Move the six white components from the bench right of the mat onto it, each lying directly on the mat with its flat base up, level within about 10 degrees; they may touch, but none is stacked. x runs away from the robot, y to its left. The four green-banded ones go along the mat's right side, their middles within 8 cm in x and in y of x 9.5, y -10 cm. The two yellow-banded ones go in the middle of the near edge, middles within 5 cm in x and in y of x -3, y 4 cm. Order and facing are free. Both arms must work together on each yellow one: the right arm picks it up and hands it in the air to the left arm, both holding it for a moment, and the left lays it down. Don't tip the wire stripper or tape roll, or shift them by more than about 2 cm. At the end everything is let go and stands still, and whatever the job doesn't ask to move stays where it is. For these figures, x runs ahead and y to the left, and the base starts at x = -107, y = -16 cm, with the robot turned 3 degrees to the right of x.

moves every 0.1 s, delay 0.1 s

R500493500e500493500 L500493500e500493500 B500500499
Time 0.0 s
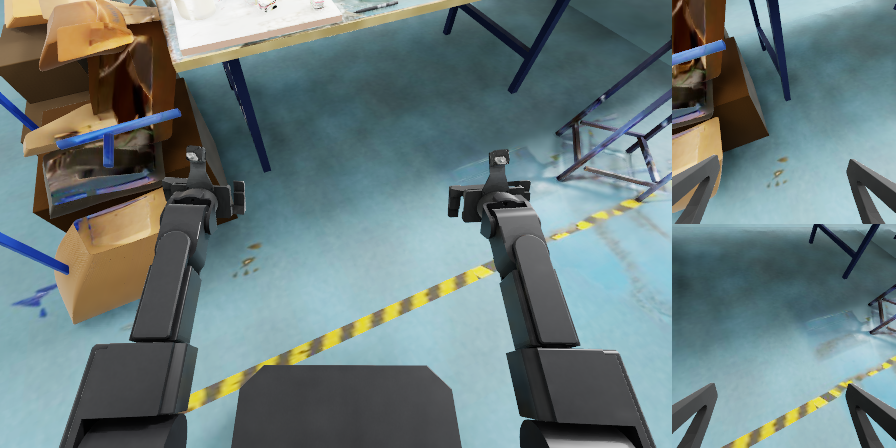C560 R578632348510553584599485498099e582608230 L437630349487552585599515506099e435608231

R500485500e501486500 L501488500e500486500
R500478500e501479500 L501482500e500480500
R500473500e501473500 L501475500e500474500
R500469500e501469500 L500470500e500469500
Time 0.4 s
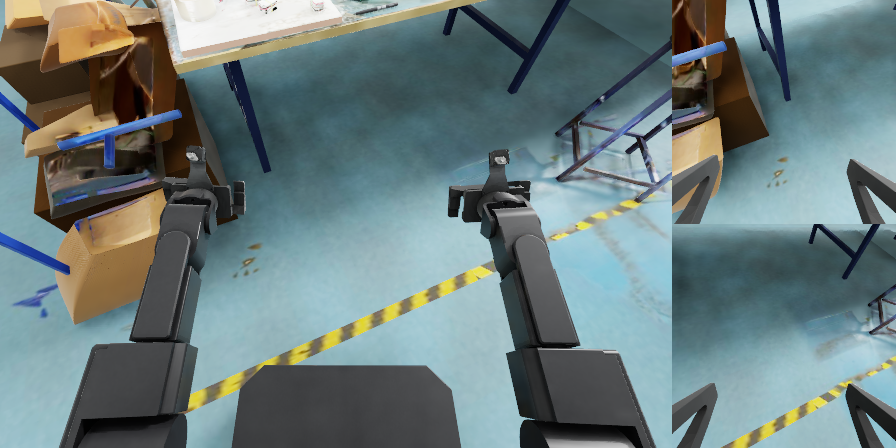C560 R578631348510553584599485498099e582608230 L437630349487552585599515506100e435607231

R500465500e500465500 L501465500e500465500
R500461500e500462500 L501463500e501462500
R500457501e499458500 L500459501e501458500
R500456502e499454500 L500459501e501454500
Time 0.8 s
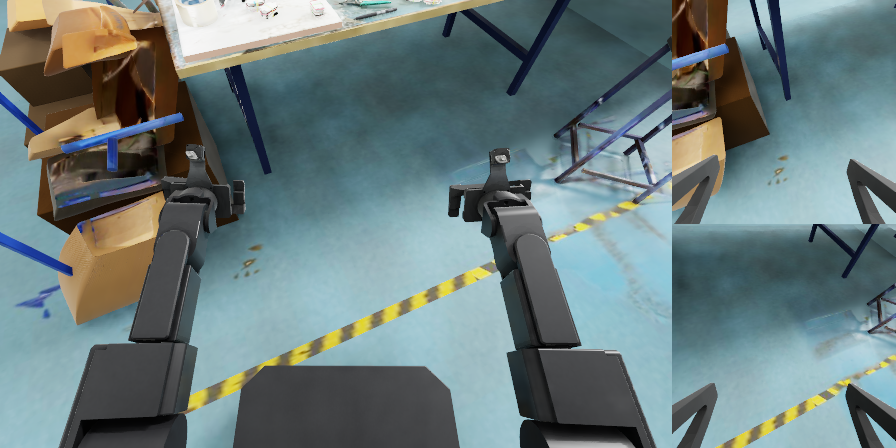C560 R576629348511554583599485497099e580607231 L435628350488553584599515505100e432606232

R500457502e499450500 L500458501e501450500
R501457502e499446500 L501458501e502446500
R500456502e498442500 L502458502e504443500
R500455503e497438500 L502458502e506439500
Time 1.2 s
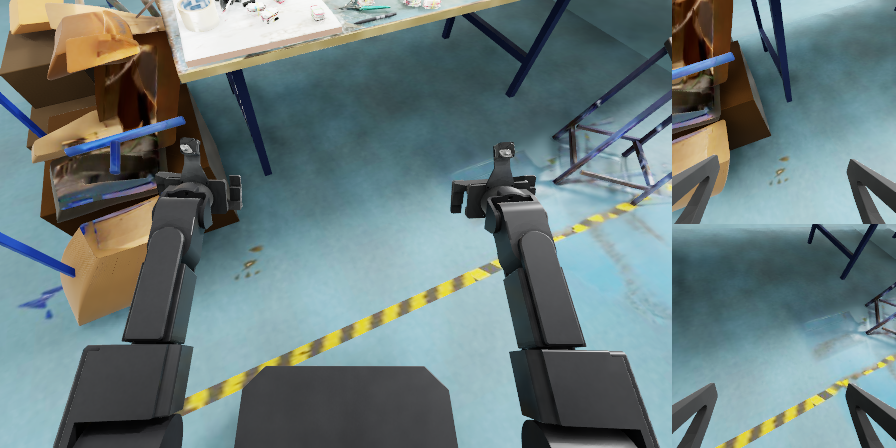C560 R575627348510555583599485498099e580608231 L433625349486553584599515506100e431607231

R499455503e496435500 L502458503e507436500
R500461504e495438499 L502464503e507439499
R500468503e493442499 L502470503e508442499
R500468502e493438498 L502470502e509438498
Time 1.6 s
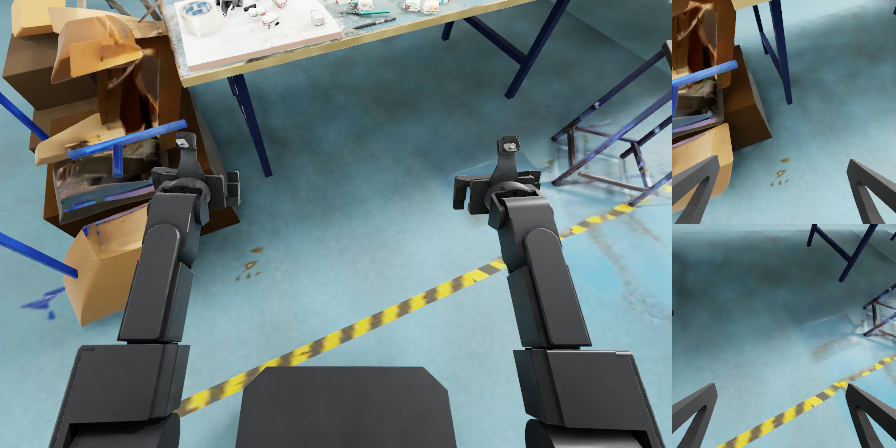C560 R573621346511554583599485497099e578605229 L430620347487553584599515506100e427605230

R501471502e493441498 L502473501e509441498
R500466502e493437498 L502468502e509437498
R501470502e493440498 L502472501e509440498
R500466502e493436498 L502468502e509436498
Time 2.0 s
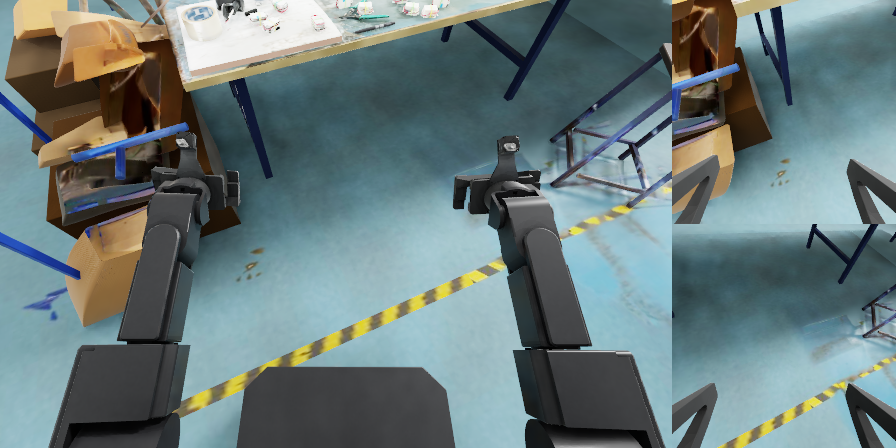C559 R572622348512554583599485496099e575606231 L429620351488553584599515505100e424605234

R500469502e493439498 L502471502e509439498
R500472502e493442498 L502473502e509442498
R500468502e493438498 L502470502e509439498
R500471502e493441498 L502473501e509441498
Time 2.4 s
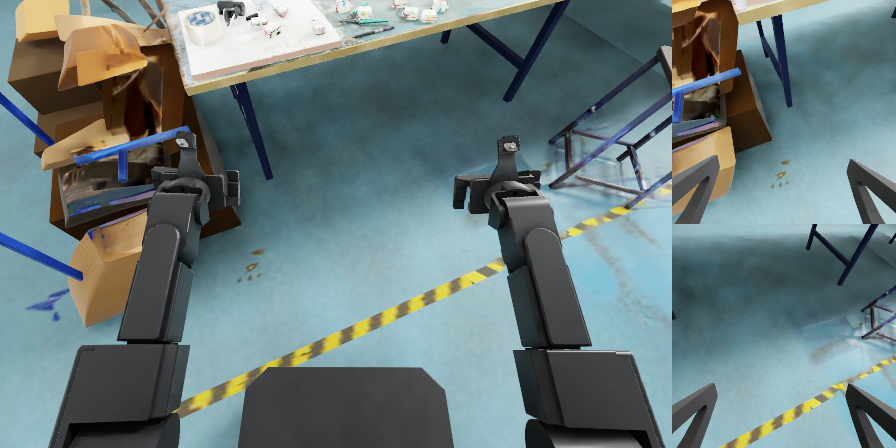C560 R576620349511554584599485497099e582604232 L434619350487552584599515506100e430604233

R500467502e493437498 L502468502e509438498
R500470502e493440498 L502472501e509440498
R500465502e493436498 L502468502e509437498
R500469502e493439498 L502471502e509439498
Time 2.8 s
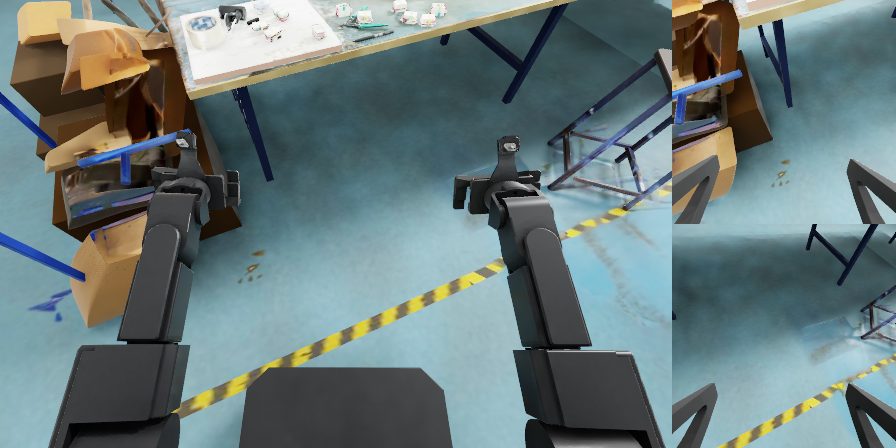C560 R574622353511554583599485496099e579606236 L432621355488553584599515505100e427605238

R500472503e493442498 L502473502e509442498
R500468502e493438498 L502470502e509438498
R501471501e493441498 L502473501e509441498
R500467502e493437498 L502469502e509438498
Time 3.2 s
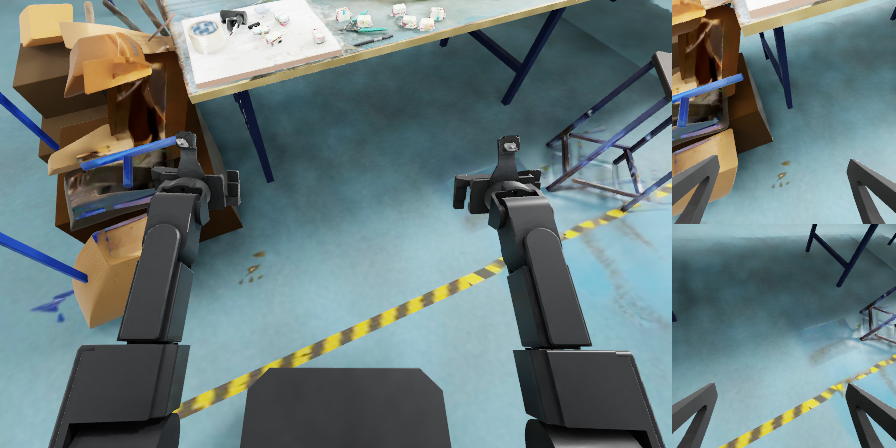C559 R575622346511554584599485497099e580606229 L432621348487552584599515506100e428606231

R501470502e493440498 L502472501e509440498
R500466502e493436498 L502468502e509437498
R501469502e493439498 L502471502e509439498
R500472502e493442498 L502474502e509443498
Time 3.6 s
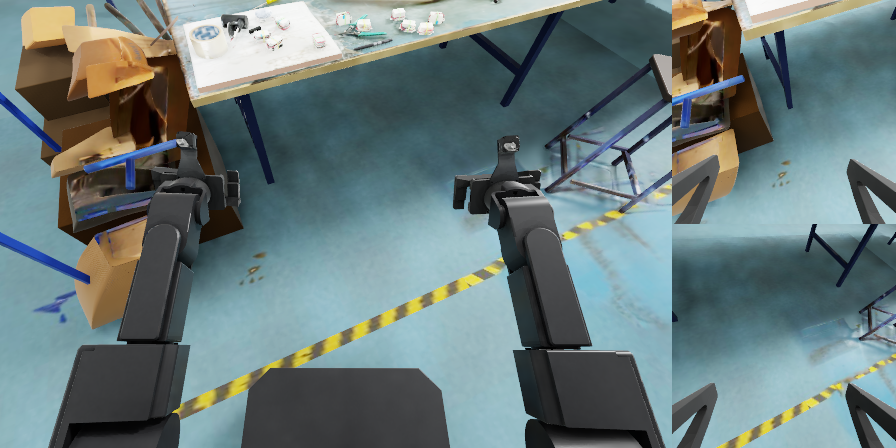C560 R578619347511554583599485496099e582603230 L435618349488553584599515505100e431602232

R500468502e493438498 L502470502e509438498
R501471502e493441498 L501473501e509441498
R500467502e493437498 L502468502e509437498
R501470502e493440498 L501472501e509441498
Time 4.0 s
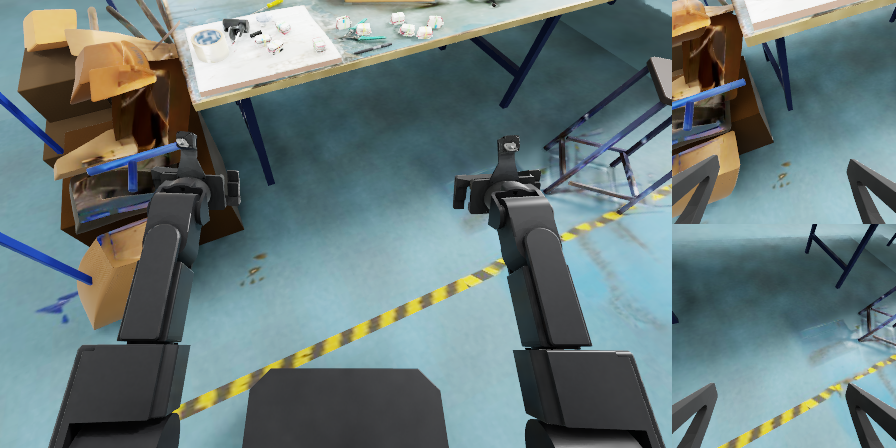C560 R575625344511554584599485497099e580609227 L433623346487553584599515505100e429608229

R500469502e493439498 L502471502e509440498
R501473502e493442498 L501474502e509443498
R500475502e493445498 L502477501e509446498
R501478501e493448498 L501480501e509449498
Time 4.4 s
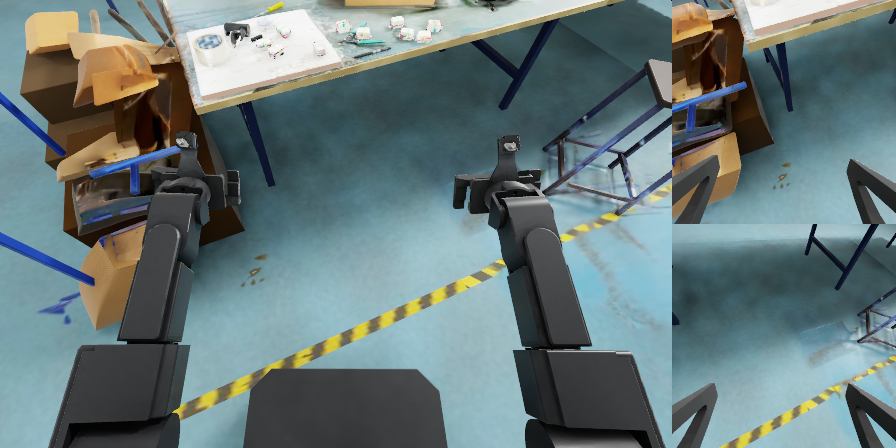C560 R576621353511553584599485496099e581605236 L434620355488552585599515505100e429605238

R501481501e493451498 L501483500e509452498
R500482500e493454498 L500485500e508454498
R500483500e494457498 L500484500e507457498
R500482500e494460498 L501484499e507460498
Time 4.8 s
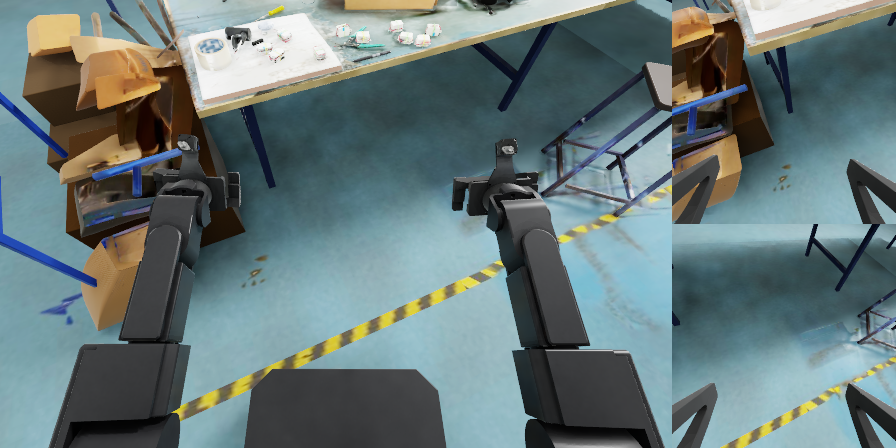C560 R574624349510553584599485497099e579606231 L431622350487552585599515506100e428606233

R500483500e494463498 L501484499e507463498
R500483500e495465498 L502484499e507466498
R500484499e495468498 L501485499e505469499
R499484499e495471499 L499484500e504471499
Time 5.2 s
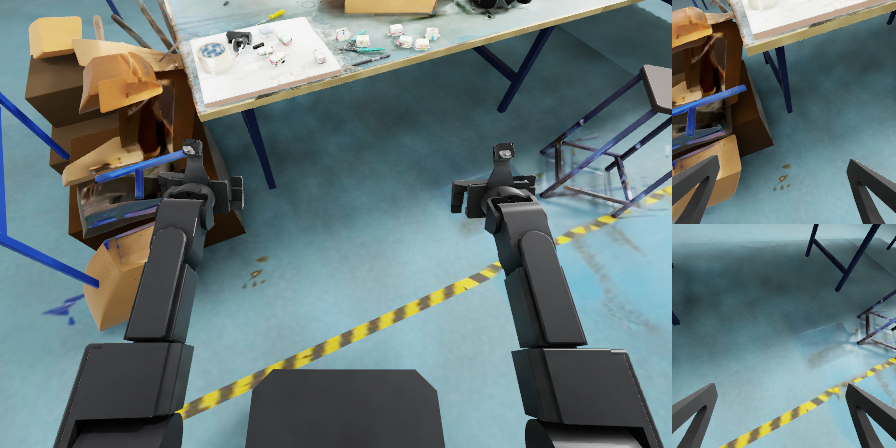C560 R577622350510553584599484498099e583602233 L435621351487552585599515505100e432601233

R499483500e495474499 L498484500e503474499
R500483500e497477500 L499483499e502477499
R501483500e499479500 L499483499e501479499
R501484500e499482500 L500484500e501482499
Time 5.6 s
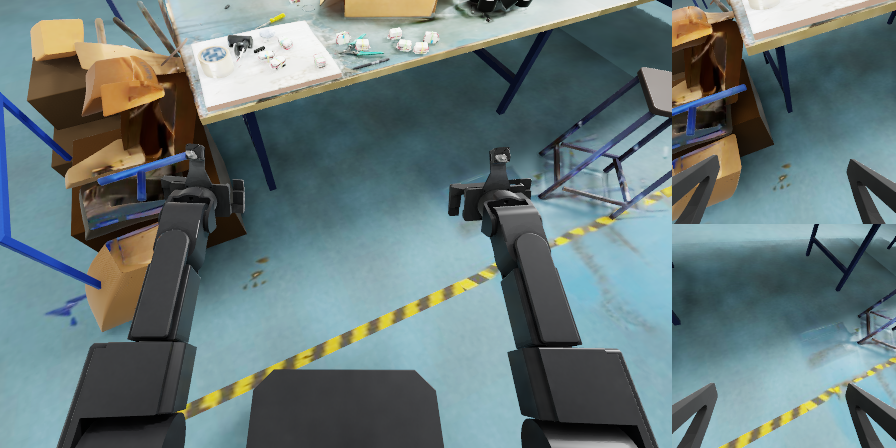C560 R572625344511554584599485497099e575603226 L430624347489552585599515504100e427602229

R501486500e499485500 L500487500e501485499
R501489500e499488500 L499490500e501488499
R500492500 L499493500
R500495500 L499496500
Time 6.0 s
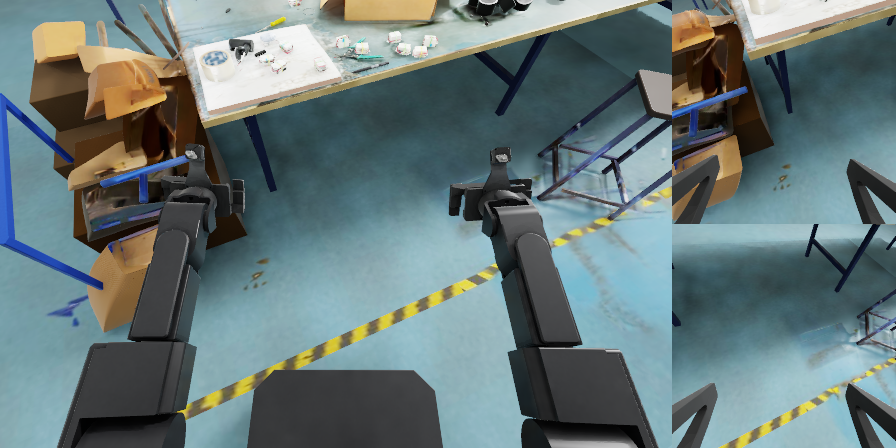C560 R575627351511553584599485497099e578604233 L433625354488552585599515504100e429604236

R499497501
hold
hold
R496499498500497499460 L505498498502503499477
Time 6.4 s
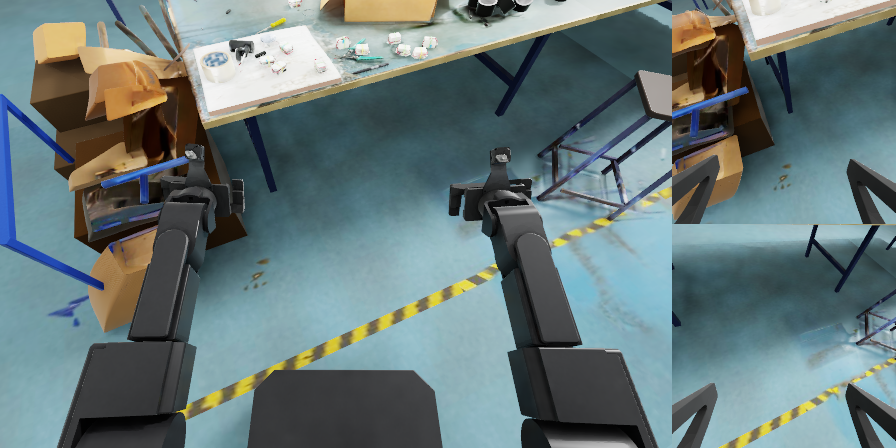C560 R575632345511553584599485497099e579609227 L433631347488552584599515505100e430609228

R493498496498495499460 L509497496502506497477
R488497490495490498460 L515496491503511495488
R483494487495485497478 L519492488505514495500
R482493485495483496494 L518489487506516495500
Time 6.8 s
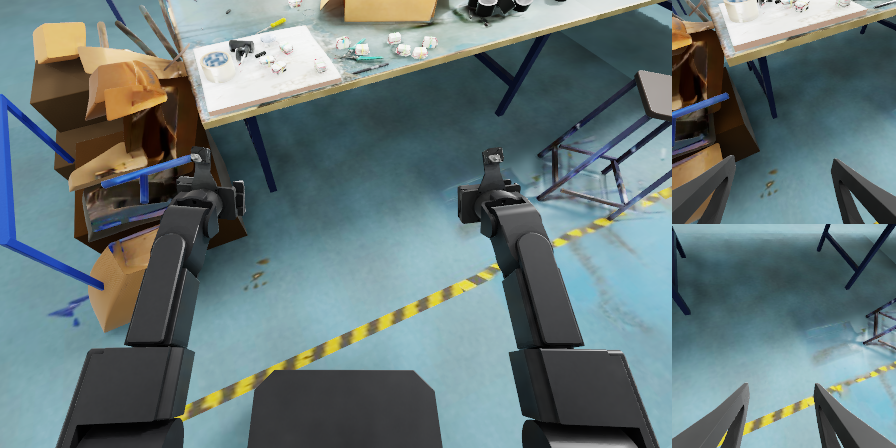C560 R570632342503558581598484508046e580609226 L439630345501549587599509494075e429609226

R483493485494484496500 L520489488506517494500
R480492485494483497500 L520490488506516495500
R479492485494483497500 L523491487506517495500
R482493485494483496500 L526492486505517494500
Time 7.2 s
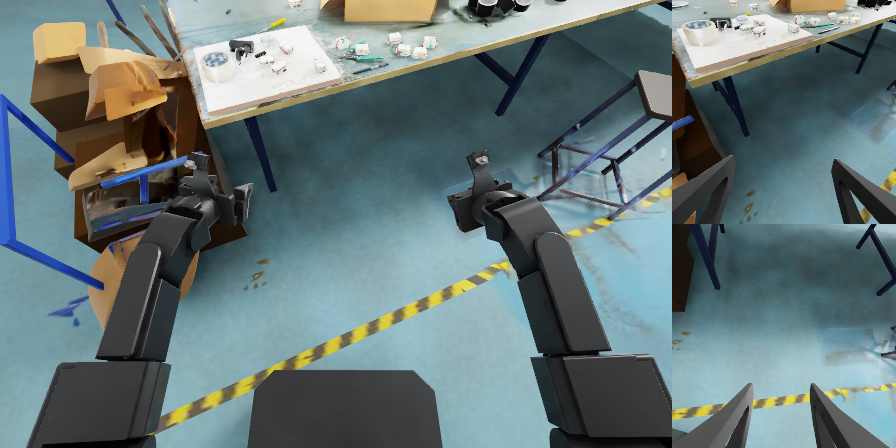C560 R562631337488567574593483531043e587607226 L448625342526539588596501472075e422607223

R480492486494483496500 L524493486505517495500
R481492486494483496500 L524494486505517495500
R480489490496483497500 L524496486504517494500
R481489490496483497500 L523497487504517494500
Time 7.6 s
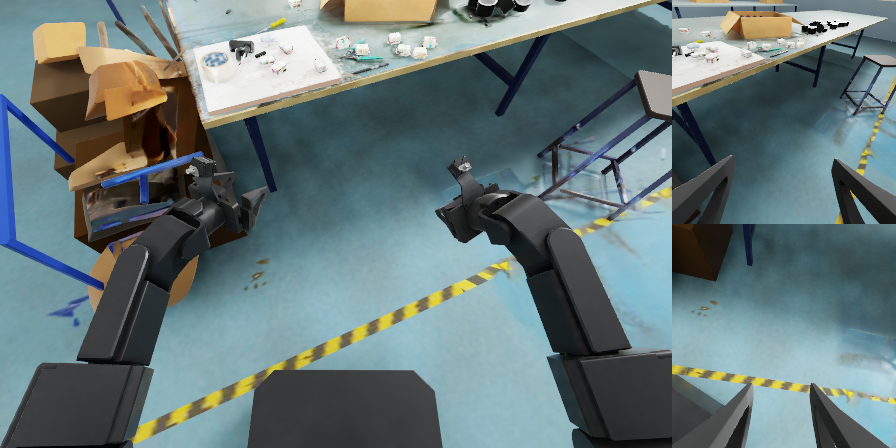C560 R554631329475575561583484554043e592604228 L458619337550526582586497449075e417604223

R480490489494483497500 L522497489504517495500
R481491488494483496500 L522493492505517494500
R481490489495483497500 L522489494506517494500
R482491488495483497500 L522491494505516494500
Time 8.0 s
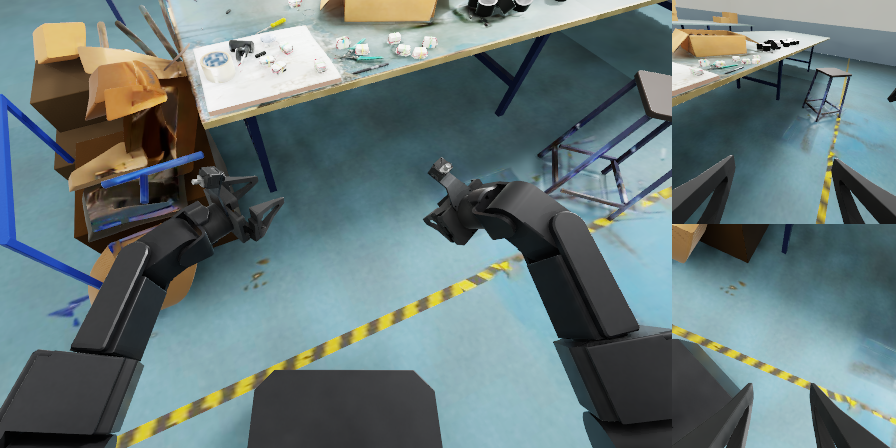C560 R545628324466582546568488573043e596602233 L469617331571514569570494429075e413602226

R482492488494483497500 L522493493505516494500
R482493488494483497500 L522493492505517495500
R482495488494484496500 L521494492505517496500
R484498488493485496500 L520493493505516495500
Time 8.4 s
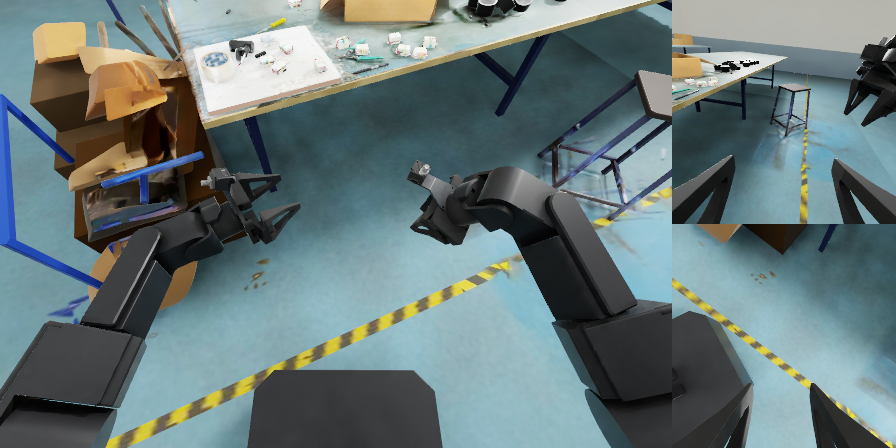C560 R537625318460587530548493587043e598599241 L479612327586500550550495414075e411600234

R486499489494486497500e515481527 L519495494504515495500
R492500494496491498500e518479523 L513498497502510498500
R502506496498494496500 L511498498502508498500
R502510497498497498500 L511496495503508498500
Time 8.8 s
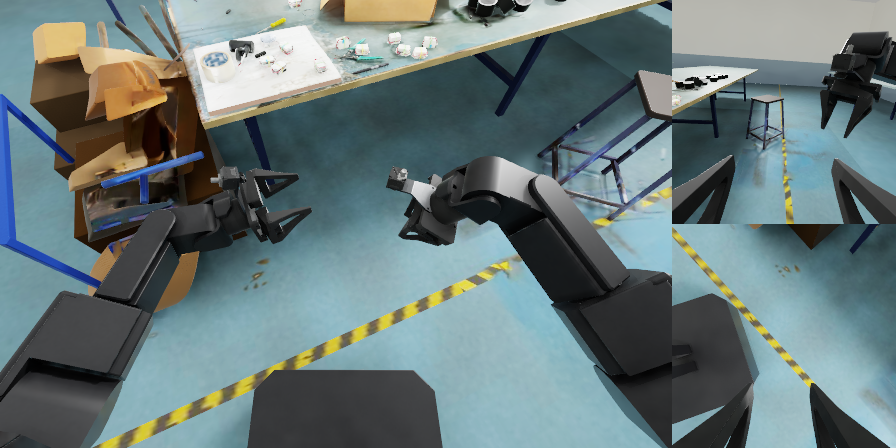C560 R531624315459589517533497594043e601594249 L485610324594492534534498406075e411598242

R500511496497497499500 L511497497502507498500
R500508497498498500500e511488509 L509496498502506498500
R500507499e512486510 L509498498501506499500
R506505499499498497500 L507499499500504500500
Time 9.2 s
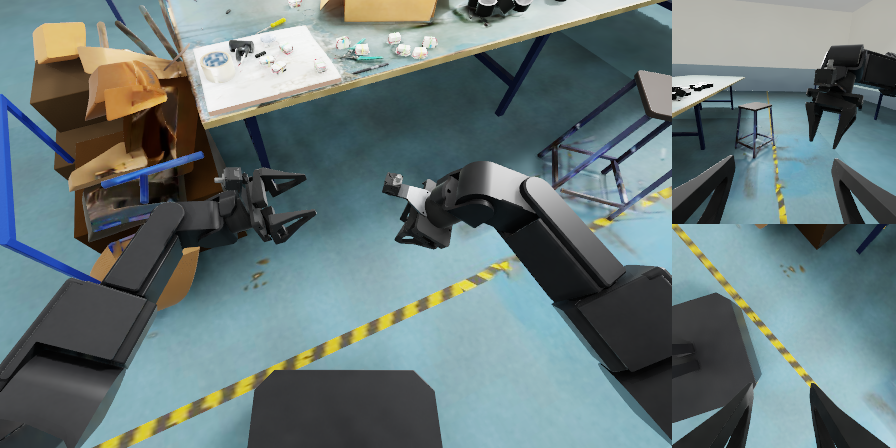C560 R529627314458589515531499595043e602593251 L488609322596488525525500403075e411597246

R506505500 L507498499501504499500
R503506500 L508497498501505498500
R503509499 L510497498501506499500
R503507499e507492504 L507496500501504499500
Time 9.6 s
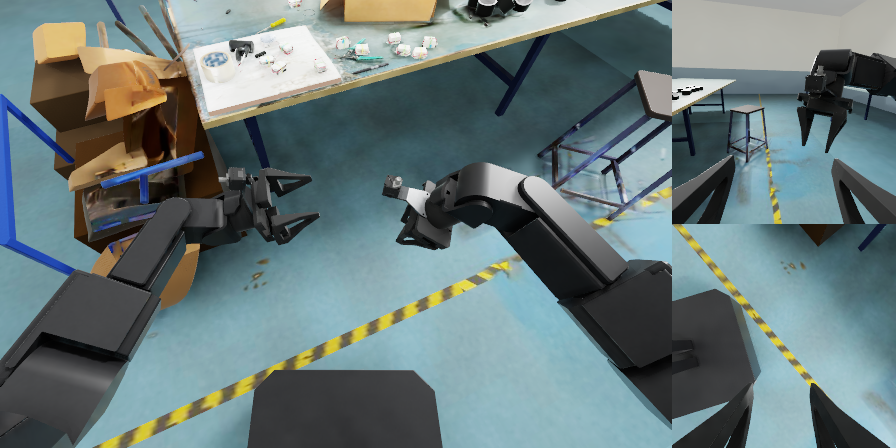C560 R530628314459590514530499595043e603591252 L490608321597486520520501402075e412596248

R503506498e507492504 L504498500
R506503499
R507501501
R506501501 L502500500
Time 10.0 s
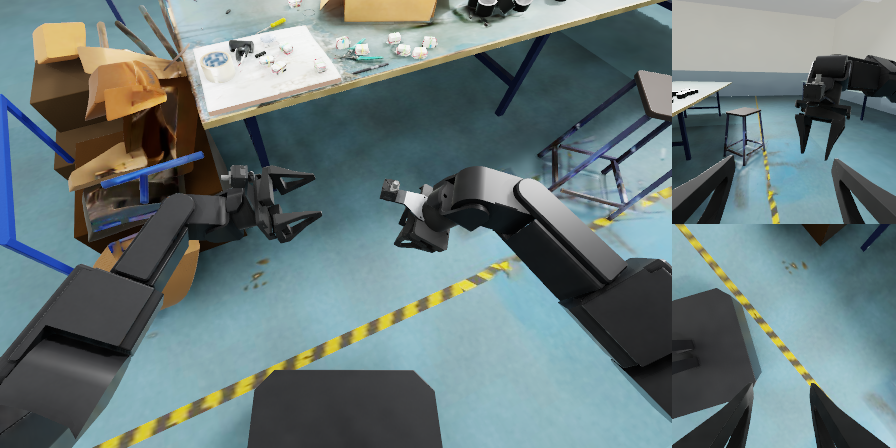C560 R529630313459590513529499596043e604590253 L491607321597485518518502402075e412596250

R506501501
R505501501
hold
hold
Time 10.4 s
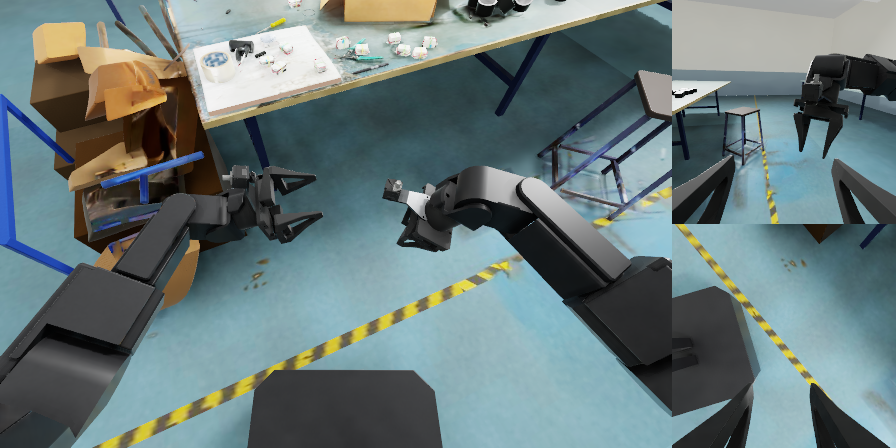C560 R530630314460590514530499596043e605589253 L491608321597485517518501402075e412596251

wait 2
B505498501
B509496503
B514494504
B517492504
B519492505
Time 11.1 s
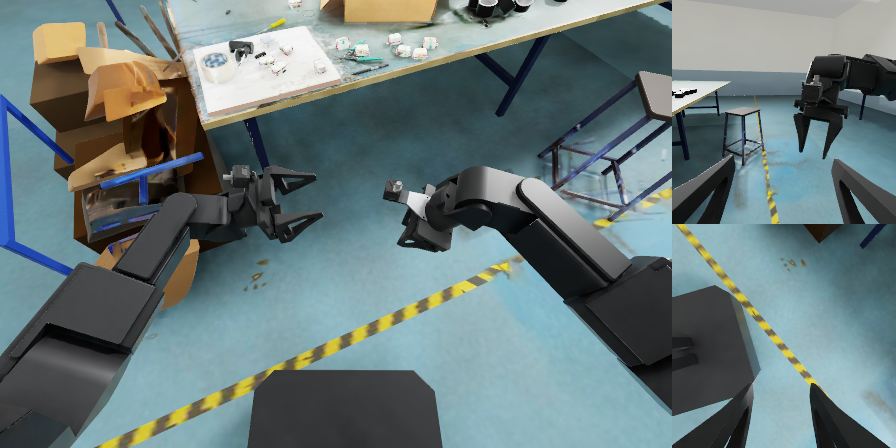C560 R531630314460591513529499596043e605589254 L492608322597485517518501402075e412596251

B519491505
B519491505
B519491505
B519491505
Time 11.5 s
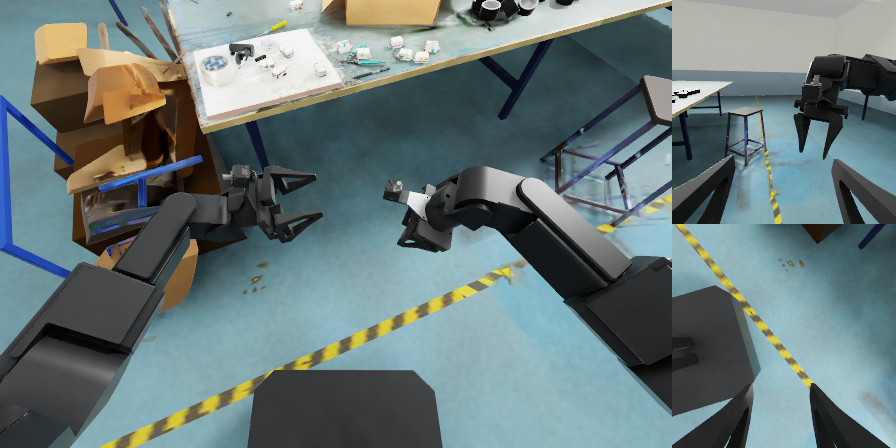C560 R534628319460591513529499596043e609587259 L494605326597485518518501402075e416593255

B519492505
B518492505
B518492505
B518491505
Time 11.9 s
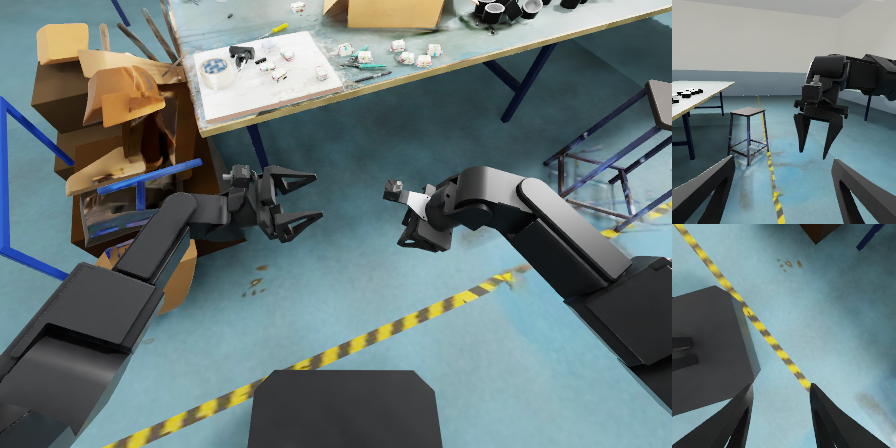C560 R530629317460591513529499596043e605588257 L491607325597485517518501402075e412595254

B518491505
B519491505
B519491505
B519491505
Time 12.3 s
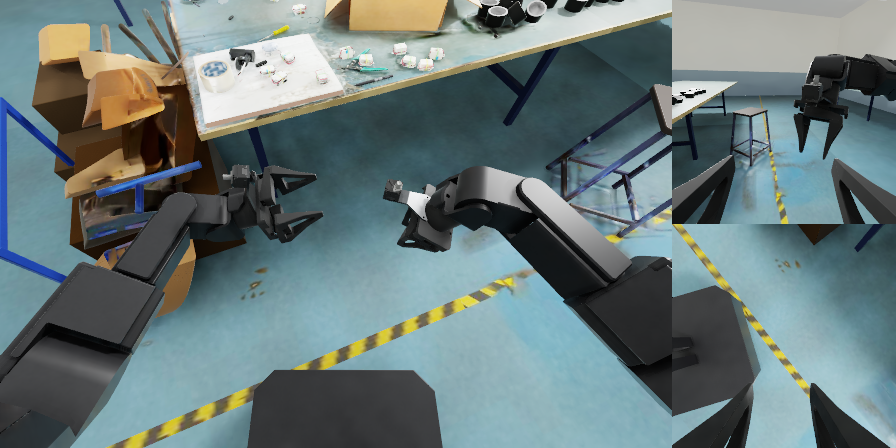C560 R537629322460591514530499595043e611588261 L498606330598485517517501401075e418594260

B519492505
B519492505
B519492505
B519491505
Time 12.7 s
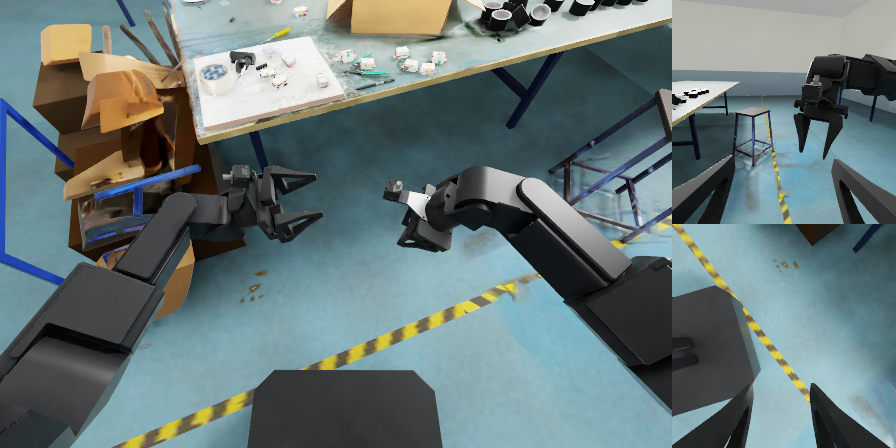C559 R530626320460591514530499595043e604585259 L491603328598485516516501401075e411591258

B519491505
B519491505
B518491505
B518491505
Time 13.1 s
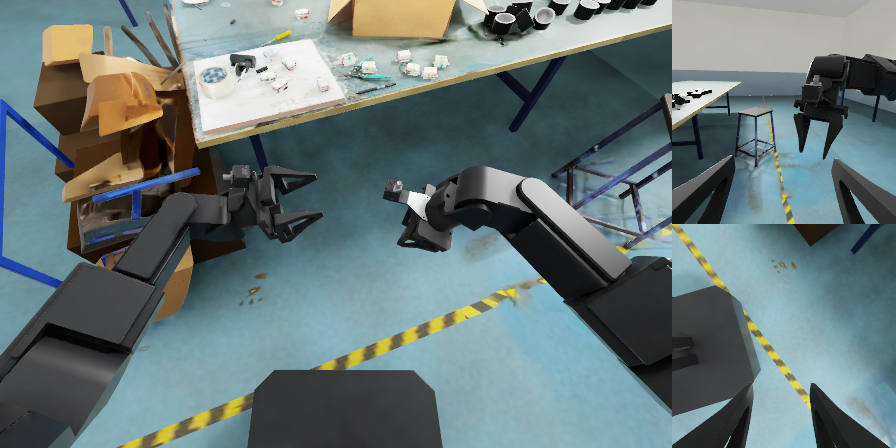C560 R534625321460591514530499595043e608584260 L495602329598485517517501401075e415590258

B518491505
B519492505
B519492505
B519492505
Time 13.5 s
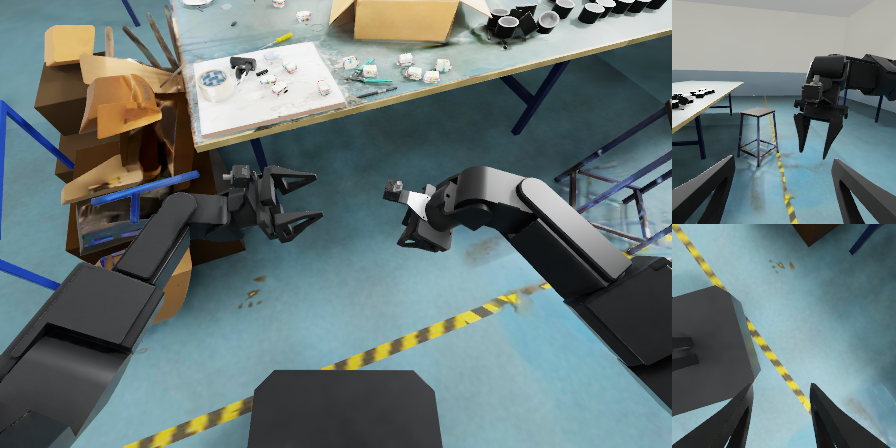C560 R532626319460591514531499595043e606585257 L493603327598485516516501401075e413591258

B519491505
B519491505
B519491505
B519491505
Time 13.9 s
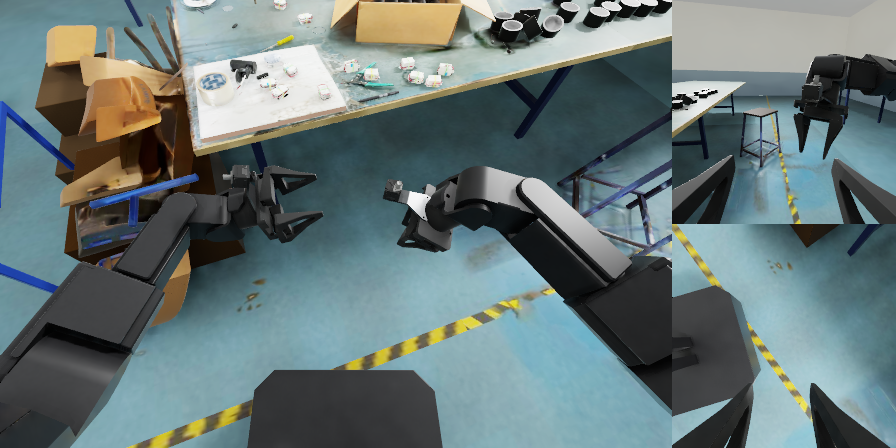C560 R533632318460591513529499596043e609591258 L494609325597485518518501402075e416597254

B518491505
B518491505
B518492506
B518492505
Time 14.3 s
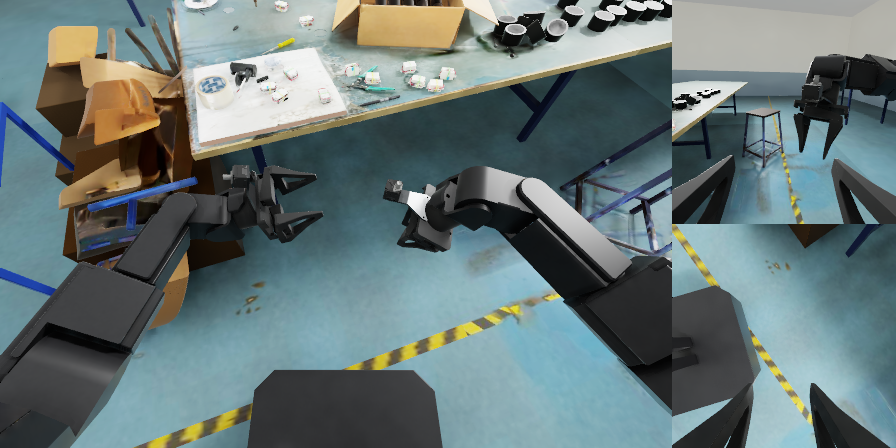C559 R528627320460591513530499596043e602586260 L489605328597485517517501402075e409592257

B519492505
B519491505
B519491505
B519491505
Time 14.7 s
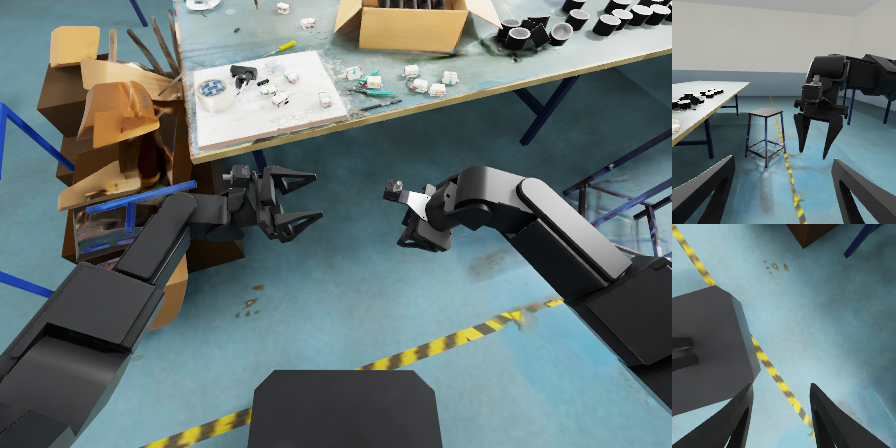C559 R532627321459591513528499596043e607586262 L493604329597485519519501402075e414592257

B519491505
B519491505
B518491505
B518492505
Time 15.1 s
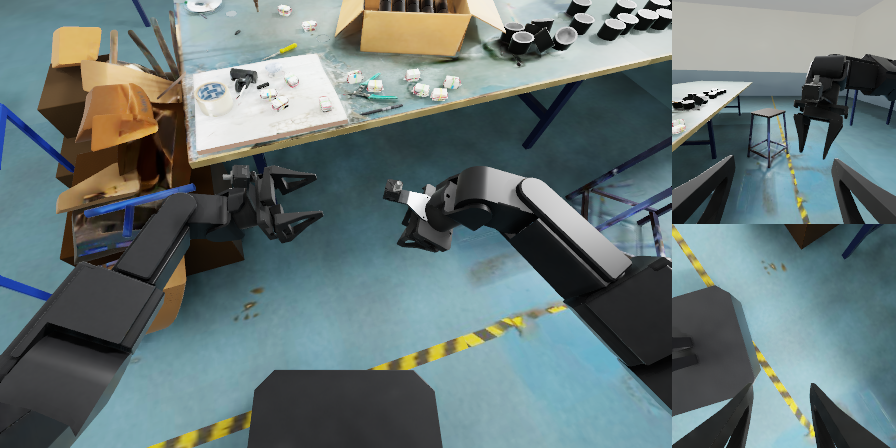C560 R531631321460591513529499596043e606590260 L492608328597485517518501402075e413596257

B518492506
B518492505
B519491505
B519491505
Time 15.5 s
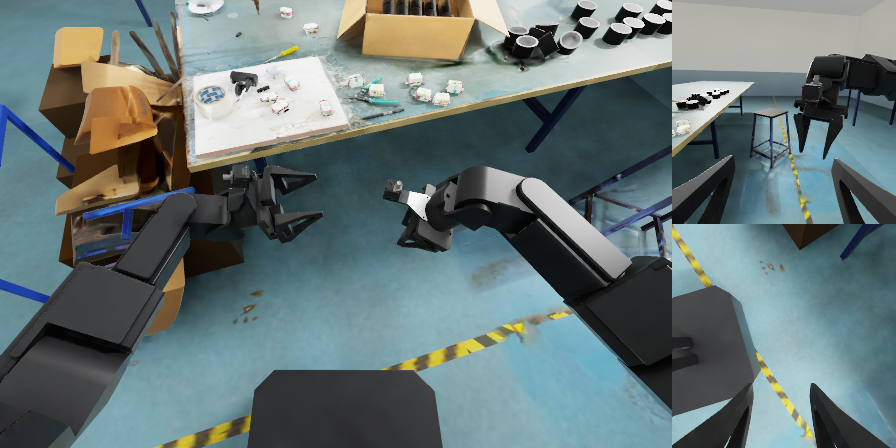C559 R535624322460591513529499596043e610583262 L496602330597485518518501402075e417590258

B519491505
B519491505
B519491505
B519491505
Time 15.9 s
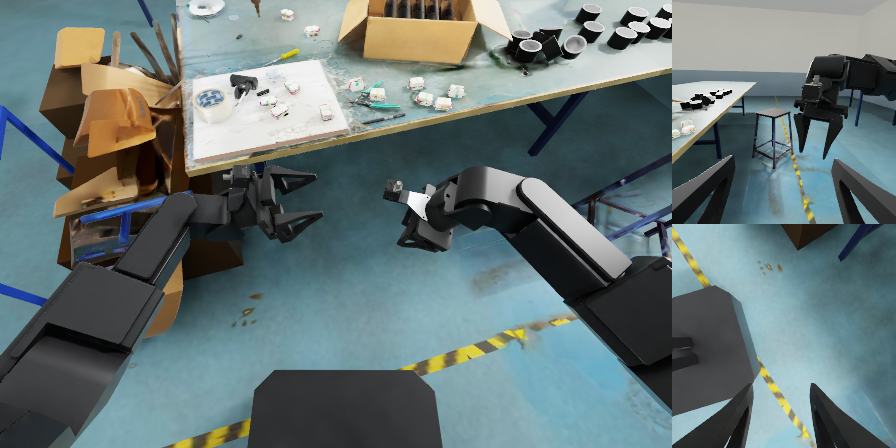C560 R533626318460591513529499596043e607585258 L494604326597485517518501402075e415592255

B518491505
B518492505
B518492505
B518492505
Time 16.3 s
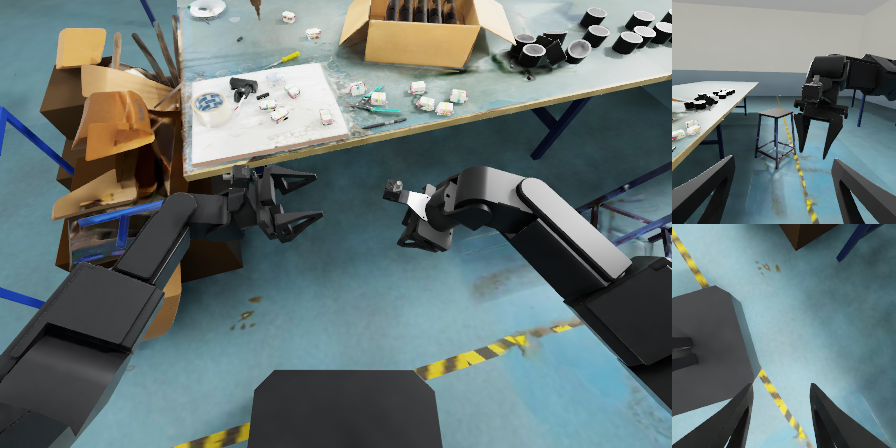C560 R530627320460590514530499595043e604586259 L491604328597485517517501401075e411592257

B519491505
B519491505
B519491505
B519491505
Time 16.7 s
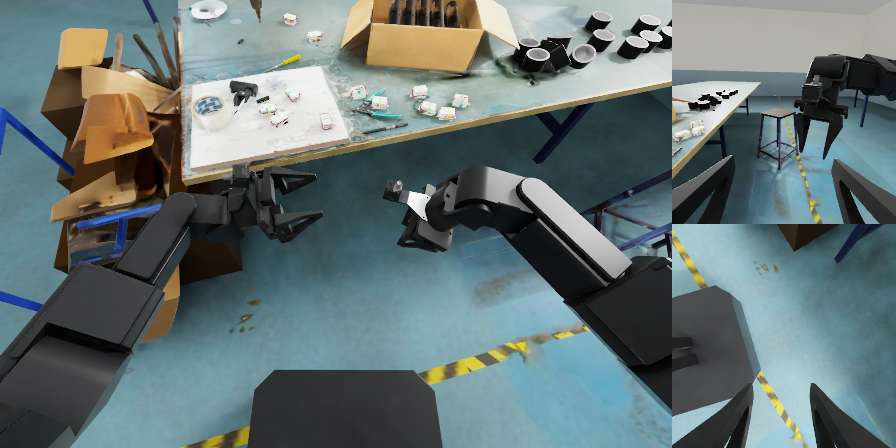C560 R529629322460590513529499596043e604588262 L490606329597485518518501402075e411594258

B519491505
B519491506
B518491505
B518492505
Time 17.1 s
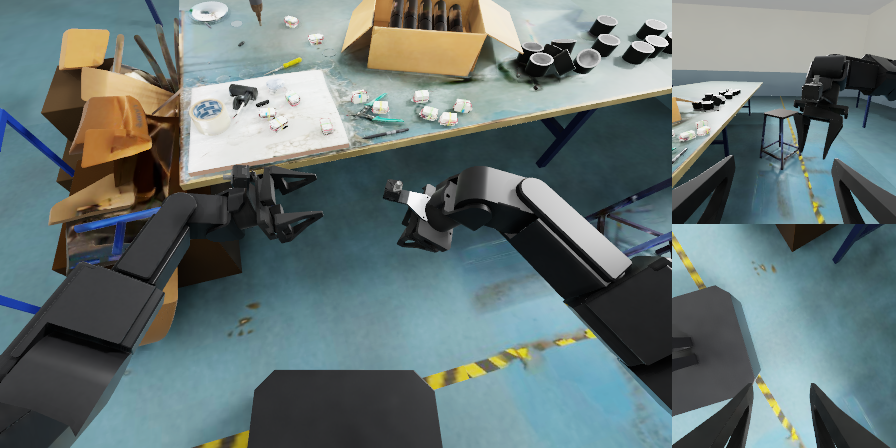C559 R531627319460590514531499595043e605586257 L492604327598485516516501401075e412592258

B518492505
B518492505
B519491505
B519491505
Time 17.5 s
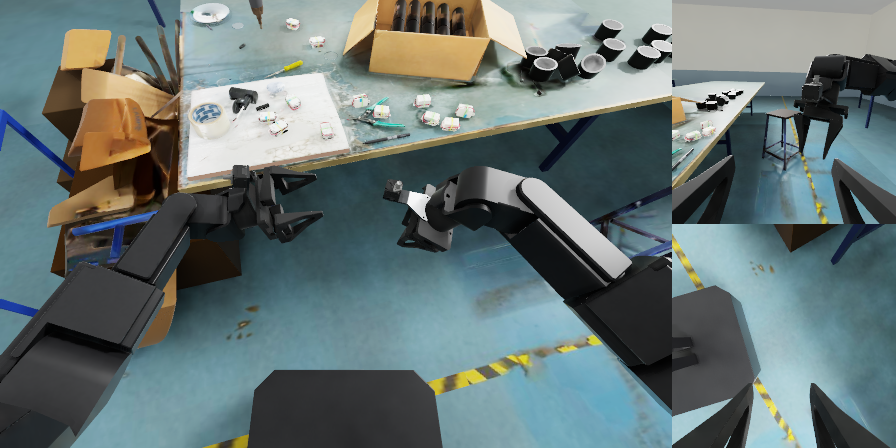C560 R530629318460590513529499596043e605587258 L491606325597485518518501402075e412594254

B519491505
B519491505
B519491505
B518491505
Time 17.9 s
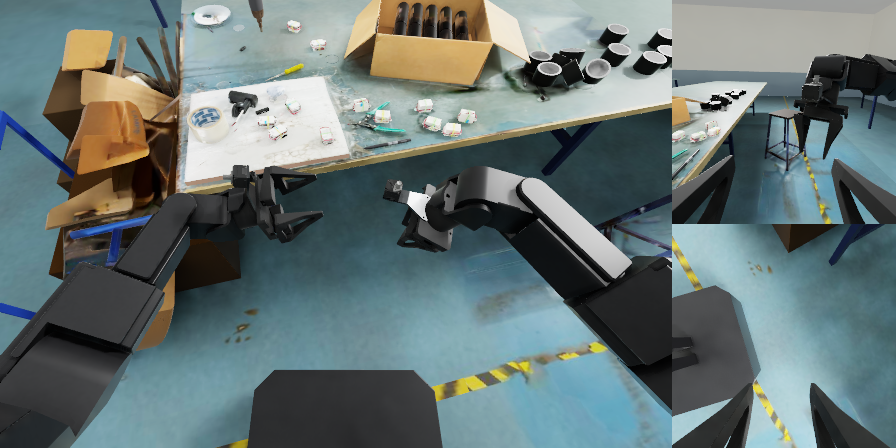C560 R529627320460590513529499596043e604586260 L490605327597485518518501402075e411592256

B518491505
B518492505
B518492505
B519492505
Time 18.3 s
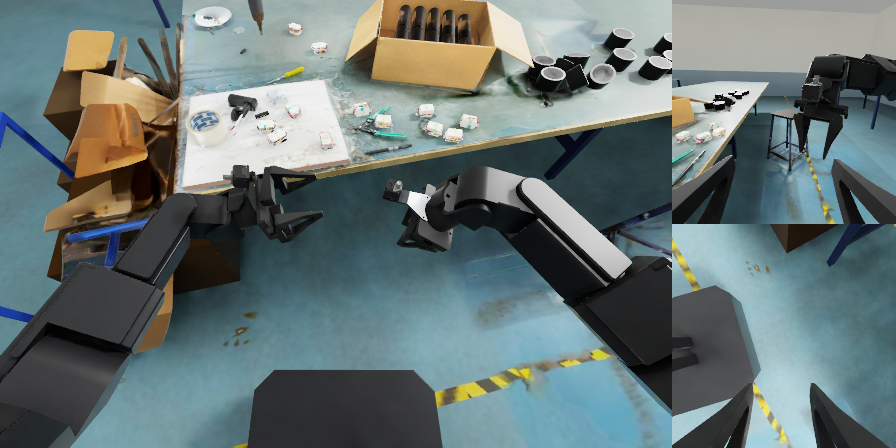C560 R526627319460590513530499596043e601586259 L487605327597485517517501402075e408593256

B519491506
B519491505
B519491505
B518491505
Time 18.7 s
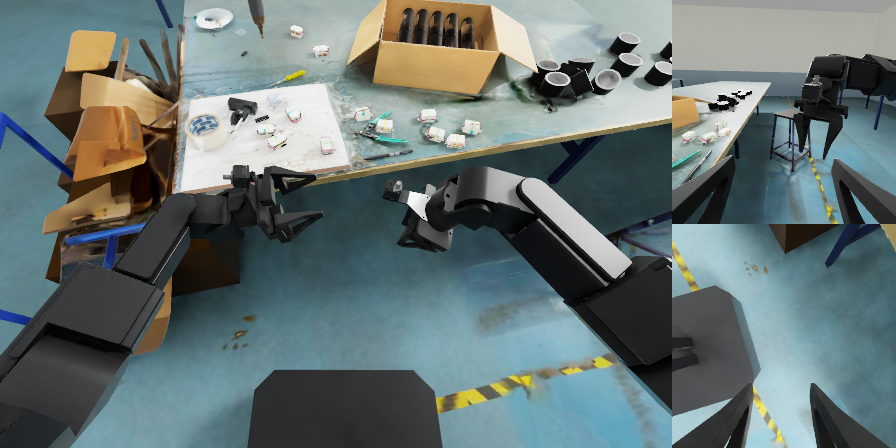C560 R531629319460590513529499596043e606588259 L492606327597485517518501402075e413594256

B518491505
B518491505
B518492505
B519492505
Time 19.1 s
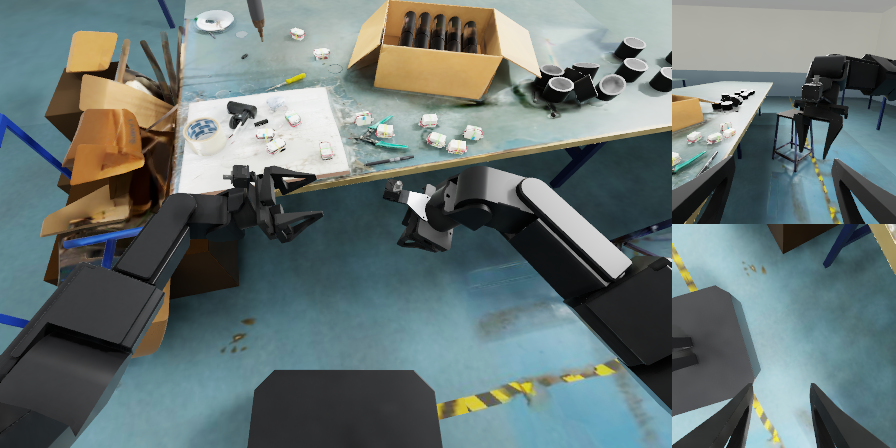C561 R532627317459590513529499596043e607586257 L493605324597485518518501402075e414593253

B519492505
B519491505
B519491505
B518491505
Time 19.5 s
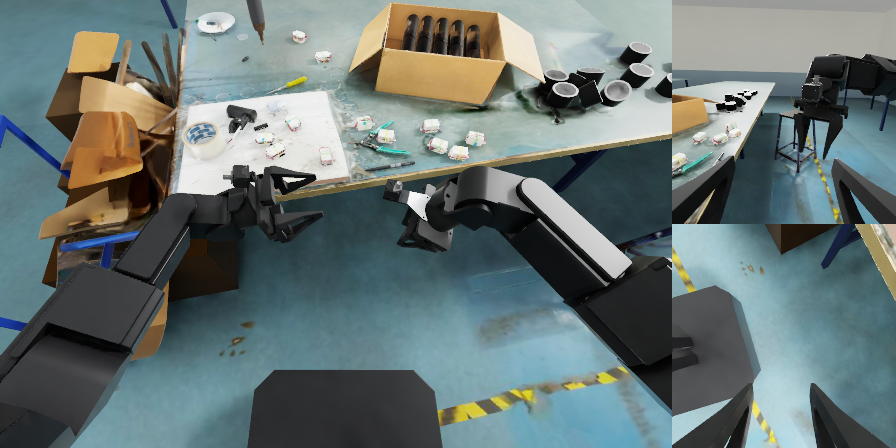C560 R531632320460590513529499596043e606591260 L492609328597485518518501402075e413597256

B518491505
B518491505
B518491505
B519491505
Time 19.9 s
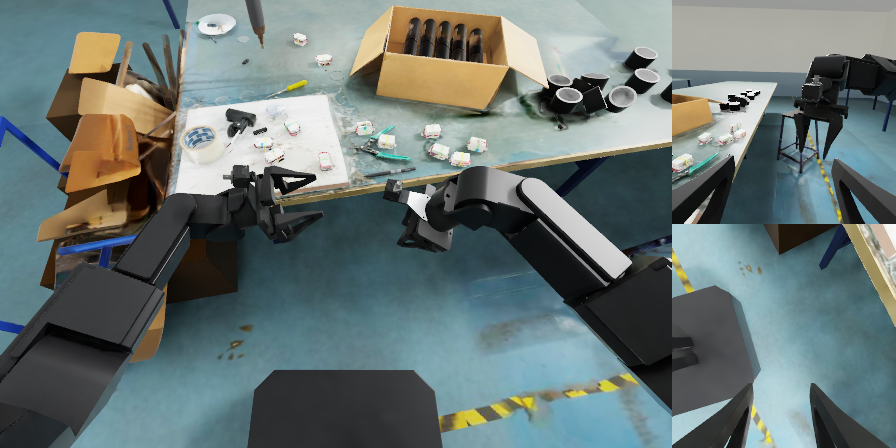C559 R529627320460590514530499595043e604586259 L490604328598485517517501401075e411592258

B519491505
B519492505
B519492505
B518492505
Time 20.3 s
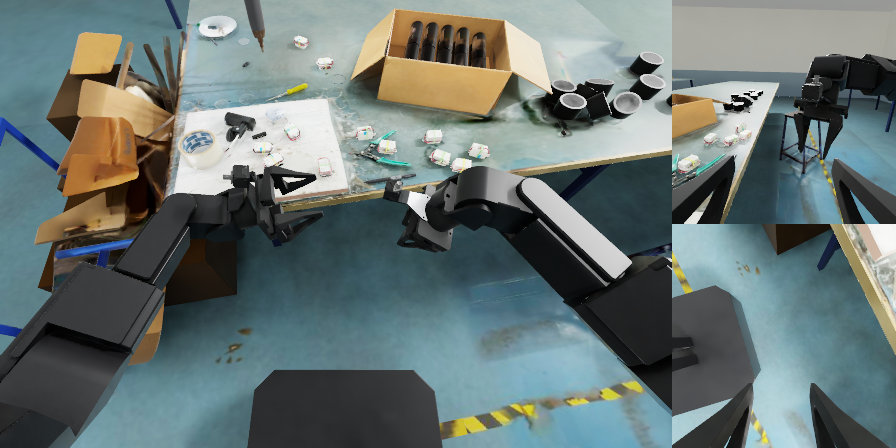C560 R531628318460590513529499596043e606587258 L492606326597485517518501402075e413593255

B518491505
B518491506
B518491506
B519491505
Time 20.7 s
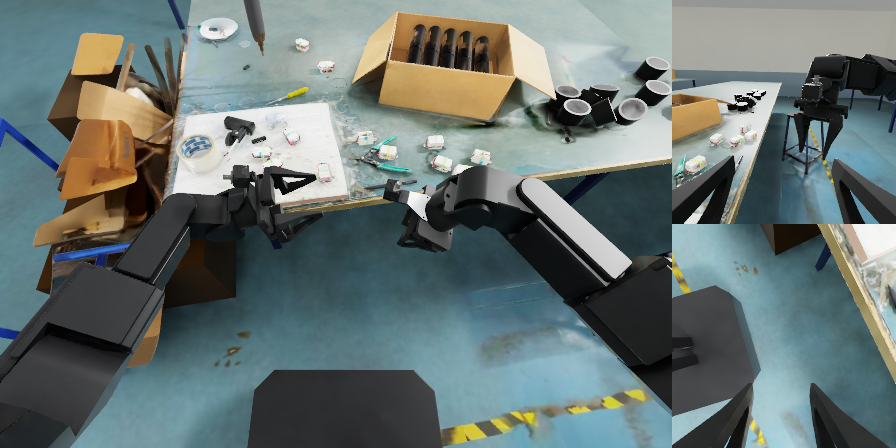C560 R536626318460590514530499595043e610585258 L497603326597485517517501401075e417591256

B519491505
B519491505
B519491505
B518491505
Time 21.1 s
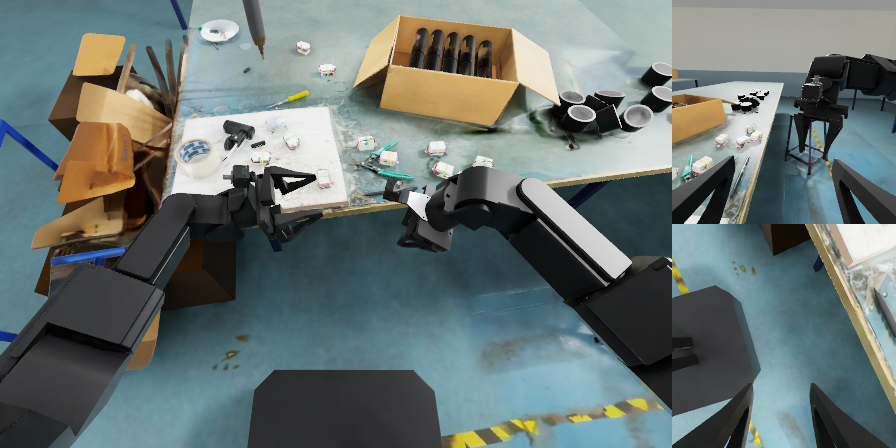C560 R532628320460590513529499596043e607586260 L493605327597485518518501402075e414593256

B518492505
B518492505
B518492505
B519491505
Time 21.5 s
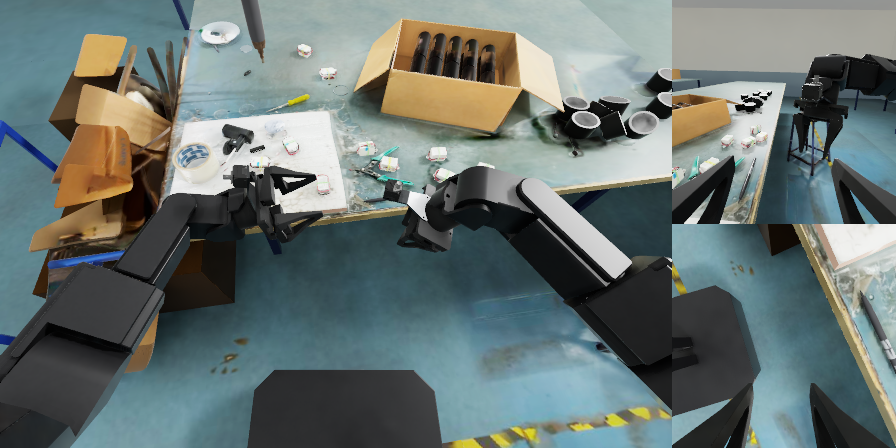C560 R530630322459590513529499596043e605589262 L491607329597485518518501402075e412595258

B519491505
B519491505
B519491505
B518491505
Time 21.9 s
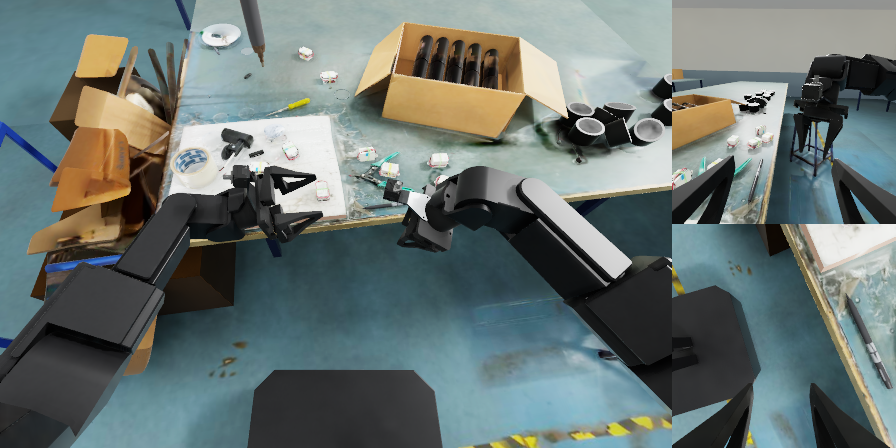C560 R532627319460590514531499595043e606586258 L493604327598485516516501401075e413592257

B518491505
B518491505
B518491505
B518491505
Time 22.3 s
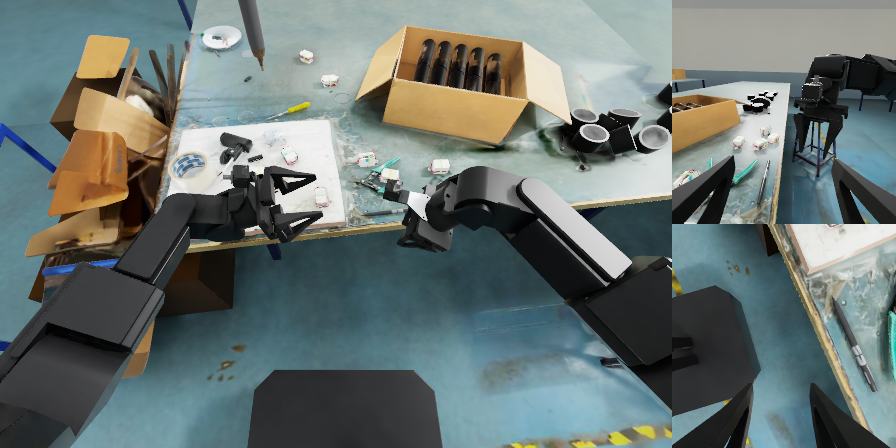C560 R528624322460590513529499596043e603583262 L489601330597485518518501402075e410589259

B519492505
B519492505
B519492505
B519491505
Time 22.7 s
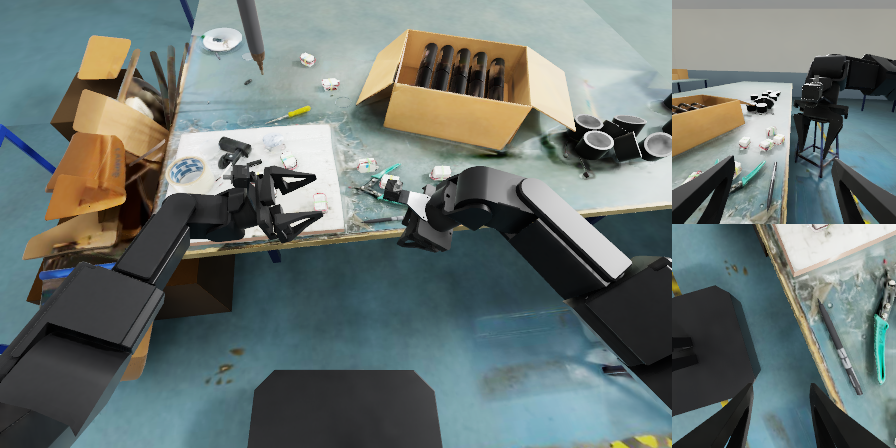C560 R531628320460590513530499595043e606586260 L492605328597485517517501402075e413593258

B518491505
B518491505
B518491505
B518491505
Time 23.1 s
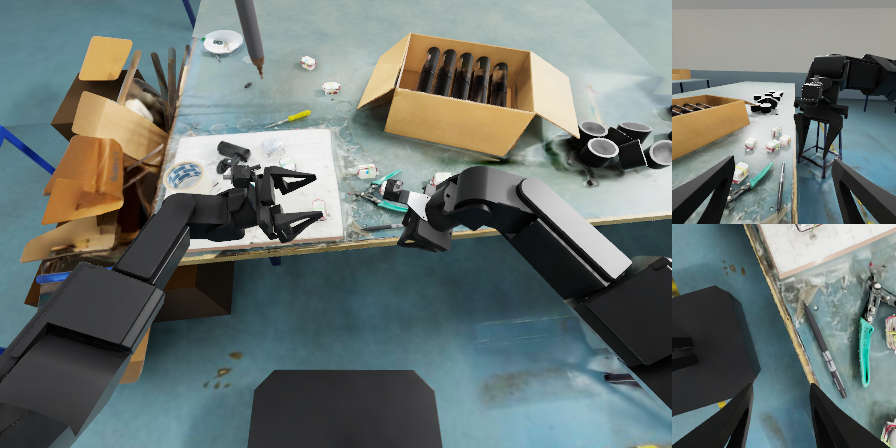C560 R527629317460590514530499595043e601588256 L488606325598485516517501401075e408594255

B518491505
B518491505
B519491505
B519491505
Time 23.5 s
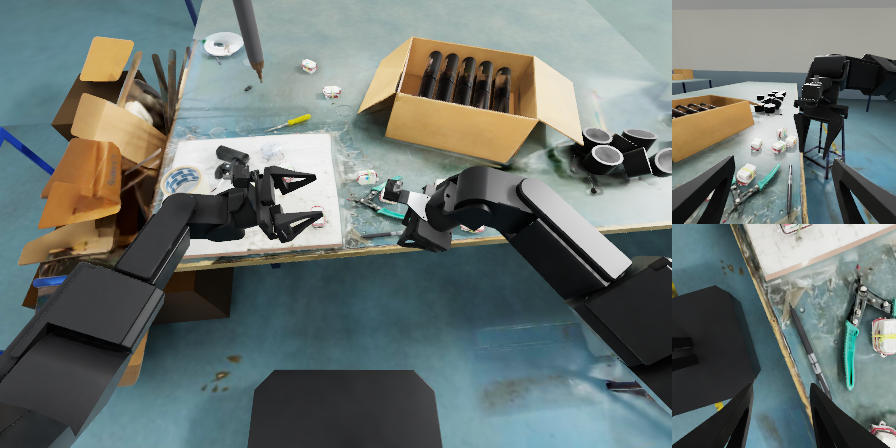C560 R529628318459590513528499596043e605587259 L490605325597485518519501402075e412593254

B519492505
B519492505
B518492505
B518491506
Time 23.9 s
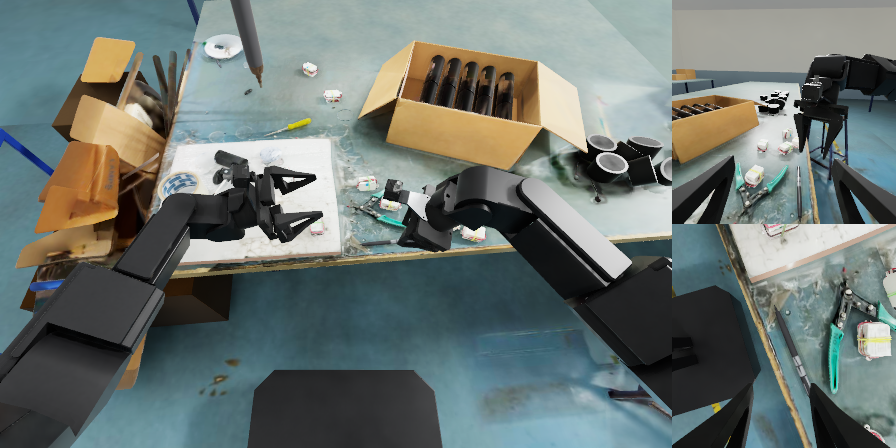C560 R534627320460590513529499596043e609586260 L495605327597485518518501402075e416593256

B518491505
B518491505
B518491505
B519491505
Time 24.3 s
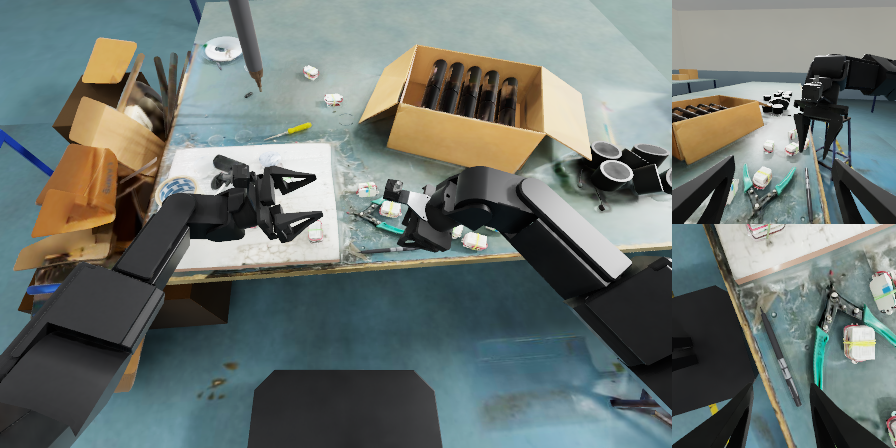C560 R537631318459590513528499596043e613590259 L498608325597485519519501402075e420596253

B519491505
B519491505
B519491505
B518491505
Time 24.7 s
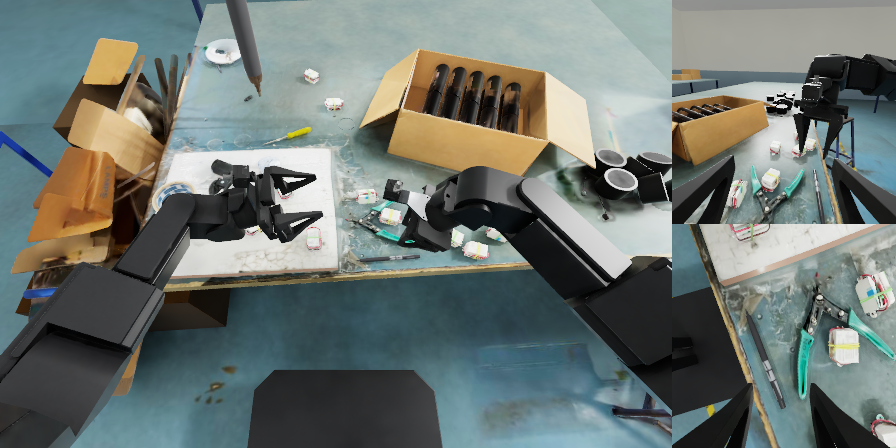C560 R530629315460590514531499595043e604588254 L491606324598485516516501401075e411594254

B518491505
B518491505
B518492505
B518492505
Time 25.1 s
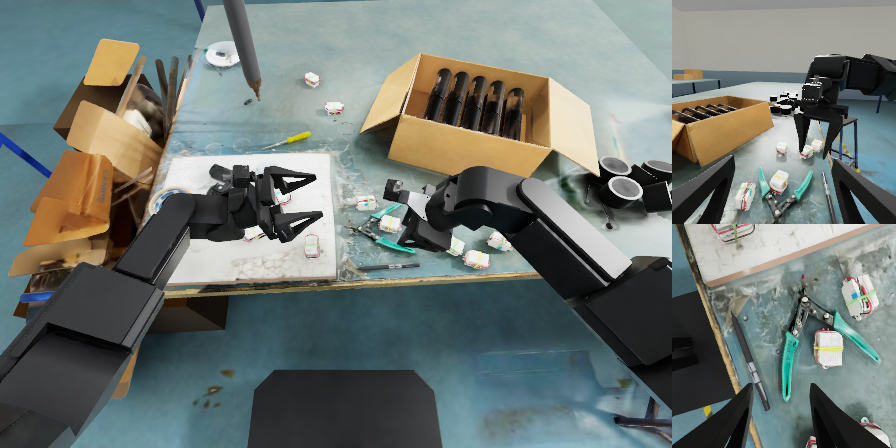C560 R531630322460590514530499595043e605589261 L492607330598485516517501401075e412595260

B518492505
B518491505
B518491505
B519491505
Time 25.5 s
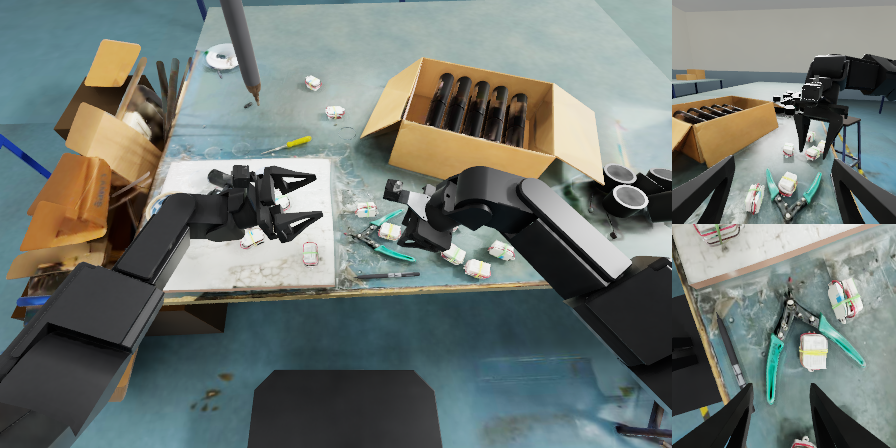C560 R531628321460590513530499595043e606587260 L492605329597485517517501402075e413593258

B519491505
B519491505
B519491505
B518491505
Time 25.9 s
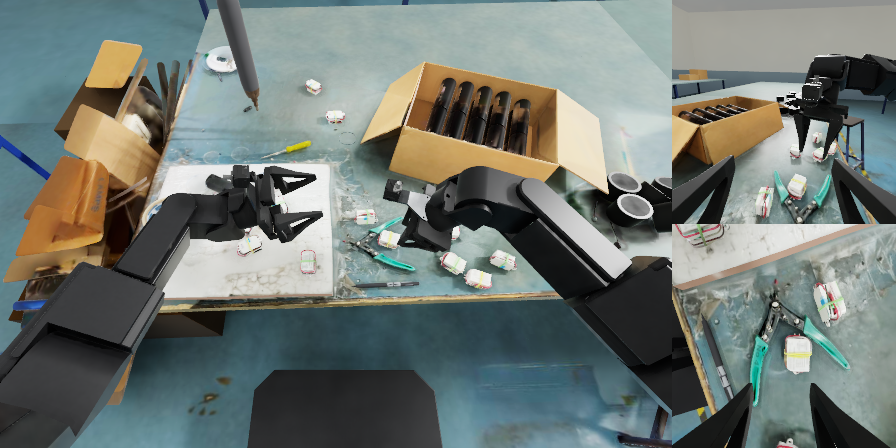C560 R533628319460590513530499595043e607587258 L494605327597485517517501402075e414593256

B514493504
B509495503
B505497501
hold
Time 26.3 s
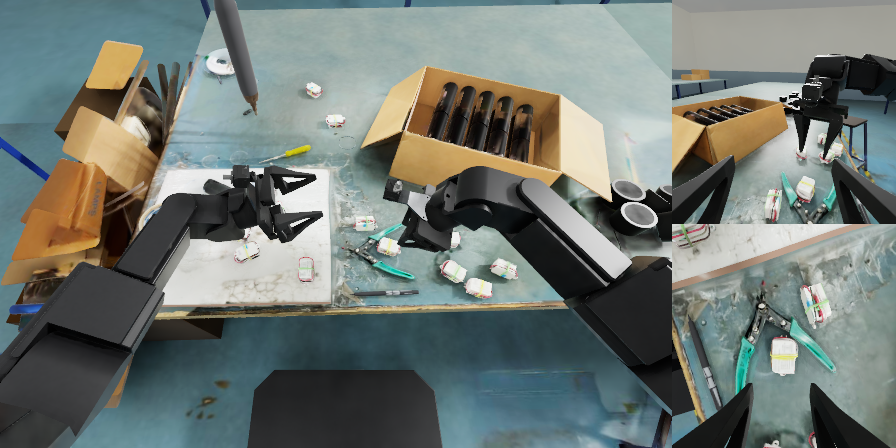C559 R532628319460590514530499595043e606587258 L493606327598485516517501401075e413594257

hold
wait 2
R496501501500501500500
R492502502500503500500
R492507502
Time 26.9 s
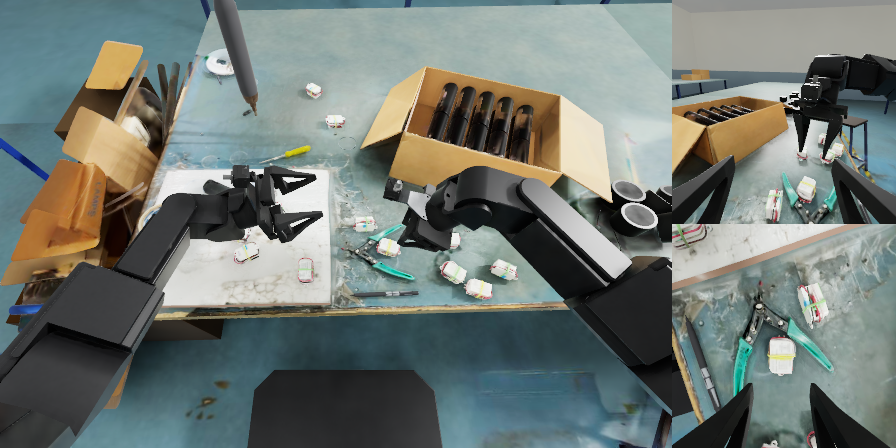C559 R532628319460590514532499595043e606587258 L493606327598485516517501401075e413594257

R491510500
R494512499499501500500
R496512498
R494510496e498500501
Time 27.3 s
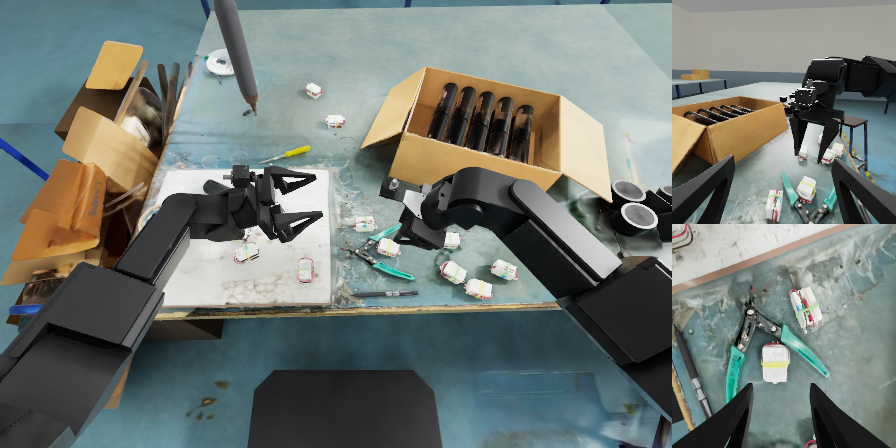C559 R531630321460590516534498594043e604588258 L493606327598485516517501401075e413594257

R495511495e498500501
R498512495
R501512497
R499508497
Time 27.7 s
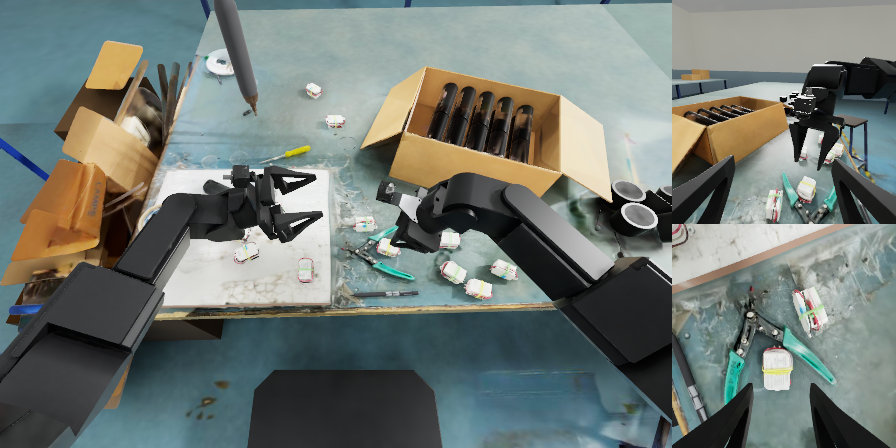C559 R530633321460590516535499594043e604588259 L493606327598485516517501401075e413594257

R498506496
R498504496
R497504496
R497504496
R497503496
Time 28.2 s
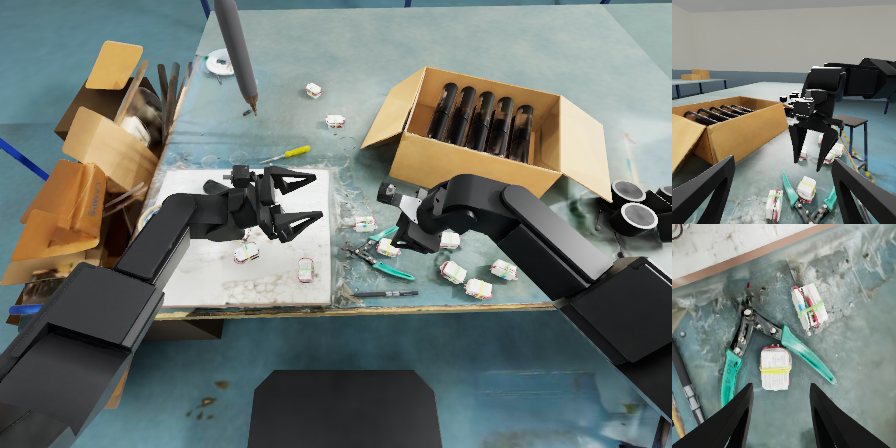C559 R530634321460590516535499594043e604589259 L493606327598485516517501401075e413594257

R498502497
R499501497
hold
hold
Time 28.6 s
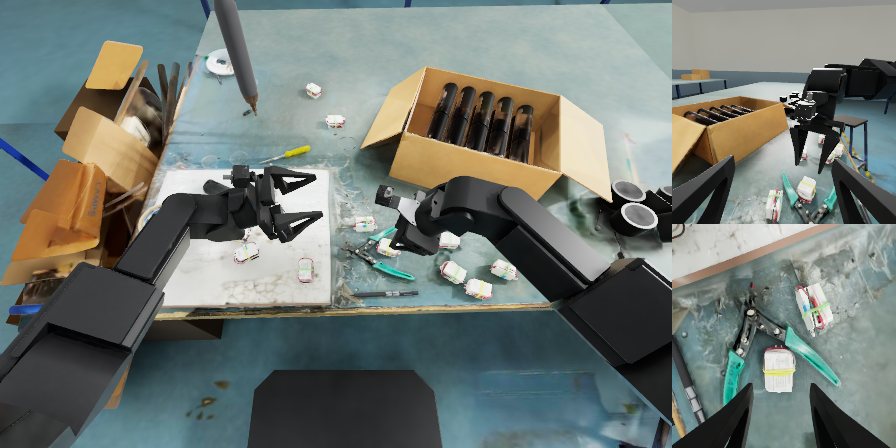C559 R530635320460591515534499594043e603589258 L493606327598485516517501401075e413594257

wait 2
R498508499
R497514499
R498514497
R500512498
R501510501
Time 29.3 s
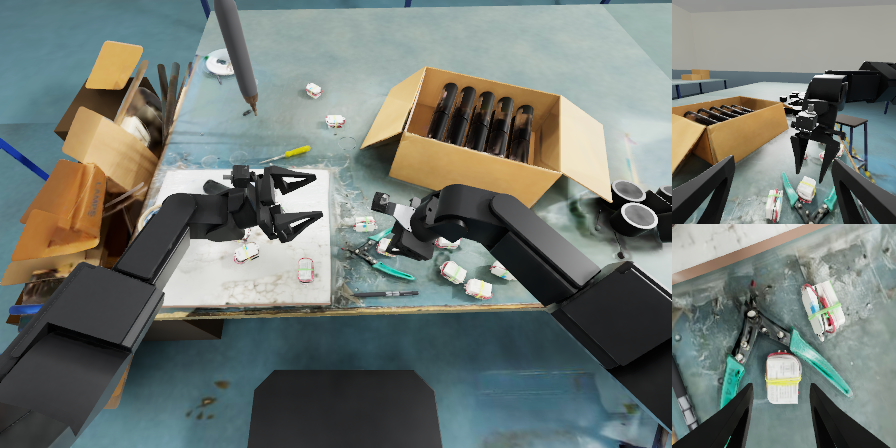C559 R528639320460590516534499594043e602590258 L493606327598485516517501401075e413594257

R501510500
R501508499
R501508499
R501508500
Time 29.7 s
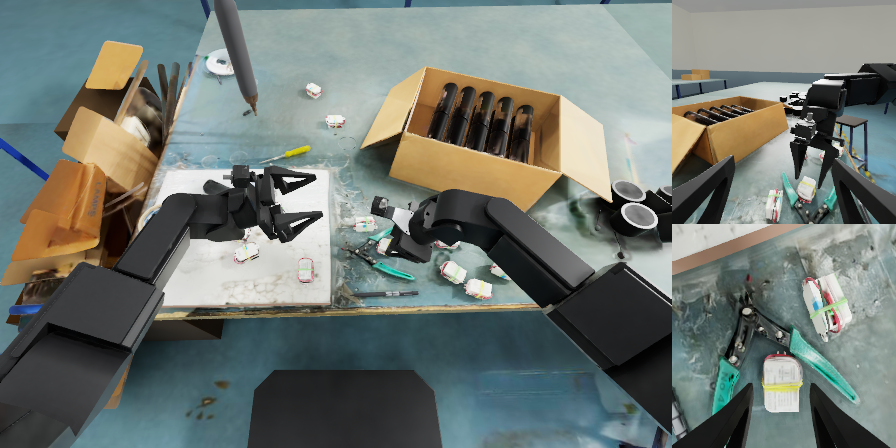C559 R528642320460590516534499594043e602590258 L493606327598485516517501401075e413594257

R501508500
R502507500
R501504499
R501502499
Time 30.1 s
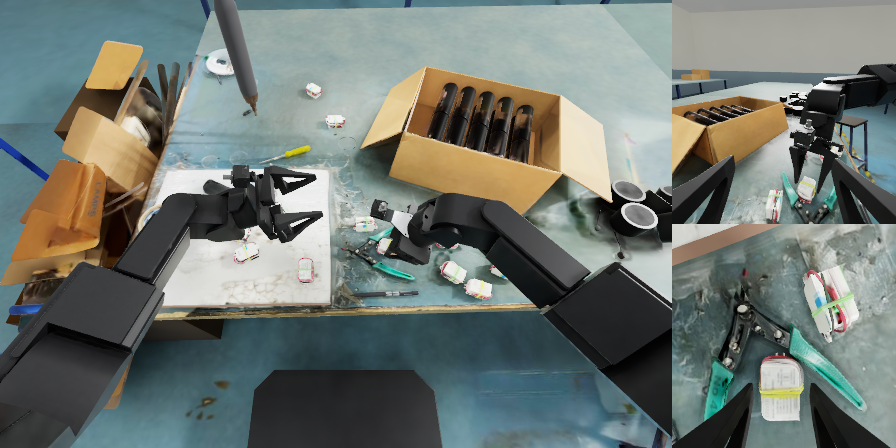C559 R529645320460590516534499594043e601591258 L493606327598485516517501401075e413594257

hold
hold
hold
R501500500500501500460
R501500500500500500460 L501500500
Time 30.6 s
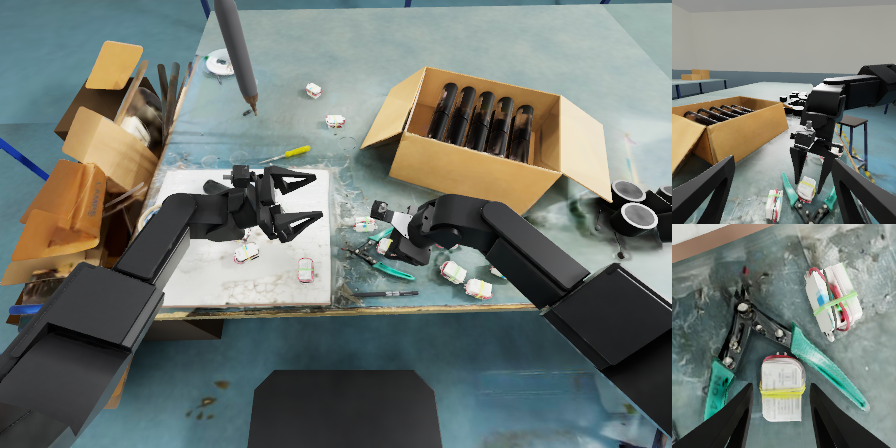C559 R529645320460591515534499594036e601591258 L493606327598485516517501401075e413594257

R500499500499500500471
R501499501500500500475 L502501499
R500495502500501500475 L503501499
R501492501500501500475 L504502499
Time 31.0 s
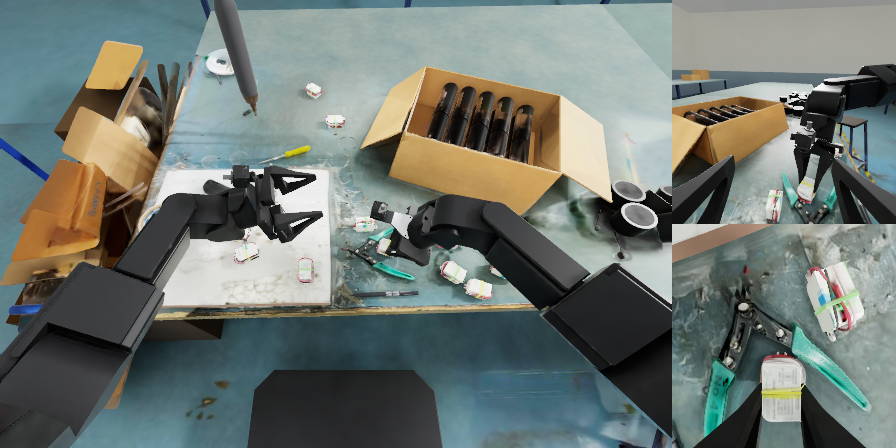C559 R529645320460591515534499594026e601591258 L493606327598485516517501401075e413594257

R500478501500500501490 L506502499
R500466501499500502490 L507503499
R499464506498503507490 L508504498
R500469510496506510490 L508504499
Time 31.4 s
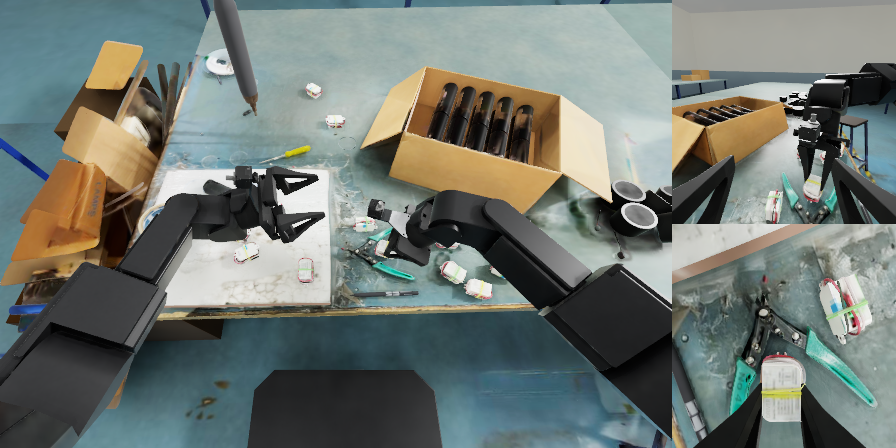C559 R526640317458590510534505594026e601591258 L494606327598485516517502401075e414594257

R505478512493508511490 L509504499
R505482512492508513490 L509504499
R507486514491509512490 L510504499
R507487513490509512490 L510504499
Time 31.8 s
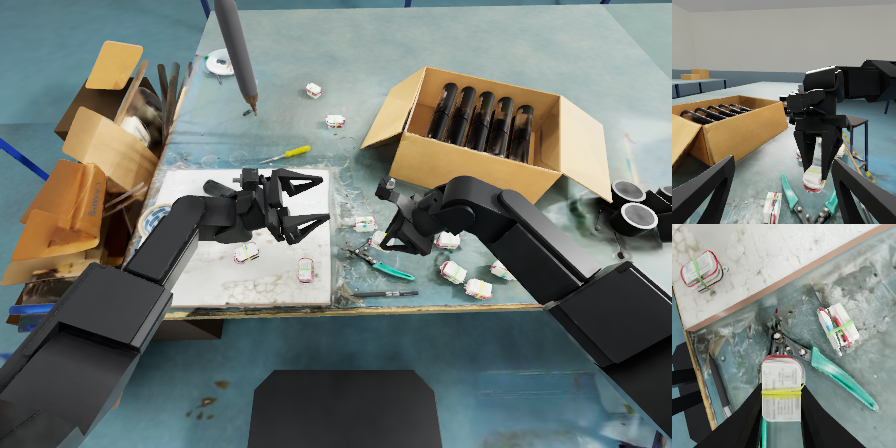C559 R524633317443582503539523589026e601591257 L496608327598485516517501401075e416595257

R505486513490509512490 L511504499
R505486513490510512490 L511504499
R504487512490509513490 L510504500
R502487511490509514490 L510503500
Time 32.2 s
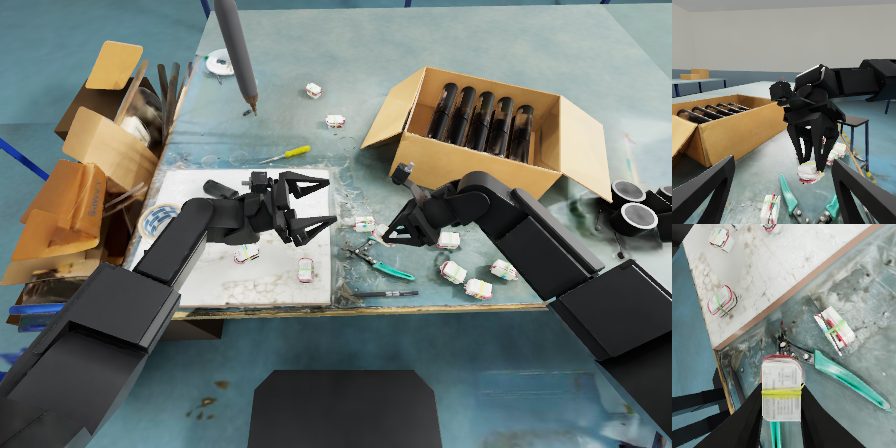C559 R524630319429571498542545579026e601591257 L499609326598485516517501401075e418595258

R500488510489509513490 L510502501
R499487509489509514490 L510501501
R499488507489508514490 L509500501
R500490505488508514490e500500498 L509499501
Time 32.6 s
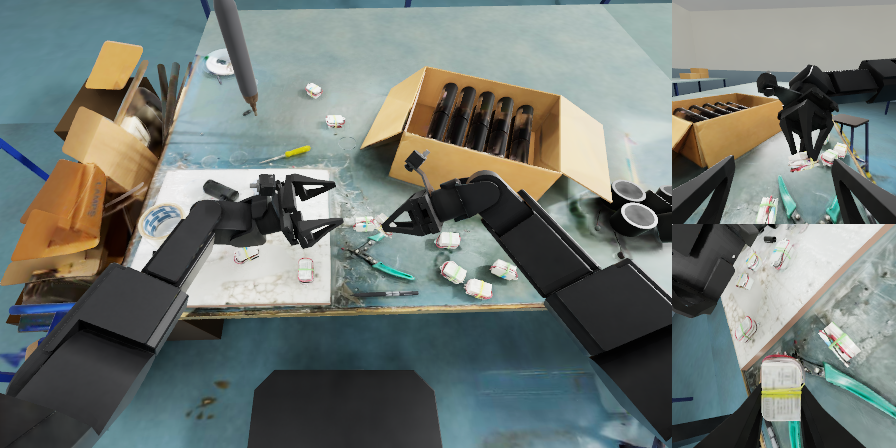C559 R523625322417555496539564566026e600592256 L502611326598485516517501401075e419596258

R499491506488509514490e500500498 L509499502
R500492505489508513490 L509500502
R500492503489508513490 L509499502
R498492503488508514490 L508498502
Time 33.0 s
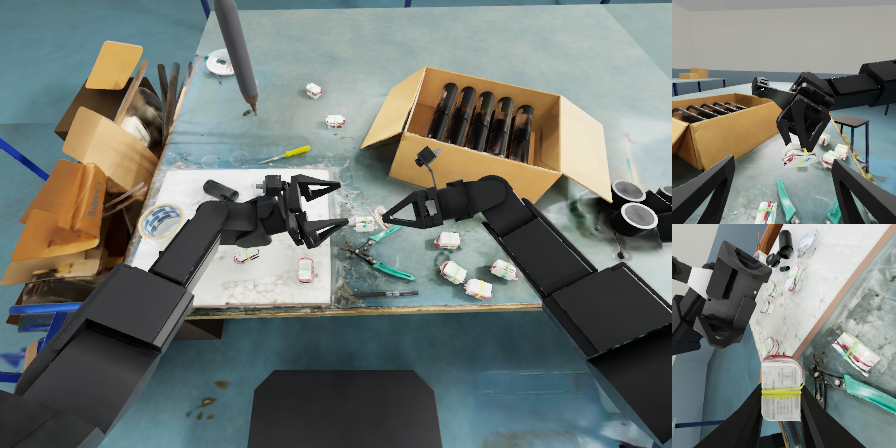C559 R522621323407537498531581550026e599593255 L504611326597485517517501401075e421597258

R499488506489508514490 L508497502
R500488507489508514490 L507497502
R500487506489508514490 L506497502
R499490506488509514490 L506497502
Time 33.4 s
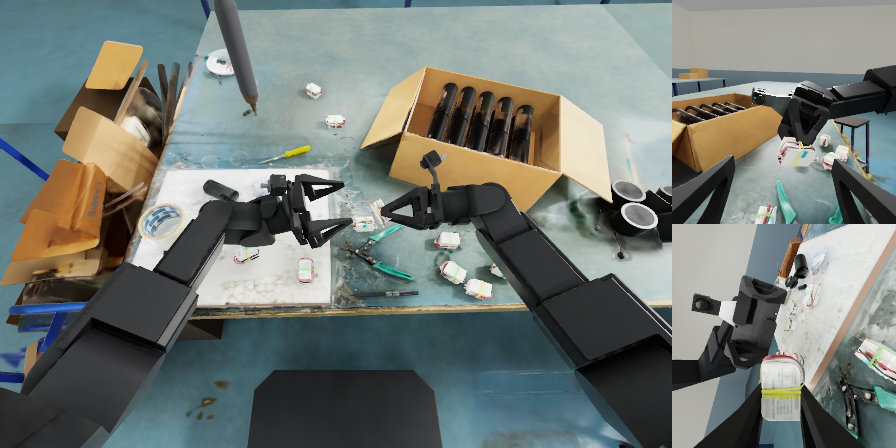C559 R521618325402518503518593532026e597596252 L506611327598485516517501401075e422597259

R499489506489509515490 L506497502
R500488506489508515490e495504492 L506497502
R500488506489508514490e496504492 L505497502
R500490504490507512490 L505497502
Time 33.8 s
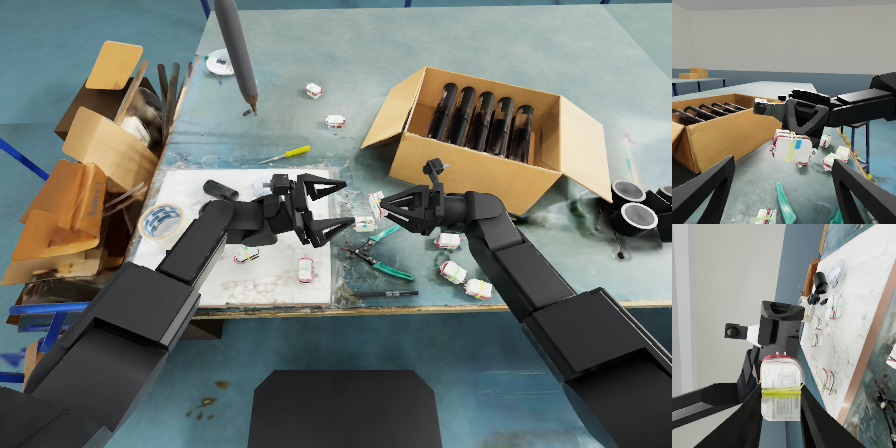C559 R520614327401499512501599515026e593599249 L507611327598485516517501401075e423597259

R499492501494505509490 L505497502
R500489503495505509490 L504497502
R501484507493506511490 L504497502
R501485505495505510490e484509487 L504497501
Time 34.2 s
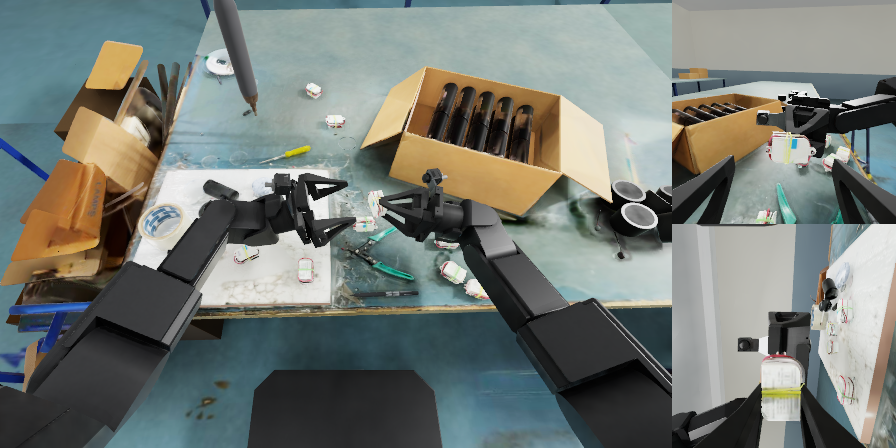C559 R519614327403489520489599502026e591601246 L507611327598485516517501401075e423597259

R500488502497504508490e481510486 L504497501
R500488504497505508490 L503497501
R502490503499503504490 L502497501
R504491503 L502497501
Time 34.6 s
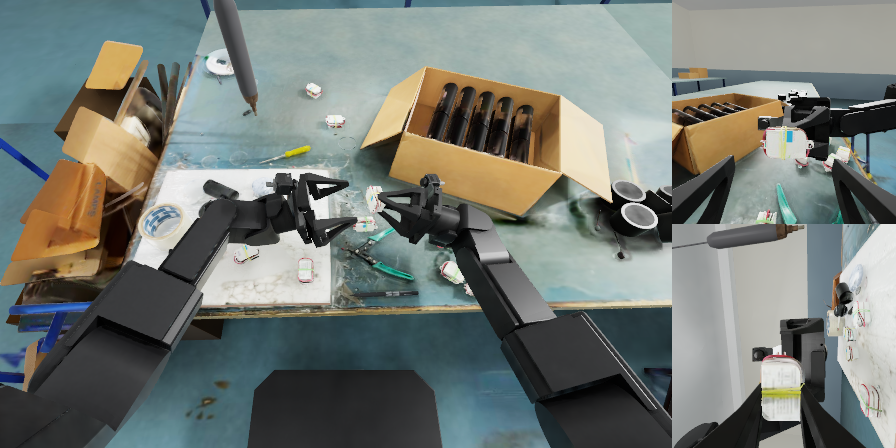C559 R518612328405482526480598495026e585604242 L508611327598486516517501401075e423597259

R505491503 L502498501
R505492502
R505492502
R503494502
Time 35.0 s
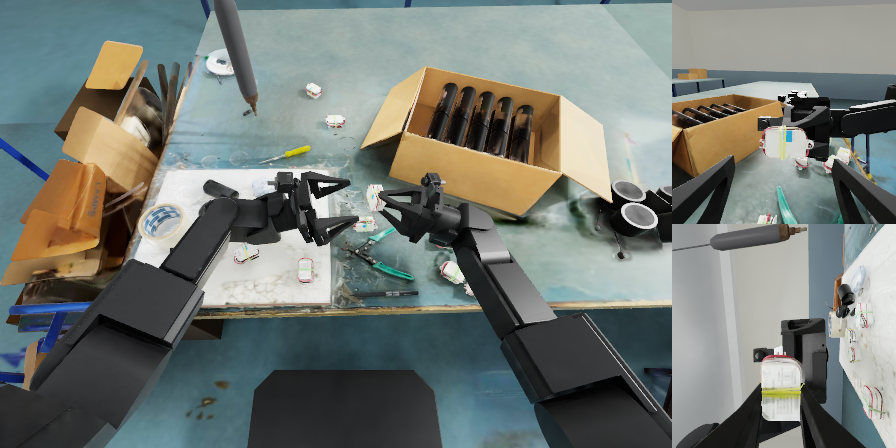C559 R518611328406481527479598496026e585604242 L508610327598485516516501401075e424597260

R502497501
R502498501
R502499501
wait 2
L507498500
L514497501
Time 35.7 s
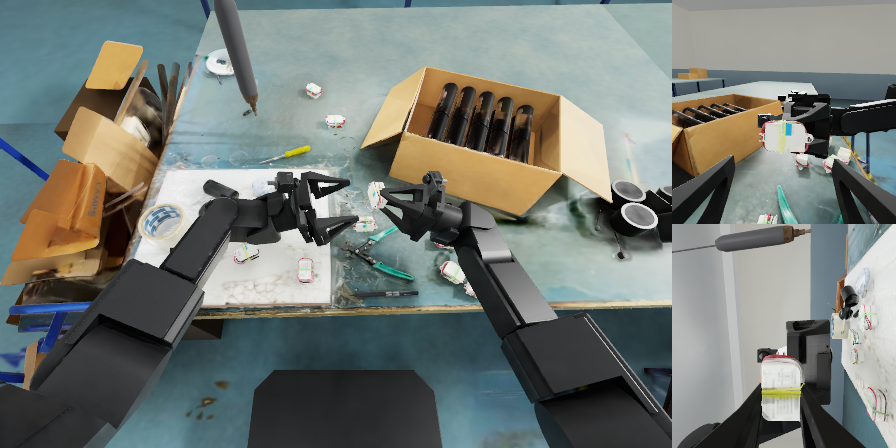C559 R519610328406480527478598496026e585604242 L509611327598486516517501401075e424597260

L519495501
L517495502
L512496502
L508498502
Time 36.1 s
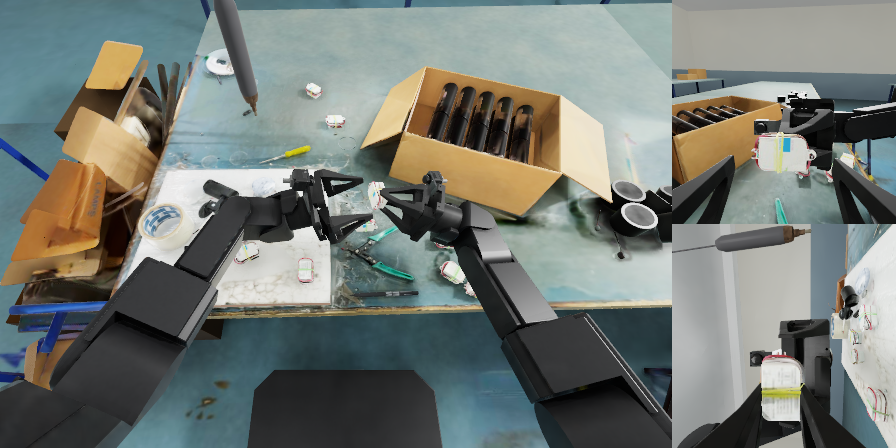C559 R519610328406480527478598496026e585604242 L515610328598485516516501401075e428598261

L505498501
L506498501
L506498501
L508497501
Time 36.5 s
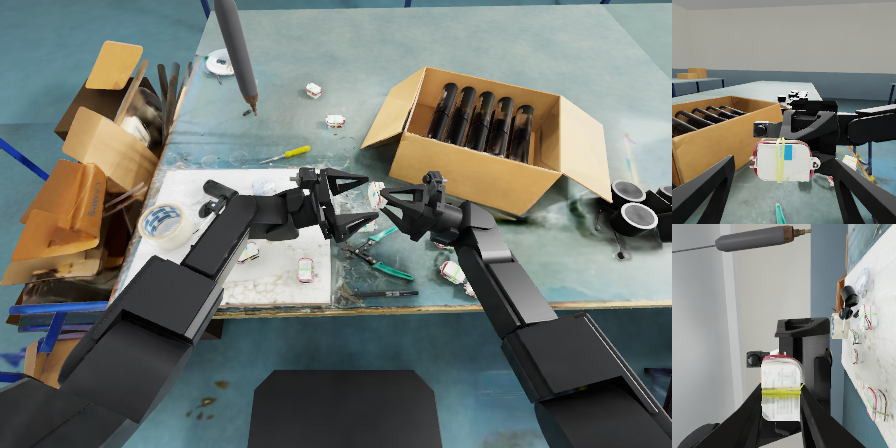C559 R519610328406480527478598496026e585604242 L517609329598486516516501401075e430599262

L508497501
L505497501
L502498501
hold
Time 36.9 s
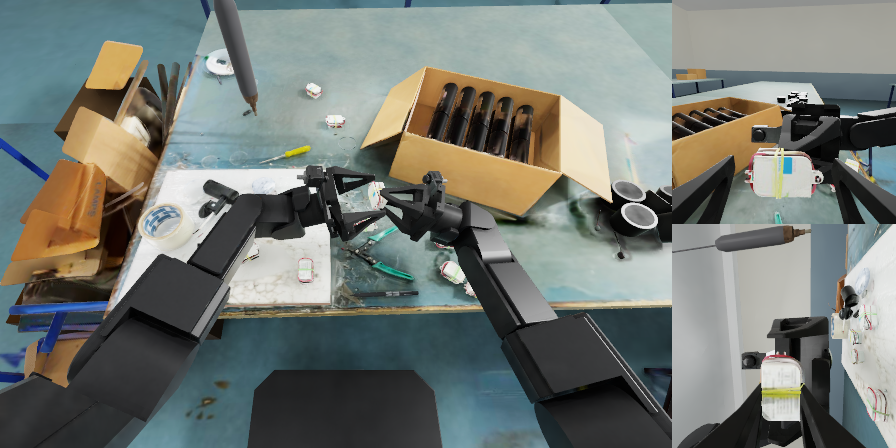C559 R519610328406480527478598496026e585604242 L520609329598485516516501401075e432599262

hold
hold
hold
L500499499500499499460
L500499500500499499460
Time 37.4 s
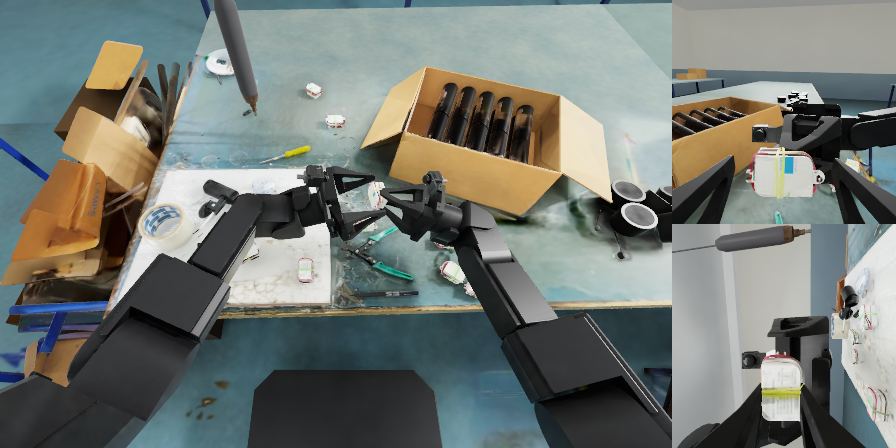C559 R519610328406480527478598496026e585604242 L520609329598486516517501401069e432599263

L501499498500500500460
L499499499500500500460
L499499499500500499460
L499500500500500500460
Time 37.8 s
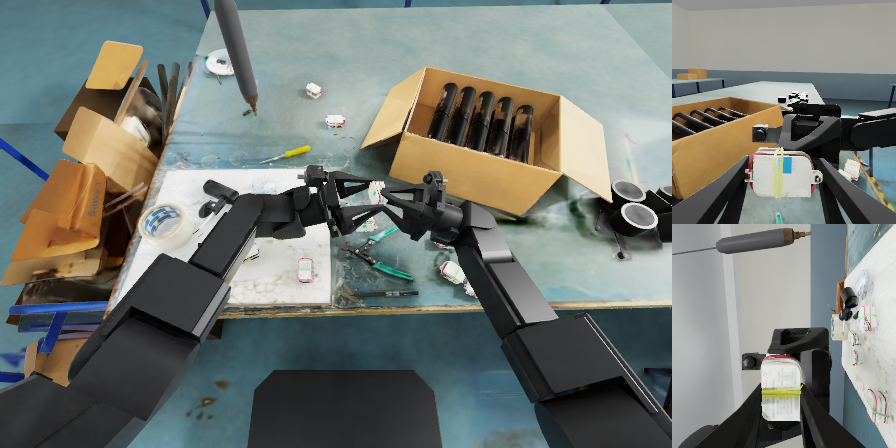C559 R519610329406480528478598496026e585604242 L520609329598485516517501401052e432599263

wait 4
R499499499500500500540
R499499499500500500540
R500499500500500500535
R500500500500500500515
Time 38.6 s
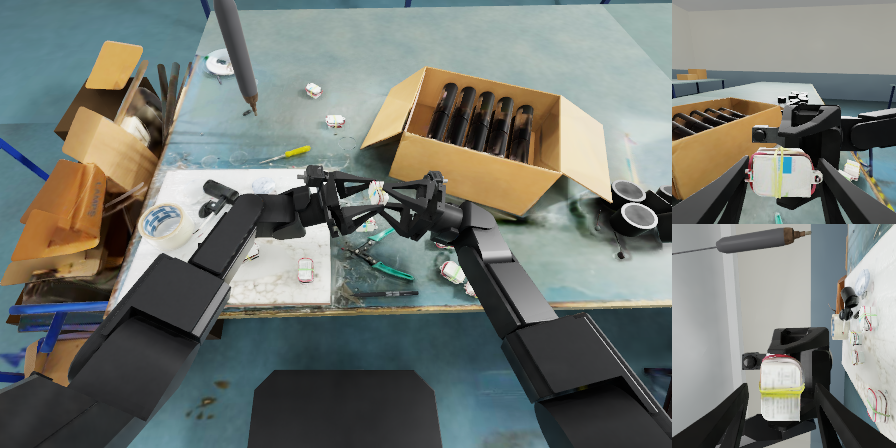C559 R519610329406480527478598496057e585604242 L520609329598485516517501401052e432599263

hold
hold
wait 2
R505500498 L499499500
R511501497 L499500499
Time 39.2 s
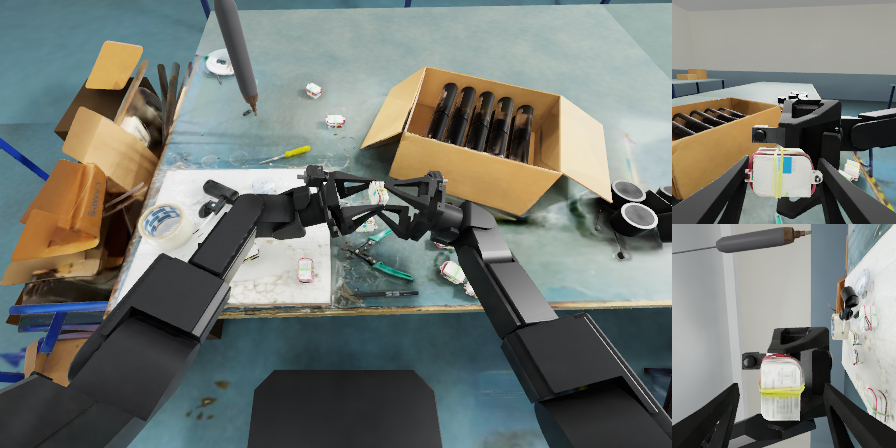C559 R519610329406480527478598497065e586604241 L520609329598485516517501401052e431599262

R520505495500501496500 L489502496498498506490
R530510494500502491500e514497485 L478504493496497510490
R530509495501502485500e518495485 L465502489496496512490
R521505499501503484500 L459507489495495515490
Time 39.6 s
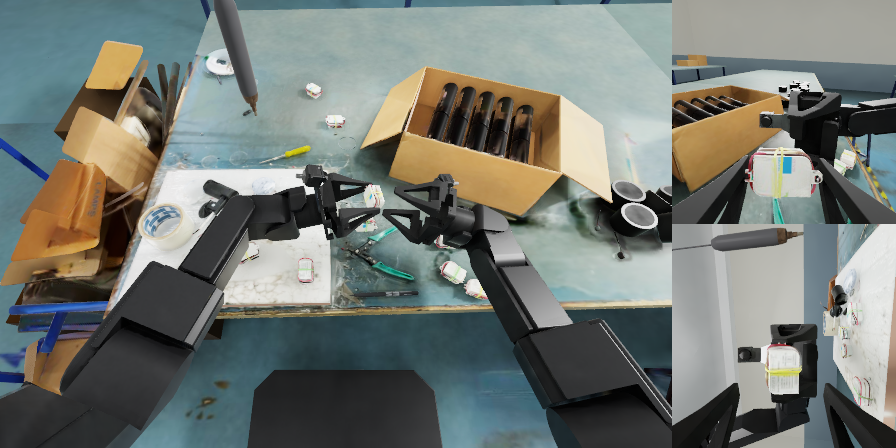C559 R525613327405487527485599496065e589603239 L516611327598497518518498402052e429600259

R511499498502501489500 L472500492498497509490
R511501497502501487500 L475500491498498509490
R511507496501501483500 L470502490496497513490
R511502495501500487500 L474501490498497510490
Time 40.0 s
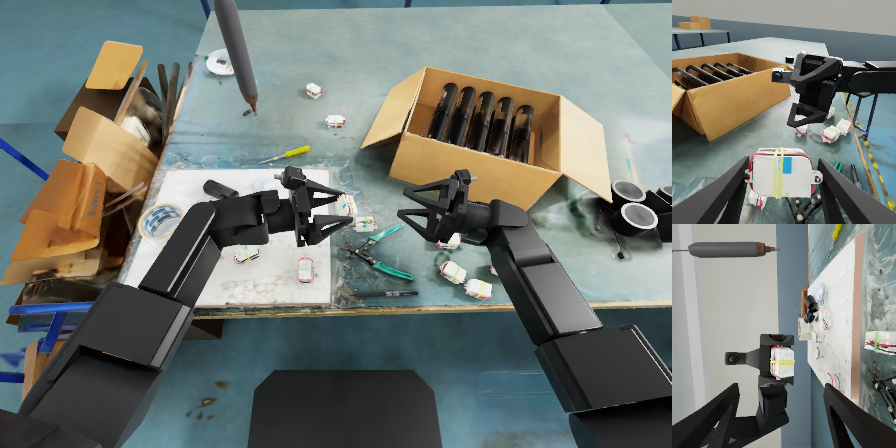C559 R530614328405505531504600497065e594601237 L505613324596516522523495403052e421599251

R509502495502500487500 L470504490498497511490
R508506495501500484500 L469504490496496513490
R507504494500499488500 L476499490498498509490
R509503495502499487500 L471502490497497511490
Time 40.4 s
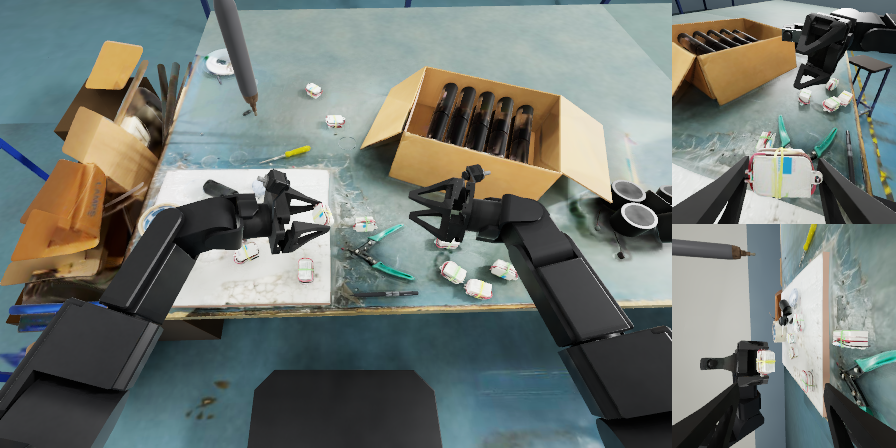C559 R535616327408522533522597498065e600598236 L494616321591533525528495404052e413597246

R509506496501500483500 L469503490495496514490
R507503495501500487500 L476501489498498510490
R508500497502500487500 L473502489498498510490
R509504497501500483500 L469504489495497514490
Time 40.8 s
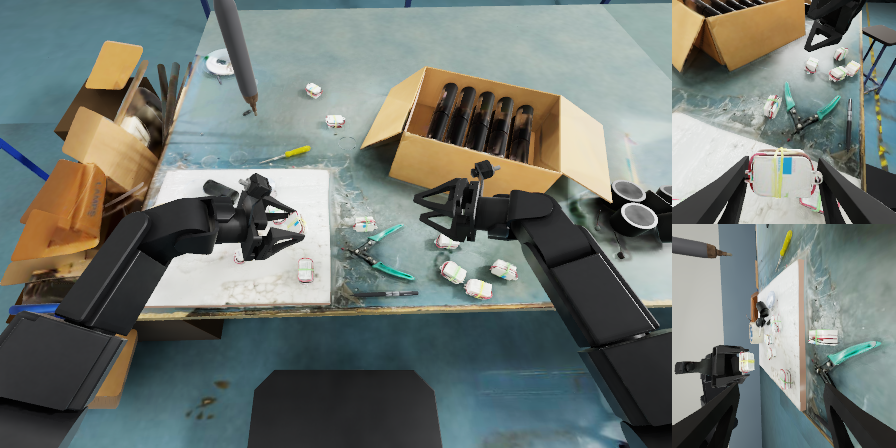C559 R538618327414538535540592498065e605595236 L483618318583549526533495406052e404593242

R507501497502499488500 L476501489497498510490
R508499498503499488500 L473502490497498511490
R510502499502500483500 L470505488495497513490
R507498499502499487500 L478501489497499509490
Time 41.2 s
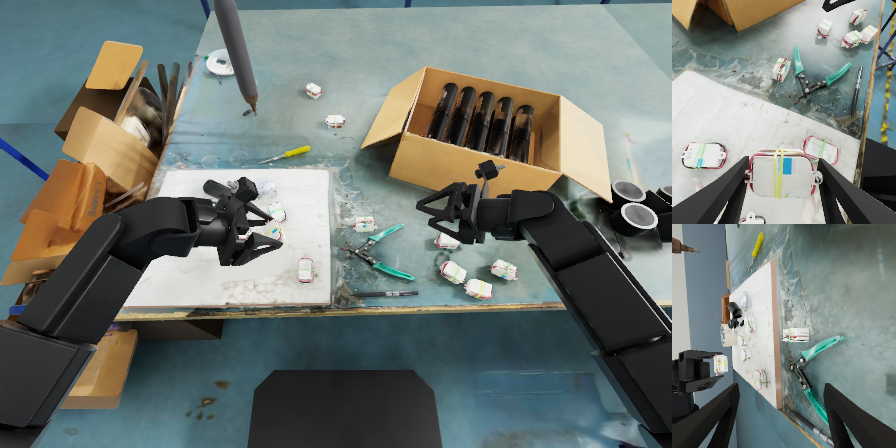C559 R542622325424555536557582496065e608593237 L472620315572565526538495408052e398589239

R507495502503499488500e505494506 L474503489497498511490
R510501501502501484500e505494507 L470504488495497514490
R505499500502500489500 L478501488497499509490
R506497500503499487500 L474502489497498511490
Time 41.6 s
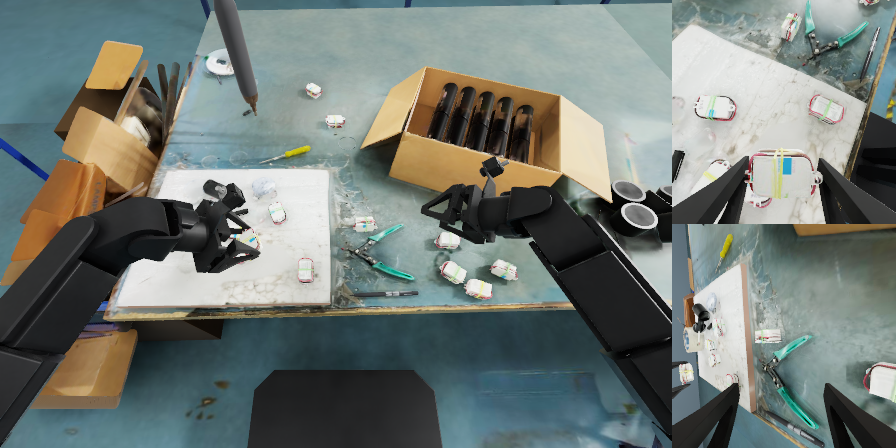C559 R546623325436567537571570496065e611591238 L461622312559577524542496409052e392584236

R512500502502501483500 L470505488495497514490
R507497500502499488500 L478502489496498510490
R507497500502499487500 L474503490496498511490
R512502500502500482500 L472506487495498513490
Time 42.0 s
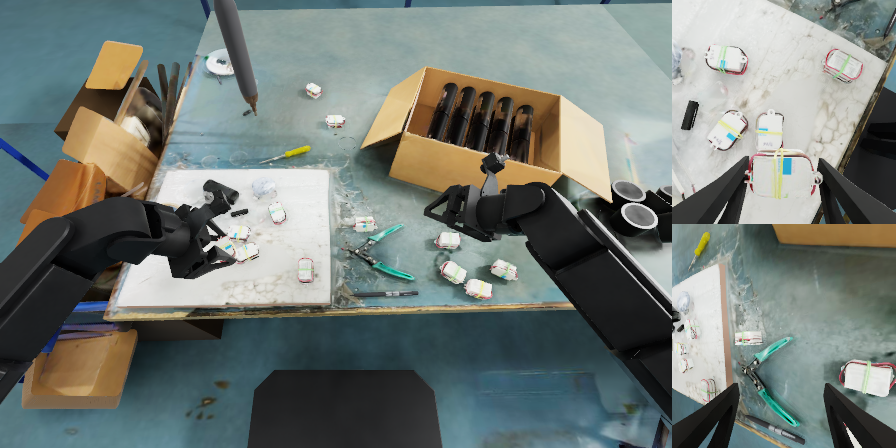C559 R549624325451578539583555495065e613589241 L451624309544587522547499411052e388579234

R506498500502499489500 L479504489497499509490
R506498500502499488500 L488511492498499505490
R512502500502501483500 L493519494499499504490
R512502500502500480500 L495521494
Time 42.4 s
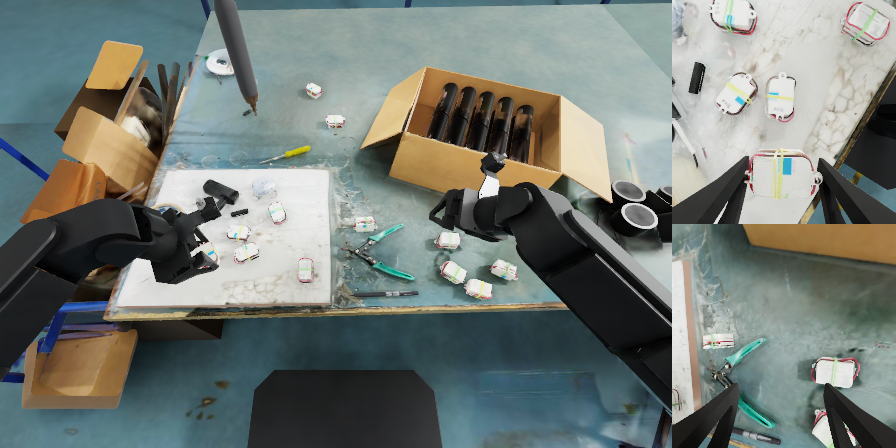C559 R553626325468586540593537494065e614586245 L443626307533592521549503413052e385576233

R512501500502500480500 L499520493497500500490
R511502500501499481500 L502513495
R512504500501500482500 L502508495
R510508501501500488500e497499507 L502505496
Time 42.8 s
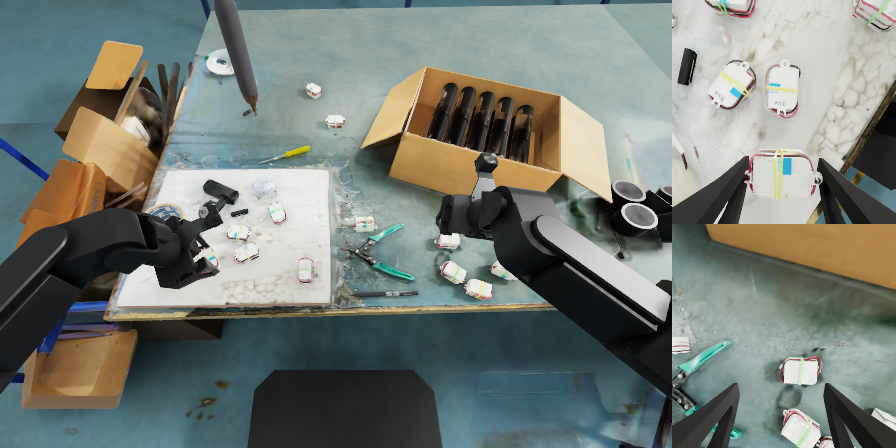C559 R558628325493590542599511493065e614584252 L442631307532592521549503413052e386577232

R506512500500499493500e496503500 L501504496
R505514500500501496500 L502504496
R503514497 L501503496
R499511497499500498500 L501502497
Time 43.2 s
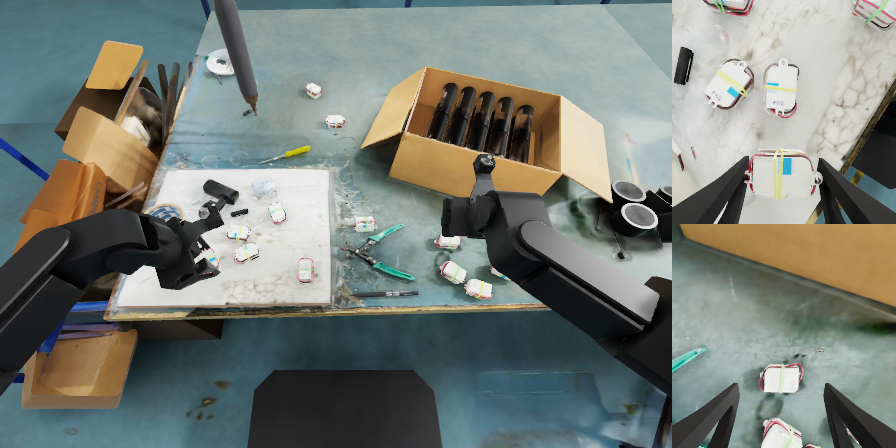C559 R562630326502590544600501493065e613584254 L442632307532593520549502413052e386578232

R498509498 L500501498
R497509499
R496511498
R497511496
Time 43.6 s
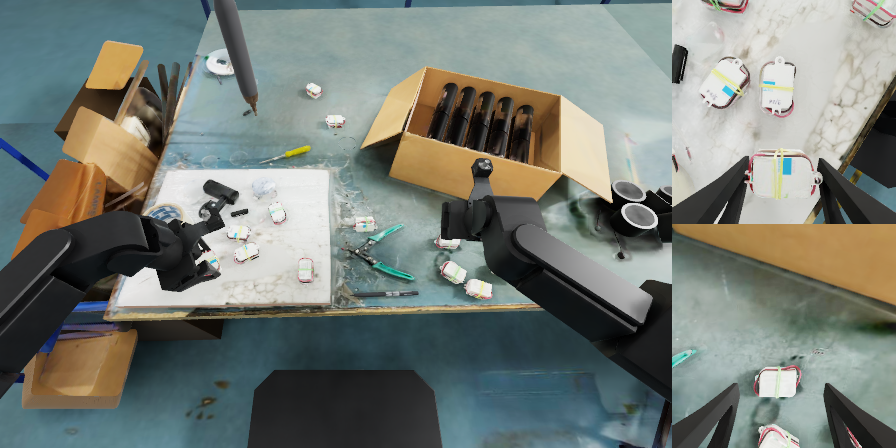C559 R562632326504590544600500493065e613584253 L442632306532593520549502413052e386578232

R497509496
R497506497
R496504497
R496503497
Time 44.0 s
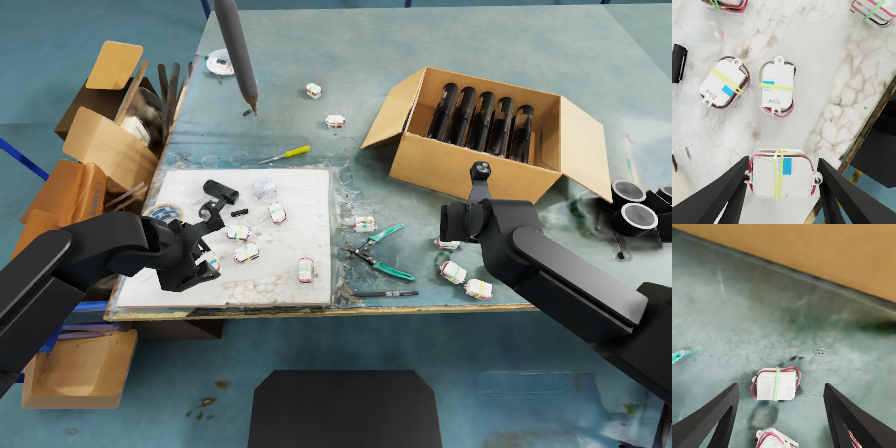C559 R563634326504590544600499493065e612585253 L442632306532593520549502413052e386578232

R496503497
R497503497
R499502498
hold
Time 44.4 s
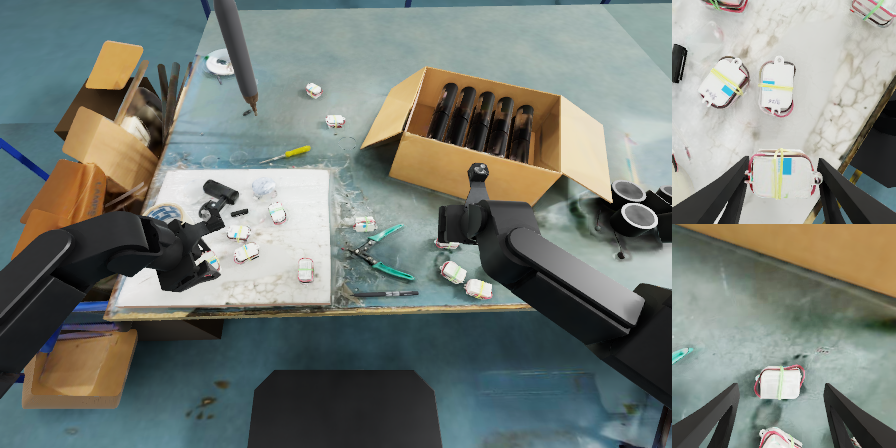C559 R562635325503590543600500493065e612585253 L442632306532593520549502413052e386578232

hold
hold
R499506500 L500505499
R499511500 L501512497
R500516498499501500500 L501516496
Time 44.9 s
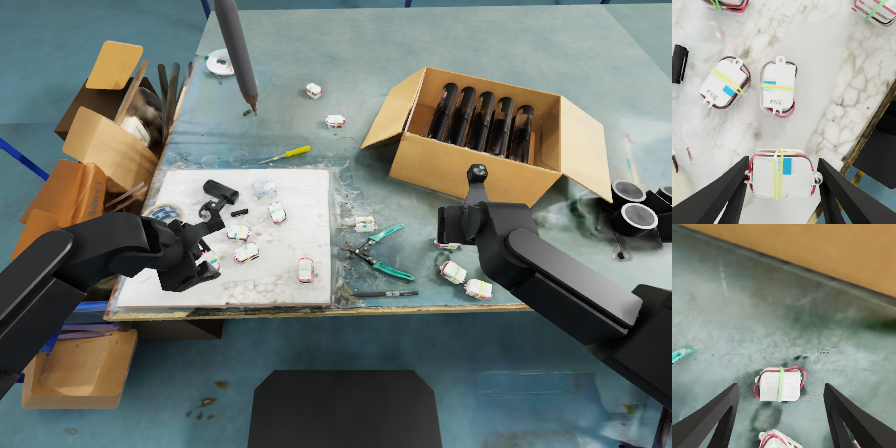C559 R561636326504590544600499493065e611586252 L442633306531593521549503413052e386578232

R501514498 L501514496
R501511499 L500510499
R501508501499502501500 L500508500
R501507501 L500508500
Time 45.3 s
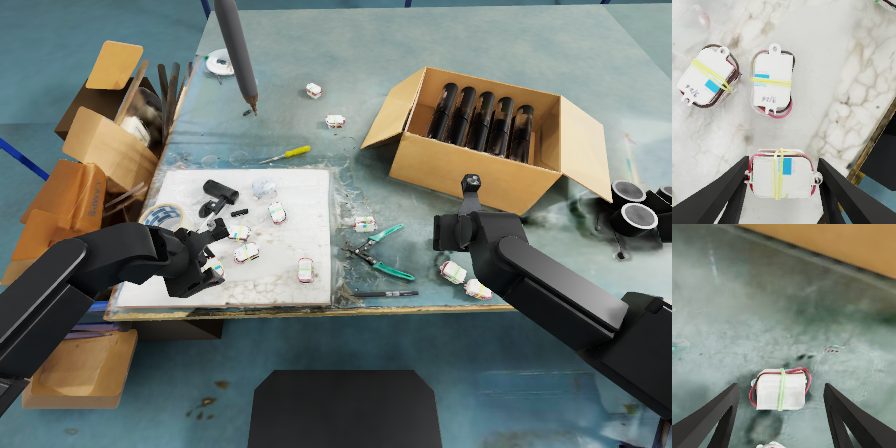C559 R561642325504590543600499493065e610588251 L442638305532593520549502413052e388580231

R500506501 L500508500
R502506501 L499507500
R502506501 L500506500
R502503501 L500503500
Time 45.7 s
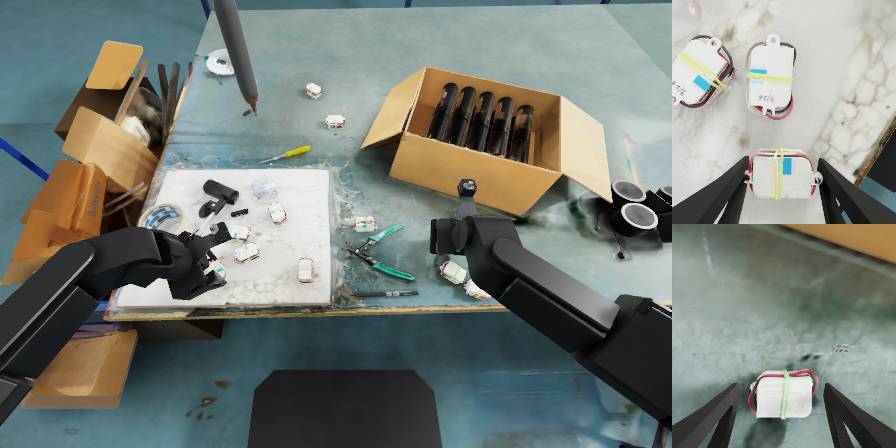C559 R561645324504590542600499493065e608589251 L442641305532593520549502413052e388581231

R502499502 L501503500
R501497503 L501503499
R501497504 L501502499
R501496504 L501502499
R502496503 L501502499
R502496503 L501502499
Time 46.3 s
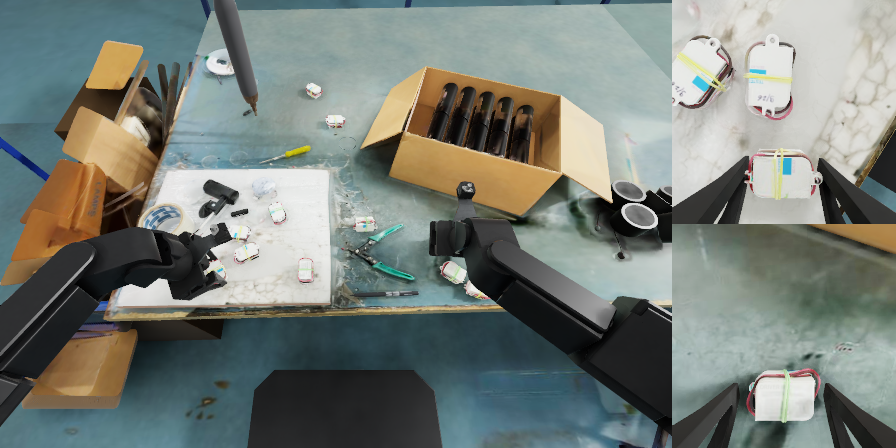C559 R561646324504591542600499492065e608589251 L442642305532593520548502412052e388581231

R501497502 L501502499
R501498502 L501502499
R501498501 L501502499
R501498501 L501502499
R501498501 L501502499
R501498501 L501502499
L501502499
R501499500501500500460 L501502499499500500514
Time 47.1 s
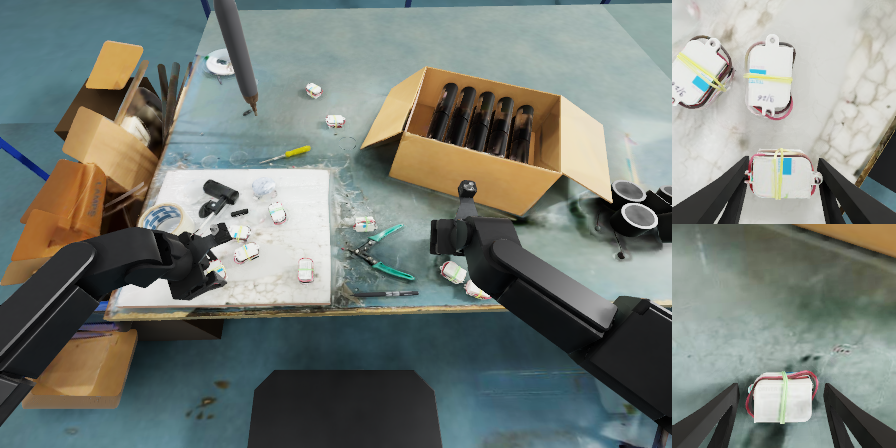C559 R561646324504591542600500492065e608589251 L442642305532593520548502413052e389581231

R501499500501500500460 L501502499499500500513
R501500500500500500460 L501502499499500500512
R500500499499500500463
R500500499500500500463 L498497502
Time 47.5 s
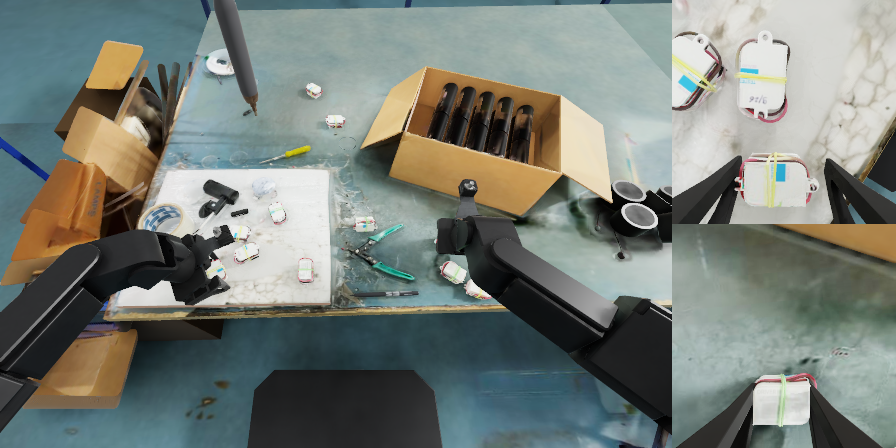C559 R561645325504590543600500492038e608589251 L443643305532593519548501413064e389581232

R500499500500500500463 L498497502
L498497502
L499497502
L500496502
L500488502
R500498500 L500480501
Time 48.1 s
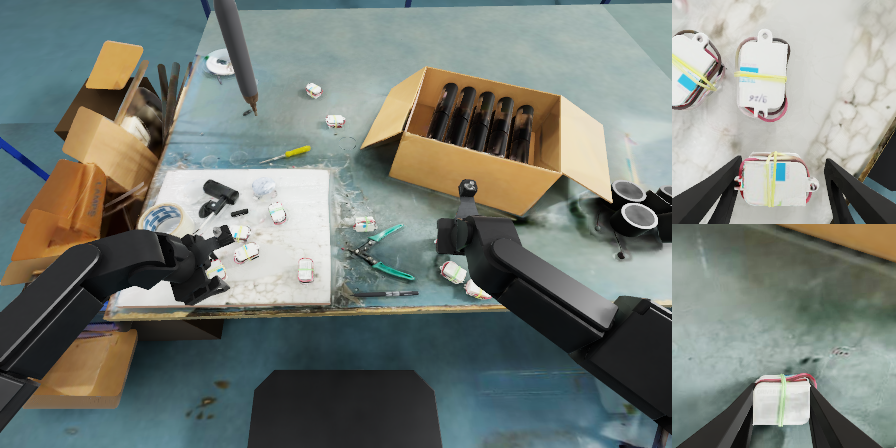C559 R561645325504590543600500492038e608589251 L443643304532593518549500413064e389581231

R500487500 L503470503502500498500
R499476500 L503464505503501497500
R495468504502499503490 L513470510506502491500
R496464508504498506490 L523477514508503486500
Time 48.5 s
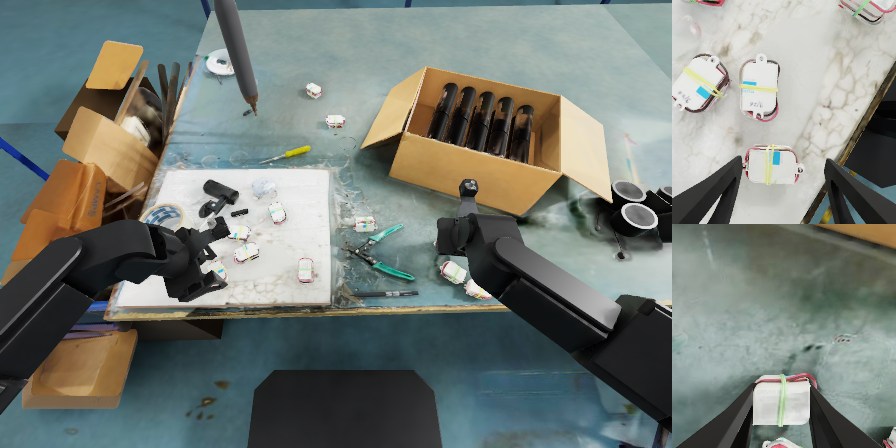C559 R559642323502592539600502491038e609589251 L445634304536592518548498412064e387579231

R491472506503498512490 L527482516507503483500
R489479506502498517490 L531484518508503482500
R490484505501499518490 L530487518507502482500
R491490500499500517490 L528489517507503482500
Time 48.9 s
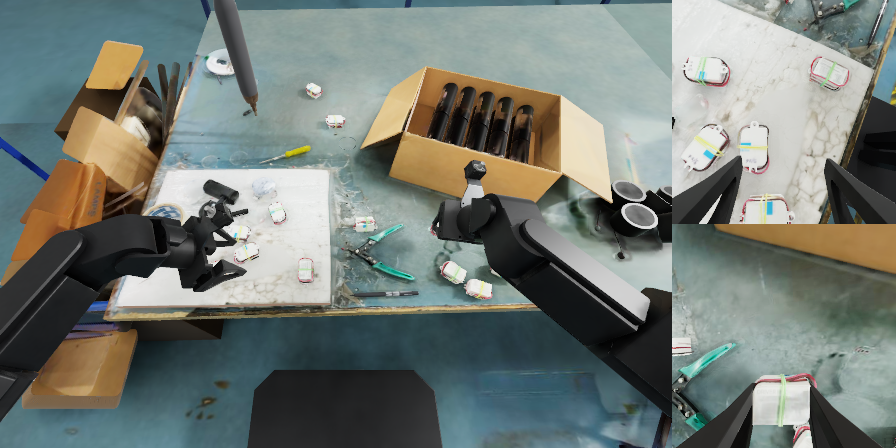C559 R554633326482589541597522495038e611587249 L457628308558578523541497409064e390582233

R490489502500500517490 L527489519507502482500
R487488503501499519490 L526488520506501483500
R488490502500499518490 L528488519506502483500
R487492502499500518490 L528488519507503482500
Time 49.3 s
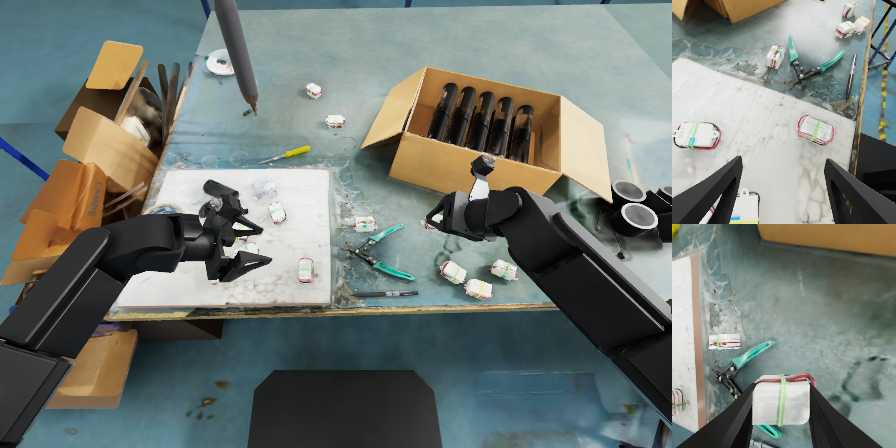C559 R549628326458581540588547498038e611589244 L470624312578558525534495406064e396587236

R485494503498500519490e487513488 L528488519507502482500
R486494502498500519490e485513488 L527489519506502482500
R485495502498500519490 L528488518506503482500
R486496502498499518490 L528488520506502482500
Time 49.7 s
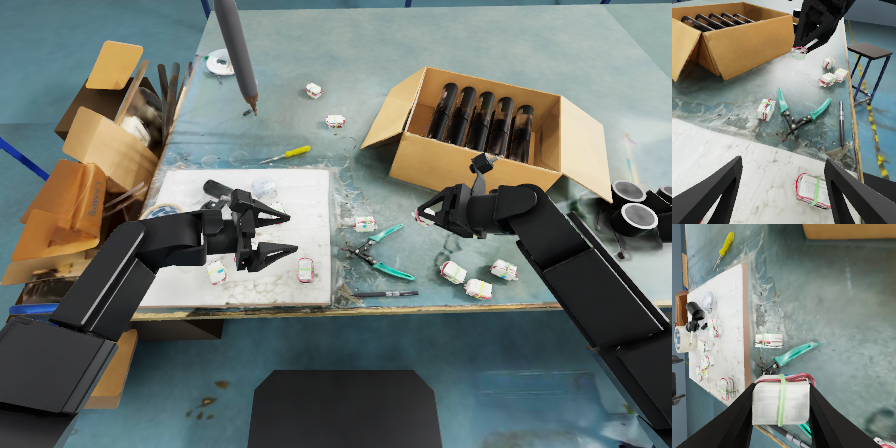C559 R542623327436567538572569500038e608593240 L482619316592533524526496404064e405593241

R486495502498499519490 L528487519506502482500
R487496502498500519490 L528488518505502482500
R486497501497500518490 L529488518505503482500
R485497502497500518490 L530489516506504482500
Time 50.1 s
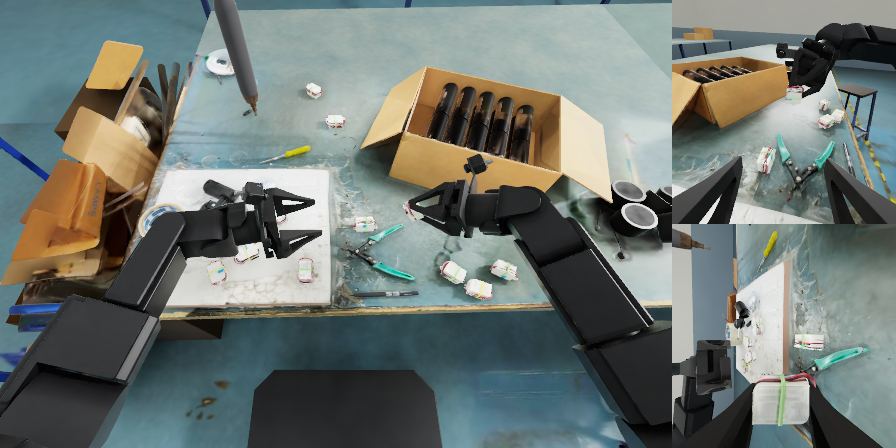C559 R535619328419546535550586501038e603596238 L493614322597505522522499402064e415597248

R485495502498499519490 L533492512504504486500
R485496502497499519490 L532494511502503490500
R492502501497500511490 L520496507501501495500
R491501502498500511490 L514497505
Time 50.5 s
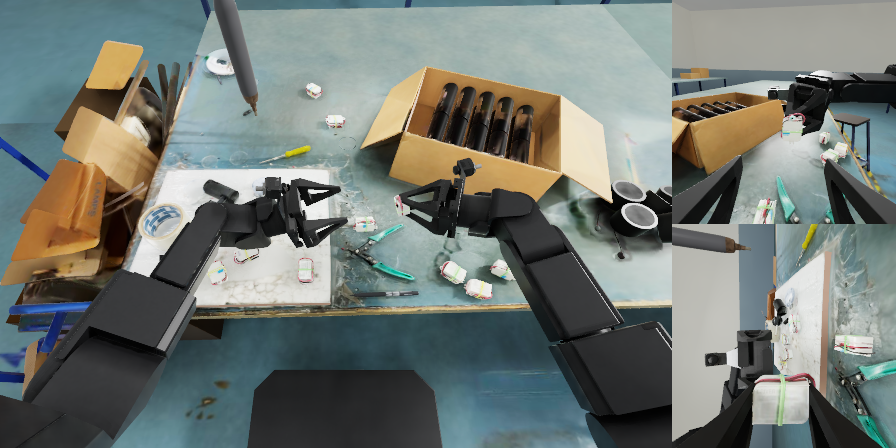C559 R529616328409525532527596501038e597600238 L505611326598485517517501401064e423598256

R488494502499499516490 L511497504
R484494503498499519490 L508495503
R483495503497499517490 L506495502
R490499503497500511490 L501495503
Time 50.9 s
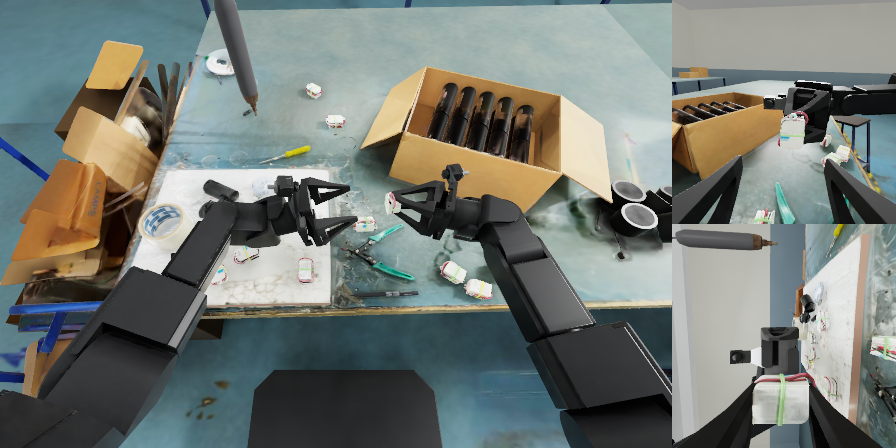C559 R524613328405504529504600500038e591602238 L508611326598486517517501401064e425599257

R493496504499500509490 L501496503
R493494505500500509490 L501496503
R491494505500500509490e482505504 L500496503
R491494505500499509490 L501496503
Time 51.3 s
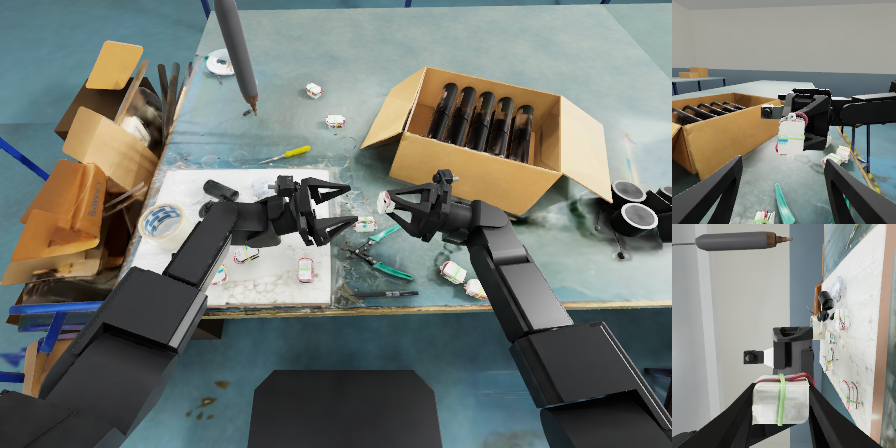C559 R521612328404492528491600498038e586604239 L508611326598486517517501401064e425599258

R494495505500500507490 L501497502
R495496505500500506490
R494494504500500508490
R494495505499500505490
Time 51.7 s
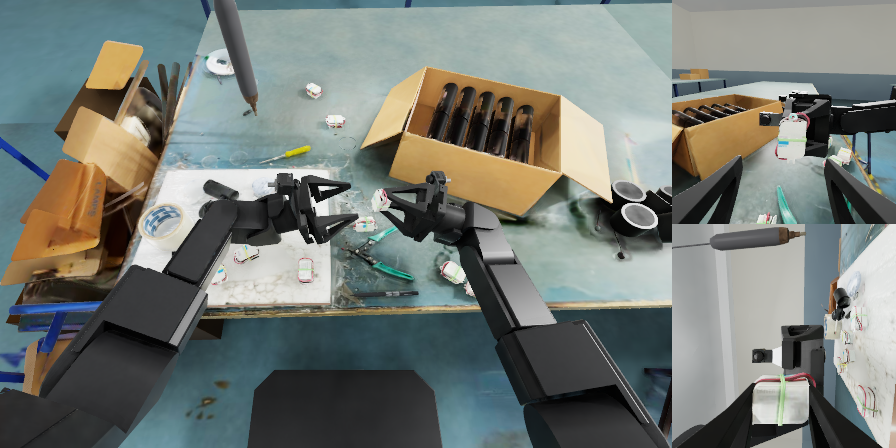C559 R520611328405483527481598498038e582605239 L509611327597485517517501401064e426599258

R495496504
R499496504
R499496503
R499496503
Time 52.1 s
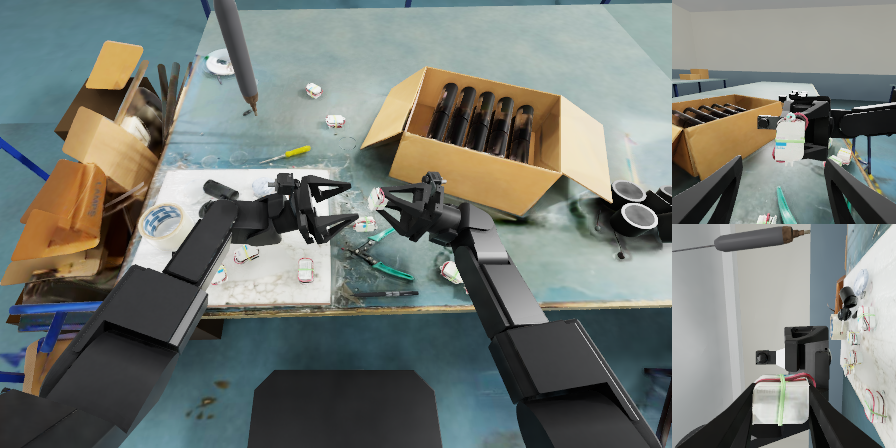C559 R518611329406480527479598497038e580606240 L509611327597485517517501401064e426599258

R499496503
R499497503
R499498501
hold
hold
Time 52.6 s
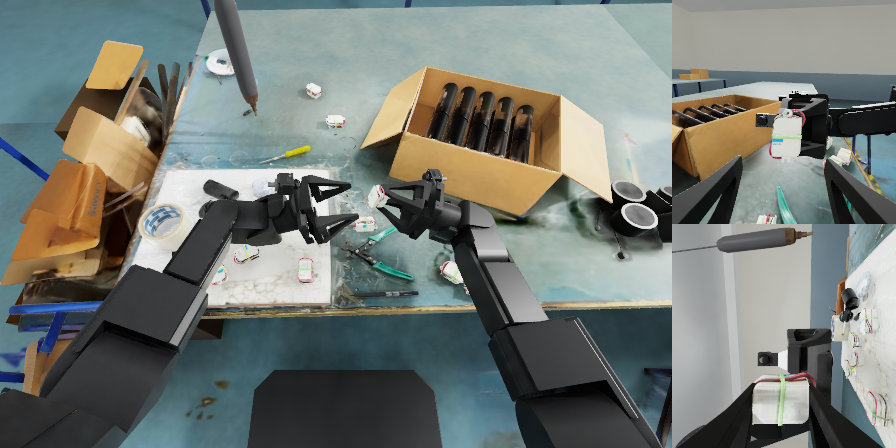C559 R518610329406480527478598498038e580606241 L509611327597485517517501401064e426599258

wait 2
L507498501500500500485
L514496501500500500485
L517494501500501499492
L515494501
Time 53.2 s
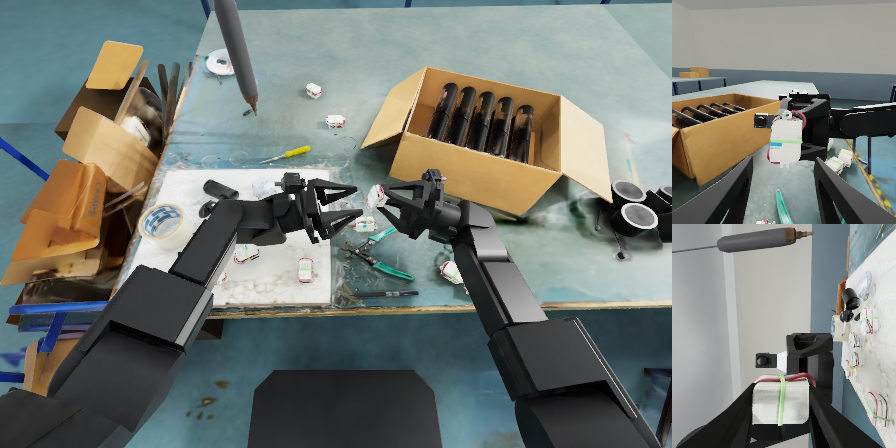C559 R518610329406480527478598498038e580606241 L512610327597485517517500401047e428599258

L511496502
L509497501
L506498500
L506498501
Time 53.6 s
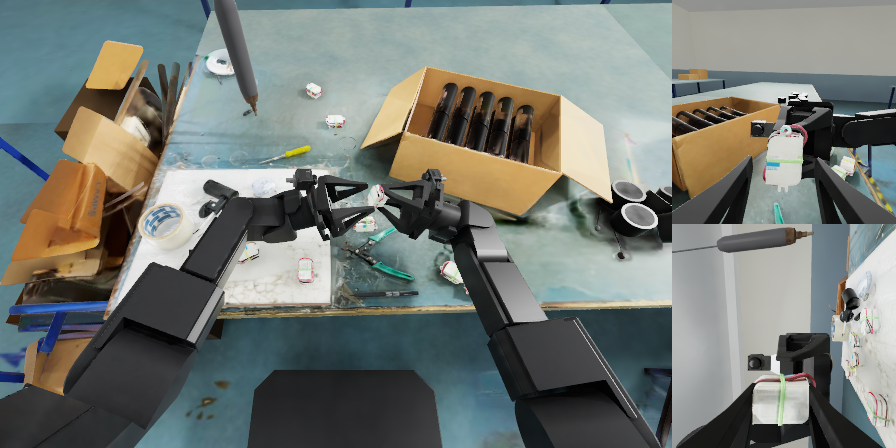C559 R518610329406480527478598498038e580606241 L516609328597485517517501401048e431600259

L507498501
L509498501
L509498500
L506499500
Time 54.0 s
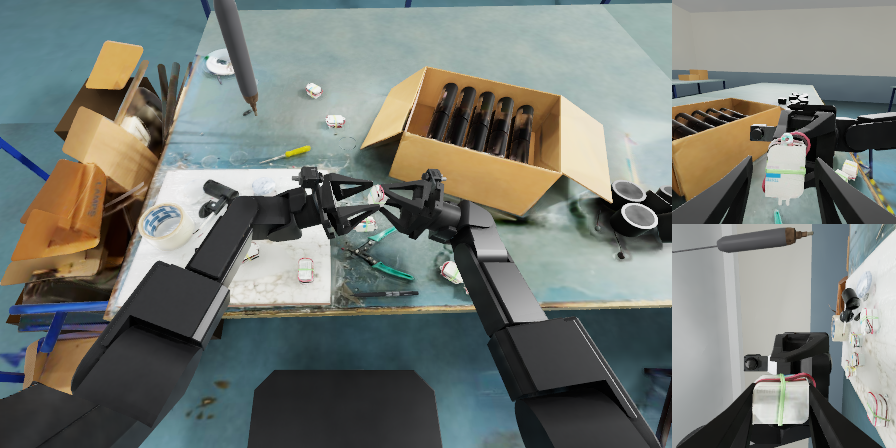C559 R518610329406480527478598498038e580606241 L518608328597484517517501401048e433600260

L503500499
hold
hold
L501500499501500501460
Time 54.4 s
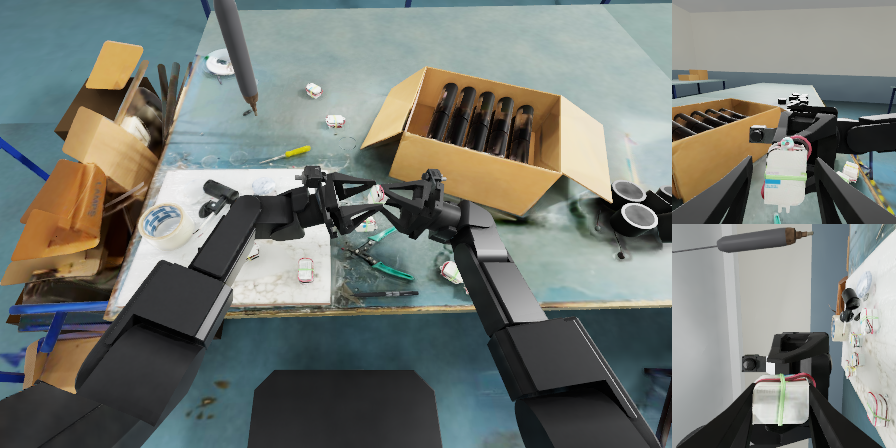C559 R518610329406480527478598498038e580606241 L519608329597484517517501401048e433600260

L501500499501500501460
L500499498500501501467
L499500499500500501474
L499500501501500500474
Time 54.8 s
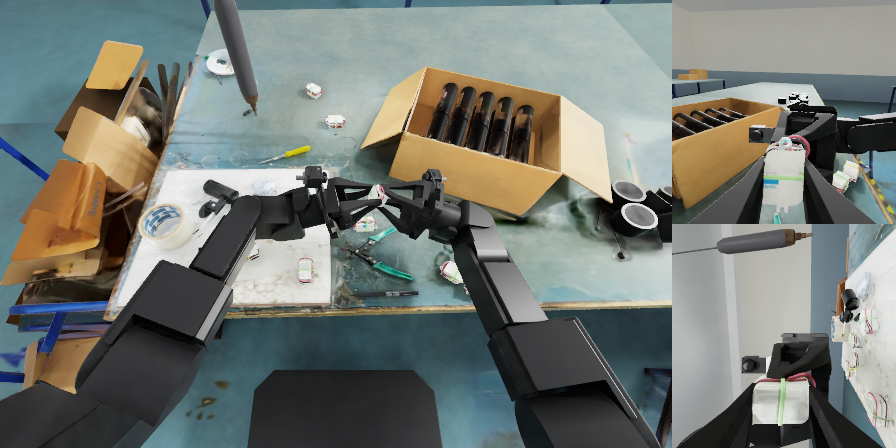C559 R518610330406480528478598497038e580606241 L520608328597485517517501401027e433600260

L499500500500500500474
hold
hold
hold
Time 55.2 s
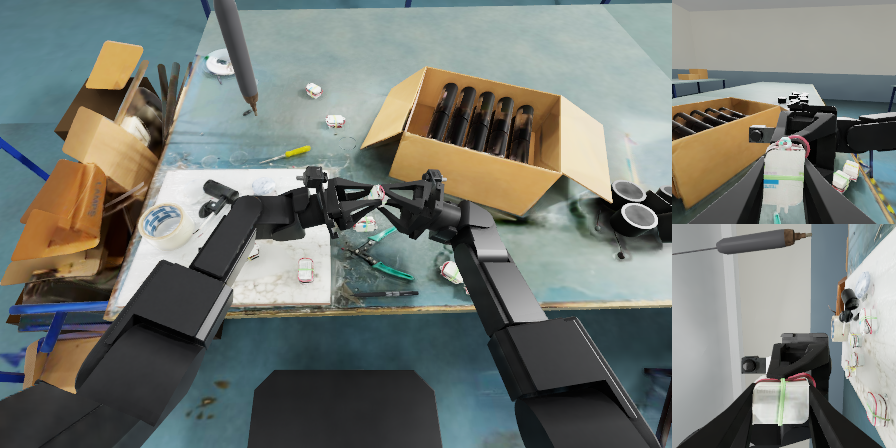C559 R518610330406480528478598497038e580606240 L520609328597485517517501401027e433600260

hold
R500499500501500500517
R500499500501500500517
R500499500500500500516
hold
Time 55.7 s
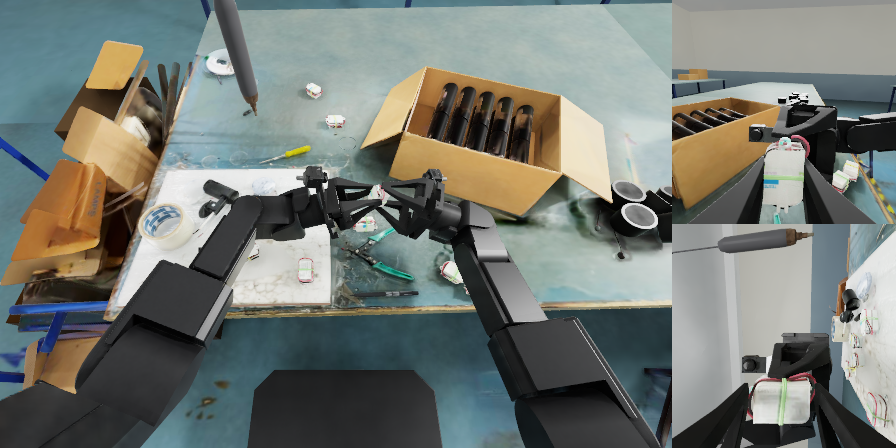C559 R518610329406479528478598498051e580606240 L520609328597485517517501401027e433600260

hold
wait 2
R506501498
R511503497 L499500500
R522505494502499496500 L495503499498499506490
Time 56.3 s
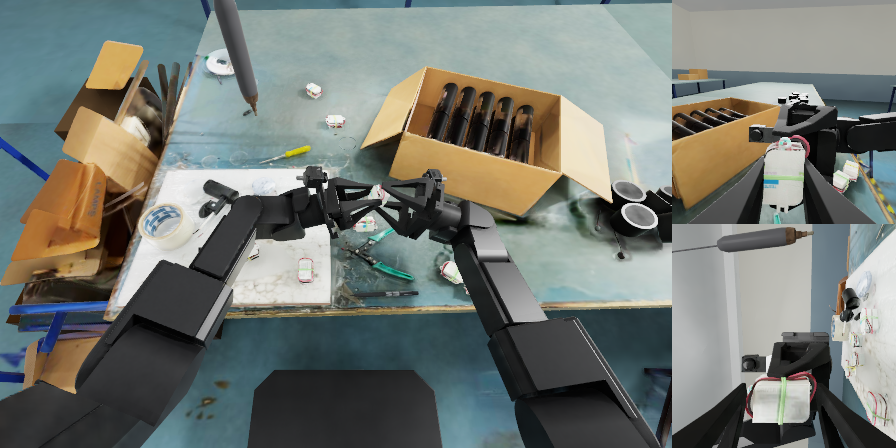C559 R518610329406479527478598498053e580606240 L520609328597485517517501401027e433600260

R530508491504499493500 L492505498496497511490
R533511491506499486500 L486503498496496513490
R528511492508498482500 L482508494494495515490
R520505491510496481500e536484501 L480510494494495517490
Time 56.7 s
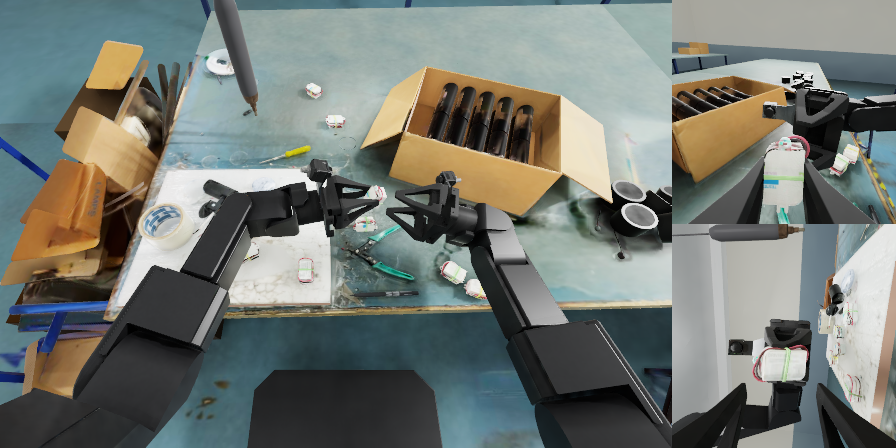C559 R526613326403488523489599504053e586604239 L518611329598504520520498402027e433601257

R518505490510495481500e537483502 L481507494495495516490
R517507488510493480500 L482506495495496516490
R515504491509494481500 L483507494495496516490
R514503491510494481500 L482508494495496516490
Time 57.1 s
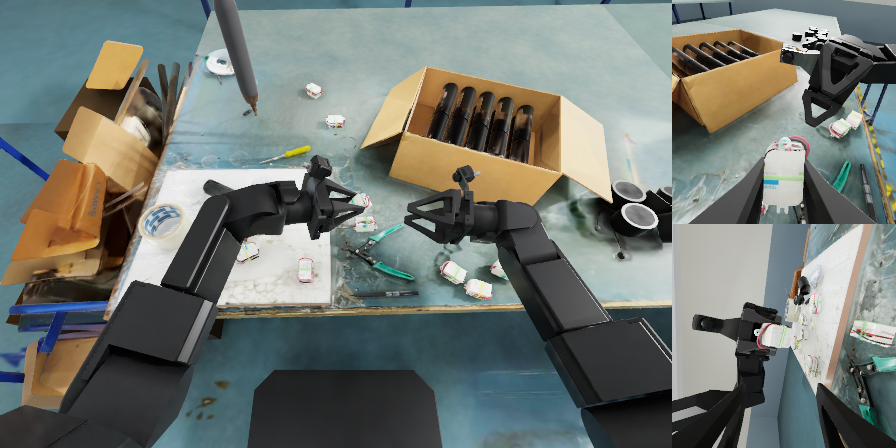C559 R532616322402511517514598516053e598599239 L511615328592531524527495404027e430602253

R516501491511494482500 L483508492494496516490
R517502492510495482500 L483509492495496517490
R516503491510494481500e527481501 L485507491495497516490
R515503490510494482500e527480500 L487508490494497516490
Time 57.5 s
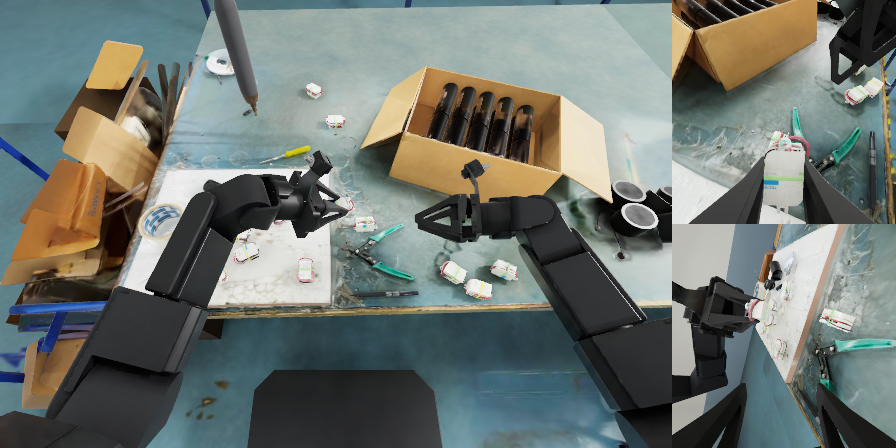C559 R537619320407533514536588530053e605595238 L503618328579555527536495407027e427602251

R517504489510493481500 L487509490494497517490
R516502491510494482500 L488509490494498517490
R515502491510494482500 L487508491494498516490
R515503490510494482500 L487507493494497516490
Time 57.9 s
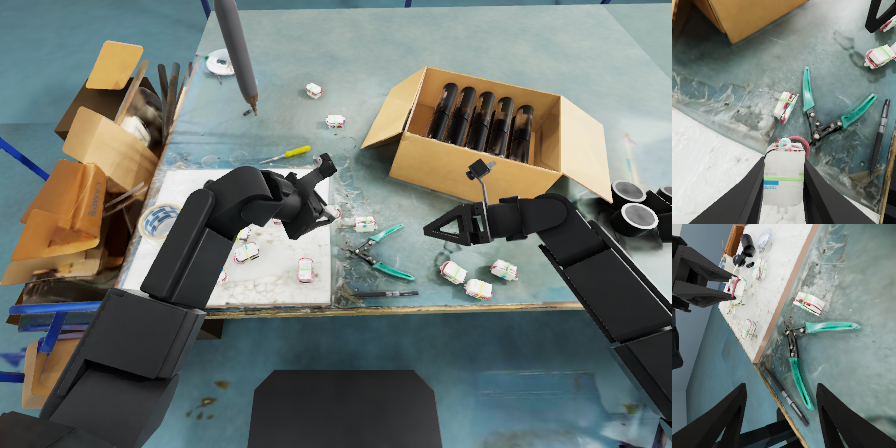C559 R543621317417555513554572544053e613589238 L497623326561576525543496410027e426602251

R515503489510494482500 L487505495495497517490
R515504487509494482500 L488505497496498516490
R515505485508494482500 L490505499496498515490e490490515
R515505486508494482500 L494512499498499510490e487490513
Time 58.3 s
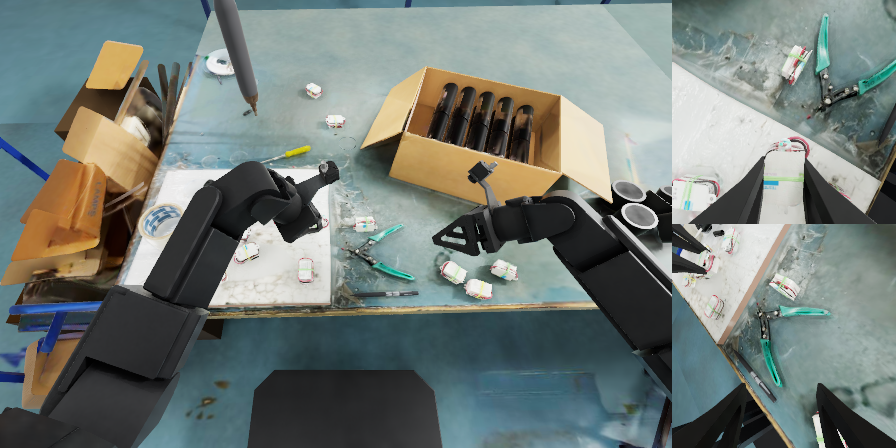C559 R548623314433572517566549557053e617585237 L491627324540590520549498413027e426601253

R515505487509494482500 L495518499500502507490
R515505487509494482500 L495521498499500504490
R515505486508494482500 L498519497
R514505486508494482500 L499513496e492495503
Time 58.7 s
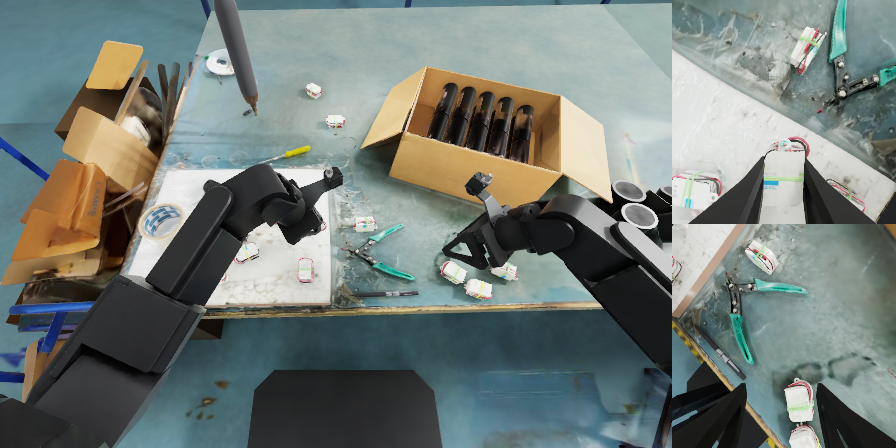C559 R554626311452584524572523566053e621582235 L490631325534592521549502413027e423599256

R513505486508494483500 L499508495e490493504
R509509488504495489500 L496505496
R505512490501497495500 L497500501
R506513495501499496500
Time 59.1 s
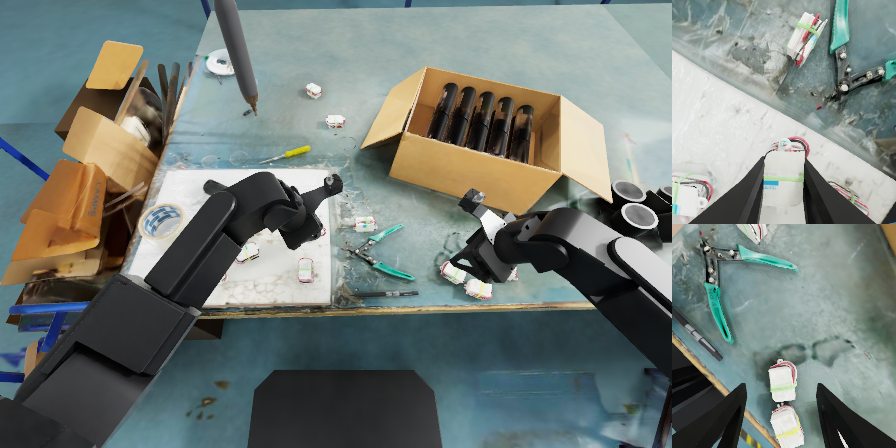C559 R558628309466589530571503571053e623581233 L489634324533592520549501413027e421597257

R506513494500499496500
R506511494499499497500 Le492493507
R505510495 Le490492508
R504511495 L496500500
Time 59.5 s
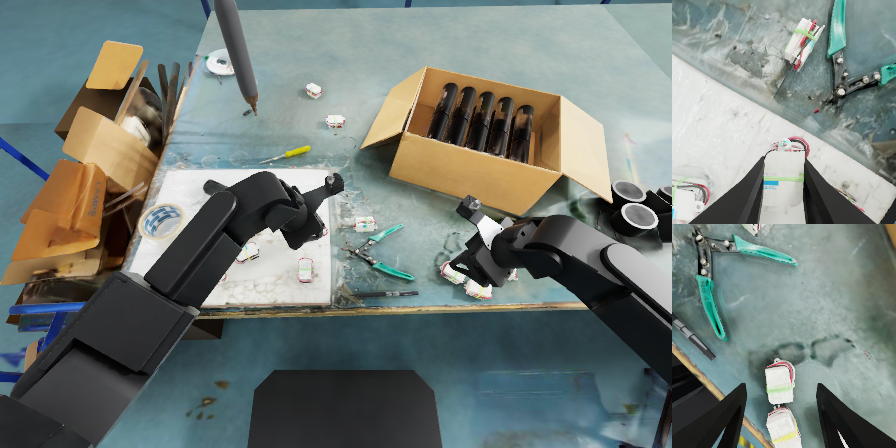C559 R558631308468589531570500572053e623581232 L490634324533592519549501413027e420597258

R504513495
R504513495 L502499499
R505509495
R504506495 Le495495504
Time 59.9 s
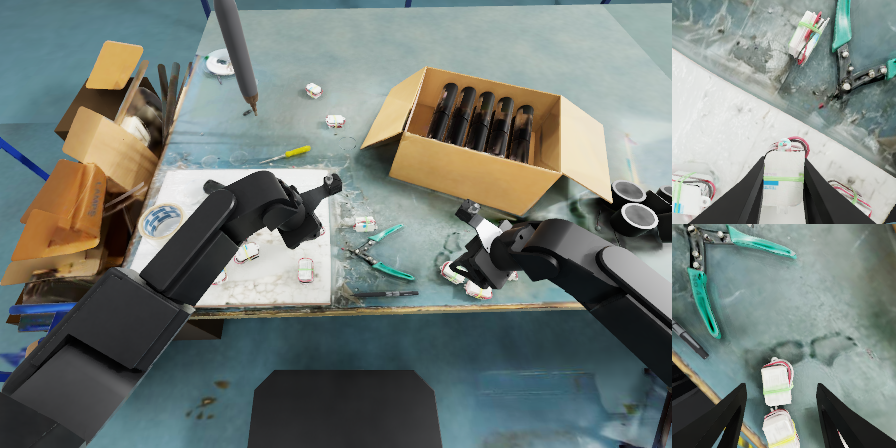C559 R559633308469590531570499572053e623581232 L489634324532593519549501413027e419596259

R503505495 Le496495504
R503505496
R503505496 L498498503
R502503497 L499498503
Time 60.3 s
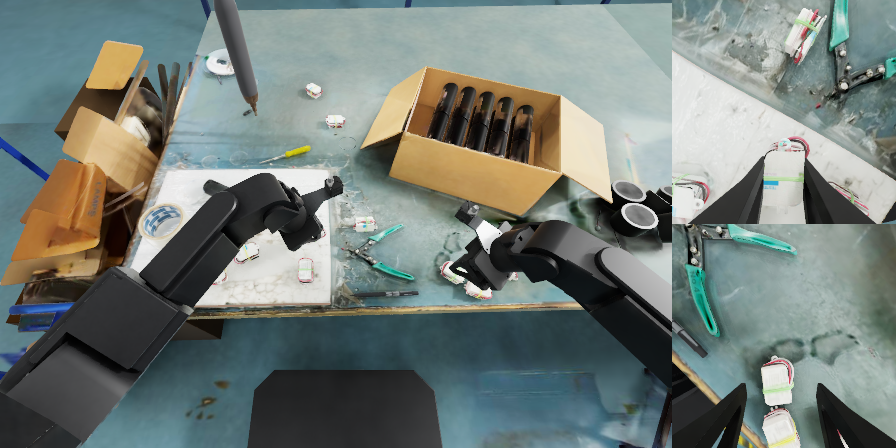C559 R559634308469590531570499572053e623581232 L489635323532593519549501413027e418595259

R501501498 L499498502
hold
hold
hold
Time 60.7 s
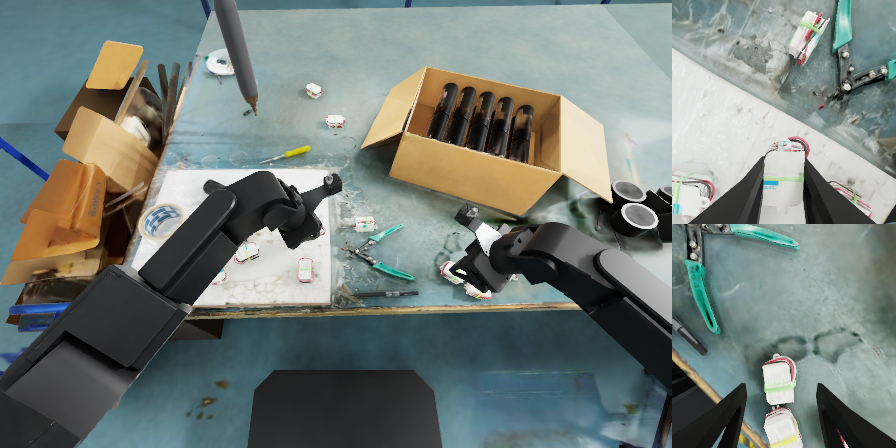C559 R559635307469590530570500572053e623581232 L489634324532593519549501413027e418595260

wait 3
R500504499500494500500 L499507501
R500509497500488500500 L498514503
R505514499499491499500 L496519502
R510511506501496498500 L496519500
R508509507501497498500 L498515499
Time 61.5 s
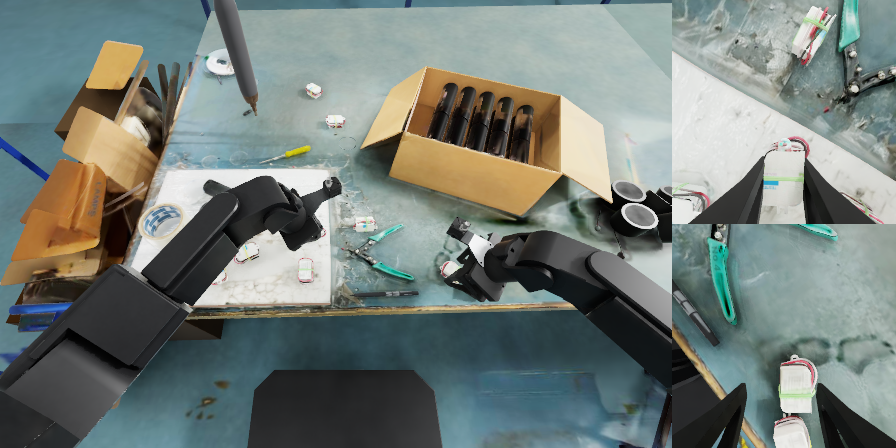C559 R557640304464590525560501580053e623580233 L489638325534592520549501413027e418595260

R505505504 L500511498
R505503507 L500507498
R503502507 L501504497
R502504506 L501503497
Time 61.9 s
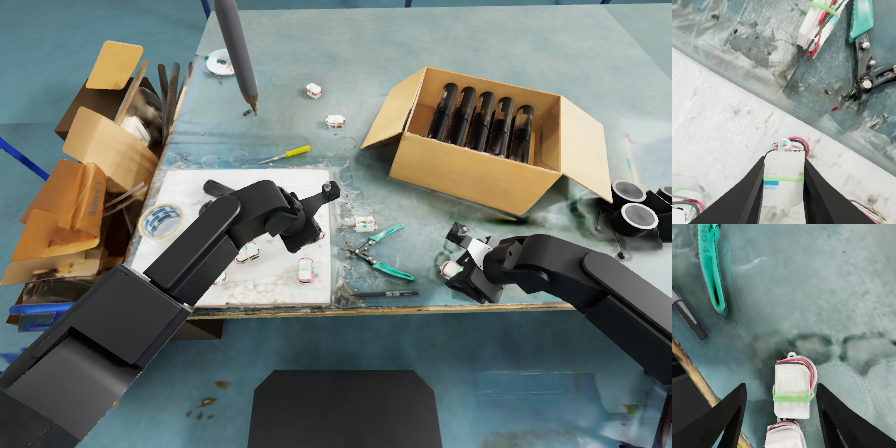C559 R559643304465591524558501582053e623580234 L488641326533592520549501413027e418595260

R501504506 L501502498
R501504506 L501502498
R500501506 L501502497
R498498506 L500502498
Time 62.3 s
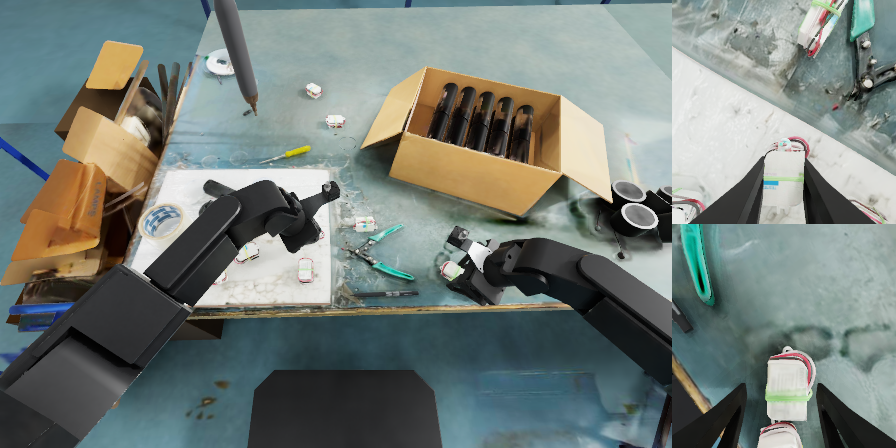C559 R560646304466591524558500581053e623580234 L488641326533592520549501413027e418595260

R497496506
R497496506
R497497505
R498498503
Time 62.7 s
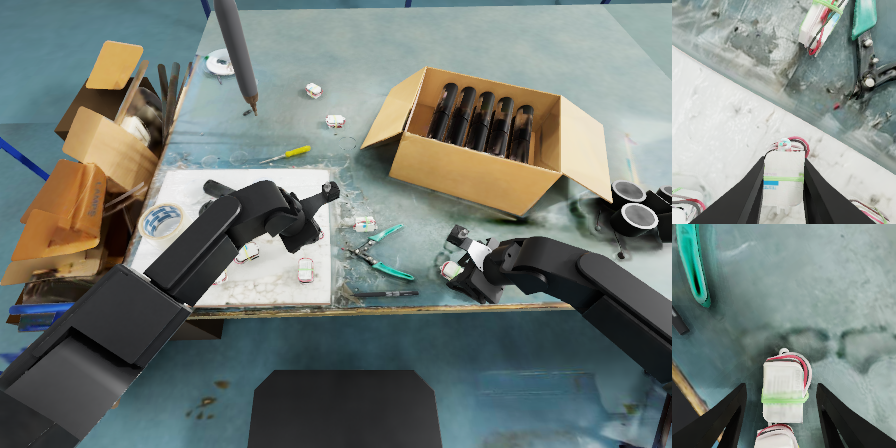C559 R560646305466591524558500581053e623580234 L488641326532593520549502413027e418595260

R499499501
hold
hold
R500499501500499500460 L500500499500500500514
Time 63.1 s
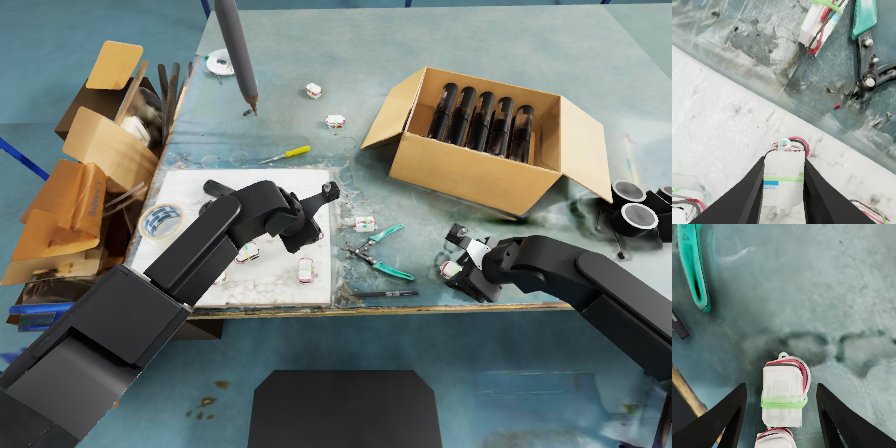C559 R560646305466591525558500581053e622581235 L488641326532593520549502413027e418595260

R500499500500500500460 L500500499500500500513
R501499501500500500460 L500500499499500500512
R500499499500500500475
R500499500500500500475
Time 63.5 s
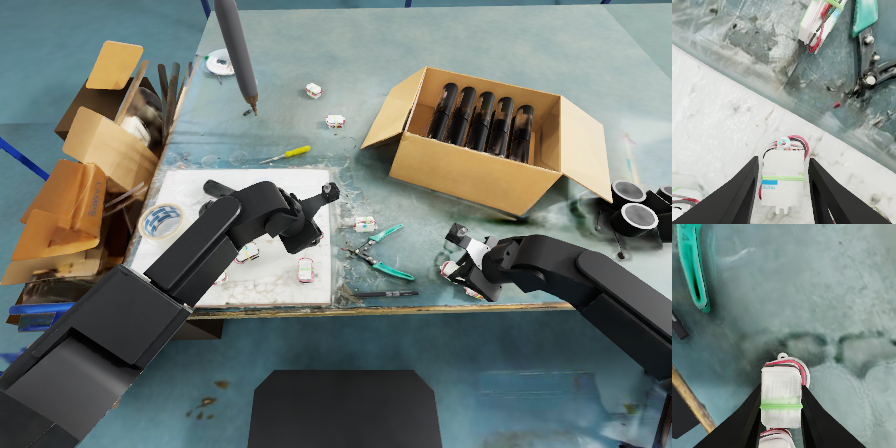C559 R560646305466591524558500582027e622581235 L488641325532593520549502413039e418595260

R500499499500500500475 L501498500
L501498500
L501498500
L501498500
R500498500 L501489500
R500496500 L501481500
R500484500 L502470503503501498500
R500471500 L502463505504501496500
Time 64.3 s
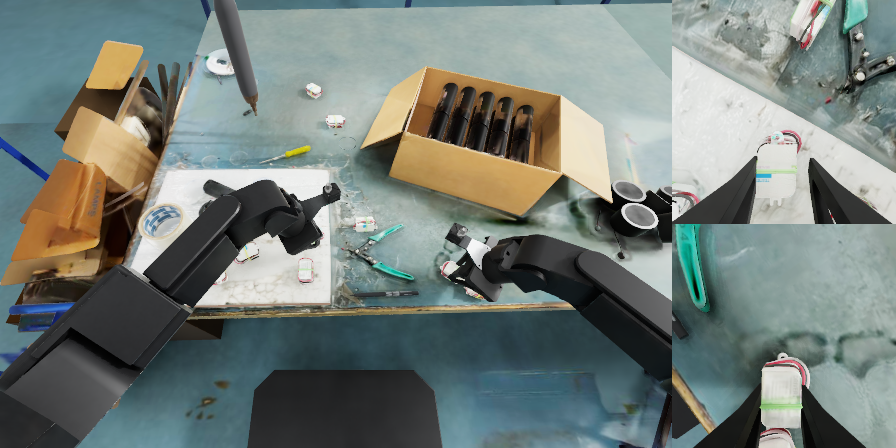C559 R560646305466591524558500582026e623580235 L488639323532593516548499412039e418594260

R493465503499501506490 L503467507506501490500
R496467508497503509490 L502475509508502486500e484492497
R495477513494505512490 L498483507508502485500e482492494
R491481516493506514490 L498488504507503485500
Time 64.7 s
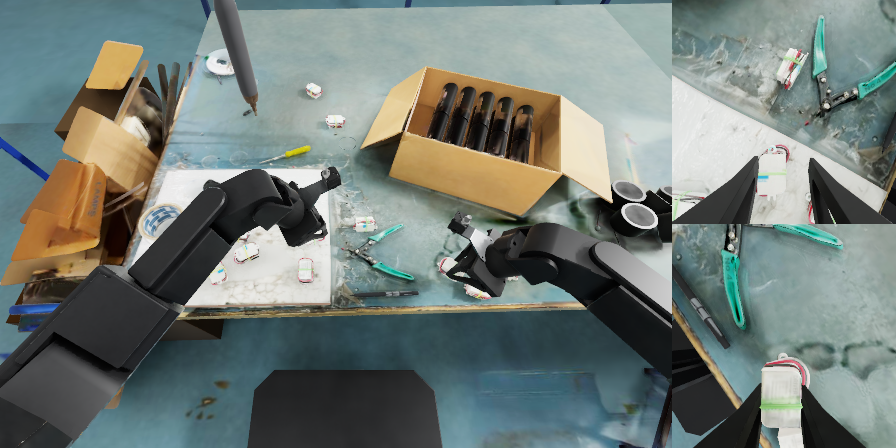C559 R555636304457588519559511580026e623580235 L493629325548585522545497411039e415594259

R492488516492507514490 L501489501506503484500
R489490515491507516490 L500492502506502484500
R485490514490507517490 L498494503506502484500
R487489516490507516490 L496496504505502485500
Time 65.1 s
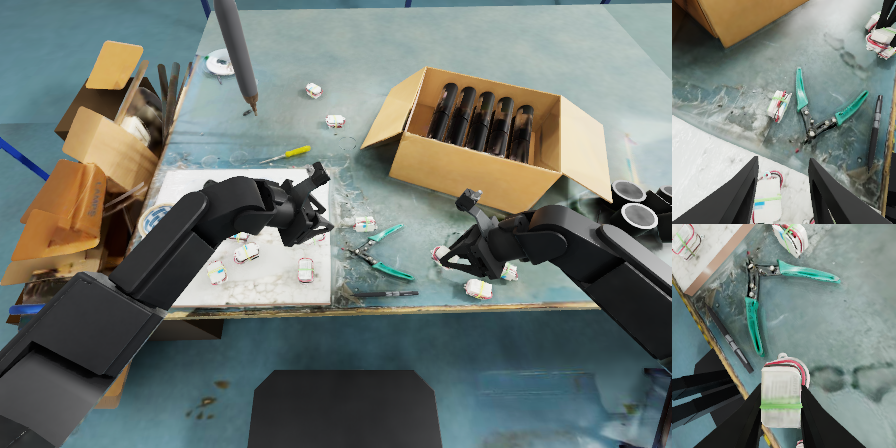C559 R550631308440579512560535572026e622581238 L497623324571566525537496407039e411593256

R488489516491507516490 L496496504505502485500
R487489516491507516490 L497496505505502485500
R486489514490507516490 L497497504505501485500
R486488515491507516490 L498497505505501485500
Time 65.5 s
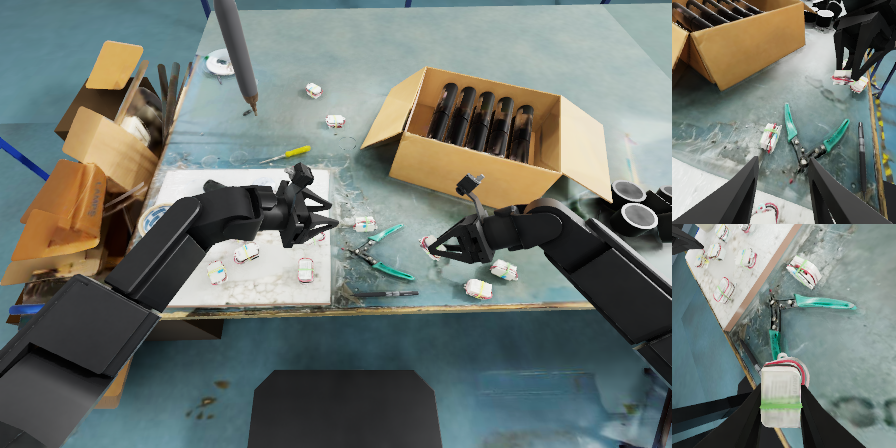C559 R544627311424564507554558561026e618584241 L500618325587543525530495405039e411593254

R487488515491508516490 L500496504505502484500
R487488515490508517490 L500495504505502484500
R487488515490507517490 L503493506505502484500
R487489516491507516490 L504491507506503484500
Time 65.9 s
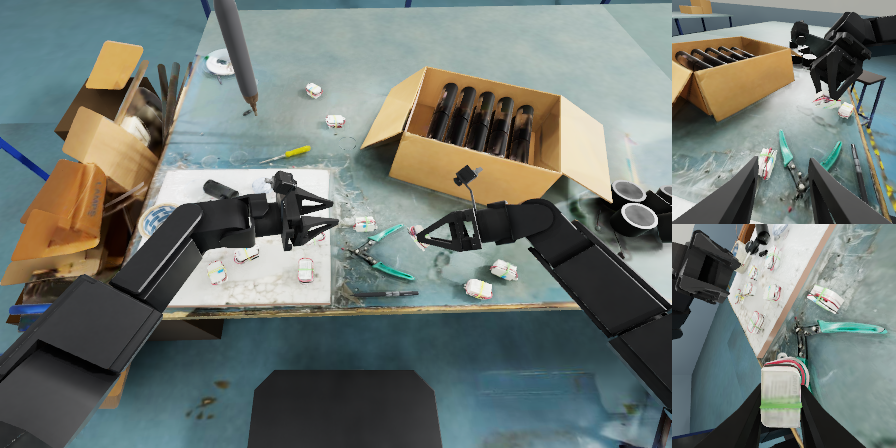C559 R537623315411545506543577547026e613588243 L500616324596518523524497403039e412594254

R486488515491507516490 L504490508506503484500
R486488514490507517490 L505488510507502484500
R486488514490507517490 L510490510506502487500
R487488514490507517490 L517494507503503491500
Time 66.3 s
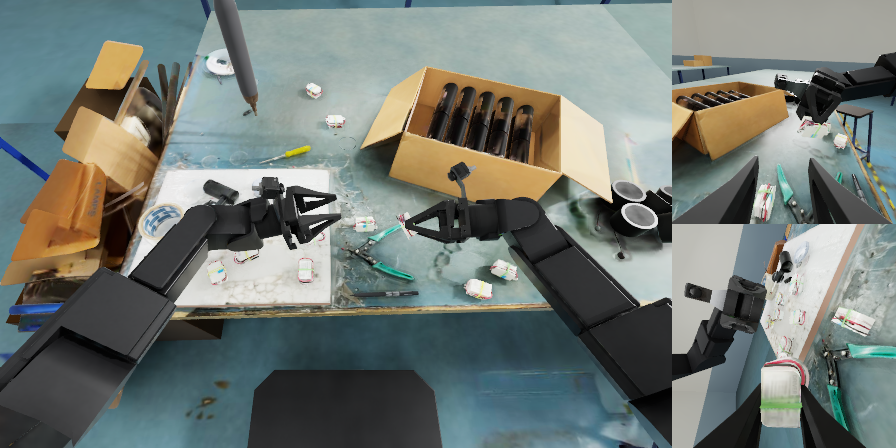C559 R531619319404525509526591532026e606592244 L502612325598491519519500402039e415594257

R487488514490507517490 L518494506502502496500
R487489513490507517490 L516494507
R486489512490507517490 L508496505
R488491511491506515490 L504496505
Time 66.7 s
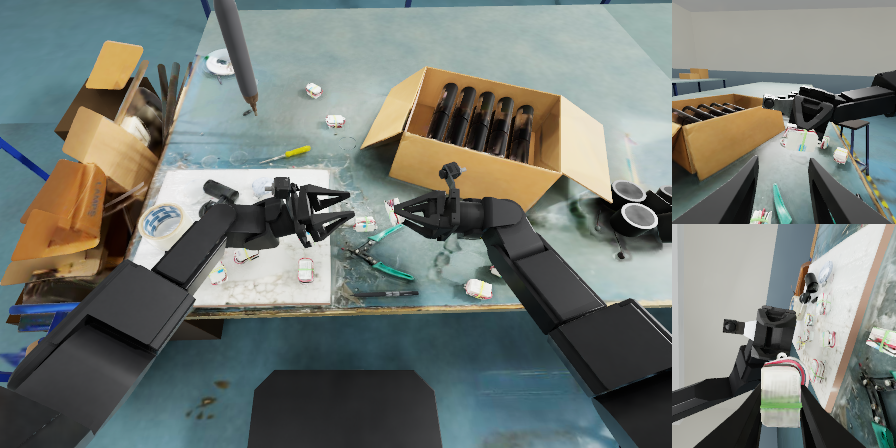C559 R525614324401503515506598517026e599597245 L508611325597484517517500401039e420595260

R493494507494504511490 L501496505
R495496506494504509490e482509494 L500496505
R497496506494504509490e482510492 L501496504
R495494505495504509490 L501496504
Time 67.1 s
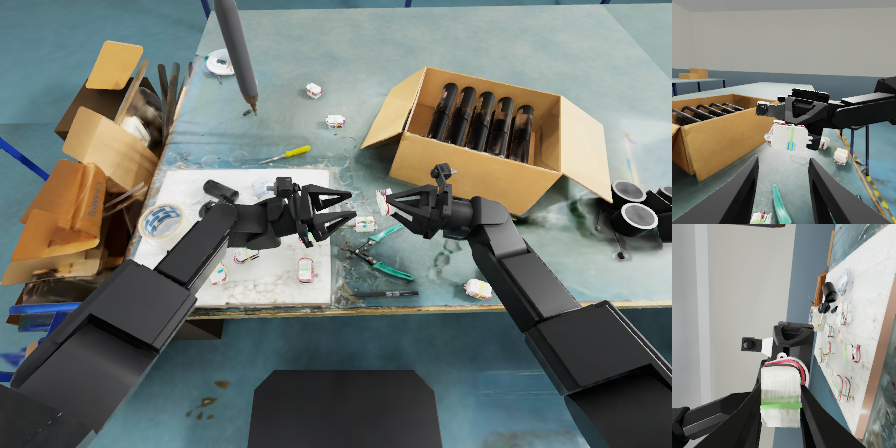C559 R521612327402491520493599509026e593600245 L508611326597484517517500401039e420595260

R495497503495504508490 L500497503
R499497503496503506490 L500499502
R498498503495503507490
R497497504495503508490e481508492
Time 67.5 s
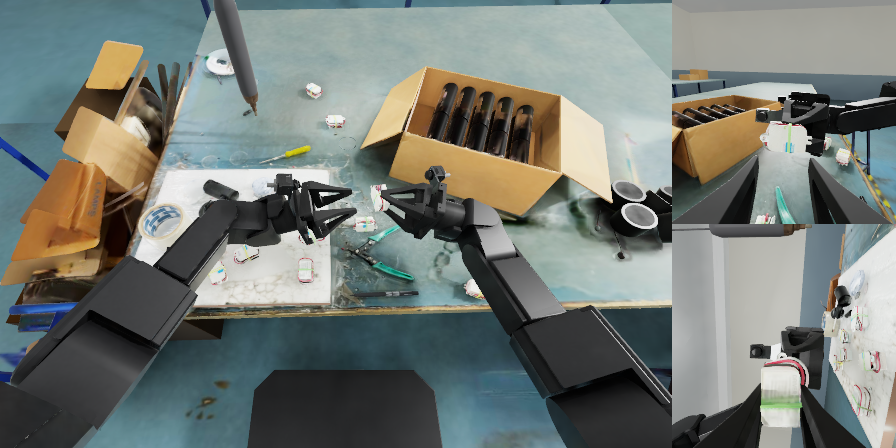C559 R519610328404484523484599504026e588602244 L508610327597485516517501401039e420595261

R497498503496503506490e479509491
R499499502498503504490
R502501499
R505501500
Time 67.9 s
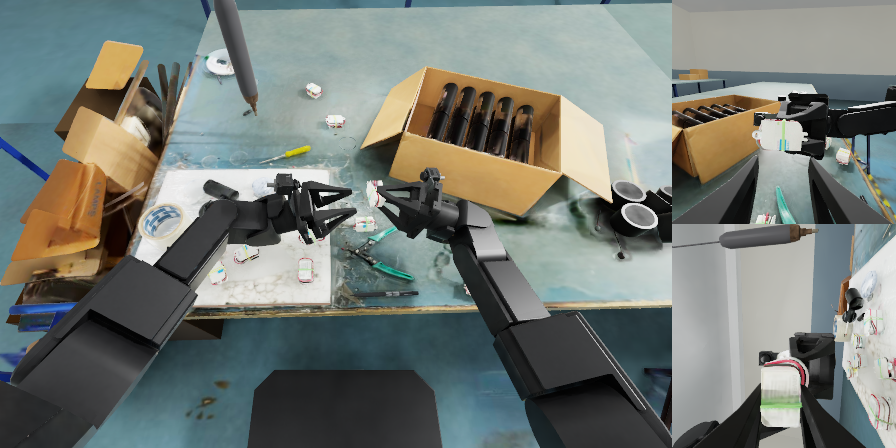C559 R517609329406478527477597500026e583605242 L508610327597485516517501401039e420595261

R503501500
R503501500
R502501499
hold
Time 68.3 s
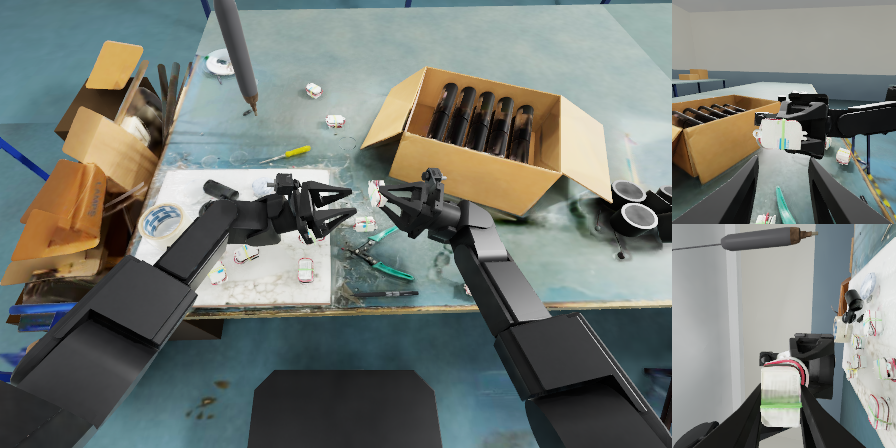C559 R518609329406478527477597500026e583605242 L508610327597485516517501401039e420595262

hold
hold
hold
L500499500500500500536
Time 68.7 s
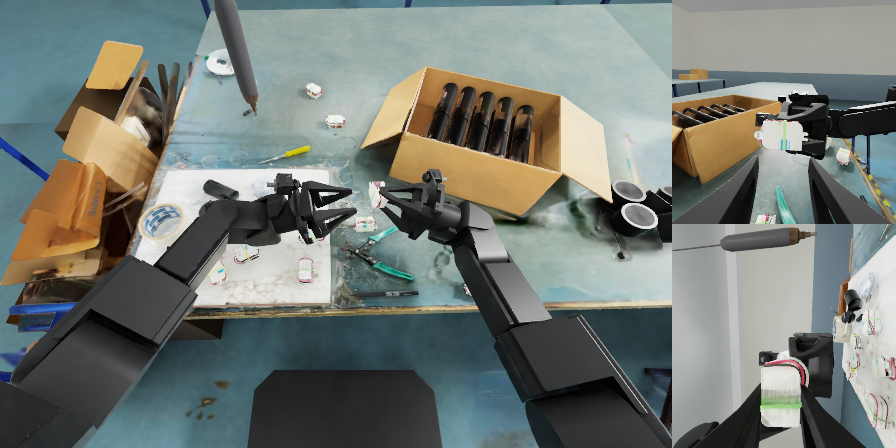C559 R518609329406478528477597500026e583605241 L508610327597485516517501401039e420595262

L500499500500500500536
L500499500500500500523
L500499500500500500505
hold
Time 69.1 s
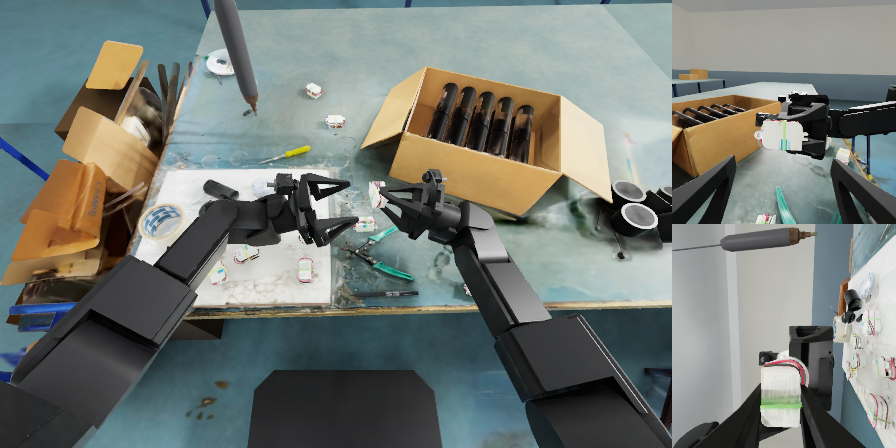C559 R518609329406478528477597500026e583605241 L508610327597485516517501401074e420595262

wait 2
L506498501
L511497502
L518495503
L518496503
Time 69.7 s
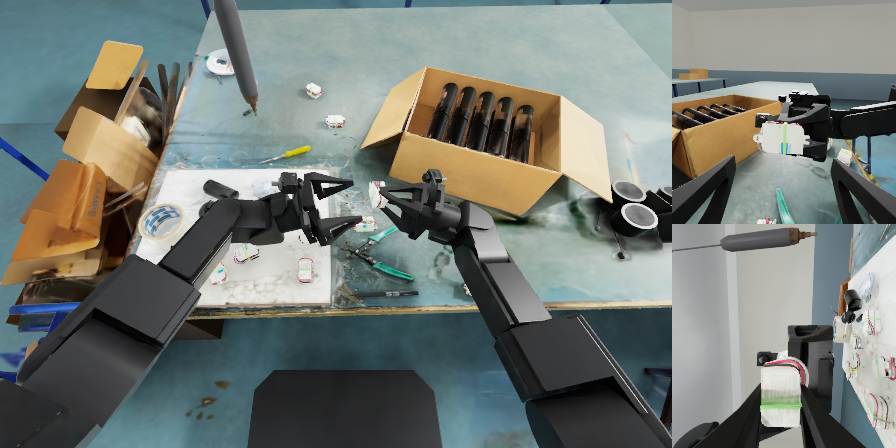C559 R518609329406478528477597500026e583605241 L511610327598485516517501401074e422595262

L515497503
L511498503
L507499502
L506498501
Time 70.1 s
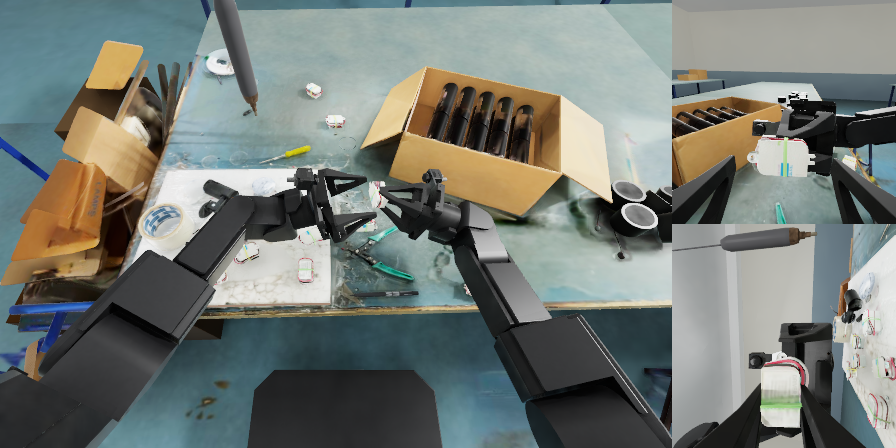C559 R518609329406478528477597500026e583605241 L516609328598485516517502401074e426596264

L507499501
L508498501
L509498501
L507497502
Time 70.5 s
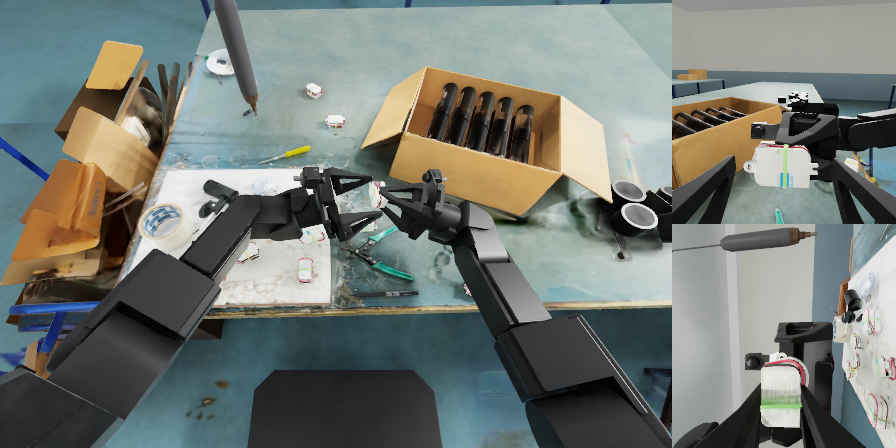C559 R518609329406478528477597500026e583605241 L519609329598485516517502401074e427596265

L504498501
L501499501
hold
hold
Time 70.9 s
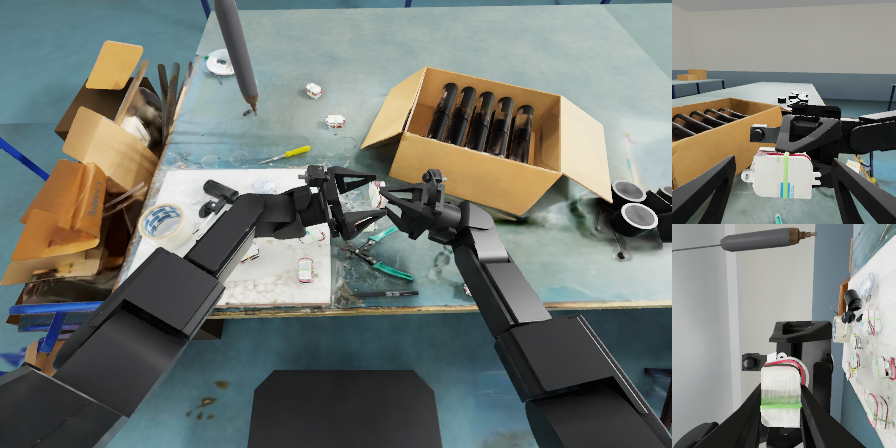C559 R518609329406478528477597500026e583605241 L520609329598485516517502401074e428596265

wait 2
L500499500500500500460
L500499500500500500460
L500498500500500500460
L500498500500500500460
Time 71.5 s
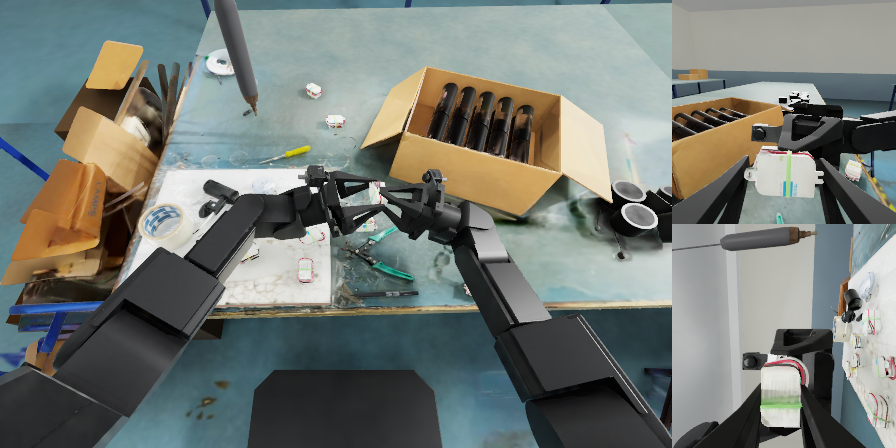C559 R518609329406478527477597500026e583605241 L520609329597485517517502401053e428596265

L500498500500500499460
L500498500500500499460
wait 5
R500499500500500500540
R500499500500500500540
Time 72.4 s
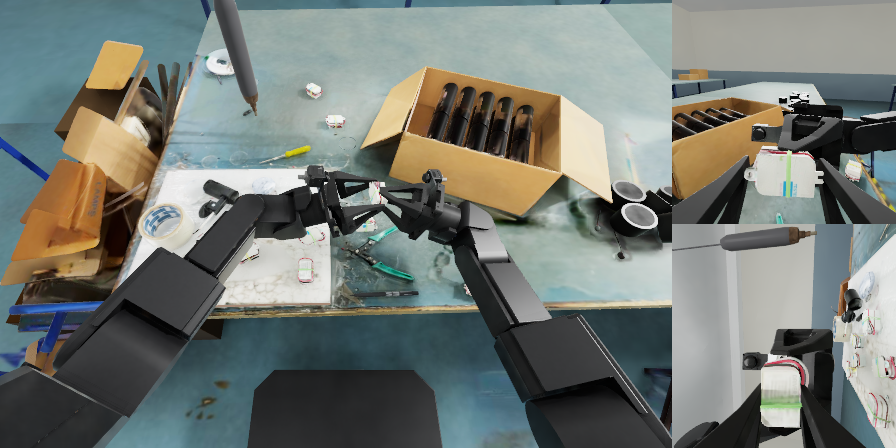C559 R518609329406478527477597500028e583605241 L520609329597485517517501401052e428596265

R500499500500500500535
R500499500500500500515
hold
hold
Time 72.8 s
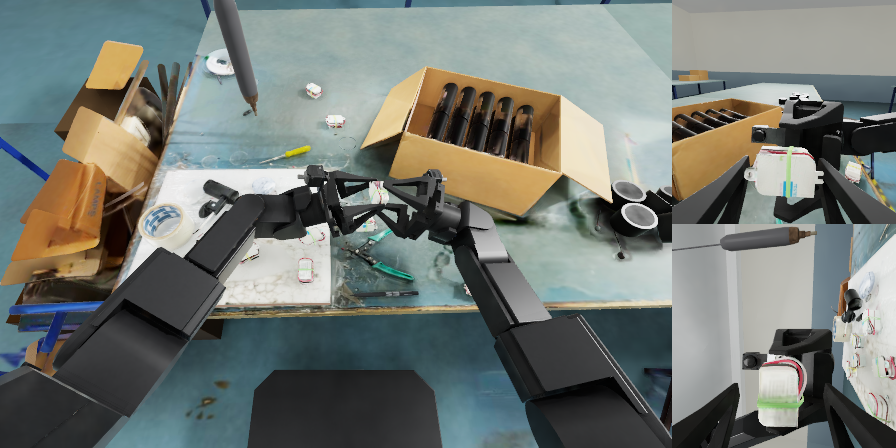C559 R518609329406478527477597500065e583605241 L520609329597484517517501401052e428596265

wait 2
R506501498
R512502497 L499500500500500501490
R523506493499502495500 L493503499498499506490
R531509490498503491500 L487504498496497511490
R535509487499504484500 L480503495496496513490
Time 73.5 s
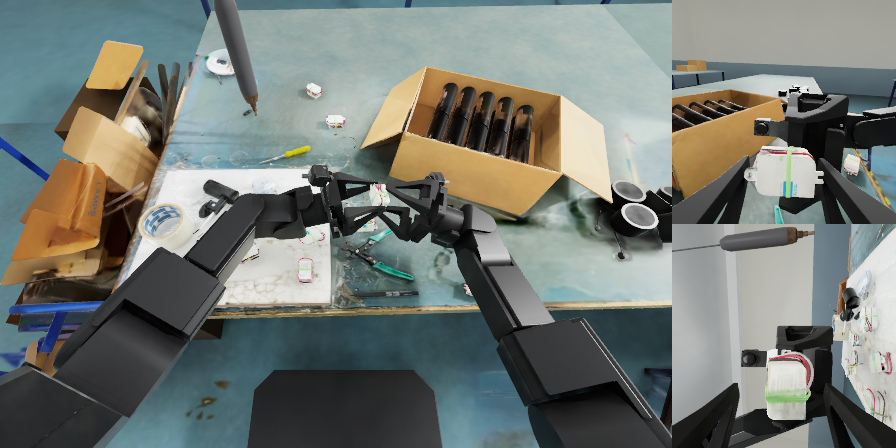C559 R521611327406480528479598498065e585605239 L521610329598492517517499402052e428597264

R529505490499505479500e528491478 L472508492495495515490
R522499488500503480500e524491479 L471511491494495517490
R519495488501504482500 L473508491494496517490
R522499488500504479500 L474505492495496516490
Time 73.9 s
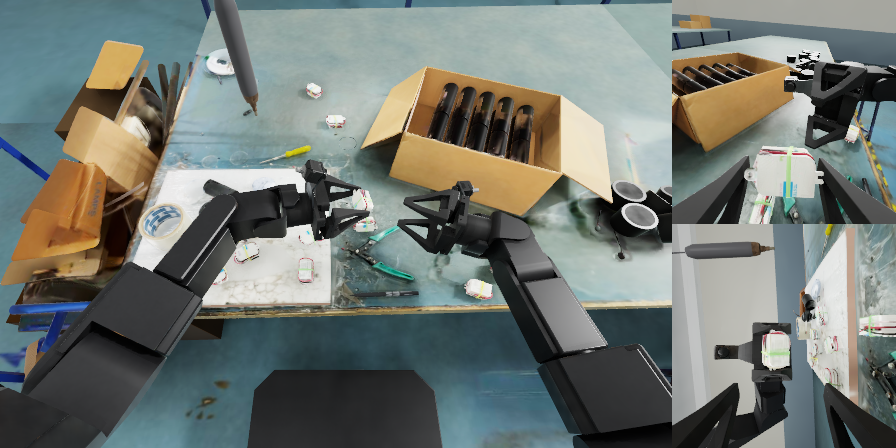C559 R530616323407506535504600494065e594602231 L512614328596517522523496403052e422597259

R522499486500503479500 L474506492495496516490
R520498487500503480500 L473508490494496516490
R518499486500502480500 L474508491495496517490
R518500485500502480500 L474507491495496517490
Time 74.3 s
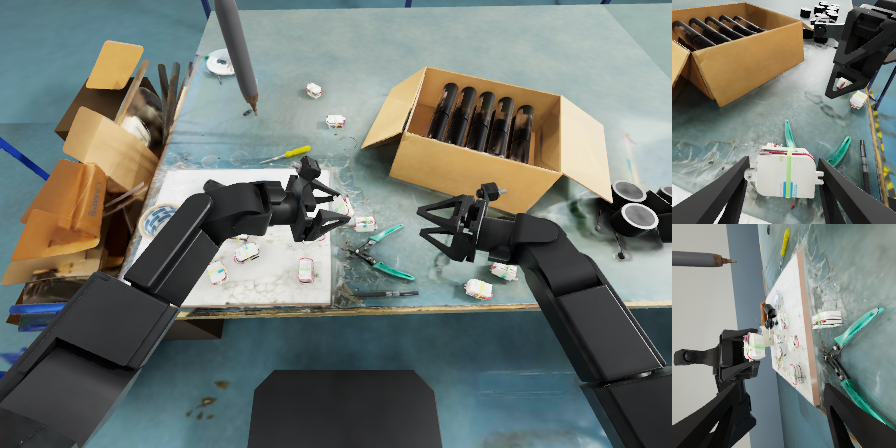C559 R539618319415533541532594488065e603597225 L503617327587542525531494405052e415595255

R517500485499502480500 L475507490494496516490
R515501484499502480500 L476508489494496517490
R514500485499502480500 L476510488494497517490
R515501484498502480500 L478508487494498516490
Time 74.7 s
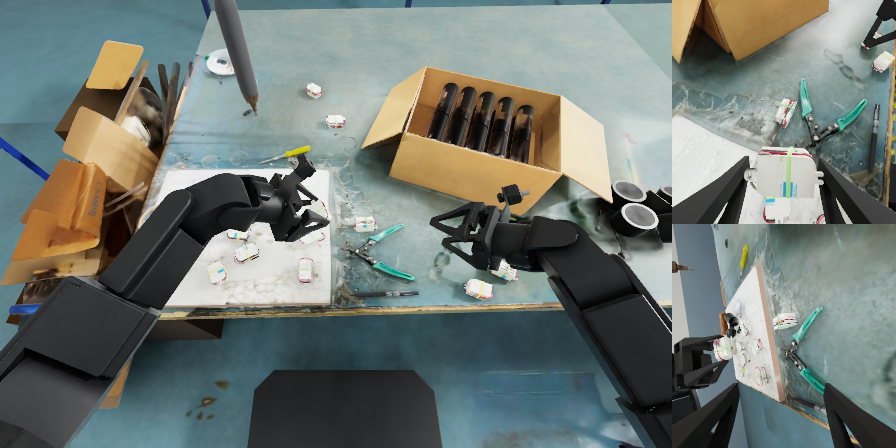C559 R547621315431557545556581481065e610593223 L493620326571565527539496408052e411593254

R514500484499501480500 L478510487493497517490
R514500485499501480500 L479509488493497517490
R514501485498501480500 L479507489494498517490
R514500487498501481500e509491510 L479508491494498516490
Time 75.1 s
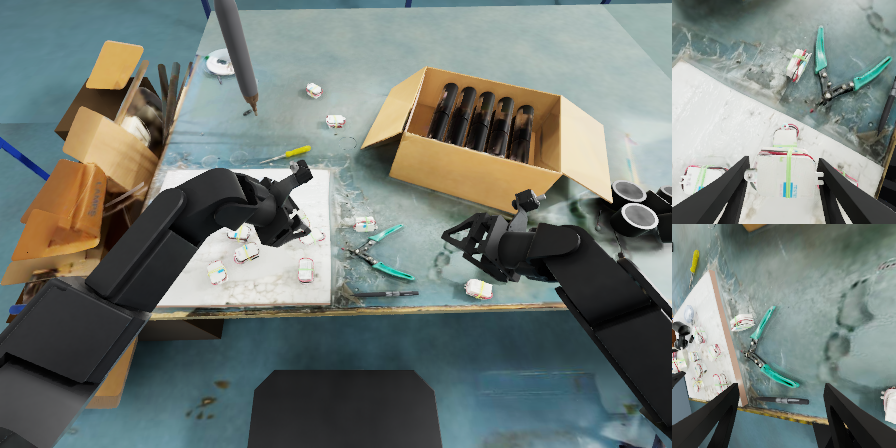C559 R554624310454577545575561473065e615589224 L484624323551583523546497411052e408592254

R514498489499501481500e508491514 L479507494495498516490
R514498491500502481500 L484512497497498512490
R514498490499501481500 L490518498499500507490
R515499490498501481500 L494520496499500503490e494494502
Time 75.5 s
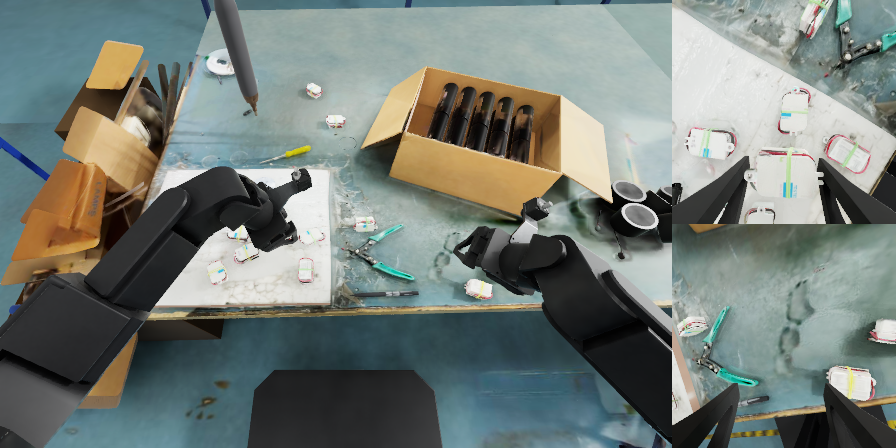C559 R562626304480588544586537465065e617587229 L478628322535592520549501413052e407591255

R515499491498501480500 L494520496498499502490e494495502
R515501490498501480500 L492513497498500503490
R515502491498500482500e502489530 L493505500
R510502494499499489500e501495514 L495502500
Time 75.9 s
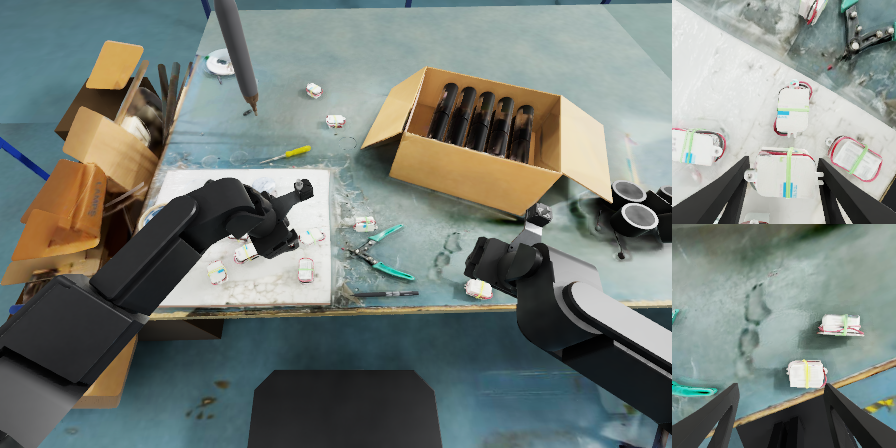C559 R567627300506591541591512460065e619583240 L477633321534592519549500413052e407590255

R508509497499500494500 L495501499
R508512498499501495500 L495501500
R507513497498501495500 L496501500
R506511496498500496500e494508489 L496501500
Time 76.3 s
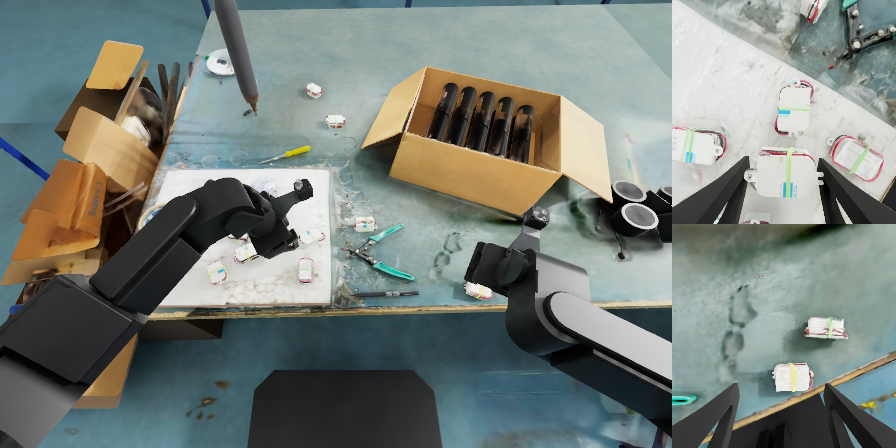C559 R570629299514590540591504459065e618583242 L477633321534592519549500413052e406590255

R503507498e493510486 L497501499e494493504
R501511495 L498501499e494493504
R501509499
R502508500 L502498500
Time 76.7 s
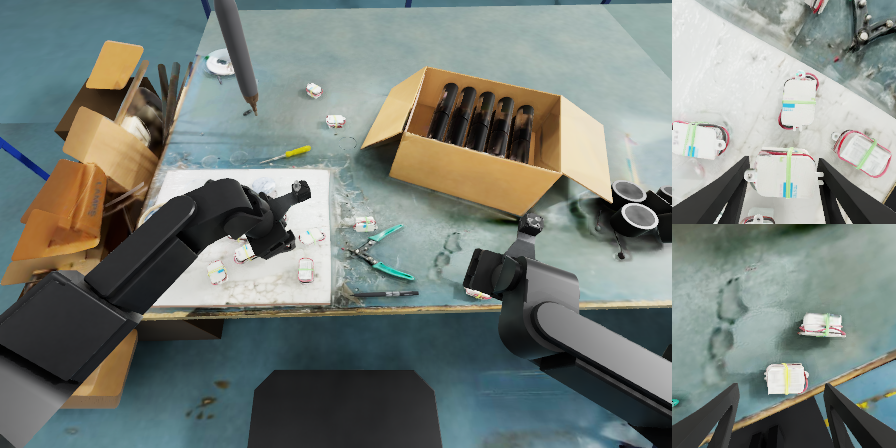C559 R571632299517590540592500460065e616586238 L476634321532593519549501413052e405588256

R501509499e491510485 L502498500
R501506498e493508487 L501498500
R502503498
hold
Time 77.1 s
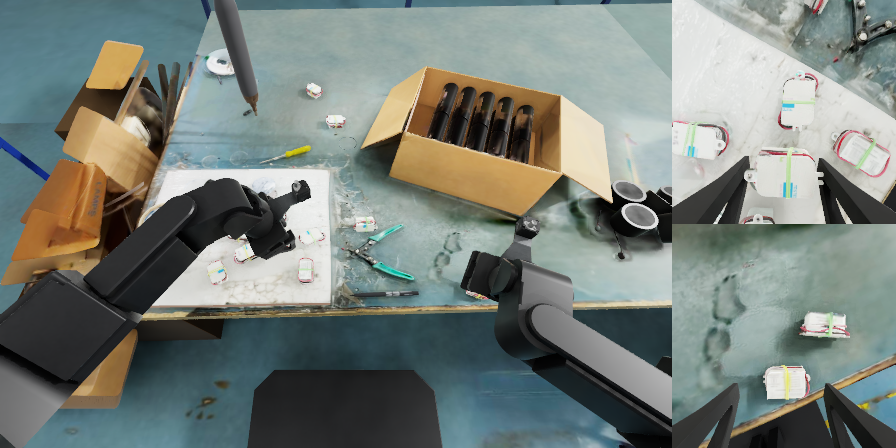C559 R571635299517590540592500460065e614589235 L476634321532593519549501413052e405588256

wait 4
R503507499 L499505502
R503513498500499499500 L498509503
R503516496 L496513502
R499516495e491509483 L496515501
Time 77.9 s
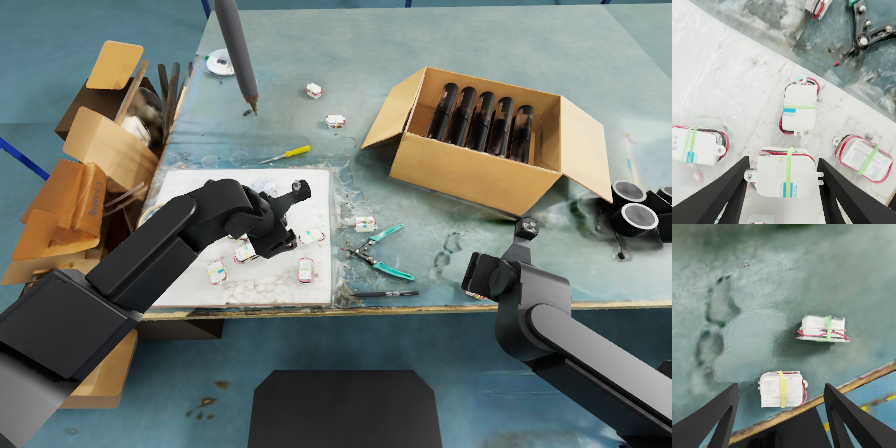C559 R572637299518590540592499461065e614589233 L476635322534592519549500413052e405588257

R499512498e491508485 L497513500
R501510499 L497511499
R501506499 L499507498
R501505499 L500508498
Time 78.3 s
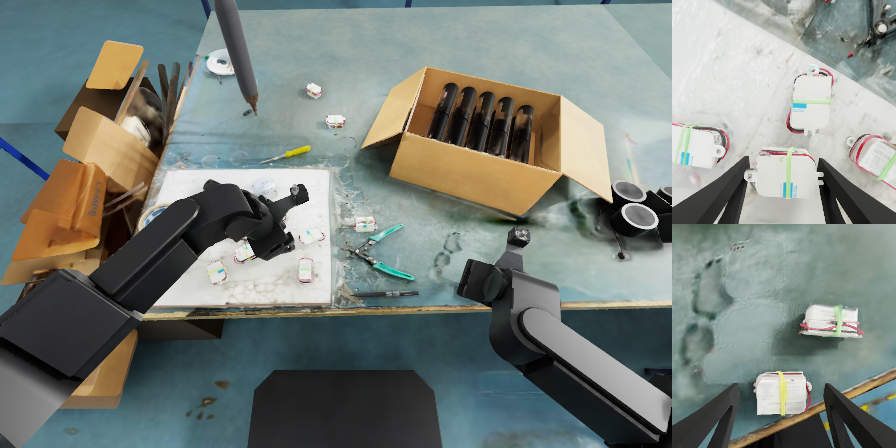C559 R572642298518590540592499461065e611592229 L475639322533592520550501413052e405588257

R499506499 L501509498
R499509497 L501511497
R499508497 L501510497
R499505497 L501507496
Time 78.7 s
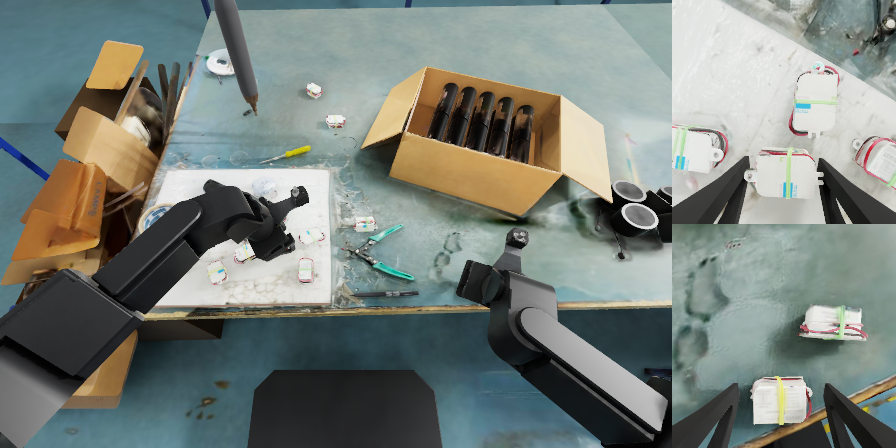C559 R572644299518590540592499461065e610592228 L475641323533592520550501413052e405588257

R499502498 L501505496
R498501499 L501504496
R498501499 L501504496
R499501499 L501504496
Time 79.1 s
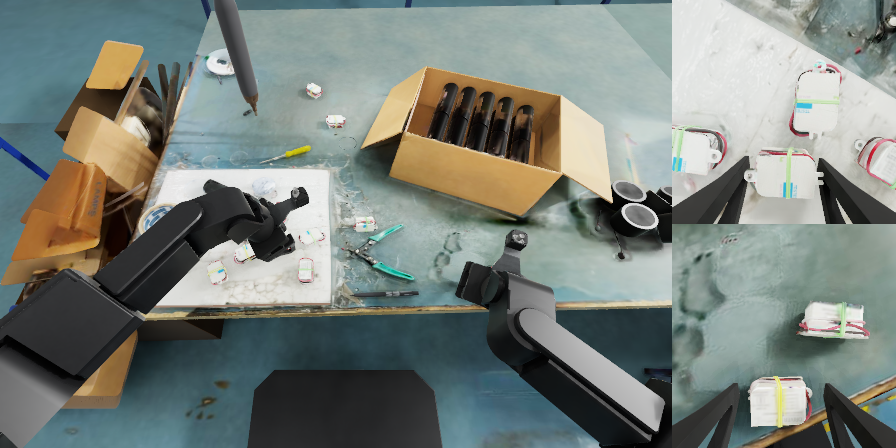C559 R572645298518590540592499461065e610593227 L475641323533592520550501413052e405588257

L501503497
L500503497
L500503497
L499502497
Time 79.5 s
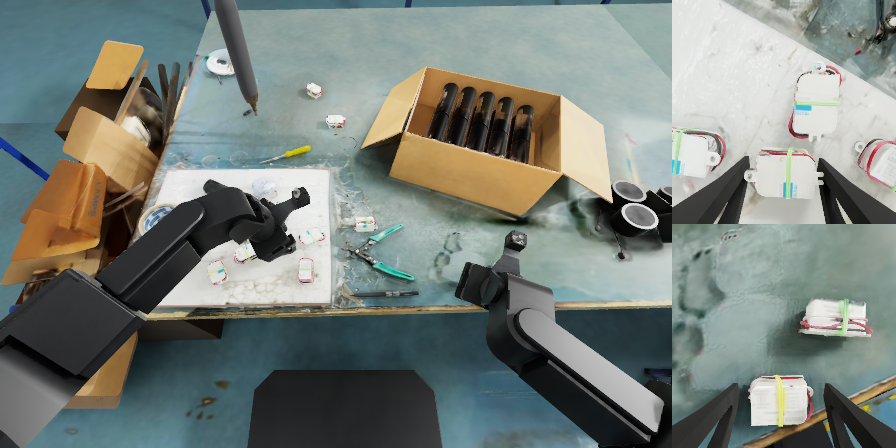C559 R572645298517590539592499461065e610593227 L475642323532593520550501413052e406588257

L500501498
hold
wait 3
R499499500500499500460 L500501499500500500514
R499499500500499501460 L500500499500500500513
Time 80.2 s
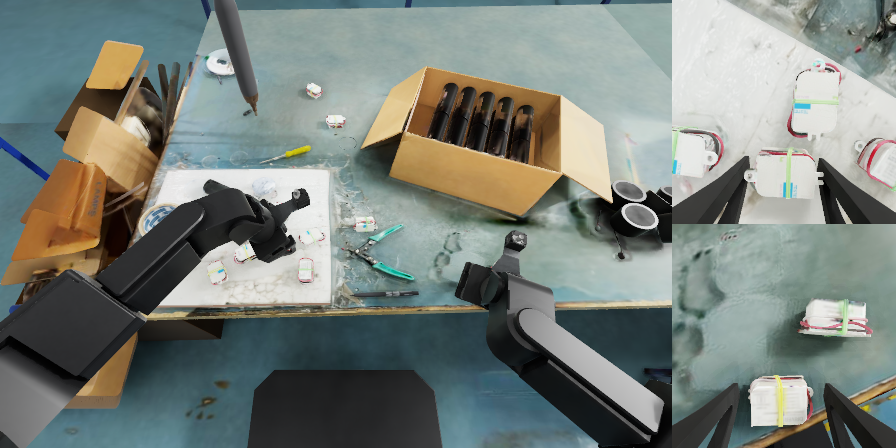C559 R572645298517590539592499461058e610593227 L475642322532593520550501413053e406589257

R500499499500500500460 L500500499500500501512
R501499499500500500463 L500498502
R500499500500500500463 L501496503
R500499500500500500463 L500496503
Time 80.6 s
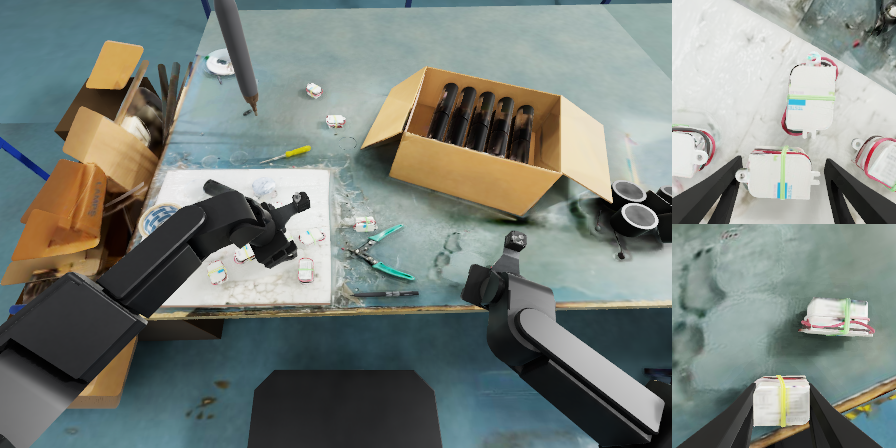C559 R572645298517590539592500461038e610593227 L475643321532593519549501413064e406589256

L500496503
L500497502
L500497502
R500498500 L500489502
R500497500 L500480502
R500485500 L502469503502501497500
R500474500 L503461506503501495500
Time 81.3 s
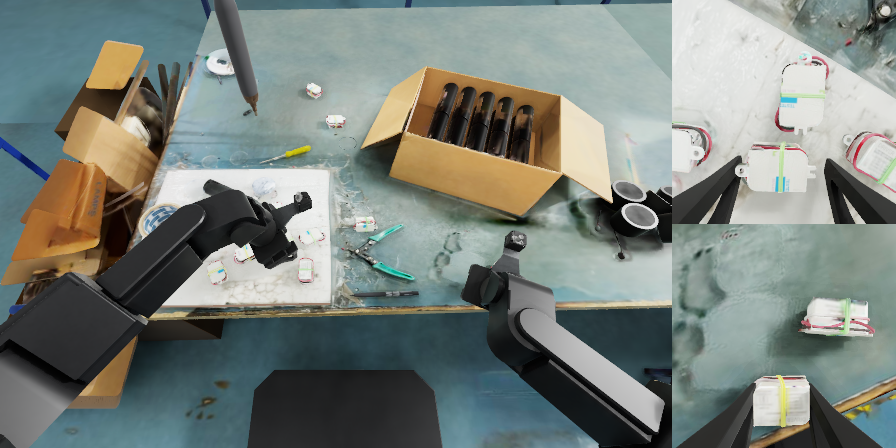C559 R572645297517591538592500460038e610593227 L476641320531593517548499413064e406589256

R494467508503497504490 L504466509506501491500
R493465515505496507490 L506474512508502486500
R487473516504496513490 L507483507507503483500
R485478520505496517490 L506487505506502483500
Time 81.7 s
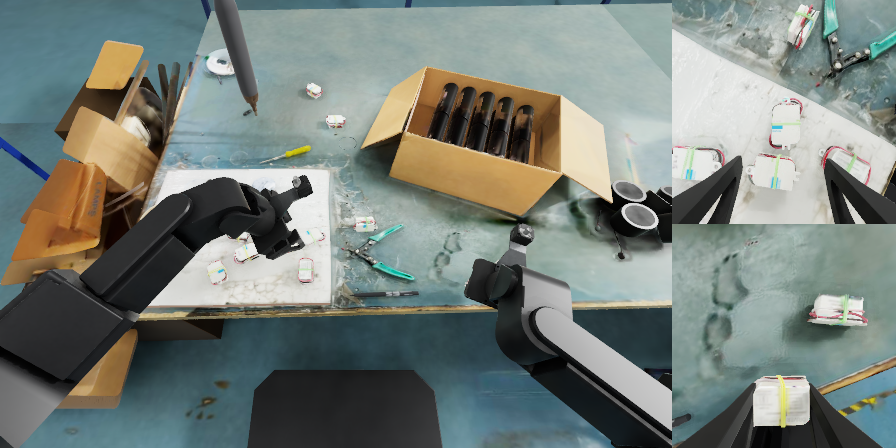C559 R567637297507592537592508463038e612591228 L482629322548585522544499410064e404588256

R487481520505498518490e494505484 L504491503505501484500
R485485514503498519490e491507483 L504495501504502483500
R479488512502498520490 L504496502504502483500
R481487515503498519490 L503496505504501484500
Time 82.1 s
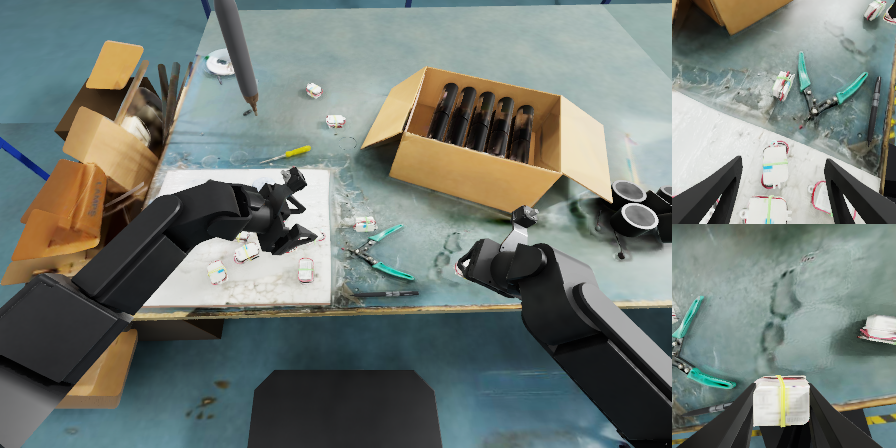C559 R560631304480589541589534469038e611592224 L488623323571566525536497407064e403588254

R484488516503498519490 L504496504504501484500
R485491515502498518490 L505496503504501484500
R485493514501499518490 L508496503504502483500
R484492515501499518490 L510496504504502483500
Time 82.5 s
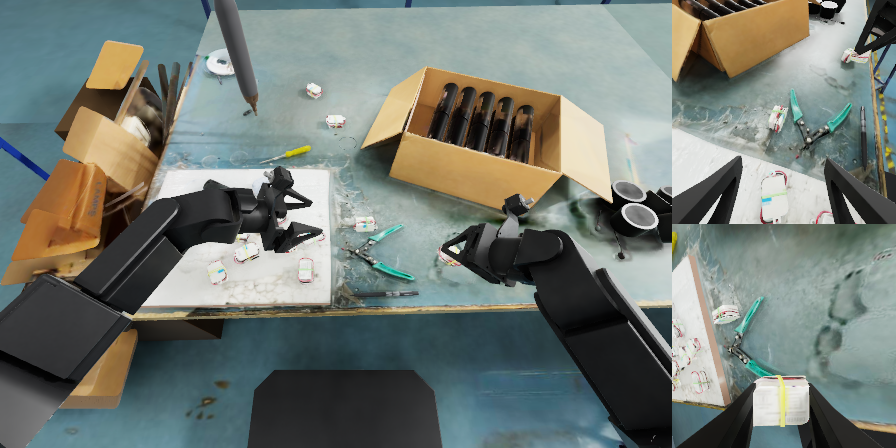C559 R552626309454578542578558477038e607595221 L492619324586544525530497405064e404589253

R484491515501498519490 L509495506504501483500
R484491516501498519490 L509493507505502483500
R486491519502498518490 L509492507505502483500
R483489520502498519490 L509490510505502482500
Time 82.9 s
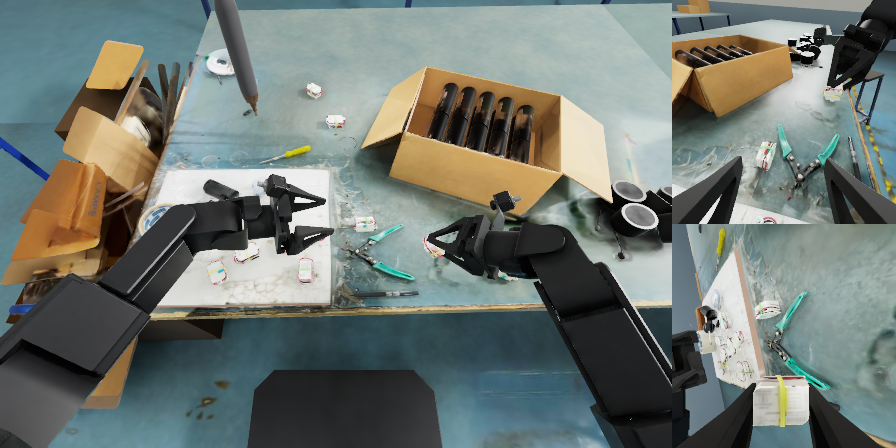C559 R544623312432562540560578481038e601598221 L498617323596519522523497403064e408591254

R484489520502498518490 L509488511506502482500
R483489519502498519490 L510489511505502483500
R483489519502497519490 L514492509503502487500
R483490520501497519490 L520495507502502491500
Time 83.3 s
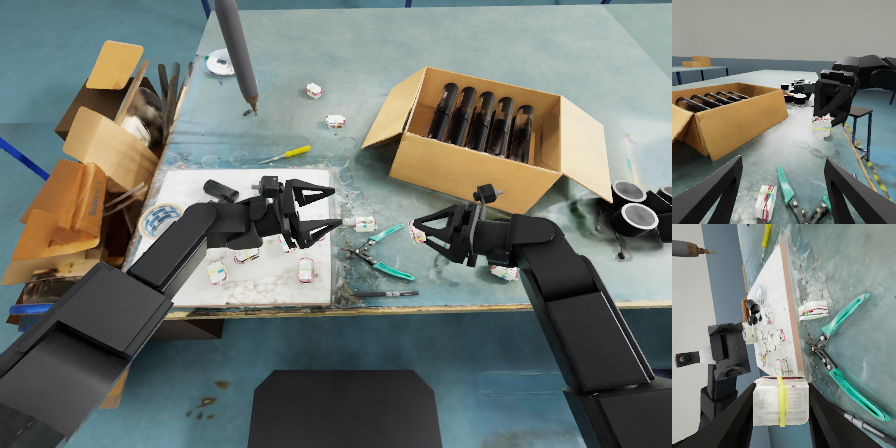C559 R535619317416539538537592487038e595602224 L502612325598491518518501402064e414593259

R483490520501498519490 L518496506502501495500
R483490520501498519490 L515497505
R482490518501497519490 L506498505
R484491518501498517490 L501498504
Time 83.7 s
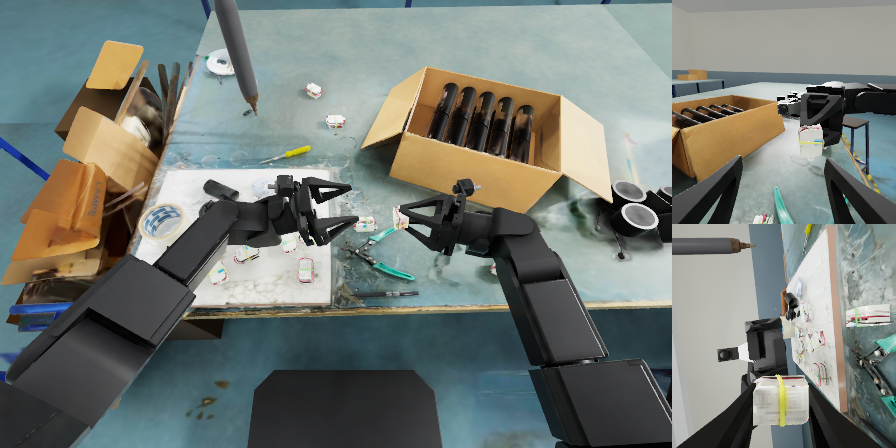C559 R528615322407514533511599490038e587605229 L509611326598485516516501401064e419594262

R490493515501499511490 L499498504
R492494513500499509490 L499498503
R493492512501499510490 L499498503
R491491512502499509490 L499498503
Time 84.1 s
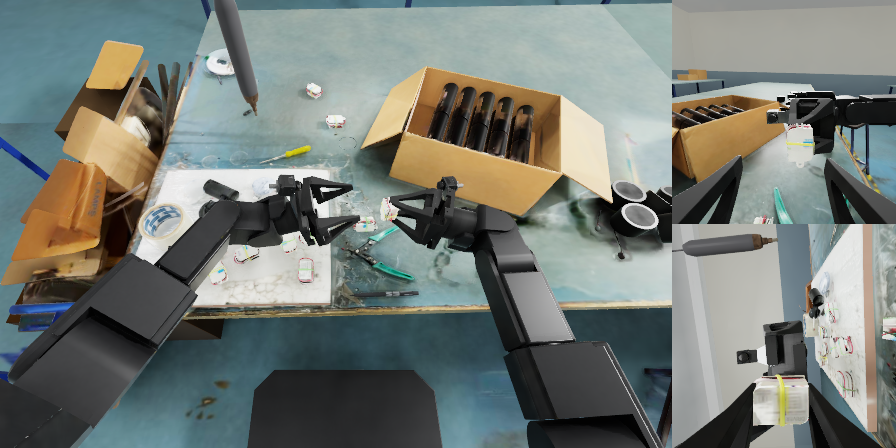C559 R523613326405498530495599491038e581607233 L509611326598485516516501401064e420594262

R492492510501499508490 L499498503
R495493509501499507490 L499499502
R496492510501499506490e501497513
R494492511501499506490e503496514
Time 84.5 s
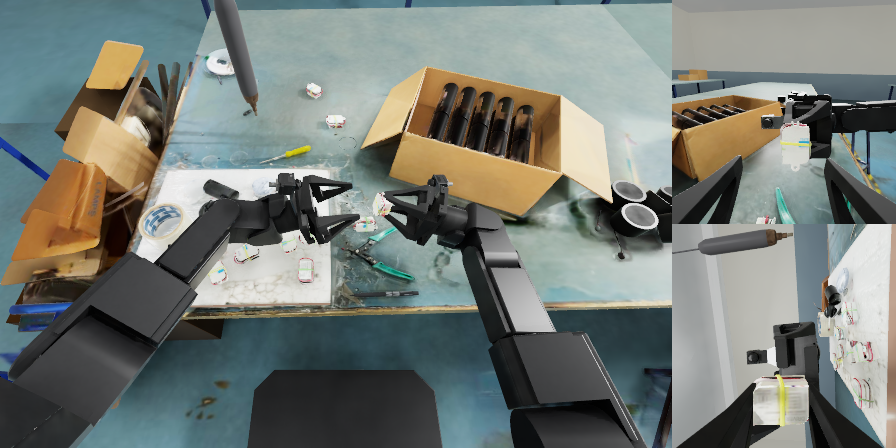C559 R521612328405487529484598492038e577607236 L509610327598485516516501401064e420594263

R492494508501498505490
R495496505500499503490
R499498504
R498495503
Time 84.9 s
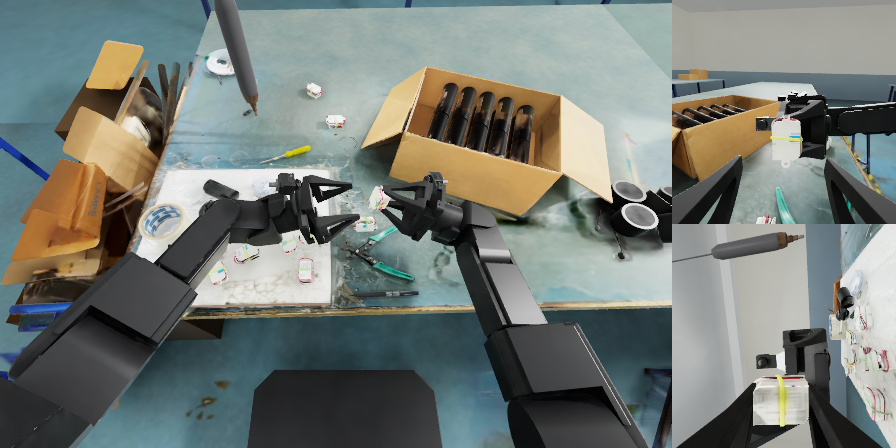C559 R519611330406482529479597492038e577607239 L509610327598485516516501401064e420594263

R498496503
R498495503
R498496503
R498496503
R498497502
R499498500
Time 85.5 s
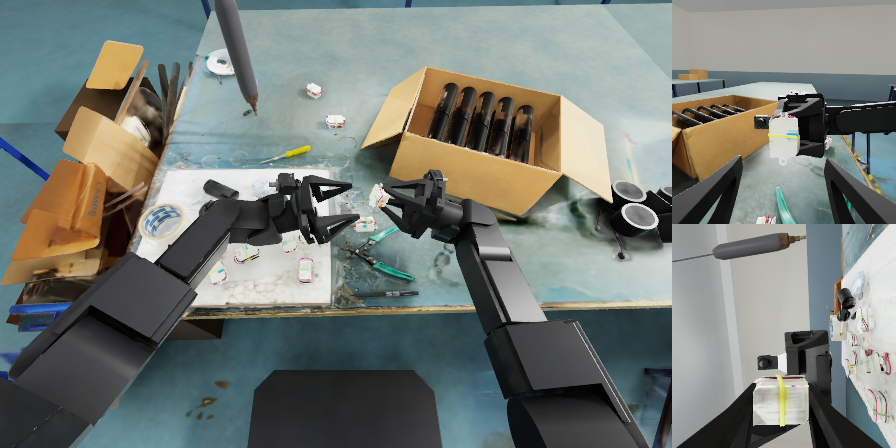C559 R519610330406482528479597493038e577607240 L509610327598485516516501401064e420594263

hold
hold
L506498501500500500485
L513497503500500500485
L518495503500500499492
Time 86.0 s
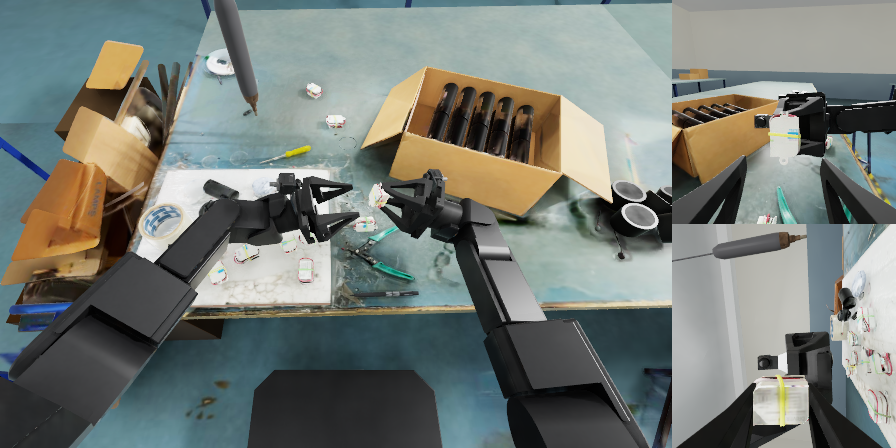C559 R519610330406482528479597493038e577607240 L510611327598486517517502401052e420594263

L519494502
L514495501
L510497501
L507497501
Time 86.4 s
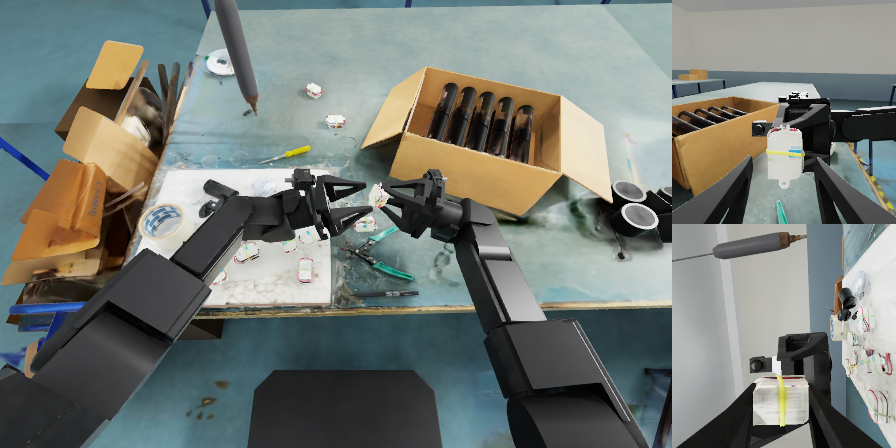C559 R519610330406482528479597493038e577607240 L515609328597485517517502401048e424595264

L508498500
L509497500
L510497501
L509496501
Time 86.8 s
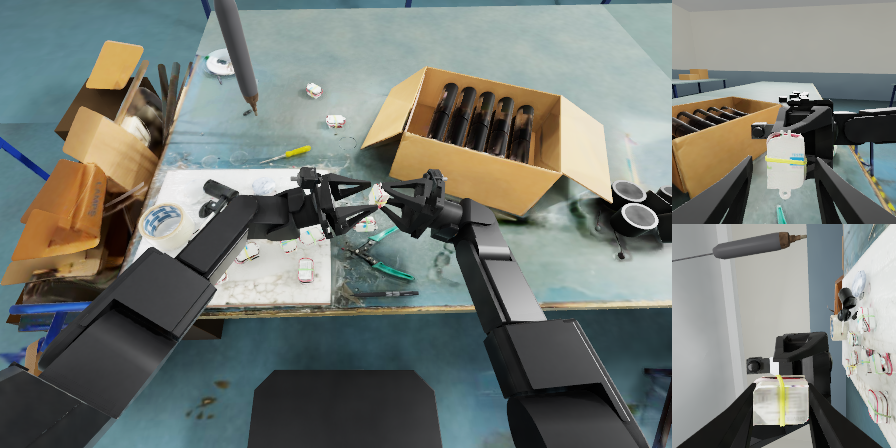C559 R519610330406482528479597493038e577607240 L518609329597485517517502401048e426595265

L506497500
L503498499
L502499499
L502499499
L502499499
L502499499
L502499499
L502499499
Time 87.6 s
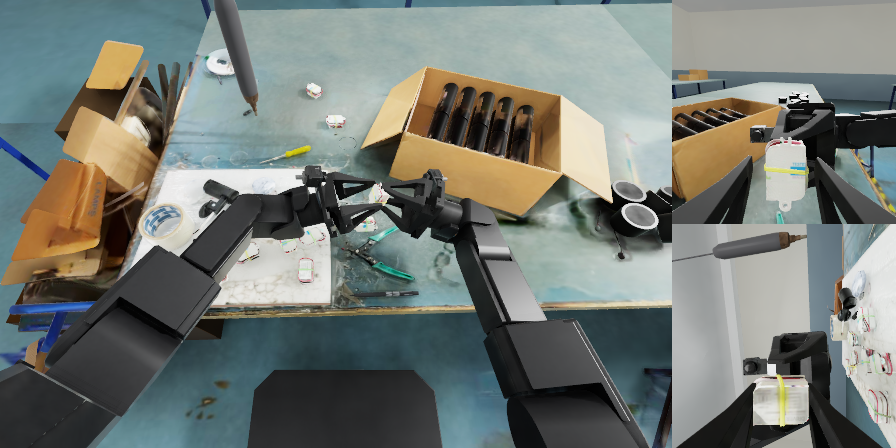C559 R519610330406482528479597493038e577607240 L519609329597485516517502401048e427596266

hold
hold
hold
L500500500499500500460
L500499500499500500460
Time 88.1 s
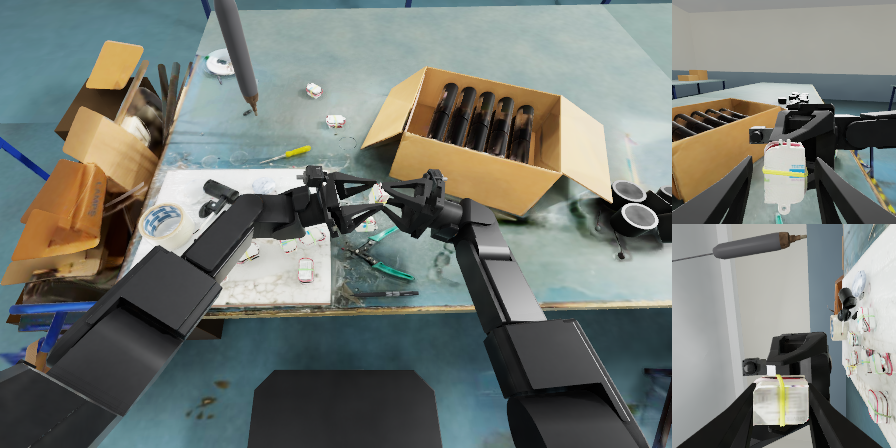C559 R519610330406481528479597493038e577607240 L520609329597485516517501401041e427596266

L500500500500500501467
L500499500500500500474
L499499500500500500474
L500499500500500500474
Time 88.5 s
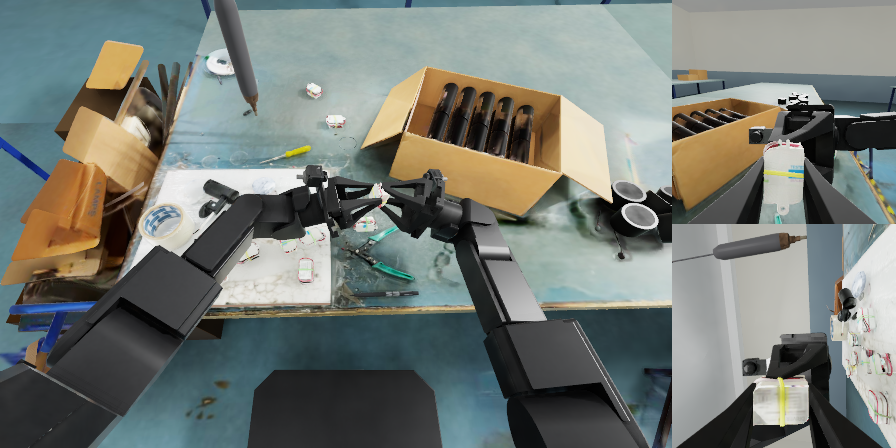C559 R519610330406482529479597493038e577607240 L520608329597485516517501401027e427596266

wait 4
R500500500500500500529
R500500500500500500529
R500499500500500500526
R500499500500500500508
hold
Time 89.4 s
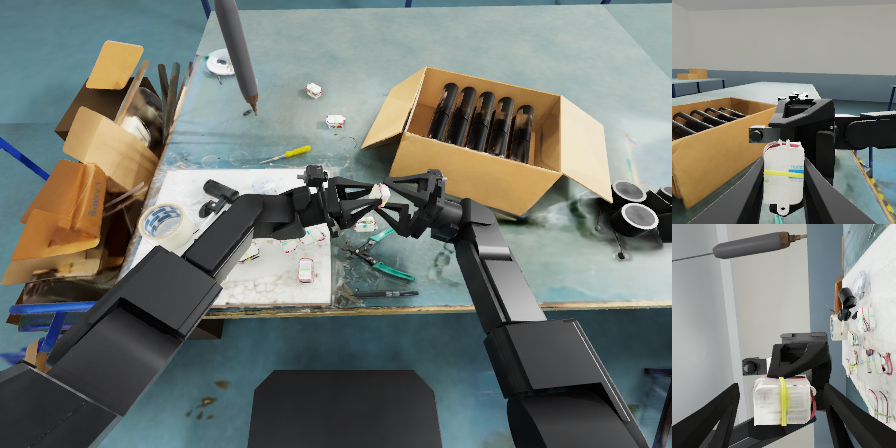C559 R519610330406481528479597493065e577607240 L520609329598485516517501401027e427596266

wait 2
R505500499 L498500499
R510502498 L498500499500500501490
R516505497500500496500 L485503496498499507490
R523508497500500492500 L473505492496497511490
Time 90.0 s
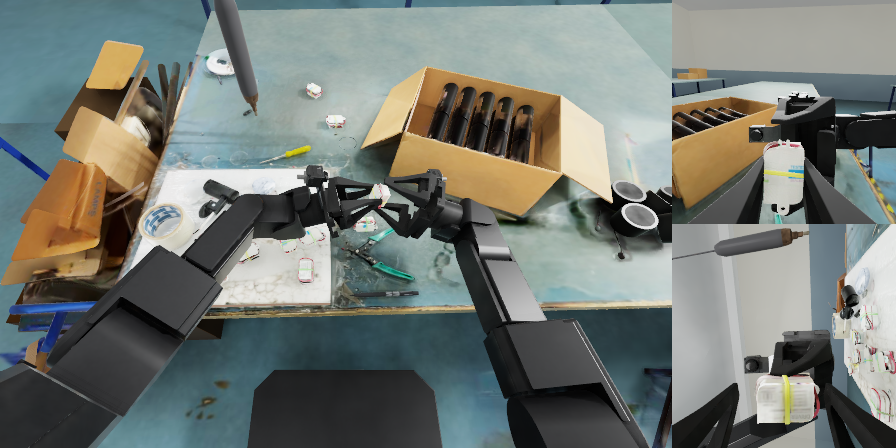C559 R519609330406480527478597493065e578606240 L520609329598487517517500401027e426596265

R519510498500499486500e531490501 L461504487497496512490
R508509499501499483500e528489504 L456507486496496514490
R498504498502497485500 L466503488497497511490
R496500501502498487500 L468500489498497510490
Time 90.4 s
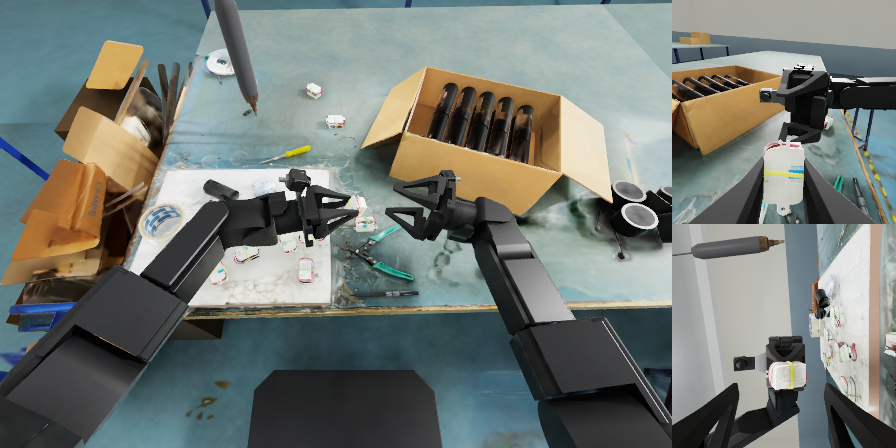C559 R524614329404496527494599491065e586604240 L508613325598507521521496402027e416595257

R498500503502498484500 L466502488497497512490
R501498504503498486500 L466503488497497512490
R501497504503498486500 L465503489497497512490
R499501504502498484500 L466503487497497512490
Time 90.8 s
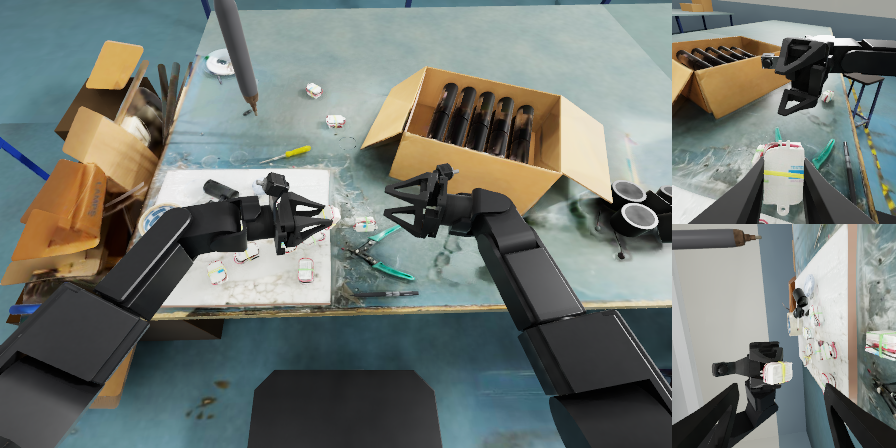C559 R523616330404514525512599491065e590602242 L496615321594524524526495403027e407592251

R499498503503497487500 L468502488497498511490
R500498505503498487500 L466503487496497512490
R500501505502498484500 L465503488496497513490
R500499504503498486500 L469502487497498511490
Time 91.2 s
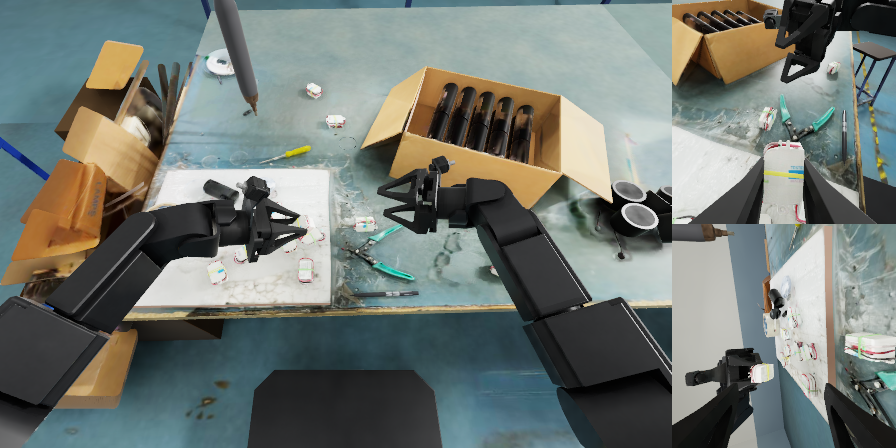C559 R521618330408532522531595491065e592600246 L485617317588541525530494405027e398587246

R500497505504498486500 L467504488497497512490
R500500505502498485500 L466503487496497512490
R500499504502498487500 L468502487497498511490
R500498505503498486500 L467503488497497512490
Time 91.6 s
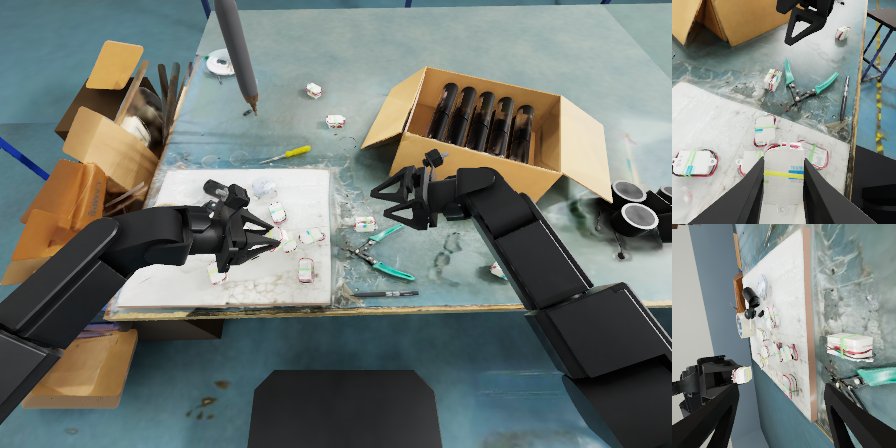C559 R520620331415549520548587492065e594598251 L472619313578557526535494406027e390581241

R501501505503498484500 L466502487496497513490
R500498505503498487500 L469502486496498511490
R500497505503498487500 L468502488496498512490
R501501505502498484500 L466503487496497513490
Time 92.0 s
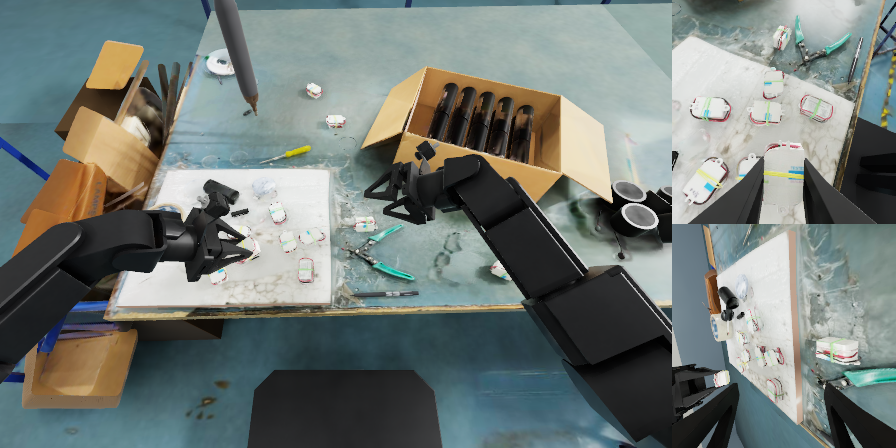C559 R519621333425563519564577494065e594595257 L460622309566570525540495408027e383574237

R500499504502498487500 L469502488497498511490
R500498506503498487500 L468503487496498512490
R500501505502498485500 L466502487495497513490
R498499504502497487500 L469501487496498511490
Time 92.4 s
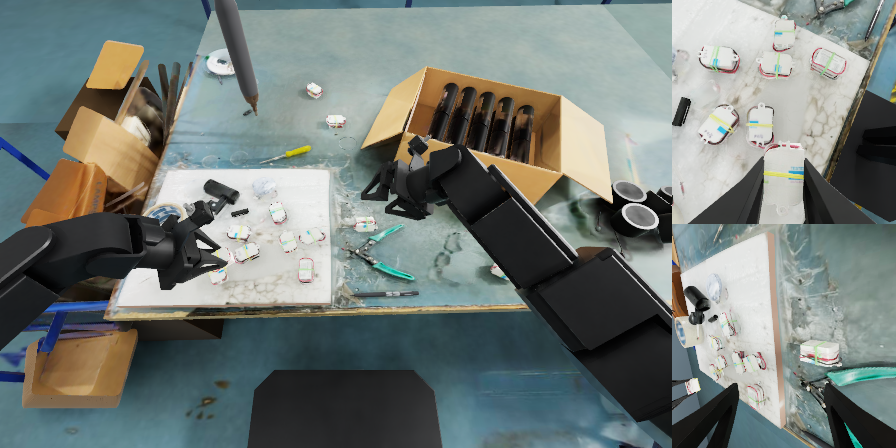C559 R519624334439577518578563495065e594592264 L448624305552582523544497410027e379567234

R497498506503498487500e492492518 L468503488496498512490e491484490
R497501505502498484500e489491521 L466506487496497514490e492486491
R493499503501498489500 L474504490497497510490
R489498505502497488500 L482510493498499506490
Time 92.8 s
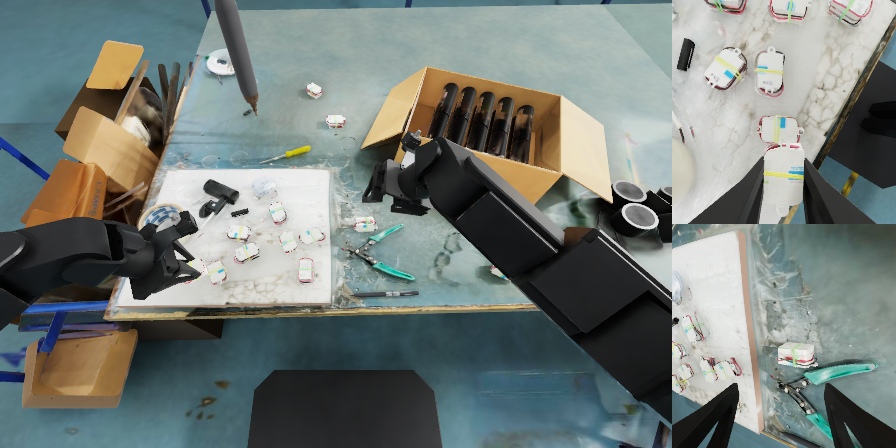C559 R520625334455588518589546497065e592588271 L436627300537591520548499412027e376562231

R495502506502498483500 L489516497499500504490
R492503507502497481500 L491519496498499503490
R491503507502497481500 L495518495
R492505506501497481500e478474536 L499512494
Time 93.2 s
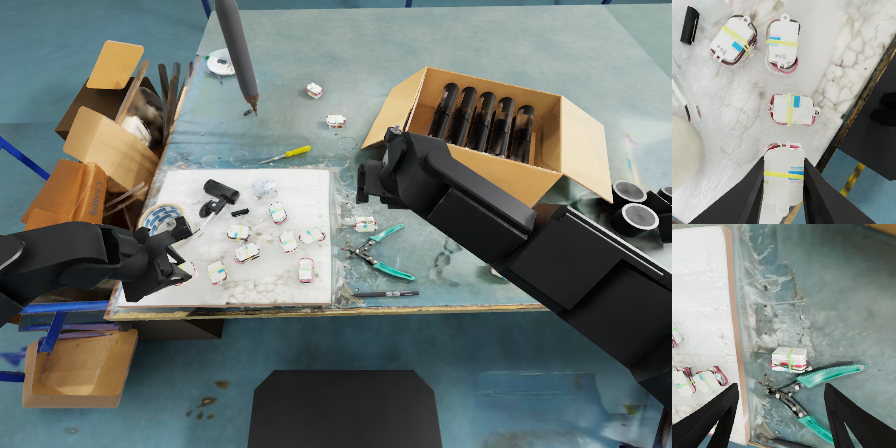C559 R518626336477596518597524500065e587583281 L432630301532592521549503413027e375562231

R494506507501497481500e477472535 L498508493
R497508507501497487500 L498504495
R497510505501499494500 L498504495
R500512502500500496500 L498504495
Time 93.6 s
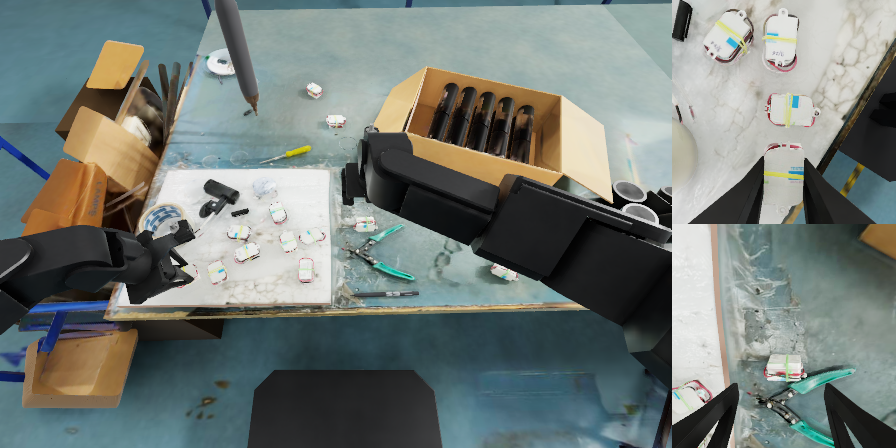C559 R516629337495598517600504503065e580575291 L432632301533592520549502413027e376563231

R500511501501500496500e494495505 L498504495
R497508500e495494506 L498503496
R497505499 L498502498
R498501505
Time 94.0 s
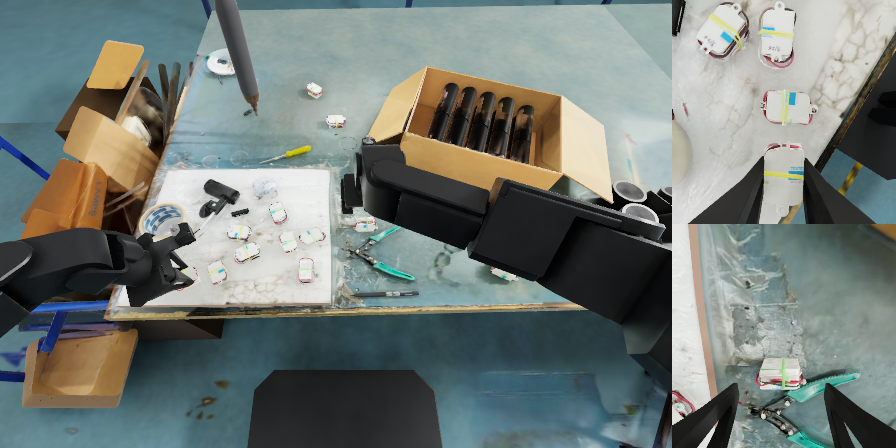C559 R517634337499599517600500504065e578575292 L432633300532593519549501413027e376563230

R497504503
R497505501
R497503501
R497502499
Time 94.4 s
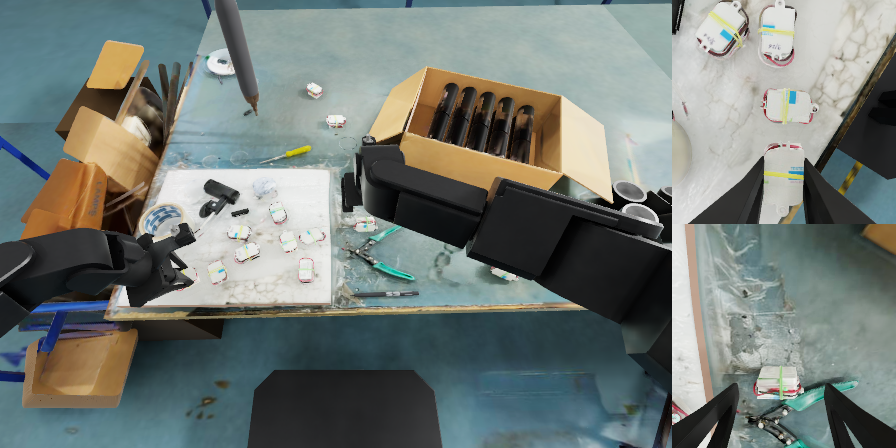C559 R517635338500598519600499504065e578575292 L432633300532593519549501413027e376563230

R497501499e498497502
R496501498e498497502
hold
R498497503
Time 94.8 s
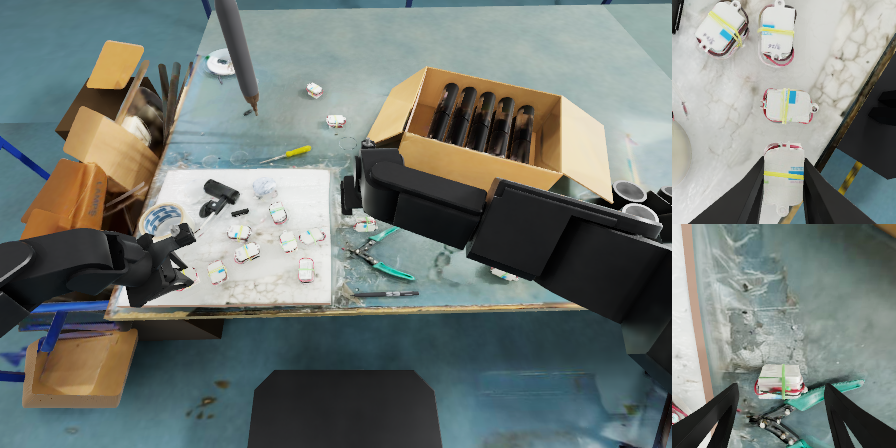C559 R517636337499598517600500504065e578575292 L432633300532593519549501413027e376563230

R498497502
R499497502
R499498502
R500498502
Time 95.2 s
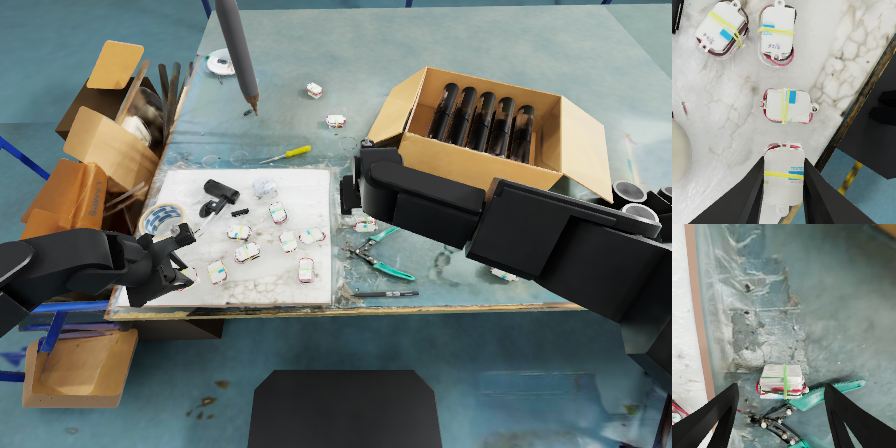C559 R516636337499598518600500504065e577575292 L432633300532593519549501413027e376563230

hold
hold
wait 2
R500506499 L500504500
R500511499 L499509500
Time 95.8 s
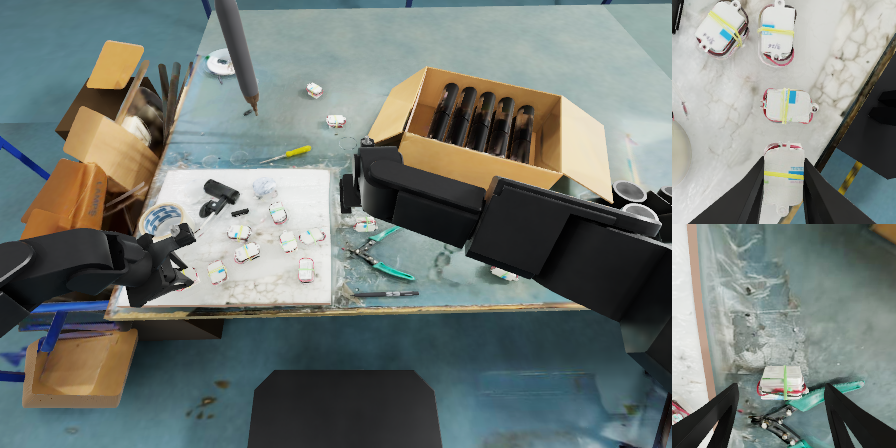C559 R516636338499598518600500503065e577575293 L432633300532593519549501413027e376563230

R500516497 L500513499
R500518494 L502513500
R500517492497501501500 L503510499
R500513493497501501500 L502508500
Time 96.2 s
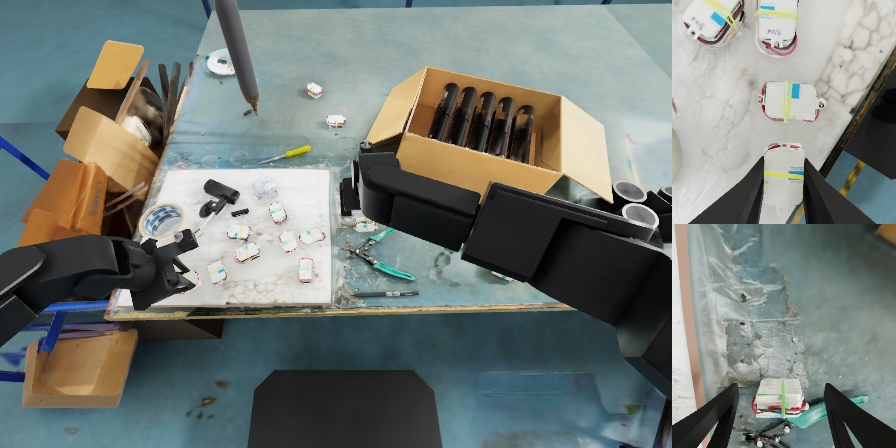C559 R517640339500598520600499504065e576576292 L431638300531593519549502413027e377564231

R499510495 L502506501
R498511495 L502507501
R498512494 L502506501
R499512493 L502505502
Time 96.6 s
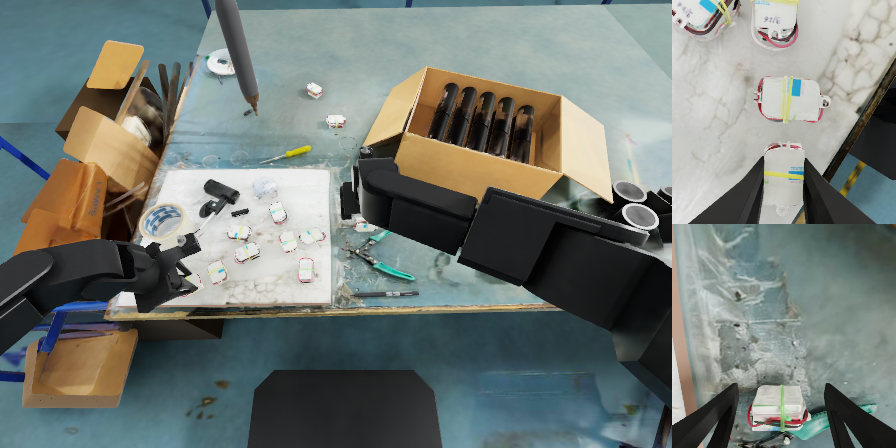C559 R517643339500598520600499504065e576578291 L431641299531593519549501413027e377566231

R500508494 L502502502
R499505494 L502502502
R499503495 L502502502
R499503495 L502502502
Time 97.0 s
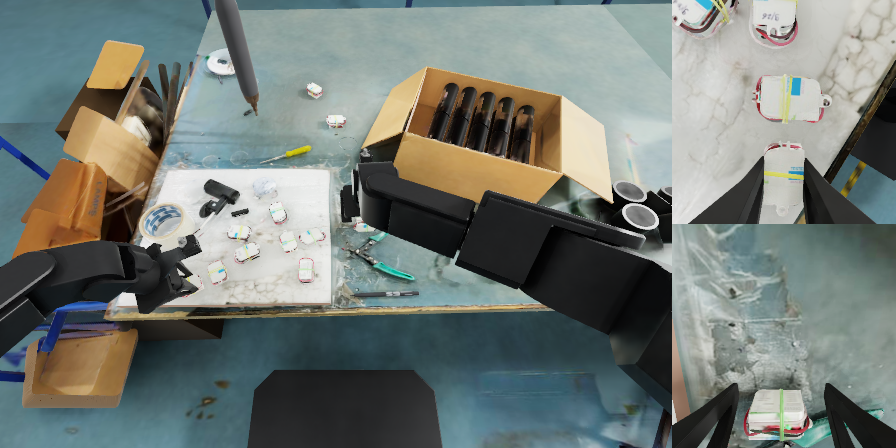C559 R517644339501598519600498504065e575579290 L431641299532593519548502412027e378566231

R499503495 L502502502
R499503495 L502502502
R499502496 L502502502
R499501497 L502502502
L502502502
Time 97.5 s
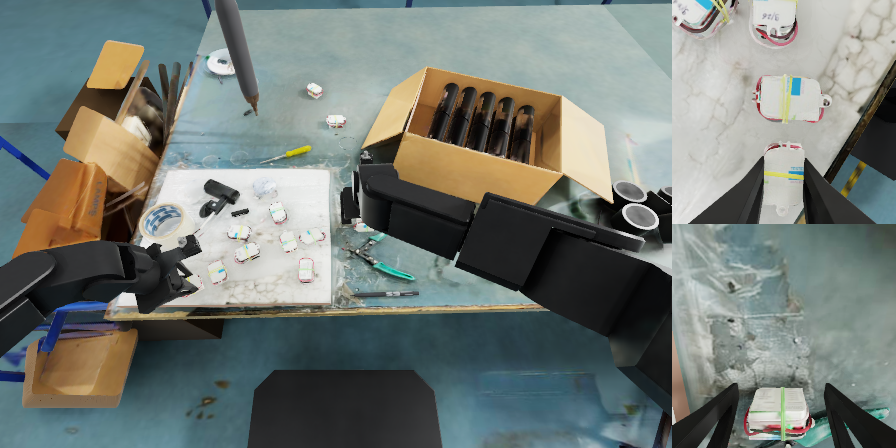C559 R517645338500598518600499504065e575579290 L431641299532593519548502412027e378566231

L502501502
L502502502
L502502502
L502502502
R499491500 L502502502
R499483500 L502501502
R499465503 L502502502
R502451507503499500500 L502501502
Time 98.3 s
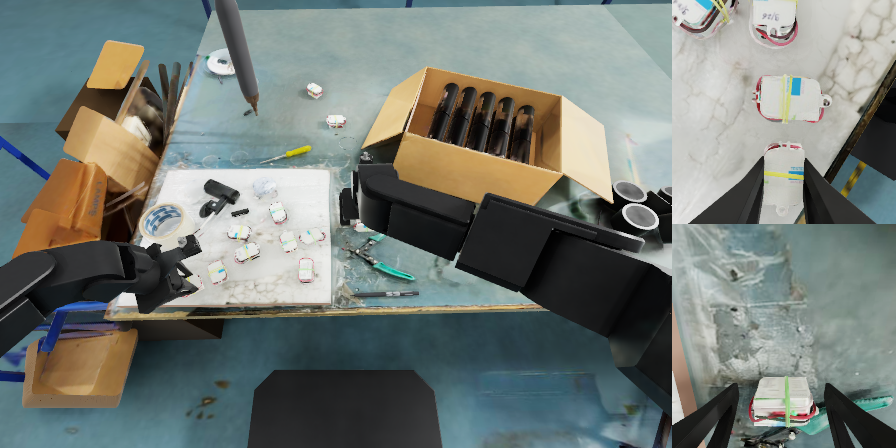C559 R515643335499599514600501502065e575578290 L431641299532593519548502412027e378566231

R503456511505498499500 L502502502
R509472509505498498500 L502502502
R509495503502499497500 L502502502
R509506503502499497500 L502502502
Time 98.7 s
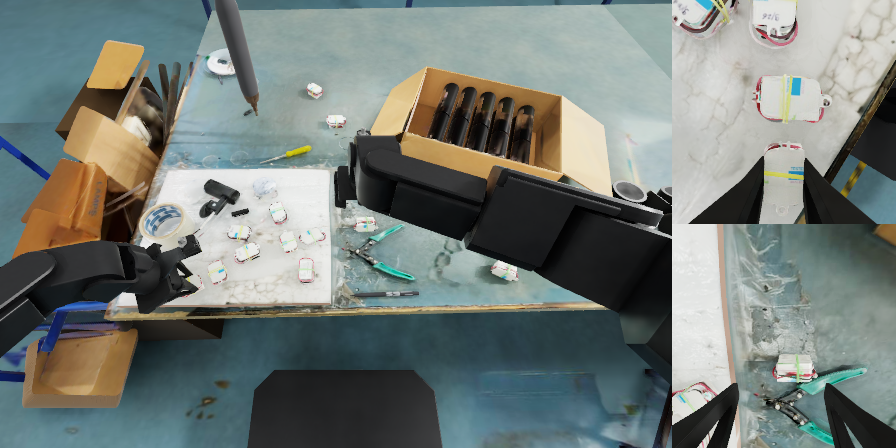C559 R513630337497599516600503503065e577573295 L431641299532593519548502412027e378566231

R510510504502500497500 L502501502
R510511502e503497501 L502501502
R508510500e503497501 L502501502
R508508501 L503501502
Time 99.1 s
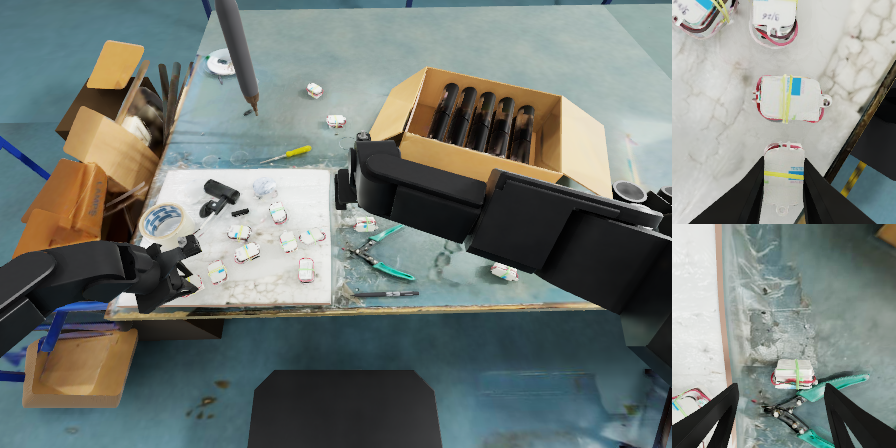C559 R513632336497598518600503504065e577573294 L431641299532593519548502412027e378566231

R509507504 L502501502
R508507504 L502501502
R508505502 L503501502
R508504501 L502501502
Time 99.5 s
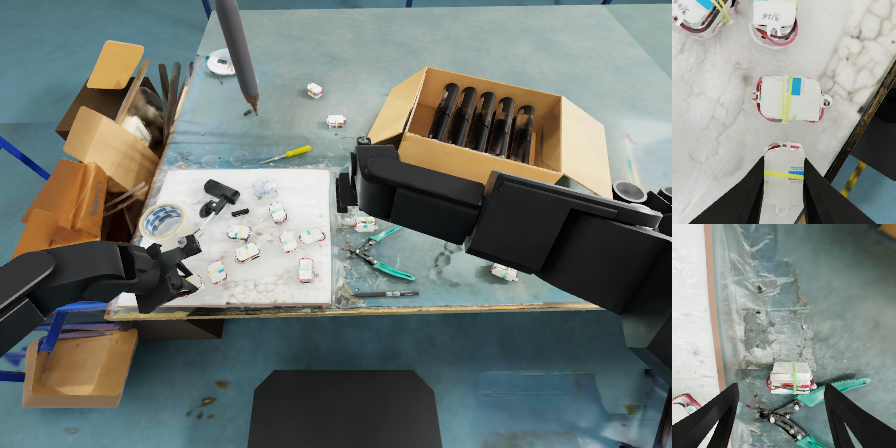C559 R514634337498598518600502504065e577573294 L431641299532593519548502413027e378566231

R507502502 L502501502
R507502502 L503501502
R508502502 L502501502
R507502502 L503501502
R504501502 L502501502
R504501501 L503501502
R503500501 L502501502
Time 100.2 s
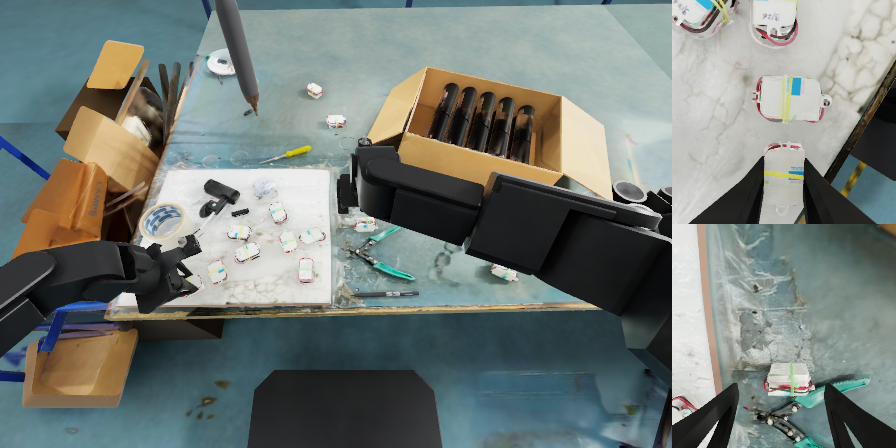C559 R515635337498598518600501503065e577573294 L431641299532593519548502413027e378566231

R502500501 L502501502
R502500501 L502501502
R502500501 L502501502
R502499501 L502501502
R502499501 L502501502
L502501502
L502501502
L502501502
L502501502
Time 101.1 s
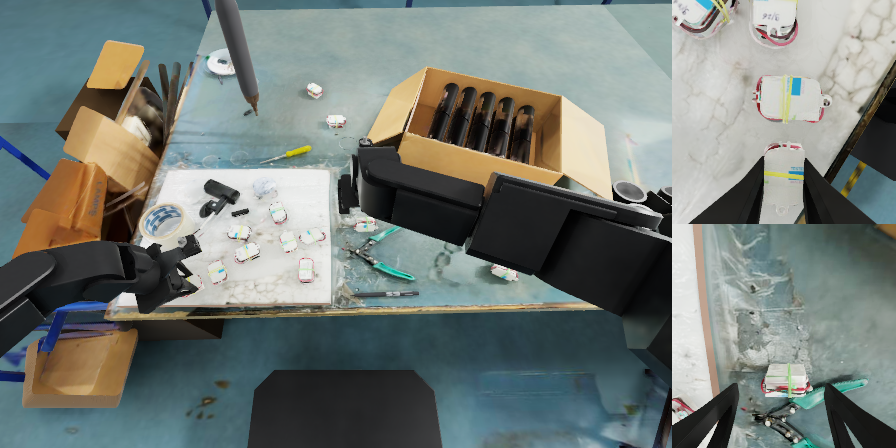C559 R515635337499598518600500504065e577574294 L431641299532593519548501413027e378566231

L502501502
R502506500 L502501502
R503513500 L502501502
R504512498 L503501502
R503513495 L502501502
R500510498 L503501502
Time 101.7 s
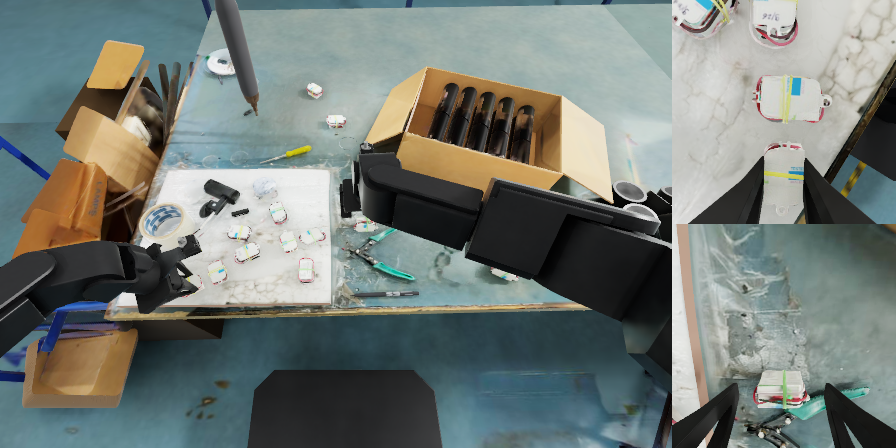C559 R516639337500598519600499505065e577575293 L431641299532593519548501413027e378566231

R500508498 L503501502
R498508498 L502501502
R496506499 L503501502
R495507498 L502501502
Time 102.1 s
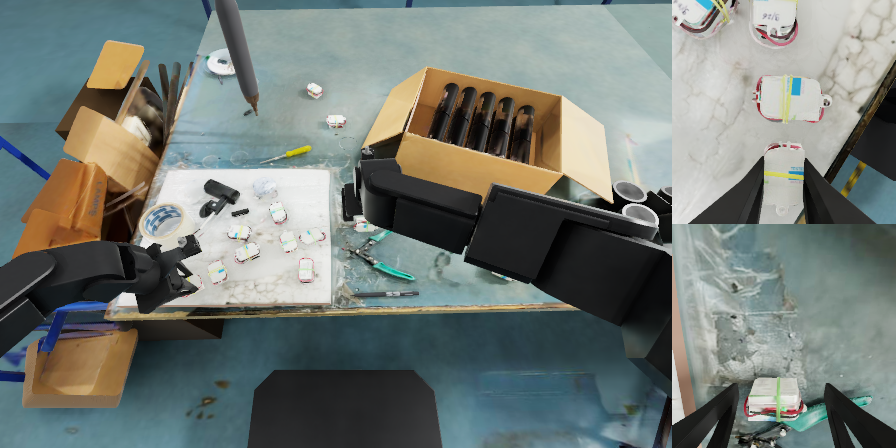C559 R518642338501598519600498505065e577576292 L431641299532593519548501413027e378566231

R494505497 L503501502
R495506498 L502501502
R494506499 L503501502
R494505497498501503500 L503501502
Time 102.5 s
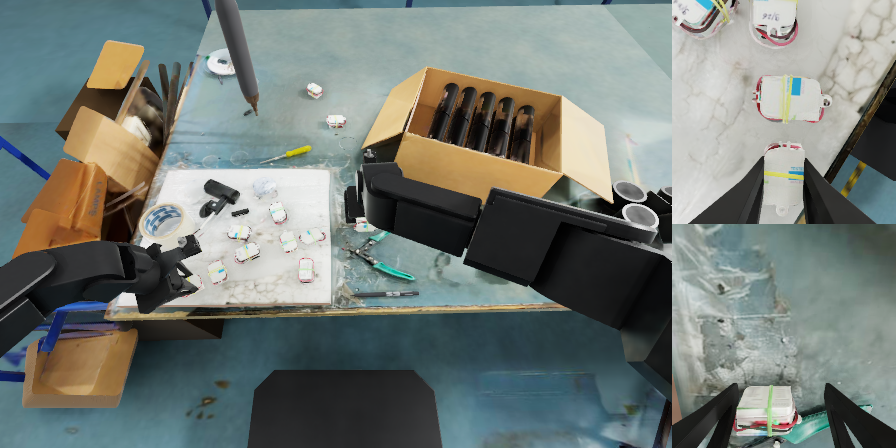C559 R519645338502598520600497504065e577577291 L431641299532593519548501413027e378566231

R491502496498501503500 L502501502
R491500497498501503500 L503501502
R491499497 L502501502
R491499497 L503501502
R490499497 L502501502
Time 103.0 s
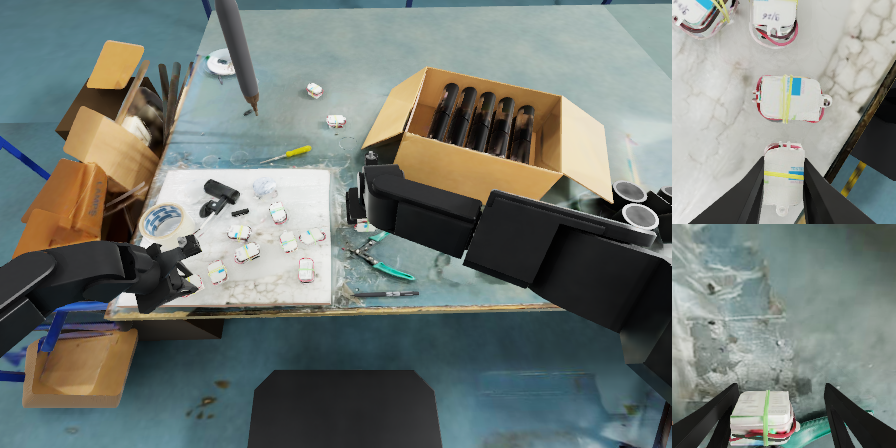C559 R520646338501598519600498504065e577578290 L431641299532593519548501413027e378566231

R491499497 L503501502
R493499498 L502501502
R498500499 L503501502
L503501502
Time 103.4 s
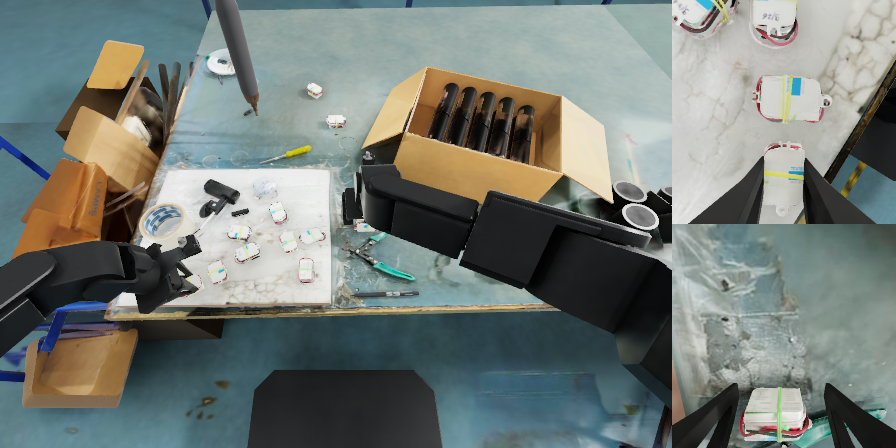C559 R518646337500598518600500504065e576578290 L431641299532593519548501413027e378566231

L503501502
L503501502
L503501502
L503501502
R500499500500500500460 L503501502500500499514
R500499500500500500460 L503501502500500499513
R500499500500500500460 L502502502500499500512
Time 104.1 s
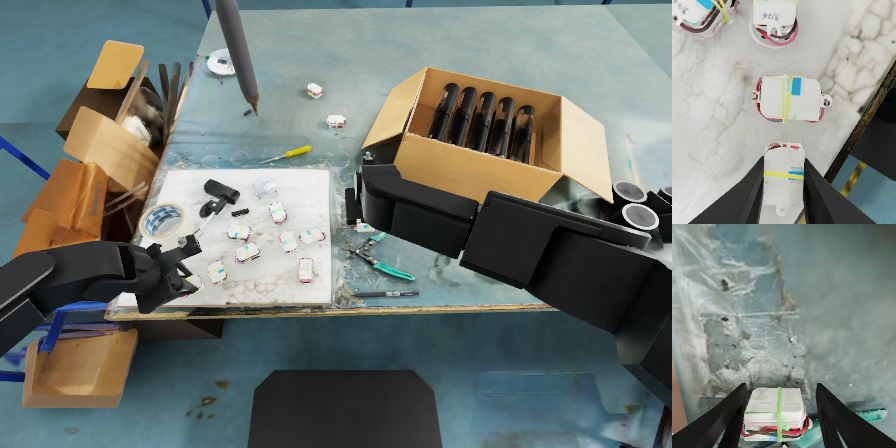C559 R518646337499598518600500503045e576578290 L431642299532593519549501413032e378566231

R500499500500500500463 L501498503
R500499500501500500463 L501496502
R500499500500500500463 L501496502
L500497502
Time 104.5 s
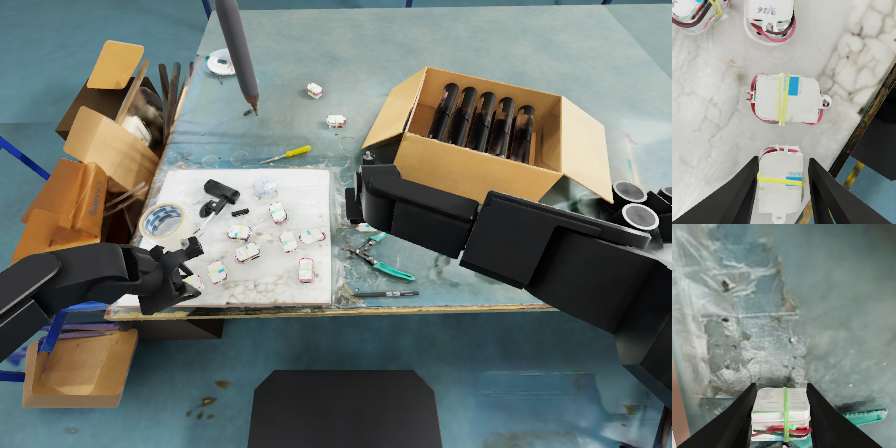C559 R518646337499598518600500503038e576578290 L431643299532593518549500413038e378567231

L499497502
L499497502
R500498500 L500488502
R500497500 L501480501
R500484501 L506470502502500498500
R500472501 L505464504503499497500
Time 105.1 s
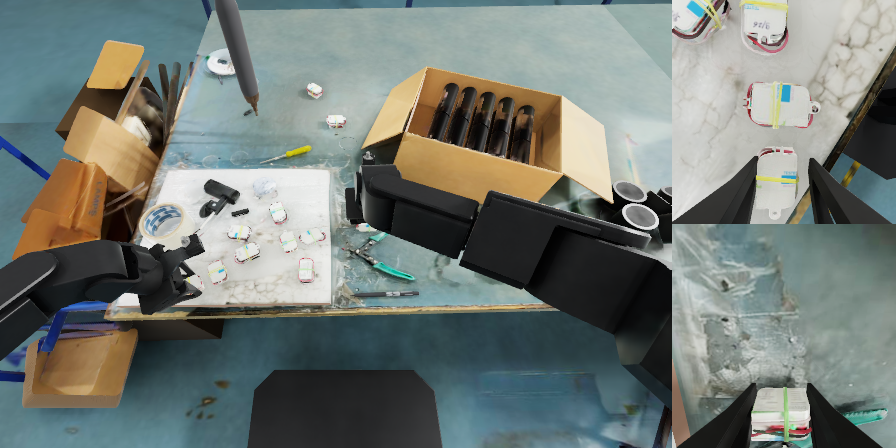C559 R518645337500599517600500503038e576578290 L433639299532593518549499413038e378566231

R499467505503501503490 L518470506504497493500
R502468507504504506490 L529480505504494489500
R509481504502505505490 L527490500503495490500
R509486503501507507490 L532492500503495489500
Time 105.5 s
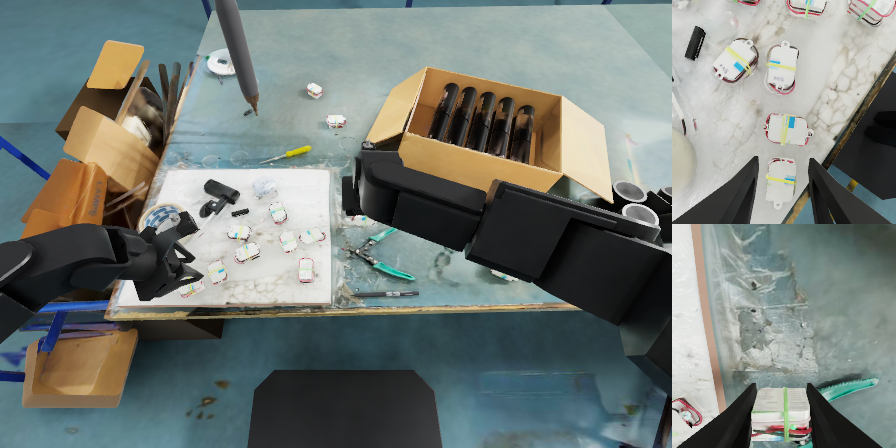C559 R515635337494598518600506499038e578576291 L438629302539589525555500416038e377565229

R506491499500510510490 L533490503503494488500
R506493497500509509490 L532489504504494488500
R508494497500509509490 L533489502504494488500
R507491499500510511490 L534489503504493488500
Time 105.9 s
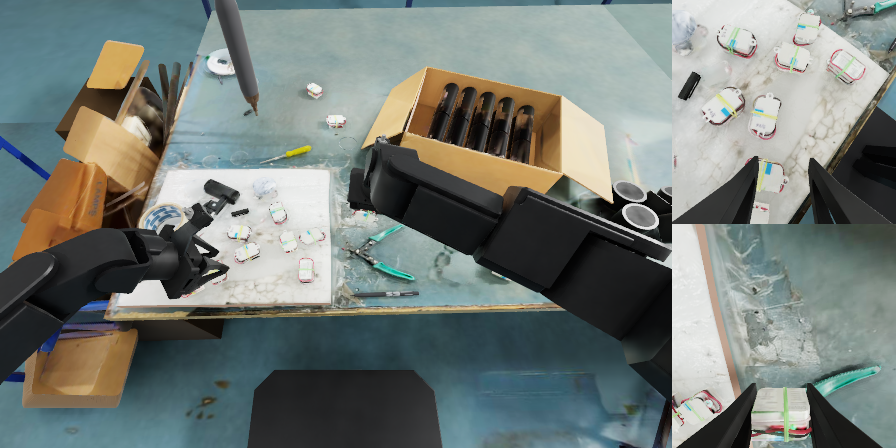C559 R515632336484597519598518488038e582580287 L450625305549581533562495421038e381572227

R507492499500509510490 L532490503503494489500
R508492499500509509490 L533489503504494488500
R507491499500511510490 L532489505504493488500
R507491499500510509490 L531490502503494489500
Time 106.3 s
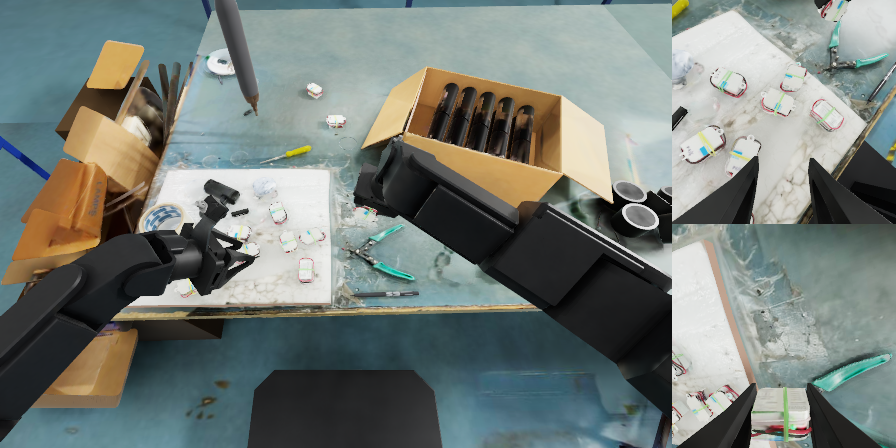C559 R516629336473594521591532475038e584585281 L462621307557570543568489427038e388580225

R506492498500509510490 L532490502504494489500
R504490499501510511490 L532490503504493488500
R503491498500509510490 L531491502503494488500
R502491498500508510490 L531490502503494489500
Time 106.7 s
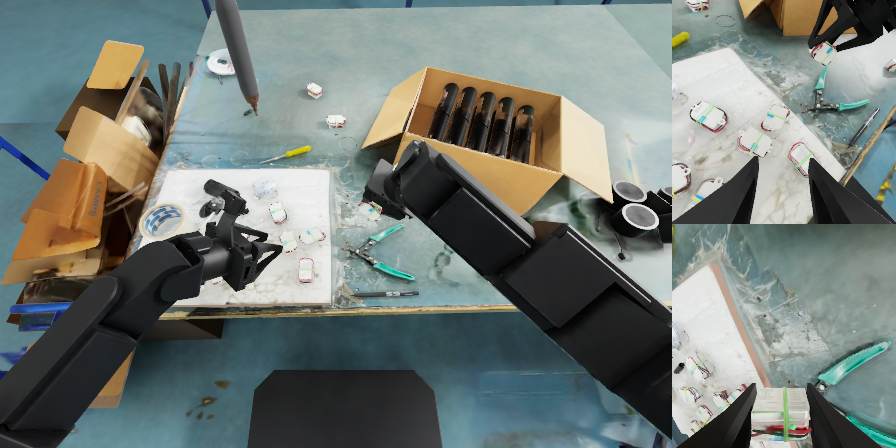C559 R519627335464590525582544463038e585591273 L475617310563557552572482433038e398590223

R500488499501510511490 L532491503503493488500
R498489498500509511490e490516478 L533491501503494488500
R496489497500508511490 L533492500503494489500
R499489499501510511490 L535492501503494488500
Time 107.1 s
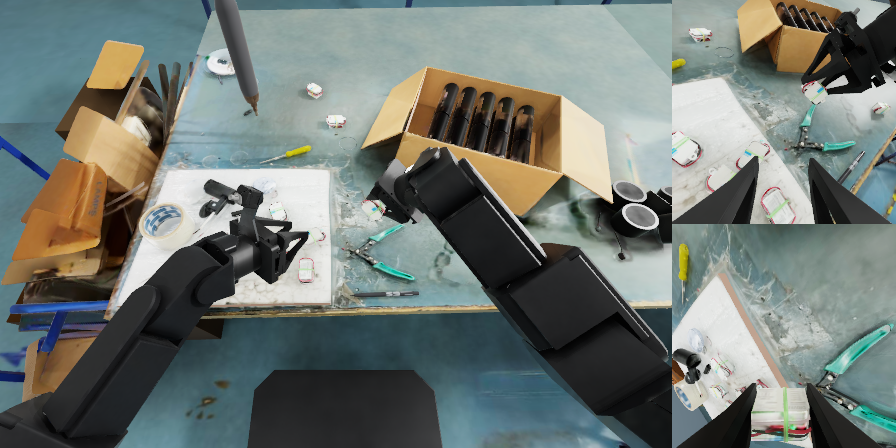C559 R519625334455584529570554452038e583596265 L486613314564544563576475440038e409598221

R500489500501509510490 L534493499502495488500
R499489499501509511490 L534495500502495489500e539516491
R498488499501510512490 L533495501502494488500
R499489497500508511490 L531498501500494488500
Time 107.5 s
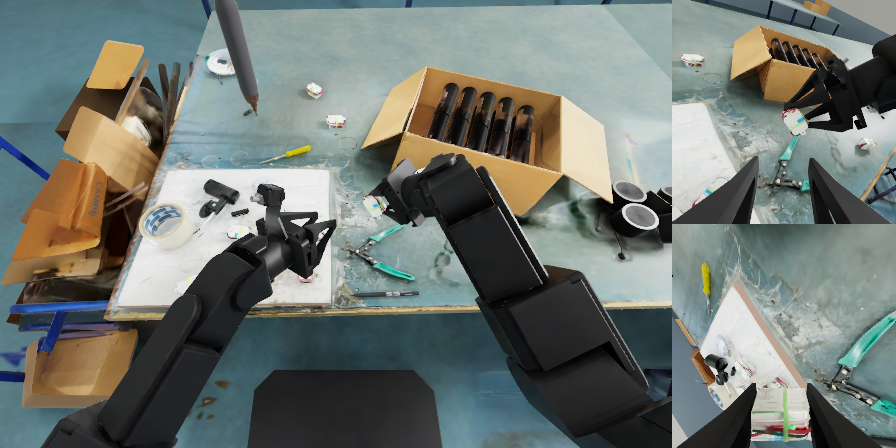C559 R520622334449577537554563444038e578601257 L498607316565528571576467444038e422604219

R499490498500508510490 L527502502500496493500
R500489500501509509490 L522505504499497495500
R499490498501508509490 L521505505499498495500
R498492498501505507490 L517503504500499496500
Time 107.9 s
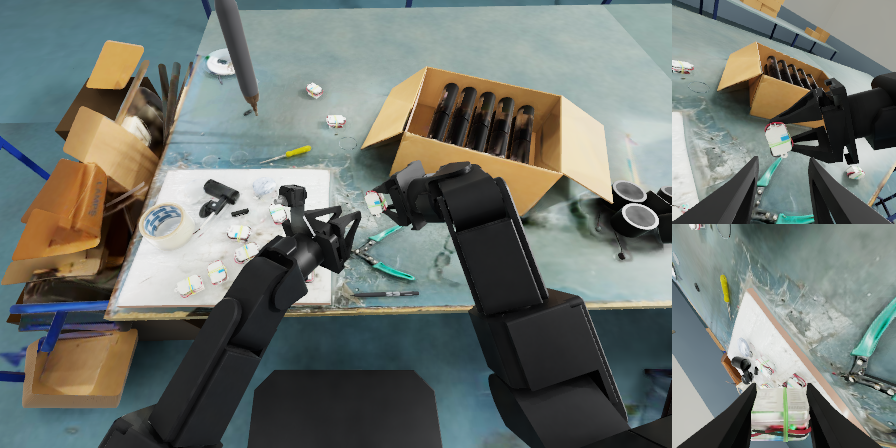C559 R520619333444570543539569439038e572605250 L507605318563520575575459448038e434608218

R501490499501507509490 L512503506
R501488499501509511490 L509503508
R500489498500509510490 L508502508
R499490498500509510490 L506501505
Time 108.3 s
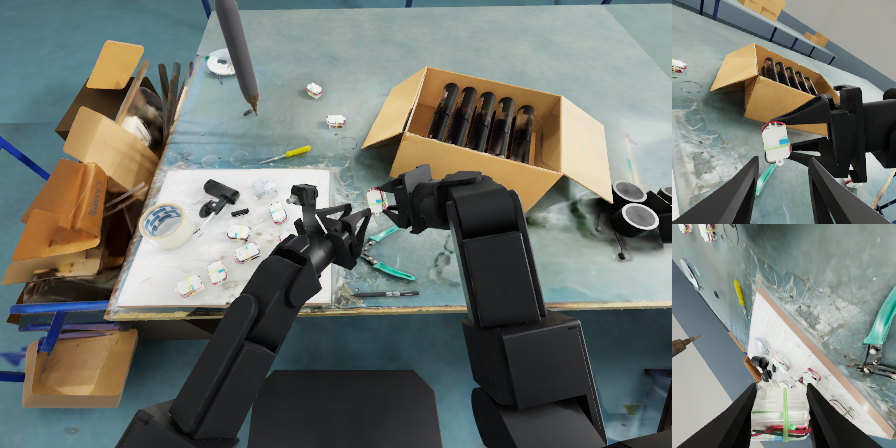C559 R521617332440564549524572435038e566608244 L511606320562518576575457449038e438609220

R500488500501510511490 L504501502
R500490498501509511490 L503501501
R500491498501507509490 L503500501
R502491499501507507490 L503500501
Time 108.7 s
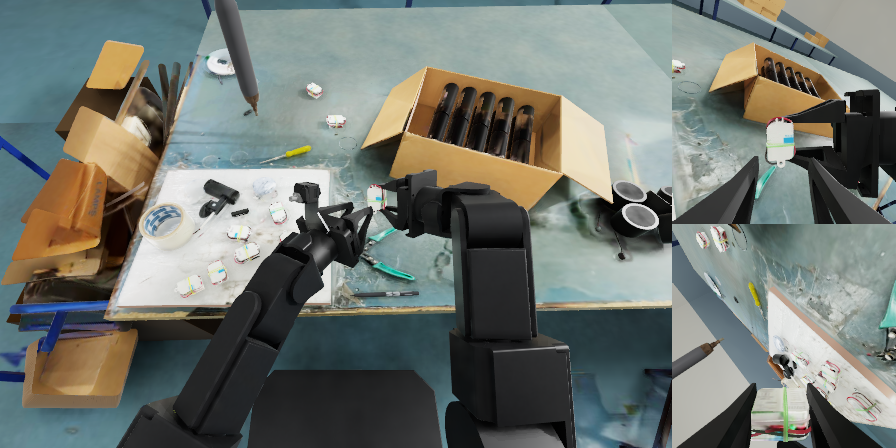C559 R520615332439555556506574433038e557610238 L511607321563518576575457449038e438609221

R501492500501504504490 L503499500
R500495500e500500498 L502500500
R500496501
R502498501
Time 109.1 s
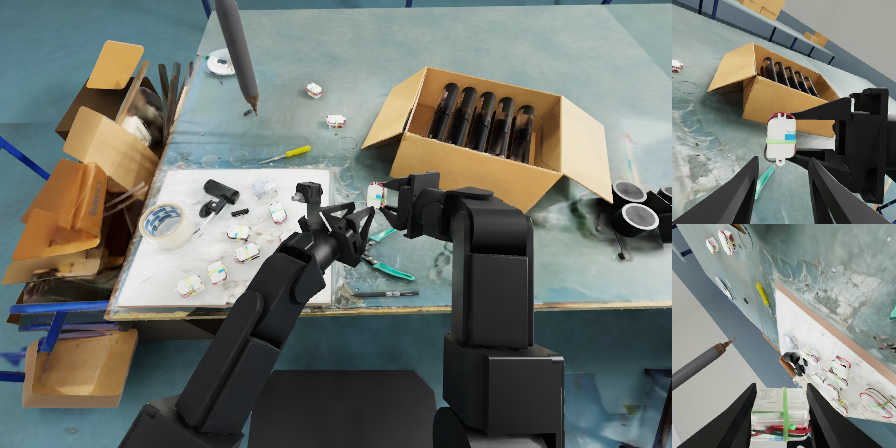C559 R520613332438551559498575433038e553610236 L512607321563518576574457449038e439609221

R502497501
R502497501
R501497501
R502498501
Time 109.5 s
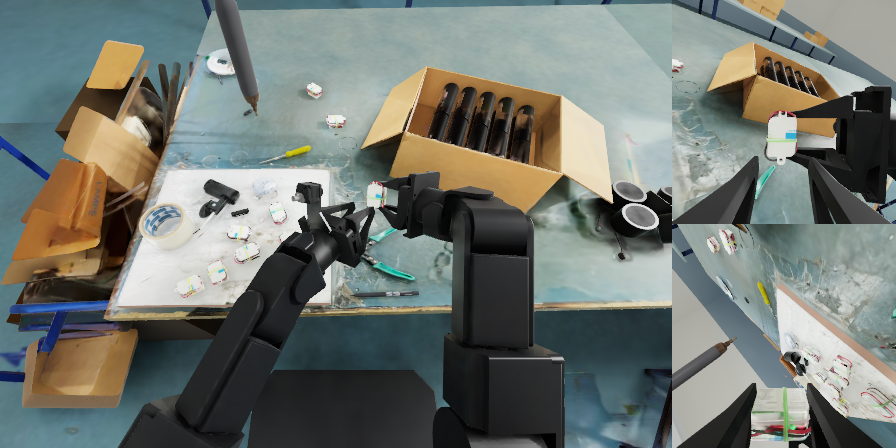C559 R520613332438551560498575434038e554610236 L512607321563518576574457449038e439609221

R502499501
hold
hold
hold
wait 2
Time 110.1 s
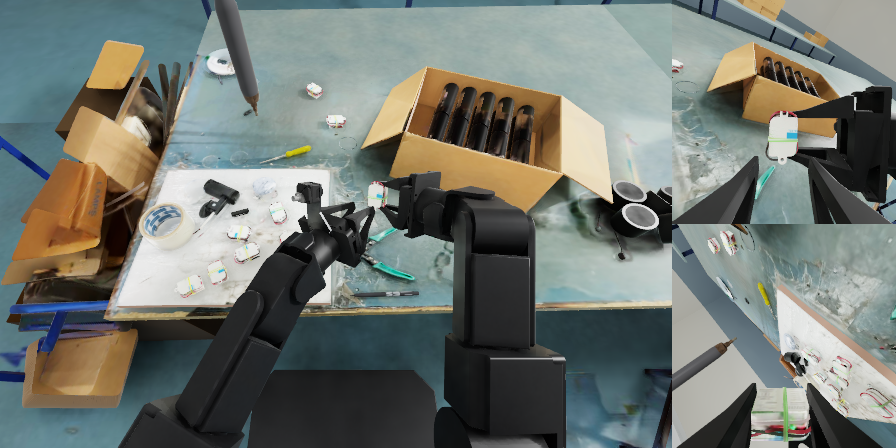C559 R520613332438551560498575434038e554610236 L512607321563518576574457449038e439609221

hold
L504501506500500500510
L508502511500500500510
L511503514500500500506
L510504512
L508506509
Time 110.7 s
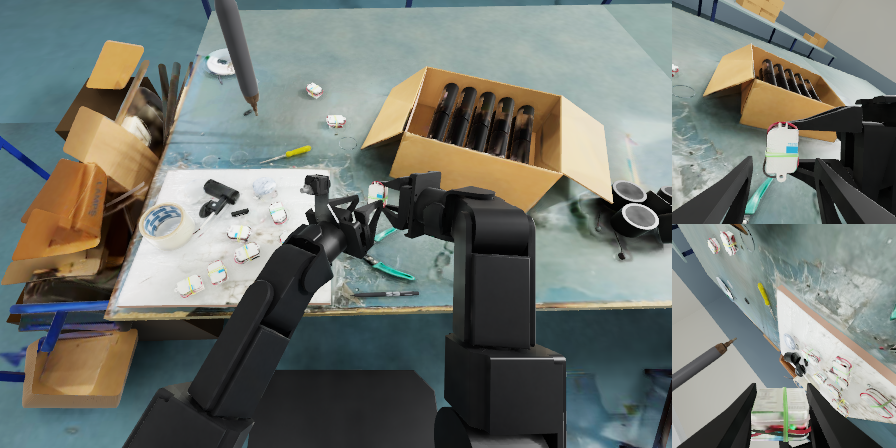C559 R520613332438551560498575434038e554610236 L515607325563517576574458448048e441610225

L506505508
L503503505
L503502504
L503502504
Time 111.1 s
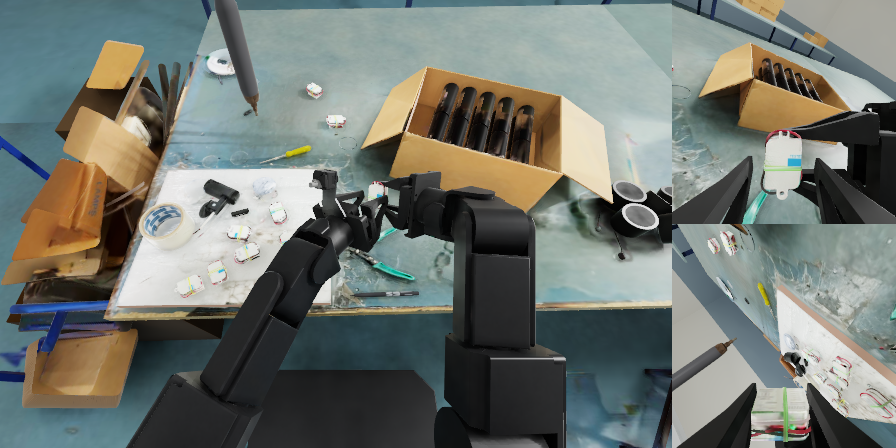C559 R520613332438551560498575434038e554610236 L518608328563518576574457448048e443610228

L505502506
L505502506
L503502504
L501502501e496499505
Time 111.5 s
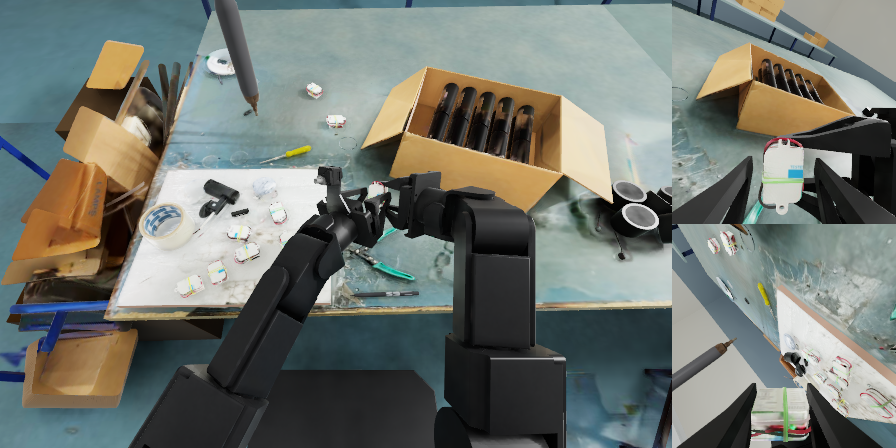C559 R520613332438551560498575434038e554610236 L519609330563518576574457448048e445610230

Le495499503
hold
L497501500
L497502499
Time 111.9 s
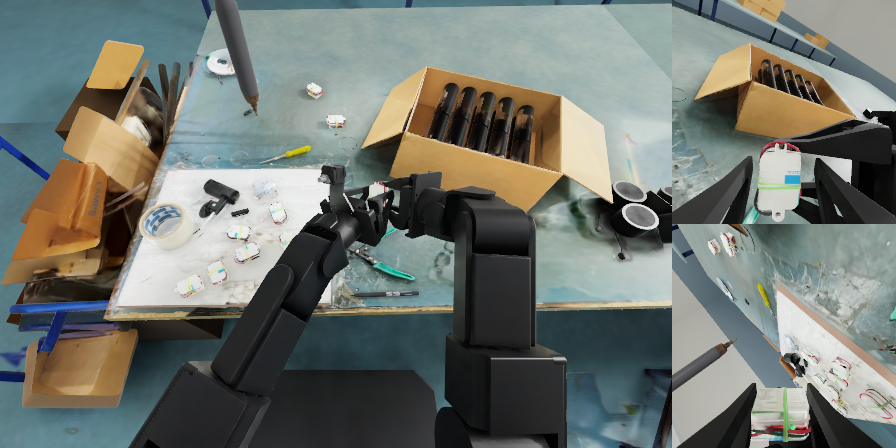C559 R521613332439551560498575434038e554610236 L520608330562517576574457449048e445610231

L497502500
L498501500
hold
hold
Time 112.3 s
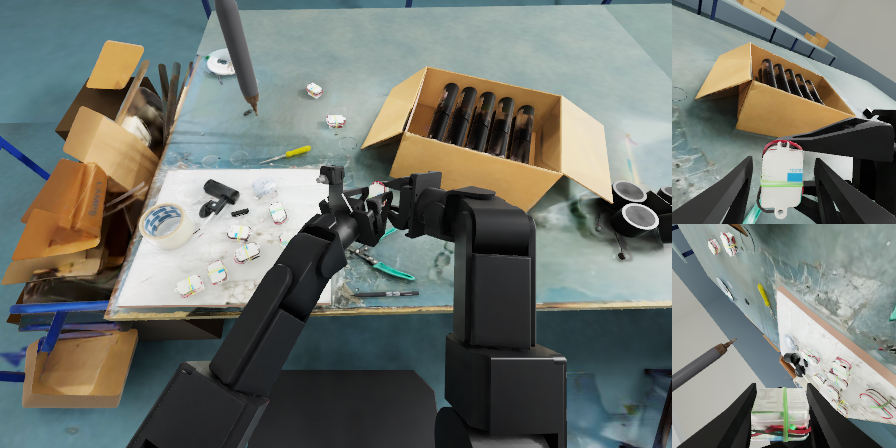C559 R521613332439551560498575434038e554610236 L520609330562518576574457449048e444610231

L499500500500499500460
L499500500500500500460
L500500499500500500467
L500500499500500500474
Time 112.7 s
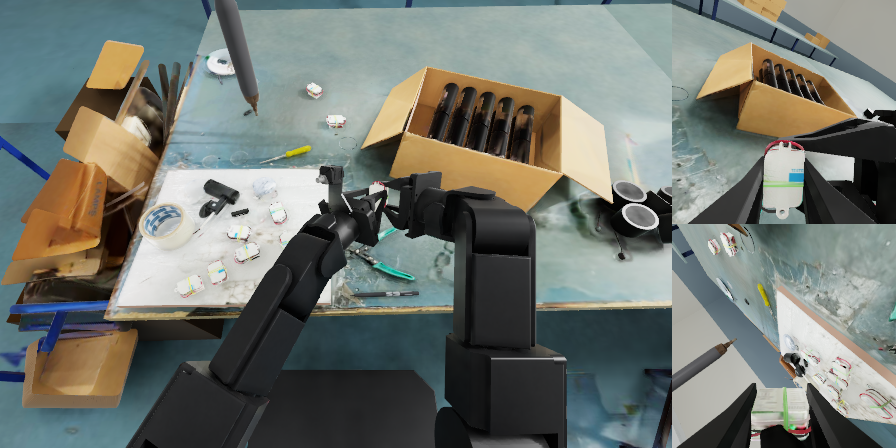C559 R521613332439551560498575434038e554610236 L520609330562518576575457449027e444610231

L500500500500500500474
L500500500500500500474
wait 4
R500499500500500500529
R500499499500500500529
R500499500500500500527
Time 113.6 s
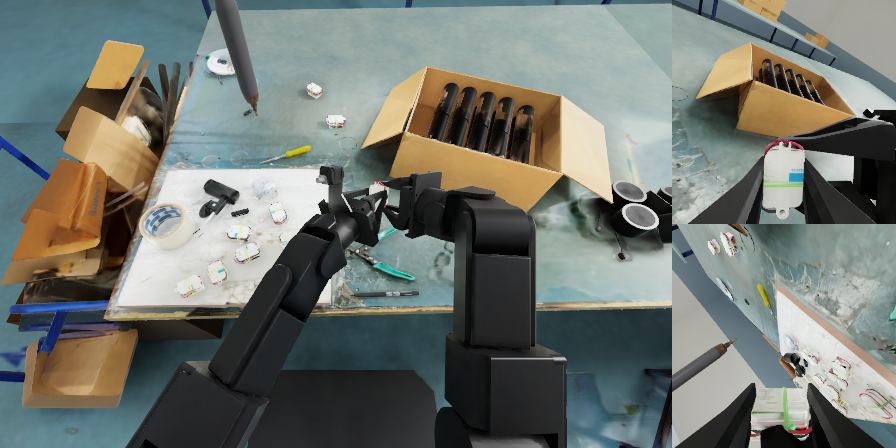C559 R521613332439552560498575434049e554610236 L520609330562518576575457449027e444610231

R500499500500500500508
hold
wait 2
R503496497
R507493494
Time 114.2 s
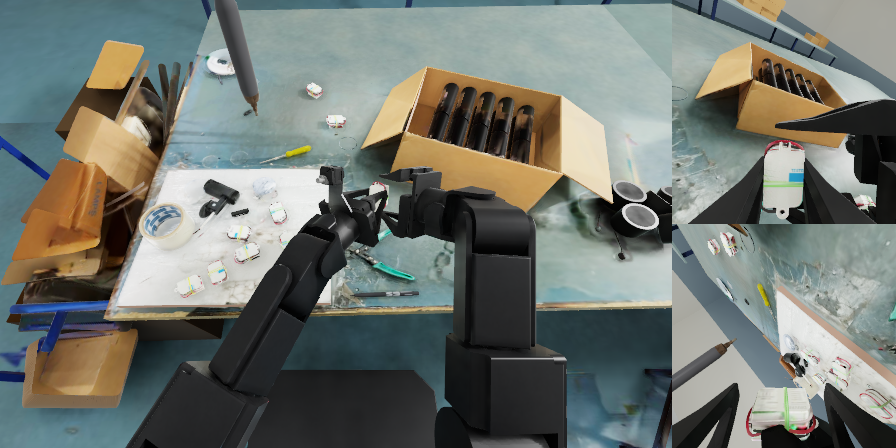C559 R521613332439552560498575433065e555610236 L520609330562518576575457449027e444610231

R518488487501500498500 L497501500499502503490
R528487481500499496500 L493502501498505506490
R525492484500499495500 L492499503500504505490
R526499490500496491500 L488497506501506508490
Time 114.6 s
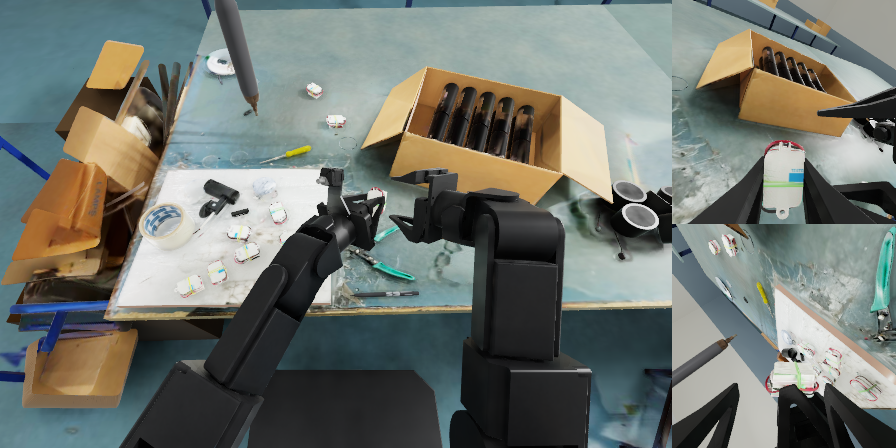C559 R527609327439553559500574433065e561610235 L518612329564524573575459448027e441609233

R528506489497492487500 L487499505499510512490
R536510490497491482500 L480499507500512515490
R536508494498491481500 L480497508500513515490
R532507495497490482500 L484498506499513514490
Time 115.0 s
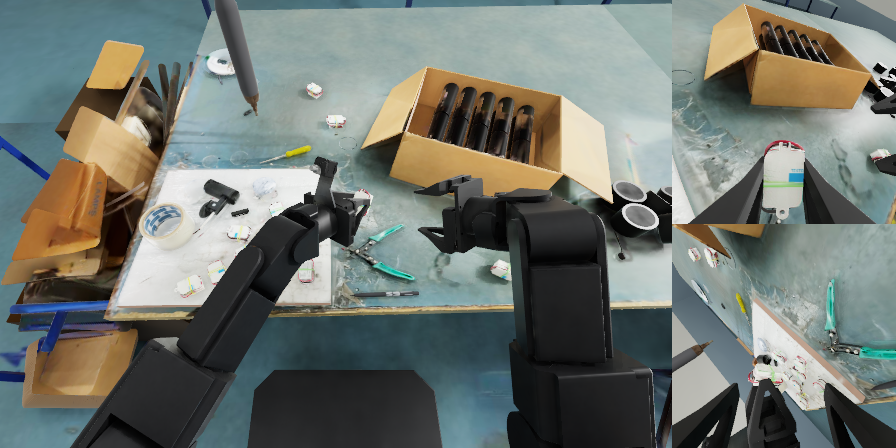C559 R538612322444566550519569430065e579607236 L512615331568539562573470439027e432606240

R533509494497490482500 L484500506499512514490
R536510495497491481500 L483502506499512514490
R535511493496490481500 L482504506498513515490
R535512494496490482500 L480506507498512515490
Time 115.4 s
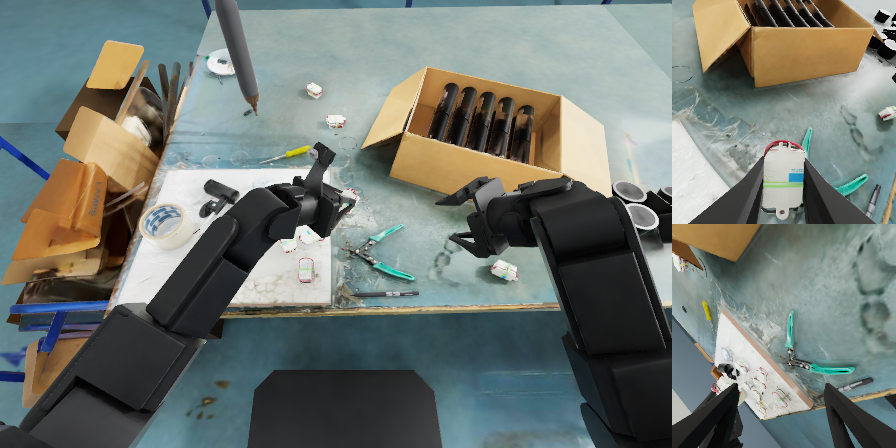C559 R550615318454580539544559432065e599598240 L506616331569554548565482426027e422600250

R537513494496491481500 L481506507498512515490
R537513493496492481500 L481507506497512515490
R536512493496491482500 L481506507498512515490
R537512494496491482500 L480506508498512516490
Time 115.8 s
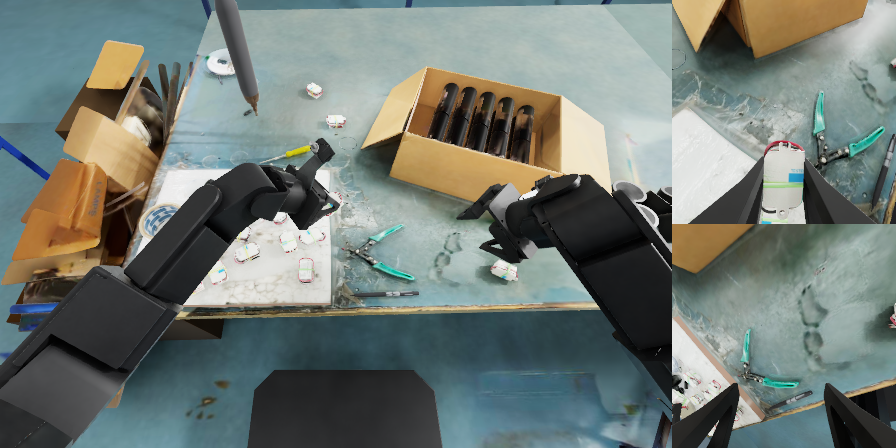C559 R562620315470591530565542437065e614586244 L499620332563570533553492416027e415593260

R539513494495491481500 L480506507497512516490
R539512493495491481500 L480506507497512515490
R539512493496491481500e518475507 L480506507497512515490
R536512493496492483500e513480504 L480508507497510514490
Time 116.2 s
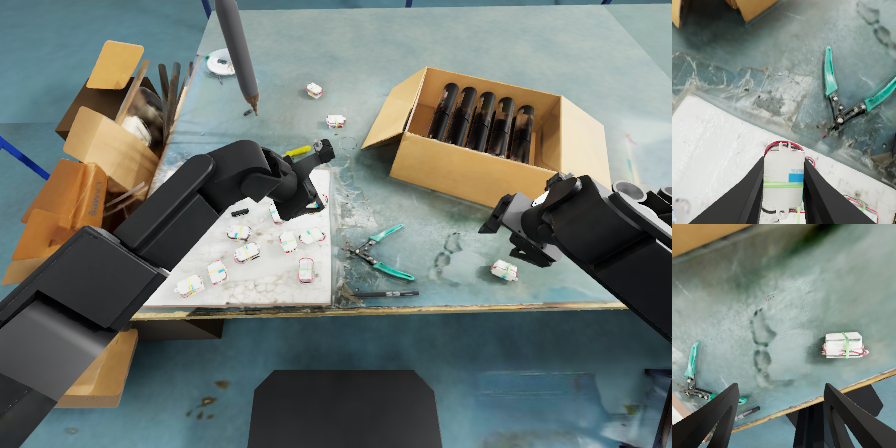C559 R575624312490597522581521445065e624575248 L491623334551584519538498407027e412585270

R529513492495494486500 L483507507498509512490
R524509495496496489500 L487505504498506509490
R518509499499498493500 L492507504499503506490
R512511501500499495500 L495510502500502503490
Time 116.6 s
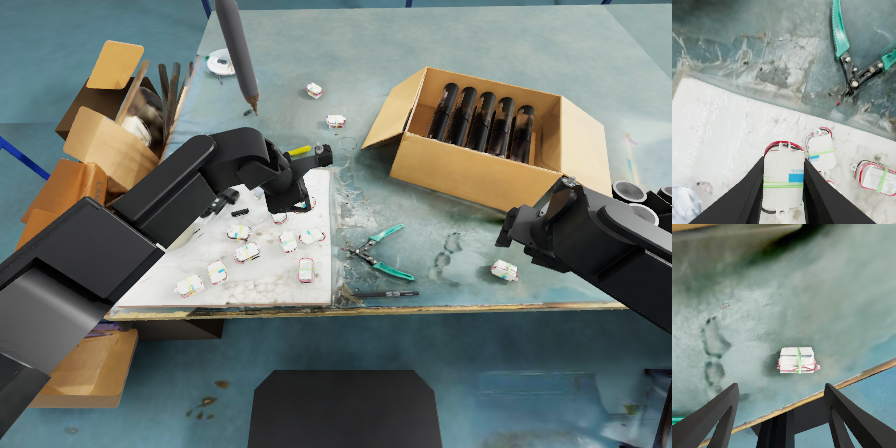C559 R584628309503599517587505452065e627570250 L486626335539591512527500404027e411580276

R510512499499500496500 L496511502500502503490
R507513496498499497500 L498508502499502503490
R506512495498499498500 L499505503
R504512495e496507494 L499504504
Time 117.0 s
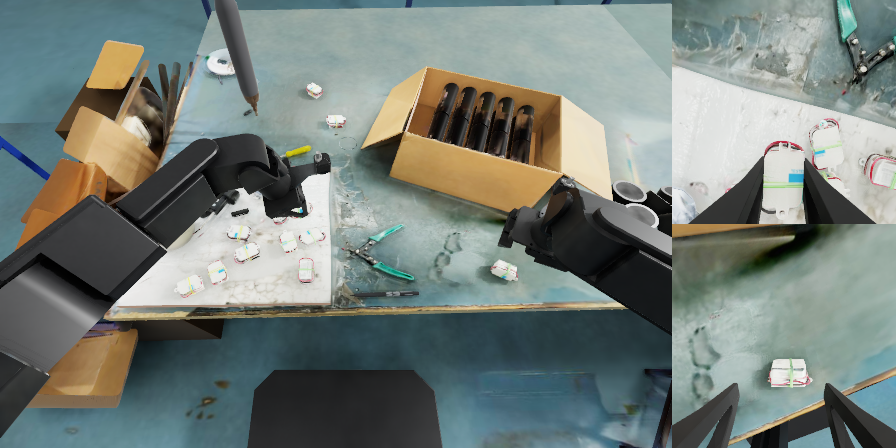C559 R586631310506598518588503453065e627570249 L483630335536593509525500403027e411580277

R504512496e495509494 L501504503
R502512497 L502506501
R499509500 L503505501
R499505500 L504503500
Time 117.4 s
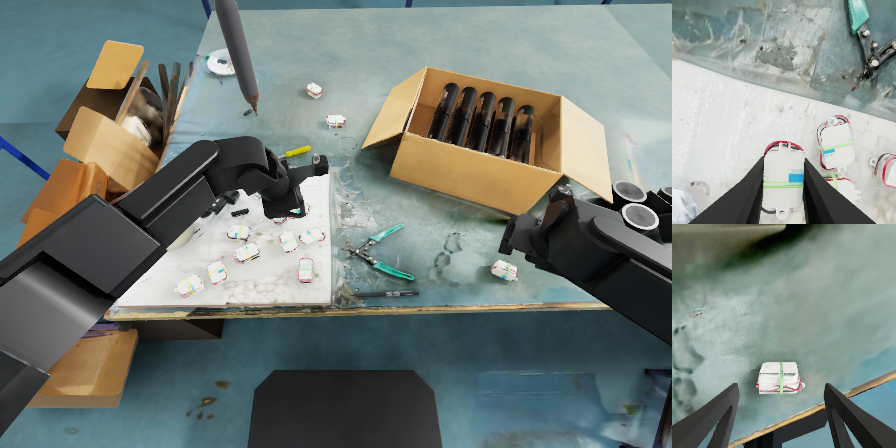C559 R588634309508598516589500454065e627571248 L482632336536593510526501403027e411579277

R500504499 L504501500
R499503499 L504500499
R499503499 L504500500
R499502500 L504500499
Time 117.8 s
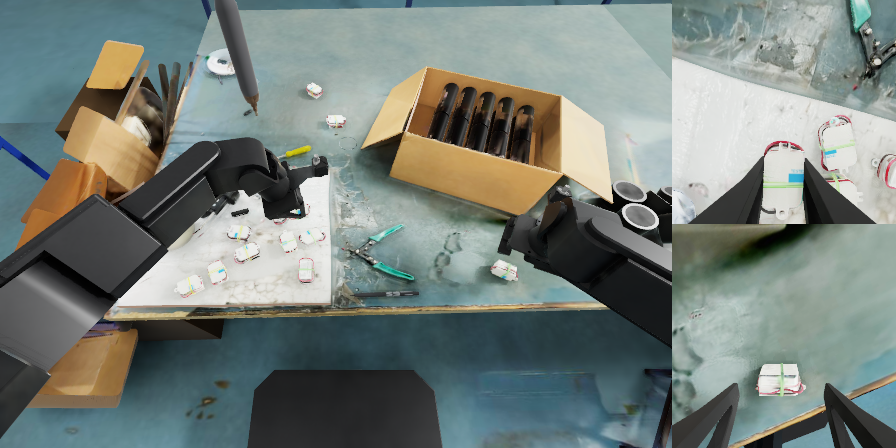C559 R588635309508598516589500454065e627572248 L482633336536593510526501403027e412579277

R499502500 L504499499
L502498500
L501498501
L501498501
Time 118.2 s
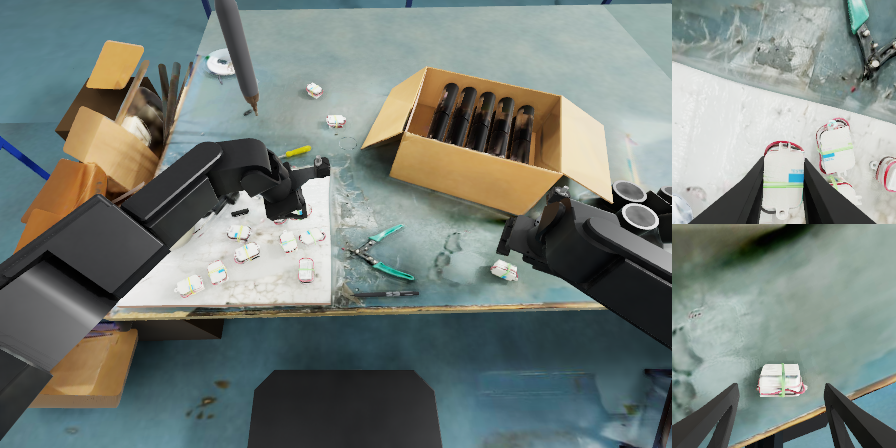C559 R588635309508598516589500453065e626572247 L483633336536593510525500403027e412580277

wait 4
R500506500 L500506501
R500511500 L500514500
R499510498 L499513498
R499510499 L497513497
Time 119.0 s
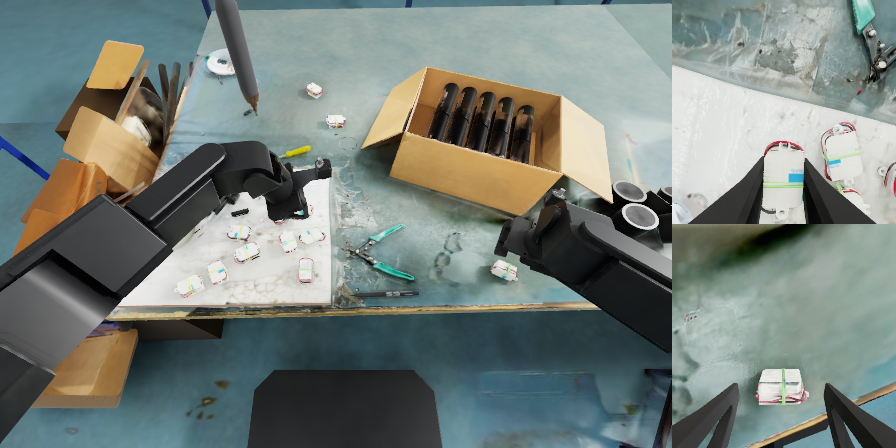C559 R588638309508598516588500453065e625574247 L484635336536593511524502403027e413580278

R500509501 L498513497
R500511499 L497515496
R499510498499499500500 L498513496
R500508499 L498510496
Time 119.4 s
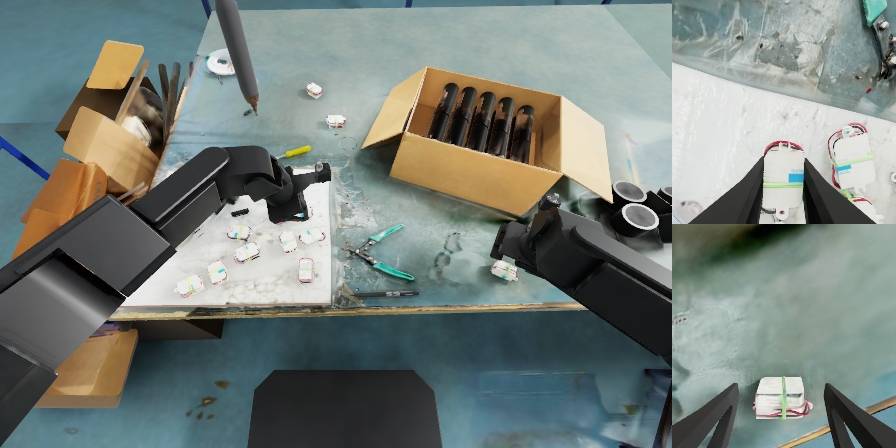C559 R588642310508598516589500454065e624576246 L483638337536593511525502403027e413580278

R499508499 L499507496
R499509498 L499505496
R498508498 L499505496
R500504499 L499505495
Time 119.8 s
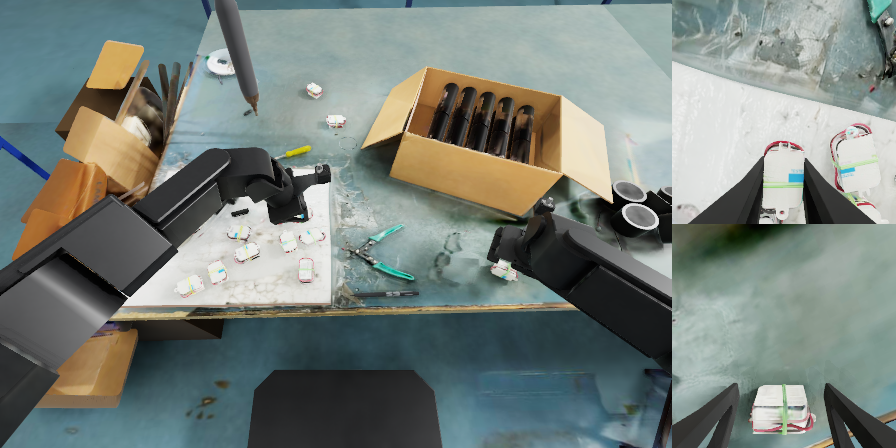C559 R588645310509598516589500455065e623577246 L483639337536593511525502403027e414580278

L499505495
L499504496
L499504496
L499503497
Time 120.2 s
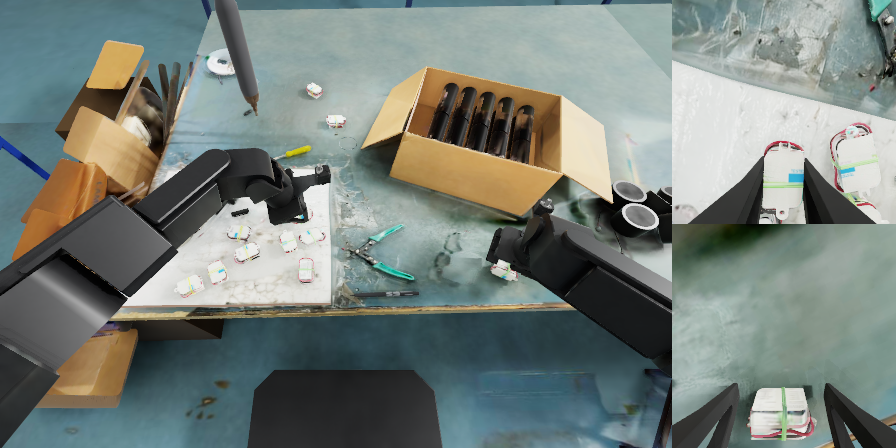C559 R588645310509598516589500454065e623577246 L483640337536593511525502403027e414580278

L500501498
hold
hold
hold
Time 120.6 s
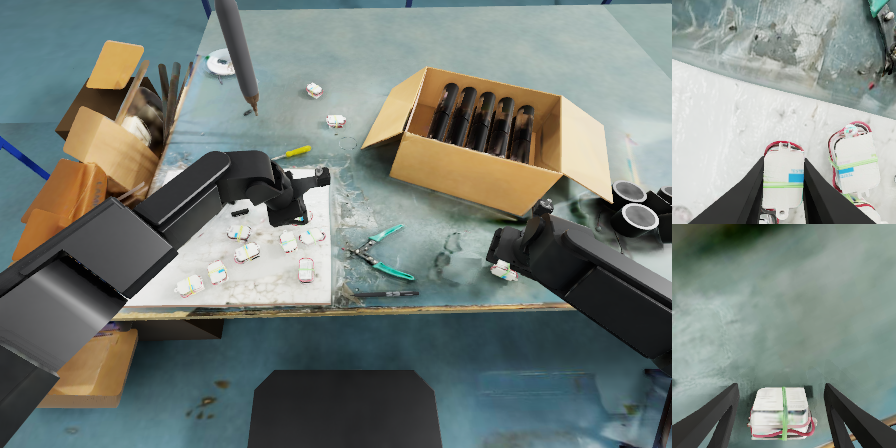C559 R588646310509598516589500454065e623577246 L483640336536593510525501403027e414581277

R500500500500500500460 L500500499500500500514
R500500500500500500460 L500499500500500500513
R500500499500500500460 L500499500500500500512
R500499499500500500463
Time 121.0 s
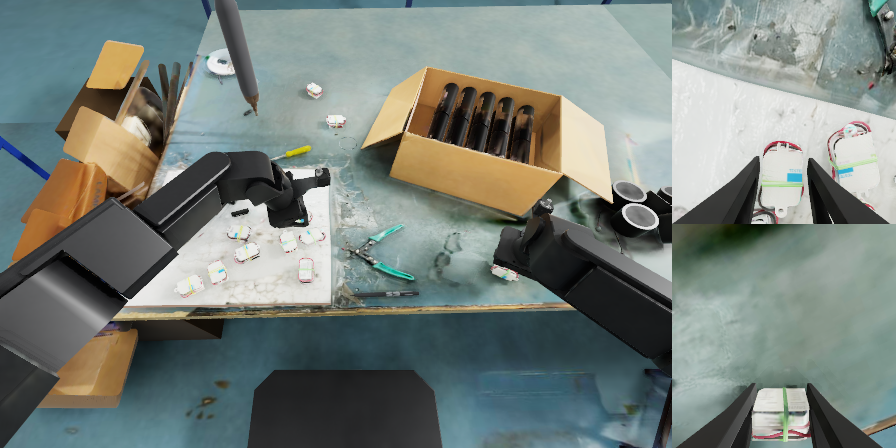C559 R588646310509598516589500454038e623577246 L483641336536593510525501403038e414581277

R500499500500500500463
R500499500500500500463
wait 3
R500498500 L500490500
R500497500 L500481500
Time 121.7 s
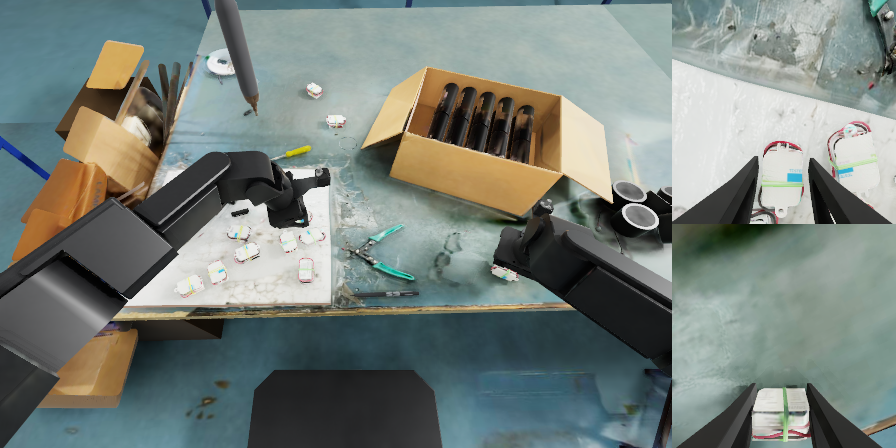C559 R588646310508598516589500454038e623577246 L483641336535593509525500403039e414581277

R500484501 L502470501502499497500
R500472501 L503464502503498496500
R490465508503500504490 L503467501504493492500
R486464513505502507490 L507476496504490488500
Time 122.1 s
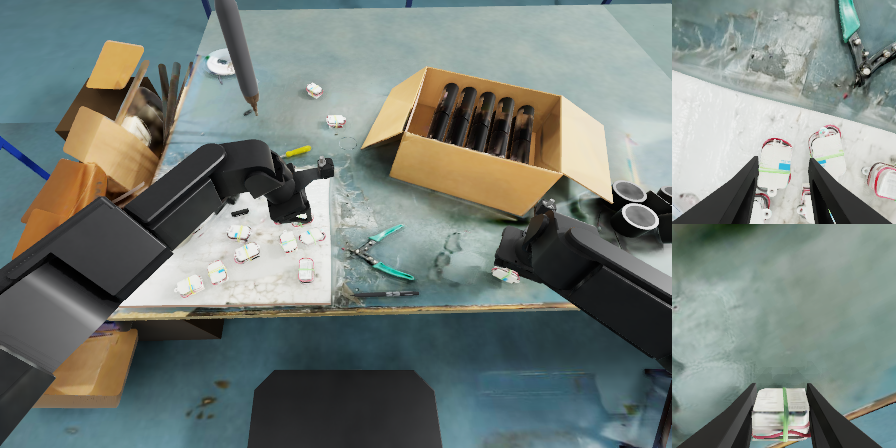C559 R586641308506599514588501453038e623577246 L485631335538592511527500404039e412581276

R474473514506506512490 L510485488503489485500
R467478517507508515490 L510487488504489485500
R472487513505505511490 L504488494503493491500
R468491507503505512490 L504486496504493491500
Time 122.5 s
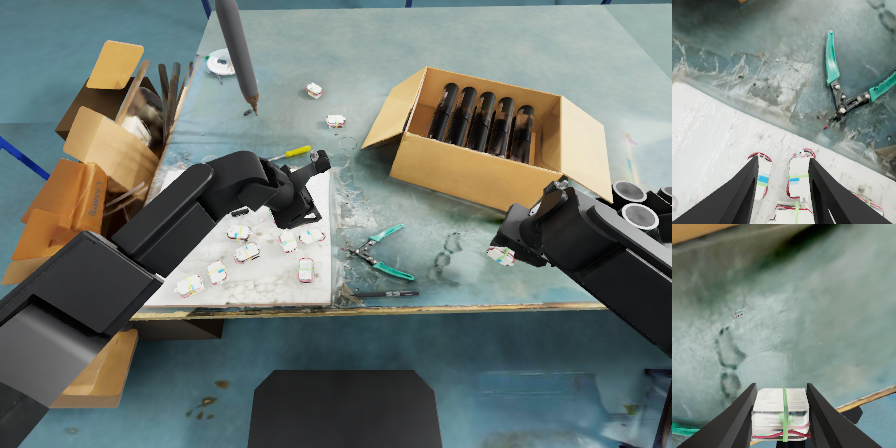C559 R578632313494598520582516446038e622578246 L491627331553583520540496409039e410586266

R469489509503508514490 L505484498504489488500
R473489509504505512490 L503490493503492492500
R471489508504505512490e476523493 L506491491503493491500
R470488509504508514490e470527492 L509484496504489487500
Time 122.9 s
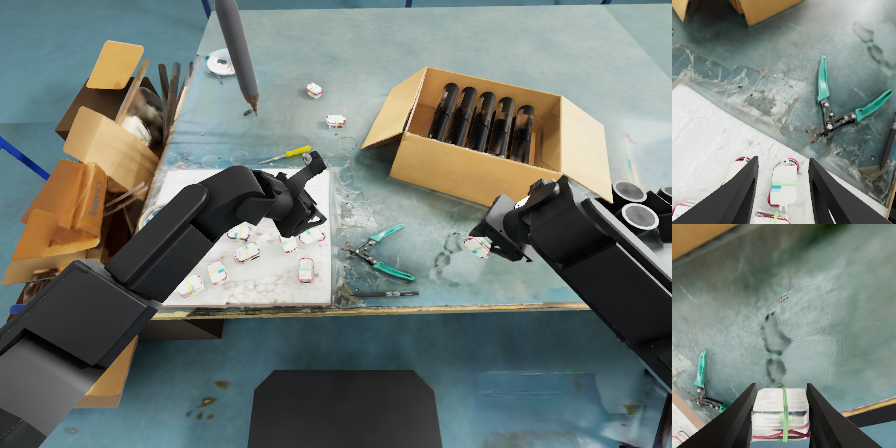C559 R568629316480595524574531440038e615585245 L493624329560575529550493414039e410590259

R473490510504506511490 L506487496503492491500
R472489508504505512490 L511488492503493490500
R471486510504508514490 L510484496504489487500
R475488508503507511490 L507488494503493490500
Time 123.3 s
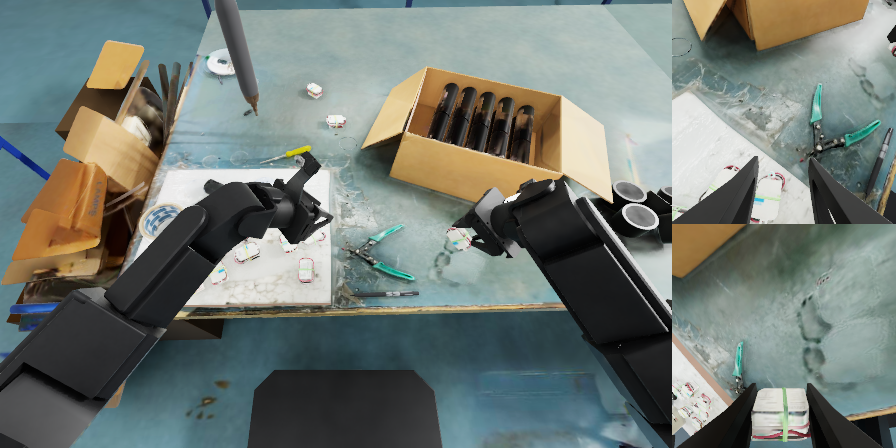C559 R559626319468590531561545435038e605593243 L496620327566564540560488421039e412595251

R468488507503505513490 L509489492503493490500
R471487510504508514490 L507485497504489488500
R476489508504506512490 L508487494502492490500
R470489507503505513490e460517494 L509489492502493490500
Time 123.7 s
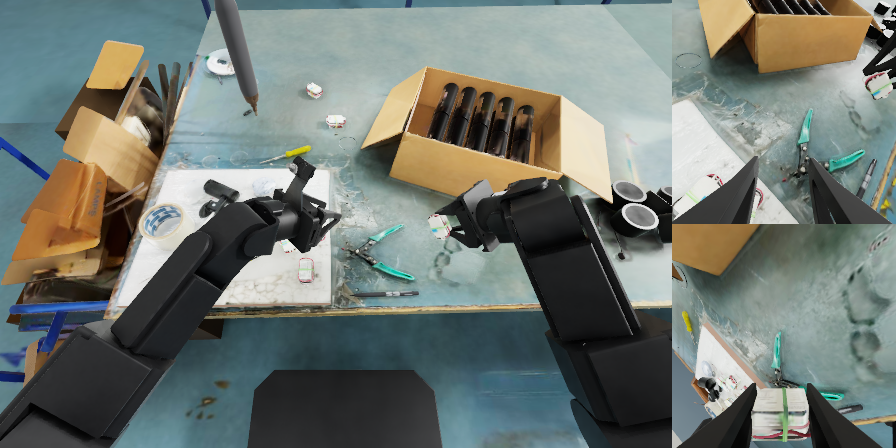C559 R548622323457581539546557432038e593601242 L500617324569552550566481428039e416599241

R471487510504508514490 L507484497504489488500
R476489509504507511490 L506489495503492491500
R472490506502505512490 L509490492502493490500
R475488510503508513490 L506486496504489488500
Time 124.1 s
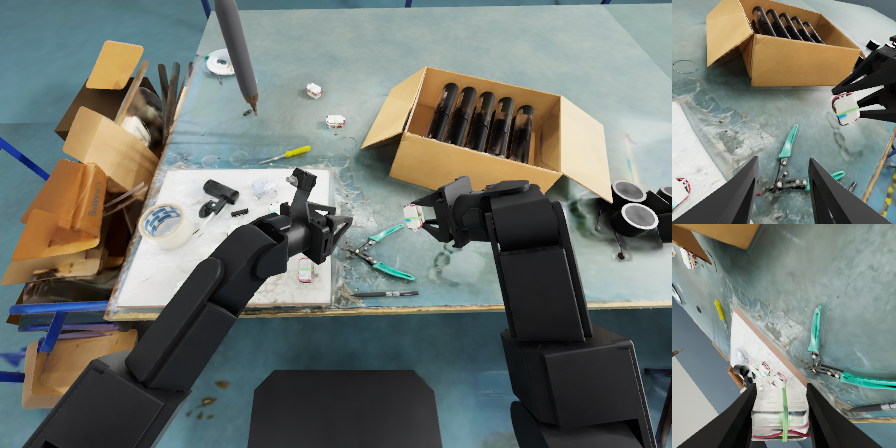C559 R538619326447572545530566431038e577607239 L504613321570541559571473434039e421604233

R477489509503507511490 L506488495502492491500e520508477
R473492504502505511490 L508491492501494492500
R481492506502506510490 L501488500503491492500
R482492506502506510490 L502490497502492491500
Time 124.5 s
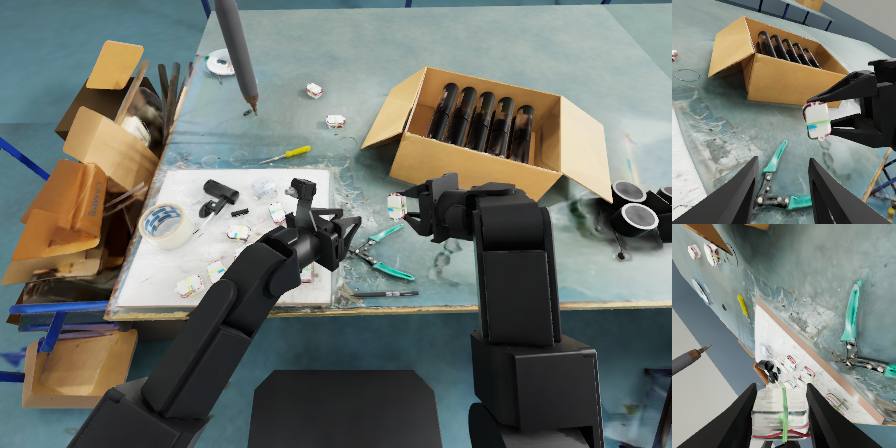C559 R530616329443562554514572432038e564609238 L507610319568529567573466441039e428606225

R480492504502503508490 L503493496502494493500
R487496503501503506490 L503495501501494495500
R491497504501503505490 L504494505501495496500
R489498503500502505490 L505494506502496496500
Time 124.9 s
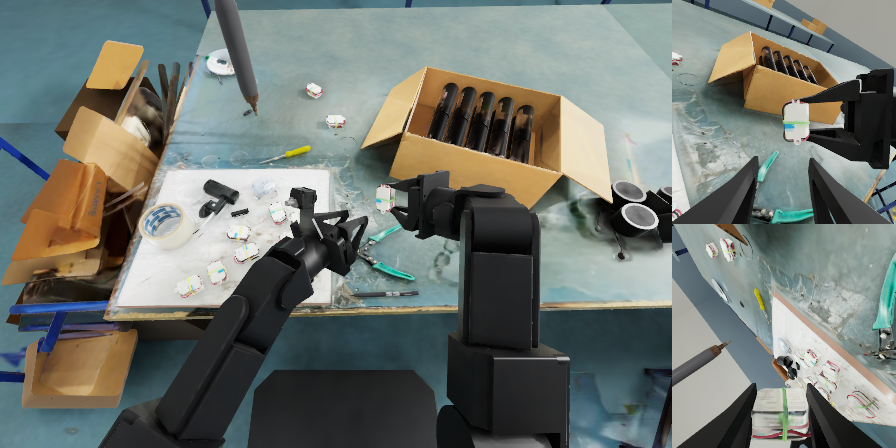C559 R524613331440554559503575434038e554610236 L510608318565522573574459446039e433608220

R490498501500502504490e496499499 L502498505501496497500
R495499501e504500499 L502502505
L503505506
L502505507
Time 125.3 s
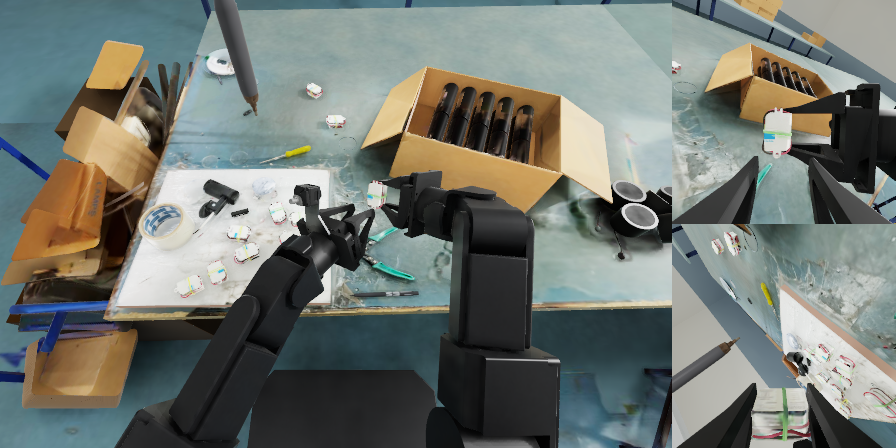C559 R520612332439550561497575434038e551610235 L512606319563518575574457448039e437609220

L502502508
L500499507
Re509500501 L499497507
Re508500501 L498496507
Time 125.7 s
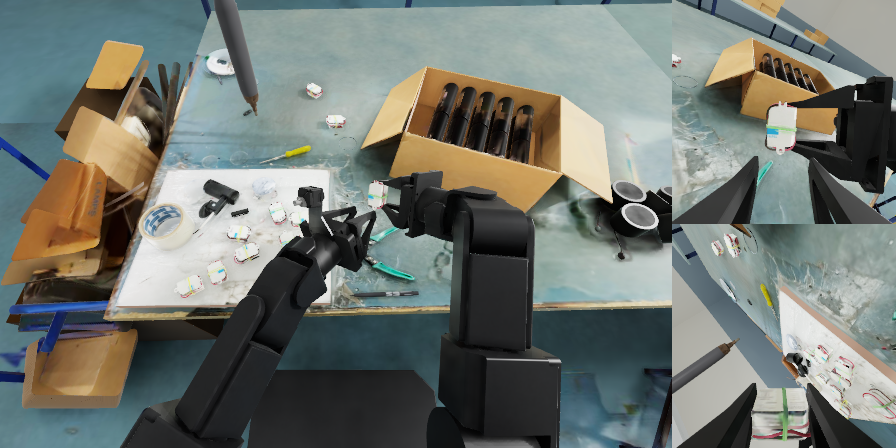C559 R521612332439551561497575434038e552610235 L513608319563519575574456449039e439609220

L498496507
L498496507
L498496507
L499497505
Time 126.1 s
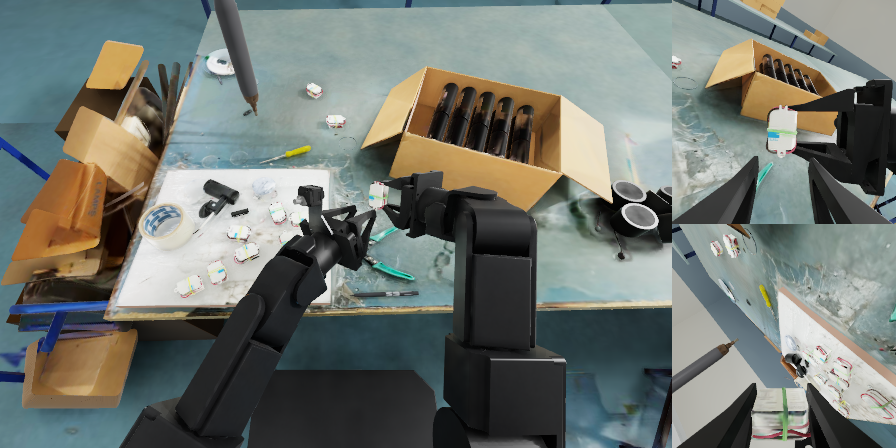C559 R521612332439551561498575434038e553610236 L513607320563519575574457449039e439609220

L500499502
hold
hold
hold
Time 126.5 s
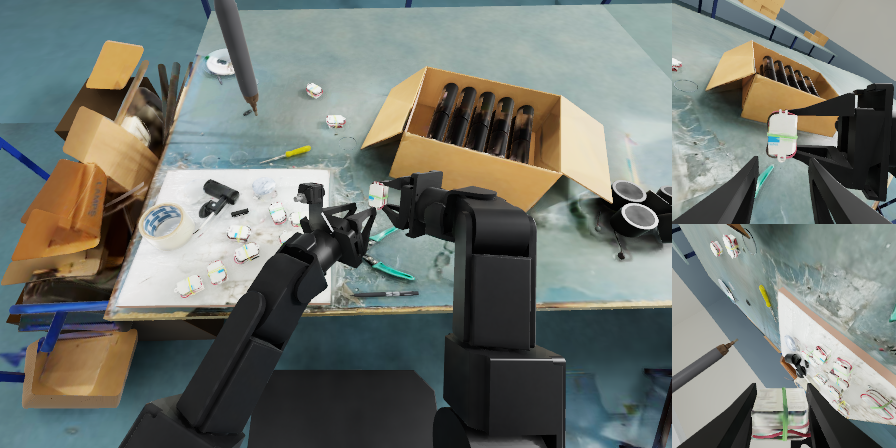C559 R521612332439551561498575434038e553610236 L513607321563518576574457449039e439609222

L504500507500500500510
L508501513500500500510
L511502516501500500506
L510503513
L509505508
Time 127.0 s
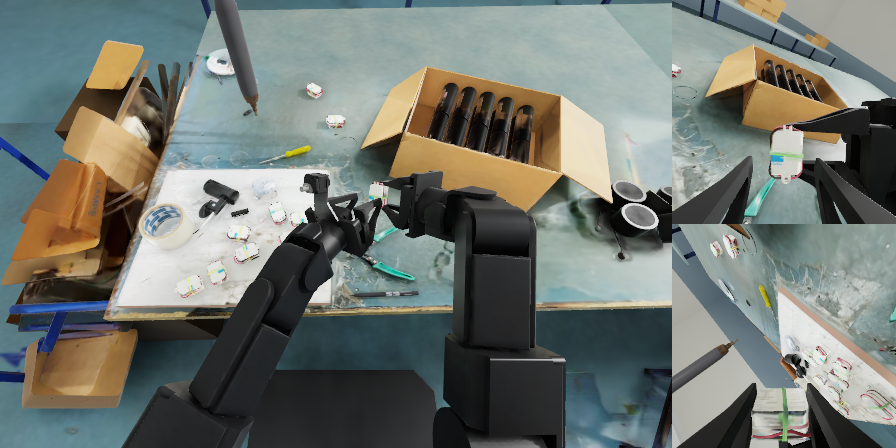C559 R521612332439551561498575434038e553610236 L515607326562517577575458449048e441610226

L509504505
L507501503
L507501502
L507501503
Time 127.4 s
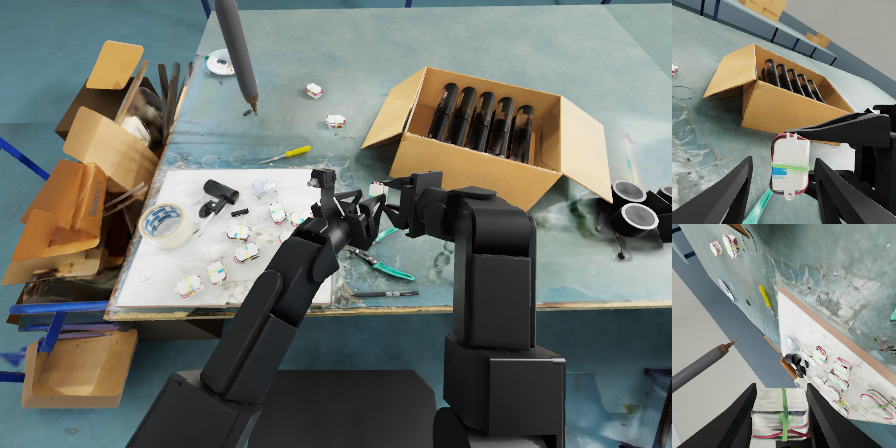C559 R521612332439551561498575434038e553610236 L517609329562518577575458449048e443610229

L508501504
L508500505
L506501502
L505500500e497499506
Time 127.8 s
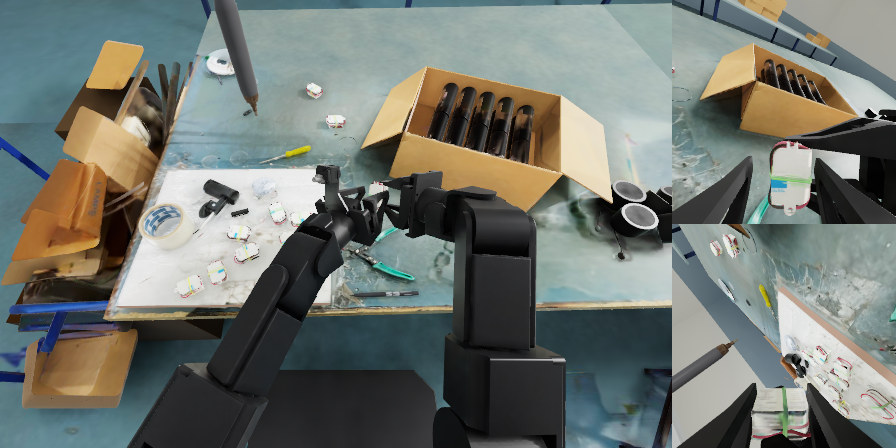C559 R521612332439551560498575434038e553610236 L518609331562518577575458449048e445610231

L504501498e495499504
L503500497
L500501498
L499501498
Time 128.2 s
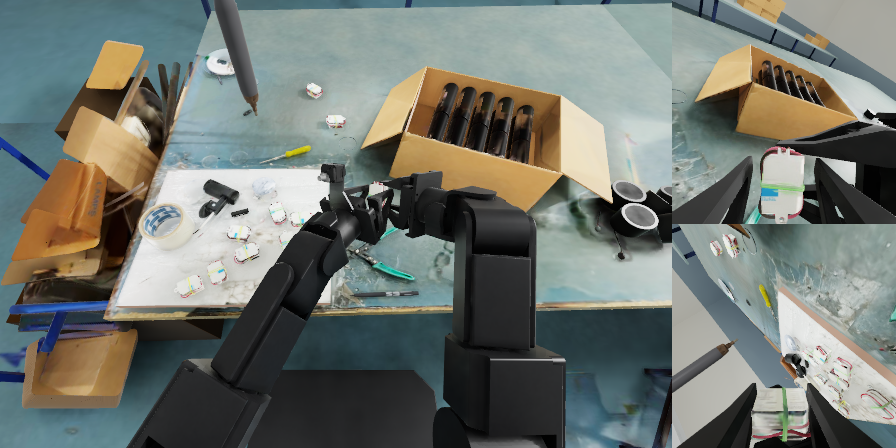C559 R521612332439551560498575434038e553610236 L520608331562517577575458449048e445610232

L499501498
hold
hold
hold
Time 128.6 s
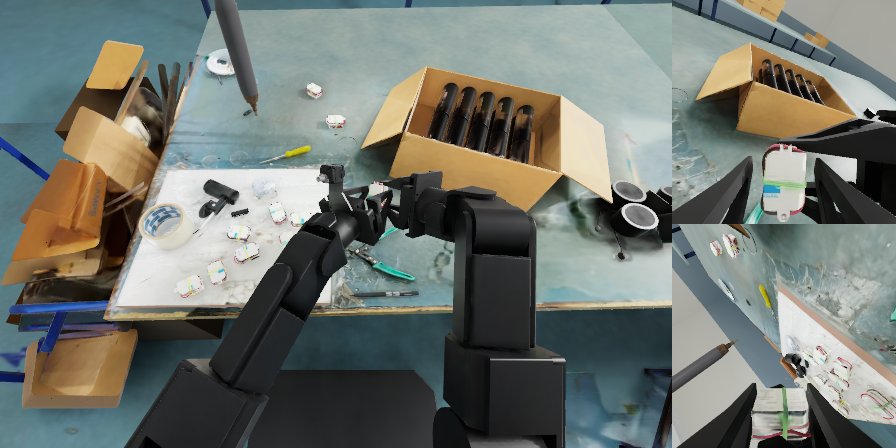C559 R521612332439551560498575434038e553610236 L520609331562518576575458449048e444610232

hold
L500500499499500500460
L500500500499500500460
L500499500500500500467
L500500500500500500474
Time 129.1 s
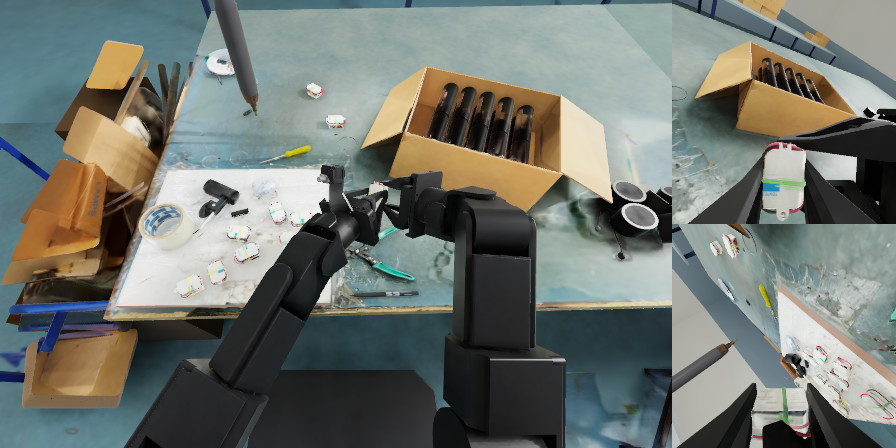C559 R521612332439551560498575434038e553610236 L520609331562518576575457449027e444610232

L500500500500500500474
L500500500500500500474
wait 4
R500500500500500500514
R500500500500500500514
R500500500500500500513
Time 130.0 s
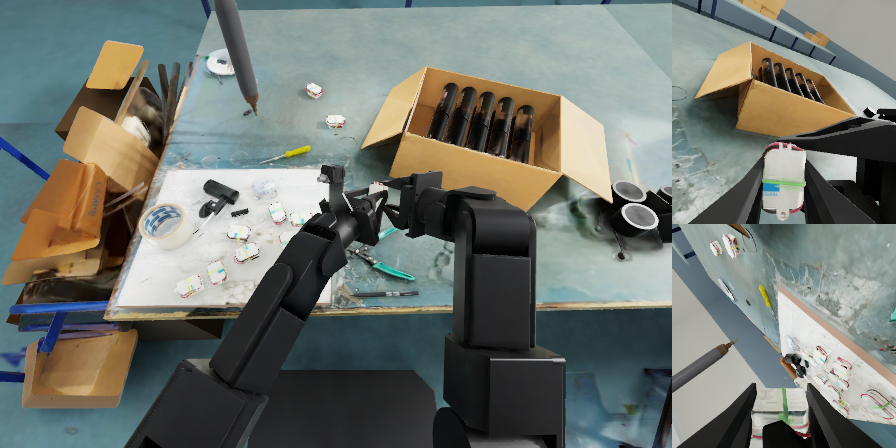C559 R521612332439551560498575434042e553610236 L520609331562518576575457449027e444610232

hold
hold
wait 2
R504497496
R507494493
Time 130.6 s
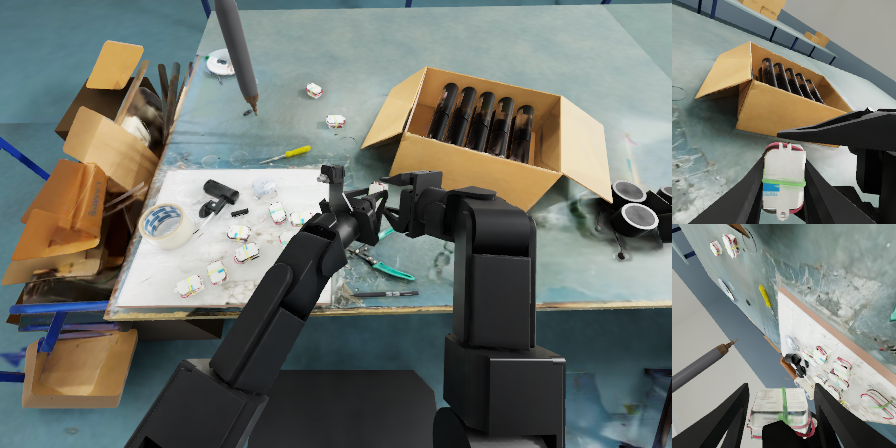C559 R521612332439551560498575434050e554610235 L520609331562518576575457449027e444610232

R519488487 L496501498499501502490
R527485481 L492502496498503505490
R529485483 L490502496499503505490
R534487488 L487499495499504507490
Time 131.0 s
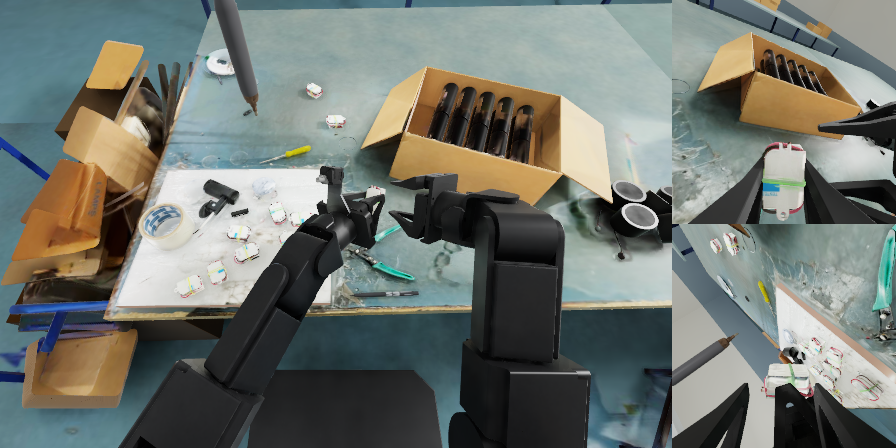C559 R526608326438552559499575433050e559610234 L518611330563523574575459449027e442609232

R536489489 L485500493497506509490
R541492489 L482498493498507510490
R536493491 L479498493498508512490
R530494492 L478498492498510514490
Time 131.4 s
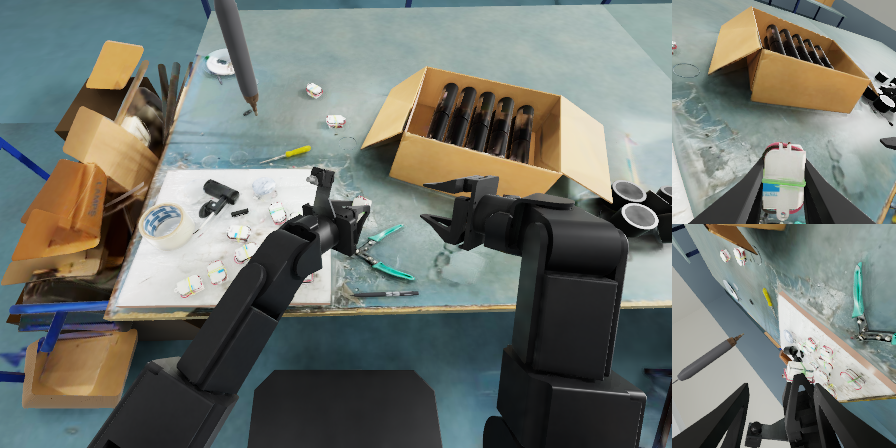C559 R539604322438551560499575434050e569609231 L512615326565537566576466445027e433607233

R518496495 L476498492498511515490
R510499497 L475500492497510515490
R503500498 L475499492497510515490
R502500499 L476500490497511515490
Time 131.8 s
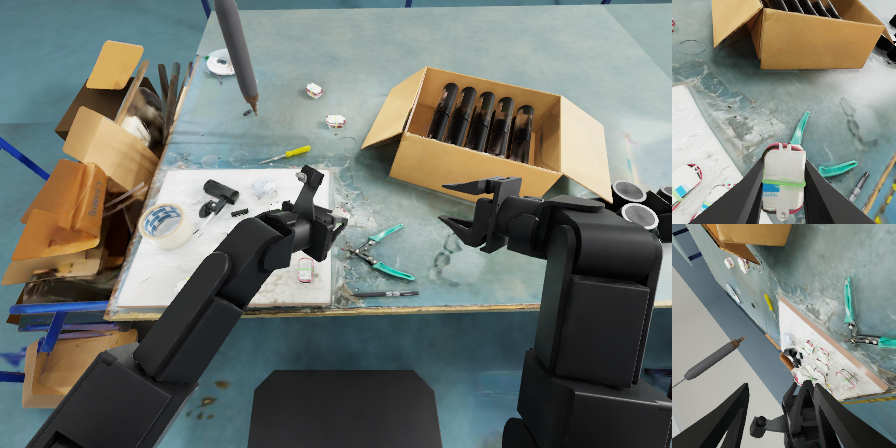C559 R544603321439551560499575434050e573609230 L501618321563556553573478436027e421603237

R502500499 L476500491497511515490
R502500499 L476501491496510515490
L476502491497510515490
L476502491497511515490
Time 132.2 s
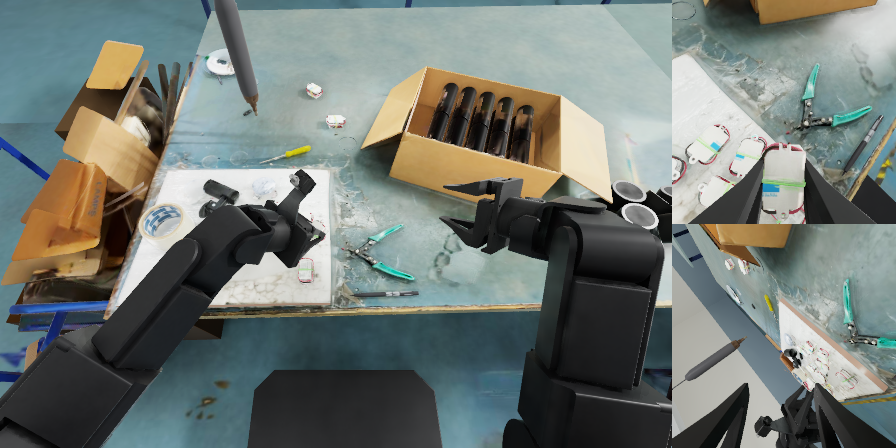C559 R545603321439551560498575434050e573609229 L491621316556573539567489426027e410597241

L475503491496511516490
L475502492496510516490
L478502492496510514490
L481503492497509512490
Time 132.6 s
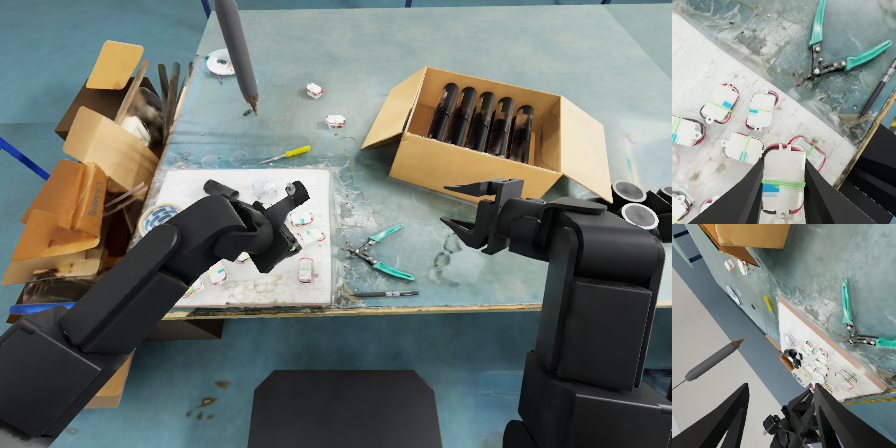C559 R545604320439552560498575434050e573609229 L481624311542587525557497418027e403590246

L486502496499506508490
L492506499499503505490
L495509500499502503490
L497510501500501503490e495493508
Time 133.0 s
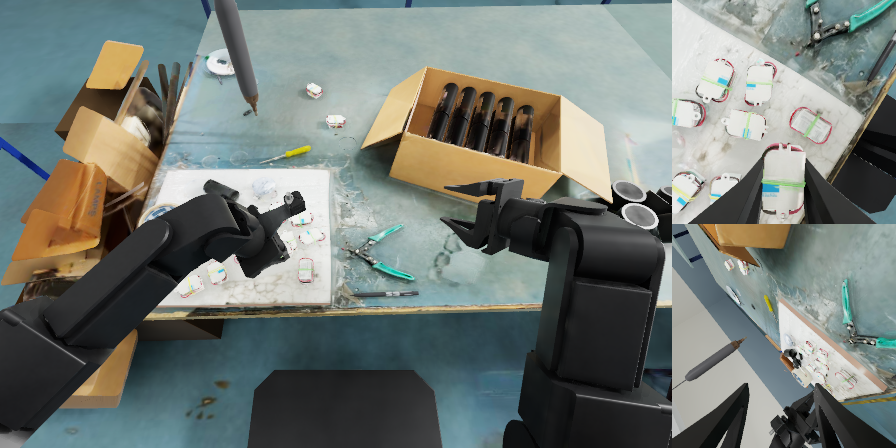C559 R545604320439552560498575434050e573609229 L476626309535591520550500413027e399587248

L495510502500500503490e495492508
L494507502500502503490
L496506504
L497506503
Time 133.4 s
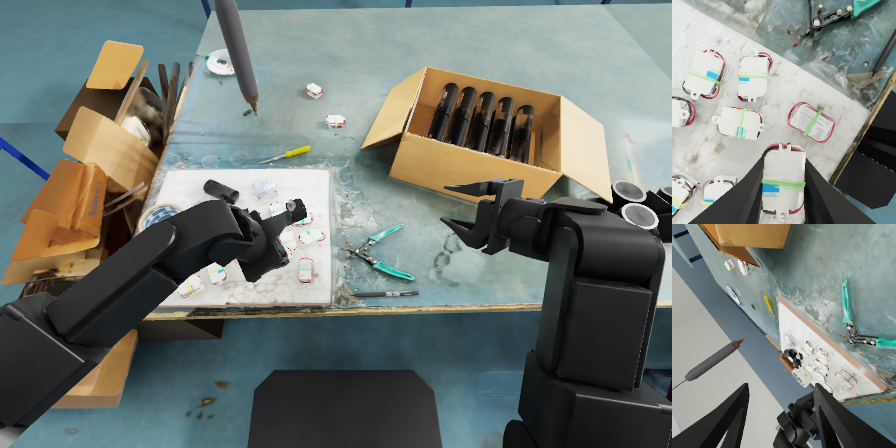C559 R545604320439552560498575434050e573609229 L476630308534592519549500413027e398585249

L497507503
L498507502
L499505501
L499503501
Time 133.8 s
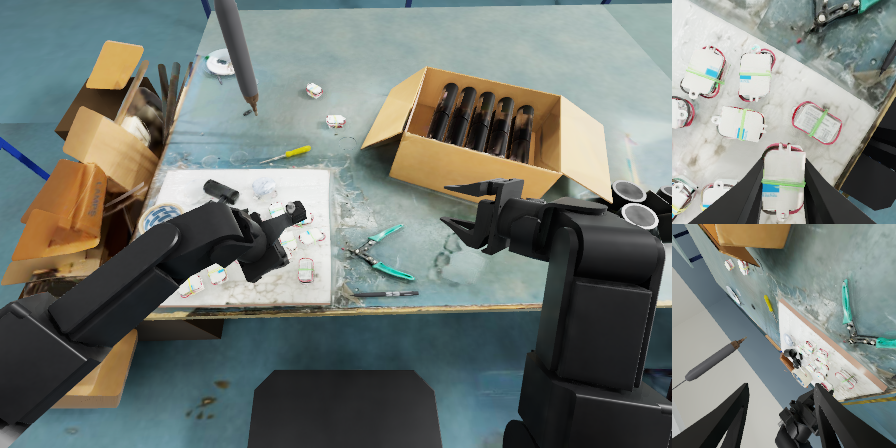C559 R545604320439552560498575434050e573609229 L475632309534592519549500413027e398585250

hold
hold
hold
hold
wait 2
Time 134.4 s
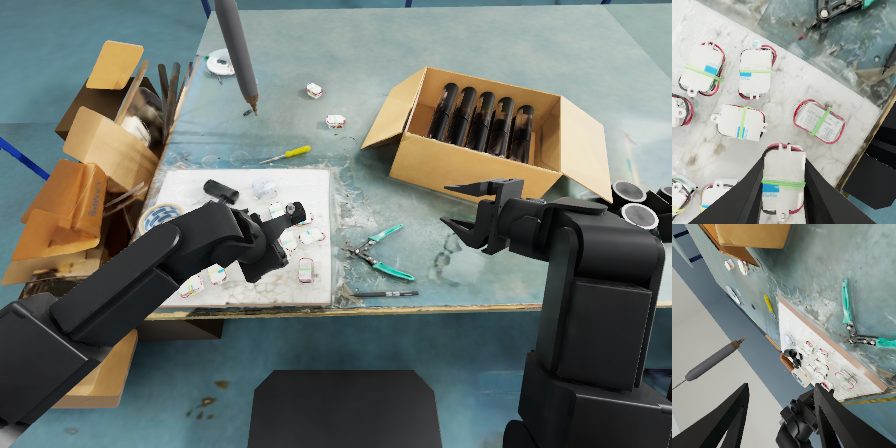C559 R545604320439552560498575434050e573609229 L475633309533593519549500413027e398585250

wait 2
L499504502
L498510502
L497513501
L498513500
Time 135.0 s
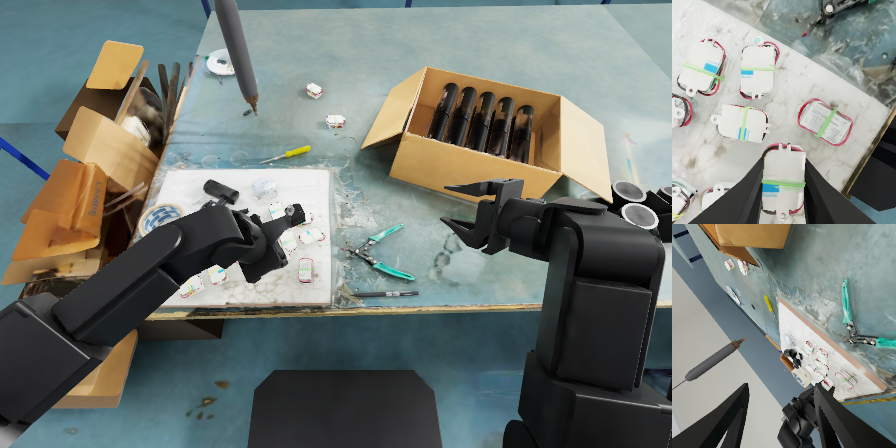C559 R545604320439552560498575434050e573609229 L474635310533592520549501413027e398585250

L499511499
L501510498
L503506497
L503506496
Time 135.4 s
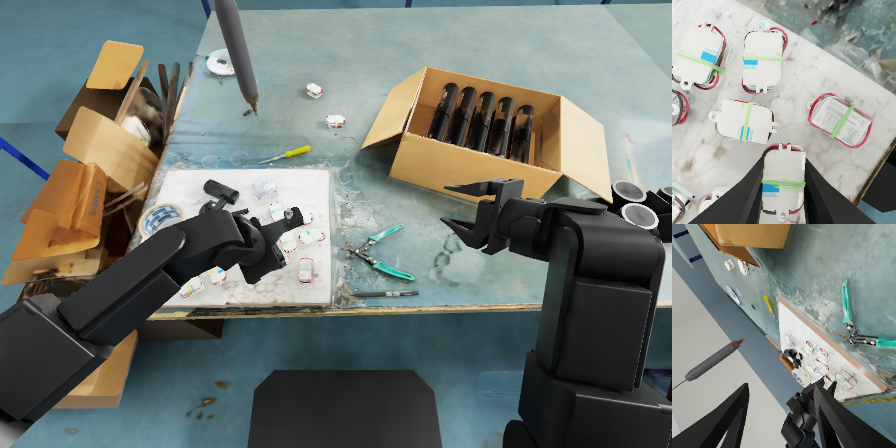C559 R545604320439552560498575434050e573609229 L473639310532593520549502413027e398585250

L503507497
L502509497
L503509496
L503506496
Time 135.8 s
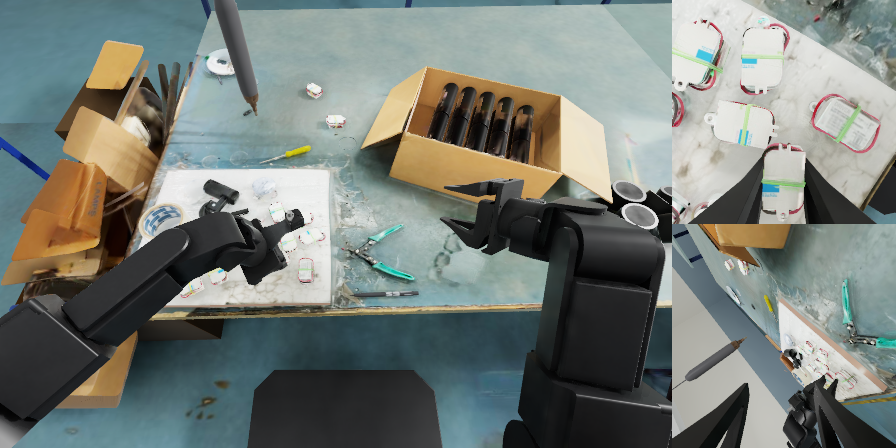C559 R545604320439552560498575434050e573609229 L473640311532593520549502413027e399586250

L503503495
L503502495
L503502495
L503502496
L503502496
L503502495
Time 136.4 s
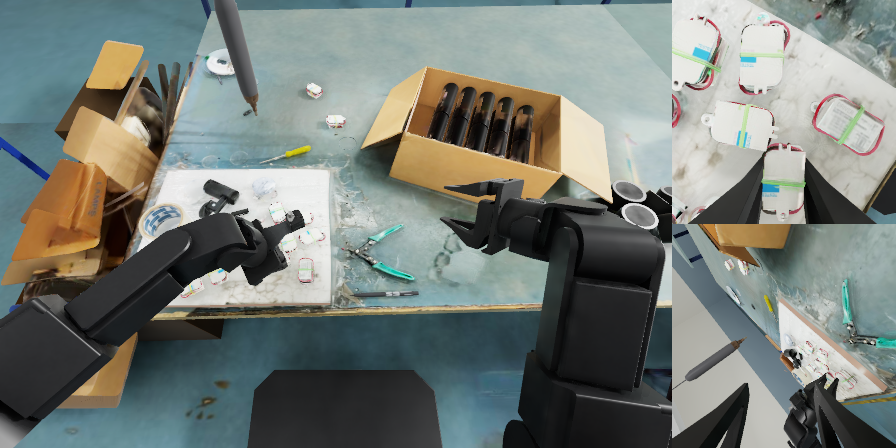C559 R545604320439552560498575434050e573609229 L473641311532593520549502413027e399586250

L501502496
L500501497
hold
hold
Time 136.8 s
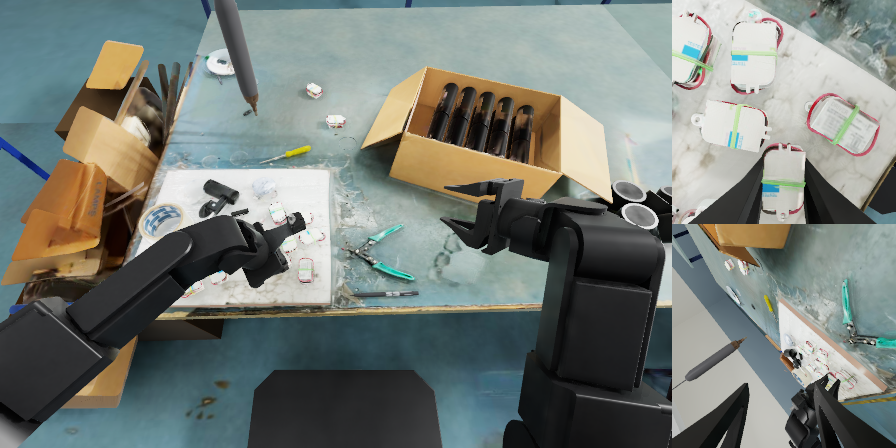C559 R545604320439552560498575434050e573609229 L473642310532593519549501413027e399586249

L500499500500500500514
L500499500500500500513
L500499500500500500512
hold
hold
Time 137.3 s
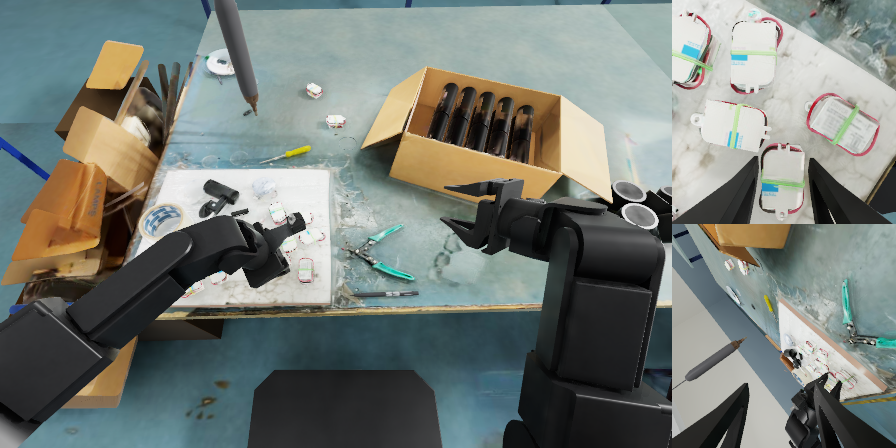C559 R545604320439552560498575434050e573609229 L473642310532593519549501413039e399587249

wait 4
L500491500
L500483500
L500470502
L498461504
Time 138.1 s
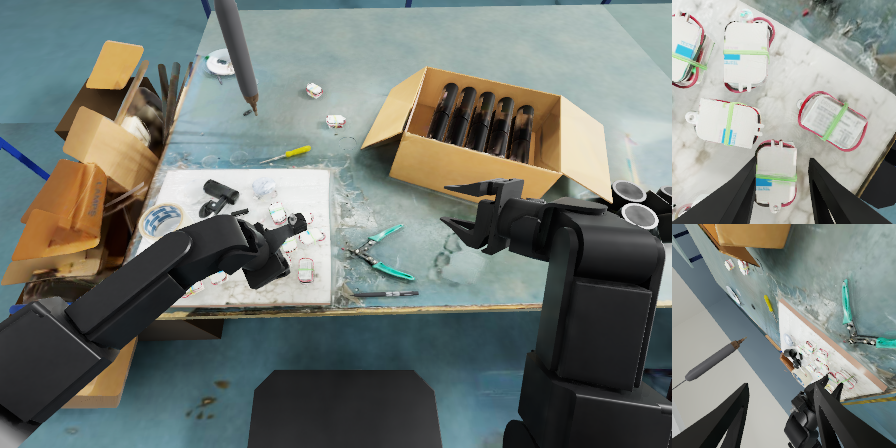C559 R545604320439552560498575434050e573609229 L474640308532593516548499412039e399586249

L483452511503499500500
L473446516504499500500
L464442521506499500500
L463442519505499500500
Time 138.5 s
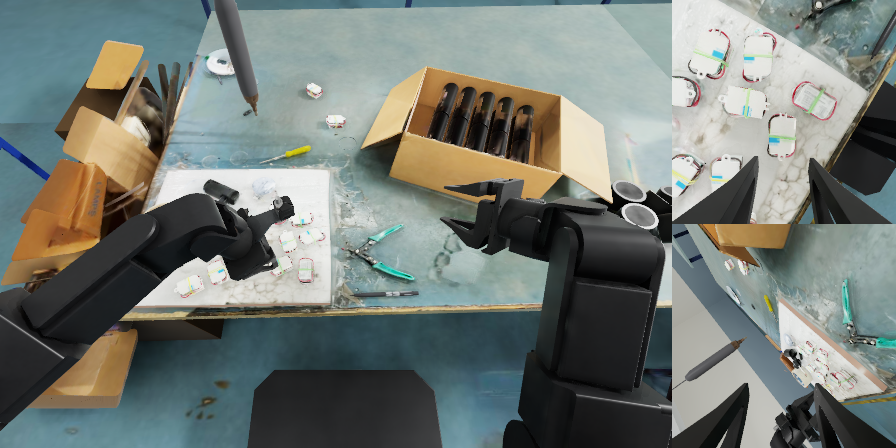C559 R545604320439552560498575434050e573609229 L469625307533593514548496412039e393580250

L469454515505499501500e472461507
L478463514505500501500e478465509
L488479507503501502500
L497491504
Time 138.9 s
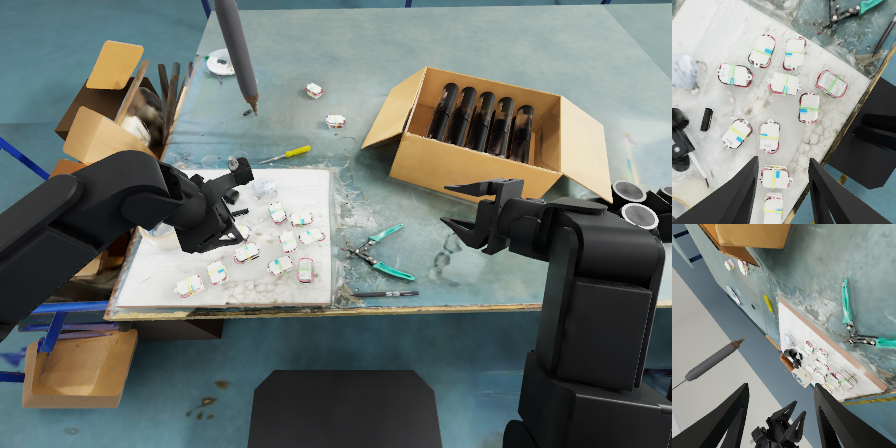C559 R545604320439552560498575434050e573609229 L458610312532593518550500413039e384569251

L501495502
L501495502
L501495503
L500495503
L500496503
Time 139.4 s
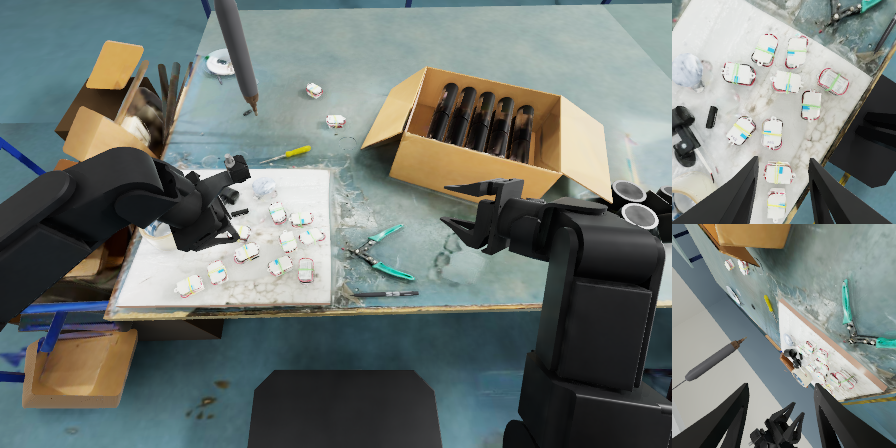C559 R545604320439552560498575434050e573609229 L457609312532593519549501413039e383567251

L500498502
hold
hold
hold
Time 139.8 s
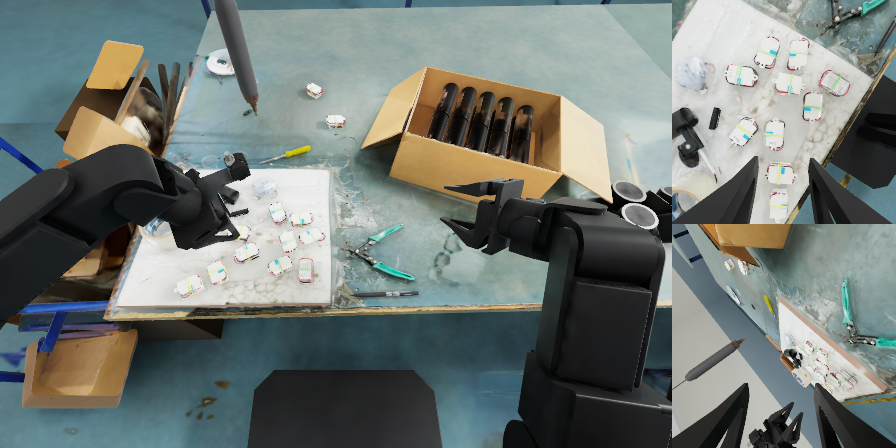C559 R545604320439552560498575434050e573609229 L457609312532593519549501413039e383567251

hold
hold
hold
hold
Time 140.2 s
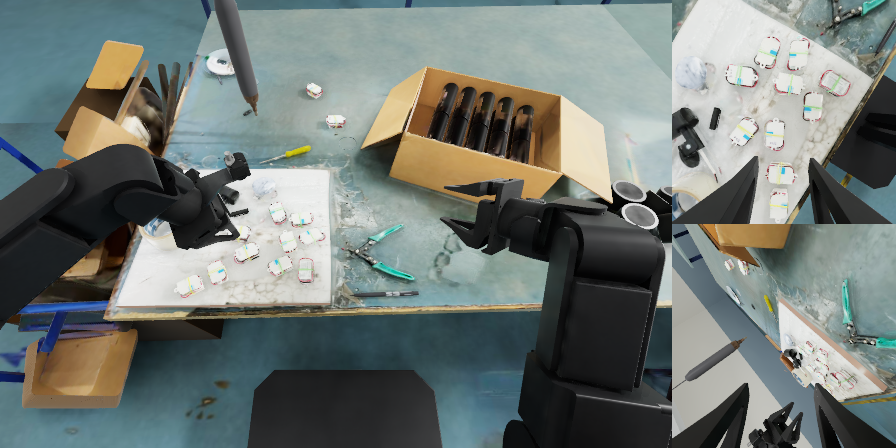C559 R545604320439552560498575434050e573609229 L457609313532593519549501413039e383567251

hold
hold
hold
hold
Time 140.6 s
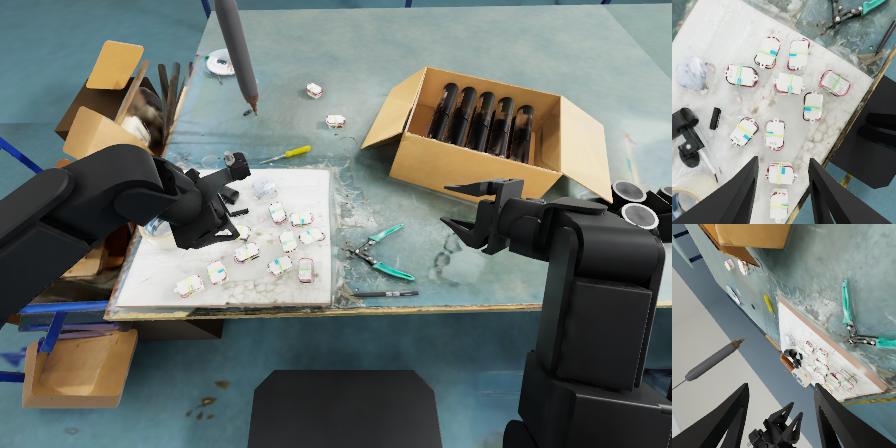C559 R545604320439552560498575434050e573609229 L457609313532593519549501413039e383567251

hold
hold
hold
hold
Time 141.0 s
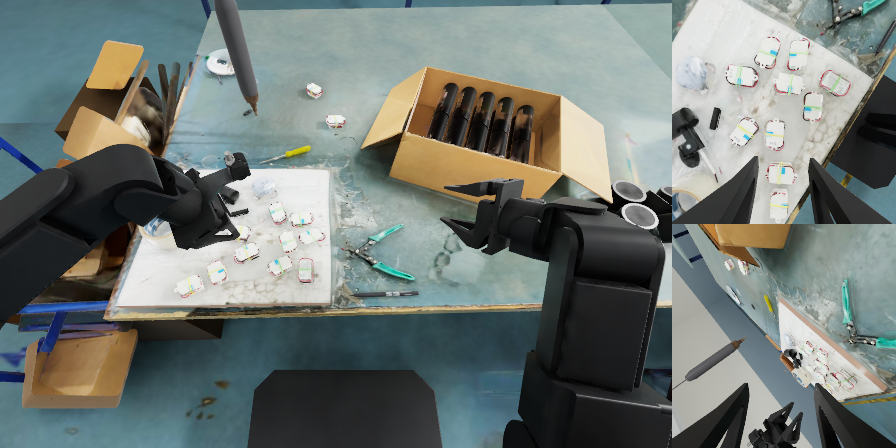C559 R545604320439552561498575434050e573609229 L457609313532593519549501413039e383567251

done
